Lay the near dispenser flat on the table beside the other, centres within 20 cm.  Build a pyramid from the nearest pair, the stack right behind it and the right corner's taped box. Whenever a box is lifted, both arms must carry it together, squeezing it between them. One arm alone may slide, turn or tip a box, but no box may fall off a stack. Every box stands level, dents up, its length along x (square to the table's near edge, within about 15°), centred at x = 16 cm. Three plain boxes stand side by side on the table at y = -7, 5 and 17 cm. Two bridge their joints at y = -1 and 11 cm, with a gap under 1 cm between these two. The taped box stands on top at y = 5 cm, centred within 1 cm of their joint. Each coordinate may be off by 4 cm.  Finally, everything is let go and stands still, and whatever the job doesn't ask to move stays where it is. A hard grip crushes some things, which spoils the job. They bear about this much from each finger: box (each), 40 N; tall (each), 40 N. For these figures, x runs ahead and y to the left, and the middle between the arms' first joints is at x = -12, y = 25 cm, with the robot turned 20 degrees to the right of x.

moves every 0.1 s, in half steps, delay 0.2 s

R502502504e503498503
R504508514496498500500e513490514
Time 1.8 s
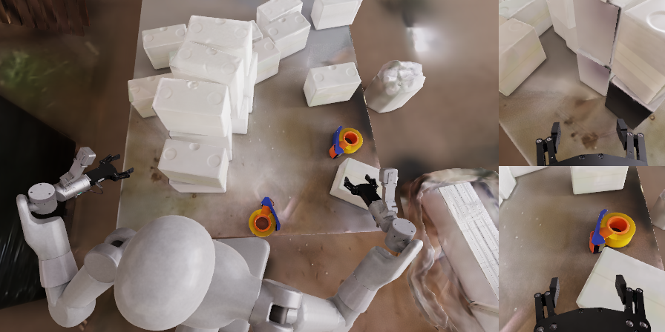C571 R599722314488558581599503512071e571723203 L386719327553557562575503434070e361714215

R509516526489496500500e527476527
R520520535484494498500e538464536
R534524533479496496500e543452542
R552522525475502493500e544442540
R572518510474506492500e544434535
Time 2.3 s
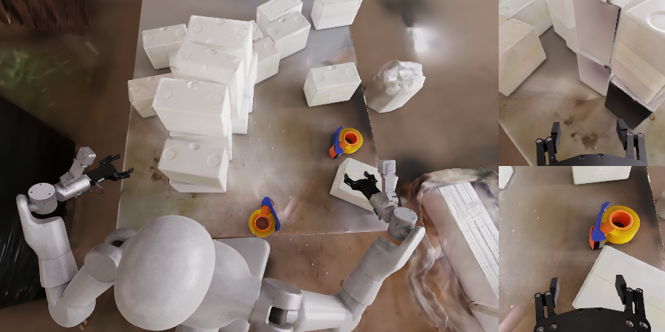C571 R602728320486567573599505515071e577717208 L386719327553557562575503434070e361714215

R592514490474512490500e538430527
R604508474474516490500e533432520
R607502460476518491500e527436512
R600494454481520491500e521444504
R581490456486518493500e515458500
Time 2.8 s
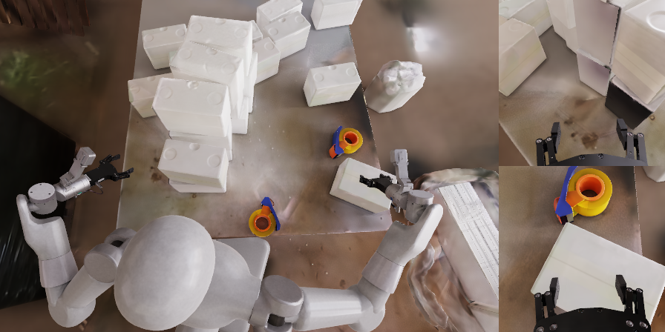C571 R624734316497584555600500504071e585703214 L386719327553557562575503434070e361714215

R550490469491510495500e508474499
R520494487e504488498
R505498498
hold
hold
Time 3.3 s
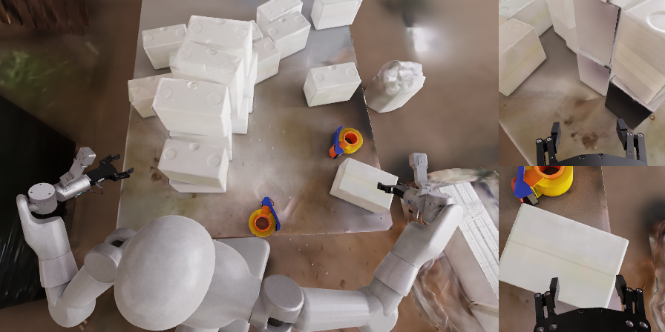C571 R635733310505587548600497496071e588695215 L386719327553557562575503434070e361714215

hold
Re500500500
R503504503498496496500e501498502
R507506506496492491500e502494505
R510508509494488485500e503490507
R514508511494484481500e504488509
R516508512492480477500e504486509
R519508513489478474500e505482511
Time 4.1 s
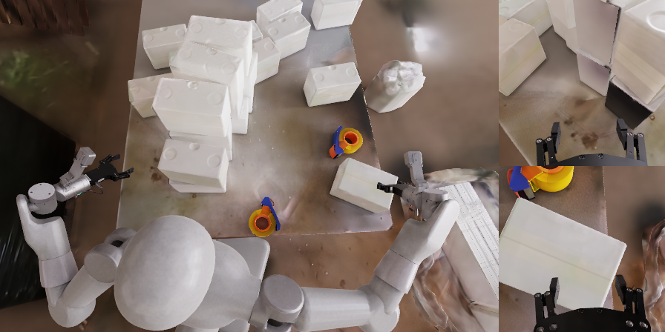C571 R636735312509589546599487506071e588693216 L386719327553557562575503434070e361714215

R523508514488476473500e504478514
R526504515489472470500e505478511
R529502511487470471500e505476511
R530502509486470469500e505474511
R535500504486470469500e503472507
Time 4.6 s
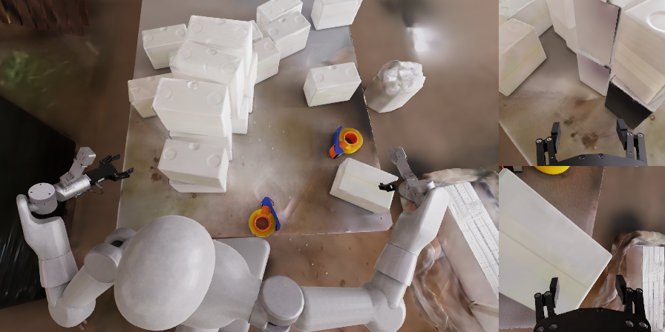C571 R642739315520590539588466533071e589689219 L386719327553557562575503434070e361714215

R533500501485468470500e503472507
R536498497483470472500e502470505
R536498493484470474500e502470505
R538496488484470474500e503472501
R535498480484472479500e502474499
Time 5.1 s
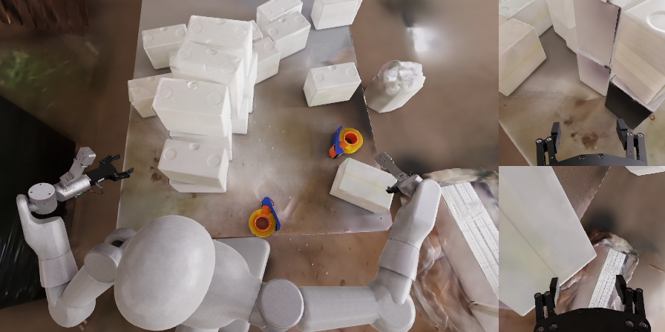C571 R650741315533588534563453562071e590682221 L386719327553557562575503434070e361714215

R532498479483474481500e502476499
R532498477484478483500e502478499
R527498477485480487500e501480497
R526500474486482489500e500482496
R522500475489484490500e500484496
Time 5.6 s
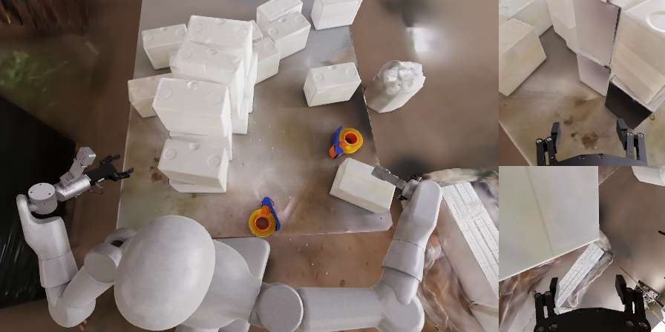C571 R657743309539587529538456581071e590676220 L386719327553557562575503434070e361714215

R517500479490488493500e500488496
R513498485493492494500e499492498
R509498492497496497500e500494500
R503498497e500496500
hold
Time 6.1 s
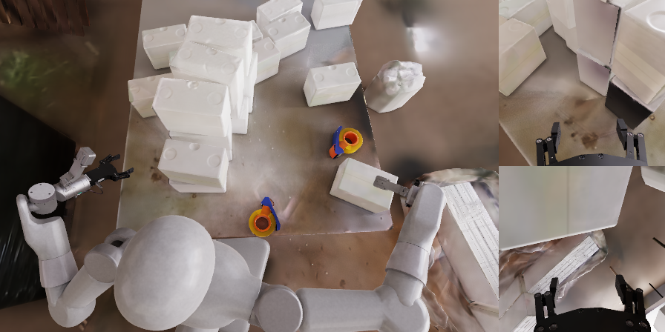C571 R661743304541587526527461588071e590673220 L386719327553557562575503434070e361714215

hold
hold
hold
R497516499495500502500e500500515
R490550493482504508500e496498550
R484574489468506512500e488498588
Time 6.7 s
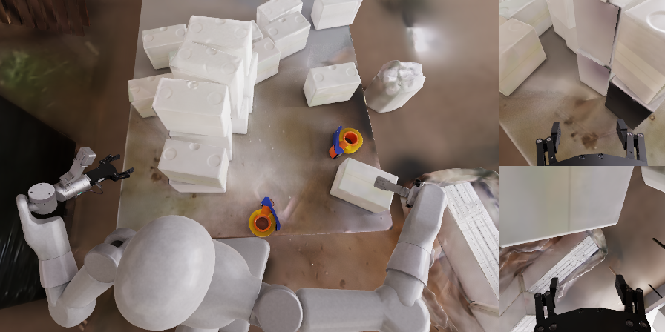C571 R661744304541588525528461588071e590673223 L386719327553557562575503434070e361714215

R488562492465506509500e478498608
R496532502470506502500e472500600
R501508508481504497500e478502569
R500502509492500497500e489502531
hold
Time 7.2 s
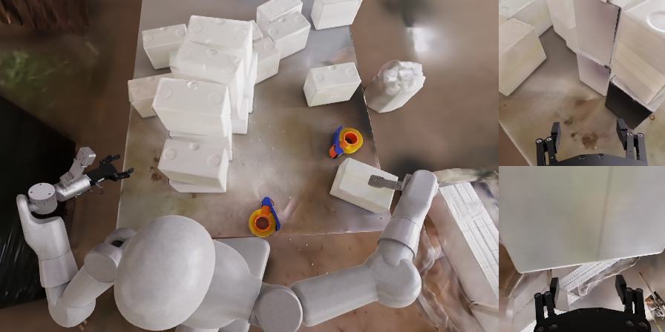C571 R659756302536593502536485592071e586673239 L386719327553557562575503434070e361714215

hold
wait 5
R491508504497500499500
R484518507496502500500
R475526513494500501500
R475526513
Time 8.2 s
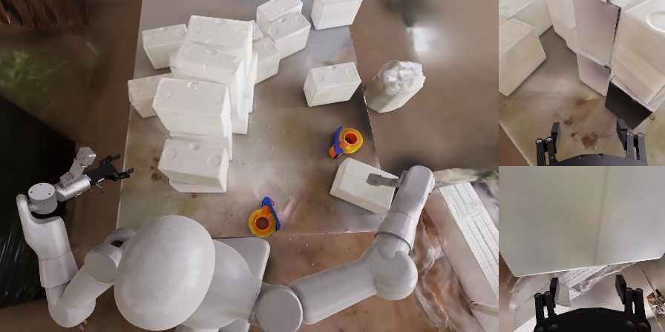C571 R658757303537593499536487592071e585673243 L386719327553557562575503434070e361714215

R465516524498494501500
R454506535499488503500
R446500546502484505500
R444500546502484505500
R444500542503486507500
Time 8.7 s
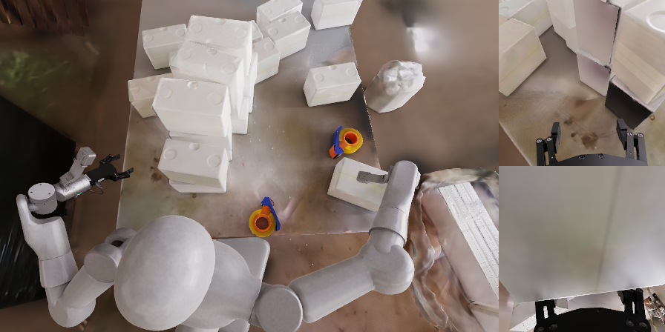C571 R649761309536593499530489595071e584673245 L386719327553557562575503434070e361714215

R443498540503488507500
R438500538503488507500
R437500536503488507500
R436500533504488509500
R437498530501490508500
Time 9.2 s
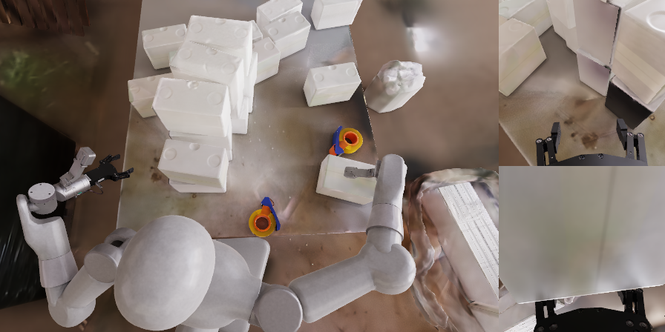C571 R636761317531595504520489597071e584671246 L386719327553557562575503434070e361714215

R436498528501492508500
R435498526503492507500
R432498525502492505500
R433498523502492505500
R432498519502494504500
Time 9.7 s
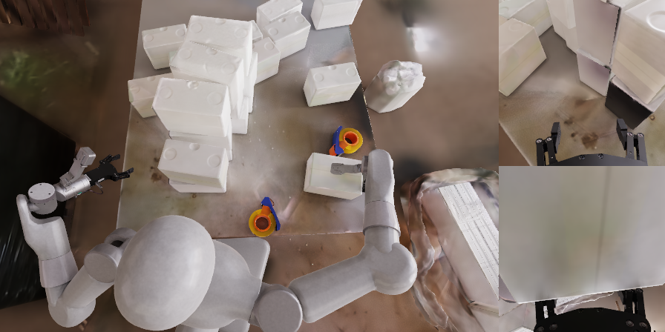C571 R621762323526596507514489598071e583669246 L386719327553557562575503434070e361714215

R431498517500496504500e495484509
R431498517500496504500e493482510
R434496518
R432498514502496504500
R430498511
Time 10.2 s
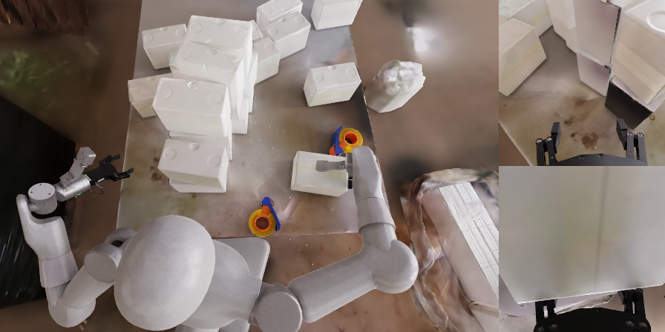C571 R606761327524597508512489599071e583667247 L386719327553557562575503434070e361714215

R430498509502500504500
R428498510
R430498509501500506500
R430498509501502506500
R431498506501504506500
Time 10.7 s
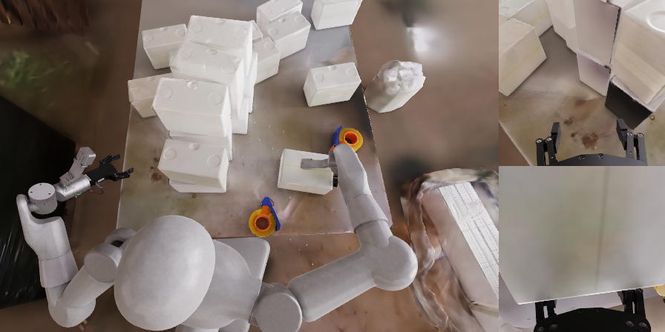C571 R590762328522597508513489599071e582666249 L386719327553557562575503434070e361714215

R428498505501502506500
R429500503501504506500e488486516
R429500503501504506500e487486519
R434496503502504504500
R436498504502506504500
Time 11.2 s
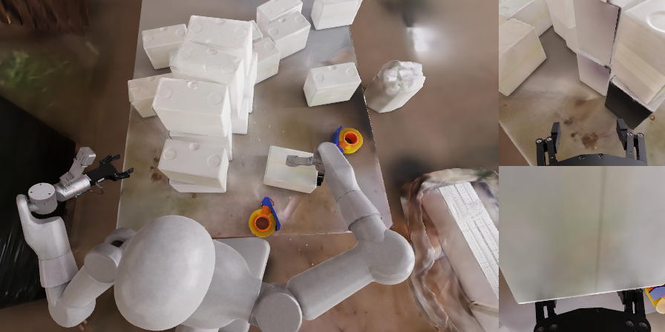C571 R574762329518598508519489598071e580664252 L386719327553557562575503434070e361714215

R455498502
R461500502501502502500
R461500500501506502500
R457500501
R466500502499502503500
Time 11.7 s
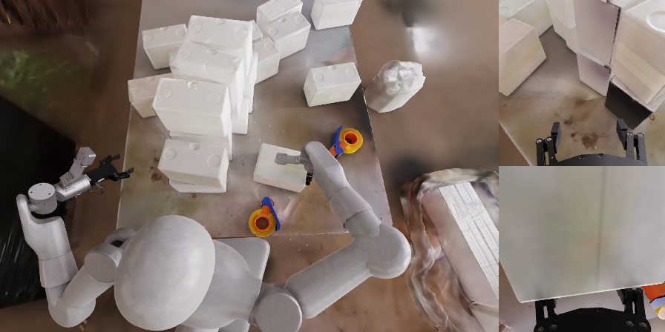C571 R564762329517598508525488596071e578664255 L386719327553557562575503434070e361714215

R478500501
R491498500
R499496498
R508488494
R516480493
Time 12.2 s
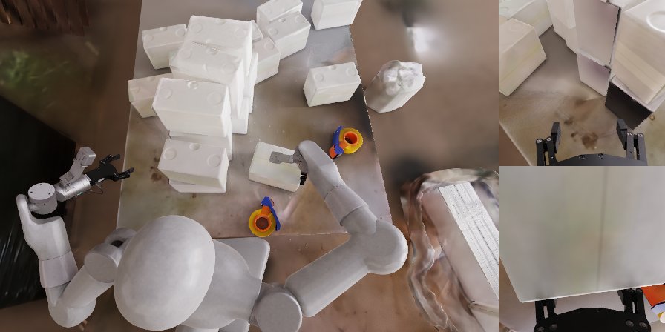C571 R561762330517598507525489596071e577664256 L386719327553557562575503434070e361714215

R514484496
R504492500e498486496
Re497488499
R499496503
R498496501
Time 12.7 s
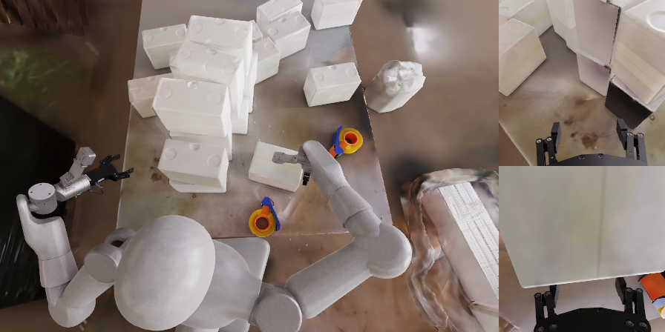C571 R563759329516598507526489596071e577662255 L386719327553557562575503434070e361714215

hold
hold
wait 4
R504500470498512510500
R507502442497524519500
R506506434496528521500
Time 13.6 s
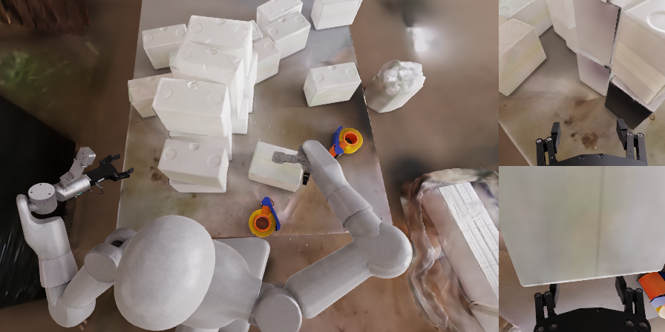C571 R562759326514599506528490595071e579662252 L386719327553557562575503434070e361714215

R496512436494528522500
R487516440494526522500
R481518443493526523500
R476518445493526525500
R473518448493526525500
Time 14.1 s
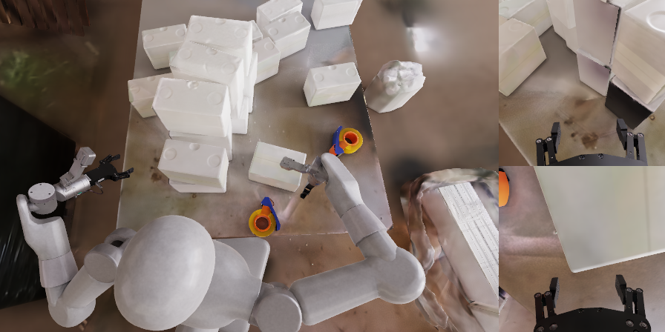C571 R560762311494600500552503586071e586666240 L386719327553557562575503434070e361714215

R468518453491526524500
R464516459493526523500
R456516465493524525500
R453514468492524526500
R445512478493524525500
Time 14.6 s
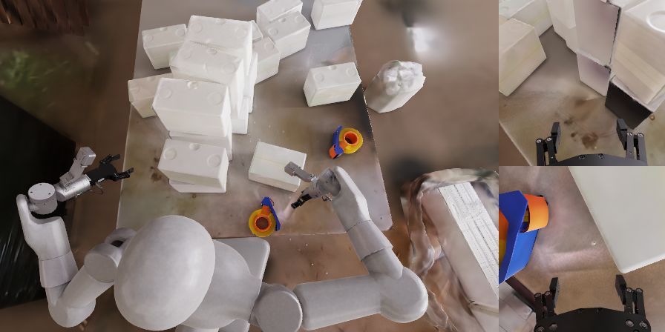C571 R550765300471596498567522571071e589672230 L386719327553557562575503434070e361714215

R438510488495526524500
R435508500494526522500
R434508509495526519500
R455506507498516510500
R457506512499516507500e498502510
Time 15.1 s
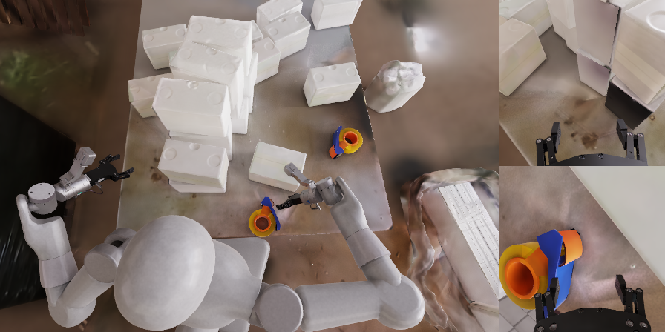C571 R534766300451587505576540552071e590677227 L386719327553557562575503434070e361714215

R445502529502526510500e497504514
R462502519502516505500
R470502515502518504500
R465502529502530504500
R467506523503532501500
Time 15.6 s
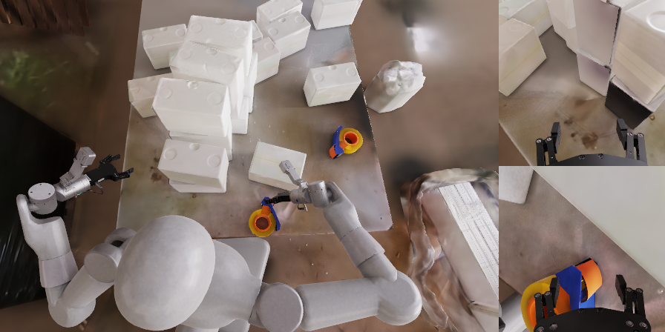C571 R524766305448584515582544537071e589679228 L386719327553557562575503434070e361714215

R474508520504532498500
R482510514502534499500
R490510511502534499500
R496512506502534499500
R499512503502534499500
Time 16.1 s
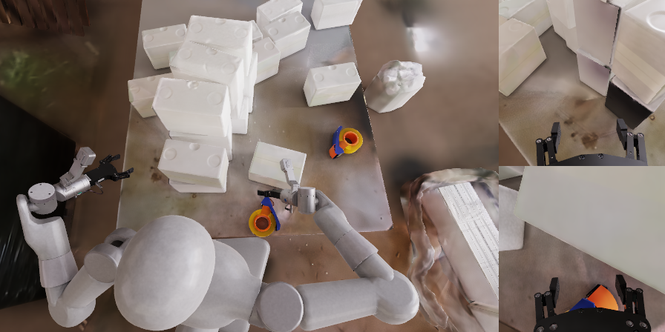C571 R519768311456583534590543511071e589681228 L386719327553557562575503434070e361714215

R504516498502534499500
R505516498502532499500
R502512495500518500500
R502510495498510501500
R507510501500512500500
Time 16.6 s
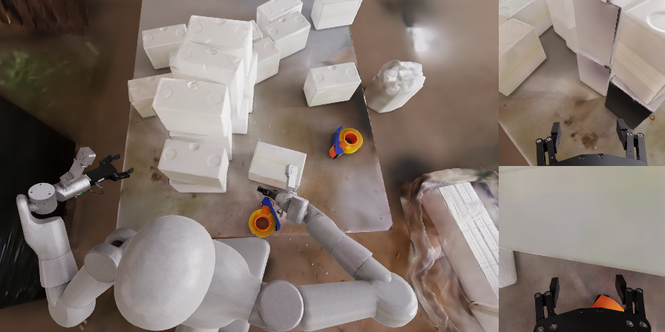C571 R520770313468582547590542487071e589683226 L386719327553557562575503434070e361714215

R508510503500512500500
R505510502500512500500
R506508504500512500500
R500506500498508501500
R499504498
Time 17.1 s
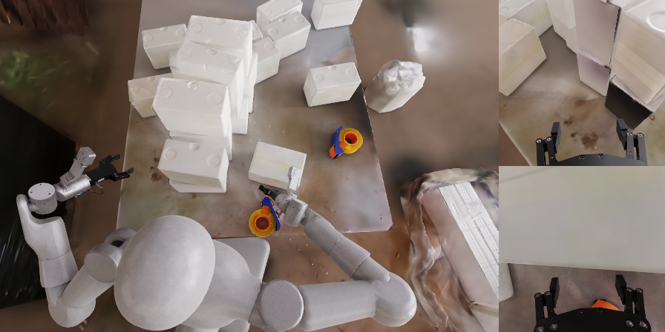C571 R522772314474582551588542477071e589685226 L386719327553557562575503434070e361714215

hold
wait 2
R501500513503500501500
R504500524
R509500531504502498500
R509500531
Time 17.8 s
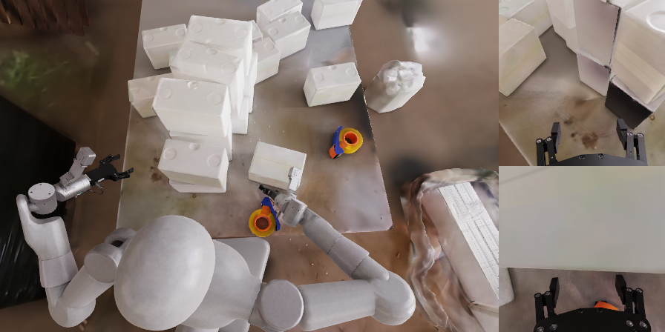C571 R523773316474582551587543475071e589685228 L386719327553557562575503434070e361714215

R515500539505498498500
R522498549507494497500
R527498556507494497500
R526496559510494498500
R523496558510494498500
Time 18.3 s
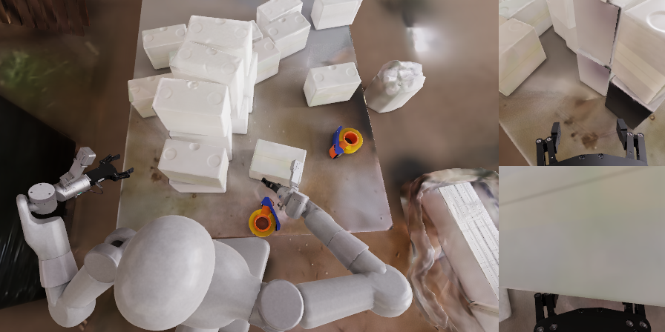C571 R526773325473580553588543479071e588686232 L386719327553557562575503434070e361714215

R522498556507494497500
R520496557508494499500
R519496557510494498500
R519496553507494497500
R514496546505496498500
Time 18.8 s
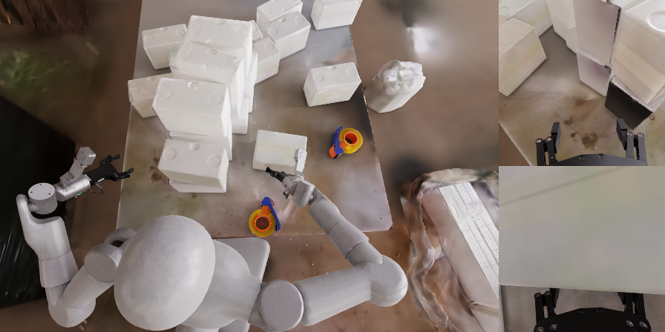C571 R531773338471577557589543488071e586687238 L386719327553557562575503434070e361714215

R513496540506496499500
R508496523
R504498505
R501498497
R500484485
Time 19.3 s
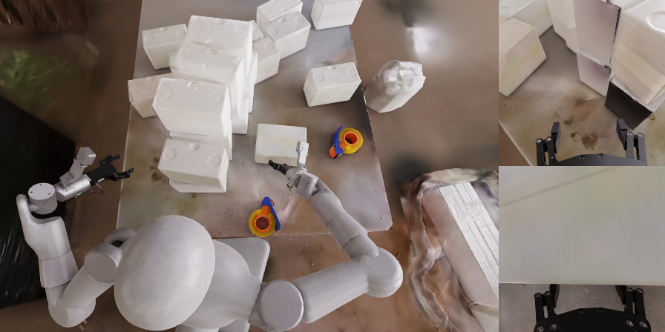C571 R532773345469575559590543492071e585687241 L386719327553557562575503434070e361714215

R502472475
R503476486
R503490497
hold
hold
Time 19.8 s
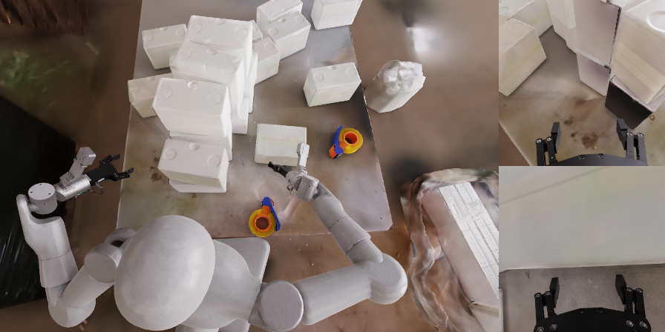C571 R532770342469575559590543493071e586685238 L386719327553557562575503434070e361714215

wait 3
R500494500501498497500e502496499
R498484496507486495500e504484494
R496472486511472491500e507470486
R496464471514464487500e510460478
R493462455513456485500e511454469
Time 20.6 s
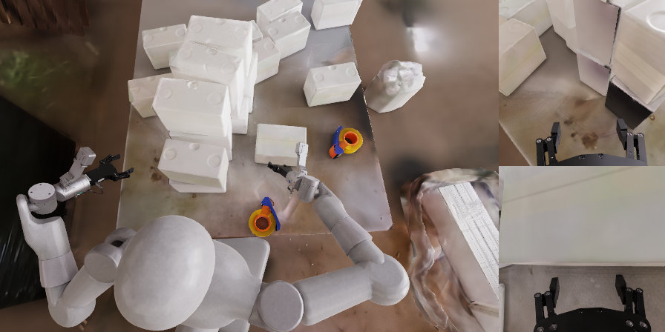C571 R531767340466573558592540504071e587682236 L386719327553557562575503434070e361714215

R495466434511450484500e510450463
R500472419507448486500e509452457
R505480406501450487500e508458453
R507488401494454487500e505464452
R508492403493460490500e502472455
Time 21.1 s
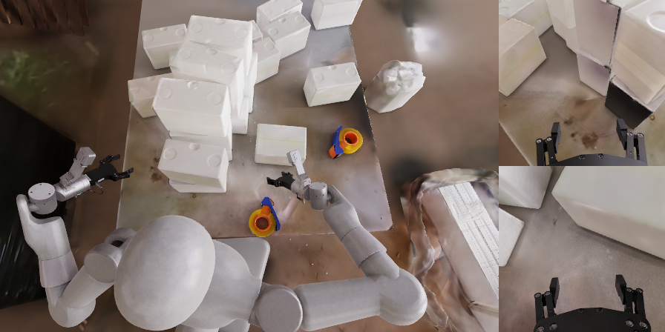C571 R529761321450575543583527548071e589672227 L386719327553557562575503434070e361714215

R510496413492468492500e502480460
R510496432493478494500e502486469
R505496463496488495500e500492480
R503498488e499498494
hold
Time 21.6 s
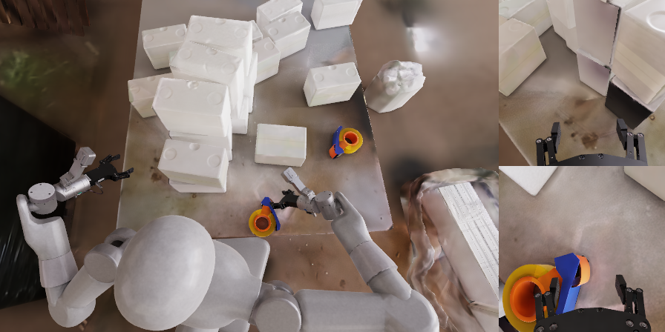C571 R530760300446581524570526567071e590667219 L386719327553557562575503434070e361714215

hold
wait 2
R497500499502496499500e501500502
R491500500505488496500e500496509
R479500498508478492500e498492521
R465500496512466488500e497486532
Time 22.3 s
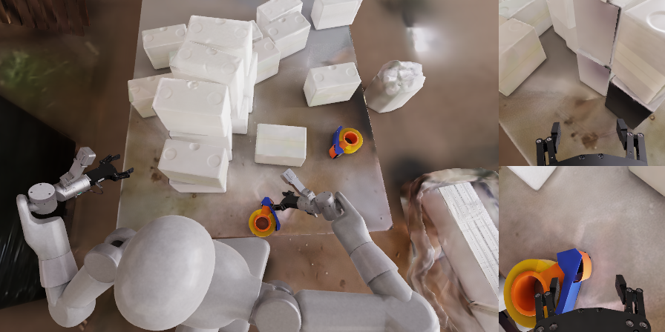C571 R530760300447581524568524570071e590666220 L386719327553557562575503434070e361714215

R458500494517456484500e494482540
R451500489518446481500e490480548
R444502483519438479500e487478554
R440502478521432478500e483478560
R441504469519426479500e479476562
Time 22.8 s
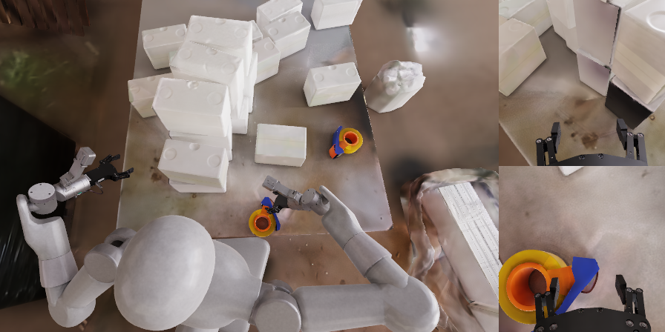C571 R520761298452587515534502594071e588662229 L386719327553557562575503434070e361714215

R445506463518420477500e475474563
R452510460520418476500e471474563
R457510458518418477500e468474562
R465512456516418476500e465476559
R472512460516420478500e462478558
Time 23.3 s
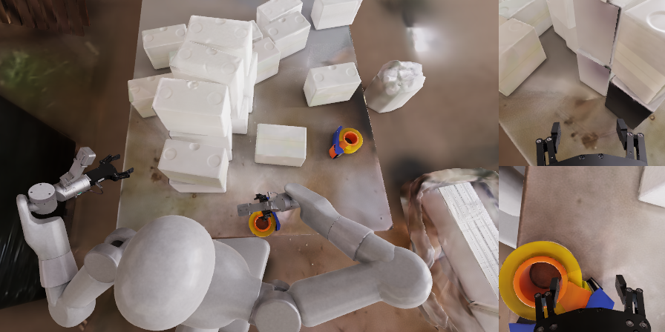C571 R508763289467594502462484591071e582656244 L386719327553557562575503434070e361714215

R479510463515424478500e462480552
R488510468512428477500e462482547
R491508475511436480500e464484542
R493506479509446485500e467488534
R494504485508456488500e473490527
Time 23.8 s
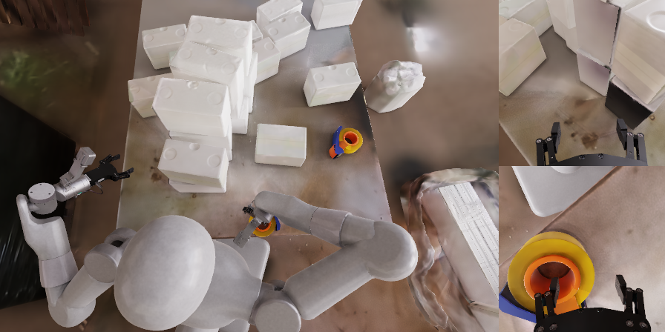C571 R505766282487599500411488544071e573652256 L386719327553557562575503434070e361714215

R496504491506468489500e479494522
R497502493504482494500e487496515
R498502495499492498500e493498505
hold
hold
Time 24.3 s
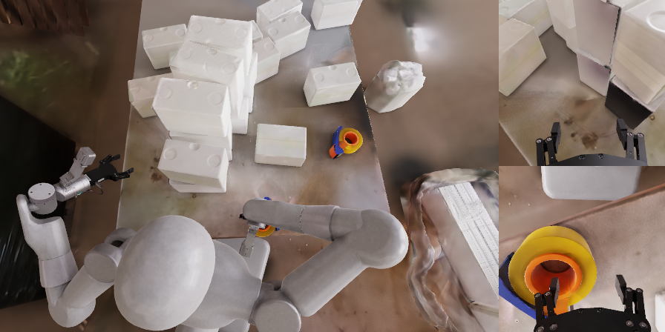C571 R504766279494600502402494521071e568650261 L386719327553557562575503434070e361714215

hold
hold
R499502492499488498485
R496502486498474496485
R497502484496468495490
R498502486496468495500e502522510
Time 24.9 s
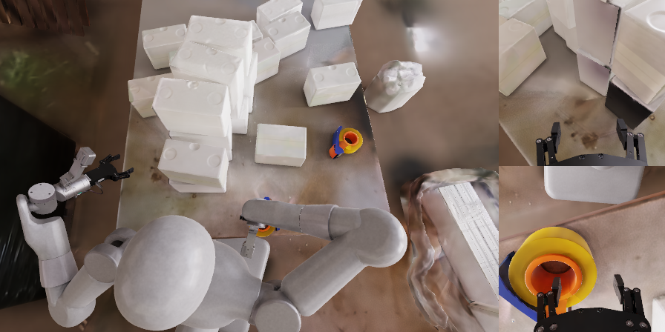C571 R504767278495600501401495512058e568650262 L386719327553557562575503434070e361714215

R498504490498468495500e506530508
R493506484496470495500
R495516489498484496500
R497526499e506534508
R499520498e515536500
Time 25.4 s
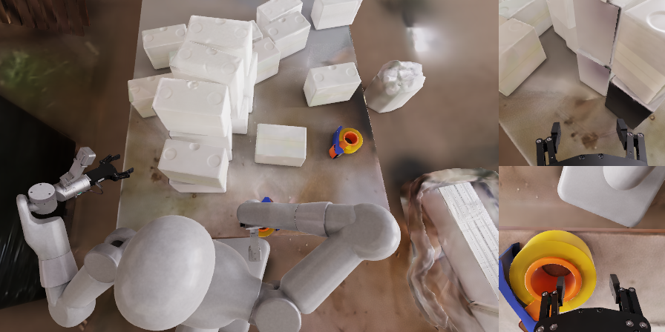C571 R503768275501600498401500486057e566653265 L386719327553557562575503434070e361714215

R498518495
R499518498
R500520500
R499512498e512528497
R499510498e515530494
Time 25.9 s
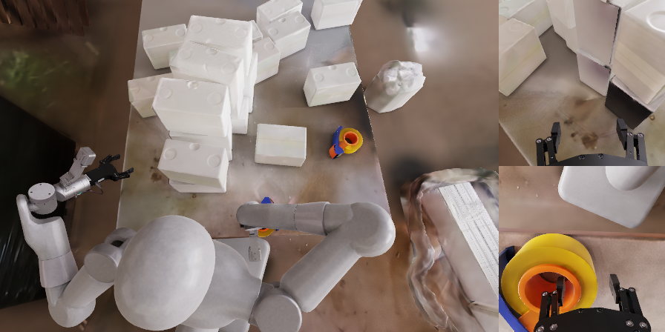C571 R503773275501600498401500487057e567659266 L386719327553557562575503434070e361714215

R497512497
R499514498
R500512500
R500514500
R500510500e511524495
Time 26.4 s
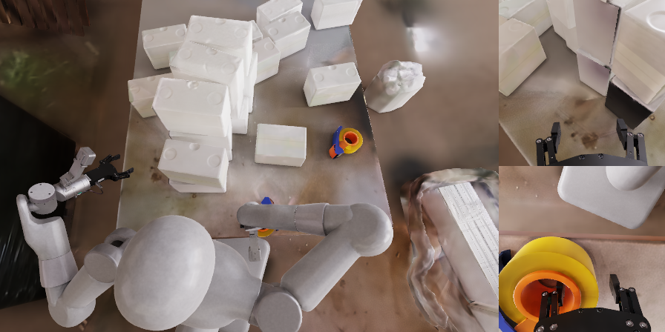C571 R503776275501600497401500487057e569664266 L386719327553557562575503434070e361714215

R499504498498500501460e512520493
R497502499499500503460
R498500501501500502460
R498500496498500501470
R498500496498500501471
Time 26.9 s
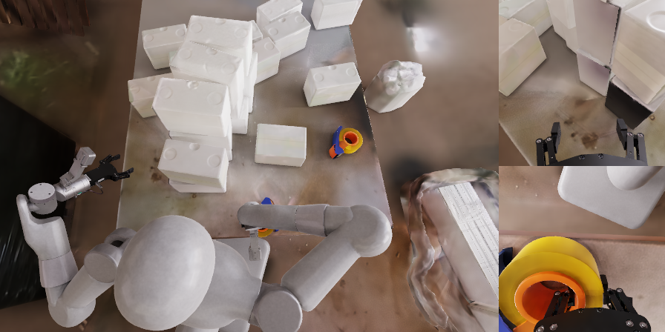C571 R504777276501600498401500486030e570666265 L386719327553557562575503434070e361714215

R498500496498500501471
R498502496
R498502496
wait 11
R526482510
R554464524
R574468540504504498472
R571476547505506498472
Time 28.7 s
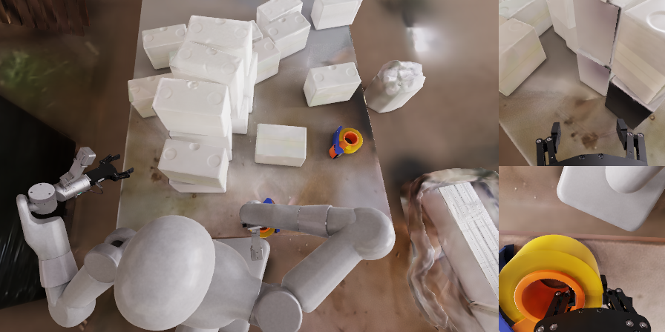C571 R508774276500600495401499485028e573665262 L386719327553557562575503434070e361714215

R559486540504504498472e532504453
R559488540e530512454
R564490537
R557490536
R558490538505504498490
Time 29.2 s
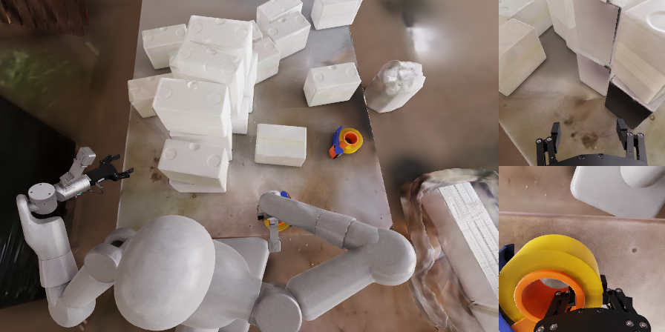C571 R523770283499600495401498486028e581663250 L386719327553557562575503434070e361714215

R566492541
R562494536
R562494536503504497490e513514475
R567492538e512514477
R559496535
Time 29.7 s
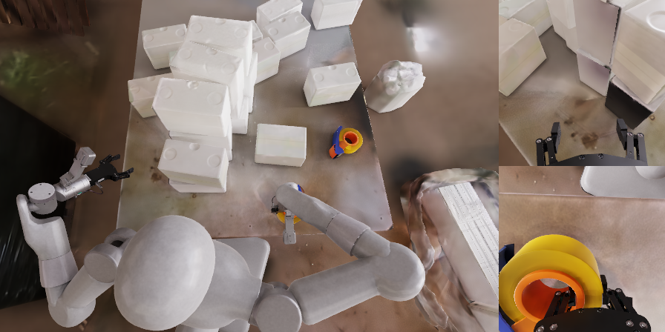C571 R537769290499600496401499488028e584664243 L386719327553557562575503434070e361714215

R558496533
R564496537502502499490
R561496534
R561496534
R566496536503502497490
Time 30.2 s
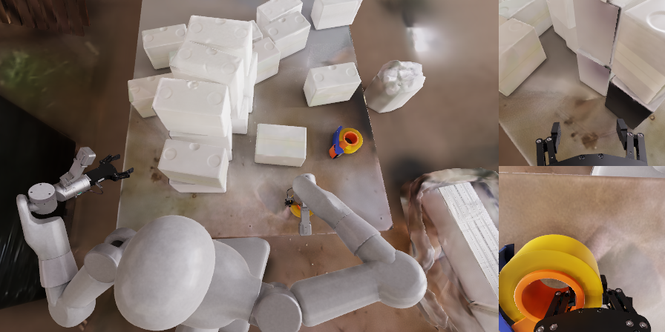C571 R551769298499600496401499489028e586666240 L386719327553557562575503434070e361714215

R561496534e497490508
R558498533502504499490e494486511
R568496540
R564496535
R558500532
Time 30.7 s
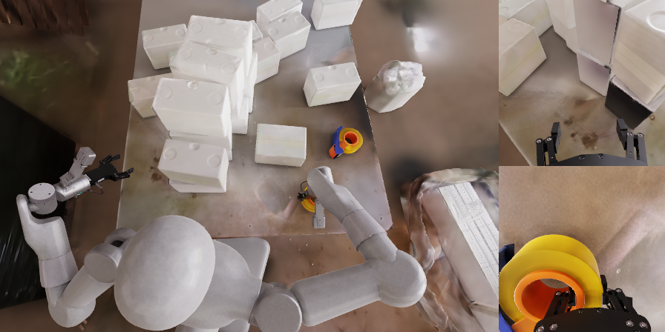C571 R566769305499600496400498490028e585666241 L386719327553557562575503434070e361714215

R564500535e489490525
R558500532e486482528
R564496535502502495490
R568498540
R560502533
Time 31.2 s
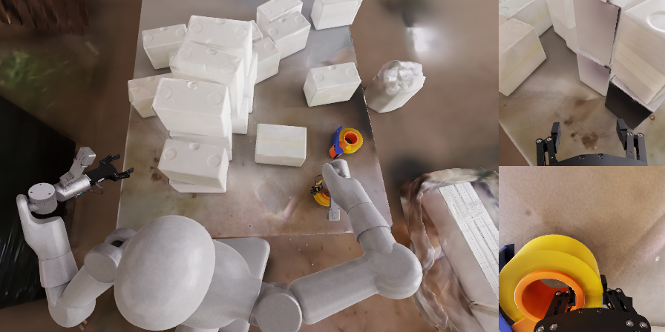C571 R579770312498600496400498491029e583666246 L386719327553557562575503434070e361714215

R558506532
R565506535501502497490
R561506530
R559512529
R562520532
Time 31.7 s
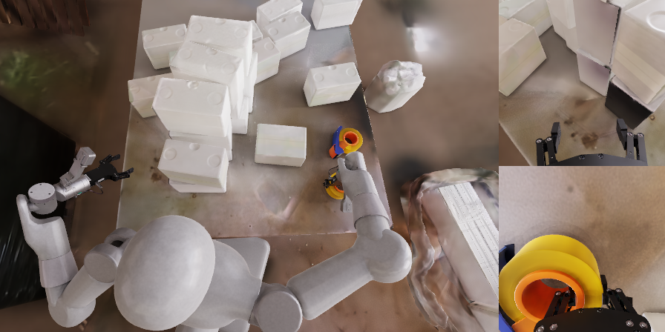C571 R594772319498600497400498493029e579669254 L386719327553557562575503434070e361714215

R556518528
R533512516
R517508508e499524503
R512508503e504520494
R505508502
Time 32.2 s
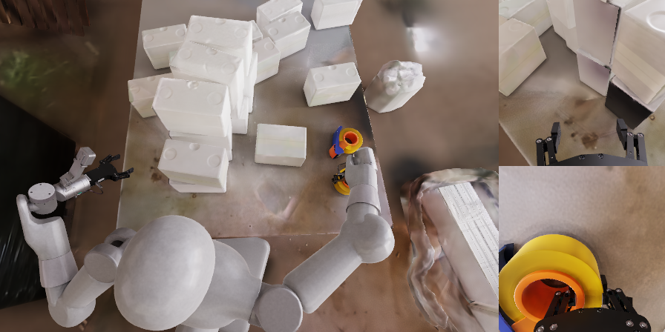C571 R603776324500600496400499492029e574674261 L386719327553557562575503434070e361714215

R504506500501502497528
R504504500501500497528
R505502498499500498523
R505498502499500498506
R505498502
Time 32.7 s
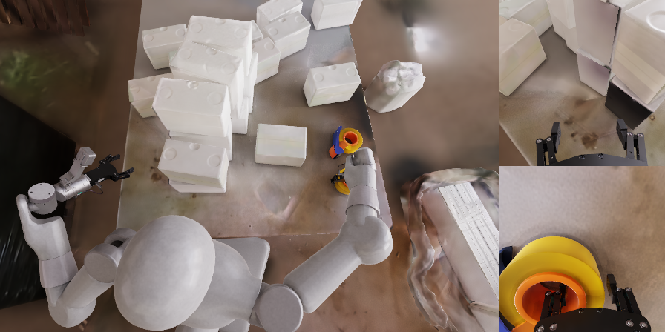C571 R603777324499600497400499494055e574677261 L386719327553557562575503434070e361714215

hold
hold
R503456501
R501414502
R505412507504500500515
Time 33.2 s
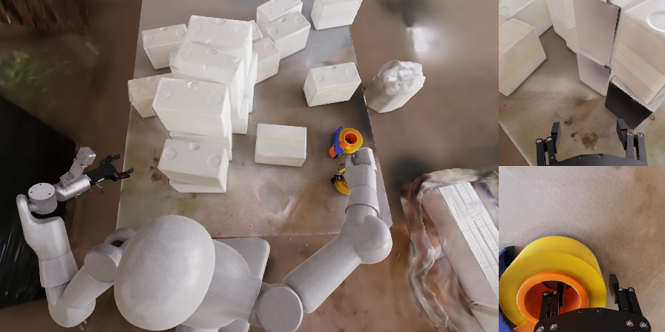C571 R603775323500600496400500493055e575675261 L386719327553557562575503434070e361714215

R504434505504500500515
R503468501500500500510
R501488502
hold
hold
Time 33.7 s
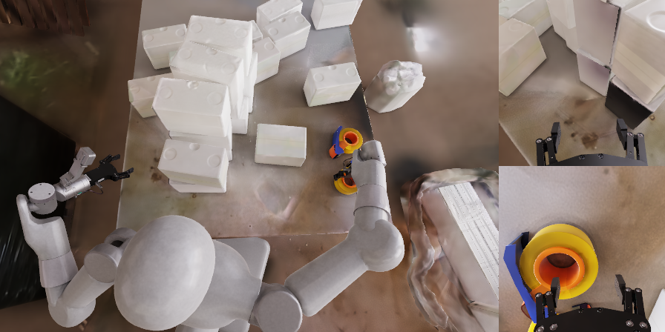C571 R604762324500600497400499493070e576667258 L386719327553557562575503434070e361714215

hold
L499504503e500500500
L495512509502502505500e500502500
L490526517507504512500e501502502
L491536524512506517500e503504501
L492546526513510520500e503506503
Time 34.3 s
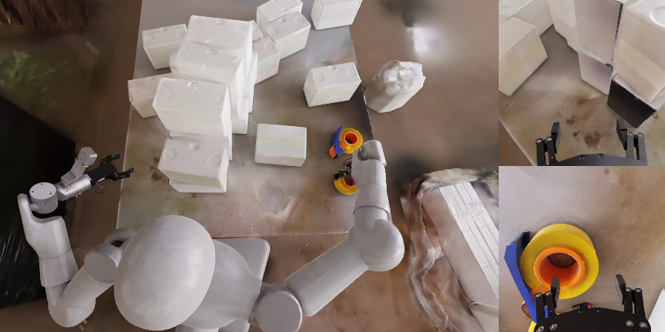C571 R604761324500600497400500493070e576667258 L385721328551558563574508433070e361714215

L495556528515512524500e502506504
L500562530518516525500e502506505
L511566526518520525500e502508505
L520570522518524525500e502508505
L534570513519530524500e502508505
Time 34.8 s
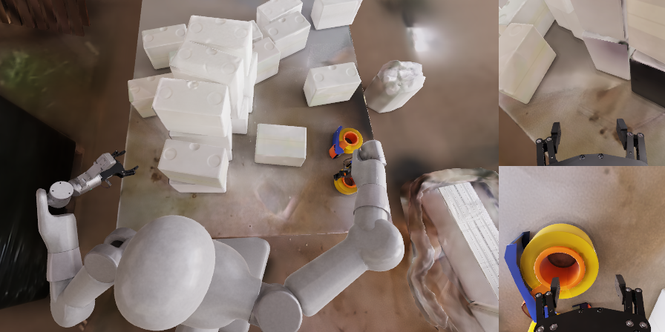C571 R604761324500600497400500493070e576667258 L384736336546559566559535428070e361716216

L546570506519532522500e502508505
L556570497518534521500e502508505
L564566487518538516500e502508505
L567560479515538513500e502508505
L566556471513536510500e502506505
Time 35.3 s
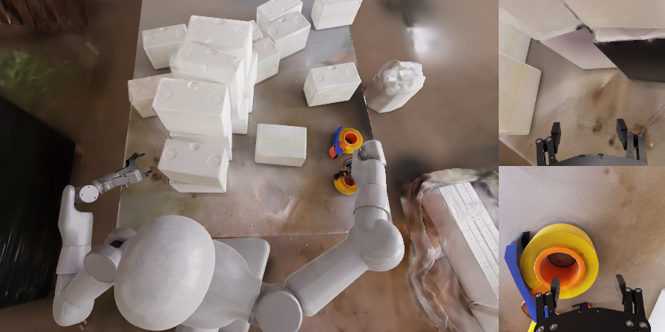C571 R604761324500600497400500493070e576667258 L396753337553557562525559424070e362718217

L561546469511532506500e502506504
L552538469506526504500e502504504
L540526476505520502500e502504504
L524516485503512501500e501502502
L508508494e501502502
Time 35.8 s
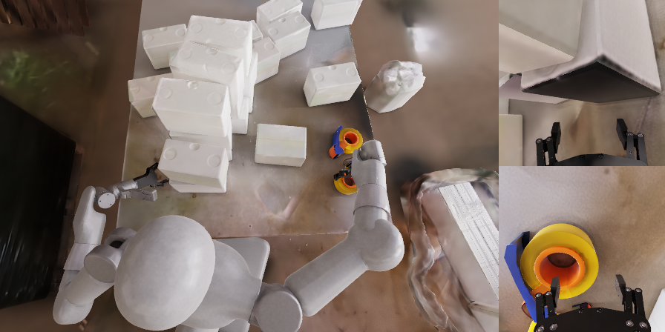C571 R604761324500600497400500493070e576667258 L410764330565556551501567426070e362719218

hold
hold
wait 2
R476494510509500511500
R454488520519500522500
R444494522521500528500
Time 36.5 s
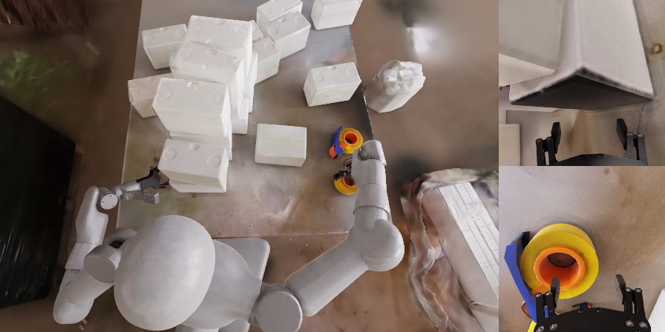C571 R602761325497600499400497493070e577667257 L411765329566556550499567426070e362719218

R442504521521500528500
R436512519519502529500
R433516516517502530500
R432518514515504529500
R431520513513504529500
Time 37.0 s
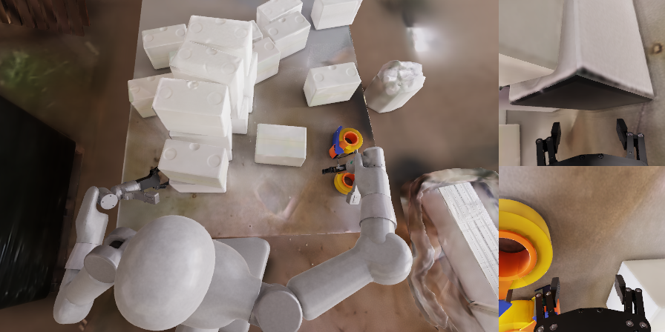C571 R586761332472594518404473490070e581670250 L411765329566556550499567426070e362719218

R455516507508502518500
R455516502505504517500
R438514508509508525500
R447516504506506519500e504508494
R448518501504506518500e501508497
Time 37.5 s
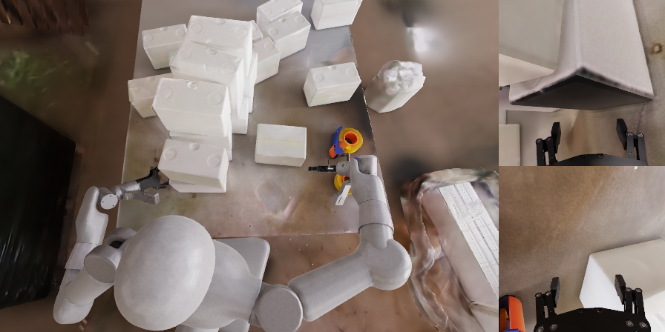C571 R571764336454584528411455491070e583674247 L411765329566556550499567426070e362719218

R438514503503508521500
R441514500501506522500
R443514494498508521500
R433512497494512522500
R441512495495510518500
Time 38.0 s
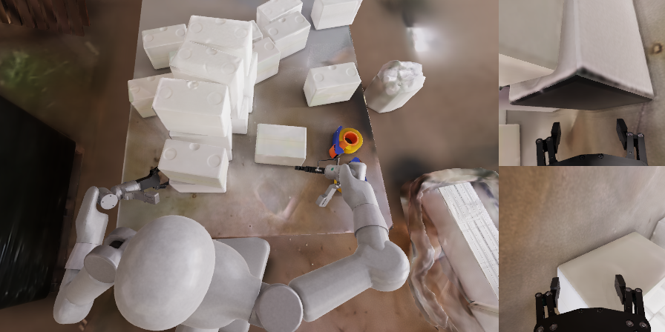C571 R557767337442575534420440496070e584678246 L411765329566556550499567426070e362719218

R442512493491510519500
R432510490488512523500
R445510489489508516500
R442506488487508515500
R432502488483512521500
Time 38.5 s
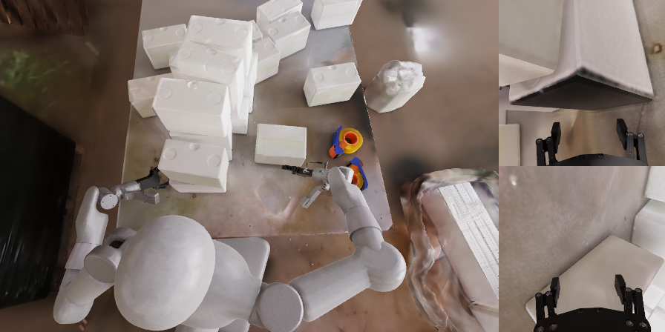C571 R542769335434567534431428509070e584682246 L411765329566556550499567426070e362719218

R449504489487506515500
R453506488484506514500
R439500490480510520500
R427500484477510523500
R429500483477510521500
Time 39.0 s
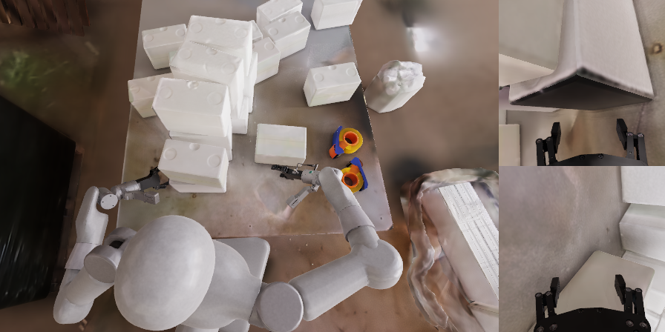C571 R528769334427561532445421526070e583684247 L411765329566556550499567426070e362719218

R431502482477508521500
R429500483476508524500
R429500483476508524500
R427500484477508523500
R426498486478508525500
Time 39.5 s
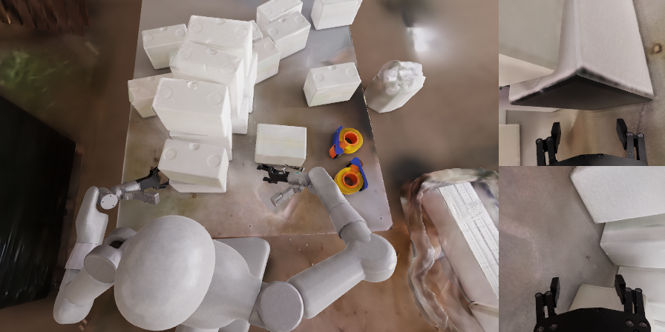C571 R510768331418550527466419548070e580687251 L411765329566556550499567426070e362719218

R426498486479508527500
R428500490481508526500
R433502492485506522500
R447502493489504516500
R456500495492504512500
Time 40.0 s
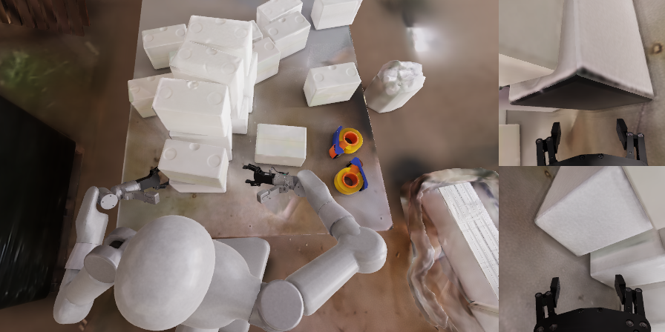C571 R493766329411536527488423563070e577691255 L411765329566556550499567426070e362719218

R463498496494502511500
R468498497495502509500
R476498500496502506500
R478496501498502505500
R482498499498502505500
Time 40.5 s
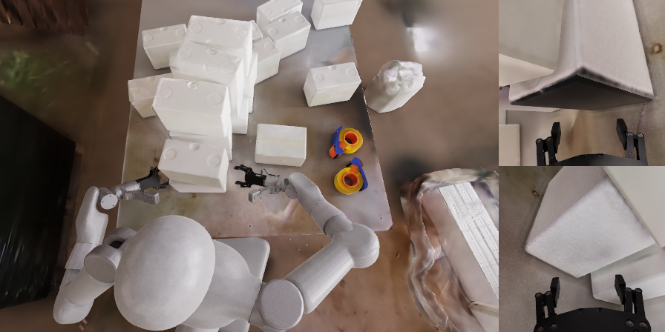C571 R485766329409530528496426567070e574695257 L411765329566556550499567426070e362719218

R484498498498502505500
R484498498
R484498498498500505500
R485498500498500505500
R492500501
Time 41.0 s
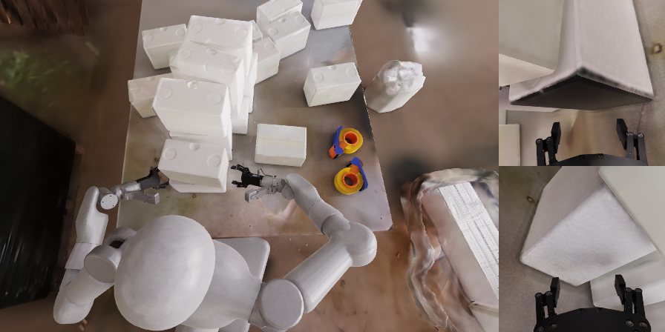C571 R481766329408527528499426567070e573696258 L411765329566556550499567426070e362719218

hold
hold
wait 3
R493500499498500501500 L506498499
R488500499 L511498500502500499500
R485500496496500500500 L513498501
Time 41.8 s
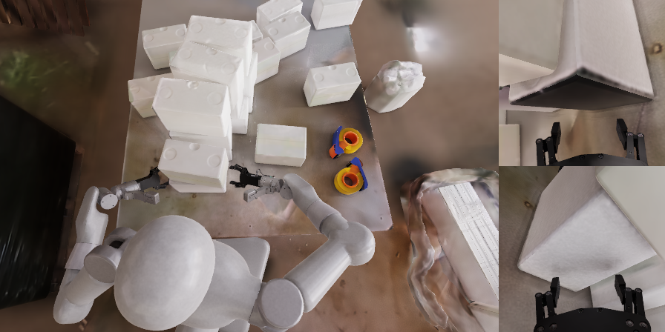C571 R480766329408526529501427568070e572697259 L411765329566556550499567426070e363719218

R485500496 L513500501504500498500
R487498495 L512498501
R489498496498498501500 L511498500
R489498496 L509498500
R489500496 L509498500503500501500
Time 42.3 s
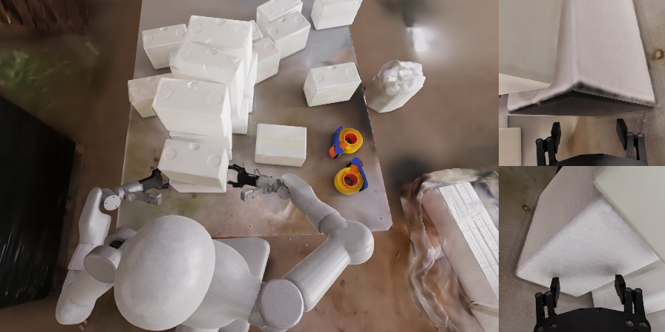C571 R477766329408526528501429570070e572697259 L414766329566555551499569427070e364720218

R492500497497500499500 L509498500
R491500495 L509498500
R492500497 L504498500
R492500497 L504498500
R492500497498498501500 L506498499
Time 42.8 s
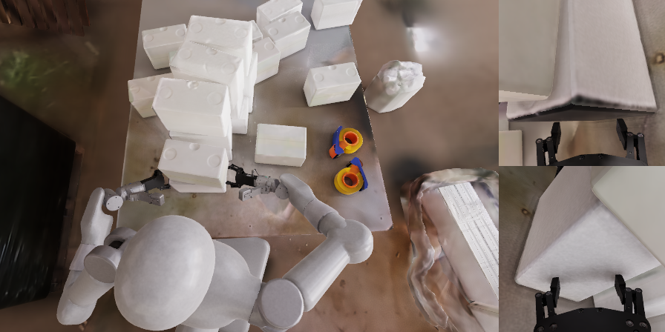C571 R475766329408527528501429571070e571697260 L416766329566555551499569428070e365721217

R492500497 L507498501502500499500
R494500496 L507498501
R492500497497500499500 L507498501
R491500495 L506498499
R489498494 L508498499502502499500
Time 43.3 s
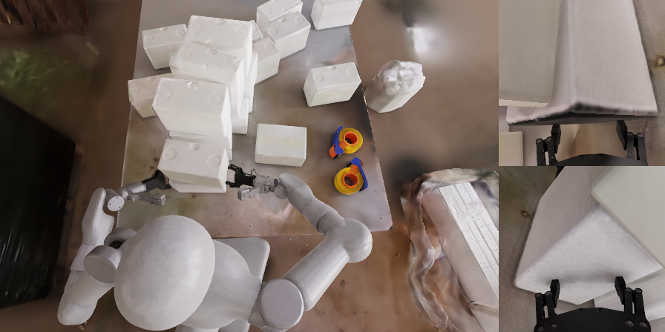C571 R474766329408527528501430572070e571697261 L417766329566554552499570428070e365721217

R488498492 L511498500
R486498493496498502500 L513498499
R486496493 L512498497
R487496490 L511496495
R487496490 L511496495
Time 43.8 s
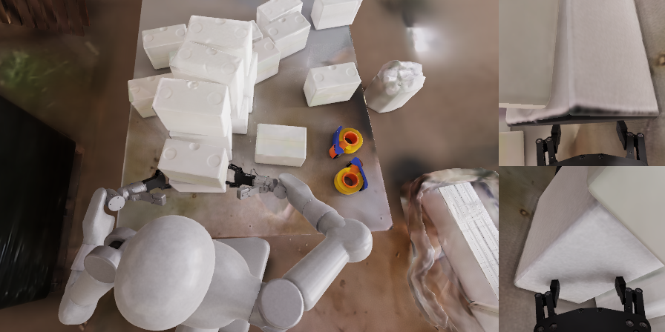C571 R474766329408528529502432573070e571697261 L417766329566554553499570429070e365721217

R487496490 L511496495
R487496490 L511496495
R487496490 L511496495
R487496490 L511496495
R487496490 L511496495
R487496490 L511496495
R487496490 L511496495
R487496490 L511496495
R487496490 L511496495
R487496490 L511496495
R487494490 L511496495
R484494489 L511496495
R493494479501498502500 L518496492501504497500
R499494468502500504500 L523496488501508497500
R504496463500502504500 L528496483501510497500
R504498463498502505500 L530496483501510497500
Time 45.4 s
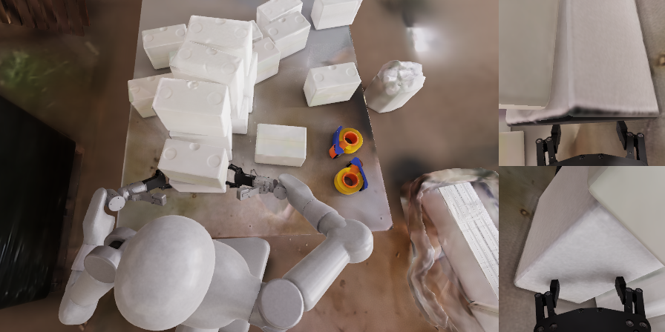C571 R475766328409528530502431572071e572696259 L418766329566554552498571429070e365721217

R499496472 L525496487499508498500
R499496472498498505500 L525496487499508498500
R502496469501500506500 L527496486499510498500
R504498463501500506500 L530496485500510500500
R505498463499500507500 L533494486502510499500
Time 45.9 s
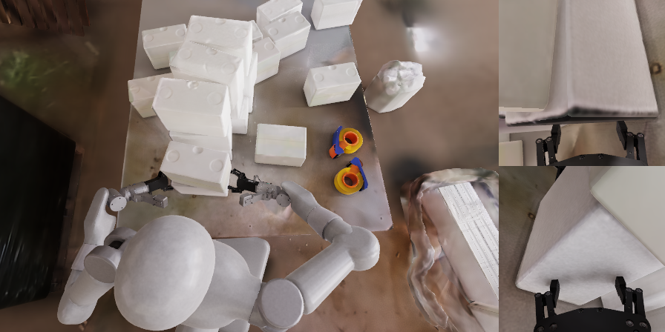C571 R478766323409525533507431572071e576696254 L421766327568554549495570429070e365721218

R501498473 L526494489501508497500
R500498474498500505500 L526494489499510498500
R502496469501500506500 L529494487499510498500
R504496463500500509500 L531496486501512497500
R505498463500500509500 L533496486502512499500
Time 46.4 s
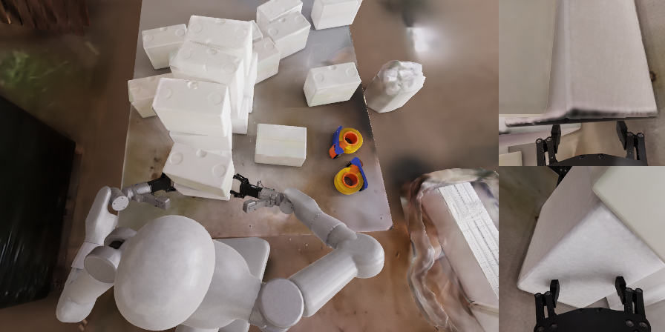C571 R481766317409522535511431571071e578697250 L424766325570555545490570429070e364721219

R499498472 L524496490500508500500
R500498474500500504500 L525494487499508498500
R502496469501502506500 L529494487499510498500
R504496465499502507500 L533494486500512500500
R504496465499502507500 L534494487502512499500
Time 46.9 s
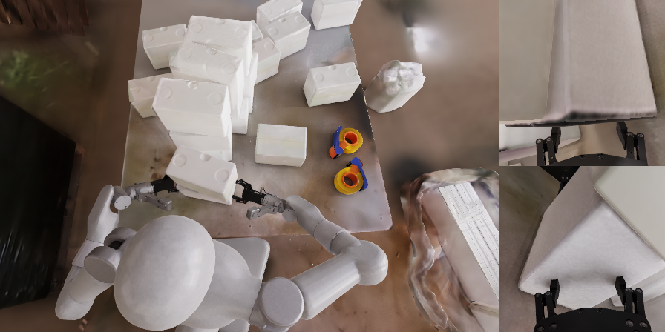C571 R484766312409517538516431570071e580698245 L428766324572556541485570430070e363721221

R498496477 L526494489501510497500
R498496475500502504500 L526494489499510498500
R502496469502504504500 L530496489499512498500
R504496465501506506500 L534496487502512499500
R504496465501506506500 L534496487502512499500
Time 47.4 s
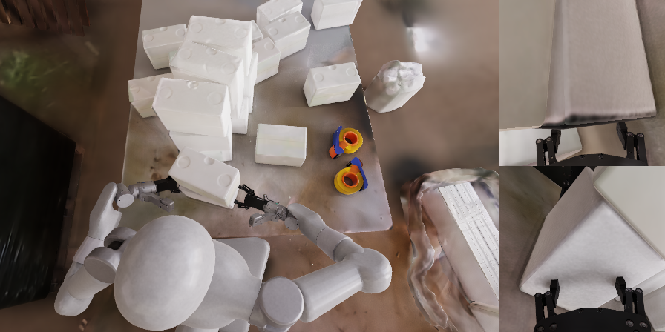C571 R487766306410514542521431569071e583698240 L432766323574557536480570432070e362722224

R498496475 L526494489499508498500
R498496475499502503500 L527494488499510498500
R502496471500504504500 L532494488500512500500
R503496468500508504500 L536494488502514499500
R503496466500508504500 L535494489502514499500
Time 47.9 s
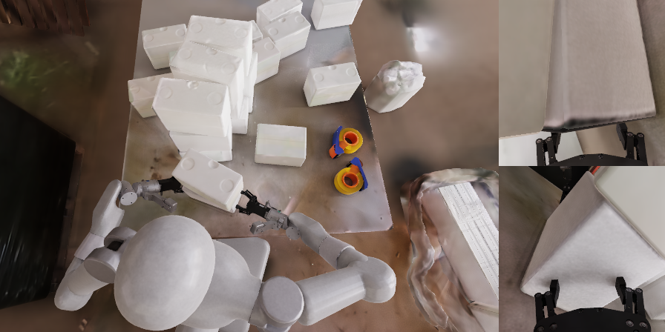C571 R489766301412512547527431567071e584698234 L436766322575558532474570434070e361722228

R498496475 L527494488499510498500
R498496477500504504500 L527494488499510498500
R501494471502508504500 L533496490502512499500
R503494466500510504500 L538496488502514499500
R501494467500508504500 L538496488500514500500
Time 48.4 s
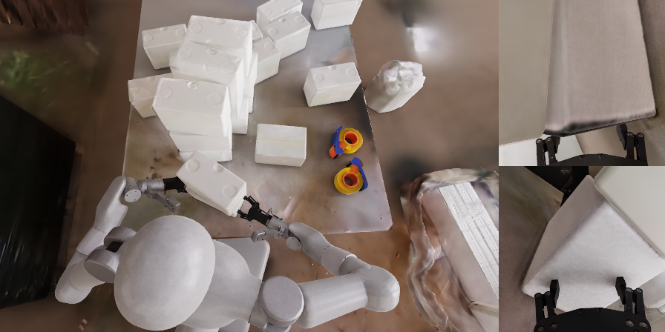C571 R492766295416510554533431564071e586698228 L441766322576559527468570437070e360724233

R501494467502508504500 L539494489500514500500
R501494467502510505500 L541494489500514500500
R499494468501510506500 L541494489502516499500
R497496473501506506500 L535496489502512499500
R496494476503504507500 L535496489502512499500
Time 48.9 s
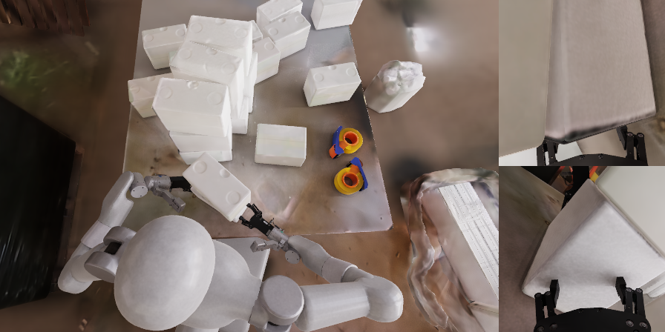C571 R494766288422507563541431559071e587698222 L448766322577561520459570441070e360725240

R498494475505504507500 L539494489500514500500
R500496474505506507500 L541494489500514500500
R497498479503504507500 L536494488502512499500
R497498479503502507500 L536494488502512499500
R499498478508502508500 L538494488502512499500
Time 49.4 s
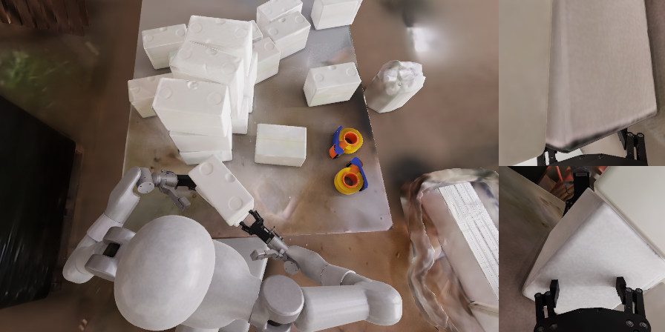C571 R496766283426501567548431554071e586700219 L454766322576563515453570447070e362728247

R498498477508502509500 L541494489502512499500
R496498482506502508500 L535494489502510499500
R495498485503502507500 L533496490501512497500
R496498486504502505500 L533496490499512498500
R494498487504504505500 L532494488499512498500
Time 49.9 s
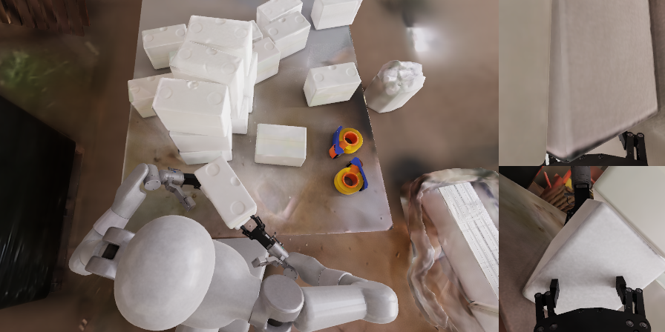C571 R497766279428493570554431548071e585703219 L460766322576564511447570452070e364729253

R494498487504504505500 L532494488498512496500e501498528
R494498487 L531494486498512496500e499494527
R495496493e497508484 L522496486498508496500
R495498493e498506481 L511494491
R499500492 L507494495
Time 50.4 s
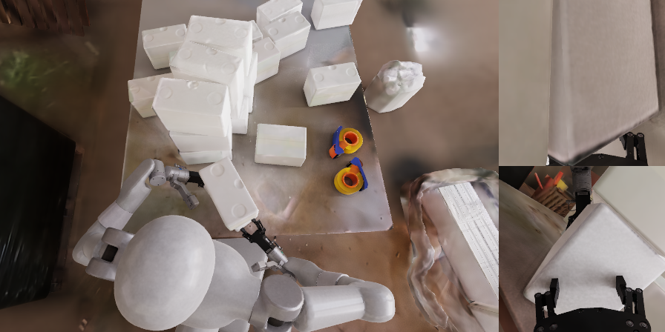C571 R498766276431489572557431545071e584705218 L465766323576565506443570456070e365730259

R500500489 L504494498
R502502490 L501496502
R504502494 L499498503e489488509
R507492490 L494490507e484482514
R509482485e505486472 L488482512
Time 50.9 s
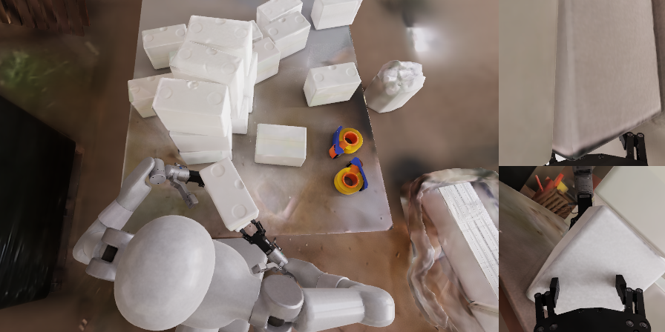C571 R498766275431489571557431545071e584705215 L465765323577563504444571457070e365729260

R512476482e508482468 L486478517
R510486487 L490486513
R502496495 L496496506
hold
hold
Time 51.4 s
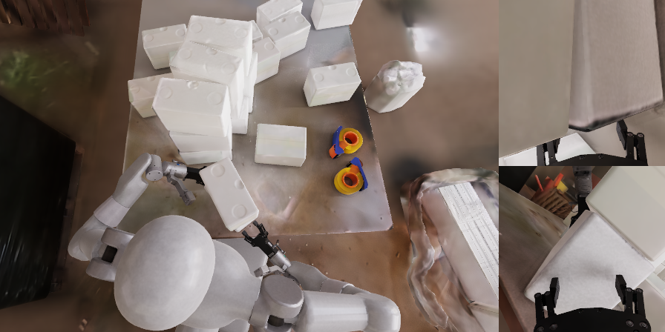C571 R500763272431489571557431545071e585702211 L463762325577563504444571457070e362726262

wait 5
R512502501 L492496501499498498500
R523504503501496497500 L486492502498498495500
R532506508500496496500 L482490499497498493500
R533504510499496494500 L480492500497498493500
R529504507 L483494501
R528504514500498496500 L486494497496498495500
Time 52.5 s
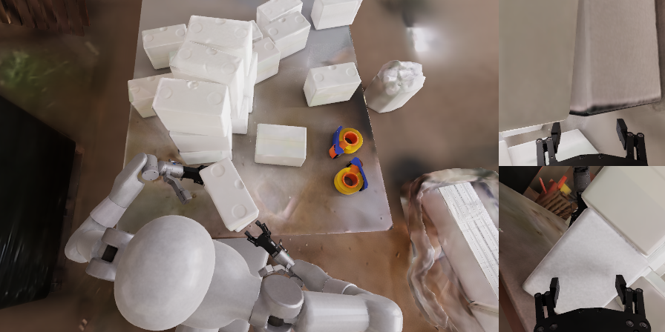C571 R504763272428490569555431548071e586700211 L460760326580560504448572454070e361725261

R525506517500494496500 L487490490494498492500
R528504523499494494500 L484490489496498491500
R528504523499496494500 L483490492496498491500
R527504521499496494500 L485490491494498492500
R525506522499496494500 L487490490494498492500
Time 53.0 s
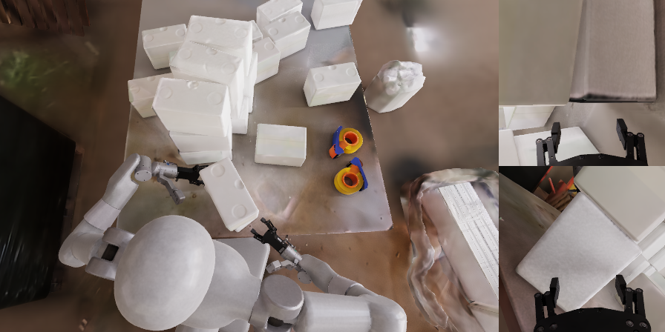C571 R510764276424494565550430551071e587697211 L456757324584554503454574451070e358722257

R525504526501496493500 L488488488495498489500
R523504527501494493500 L486488489495496489500
R524504529499494494500 L486490489493496490500
R521502528499494494500 L488490488494498492500
R517500528501494493500 L488490488494496492500
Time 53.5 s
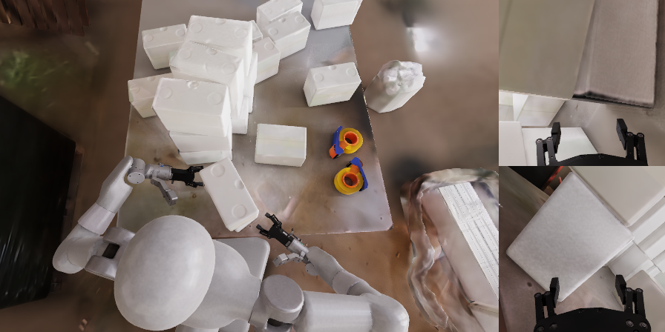C571 R515766281420499561543428555071e588696212 L453753322589546503463576446070e356721252

R515502530501494493500 L490488487493496490500
R514502533499494494500 L494486485494496487500
R514500533499492494500 L492486486494496487500
R513500529501492493500 L492488486493496488500
R510498533500494491500 L494488487493496488500
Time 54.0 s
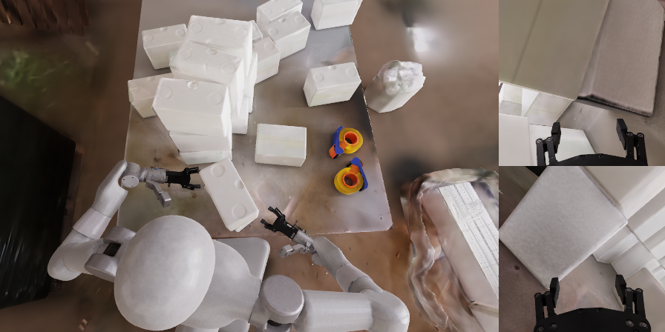C571 R518767287416504555535427558071e588695215 L451750319593537504472576441070e354719247

R506498533499492492500 L496486486493494488500
R504496533500492491500 L496486486494494485500
R503496536500492491500 L498484486494496485500
R502496525500494496500 L498492490494496492500
R498494525500494496500 L500490491494496492500
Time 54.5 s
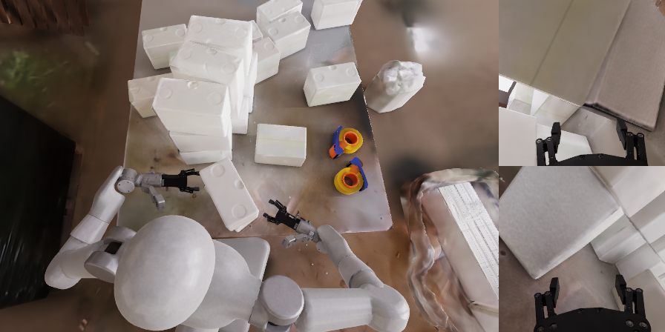C571 R519767294413511548525425561071e588694219 L450746316596526506484575435070e354719242

R494494527499492492500 L501484488494494485500
R491490530500490491500 L503486488494494485500
R491490530500490491500 L503486486492494486500
R496492521499494494500 L502490490496496491500
R493490518499494494500 L503492492496496491500
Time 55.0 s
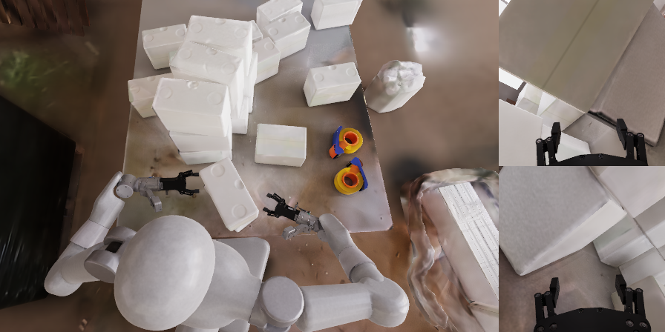C571 R518765300411517541515424564071e588692224 L450742313598516510495572430070e355719237

R488488518498492495500 L505486491494496487500
R484482524499492494500 L505484487492494486500
R482482523499492492500 L507486486492494486500
R487486519499494494500 L504490489495496489500
R488484516499494494500 L505490491496496491500
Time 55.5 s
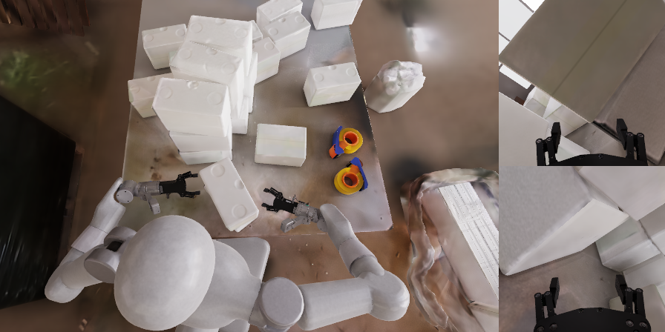C571 R515763304409524535506425566071e588690228 L450739311599506514506568427070e357719232

R484482514497492493500 L506488489495496489500
R480476515498492495500 L507486486493494488500
R481476517499492494500 L508486488492494486500
R483480516499492494500 L506488489494496487500
R484478514498492495500 L506490489495496489500
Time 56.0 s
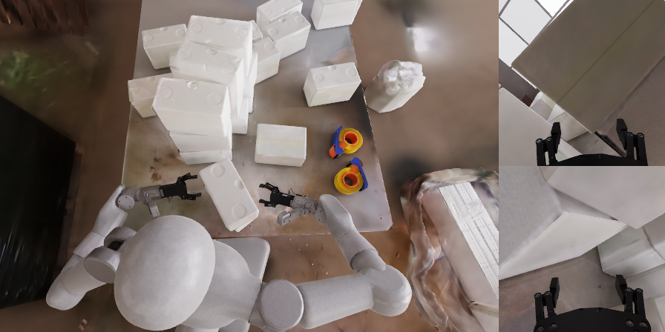C571 R511759307409530528497427568071e588686232 L452736309598497518516563424070e359720227

R485476511497492493500 L506488489493496488500
R483474512497494493500 L505486487494496485500
R483472512498494495500 L505486487494494487500
R484474509498492495500 L505486487493494488500
R486474508498492495500 L505486487494496487500
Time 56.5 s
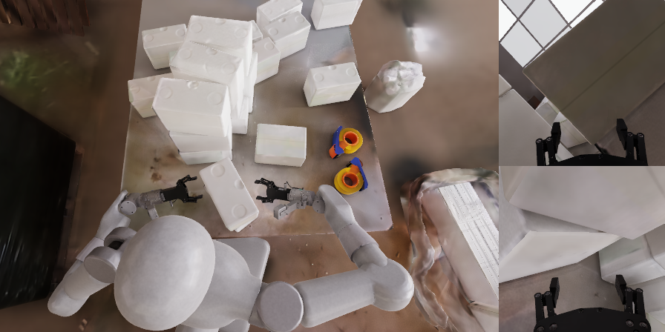C571 R507753310409536521489430570071e587682235 L453733307597488523526557422070e361720222

R488472507496494495500 L505488487494496487500
R490472507495494493500 L505486487494496487500
R490472507497492493500 L505484487494496487500
R490472507498492495500 L505486487494496487500
R492472506496494495500 L505486487494496487500
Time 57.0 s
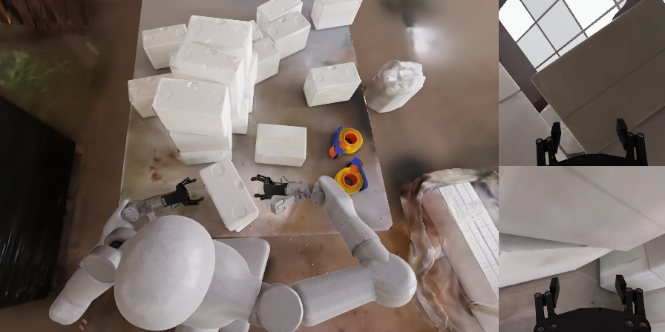C571 R504747311410541514480434572071e587677238 L454730304594479528535549420070e364720217

R493470503495494493500 L503486488493494488500
R493470503495494493500 L503484488493494488500
R493468503496494495500 L504484485494496485500
R495472502496494495500 L505484487494496487500
R496472502495494493500 L503486488494496487500
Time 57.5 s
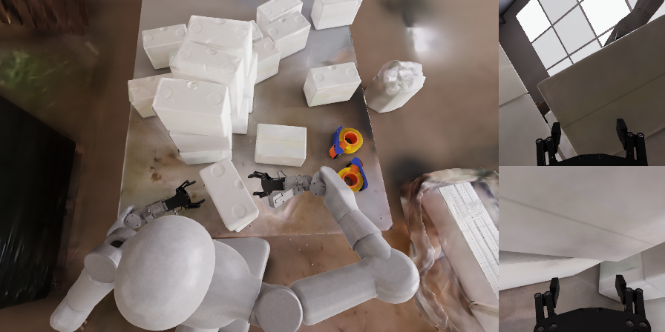C571 R503739311411546506473438574071e586672241 L454726301589470533543541419070e367719212

R499474503495494493500 L503486488494496487500
R499474503498494495500 L504488489495496489500e524502476
R501478502498496496500 L502488490496496491500e525504478
R501480502497496497500 L501488493496496491500
R501482502496496495500 L503490492496498491500
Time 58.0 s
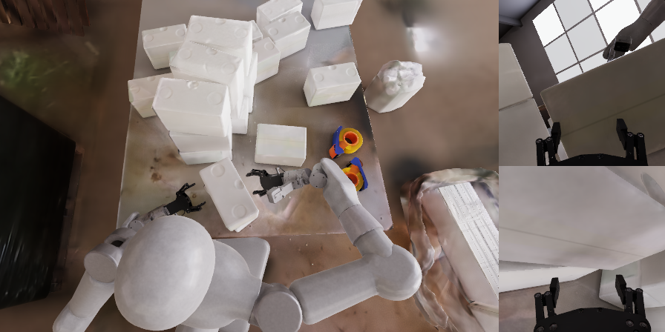C571 R502733311413550499466442575071e584667243 L455723298585463538550532420070e371719207

R500484504 L503490492497498493500
R501486502497498499500 L504490494497498493500
R500488500497498497500 L504492494499498494500
R500490500 L505492496499498494500e522506486
R498488501497498499500 L505494498e522506486
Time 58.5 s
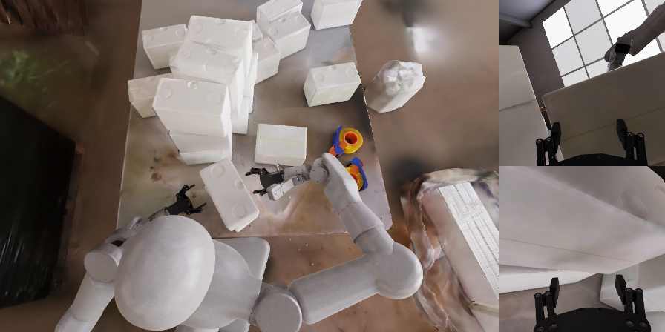C571 R502729310415552495463446575071e584665244 L456721297582459540553527420070e374719204

R497490499 L504494498498498495500
R498492501 L504494498
R499492498499500498500 L504494498
R499492498 L503494497498500496500
R500492500497500499500 L503496497
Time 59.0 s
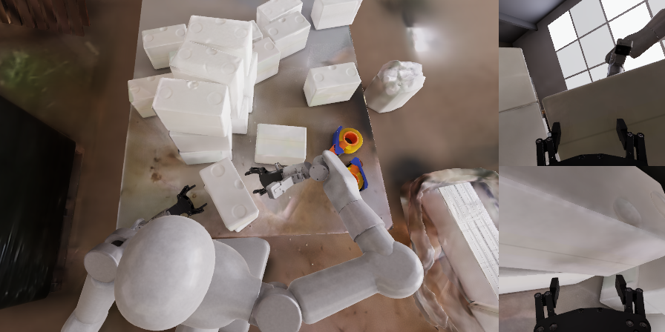C571 R501727310415553493461447576071e583663245 L456720296580457541555525420070e377720202

R500494500 L504496498498498496500e521504489
R500494500499498498500 L504496498e523504488
R500494500 L502494499498498496500
R499494503 L502496499
R499494503497500499500 L502496499
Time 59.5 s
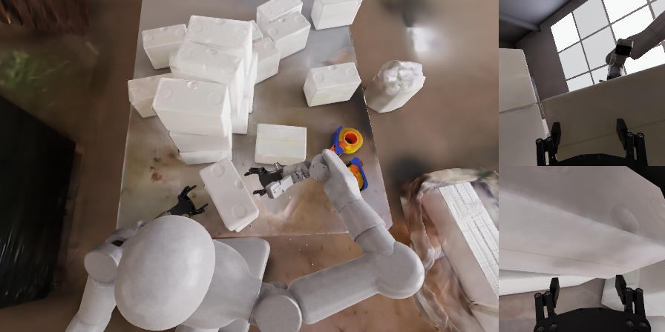C571 R501726309416554491459449576071e583662245 L457719296579455543556522420070e380720201

R500494500 L504494498498500496500
R501494502 L503494497e518502490
R500492500499500498500 L503496497498498496500e521502489
R498492501 L500496500
R498494501
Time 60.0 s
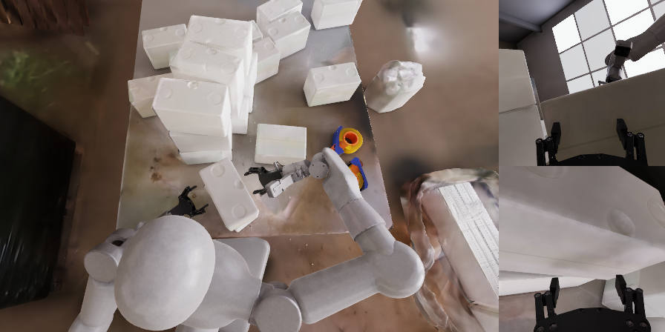C571 R501725309417554490459450576071e583661245 L458719296578454544557520420070e382720200

hold
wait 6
R495500498 L505500502499500498500
R491500495 L509500505497500499500
R489500494 L510502507
R491502495 L510500507497500499500
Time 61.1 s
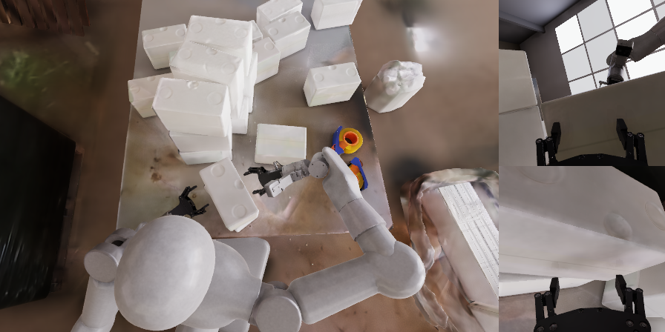C571 R500724308417554490459450576071e583661245 L459718296577454544557519420070e383720199

R493502494499500498500 L508500508
R494500496 L507500506497500499500
R495500498 L506500504
R497500497 L505500502
R497500497 L504500505497500499500
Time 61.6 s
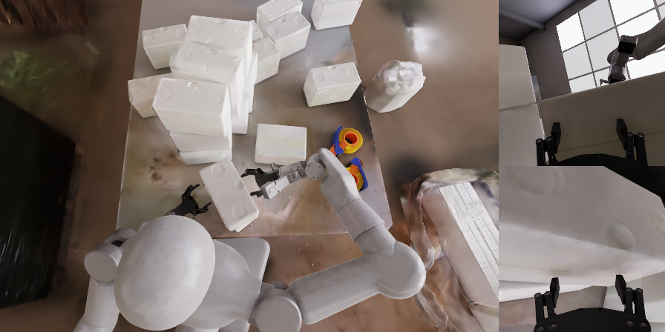C571 R498724307417555490458451577071e583660245 L460719297577455545557517420070e385721199

R497500497 L504500505
R497500499 L505500502
R497500499 L506500504
R497502499 L504502505
R495500498498500501500 L504502505497500499500e491502508
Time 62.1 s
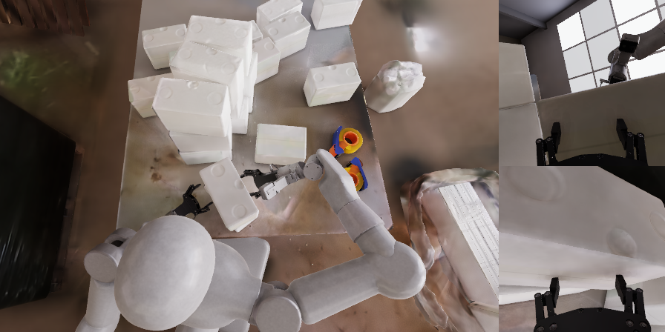C571 R497724306417555489458451577071e583660245 L462719298576455546557516420070e385722199

R495500498 L504502505e490502507
R497502497 L507502501
R497502497 L505500502
R494502496 L504500505497502499500
R495500498 L503502503
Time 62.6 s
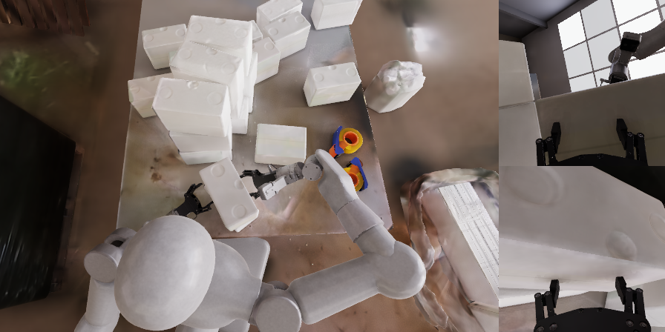C571 R496724305417555489458452577071e583660245 L463719298576455546558515420070e385723200

R496500495
R496500495
R496500495
R496500495
R496500495
R496500495
R496500495
R496500495
R496500495
R496500495
R496500495
R496500495
R496500495
R492500492 L503500501
R490500491 L504500500
R497490493500500500500 L509492505
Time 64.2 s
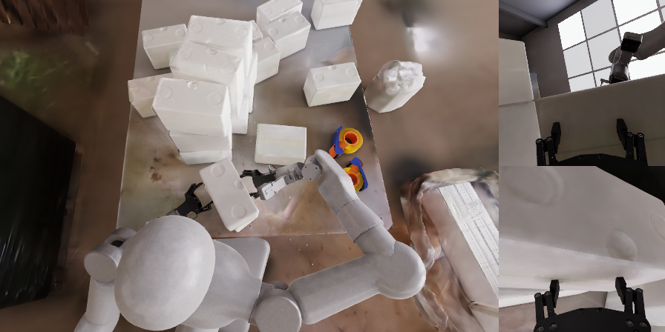C571 R496724306417555490459452577071e583660244 L463719299576455546557513419070e385723201

R503480497500502500500 L516482511500504500500
R505472498501504502500 L516474512502506499500
R501474497 L514474511
R504480498499502503500 L516480512503504501500
R509482500499504503500 L522484515503506501500e492520527
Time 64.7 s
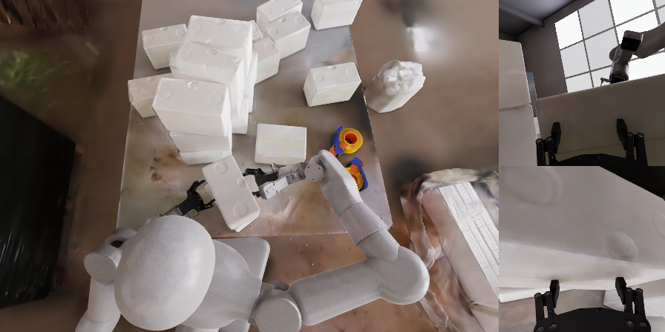C571 R499721307418557494461452579071e584659241 L466716301578455544555514418070e385725203

R512482501502506504500 L525486517502508499500e493524534
R508486499 L521488513500506500500
R508488499499504503500 L519490513501504502500
R511488500499506503500 L523492514501506502500
R513486501502506504500 L525490517501506502500
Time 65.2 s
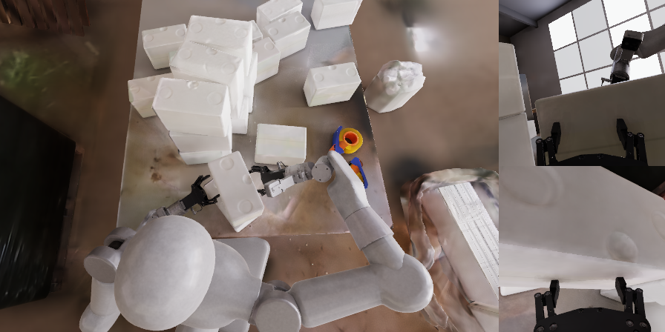C571 R504719309418557499466453581071e585659238 L470713305580456541551514415070e384730208

R509488500502504504500 L521492513
R509490500501504502500 L521494513501504502500
R512490501501504502500 L524494516499506503500
R514490503501504502500 L527494517499506503500
R509490500499504503500 L523496512
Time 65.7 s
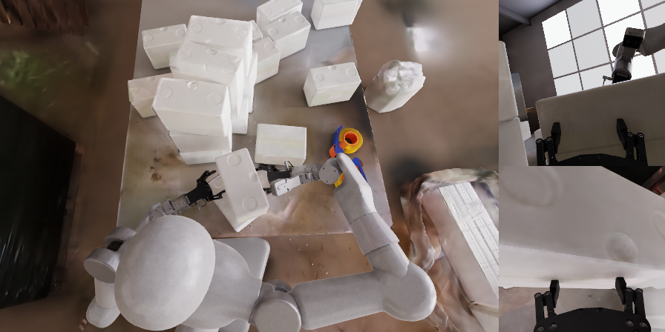C571 R510718311418557505471452583071e586660234 L476712309583458538547515413070e386734214

R509490500500504504500 L521494513499502503500
R512490501502504504500 L523494514497504503500
R512488501502506504500 L526492515499504503500
R509490500 L523494512499502503500
R509492500501504502500 L525496511500502504500
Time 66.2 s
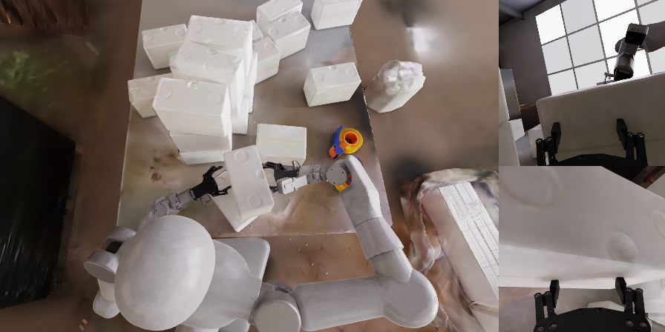C571 R516717312419557510477453585071e587660230 L481711312585461536544515412070e388738220

R512490501501504502500 L527496512498504505500
R513490501502504504500 L529494511498504505500
R507490501 L524494509
R507490501502502504500 L524494509498504505500
R512490501501504502500 L526494510497504508500
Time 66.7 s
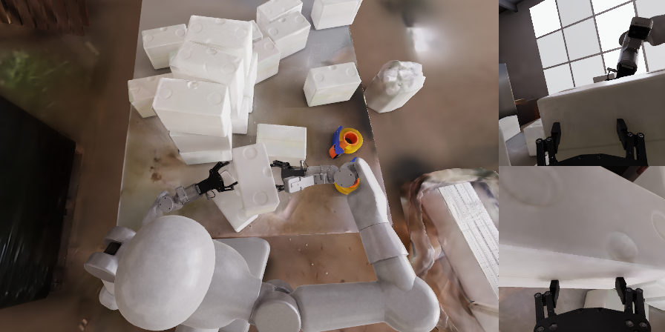C571 R521717314420558514481453586071e588661227 L487711315587465535542515411070e390741225

R513490501501504502500 L528492509499504507500
R507492501 L525494507498502505500
R509492500502502504500 L525494507498502505500
R511492500502504504500 L527494508497504508500
R512492501 L527494508497504508500
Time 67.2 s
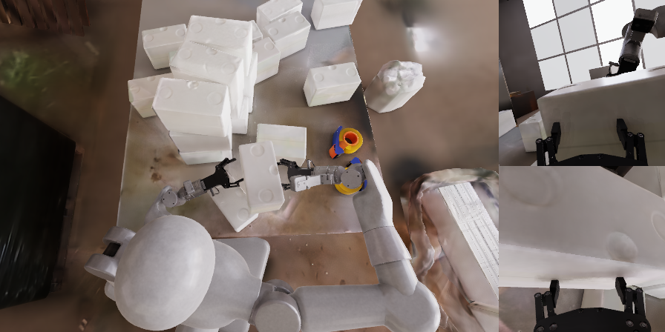C571 R527716315421558518485453587071e589662225 L493711318590473534539515409070e392743230

R507492501501502502500 L526492504499504507500
R506492499 L523492503498504505500
R504494500502502504500 L522492501500504504500
R504494500 L522494501500504504500
R502494499 L521496502498504505500
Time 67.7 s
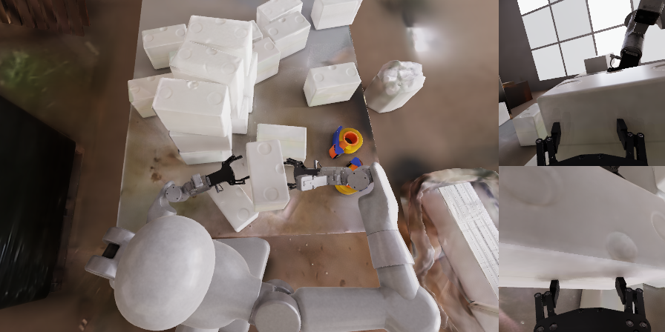C571 R532716316422558522489453588071e589663223 L498710321592480533536516408070e394745236

R500494500501500502500 L518496501498504505500
R497494499 L515494500
R497492497 L514494498501502502500
R497494497 L514496496499504503500
R495494498502498504500 L512496497
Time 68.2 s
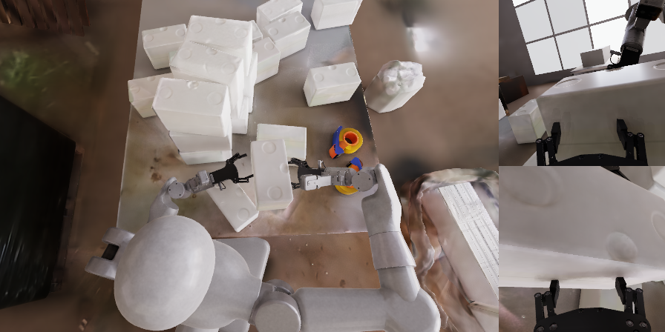C571 R535717316422559523491453588071e589663222 L502711322594485531534516407070e396746241

R495494498 L513496499499504503500
R495494498 L513498499
R495494498502500504500 L512496497501502502500
R492494497 L510498498
R492496497 L509496496499502503500
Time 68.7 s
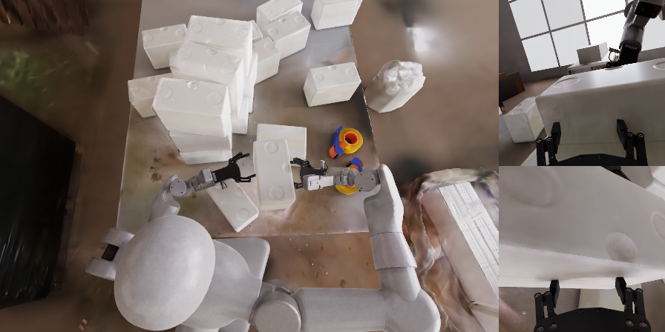C571 R537717316422558524492453588071e589663222 L504711322595488530532516407070e396746243

R493496499 L509496496
R493494499 L511494495500504500500
R493494499 L511496495
R493494499 L509496496498504501500
R493494499 L509496496e498500516
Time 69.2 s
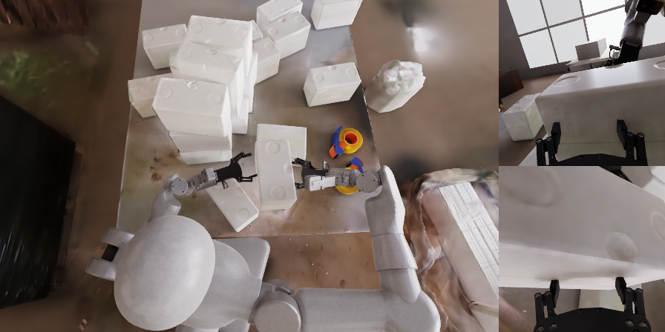C571 R539717316423558524492453588071e589664221 L505711323595490529531516406070e397747245

R493494499 L510494498501502502500
R493496499 L509496496
R491494500502500504500 L509496496500502500500
R490494498 L509496496
R488494499 L507496497
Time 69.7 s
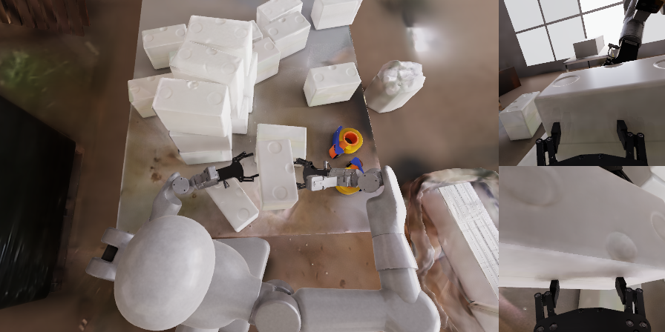C571 R540717316423558525493453588071e589664221 L507711323596493529530516406070e397747248

R487494499 L505496496
R487494499 L505496496
R487494499 L505496496
R487494499 L504496494
R487494499 L504496494
R487494499 L504496494
R487494499 L504496494
R487494499 L504496494
R487494499 L504496494
R487494499 L504496494
R487494499 L504496494
R487494499 L504496494
R497498497 L515500495498506505500
R507502497 L526504495497508508500
R512504497 L533504494500508509500
R507502497501500502500 L526504495499506507500
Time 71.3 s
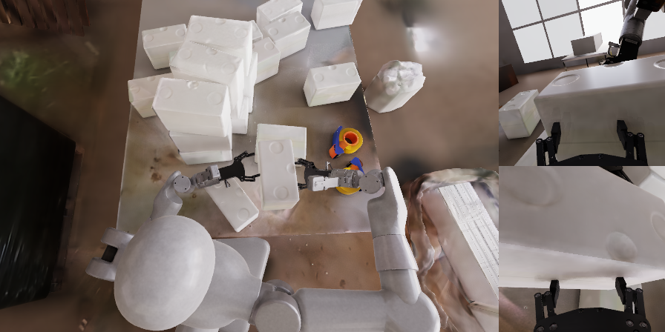C571 R542718316423558525493453588071e589664221 L509712323596496526527516405070e398747250

R505504496 L524508494499504507500
R506510493 L525514491499504507500
R508512492 L526518491499504507500
R504508494 L521514493498504505500
R501510493 L518516492499502507500
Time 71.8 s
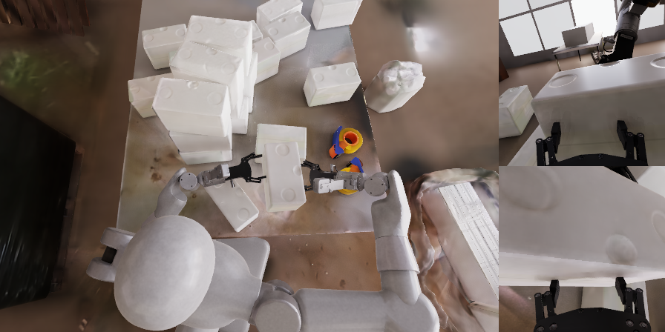C571 R547722315423559526494453588071e590665220 L515715322597503523522517404070e400747256

R500516491 L517520488501500508500
R500518491 L517522488501498508500
R499516492502496504500 L515520489499498507500
R497516493 L512520488500498509500
R495518493503496501500 L510520489502498510500
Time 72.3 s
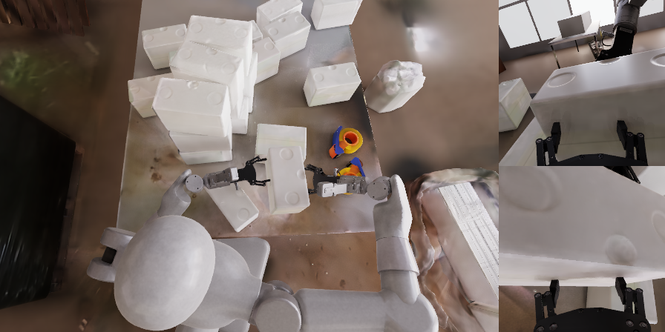C571 R551727313423559526494453588071e590667220 L518720320597510524521519404070e401747257

R494520492 L510522487503498512500
R494520492 L510520489503496512500
R494520492 L510520489501498513500
R492522492 L510520489501498513500
R493522494 L511518491504498514500
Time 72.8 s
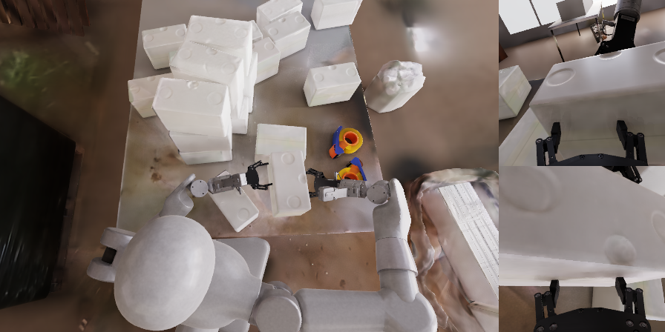C571 R553733311424559526493453588071e590668220 L520726318594521527522523405070e401747257

R492522492 L510518489504498514500
R489510496 L508508492503500507500
R488512497501498502500 L508508492501500508500
R489518496 L508516494503498512500
R490524493 L511516491504500514500
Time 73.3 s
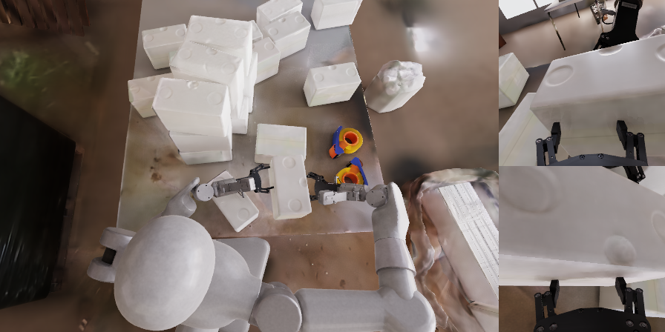C571 R554739310424559526494453588071e590670221 L521732316590531530522527406070e402747260

R490522493501498502500 L510516493504500514500
R489514496 L509506496503500507500
R489512496 L507506497503500507500
R489514496503498501500 L507508497502498510500
R489516496e502514495 L509510496502498510500
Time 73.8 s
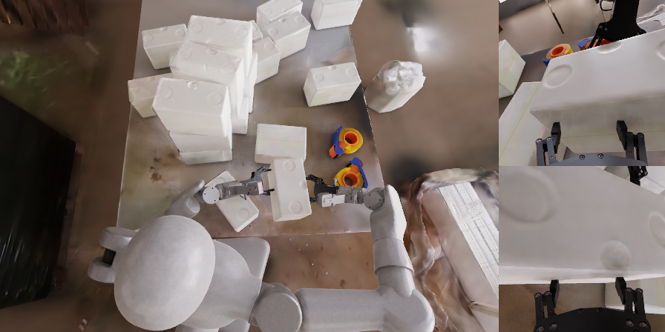C571 R555744309424560527494453588071e590671221 L522736315585541532520532407070e403746264

R489514494e500514496 L509508496503500507500
R489514494500500504500 L509506496503500507500
R489510496 L507504497503500507500
R488506499 L508500499
R488506499 L508502499502500504500
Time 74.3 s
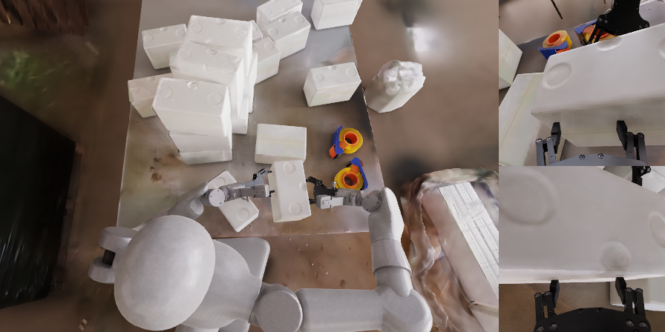C571 R556749308425560528495453588071e590673221 L523740315581548535518535408070e405745267

R488506499503498501500 L507502497
R488506497 L507500497503500503500
R486504497 L506502499
R486504497 L506502499501500502500
R486502497 L506500499501500502500
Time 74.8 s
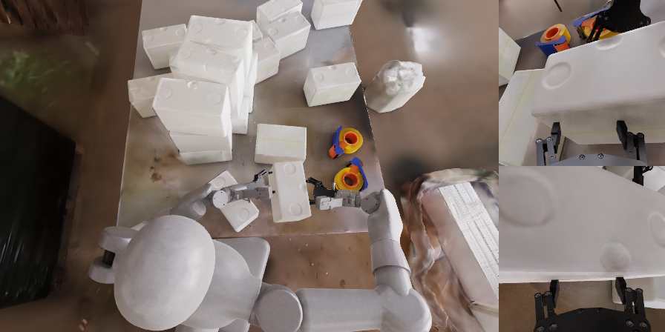C571 R557751308426561529495453588071e590674221 L524742315578551536517537409070e406745269

R487502499 L507498497503500501500
R487502499 L507498497503500501500e514504492
R486502497501498502500 L506498499e514504492
R486502497 L505498498500500500500
R486500497 L505498498
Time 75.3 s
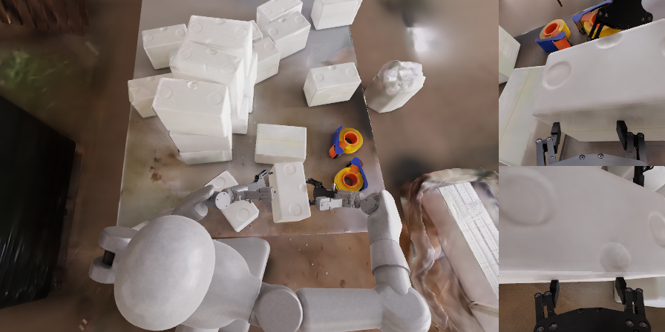C571 R557753308426561529496453588071e590674221 L524744315576553537517538409070e408745269

R486502497 L507498497501500502500
R486502497 L506498499
R487502499 L506498499503502501500
R487502499 L506498499
R486502497 L505498498503500501500e514502492
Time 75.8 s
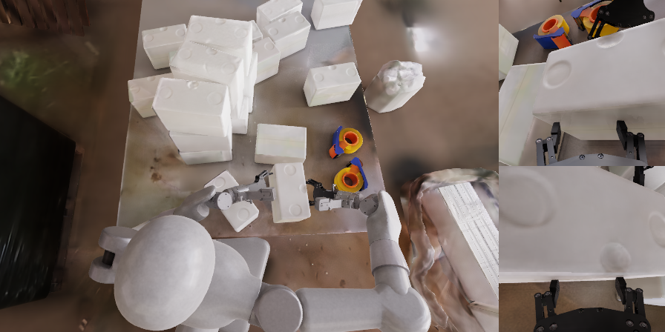C571 R557754308427561530496453588071e590674221 L524745315575555538517539410070e409745268

R484500498e500508496 L505498498e515504489
R486500497e500508496 L507496497
R486498497 L506494499
R486496497 L505492498
R484494498 L505492498
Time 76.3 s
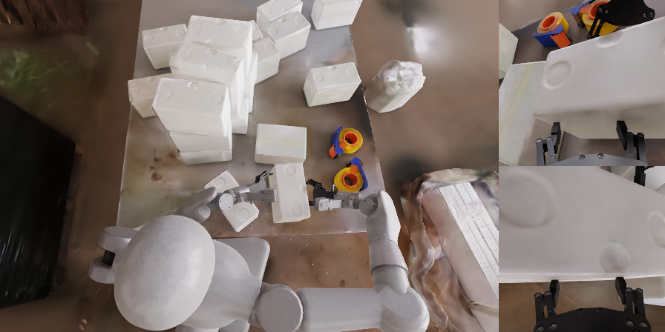C571 R557756308427561529496453588071e590676221 L524746314574556538517540410070e409746267

R485494500 L506490499
R485494500 L506490499
R484494498 L506490499
R484494498 L506490499
R485494500 L506490499
R485494500 L506492499
R484494498 L506492499
R484494498 L504492500
R485494500 L504492500
R484504498 L508500499
R484514498 L510510498
R483518496 L509518496
R482518495 L507518497
R482516495 L505516496
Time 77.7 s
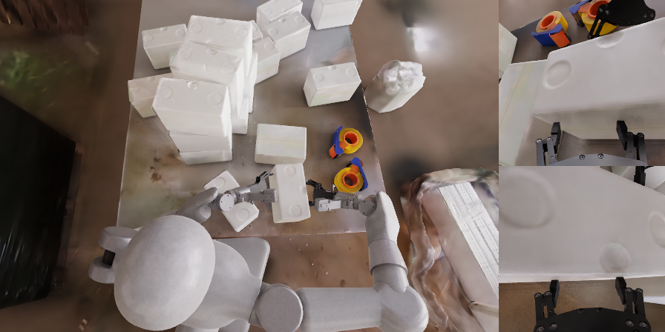C571 R558758308427561530497453588071e590676222 L525749314574555539517541410070e409746266

R481512495 L505512496
R480514494 L505514496
R486510493 L500514496
R492506492 L496512495
R498504495 L496508495
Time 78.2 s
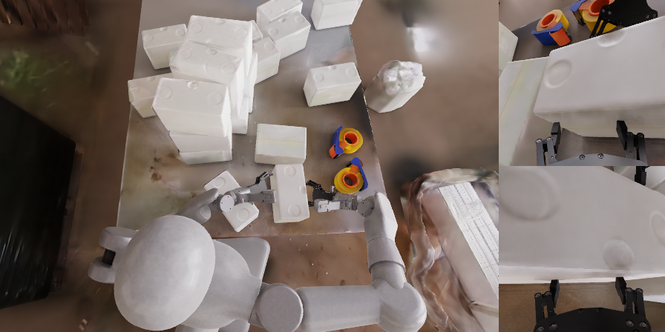C571 R558761308427560531497452587071e590677224 L525752315574554540518541411070e408747263

R503504497 L494504496
R508504499 L493504499
R508504499 L494504501e502502490
R513494499e501506488 L492494501e504502494
R519486498e503504486 L491482500
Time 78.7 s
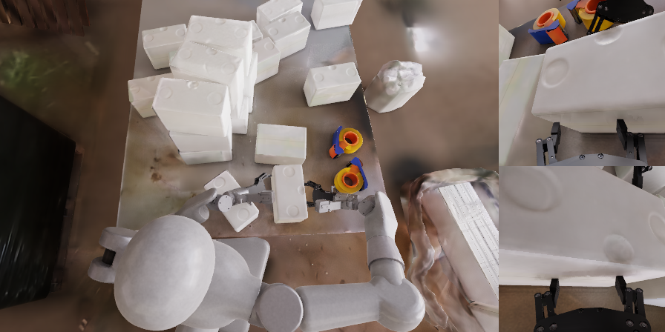C571 R558761308425560529495452587071e590678225 L523753315575554538516541410070e406747263

R524482500 L490476502
R516490497 L493484503
R509494500 L497494503
R504498500
R504498500
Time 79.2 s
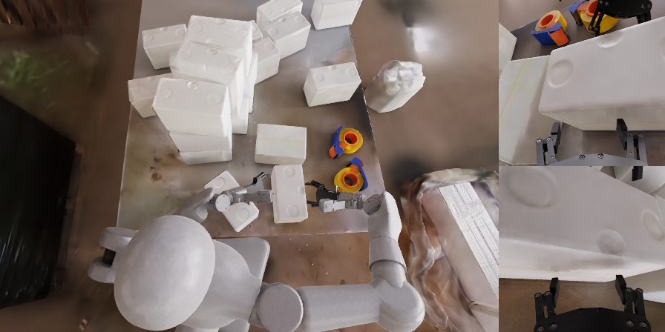C571 R561758307425560528495452588071e590678224 L522749314575554538516540410070e406747263

R504498500
hold
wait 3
L500496500497502499500e501500502
L499484498497508493500e497500497
L499466498495514485500e491502489
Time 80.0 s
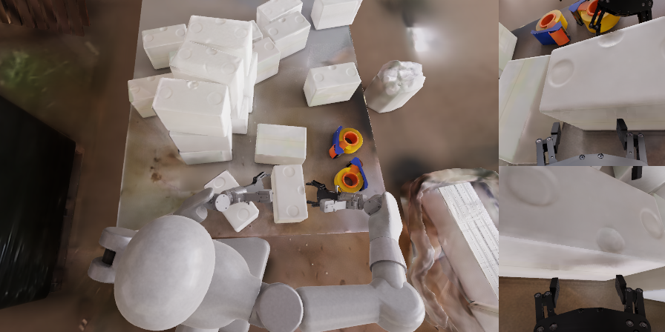C571 R562758307425560528495452588071e590678224 L522750314575555537516540410070e406747262

L492454497495520478500e487502480
L479440496497524473500e482502475
L462432497503526472500e478502470
L448430496510526474500e479502468
L434436494515526478500e479500468
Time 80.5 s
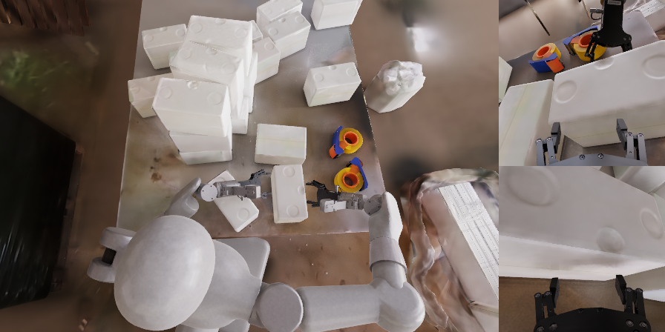C571 R562758307425560528495452588071e590678224 L519736312591538518504536407070e403747258

L426446491519524483500e478500470
L424458492522520486500e478498470
L432472490522516490500e482498473
L446484491518510496500e487498480
L467492495511504500500e492498486
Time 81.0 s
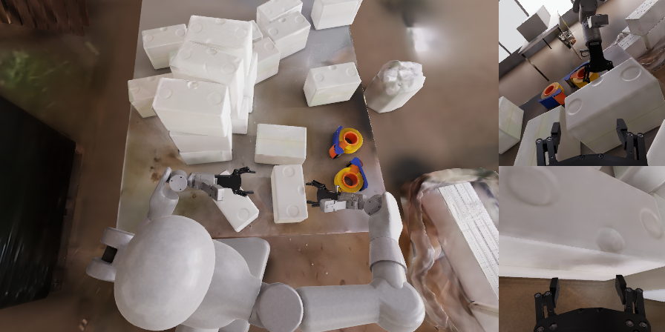C571 R562758307425560529495452588071e590678224 L501723309598522502490552415070e398747252

L486498497e497500493
L497498499
L501498497
hold
hold
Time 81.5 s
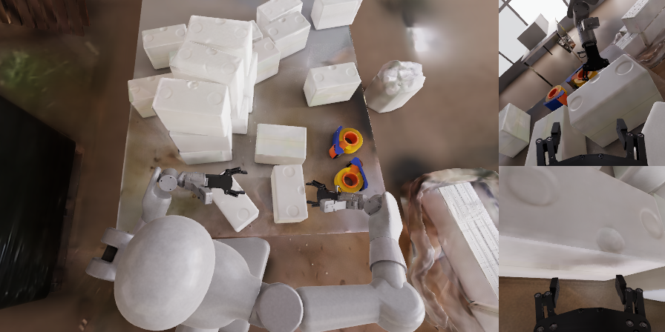C571 R562758307425560529495452588071e590678224 L497722309598522502489556418070e396746248

L498500496498500496500e499500494
L493508488493500494500e493498475
L484520479484498489500e485494450
L476528471478496484500e478488425
L465536465472492482500e472480405
L455538463467486480500e467466390
L445538463464482478500e464452383
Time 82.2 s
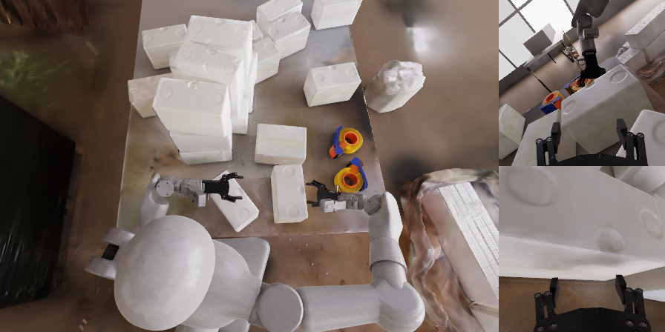C571 R562758307425560529495452588071e590678224 L492725303600509502497545411070e392743235

L434536464463478479500e463436381
L425536468463472479500e465422384
L418534473464468483500e468412392
L413534475466468487500e472406405
L412530479469468489500e476404421
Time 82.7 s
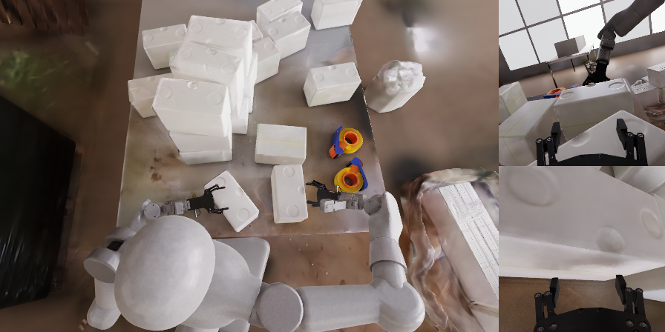C571 R562758307425560529495452588071e590678224 L475732295597492524525513404070e384728208

L418528482473470492500e479410437
L427524484476474495500e484420453
L444520487482480499500e490438467
L466512491489488500500e495462483
L485504496e497484493
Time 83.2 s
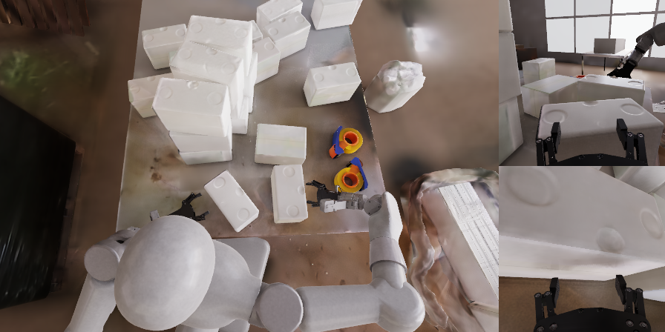C571 R562758307425560529495452588071e590678224 L456737292587493549548491413070e379709193

hold
hold
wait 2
L503516503500498504500e501504502
L510556509497494512500e504514505
L518598512492490521500e508526509
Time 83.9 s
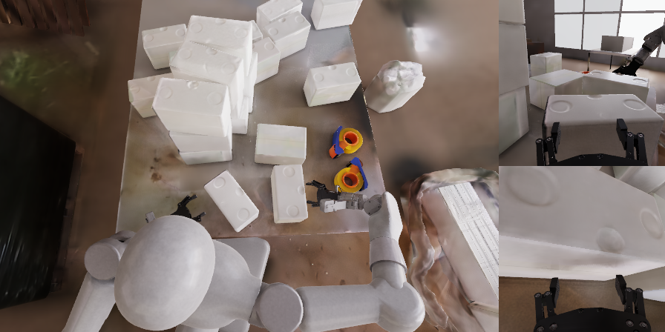C571 R562758307425560529495452588071e590678224 L454739292585495552551490415070e379706191

L526620508492488526500e512532512
L529618502494488527500e514534511
L528596499497492523500e514528511
L521558497499496513500e508520509
L511522500e504510505
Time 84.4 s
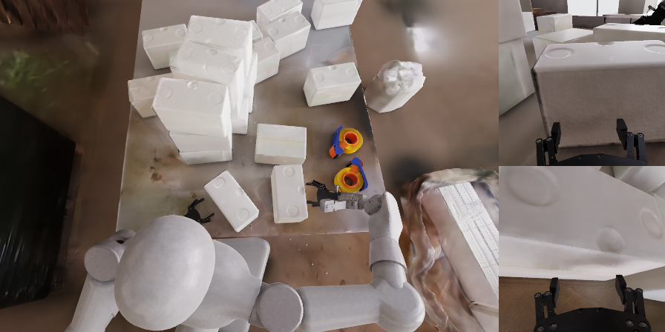C571 R562758307425560529495452588071e590678224 L459767293579517559560499420070e381711193

L504504500
L502502499
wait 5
L510500509
L520500515
L521498519498500501500
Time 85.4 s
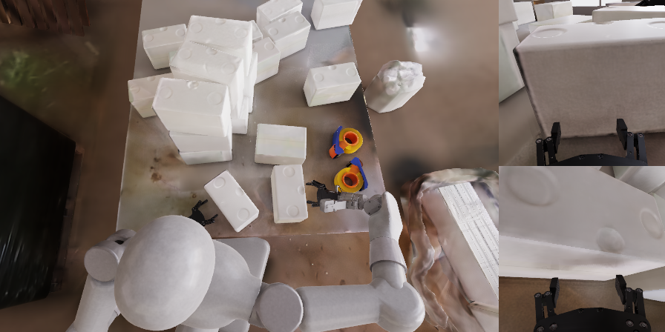C571 R562758307425560529495452588071e590678224 L461770293578519560561500421070e382714195

L521498519
L520496522499506498500
L519496524499512498500
L518498525501516502500
L511498519503512501500
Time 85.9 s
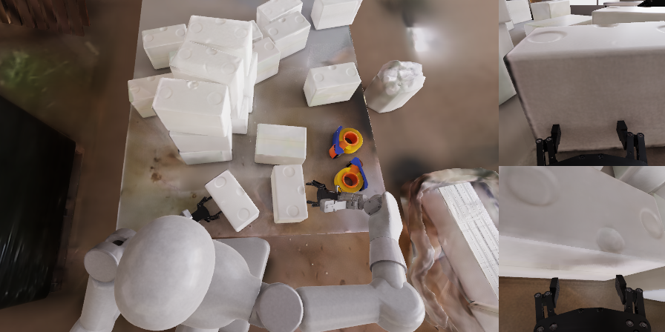C571 R562758307425560529495452588071e590678224 L467770298580519556557499418070e383720199

L512500519502512499500
L515502520500514500500
L519500522501516502500
L514498516500512500500
L514498516500512500500
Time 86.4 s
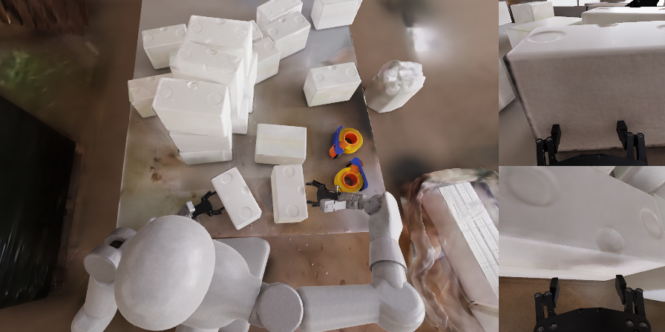C571 R562758307425560529495452588071e590678224 L471770303587520545546499411070e381727208

L519500518500514500500
L522498521502516499500
L515498515501512502500
L515500515501512502500
L520498515500514500500
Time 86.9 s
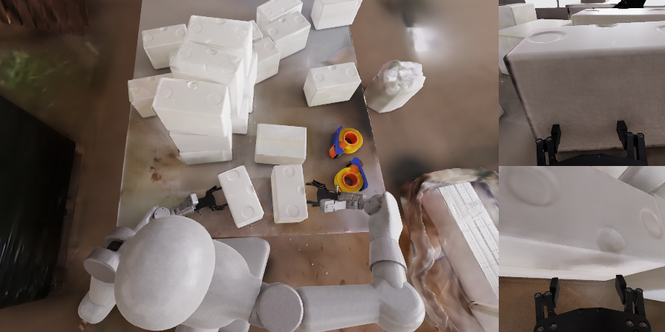C571 R562758307425560529495452588071e590678224 L475770307591520535536499407070e379733218

L523498518500516500500
L516498512501512502500
L516500512501512502500
L521500513500514500500
L525498517500516500500
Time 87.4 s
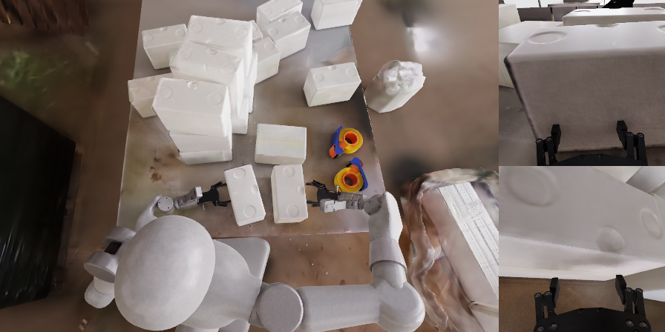C571 R562758307425560529495452588071e590678224 L480770310595521524524500403070e380737228

L516500512501512502500
L518500512501510502500
L524500509498512501500
L527498512500514500500
L519498509500510500500
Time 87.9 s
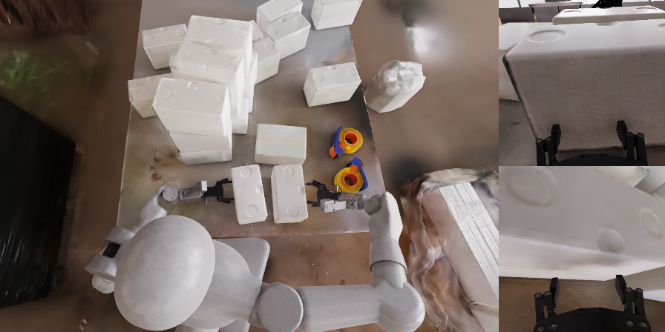C571 R562758307425560529495452588071e590678224 L485770313597521512513499401070e382741238

L520498506501506502500
L524498505501506502500
L528498503
L521500504500504500500
L521500502
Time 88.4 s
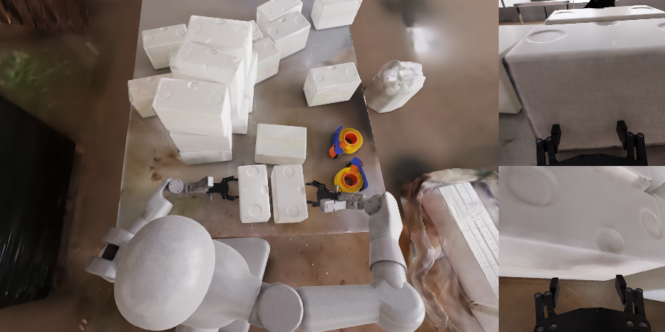C571 R562758307425560529495452588071e590678224 L491770315597522506506500400070e385743245

L519500503
L520498500
L518498501
L515500500
L513500501
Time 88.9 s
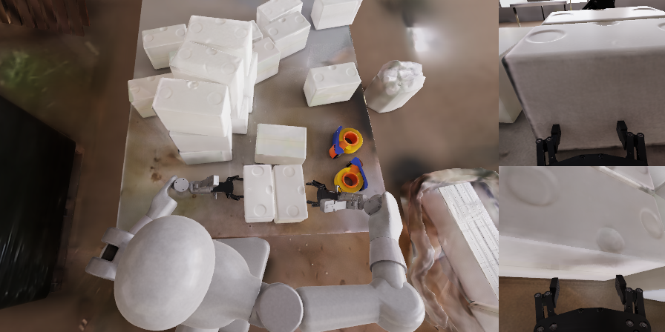C571 R562758307425560529495452588071e590678224 L495770315597522505505500400070e388744247

L504500500
L496500500
L493500499
L487492499
L482482499
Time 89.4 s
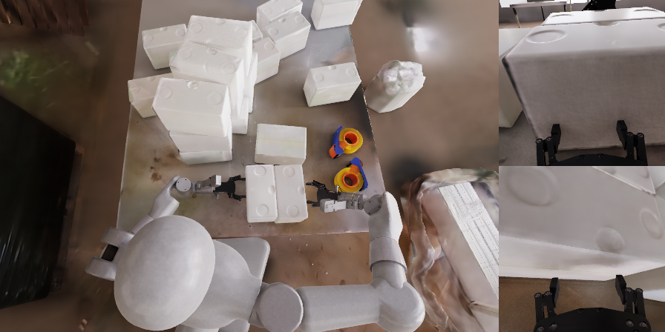C571 R562758307425560529495452588071e590678224 L496770315597522505505500400070e388744247

L478478501
L487486499
L493496499
hold
hold
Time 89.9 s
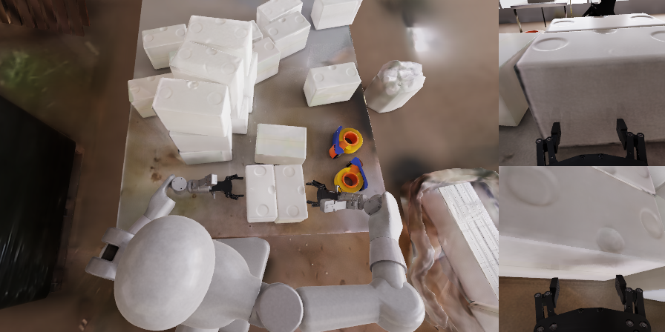C571 R562758307425560529495452588071e590678224 L493766315597522505505500400070e386743246

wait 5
L492504506501496502500e498498495
L463510521507486506500e489494474
L423518538519474513500e478486449
L384522549527464521500e468476427
L352518550532460528500e461464412
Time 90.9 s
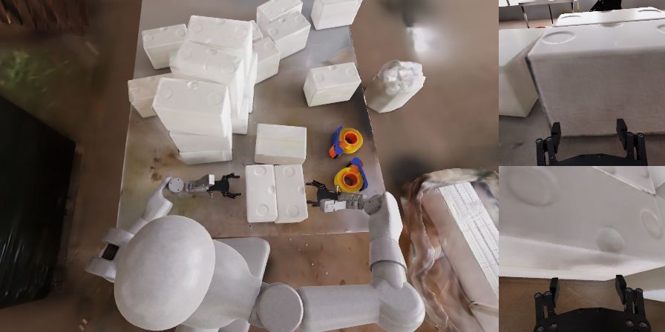C571 R562758307425560529495452588071e590678224 L485768320595526516515508401070e383741240

L329510542537460534500e458452405
L319494529540464541500e458440405
L325478515540472546500e460432413
L348462503537480545500e464430424
L380458496530488539500e471434439
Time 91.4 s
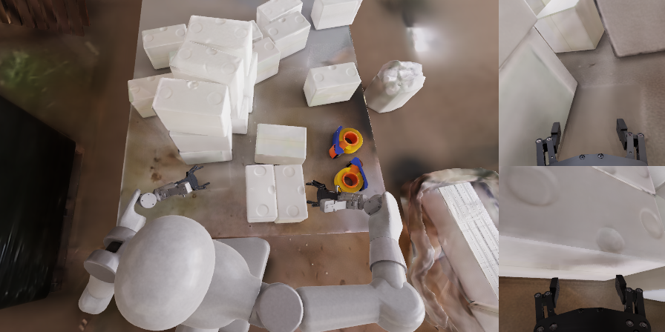C571 R562758307425560529495452588071e590678224 L442767331571541557535549421070e374730220

L416462493523496532500e477446458
L452476495515498520500e487466475
L483490496506500508500e495484489
L498498496
hold
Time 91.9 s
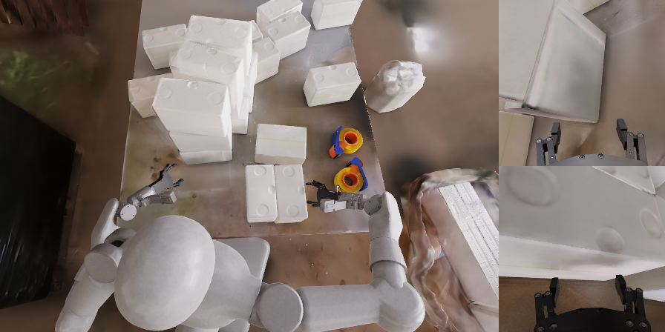C571 R562758307425560529495452588071e590678224 L423760330558544568525570433070e369718209

hold
hold
L495502509504498500500e501504502
L483506531513496505500e501514513
L471512559524494509500e501526528
L463510580534494513500e501534543
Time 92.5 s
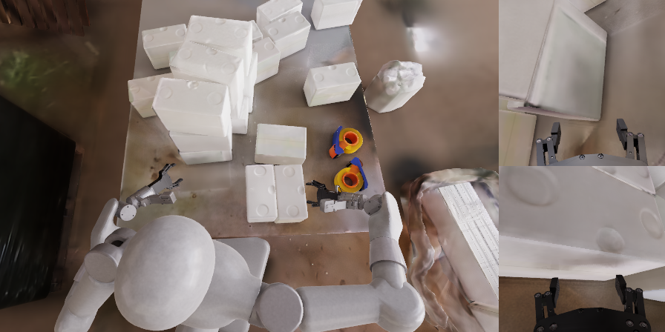C571 R562758307425560529495452588071e590678224 L422760333556542571525574437070e368720211

L463508590540496515500e500540555
L470504592544500516500e502542565
L481502587547506517500e503540571
L494500575542510516500e504536575
L504498564539514514500e505530572
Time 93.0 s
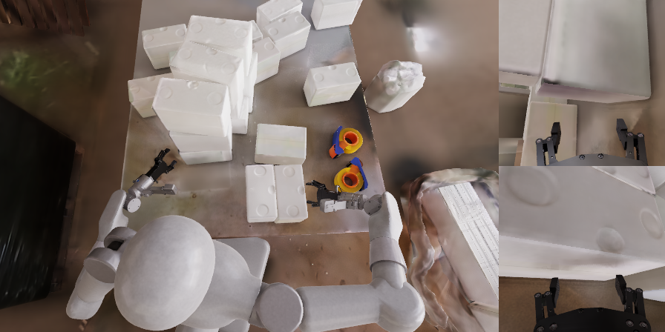C571 R562758307425560529495452588071e590678224 L413761354550520584512595470070e369728223

L511498550533516510500e506524567
L512502536525514507500e503516557
L511502526518512505500e504510544
L508502514511508504500e503506527
L503498507e500502511
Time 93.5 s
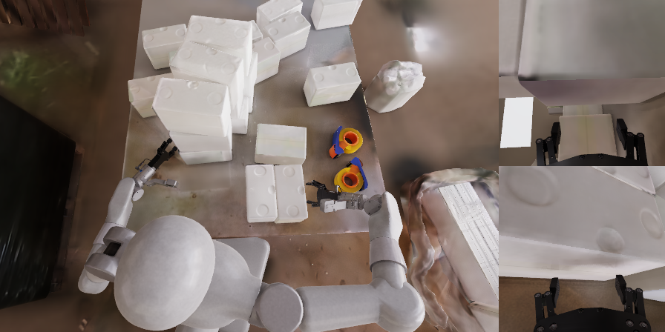C571 R562758307425560529495452588071e590678224 L415761366560503580501600496070e370733238

hold
hold
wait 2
R510488518509496490500
R522476534515488478500
R516462546520486476500
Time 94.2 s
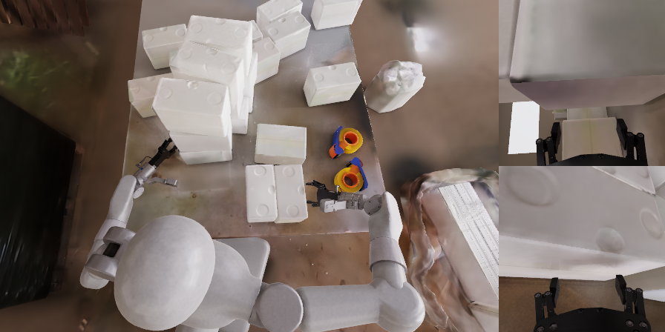C571 R563758308427562529492451587071e590678224 L415761366561501579500600498070e370734240

R506462550519484474500
R496460550519484474500
R490458552519486474500
R485458550519486474500
R480460550519486474500
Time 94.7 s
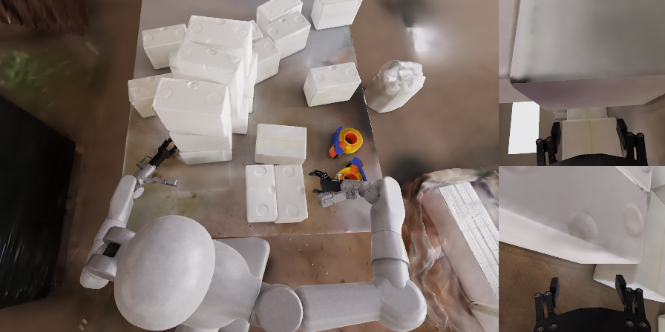C571 R566750319440574531469443576071e590675226 L415761366561501579500600498070e370734240

R473458553518488472500
R469458555518490472500
R461458554518492472500
R455460552517494473500
R463470536512494484500
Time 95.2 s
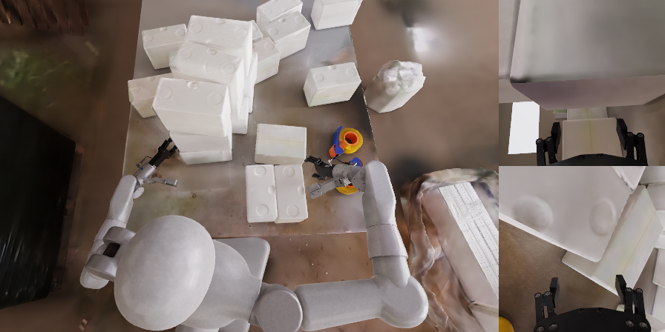C571 R561741333458582539448443563071e589671229 L415761366561501579500600498070e370734240

R460476533511496484500
R454478540509500481500
R448476536508498483500
R445480535509502485500
R439484535507506486500
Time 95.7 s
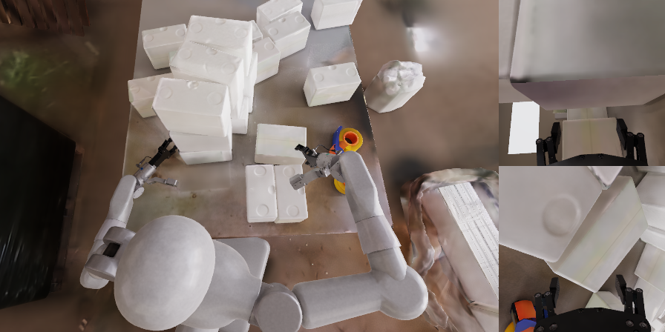C571 R551734343471584546438447557071e587668235 L415761366561501579500600498070e370734240

R439486529504502489500
R439492525503504492500
R433496527504510494500
R435498522503508497500
R433504516500508500500
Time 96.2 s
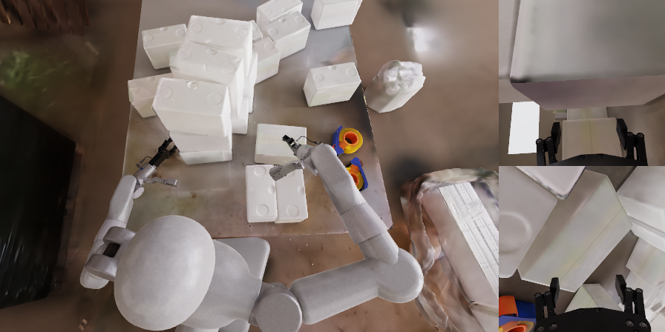C571 R538731351483584552439450561071e584665244 L415761366561501579500600498070e370734240

R428510516498512501500
R431510513498508501500
R431516513496508506500
R429520513495512509500
R437520510497510508500
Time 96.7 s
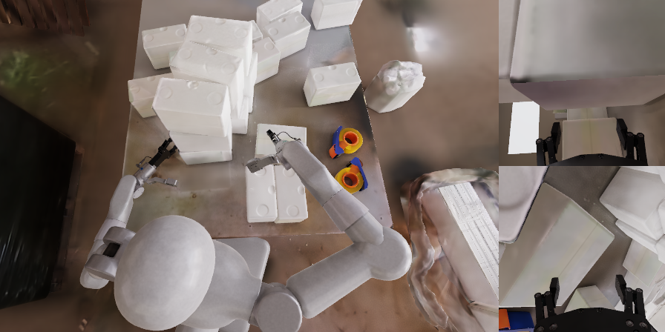C571 R523733355487584553446449567071e578665255 L415761366561501579500600498070e370734240

R436526508496510511500
R435532511493512514500
R440530507494510511500
R442534508496508515500
R439542509494508520500
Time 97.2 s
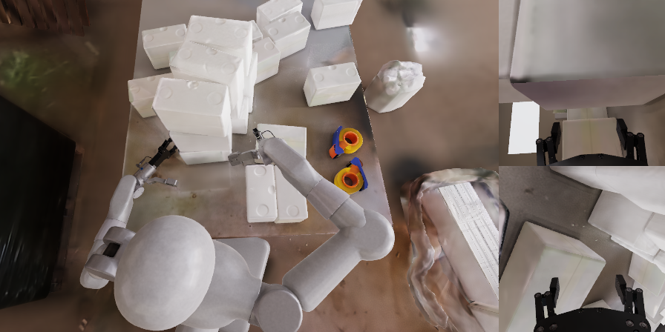C571 R508738358485584552459447575071e571669265 L415761366561501579500600498070e370734240

R449542507492506517500
R451546508495502518500
R451552513494498522500
R459554507494498520500
R468552512495492519500
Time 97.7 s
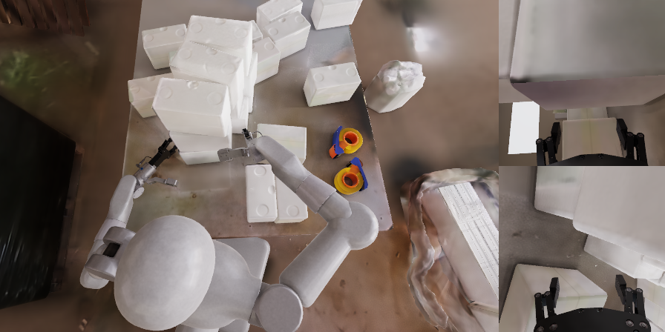C571 R495748362472583549471445578071e566677270 L415761366561501579500600498070e370734240

R473552514497486519500
R484550514497490514500
R488534507498494510500
R489528505501492506500
R490526507502490505500
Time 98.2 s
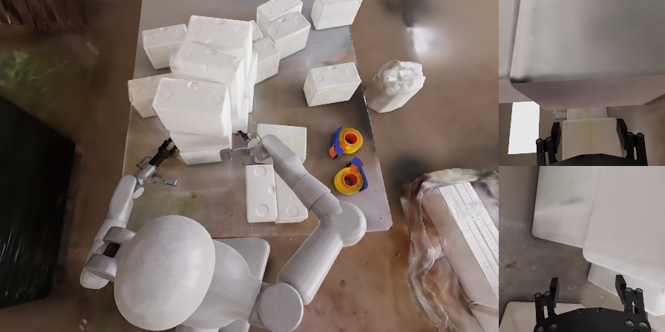C571 R490759365457579544473442577071e563686272 L415761366561501579500600498070e370734240

R493526505500492504500
R495522502499494503500
R493518503501494502500
R493516503501494502500
R495516502
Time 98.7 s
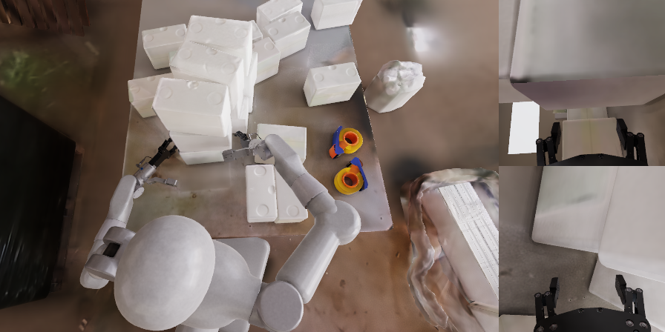C571 R488763367451576542470440574071e560689273 L415761366561501579500600498070e370734240

R496516502501496502500
R494516501501494502500
R498512501
R496506500
R497504499
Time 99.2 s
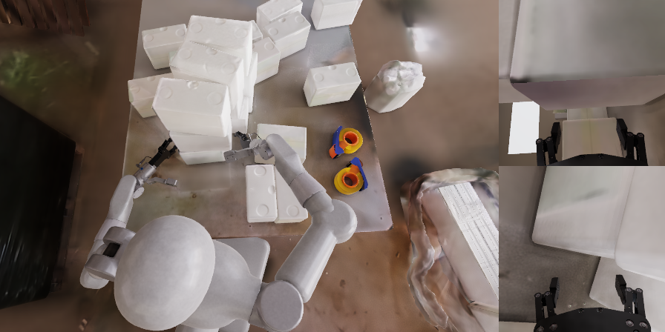C571 R487766367449576541468439573071e559691273 L415761366561501579500600498070e370734240

R497504497
R497504497
R497504499
hold
hold
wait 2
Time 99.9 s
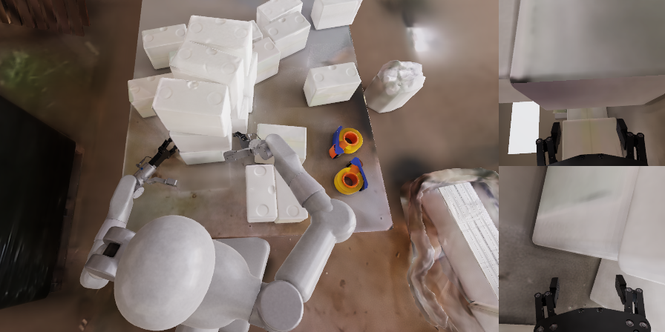C571 R487767367449576540468439573071e558691274 L415761366561501579500600498070e370734241

R489504496500496500500 L511502500500502500500
R480510494498494501500 L522502499500506500500
R473512494497494499500 L526500500500508500500
R473512494497494499500 L525500502500508500500
R473510492497494499500 L527502501500508500500
R472512491497494499500 L526502500500508500500
R472508482498492501500 L512500488
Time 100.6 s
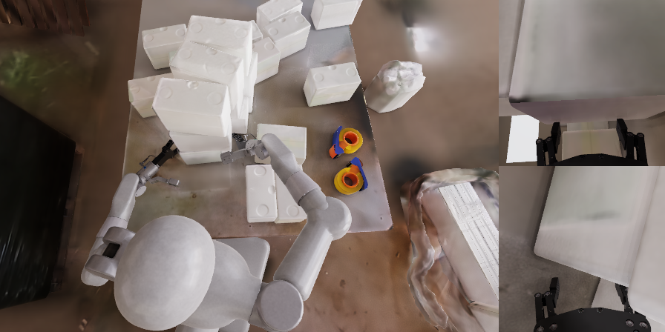C571 R483769367448577538464441572071e555692275 L421761366566501575500600498070e370734242

R471502473497490503500 L510498474500502500500
R470502467497488503500 L509500466500500500500
R471502469497488503500 L509500470
R471500469497488503500 L509500470
R470500467497486503500 L508498468
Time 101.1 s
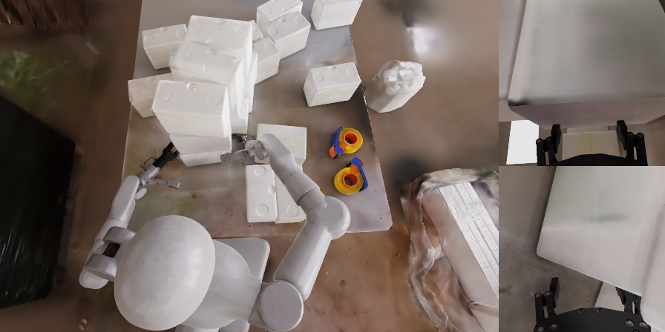C571 R482770365447577536462441571071e555692276 L421762363565501576500600498070e370733239

R470500465495486504500 L506498464
R470498467495488504500 L507498471
R470498467497488503500 L508500473500506500500
R470498467497486503500 L506500469500508500500
R470498465495484504500 L504498465500508500500
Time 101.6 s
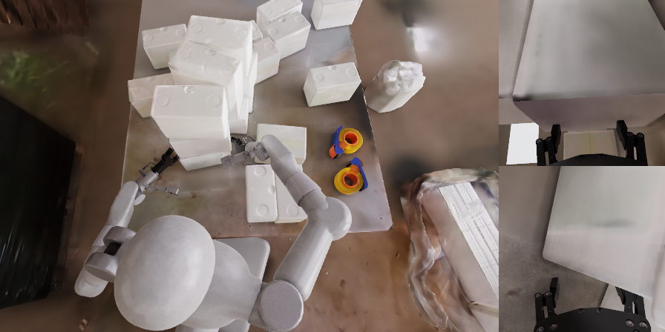C571 R482770362445577532459442570071e556692275 L421761356566501575500600498070e368731234

R471498469495486504500 L505500472500506500500
R470498472495488504500 L508500473500508500500
R470498472495486504500 L508498468500510500500
R471498469495484504500 L506498464500510500500
R470498472495486504500 L506500473500508500500
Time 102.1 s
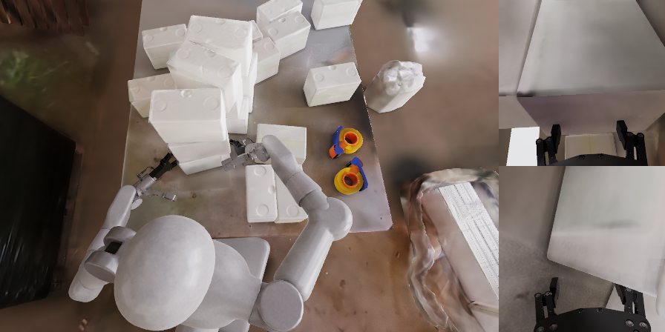C571 R480770359443577527454442568071e556692275 L420761349570501572501600498070e366729231

R471498473498486505500 L506500473500508500500
R470498472498486505500 L506500469500510500500
R470498472495484504500 L507500466500510500500
R473498473495486504500 L508500473500508500500
R472498475497486503500 L508500473500508500500
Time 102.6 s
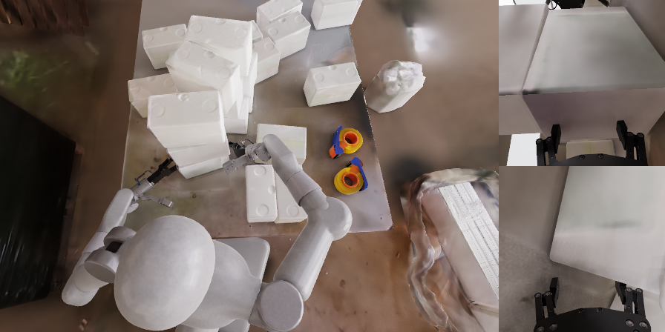C571 R479770356440577521450443565071e556692275 L420761343574500567501600499070e364726229

R472498475497484503500 L508498468500508500500
R472498475497484503500 L509498466500508500500
R472498477499486503500 L508498473500506500500
R472500477499486503500 L508500474500506500500
R472500477499484503500 L511498469
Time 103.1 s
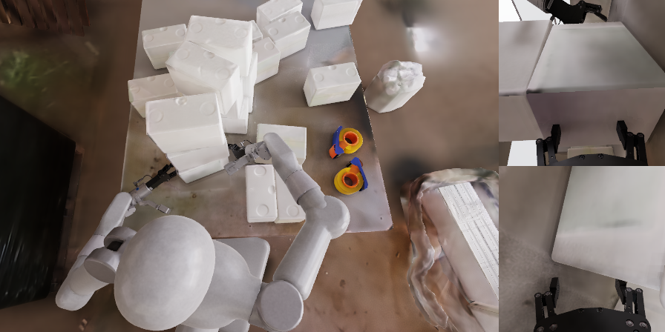C571 R478770354438577516446443562071e554692276 L420761336577500564501600499070e362723226

R472500477499484503500 L512498467500506500500
R475500478499486503500 L510498474
R475500478501486502500 L511498475
R475500478501484502500 L513498470500504500500
R474500476500484500500 L514498468
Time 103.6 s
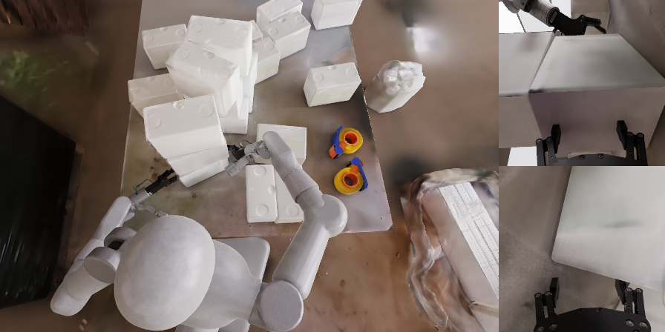C571 R477770352437576513441442557071e552692277 L422761330579500561501600499070e361721223

R475500478500486500500 L511498475500504500500
R477500477500484500500 L511498475
R476500476500484500500 L514498472500506500500
R474500476500484500500 L515498469
R477500477500486500500 L514498477
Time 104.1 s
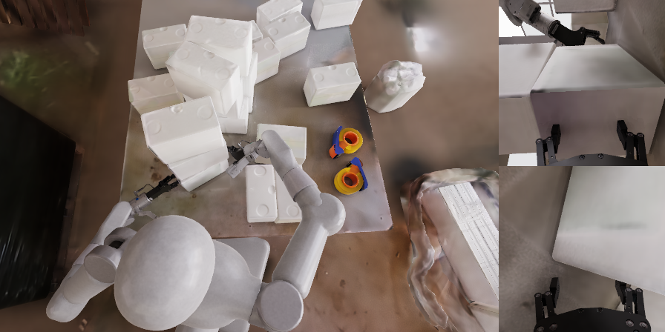C571 R476770351437577509436442551071e551692278 L424761323581500559501600498070e361718219

R477500477500486500500 L514498477502504499500
R478500475502486499500 L514496472502506499500
R478500475502484499500 L515498469500508500500
R478500475500486500500 L513498475500506500500
R478500475499486498500 L515498474500506500500
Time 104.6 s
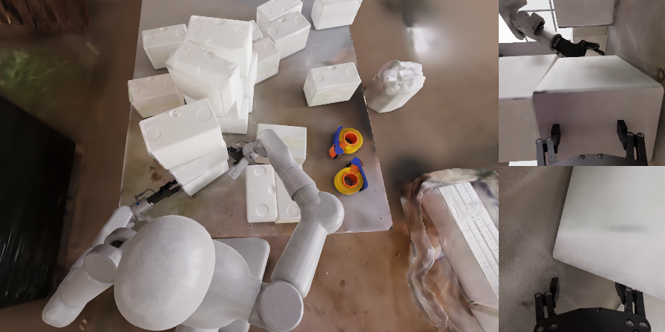C571 R476770350438578506431442544071e550691279 L426761317583500556501600499070e361716217

R477498473499486498500 L516498471500508500500
R477498473499484498500 L515498469500508500500
R477500473500486500500 L513498475500506500500
R477500473500488500500 L514498477500506500500
R478500470499486498500 L514498472500508500500
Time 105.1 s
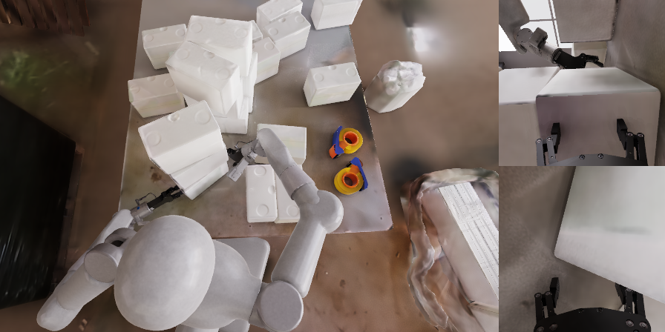C571 R475770348440580504427444539071e549690279 L428761311585500552501600499070e360714216

R480500469497484499500 L515498469500510500500
R481500471497486499500 L514500477500508500500
R479500472499488498500 L515498478502506499500
R480500469499486498500 L515498474502506499500
R479500468497484499500 L516498471500508500500
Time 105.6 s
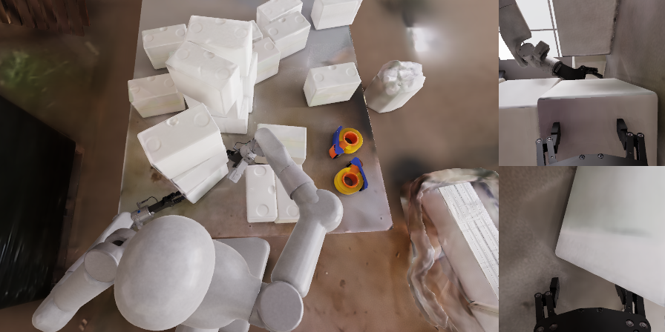C571 R475770346443582501423446534071e549689280 L431761305588500547501600499070e359712215

R480500469497486499500 L512498477500506500500
R480500469497486499500 L512498477500506500500
R480500465497486499500 L515498474
R480500465499484498500 L516498471500504500500
R479500468497486499500 L512498477501504497500
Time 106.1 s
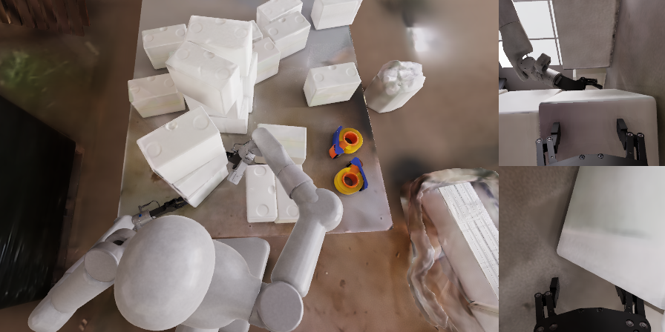C571 R474770343445583498420448529071e548688280 L433761298591500542501600499070e359710214

R481500467497486499500 L513498479
R480500465498486501500 L512500477500502500500
R479500463498486501500 L515498474
R481500467496486502500 L513498479
R482500464496486500500 L513498479
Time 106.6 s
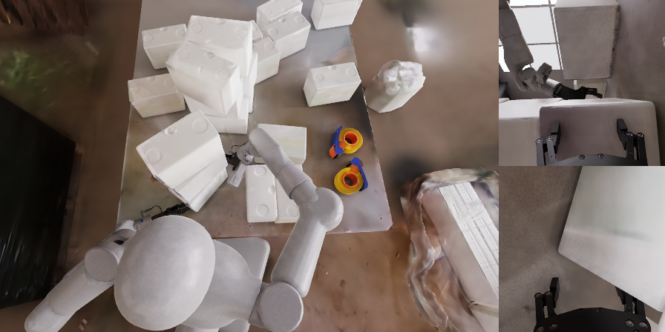C571 R474770340447585495417449523071e548687280 L436761292592500540501600499071e359708212

R480500465496486500500 L515498478
R479500463496484502500 L515496474
R480500465496486502500 L511496480
R480500465498488501500 L512498482502496499500
R480500465498486501500 L513498481502494499500
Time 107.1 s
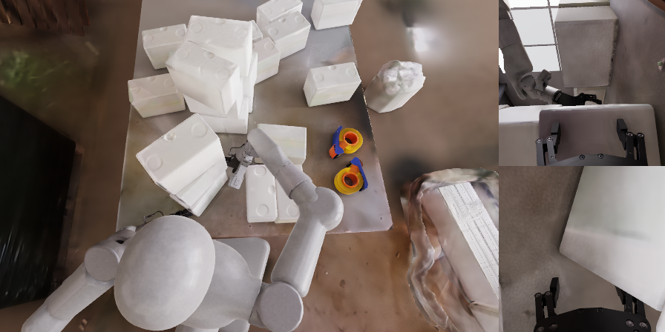C571 R473770337449585491415450518071e548686281 L439762286592500540501600498071e360706208

R479502463496486502500 L513496479
R480502465496486502500 L510496483500496500500
R481500467496488502500 L508496488
R488500477496490502500 L505498491
R491498484497492503500 L499500494
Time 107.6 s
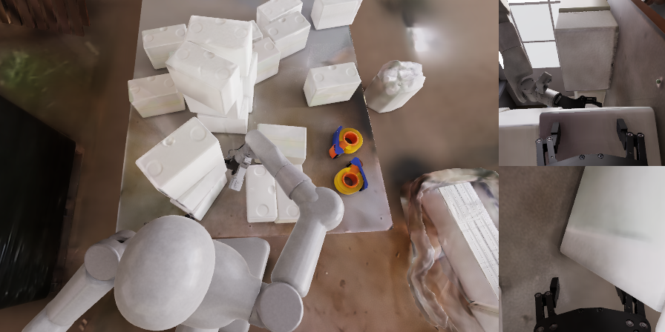C571 R473770335450586489414451513071e548686281 L441762281590500543501600499071e362704205

R494498492497494503500 L498500495
R496496495 L498502495
R497496499 L499502494
R501496502 L498502495
R499496503 L498500495
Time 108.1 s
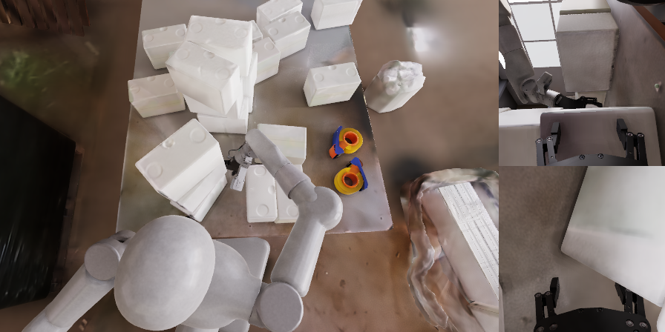C571 R473769334450585486414451510071e548686281 L441762280590499543501600499071e362703204

R499494503 L498498495
R499494503 L498494495
R502496504 L498494495
R500494504 L496494495
R500494504 L497494497
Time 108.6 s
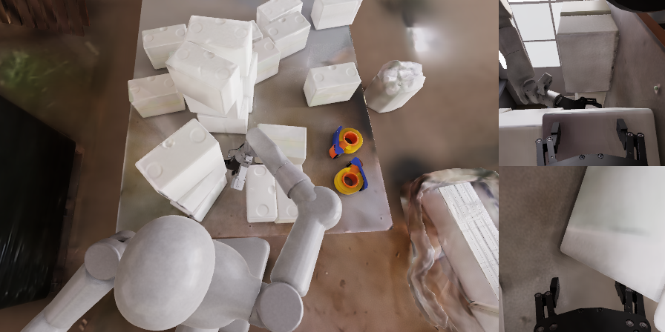C571 R473769334449585485414450510071e547686281 L441761279590499543501600499071e362702203

R500494504 L498494496
R502494504 L498496496
R502494504 L498496496
R502494504 L498494496
R502494504 L497494497
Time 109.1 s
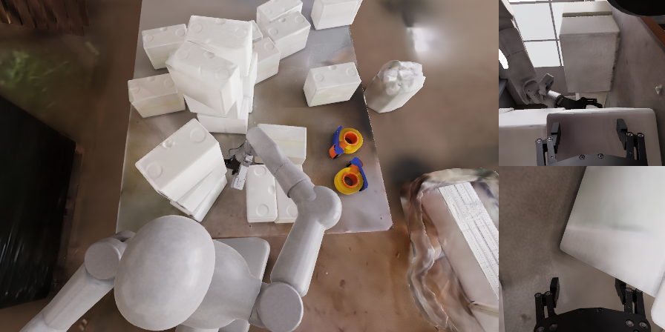C571 R473768334449585485414450510071e547686281 L440760278590499543501600499071e362700202

R500494504 L497496497
R500494504 L498496496
R500494504 L498494496
R502496504 L499496498
Le508500492
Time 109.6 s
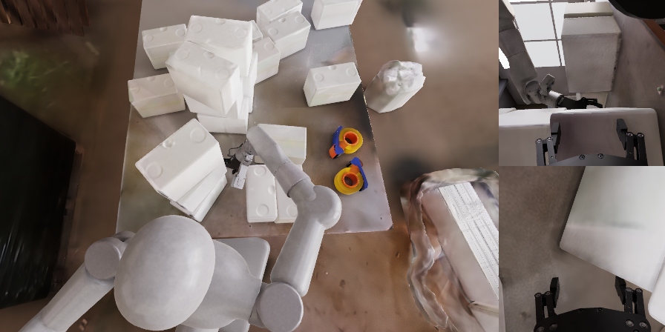C571 R474768335449585485414450510071e547685281 L440759277590499543501600499071e362699202

Le508500492
hold
hold
hold
hold
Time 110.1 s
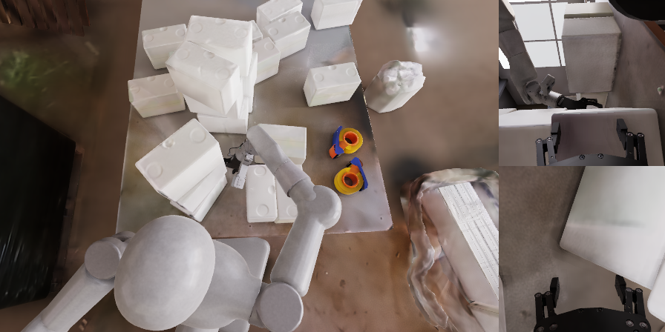C571 R474767335449585485414450510071e547685281 L440758277590499543501600499071e362699201

R502490505501502502500 L493500499500498500500
R505480511503504503500 L487500499
R507474516503506503500 L483504496
R505474517503504503500 L483504496498498501500
R505474517503504503500 L483504496
R507474516504504505500 L481504497
R507482512 L486504497
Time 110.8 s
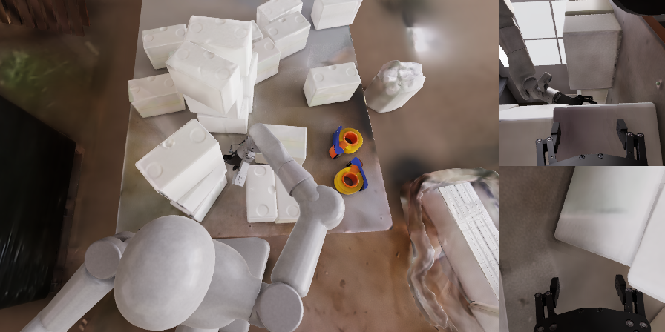C571 R475762339447584489416448512071e549683281 L436758277590499544502600499071e362698201

R507482510503504503500 L487504501498498501500
R505476511503506503500 L486504504
R506472513504506505500 L484504503497498499500
R506472513504504505500 L482504504
R507472512503504503500 L482504504496498502500
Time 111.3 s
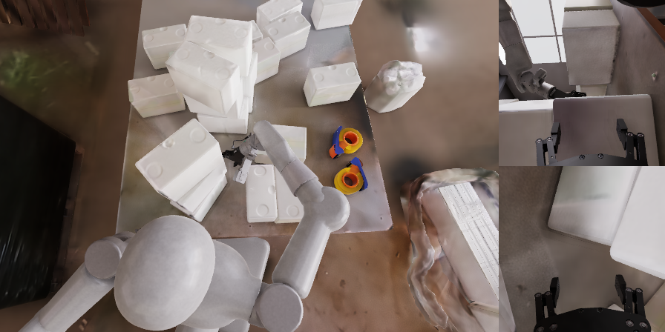C571 R476756342444582494418445514071e551681280 L433759277589499546502600499071e361697201

R506472513503504503500 L485504505e508500492
R504480509 L490504502e509502492
R503480507503504503500 L487502506500496500500
R506476508504506505500 L485504506
R508470509504504505500 L484504507
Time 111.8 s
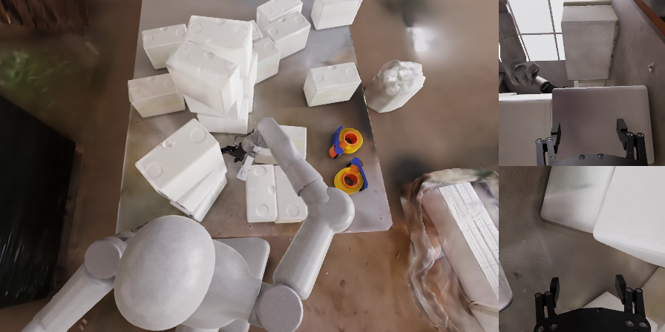C571 R477751344442581498419443515071e554678279 L429759278588500547501600497071e362697201

R508470508502504504500 L484504509498498501500
R506470508502504504500 L484504509
R507472510503504503500 L485504506498498501500
R505480507 L489502505
R505480502501504502500 L490502507498498501500
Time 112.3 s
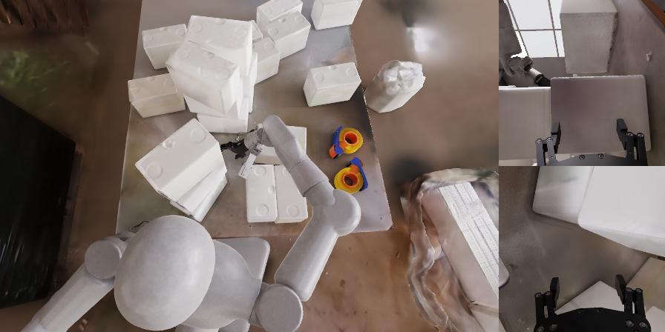C571 R479743347439579502422439516071e556675277 L426760281587501549501600497071e362697201

R506474499502504504500 L486504508498496501500e508504492
R509470500 L486506508e509504492
R508470503502504504500 L487504510498496501500
R507470501 L485504511
R509470500501504502500 L485504511499496503500
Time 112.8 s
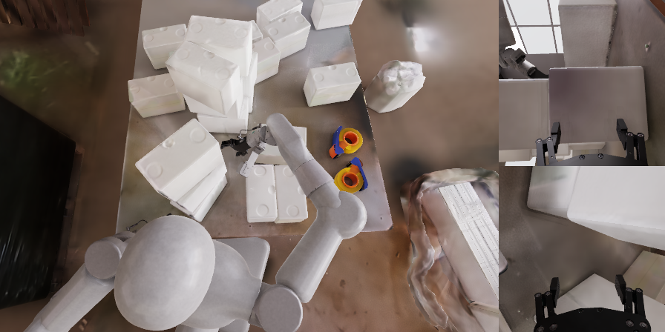C571 R480737347437578505424437518071e559673275 L423760283586501551501600496071e362698201

R505478502 L490502507
R507480497499502503500 L492502508498498501500
R507476490 L491504510496498502500
R510474489499502503500 L488504512498496501500
R510474489497502503500 L488504512498496501500e510508493
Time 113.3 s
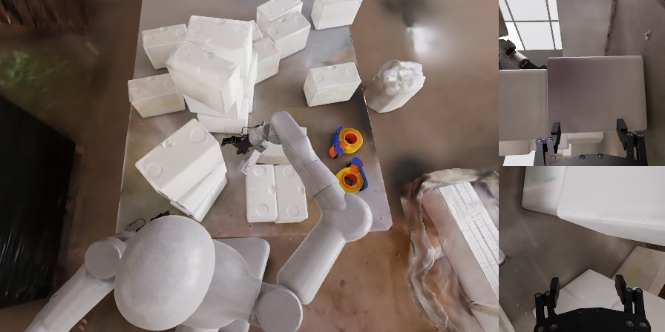C571 R482731346436576505426436520071e561670273 L420761285585503553500600494071e363698201

R511474491 L488504512e510510493
R510474489499500503500 L489504514499496503500
R507484490 L491504510
R509486490496502502500 L493502510498496501500
R508482483495502502500 L493502514
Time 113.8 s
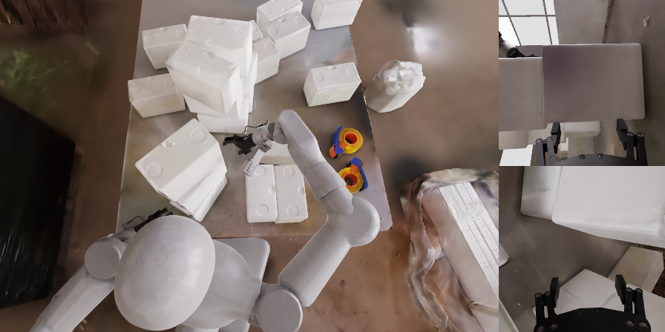C571 R484725344434575505428434522071e564667271 L417761288583505555499600493071e364700200

R512482482495500502500 L493502514499496503500
R513482479495500502500 L493504514
R513482479495500502500 L493502514499496503500
R511482480495502502500 L492504517
R510488487496502502500 L496502511498498501500
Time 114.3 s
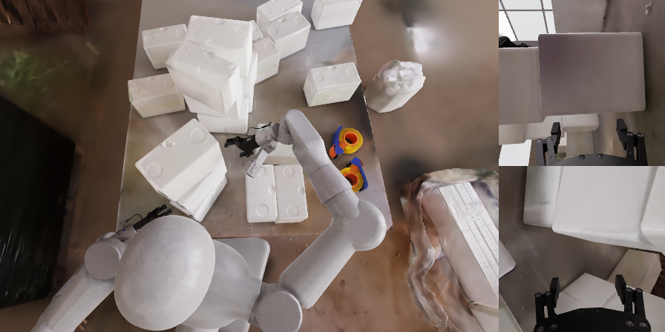C571 R486720339431573501430434526071e567665268 L416762292581507558497600492071e364701200

R509488485495500504500 L498504510498496501500e512510493
R510488478493500505500 L499504513497496503500e514510492
R514488477493502505500 L498502516497496503500
R514486477492502506500 L496500517499496503500
R512486477491502504500 L498502516499496503500
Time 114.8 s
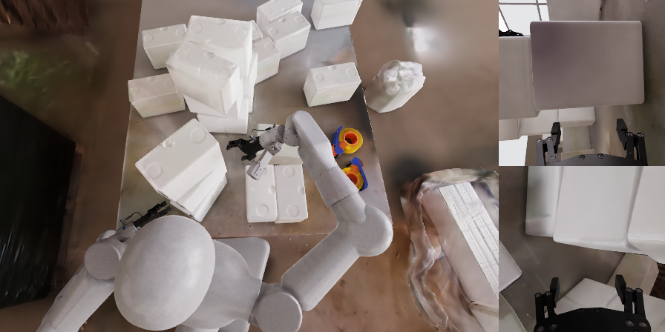C571 R488716334429570498433432530071e570663265 L415762295579509560496599490071e366702199

R512486477493500503500 L498502516499496503500
R509490485e510508489 L499502512
R511492484495502504500e514510487 L501502513498498501500
R508490479491502510500 L505504515497496503500
R514490477491502508500 L505502517495496504500
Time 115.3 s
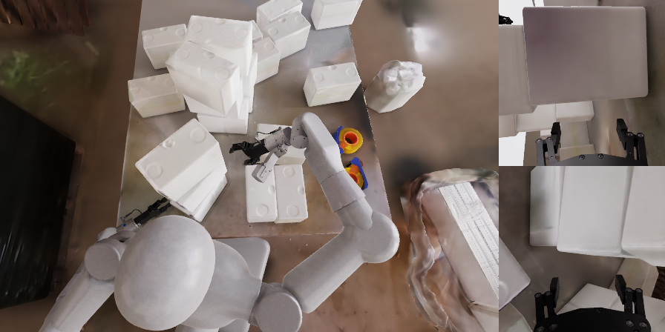C571 R490712329426567494436431534071e573663261 L414763299577512562494599489071e367704199

R514490477490502507500 L503500516497496503500
R514488477492502508500 L503500516497498503500
R513488479494504507500 L503502516497496503500
R515488478492504508500 L507502516495498504500
R515486478491504508500 L510504518495498504500
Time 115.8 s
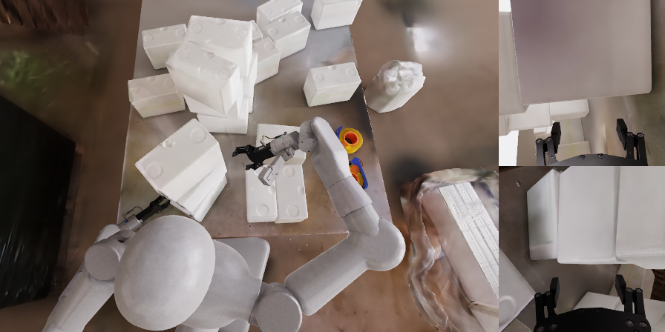C571 R493709324421560491442429541071e576664257 L415764303575517564491598485071e368705199

R515486478491504510500 L511502519495498504500
R515486478491504510500 L511502519493498505500
R515488478491504508500e512492477 L512502517493498505500
R515488480491506510500e511492475 L512502517494498507500
R516484482492506512500 L514504518490500507500
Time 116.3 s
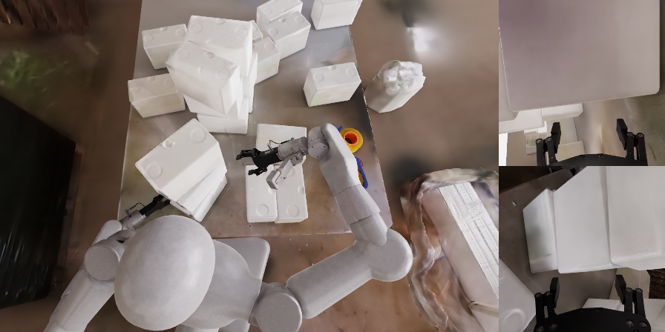C571 R496705318415552489450428548071e580664251 L418765308573524564486597479071e368707200

R516482482492506512500 L517504519488500507500
R515484480491506510500 L517502519491500508500
R511492486494506507500 L512500512495500504500
R510490489493506510500 L510502509491502504500
R513484485492508512500 L513506510484504507500
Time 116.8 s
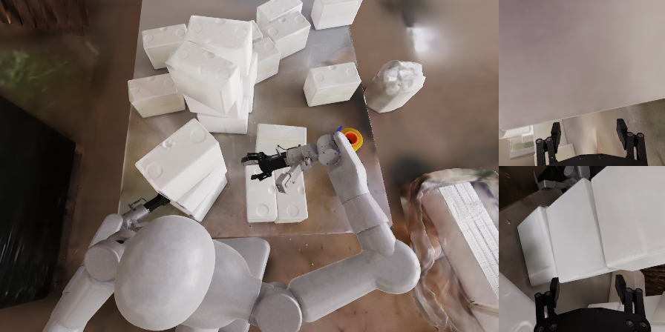C571 R500700314410543491460427555071e583664245 L421766312570534563481594471071e366708202

R517484484490508513500 L515504513484504507500
R516486486490508513500 L512502512487504506500
R514486487492508512500 L510504509485506506500
R514482487491510515500 L509504505484506507500
R517482488492512517500 L507504506484506507500
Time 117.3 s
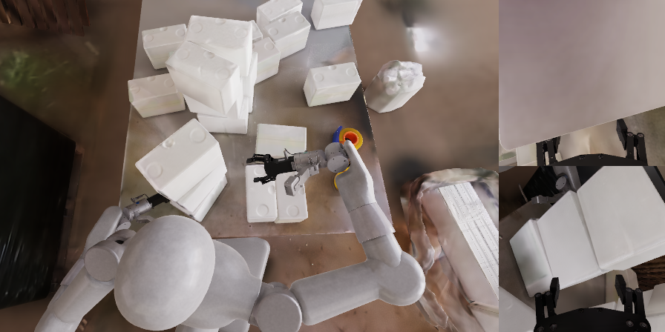C571 R503695311405531494472427562071e586665239 L424768315570547554475587457071e362708208

R513488490492508512500 L504502505487504506500
R514486492492508512500 L502502504487506506500
R514482492493510514500 L501504502483508505500
R516480491492514517500 L499506503481508506500
R510488493494510511500 L498506501486504504500
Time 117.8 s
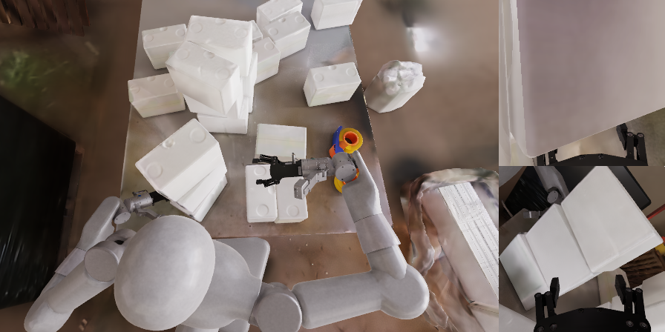C571 R506690309402519501487428568071e588667232 L425769315570558543468578446071e355706216

R511490495493508510500 L496504500488504503500
R509484496492510512500 L495506498485506505500
R511484495493510514500 L494506501485506505500
R511484495495508513500 L494504501486506504500
R505494498496506506500 L494504501493504503500
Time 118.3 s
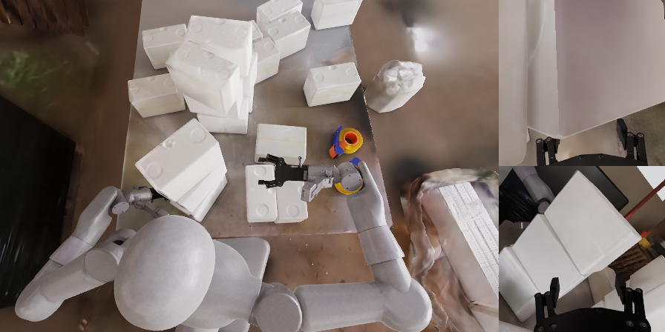C571 R509685308401508509501431573071e589669225 L425770315570565530463569437071e350704225

R504494498496506506500 L494504501493502503500
R505490498497506508500 L494504496490502502500
R506488499495508509500 L492504497490504502500
R506492499495508509500 L492504497490504502500
R505492498497506508500 L493504499490504502500
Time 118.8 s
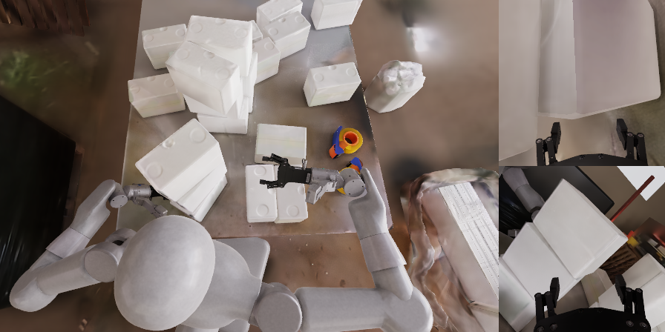C571 R511682308401501515511434574071e590670221 L424771314569568522460562433071e347701232

R504492498496506506500 L495504498492504501500
R502494499496504506500 L495504498495502502500e499500512
R502494499498504505500 L496502495495502502500
R501494502498504505500 L498502496494502501500
R500496500497504503500 L498504496494502501500
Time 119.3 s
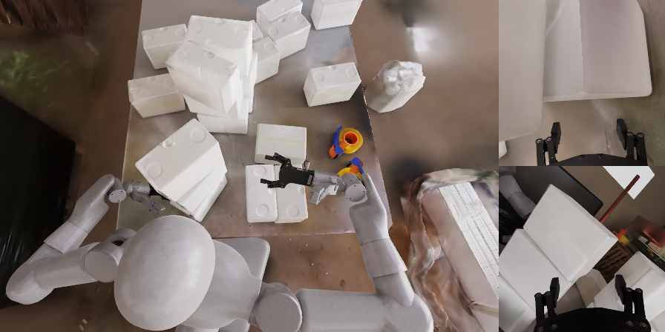C571 R512679308402496520518436575071e590671218 L423771313569571516458557430071e345700236

R498498501497504503500 L498504496495502502500
R498498501497504503500 L498502496495502502500
R500498500497504503500 L498502496
R500498500 L498504495496502500500
R500498500499502503500 L498504495494502501500
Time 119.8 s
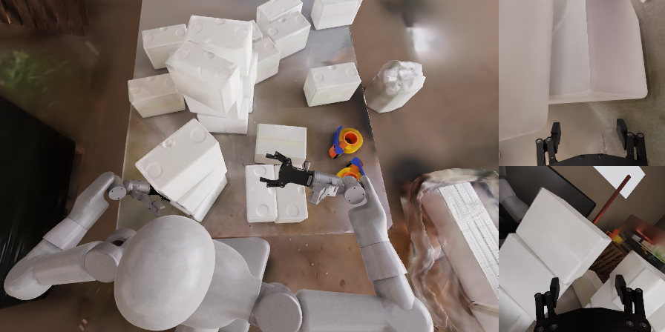C571 R512678309403493523523438575071e590671216 L423771313569572511456554428071e344699239

R498496501498504505500 L498502496
R498496501498504505500 L498502496496502502500
R499498498 L498502495494502501500
R500498500497502503500 L498504496
R498496501498504505500 L498504496496502502500
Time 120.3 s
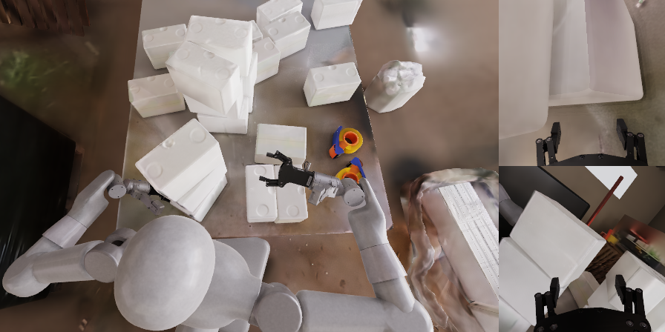C571 R512676309404490525526439575071e590671215 L423771311569572507455550426071e344698241

L498502496
hold
hold
hold
hold
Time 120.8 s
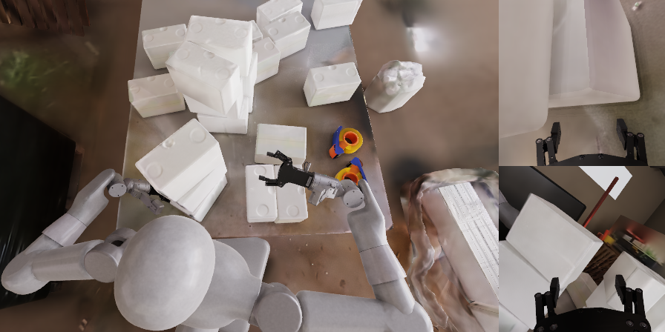C571 R511675309404488527529440575071e590672214 L423772311568573505454549426071e343697242

hold
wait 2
L510502493493504494500
L520504487486508489500
L513504494492506492500
L513504494492506492500
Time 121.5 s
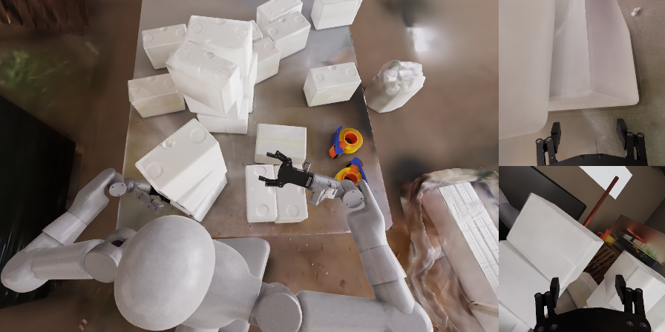C571 R511676309404488527529441575071e590672214 L425772309572570500454547424071e343696245

L523502488486508489500
L515502494493506494500
L512502493498500496500
L520500485497496493500
L527498477496494491500
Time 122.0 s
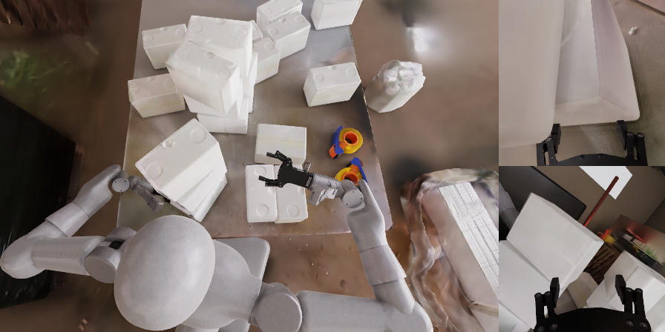C571 R511676309405488527529441575071e590672214 L428773308575566493454545423071e343695251

L523498479497496493500
L522498480496498491500
L527498477494498487500
L530498474492498486500
L523498479495498489500
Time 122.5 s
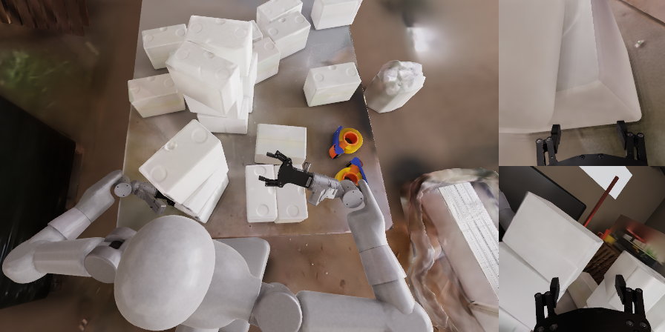C571 R511676309405488527529441575071e590672214 L433773304580560495461545420071e344698248

L522498481496498491500
L528498479495496489500
L531498476495496489500
L524498481498496490500
L525496482499496492500
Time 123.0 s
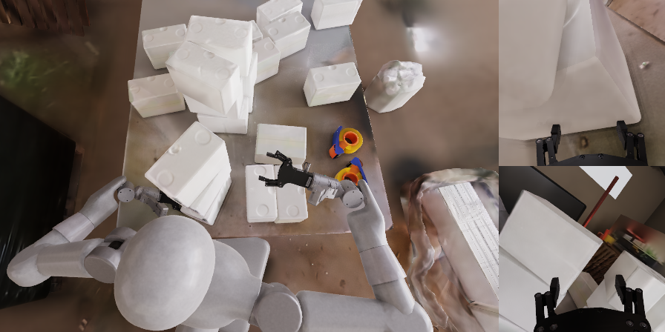C571 R511676309405488527529441575071e590672214 L438773300585552496468544416071e345701245

L528496479497494493500
L532496477498494495500
L524498481498496495500
L524496481498494496500
L529498481498492496500
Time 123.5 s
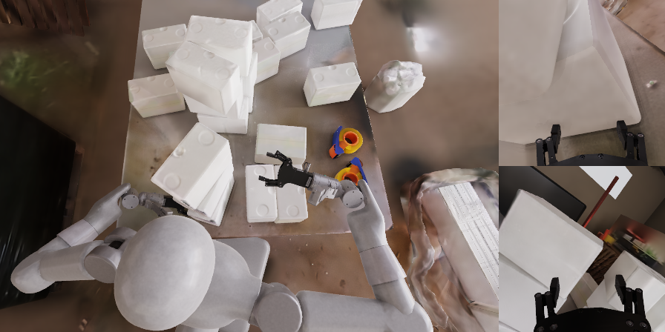C571 R511676309405488527529441575071e590672214 L444773297588548500476544414071e346704240

L532496479500492496500
L525496482500494496500
L527494482498494496500
L530496483498494496500
L533496481498492496500
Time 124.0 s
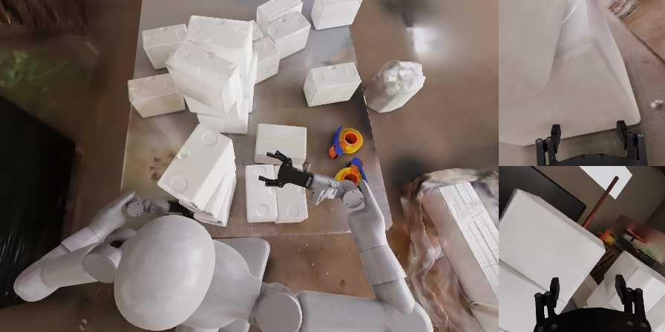C571 R511676309405488527529441575071e590672214 L449774294588547507483545412071e348706235

L526496484498494496500
L528494483499496494500
L531496486499494492500
L535496485499494492500
L527496488499496494500
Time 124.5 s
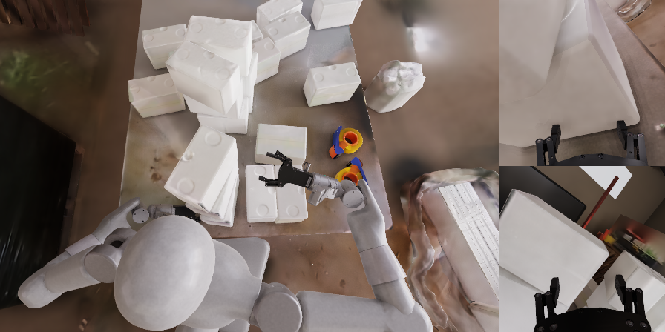C571 R511676309405488527529441575071e590672214 L455774292589544513491544411071e351709230

L526494489500496491500
L530496489500496489500
L533496490499496487500
L527496492500498491500
L524496494501498493500
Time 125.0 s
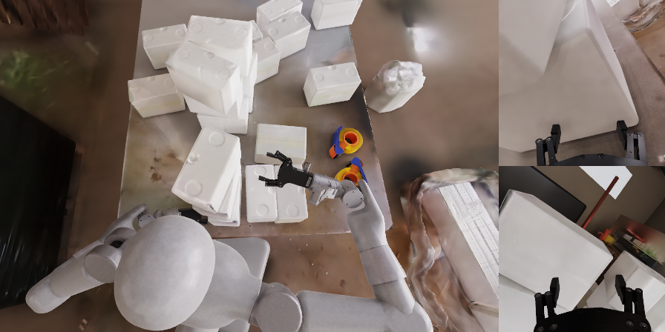C571 R511676309405488527529441575071e590672214 L462774290591538517499544410071e355713226

L524496494501498493500
L524496494499498494500
L522496495499498494500
L518496496
L515498495500500496500
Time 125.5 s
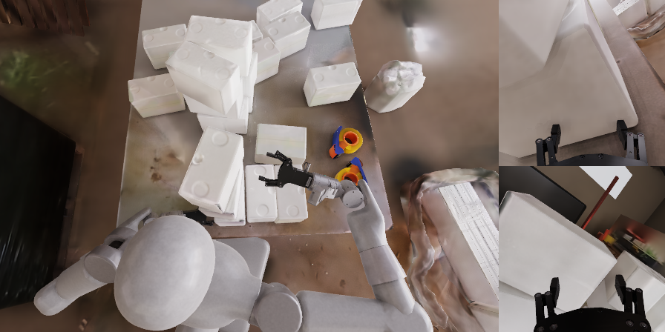C571 R511676309405488527529441575071e590672214 L466774289592534520503544410071e358717224

L512498497
L503498497
L497498497
L497498497
L491490500
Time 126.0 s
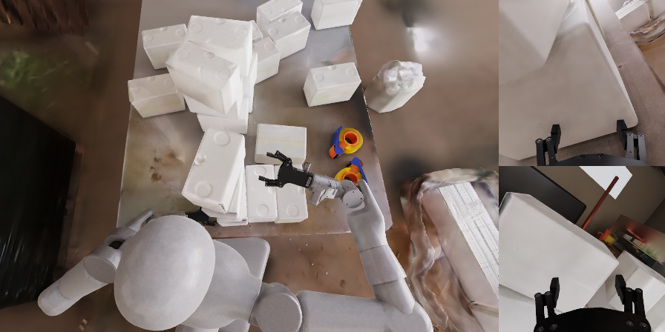C571 R511676309405488527529441575071e590672214 L468773288593532520504544410071e359717223

L484480498
L481476497
L488486499
L497494499
hold
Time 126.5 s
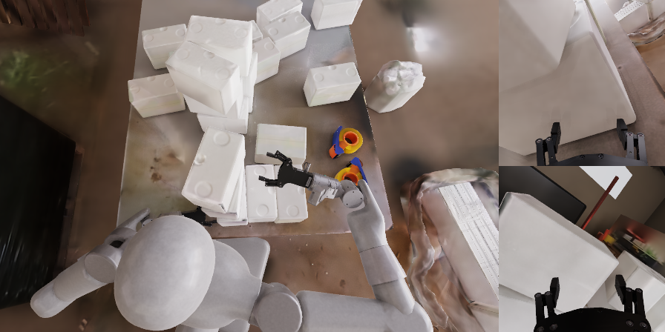C571 R511676309405488527529441575071e590672214 L465770288593532520504544410071e356714223

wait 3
L499498503e500498500
L494496507497500499500e497498503
L490492513495502498500e494498511
L487490521493502499500e492500521
L482484530492504497500e490500526
L480476535489506496500e488500533
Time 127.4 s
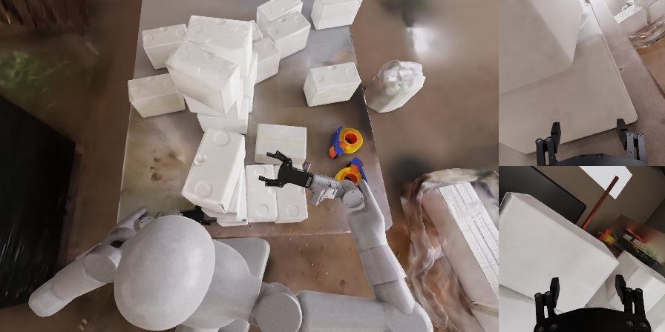C571 R511676309405488527529441575071e590672214 L463768290593531518504540409071e355714226

L479468542490506493500e486498537
L477458543490506491500e485496540
L476446545492508491500e485492541
L476434545493510488500e486492543
L478424545493510488500e486490543
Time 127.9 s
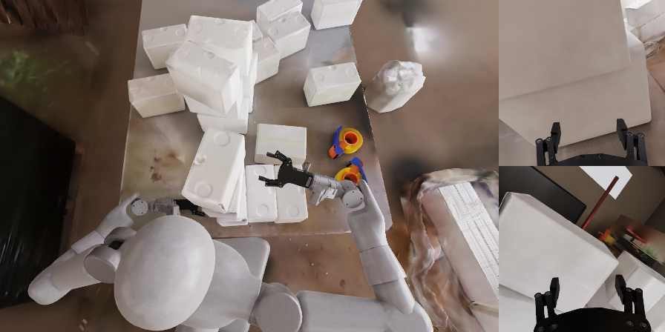C571 R511676309405488527529441575071e590672214 L458758299597525508500530404071e352713234

L477414543494510487500e486486543
L477406538497512484500e487484541
L477404532499512483500e489484540
L477402528501512482500e490484537
L477404521502514484500e491484534
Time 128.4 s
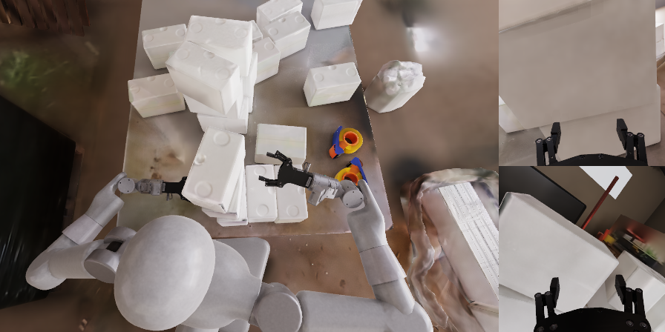C571 R511676309405488527529441575071e590672214 L452734308599510496494524403071e348709245

L479412516503512486500e494486531
L481422512504510485500e493486525
L484436507503510488500e496488521
L487452506503508492500e496490515
L491472504e499494507
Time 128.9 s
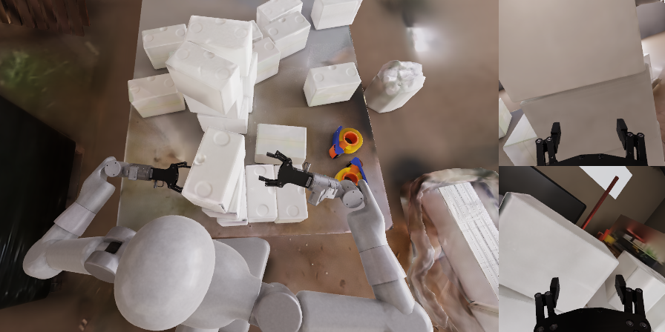C571 R511676309405488527529441575071e590672214 L447712311599495485487526404071e347706251

L496490502e498498501
hold
hold
hold
hold
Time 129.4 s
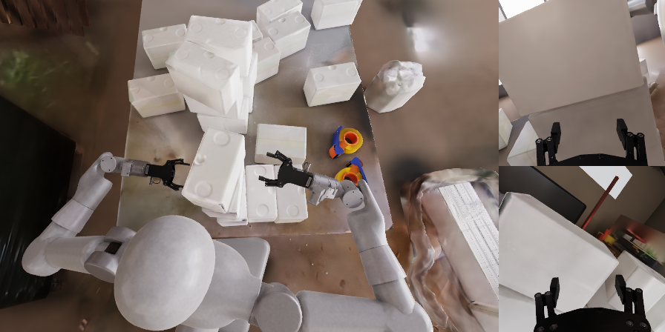C571 R511676309405488527529441575071e590672214 L446709311598494483486527405071e346705254

L504486505494500496500e501502506
L519454513477502488500e504504520
L532420519462508482500e508506538
L538402516452514480500e510504548
L537402510451518482500e510500548
L529420502458520488500e508498542
L517450499473516494500e506498528
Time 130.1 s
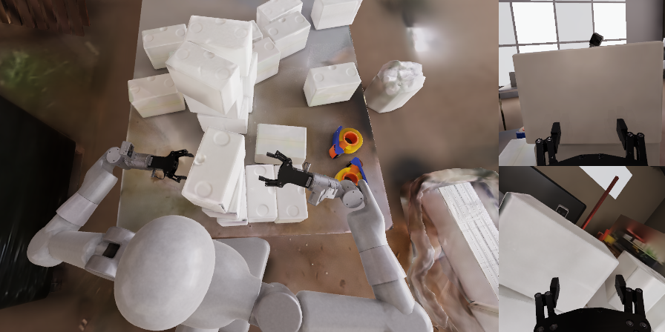C571 R511676309405488527529441575071e590672214 L453689315594473482479493402071e348705260

L508480499490506498500e503498512
L502494499
hold
hold
hold
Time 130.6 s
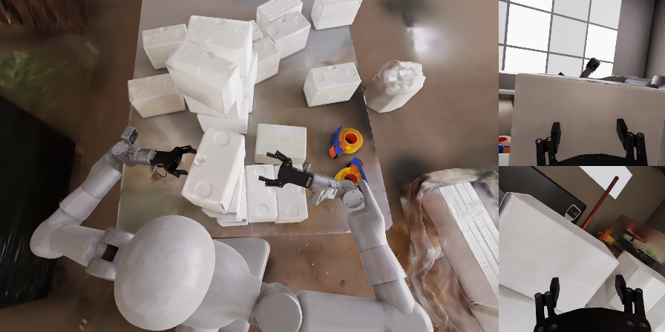C571 R511676309405488527529441575071e590671214 L455683315592468479472482406071e348705265

R485500506490502502500e500498500
R451508517471510504500e500494500
R423522518460516502500e500490500
R433524506469510498500e500492500
R468510497488502497500e501496502
R493500499
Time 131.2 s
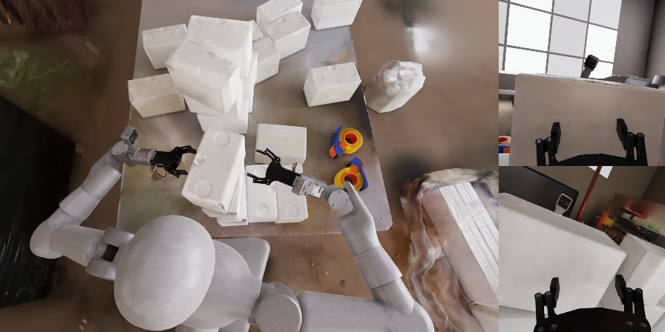C571 R500680313408494538537460584071e590671214 L455682315592468479472482406071e348705265

hold
hold
hold
R494498501 L505500498
R487500501 L510500498501500502500
R487500501 L511500495
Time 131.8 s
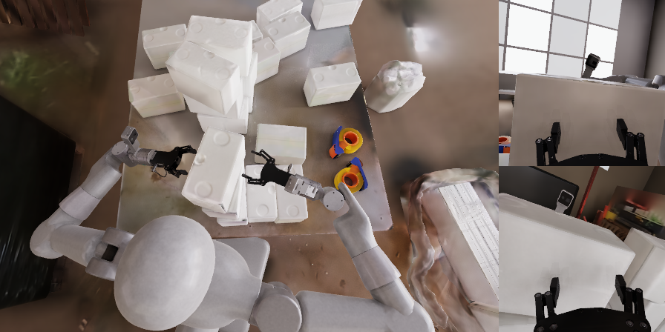C571 R499680313408495538537461584071e590670214 L456682315592468479473482405071e348705265

R487500499 L509500496501502502500
R489500500 L509502496
R489500500 L507500497499500503500
R492500501 L505500498
R493500499 L505502498
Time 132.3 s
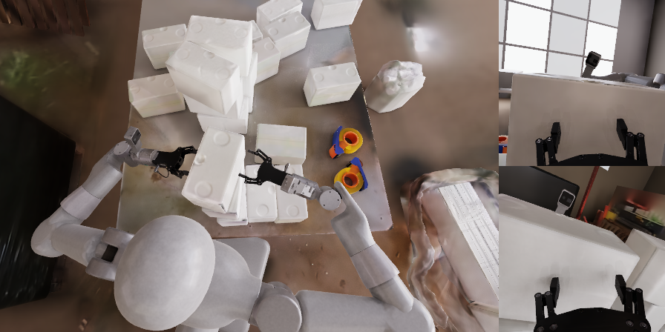C571 R497680313408495538537461584071e590670216 L458682314593469479473482406071e349705266

R493500499 L505502498
R494500501 L505500498501502502500
R492500501 L505500498
R492500501 L505500498
R493500499502500499500 L505502498
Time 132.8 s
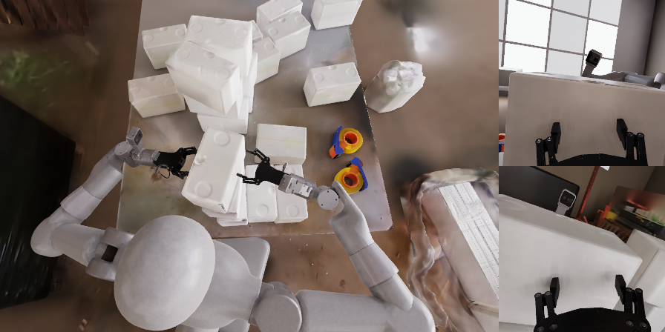C571 R495680314408496538537461584071e590670217 L459682314593470478472482406071e349705266

R493500499 L505500498
R493498499 L505500498499500503500e497492503
R491498500 L507500497e497490503
R492500501 L507502497
R494500501 L505500498
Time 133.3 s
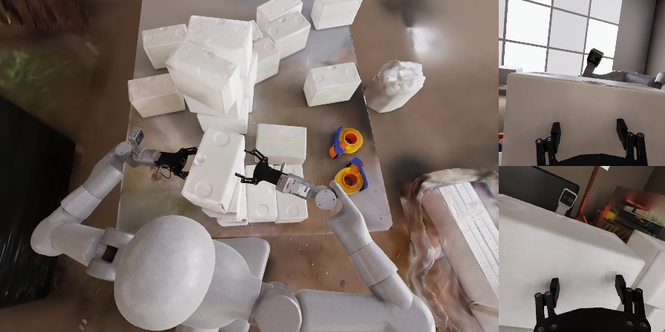C571 R494680314408496539537460584071e590669217 L461682313593471479473481406071e349705267

R496500500
R496500500
R495500498
R495500498
R495500498
R495500498
R495500498
R495500498
R495500498
R495500498
R495500498
R495500498
R495500498
R492500497 L502500495
R489500496 L502500495
R495490498 L509490496502500504500
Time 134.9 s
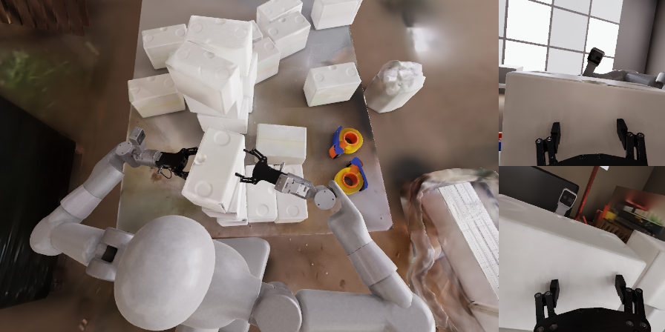C571 R494680314408495539537460584071e590669218 L461682313594471479473481406071e349704267

R502480499501496502500 L514480496502500505500
R503470501503494501500 L515474495502500505500
R500470500 L514476496502500505500
R506474504504496500500 L518480496503500507500
R511478506504494500500 L523482498503498507500
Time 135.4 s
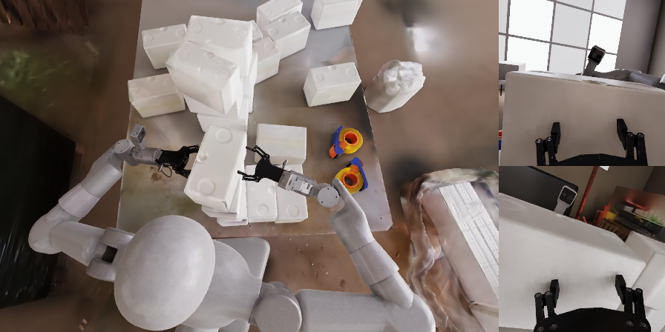C571 R496677316408496539537460584071e590669218 L463679314595475480475480405071e348702269

R512478508504494500500 L526484500504498509500
R507480506503494501500 L522486499503500507500
R507482506503494501500 L522488499503498507500
R510482509504494500500 L526488500503498507500
R513482510506494499500 L526488500504498509500
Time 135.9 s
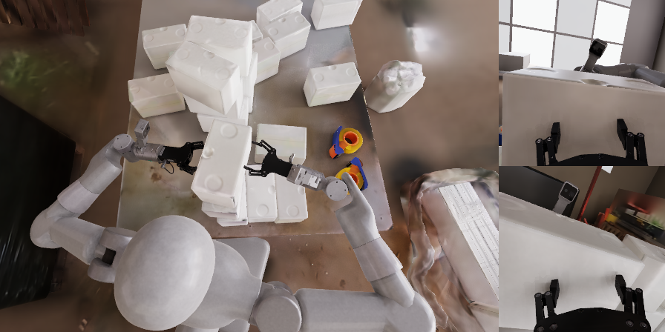C571 R501674318407495536535459584071e590668220 L469676316597483483480480404071e349701273

R508484508504496500500 L523488498503498507500
R508484508505496502500 L524488500503498507500
R510484509505494502500 L526490500503498507500
R510486509504494500500 L527488501503496507500
R508488508504496500500 L524490500503496507500
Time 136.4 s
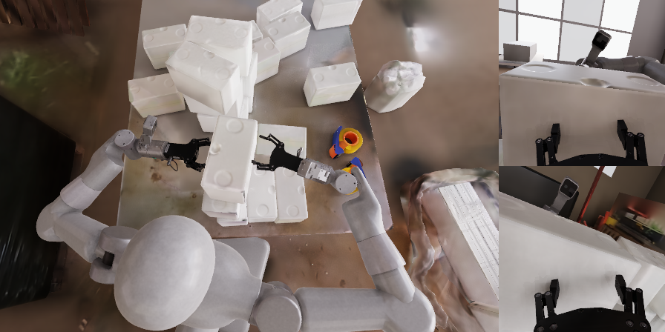C571 R507671322406494534533456583071e590667222 L475674318599492486485480403071e352702278

R507488506506496499500 L524488500502498505500
R508488508506494499500 L526490500503498507500
R508486509506494499500 L527490501503496507500
R506488508506496499500 L524490500502496505500
R508488508505496498500 L524492500501498506500
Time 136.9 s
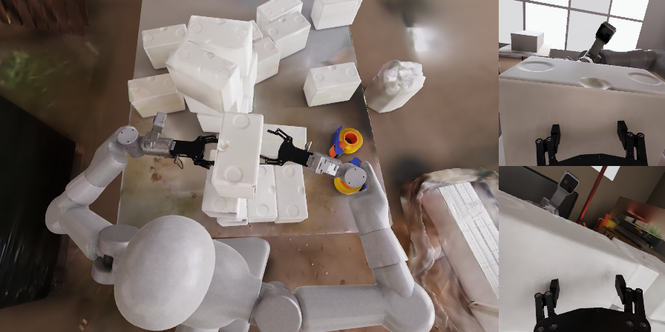C571 R513669326406494533532452582071e589667225 L480672320600500491491481402071e356703283

R510488507505496498500 L527492501501498508500
R510484509508498499500 L529492501501496508500
R508482509509498500500 L526494500501496508500
R510484507508498499500 L526498500501498508500
R510486507507498497500 L528500499500498509500
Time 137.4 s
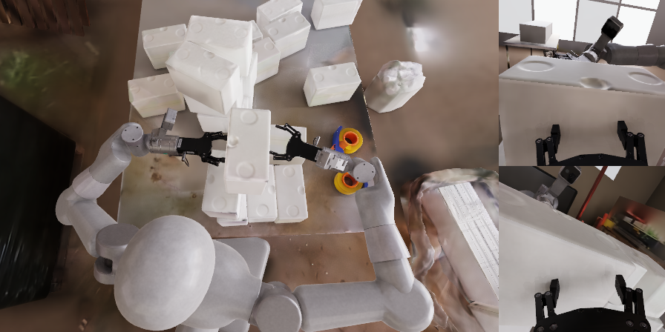C571 R519668329406495533531448579071e589666227 L486671321600507496497481402071e360704290

R510486507509498496500 L528500499500498509500
R507486506509498496500 L525498498501498508500
R498486501505498498500 L518498496
R497490499505498498500 L517500495500500504500
R500492500507498495500 L520504496499498507500
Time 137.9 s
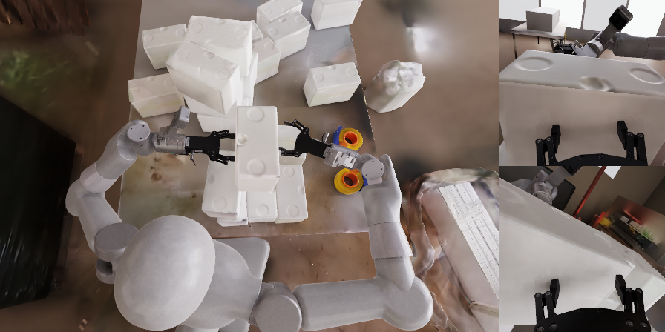C571 R524668331406497535530443577071e589666229 L491671323599515499502482402071e366704296

R502490499507498495500 L522504495
R499488498507498497500 L519504494500500504500
R499488498507498497500 L517504495500500504500
R497488497507498497500 L516502493500500504500
R494488496505498498500 L515502494e502482510
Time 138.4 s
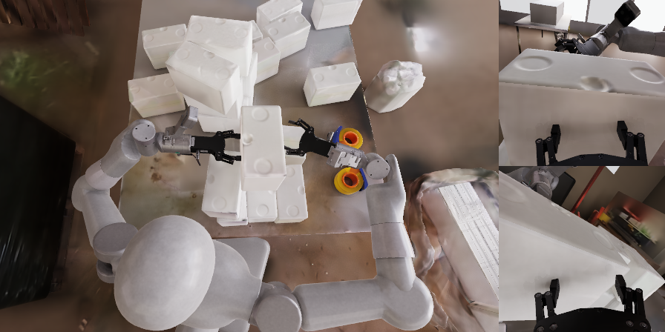C571 R528669332407500537529440574071e589666228 L495672323598520502506481402071e369703299

R494488496505498498500 L512504493500502504500e498480510
R491490495505496498500 L510506493
R493488494505496498500 L512506493
R491490495 L512504493499502503500
R491488495504498500500 L510504493e501486506
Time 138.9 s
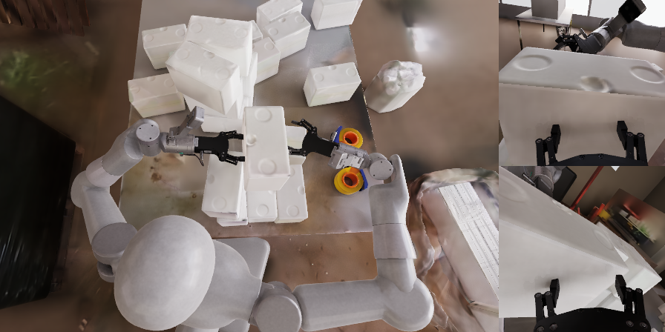C571 R530670332407503537527437573071e589666228 L497673323597523502507481402071e370701301

R491488495 L510502493501502502500e498484505
R489490494504498498500 L508504492
R489490494 L508504492499500503500
R489490494504496498500 L509504492
R489492496 L510502493
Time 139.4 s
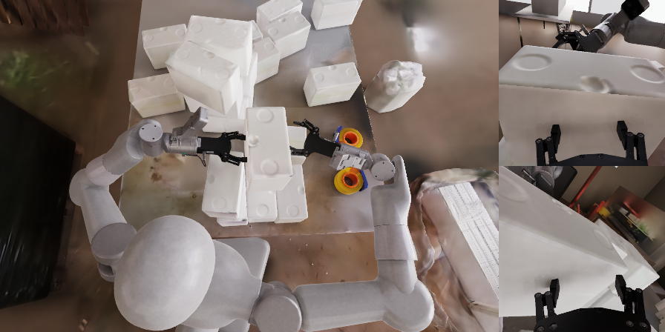C571 R531670332408505539527436572071e589666227 L499674322597525503508481402071e370699302

R489492496504496498500 L510502493501502502500
R489492496 L508502494e501484506
R489490496504498500500 L508502494499502503500e498482505
R489490494 L508504494
R489490494504496498500 L510502493
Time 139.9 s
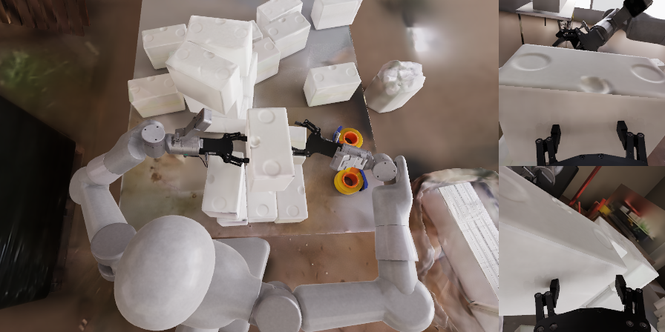C571 R533671332408506539526434571071e589666227 L500675322596527503509481402071e371698303

R487490495 L508502494
R485490496 L507500495
R485488496 L505498496
R483488496 L505498496
R483488496 L505498496
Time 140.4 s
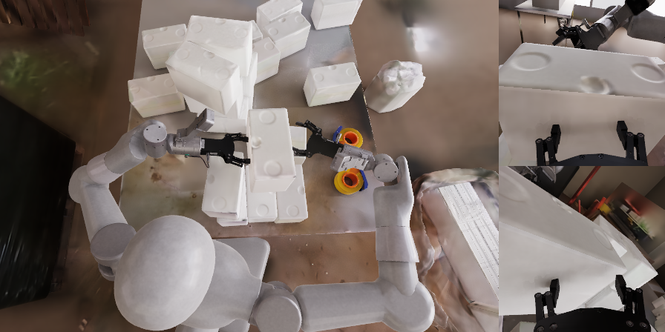C571 R533671332408507539525434571071e589666226 L501675322596528503509481402071e372697304

R483490496 L504498494
R483490496 L505498496
R483488496 L505498496
R483488496 L505498496
R483490496 L504498494
R483490496 L504498494
R483488496 L504498494
R483488496 L504498494
R483490496 L504498494
R490496493504498498500 L512506493500502504500
R498504490506498493500 L519516489500502509500
R503506488505498491500 L524518485500502509500
R498502490504498494500 L520512487
R497502488505498496500 L519512488498502505500e509482511
R496506486504496494500 L520518485499502507500e508478514
R498508486504496494500 L520518485500502509500
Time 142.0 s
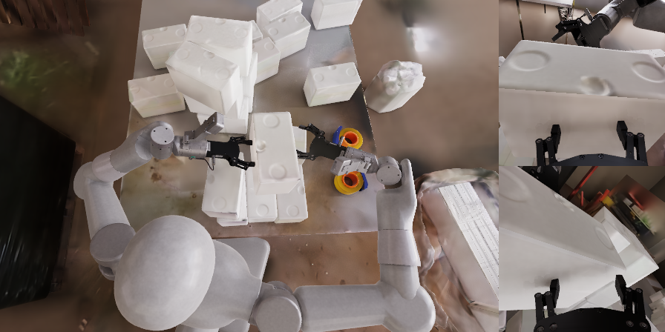C571 R537675331410513541521431569071e589666224 L505680320594535503510481402071e375696307

R495502489505496496500 L517512488500502504500
R495502489503498497500 L517512488500504504500
R496508486502498495500 L519516488499504507500e512482512
R497510484502496495500 L520518485499504507500e512478512
R493504488 L517512488
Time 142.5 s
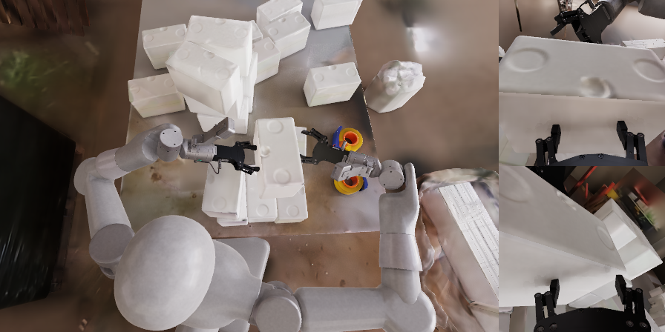C571 R540680328411519542517429569071e590666222 L508685318591542501510481402071e378693309

R493506488502496499500 L517512488500502504500
R496510486501496497500 L518514486499502507500
R495514485501496497500 L518518486499504507500
R493508488 L515512489e508478508
R493510488502496499500 L515512489500504504500e506474508
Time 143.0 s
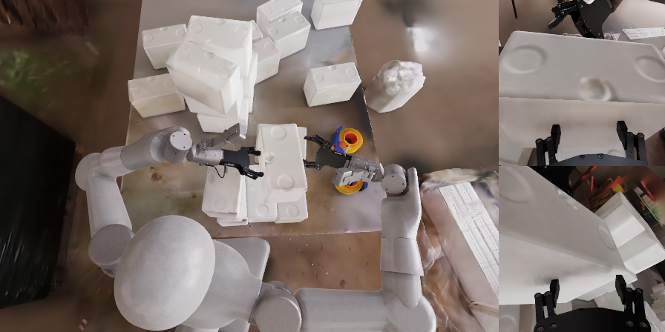C571 R543685326412524542514429569071e590667220 L511690315588548499510481402071e381690312

R492512486501496497500 L514514487501504506500
R495516485 L518518486501504506500
R492508486500496500500 L517512488500502504500
R493510488e498492496 L515512489500502504500
R492512486500496500500 L517514488501504506500e513478510
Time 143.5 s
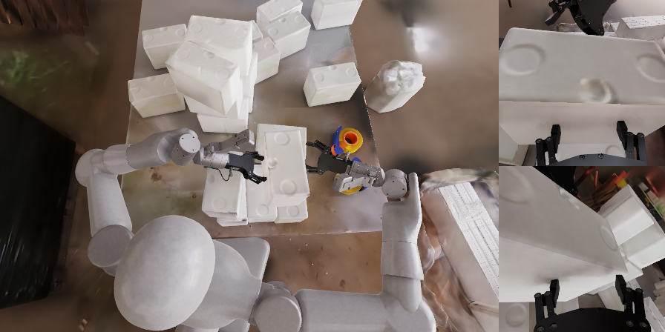C571 R546690323413527542512429570071e590668217 L514696313585553497509481402071e384687314

R494510487 L517516488501504506500e516474511
R493502488502496499500 L515510489500502504500
R493508488 L515510489499502503500
R494512487 L518512490500504504500
R494514487499496503500 L518516490500504504500e517480508
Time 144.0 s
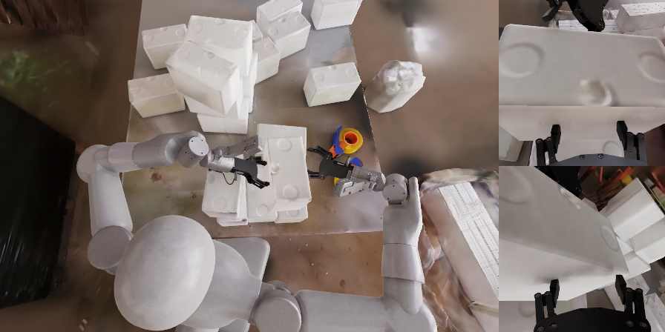C571 R548695320414529541510430571071e590668216 L516701310581558495508481402071e387684315

R493510490 L516512491500502504500e514478507
R492506492501498502500 L515508494501502502500
R492506492 L515506494501502502500
R490506491 L514508492499502503500
R490504491499496503500 L512506493
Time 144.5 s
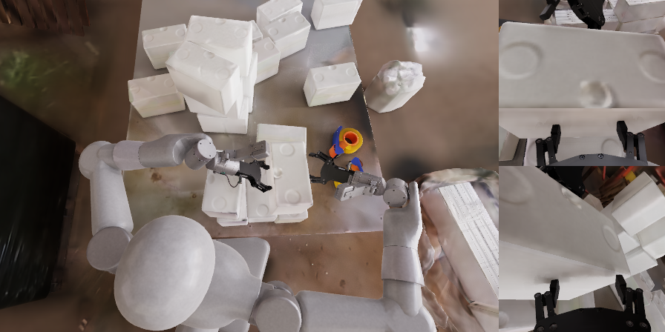C571 R551701318414531541509431572071e590669215 L518706308578563493507481402071e390682317

R489502494 L513504494501502502500e509478505
R489500496 L513504494e509474505
R488498499 L513498499
R488496497 L510498498500502500500
R488496499 L510498498
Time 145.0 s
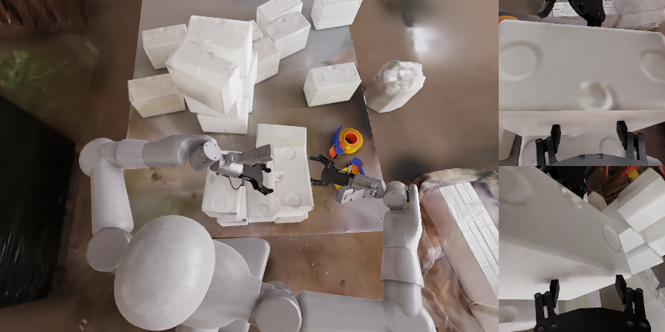C571 R552704316414532540509432573071e590670214 L519709306575565492506481402071e392680318

R488498499 L512498497
R488498499 L512500497
R488496499 L510498498500500500500e505482502
R488494499 L510496498e505478502
R488494499502498504500 L511494500
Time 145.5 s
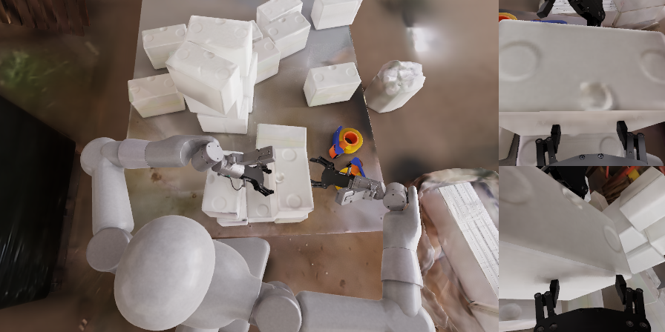C571 R552706316414532540509432573071e590670214 L520711306574567491506481402071e394679318

R488496499 L511496500
R488496499 L511496500
R488496499 L511496500501502497500
R488496499 L511496500
R487496499 L511496500
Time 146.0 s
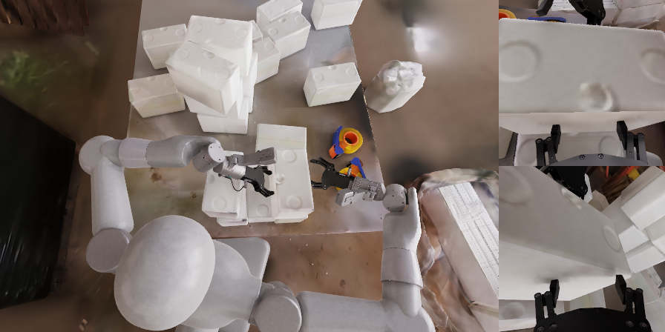C571 R553707315414532540509432573071e590670213 L520712305573568491505481402071e394677318

R487496499 L510496498500500500500e507484501
R488496499501498502500 L510496498e508482503
R489494500 L511494500
R487494499 L511494500
R487492499 L511492500
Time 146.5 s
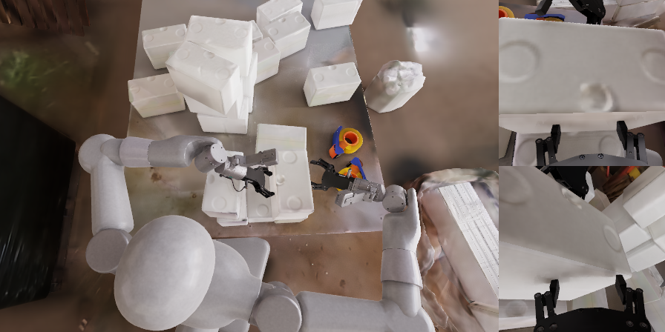C571 R553708315414533540509433574071e590670213 L521713305572569490505481402071e395676318

R487490499 L509492500
R485490500 L509490500
R485490500 L509490500
R485490500 L509490500
R485490500 L509490500
R485490500 L509490500
R485490500 L509490500
R485490500 L509490500
R485490500 L509490500
R485490500 L509490500
R485490500 L509490500
R485490500 L509490500
R486502502 L510502502
R486512504 L510514502
R486508502 L509510500
R485508500 L507508501
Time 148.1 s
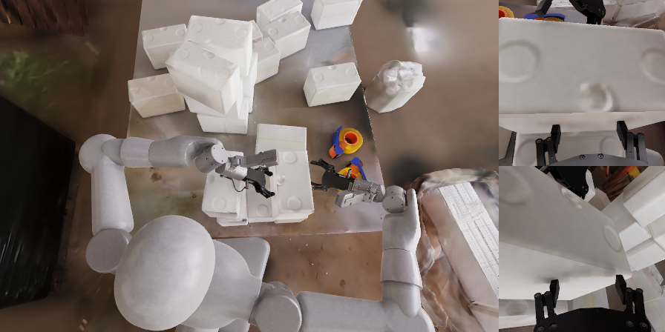C571 R554711315415533540509433573071e590671213 L521716305572569491505481402071e395676318

R485510500 L507510501
R485512500 L506512499
R486508502 L507506501
R485508500 L507504501
R491506500 L504500500
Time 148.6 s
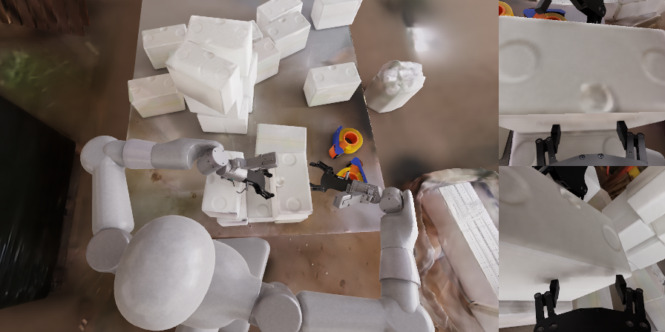C571 R554714315414532541510432573071e590671215 L521720305572569491505481402071e395678318

R497506499 L500500500
R501506497 L498500501
R505504498 L496502502
R508502499 L494502501
R514492503 L493494499
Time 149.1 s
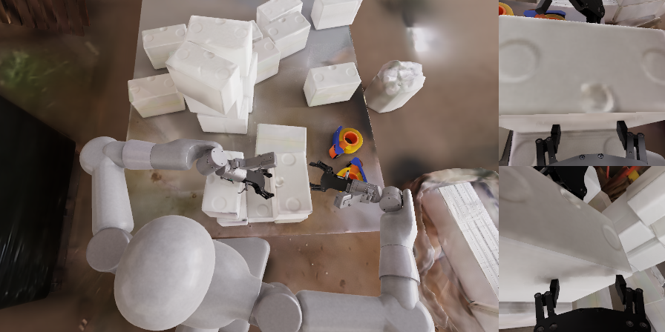C571 R554714315413531539509432573071e590671216 L521720305573567491505481402071e394679318

R516484502 L496484500
R519478503 L496476502
R513482505 L496484502
R506492504 L498494501
hold
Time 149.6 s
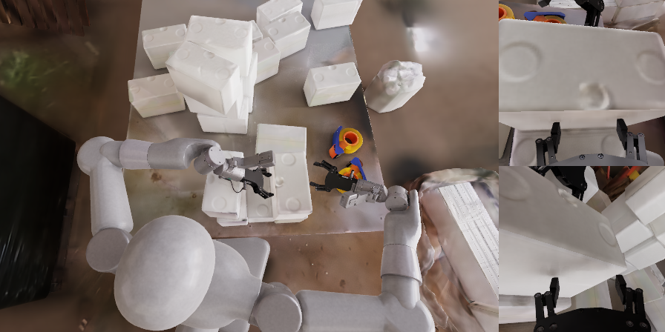C571 R557712315413531539509432573071e590671217 L520717305573567491505481402071e392678318

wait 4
L499498503e497498499
L494490511504502498500e490494498
L488480523508502494500e480488494
L481470532511502491500e467484490
L472462536514506492500e460480485
L464458542516508493500e454476481
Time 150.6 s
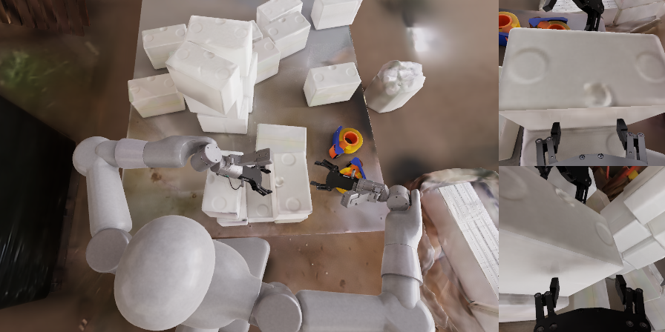C571 R558711315413531539509432573071e590671217 L517713309576565492502486401071e388675316

L454452544520508491500e448474475
L445452544523508492500e441474469
L435454542524510496500e440476463
L425456539524510500500e438478459
L416460537526510504500e439482455
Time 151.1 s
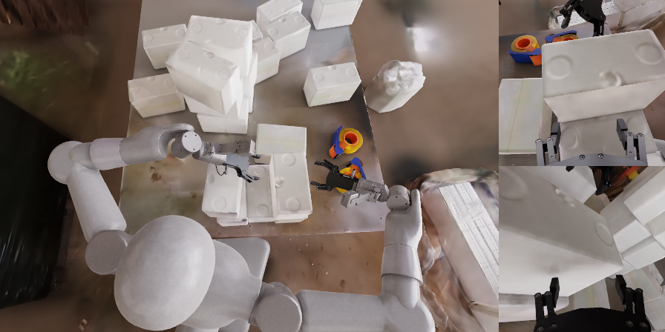C571 R558711315413531539509432573071e590671217 L505701319579561497492505400071e375670309

L409466531525510507500e439486450
L403472527522508510500e442490447
L398480525521506513500e445494445
L399486523520502515500e450498446
L399490518518500516500e455502448
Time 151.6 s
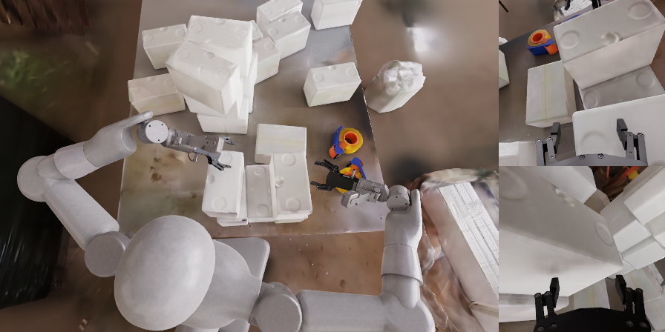C571 R558711315413531539509432573071e590671217 L480694326573568503481525405071e360666297

L403494514514500516500e460506450
L411498511511498515500e467508455
L422500506508498514500e474508461
L436500504506498513500e480508469
L453500503504498509500e487506480
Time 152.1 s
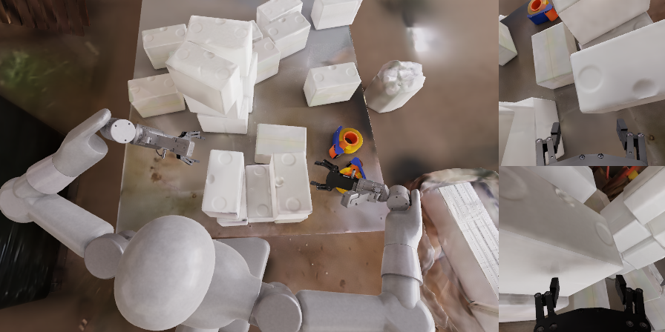C571 R558711315413531539509432573071e590671217 L456693329562577512477533409071e351667285

L472498501e492504486
L489498500e498502495
hold
hold
hold
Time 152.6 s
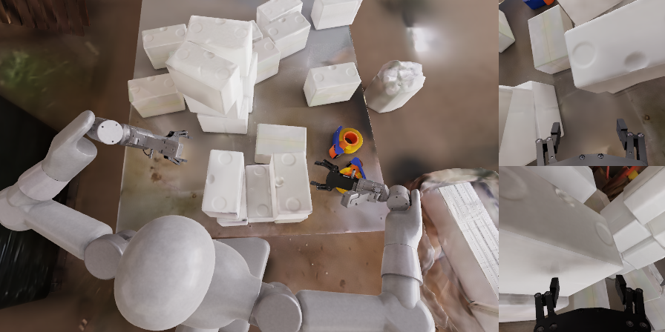C571 R558711315413531539509432573071e590671217 L450693330559579514476534409071e349668282

hold
L508524492487498501500e504498509
L523576472456492504500e517498530
L535632445423486510500e531498552
L532660423410482518500e539504559
L517650418416482524500e539510555
L506602438443488519500e528512538
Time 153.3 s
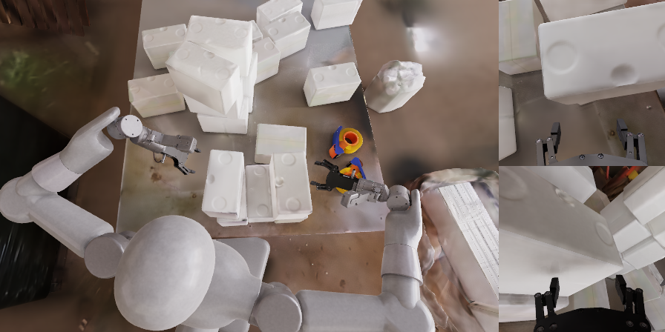C571 R558711315413531539509432573071e590671217 L456715319555581481485487402071e353669288

L500544474475496509500e512506517
L500510496
hold
hold
hold
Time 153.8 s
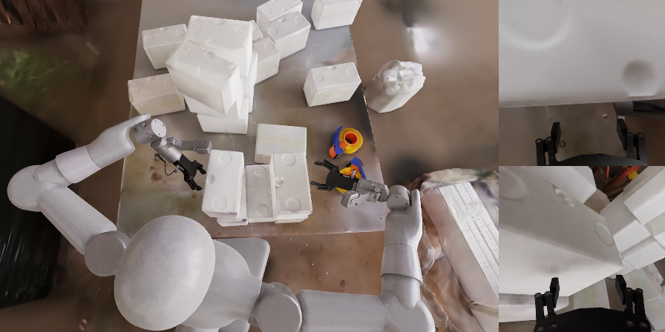C571 R558711315413531539509432573071e590671218 L456728312550579463492462408071e357670295

R508528503492502497500e500500509
R524578505477508486500e499498522
R527596501471508484500e500498524
R513548499485504491500e499500513
R502514499
R499504498
hold
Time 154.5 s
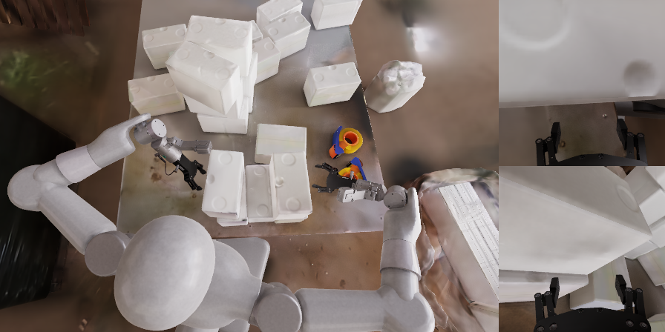C571 R562724316418543538507442581071e590670221 L456728312549579463492462408071e357670295

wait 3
R491520500493496494500e499496513
R478552499480490480500e496486535
R476552500478488475500e494480540
R484520503490492487500e495488524
R495500504
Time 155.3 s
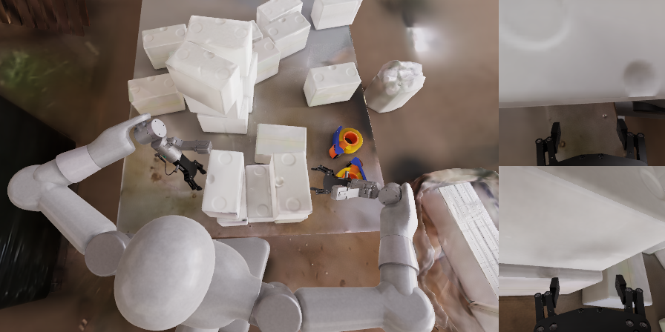C571 R559733315422556529497451587071e590669223 L456728312549579463492462408071e357670295

hold
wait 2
R487498501501498502500 L511500500
R476498500 L523502497498498496500
R478500499 L518502496
R479498498499498503500 L517502495
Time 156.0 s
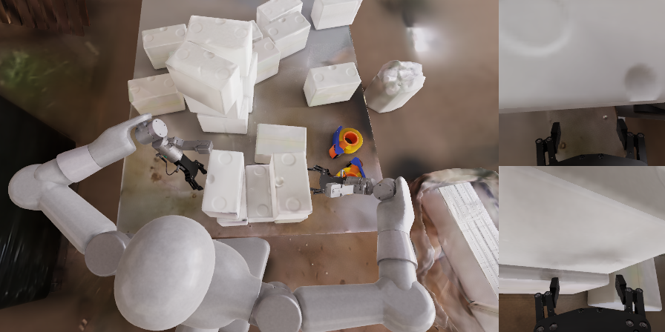C571 R556733315422557527495452588071e589668226 L459728312551578463492462408071e358670296

R475498498 L526502495498500496500
R480498500 L518502496
R487498499502498504500 L515502495499496498500
R484498498 L525500493500492496500
R484498498500498504500 L523500492500496496500e503492503
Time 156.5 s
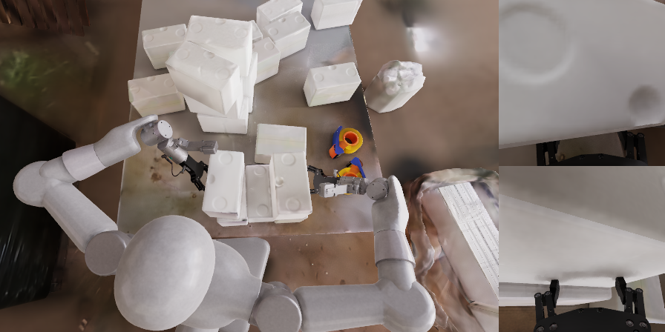C571 R552733315421555526495452588071e589668225 L463728311553576464493461408071e360671298

R481498497500496504500 L523500492498496496500e503492503
R482500499501496506500e502512504 L527500492500492496500
R482500499e501512502 L523500492500494496500
R482502499500498504500 L520502491498494496500
R481502497500498504500 L527500492500494496500
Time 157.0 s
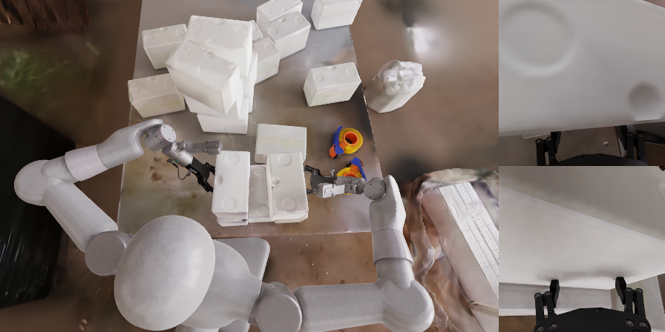C571 R548733315418552525495452587071e589669226 L470728310559574467497461408071e361671299

R482500499 L523500492500496496500
R479500498500498504500 L523500492499496498500
R479500498 L524500494499496498500
R481500497500498504500 L524500494501496497500
R488498499 L515500495e507488506
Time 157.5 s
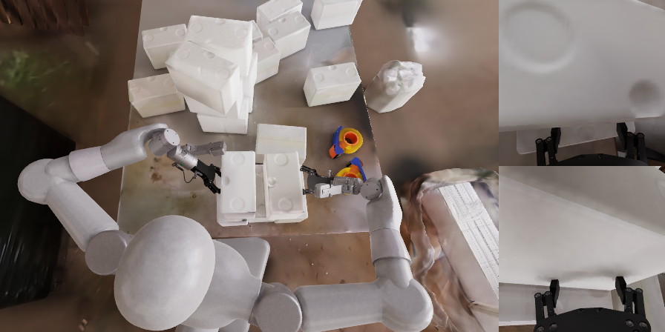C571 R545733315417550524496452587071e589669226 L476728309562572470502461408071e362671300

R488498499 L513500494e508486508
R487498499 L514500498500498500500
R485498500499498503500 L518498496
R487498499 L516500497500498500500
R489500500 L512500497
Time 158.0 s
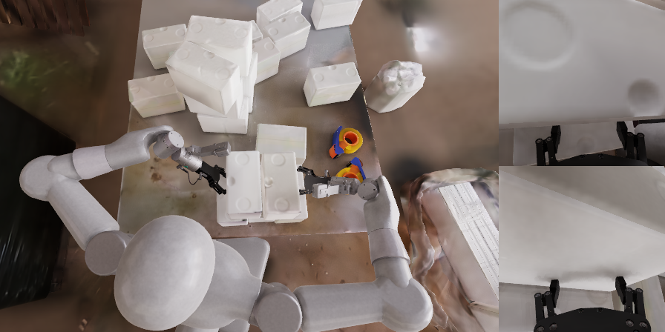C571 R543733314416549523496452588071e589670226 L480728309564572472504461408071e364670302

R497500499 L501500497
R502500499 L495500498
R504500500 L492500497
R512490501 L488490497
R516482502 L483480496
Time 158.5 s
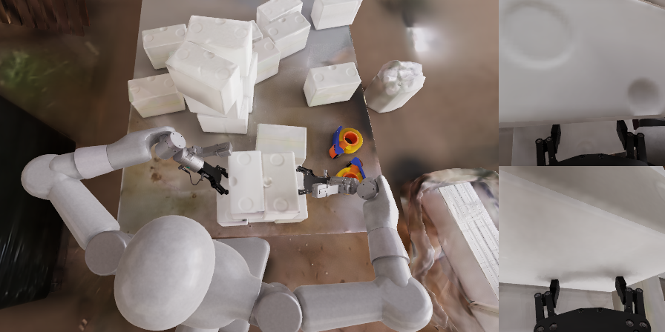C571 R543733314416548523496452588071e589669227 L480728308564572473504461408071e364670302

R519474505 L480476500
R512482503 L487486501
R506492504 L496494500
hold
hold
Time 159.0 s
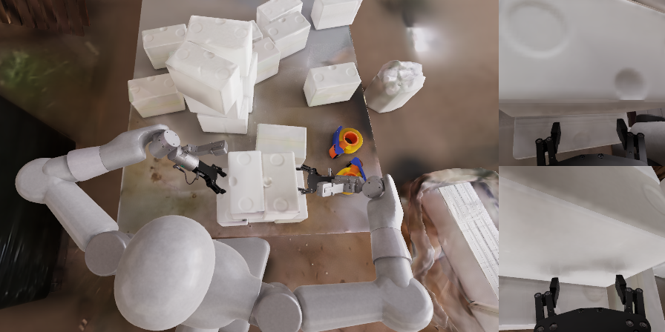C571 R545730314415548522496452588071e589669227 L477725308564572472504461408071e362669299

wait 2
L497502512504500498500e497496497
L489506544514500496500e495486493
L475512577522502495500e493476490
L458514588527506497500e492470486
L449514577525508502500e492472486
L459510551517506504500e493482490
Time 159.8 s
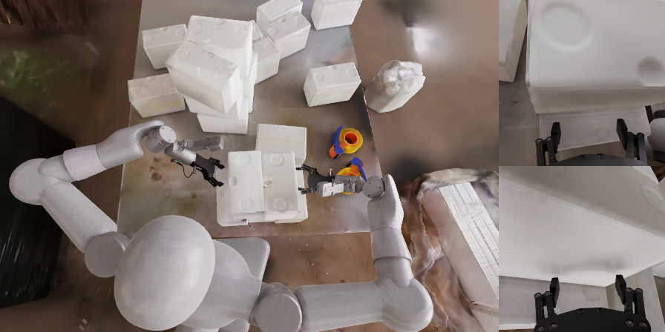C571 R545730315415548523496452588071e589669227 L473727321565573481500475403071e361666298

L482504523507502501500e498492495
L495502504
hold
hold
hold
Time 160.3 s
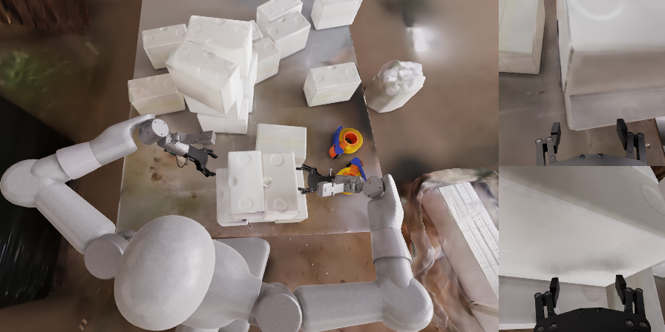C571 R545730315415548523496452588071e589669227 L467728327564575484497482402071e362664298

L505510517504500500500e508502508
L516536561516498502500e525506528
L536570611529498502500e551518552
L556598637538500501500e574536570
L577616636542504497500e591556574
L594626616541508495500e601578567
L603626581535510491500e601592552
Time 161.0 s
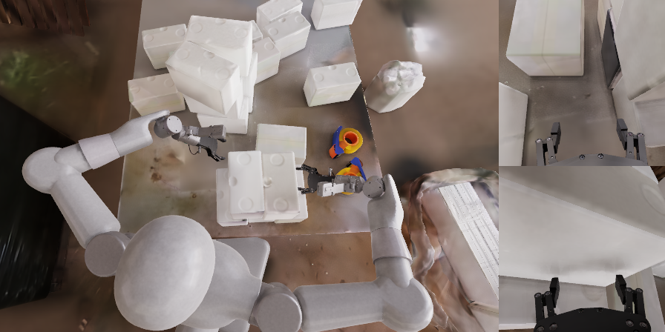C571 R545730315415548523496452588071e589669227 L479746356565576508497513401071e374671308

L603612546529512487500e593594533
L584592518519510489500e573580516
L553558501510506493500e546552506
L521526497e518522501
L504506500
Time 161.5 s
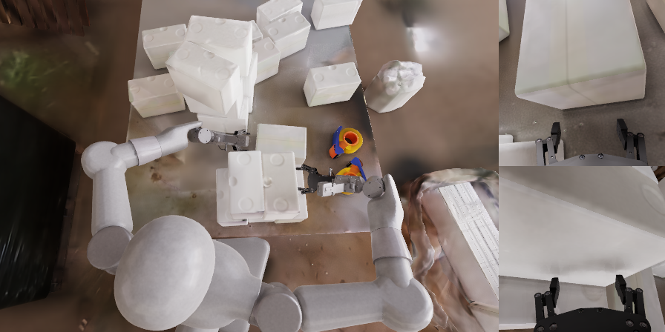C571 R545730315415548523496452588071e589669227 L501769368572566520491537408071e393688317

hold
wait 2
R501500502e499502503
R505500511503498497500e499504507
R508502523508498492500e497508514
R509504535510498489500e497512519
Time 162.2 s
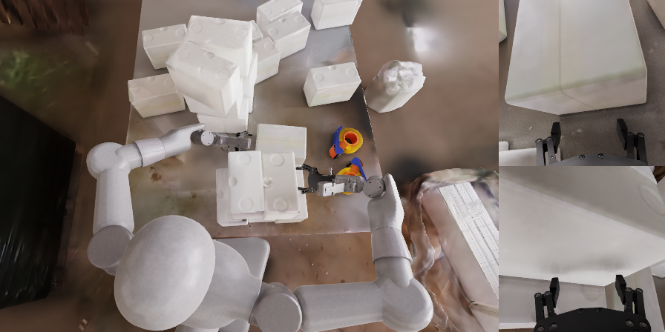C571 R546729316416549523496451587071e589670228 L501770369572566520491538408071e395690317

R512504547510500489500e496518526
R516504556512500488500e496524530
R518506562514502487500e494528531
R521506567514504487500e492532532
R524506570515506489500e490538533
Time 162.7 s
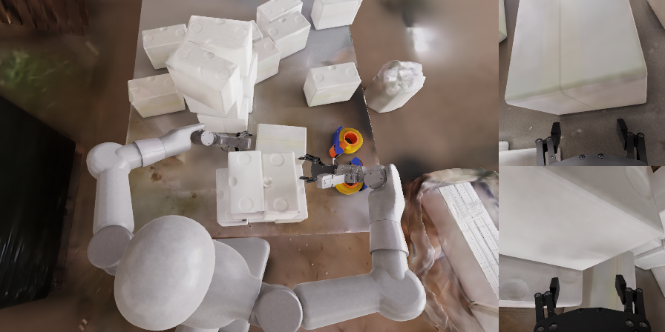C571 R551729328422555530489442581071e588674233 L501770369572566520491538408071e395690317

R526508569516510491500e489544531
R530514568515514494500e488548527
R535520561512516497500e485550526
R539526553509516500500e483552525
R542532547506518504500e483554521
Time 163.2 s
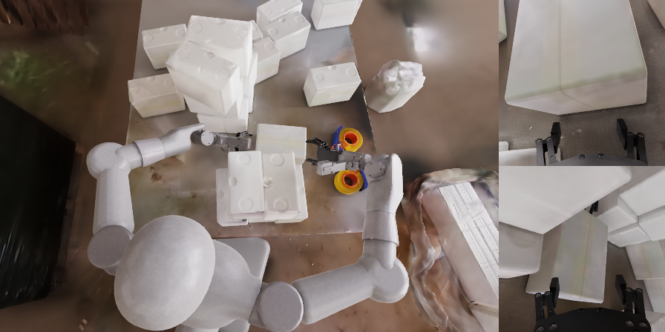C571 R560730346431557545491432572071e586684240 L501770369572566520491538408071e395690317

R545540537504520505500e483552516
R544548525502520505500e484550509
R540550517501520506500e485546505
R535550511498518505500e485540505
R528546503498514505500e486534504
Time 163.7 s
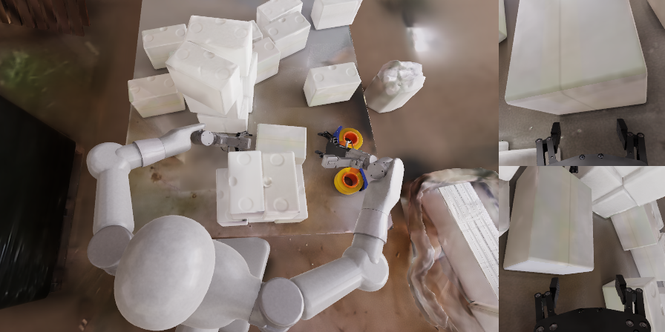C571 R573738355440553560506428569071e582695243 L501770369572566520491538408071e395690317

R520536500498510505500e490526502
R511526500497506503500e493516503
R502512499e496506502
R497506499
R497504499
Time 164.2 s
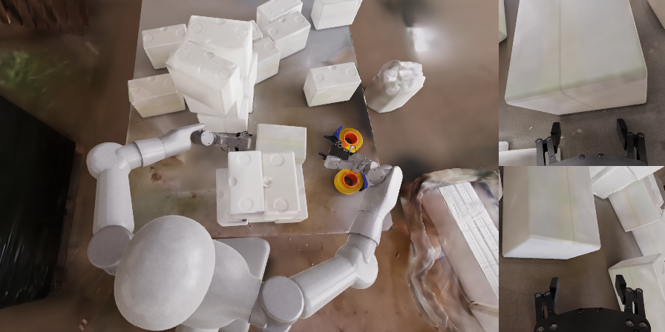C571 R578745356443552564514429569071e580701244 L501770369572566520491538408071e395690317

R497504499
R497504499
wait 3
R495504509501502502500e495508504
R487516530501512508500e484526509
R479532551503522516500e470546515
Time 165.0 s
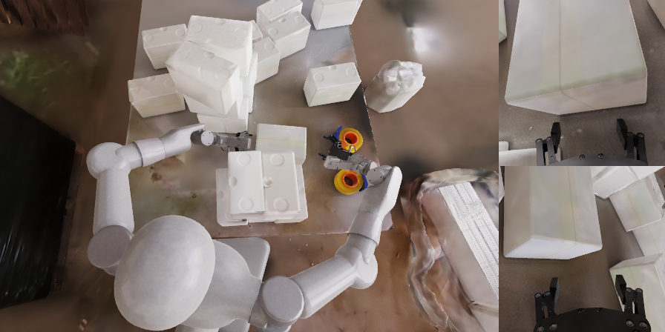C571 R578745356443552564514429570071e578704244 L501770369572566520491538408071e395690317

R476552554503528523500e457562517
R480564550500532524500e453566512
R488566533497530523500e457558506
R492548517498520516500e470540500
R495526504499508507500e486518497
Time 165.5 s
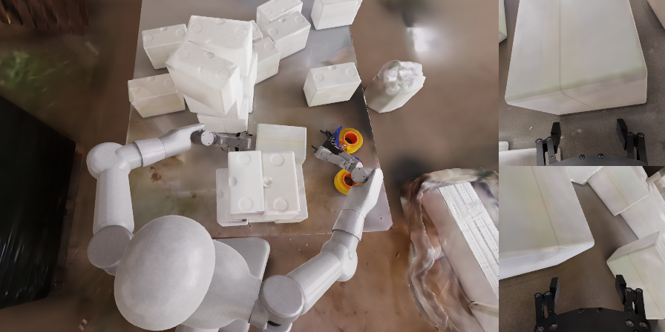C571 R575756369454542578542433561071e571713247 L501770369572566520491538408071e395690317

R498506501
hold
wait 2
R496502502 L506500499
R490506502498502501500 L513500499
R486508502 L514500498
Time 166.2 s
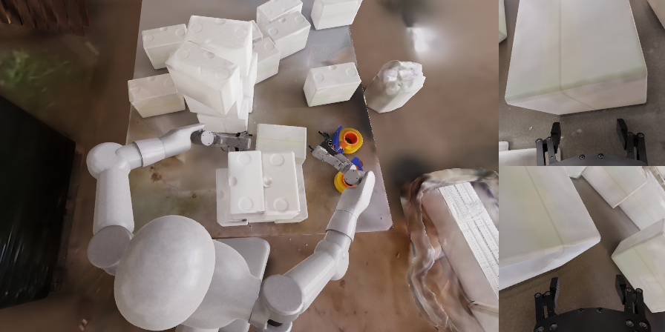C571 R575760370456542579546435560071e568718247 L502770369572566520491538408071e395690317

R485508500498500501500 L510500498
R487510501 L510500498
R490508502496500502500 L510500498
R489508500 L510498498
R490504502 L506500499
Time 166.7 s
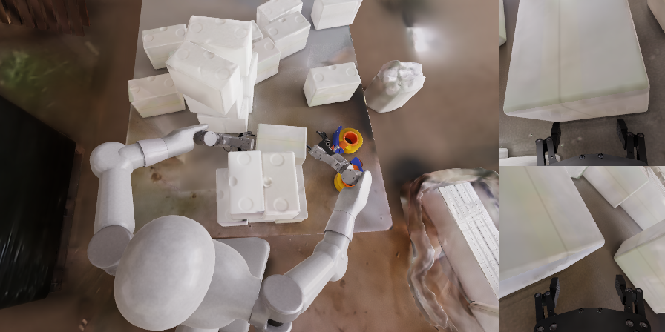C571 R572761370456543579548437561071e567719247 L505770368573566520491538408071e397690317

R490504502 L507500501
R491506500 L507500501
R493506499 L506500499
R494506501498500501500 L504500498
R492506501 L504500498
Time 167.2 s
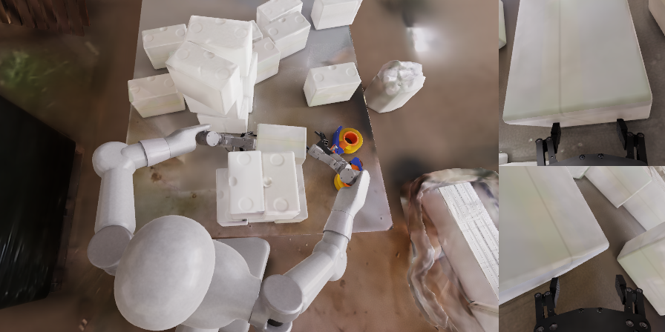C571 R571762370456543579548437561071e567719247 L507770368573566520491538408071e399690318

R492506501498500501500 L506500499
R491506500 L506500499
R489506500 L507498497
R487506499498498501500 L509498496
R485506500 L511498495
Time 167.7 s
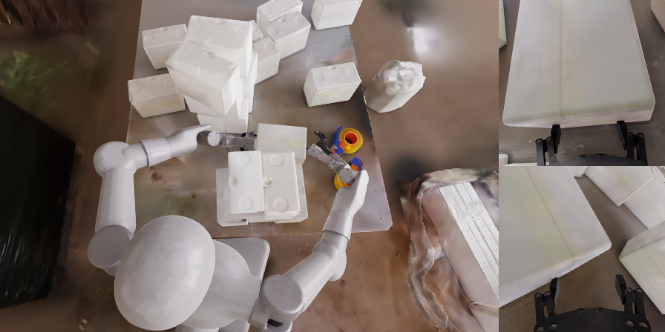C571 R571763371457543579549438561071e567719247 L507770368572566520491538408071e399691318

R483506501 L513496494
R480508500498496501500 L514496492
R480508500 L514496492
R480506500 L514494492
R480506500 L514494492
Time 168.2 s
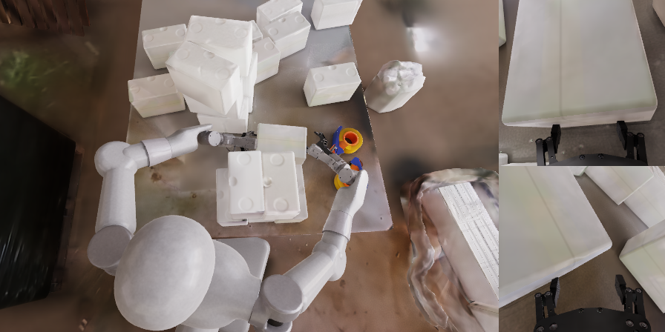C571 R571763371457544579550438561070e567719247 L508770369571567521491538408071e400691318

R480506500 L514494492
R480506500 L514494492
R480506500 L513494490
R480506500 L513494490
R480506500 L513494490
R480506500 L513494490
R480506500 L513494490
R480506500 L513494490
R480506500 L513494490
R480506500 L513494490
R480506500 L513494490
R475506502 L517492488
R470506502 L520490485
R469492503 L520478487
R469480503499494503500 L520468487
R469470505501492502500 L521458489501504493500
R472462510503492503500 L523450492503504492500
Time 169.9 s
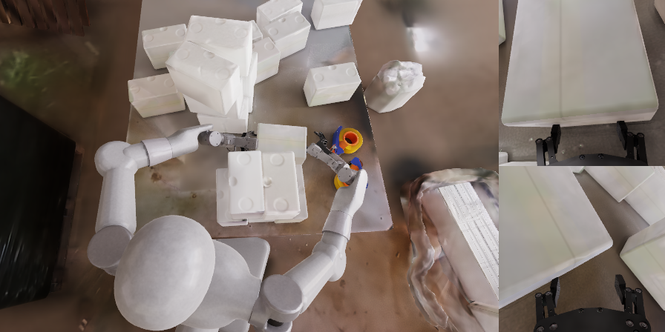C571 R570763371458546578550440562070e567719246 L507770368570568521492537408071e400690318

R472462510503492503500 L524454494501504493500
R474462509504494505500 L523452492501504493500
R471460508505492507500 L520450491503504492500
R471458508507492506500 L520448491505504491500
R473460508506492504500 L522452490503502492500
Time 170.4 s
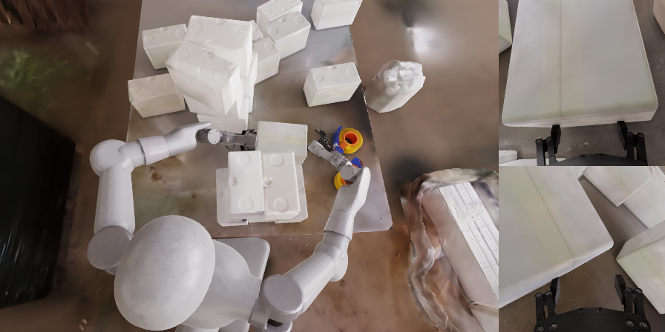C571 R570757371456545578550440563070e568718246 L507764369571567522492539408071e398687318

R472462506504492505500 L520452491504504494500
R473460508505492507500 L521450493506504493500
R473456508507492506500 L519448494506504493500
R472462506507492506500 L520452491505504491500
R472462506505492507500 L520452491506504493500
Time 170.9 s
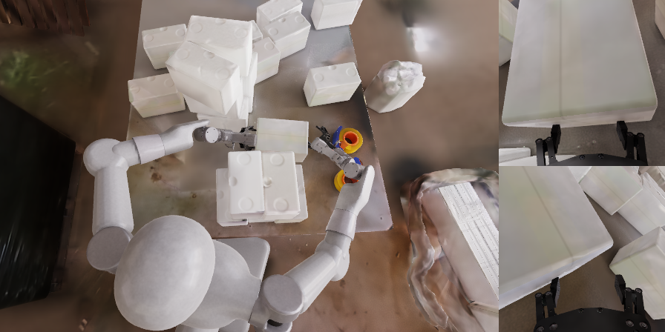C571 R570750372454542578550440562070e569717247 L507757369572565524492542410071e395684318

R472460506505492507500 L518450492506504493500
R475458507507492506500 L520446491506504493500
R474462505507492506500 L520452491506504493500
R474462505507494506500 L520452491506504493500
R473462503506494508500 L518450490506504493500
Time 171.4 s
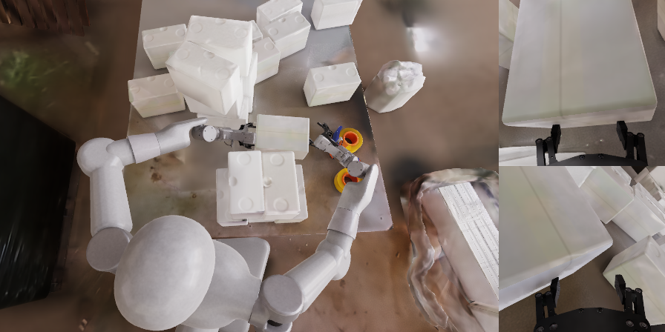C571 R570743372451538578552441562070e569716247 L506750370572564527493545411071e392681317

R473460503506492508500 L518448490508506492500
R475466502505492507500 L518454490506506493500
R476464504508494508500 L519452489506504493500
R477464502508494508500 L519450489508504494500
R476462500508492508500 L519448489508506494500
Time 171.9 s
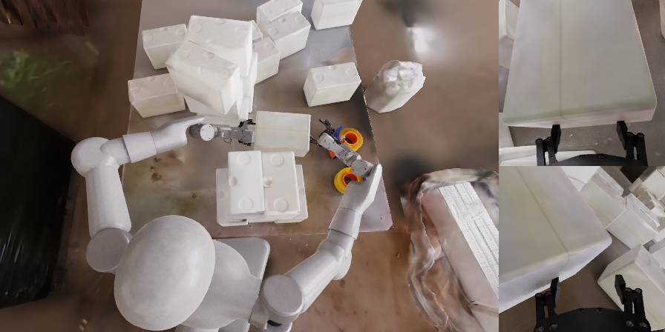C571 R569736373448533579554441560070e570715247 L506743370573561529493549413071e390678317

R474466500506492508500 L517452488507506495500
R475464502506494508500 L517452488507506495500
R477464502508494508500 L519452488508506494500
R476460500508494508500 L517450488508506494500
R476466500506494508500 L517456488507506495500
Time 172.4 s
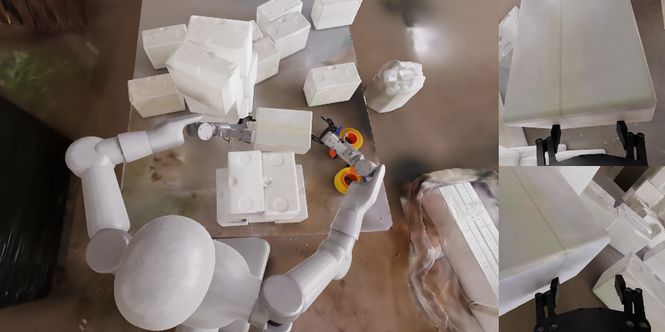C571 R569729372446527580557442558070e570715247 L506736370574559532493554416071e388675316

R475466498508494508500 L517456488507506495500
R477466497508492509500 L518454486508506494500
R477464497508492509500e505494498 L518452486508506494500
R478468499506494508500e507494497 L518456486508506494500
R477470497507494506500 L518454486509506496500
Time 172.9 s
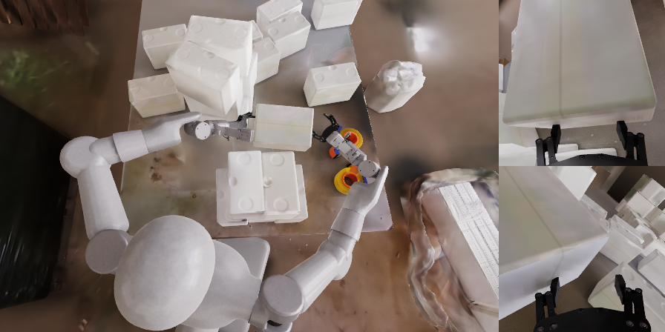C571 R569722372443518580561444556070e570715247 L505729371575557534492559420071e386673315

R477466497508494508500 L516452486509506496500
R476464495508494509500 L516450486509506496500
R476468495508494509500 L515458485508506494500
R477470493508494509500 L515458485509506496500
R477468493508494509500 L515456485509508496500
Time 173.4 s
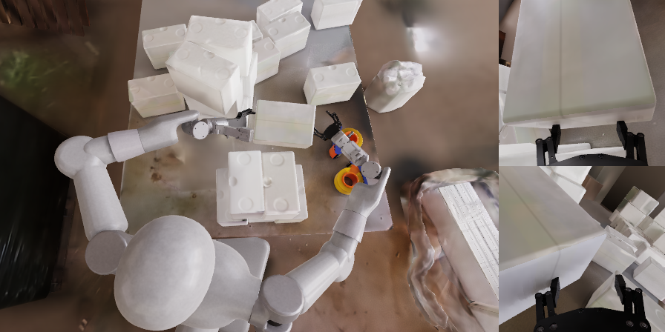C571 R569715371442511581565445553070e571714246 L505722371575554538492564424071e384670315

R477466493508494509500 L515452485511508495500
R477470493508492508500 L515458485509506496500
R479470492508492508500e505496496 L517458484509508496500
R479468492508494509500e505498491 L517454484511508495500
R478470490508494509500 L516452482511508495500
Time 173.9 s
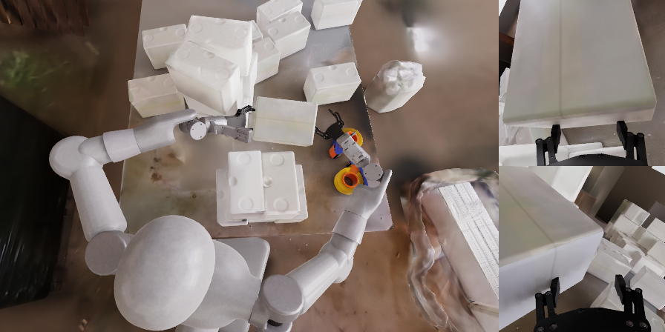C571 R569709369441501580568448551070e571715244 L505715371576551540491570429071e382668314

R478474490508494509500 L514458483511508495500
R478474490508494509500 L514460483511508495500
R477470488508494509500 L514458483512508497500
R477468486511494510500 L514454483512508497500
R477472488510494509500 L513460481512508497500
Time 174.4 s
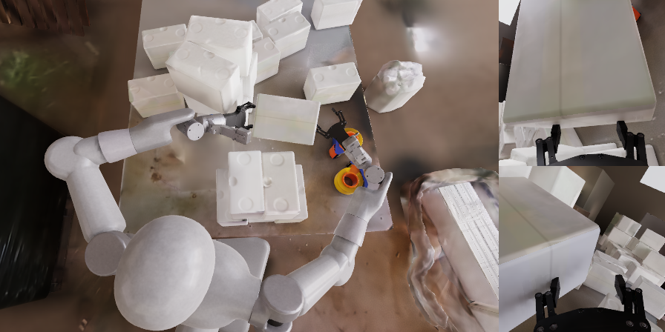C571 R569702367441491580573451548070e572716242 L505708370578546542489576436071e381666313

R475474487508494509500 L513462481512508497500
R476472484510494509500 L513460481511508495500
R476472484510494509500e501506488 L515458480514510496500
R476474484511494510500e502504490 L515458480514510496500
R477476482510494507500 L514462477512510497500
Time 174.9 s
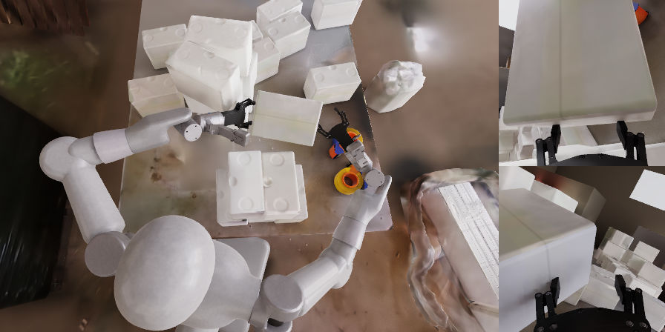C571 R569695363442478578577454544070e571718240 L505701370579542545488582445071e379664311

R476480480510492507500 L514464477514510496500
R475476478510492509500 L516464476514512496500
R475478478510494509500 L514466477514510496500
R476484484509494505500 L513472479509508496500
R476486484509494505500 L515474478509510496500
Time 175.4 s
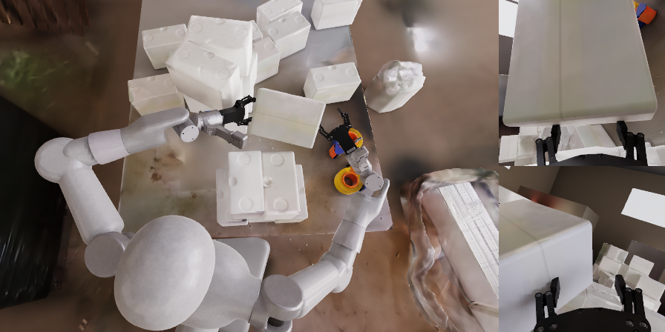C571 R568689358443467575580457542070e571720237 L505694369581536546487588455071e378663310

R476482480509494505500 L514470477511512495500
R476480476510494507500 L513470475514512496500
R476480476511494506500 L513470475514510496500
R476482476511494506500 L514470477511510495500
R478488484508494503500 L513478479507510497500
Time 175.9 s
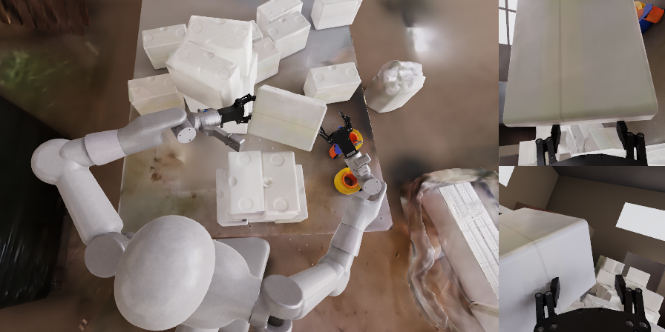C571 R567685354445458572582459539070e570722234 L505689368584530545486592464071e376662309

R476490484507496501500 L512480477509510496500
R475486478508494503500 L512478477511510495500
R475484472511494504500 L513476475511512495500
R475486472510494502500 L513478475511512495500
R475486474510494502500 L513478475511510495500
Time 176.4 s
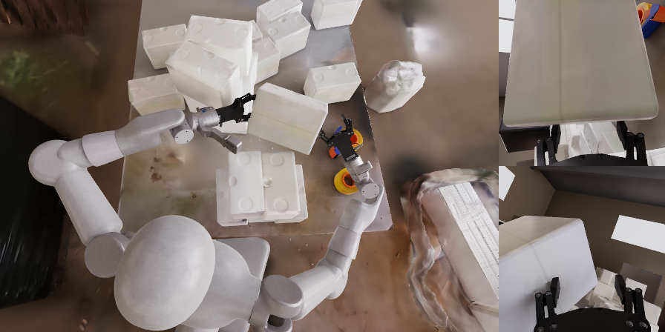C571 R567681349446450568584460537070e569724232 L505685366587525543487595473071e375662308

R477488477508496503500 L513480475509510496500
R477496488504496500500 L512486477505508498500
R479500496 L513490479502506499500
R479500498 L513492479501506497500
R481500497 L513492479501506497500
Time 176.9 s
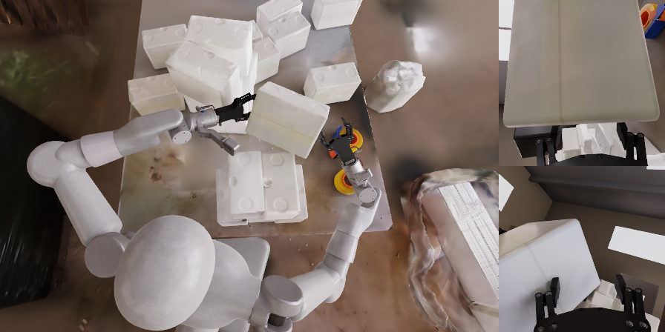C571 R566678345447445565585460535070e568726229 L505683366588521542487597479071e374662308

R482500499 L513492479501506497500
R482500499 L513492479501506497500
R482500499 L513492479501506497500
R482502499 L513492479500506500500
R482502499 L513492479500506500500
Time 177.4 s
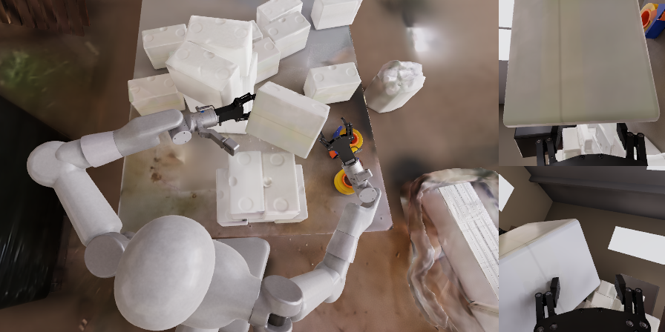C571 R566678345447445565585460535070e568726230 L505683366588520542488597479071e374662308

R482500499 L513492479501506497500
R482500499 L513492479501506497500
R482500499 L513492479501506497500
R482500499 L513492479502506499500
R482500499 L513492479502506499500
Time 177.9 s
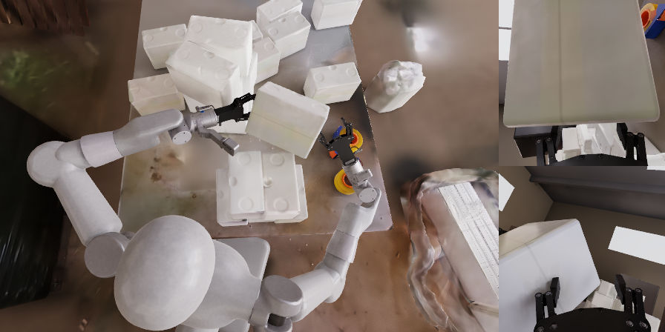C571 R566678345447445565585460535070e568726229 L505683366588520542488597479071e374662308

R479496487504496500500 L514488477505510496500
R477492477507496501500 L514484472508512494500
R473490473509496500500 L512484473508512494500
R473492473509496500500 L514484472508512494500
R475492472509496500500 L514484472511512495500
R474494476507494501500 L514486472509512496500
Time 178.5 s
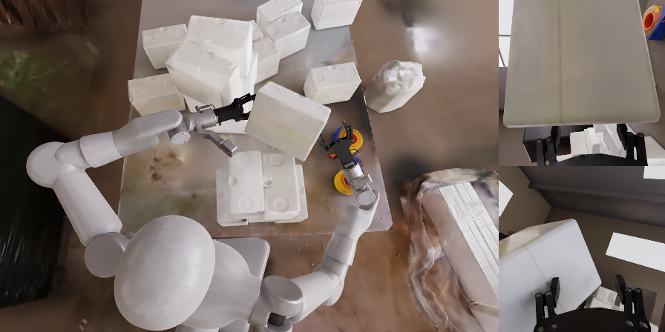C571 R565676340449440562586459532070e567728227 L506680364591515539490598485071e373663307

R474494474506494499500 L514488472507512495500
R473494473508496499500 L513488470507512495500
R472494471508496499500 L513488470508514494500
R473496473508496499500 L513488470508514494500
R473496473507498497500 L513490470506512493500
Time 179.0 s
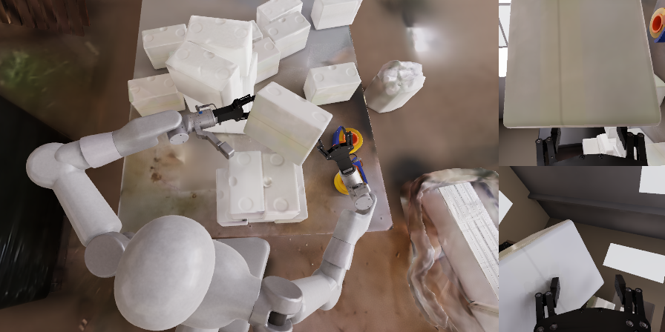C571 R563674333449435557586459530070e566730223 L506678362593509535493600494071e372664307

R473496473507498497500 L512490468506514493500
R477500482 L511492471505512496500
R475502483504496498500 L512494473505510496500
R474498476505496498500 L515492469507512495500
R473498473505498498500 L514492468506514493500
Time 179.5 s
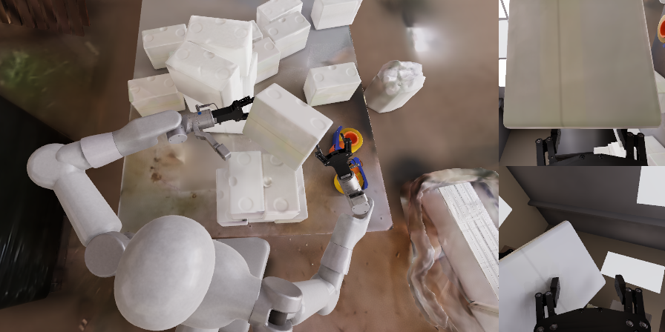C571 R560672327449432553586457527070e564731219 L506676361595503531497600500071e372665307

R473498473505498498500 L514494468506514493500
R474502474505498496500 L514494468507514495500
R475502474505498496500 L513494466507514495500
R478500479 L514494468505512496500
R479502481503498497500 L515496469502512495500
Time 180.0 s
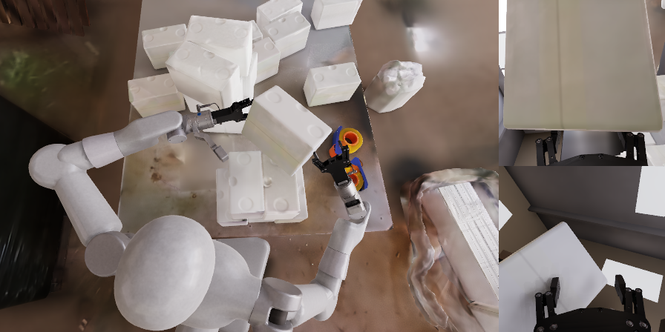C571 R557671320449430550586455524070e563733215 L507675358597497524502600506071e372666308

R477500477505500496500 L514496468504514494500
R474502474505500496500 L513496466504514494500
R474502474505498496500 L513496466504514494500
R476502476505498496500 L516498467504514494500
R477502477505500496500 L514498468503514497500
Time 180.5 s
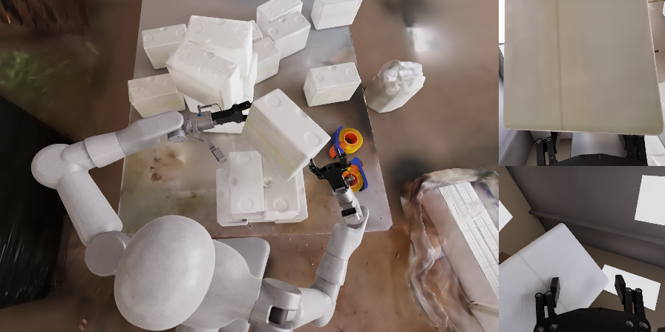C571 R554670314448428547585452521070e561734211 L507675356598492519507599509071e373668308

R479502481 L514498468503514497500
R484504489 L511496471501510497500
R484504489501498497500 L513498470501510497500
R484502488503500497500 L512496468503512497500
R481502487 L513498470501512497500
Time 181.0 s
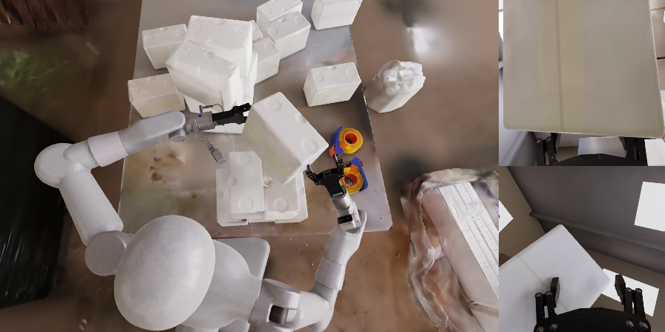C571 R552670310448428545585450519070e559735207 L508675354598489514510599511071e374669309

R482504488501500497500 L513498470501510497500
R484504489e484510498 L511498471501510497500
R485504491501498497500e483512501 L511498471501510497500
R485502491503498497500 L511496471501510497500
R486502493 L511496471501510497500
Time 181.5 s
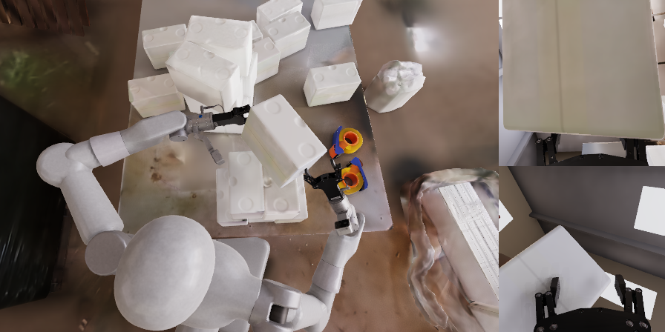C571 R550670307447427544585449517070e557736205 L508675353599486510512599512071e375669310

R488502492 L511496471501510497500
R489502494501500497500 L511496471501510497500
R489502494 L512496473501508497500
R488502497 L510496474501508497500
R488504497e485508500 L510496474502508499500
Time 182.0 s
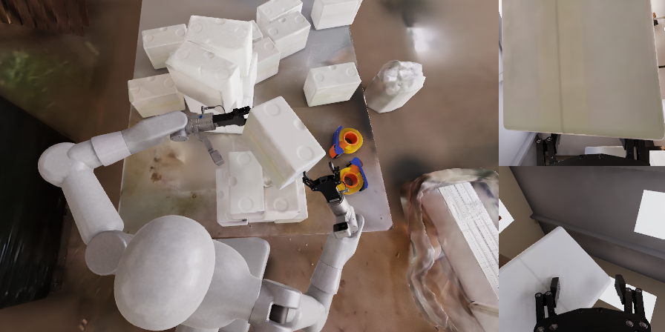C571 R549669305447427543584448516070e555737205 L508675352598485508514598512071e375670310

R489504496e484510503 L512496473502508499500
R489502496 L512496473502508499500
R488502497501500497500 L510496474501510497500
R488502497 L510496474499510498500
R489502496 L510496474500508500500
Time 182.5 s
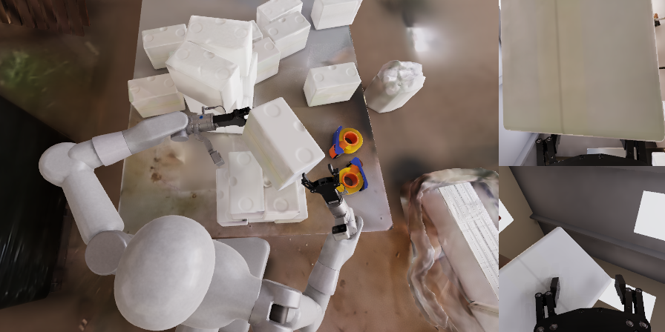C571 R548669303447427542584448515070e553738204 L508675351598483506516598513071e376670310

R489502496 L510496474502508499500
R490502498 L510496474501508497500
R490502498501500497500 L510496474501508497500
R492504497 L510496474500508500500
R493502499 L511496475500508500500
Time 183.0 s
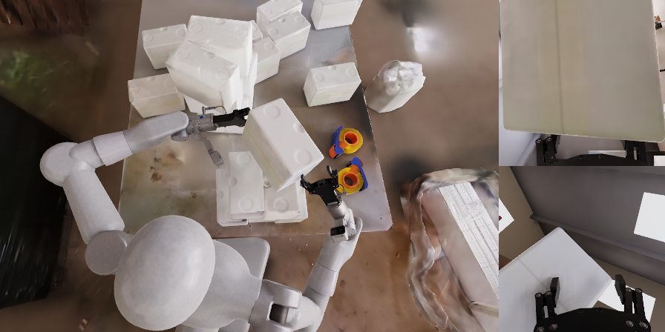C571 R547669302447427542584447514070e553738204 L509675351598482505517598513071e376671310

R492502501e493504503 L511496475500508500500
R492502501e493504505 L509494476502506499500
R493502503 L509494476502506499500
R493502503 L509494476500506500500
R493502503 L509496476500506500500
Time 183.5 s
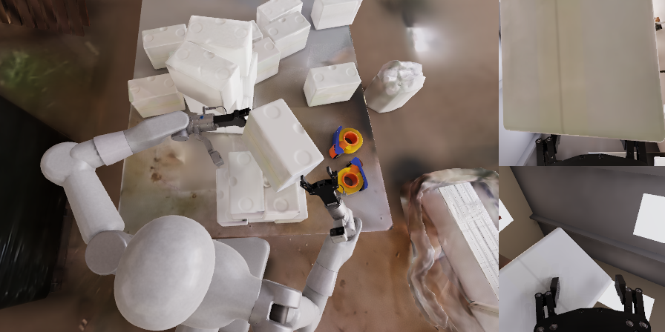C571 R547669302447426542584447514070e552739204 L509675351598483505517598513071e376671311

R493502503 L509496476500506500500
R493502503 L509496476502508499500
R493502503 L508496474502508499500
R493502503 L509496476500506500500
R495502502 L509496476500506500500
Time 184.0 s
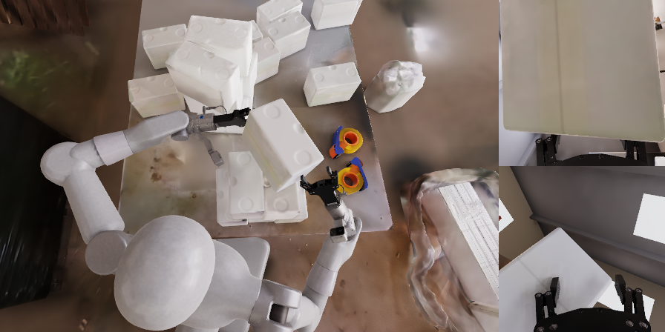C571 R547669302447426542584447514070e552739204 L509675351598483504517598513071e376671311

R494502501 L509496476499506498500
R492502501 L508496474499506498500
R493502503 L508496474500506500500
R493502503 L509496476500506500500
R495502502 L509496476500508500500
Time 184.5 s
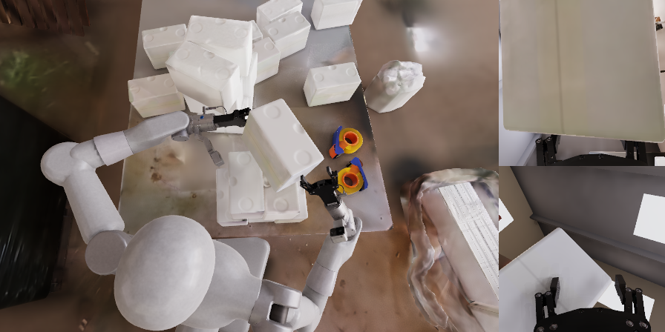C571 R547669302446427542584447514070e552739204 L509675351598483505517598513071e376671311

R495504502 L509496476500508500500
R488504492501500497500 L509496472501510497500
R481504482503502497500 L512496467502512495500
R477504477 L512498467502514495500
R477504477503502497500 L511498465502514495500
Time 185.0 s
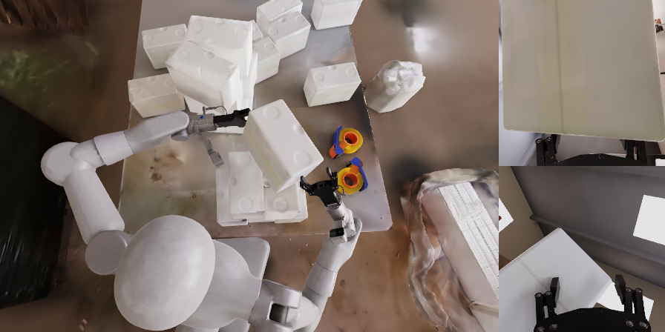C571 R546669300446426541583446512070e551739203 L509675350598481502518597513071e377671311

R477504477504502494500 L512500467502514495500
R481504482 L511500469502514495500
R481506482501502497500e475508489 L511500469500514496500
R479506481503502497500e469510489 L510500467500514496500
R478506479503502497500 L510500467500514496500
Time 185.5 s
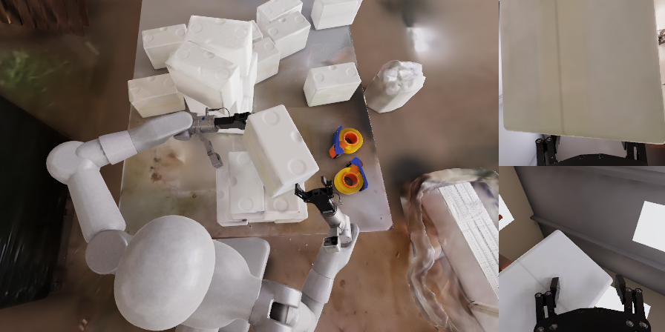C571 R542669294445426540582444509070e547740198 L509676347597477495524596513071e379673312

R478506479503504497500 L510500467500514496500
R478506479503504497500 L510500467502514495500
R482504484 L511498469500512496500
R482506484501502497500 L511500469500512496500
R481506482503502497500 L508500468500514496500
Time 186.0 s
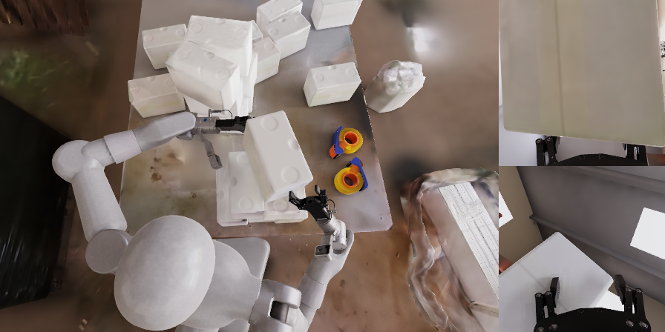C571 R537670288445426539581442505070e541741194 L510677344596473488528595512071e381675313

R481508482503504497500 L508502468498514496500
R482508484e468506492 L508502468500512496500
R483506486501502497500e471506493 L507500471500512496500
R486504489 L507498471499512498500
R488504488501502497500 L508498473499510498500
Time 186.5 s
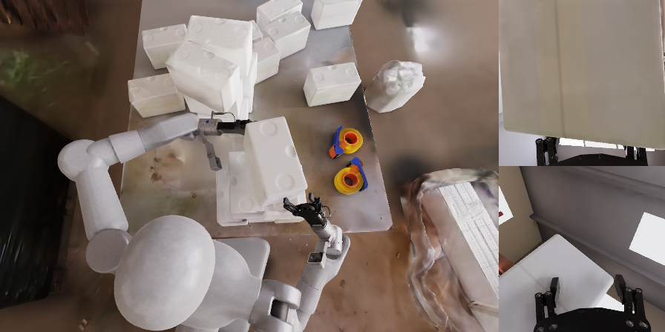C571 R533671283444426538580440501070e536742191 L511678341594470482532594510071e384676314

R491506495 L507498477501508497500
R492506497499502498500 L506500478501508497500
R489506494502502499500 L505500476499508498500
R490506491 L507500475499508498500
R490506493499502498500 L505500476499508498500
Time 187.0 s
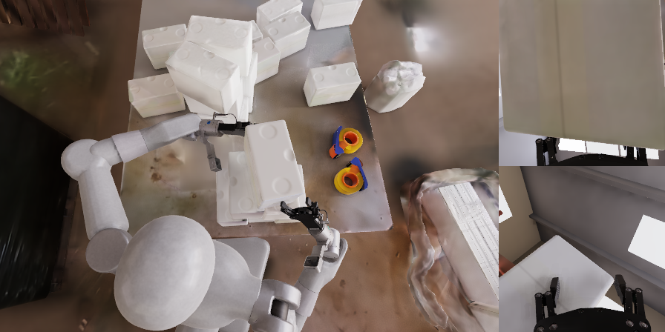C571 R531671281444426537579439498070e533742189 L511678339593469479534594509071e385677315

R491506495 L505500476499510498500
R492506497502502499500 L506500478499508498500
R492506497e483504501 L506500480499508498500
R492506497 L506498478501508497500
R495504498 L506498478499508498500
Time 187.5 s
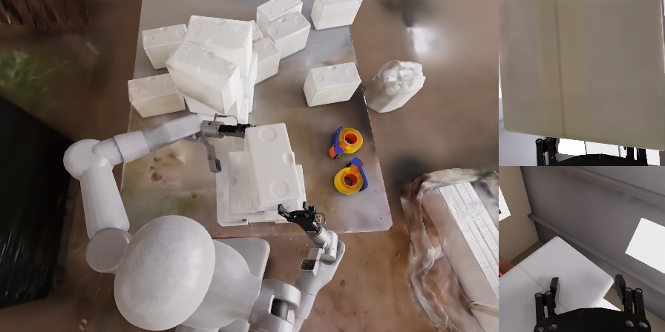C571 R529672279444426537579438496070e530741188 L511679338592468476535593508071e386678315

R495504498499502498500 L506498478500506500500
R495504498 L504498479500506500500
R495504498 L504498479499508498500
R495504498 L504498479499508498500
R495506498500502500500 L506498480500506500500
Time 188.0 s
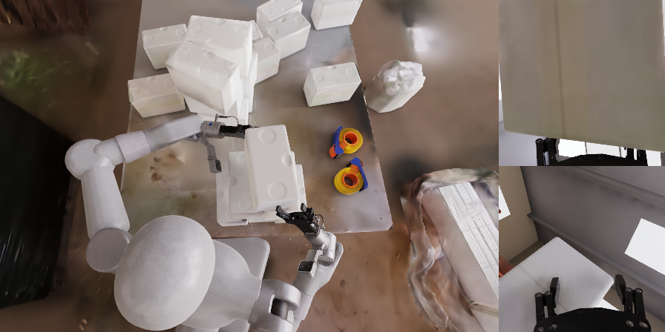C571 R528673278444426537578438495070e528742187 L511680337591467474536593508071e387679316

R495506498 L505498481500506500500
R495504498 L504498479499508498500
R495504498501500497500 L504498479501508497500
R495504498 L505498481499506498500
R496504500 L505498481500506500500
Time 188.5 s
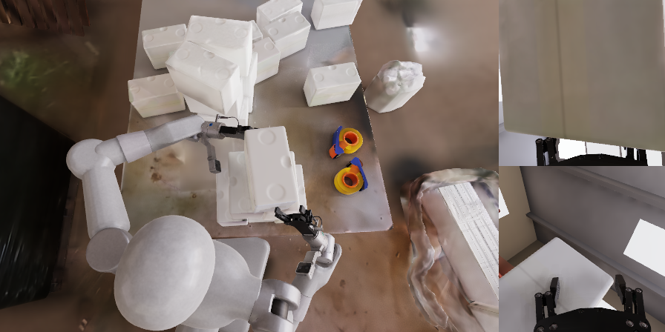C571 R527673277444426537578438493070e526741186 L511680336590467473536593507071e387679316

R497504499 L505498481500506500500
L505498482
L505496482
L504496483
L504496483
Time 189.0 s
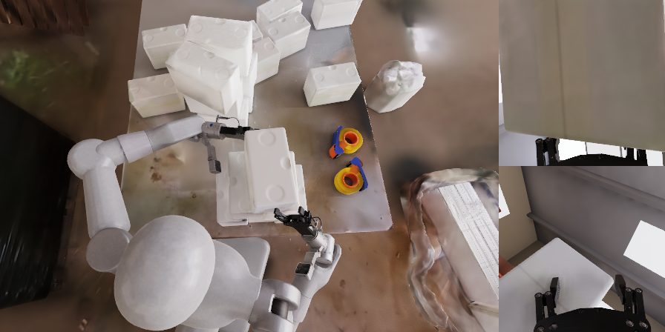C571 R527674276444426537578438493070e526741185 L511681336590467472536593507071e387679316

L504496483
L504496483
L504496483
L504496483
L504496483
L504496483
L504496483
L504496483
R489508500 L494504481
R480516500 L485512480
R483516501 L488510481
R492516501 L496514482
R496520502 L501518482
R500522504 L504522483
R500518504 L506516484
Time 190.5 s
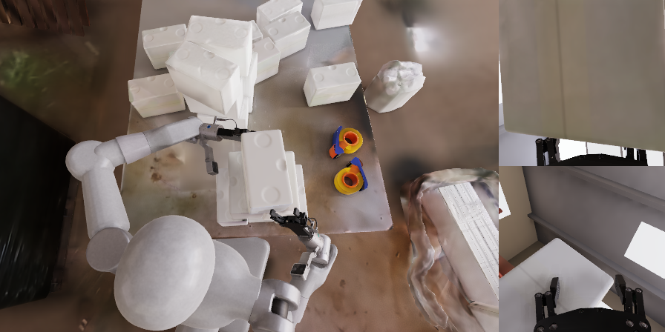C571 R524677276444426536578437493070e524741184 L509684335590467472537593507071e386681315

R499516503 L505512482
R498512501 L504510489
R498508501 L502506495
R499504498 L500504500
R498502496 L499502503
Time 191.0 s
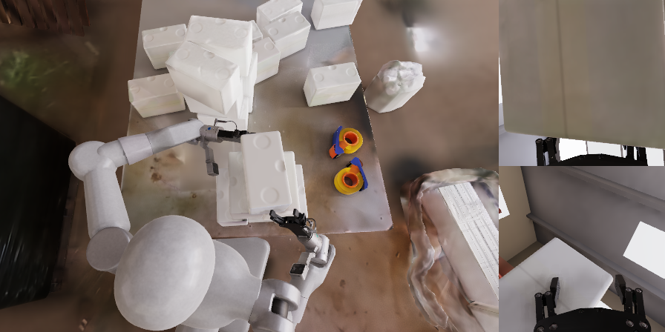C571 R524679276444425536578438493070e524740184 L509686335590466471537593506071e387682316

R500498496 L499500507
R500498496 L499500507
R498496496 L501498506
R498496495 L500496504
R499496494 L500494504
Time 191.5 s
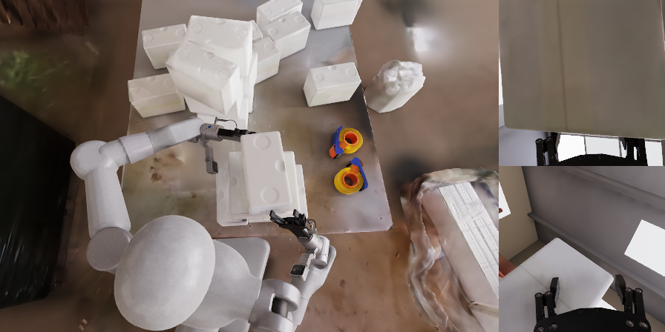C571 R524679275444426537578438494070e524740182 L508687336589467470537593506071e388682316

R500496496 L500492504
R500496496 L501492506
R500496496 L501492506
R501496497 L500492504
R501496497 L500494504
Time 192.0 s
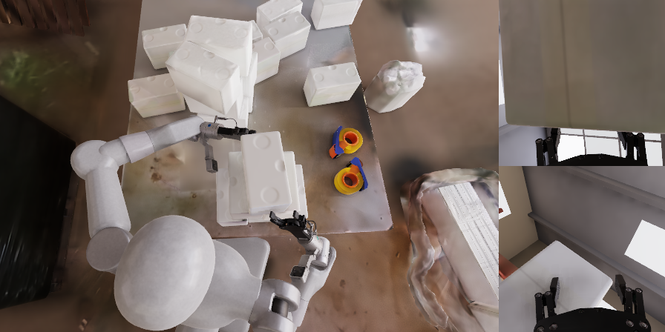C571 R524678274444426537578438494070e524739182 L508685337589466470537593506071e388682316

R500496496 L500494504
R500496496 L500494504
R500496496 L500492504
R500494496 L500492504
R500496496 L500494504
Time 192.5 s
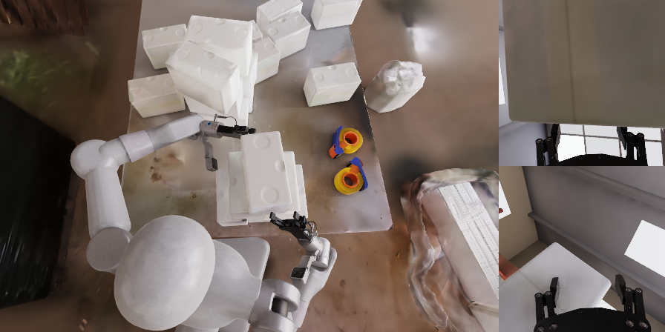C571 R524678273444426537578438494070e524739181 L508684338589466470537593506071e388681316

R500496496 L500494504
L500494504
L501496502
hold
hold
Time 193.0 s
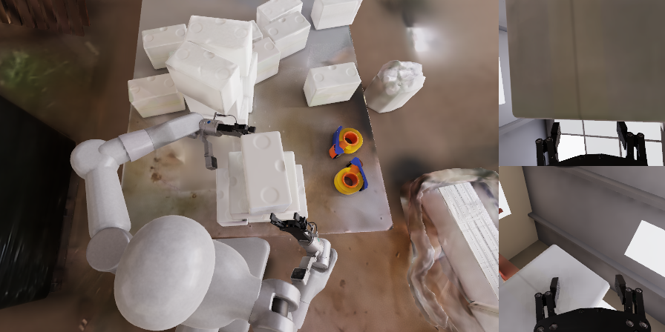C571 R524677273444426537578438494070e526739180 L508683339589466470537593506071e389681316

hold
R527496497
R550492495
R548496499
R538502503
R531506506
R526506508e514502511
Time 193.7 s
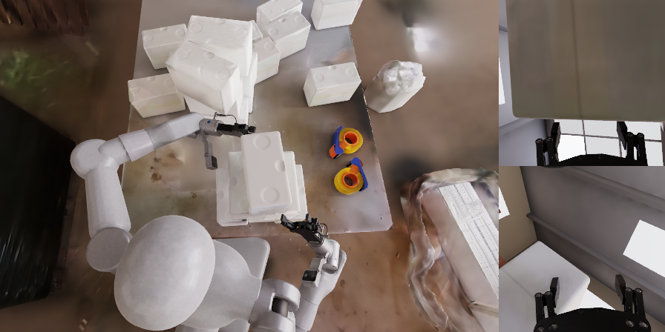C571 R534676272444426537578438494070e532737180 L508683339589467470537593506071e389681316

R522504506e507504512
R519502505
R515502504
R512502503
R512502503
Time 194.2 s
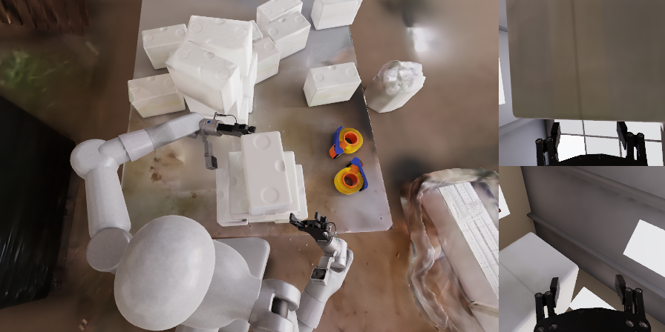C571 R539676273444426537578438494070e536737182 L508683339589466470537593506071e389681316

R512502503
R511504504
R505502502
hold
hold
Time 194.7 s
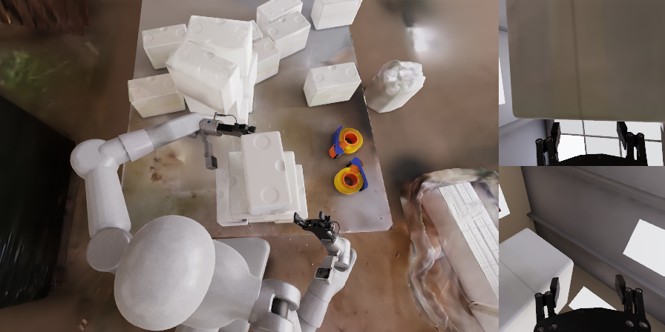C571 R542677273444426537578438494070e539737182 L508683339589466470537593506071e388681316

hold
L487500501
L476500500
L470502500
L480502500
L480502500
L475502498
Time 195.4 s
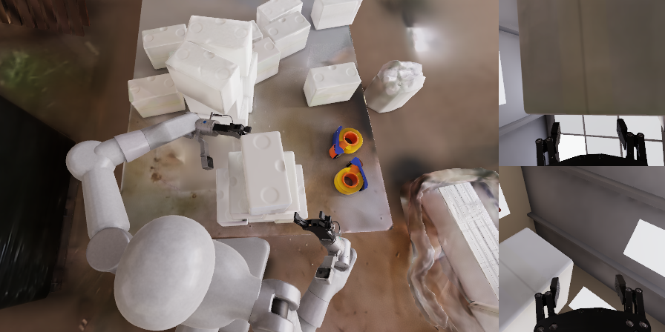C571 R542677273444426537578438494070e539737182 L504683339589466470537593506071e385680315

L474502500
L478502499
L479502498
L480502500
L483502501
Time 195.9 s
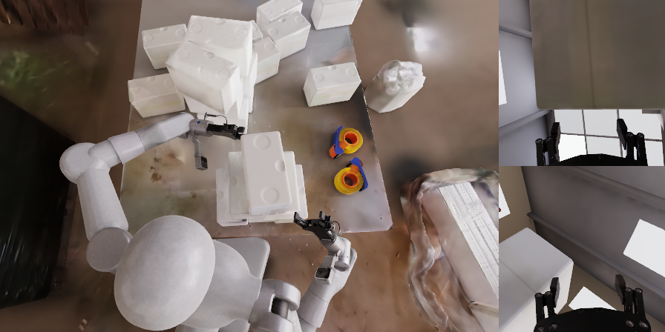C571 R542677273444426537578438494070e539737183 L499683338589466470537593506071e381680313

L483502501
L485502500
L487502499
L488502499
L489502500
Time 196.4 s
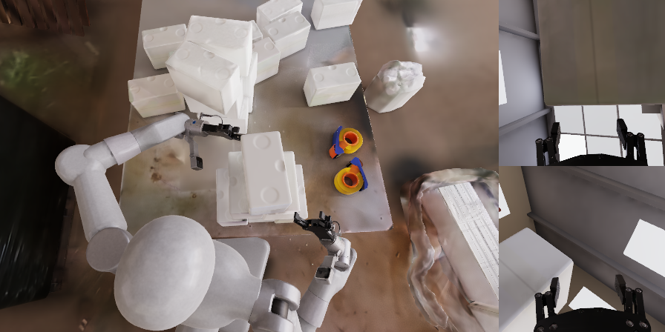C571 R542677273444426537578438494070e539737183 L495683338589466470537593506071e379680312

L489502500
L491502500
L491502500
L491500500
L491502500
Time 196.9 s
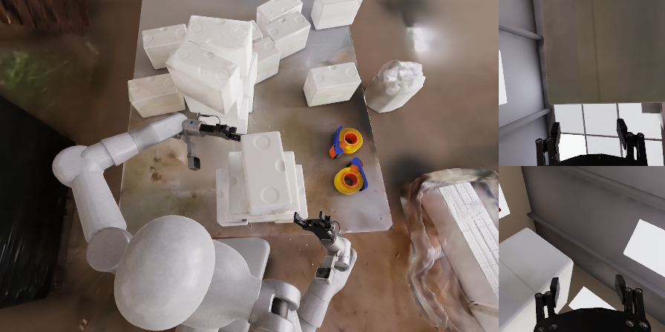C571 R542677273444426537578438494070e539737183 L493683338589466470537593506071e377680311

L493502499
L493502499
L491502500
L492502501
L492502501e494510496
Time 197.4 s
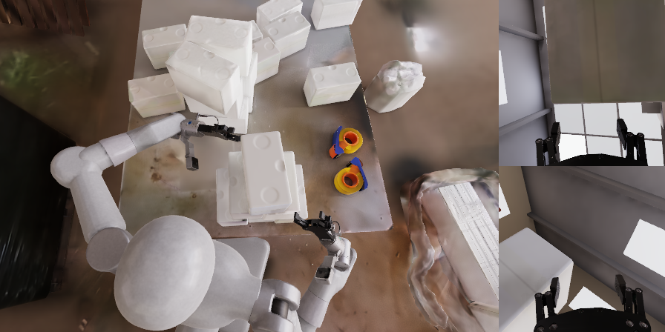C571 R542677273444426537578438494070e539737183 L492683338589466470537593506071e376680311

L492502501e493512494
L492502501
L493504499
L494504501
L496502502
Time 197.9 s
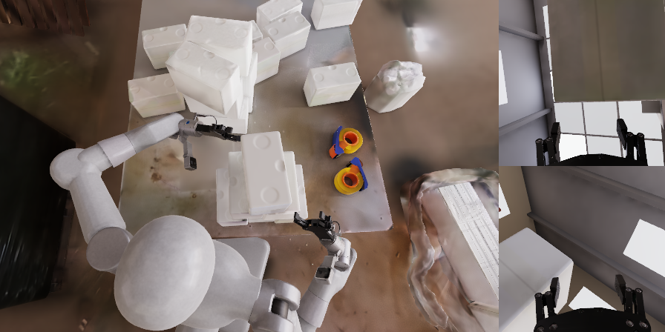C571 R542677273444426537578438494070e539737183 L490683338589466470537593506071e375681310

hold
hold
hold
hold
hold
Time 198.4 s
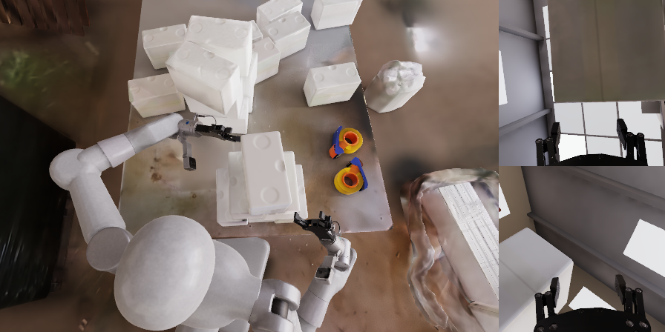C571 R542677273444426537578438494070e539737183 L490683338589466470537593506071e375681310

hold
hold
hold
hold
hold
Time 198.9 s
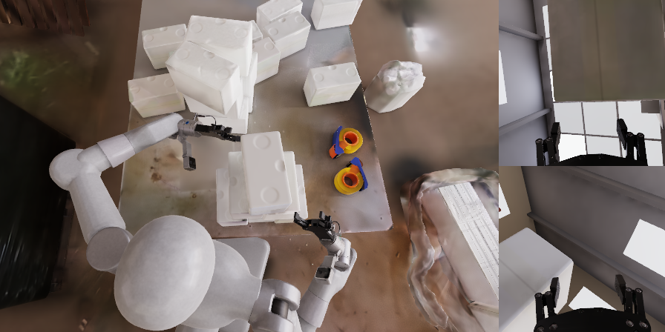C571 R542677273444426537578438494070e539737183 L490683338589466470537593506071e375681310

hold
hold
hold
hold
hold
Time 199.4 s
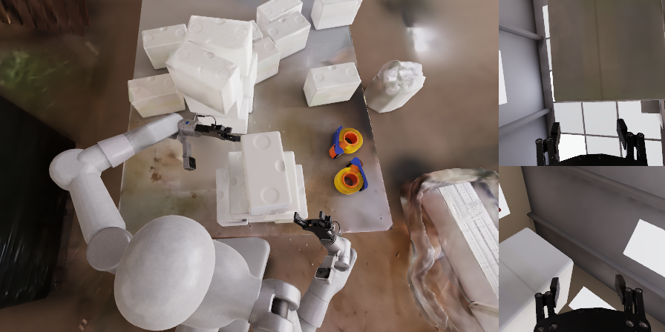C571 R542677273444426537578438494070e539737183 L490683338589466470537593506071e375681310

done
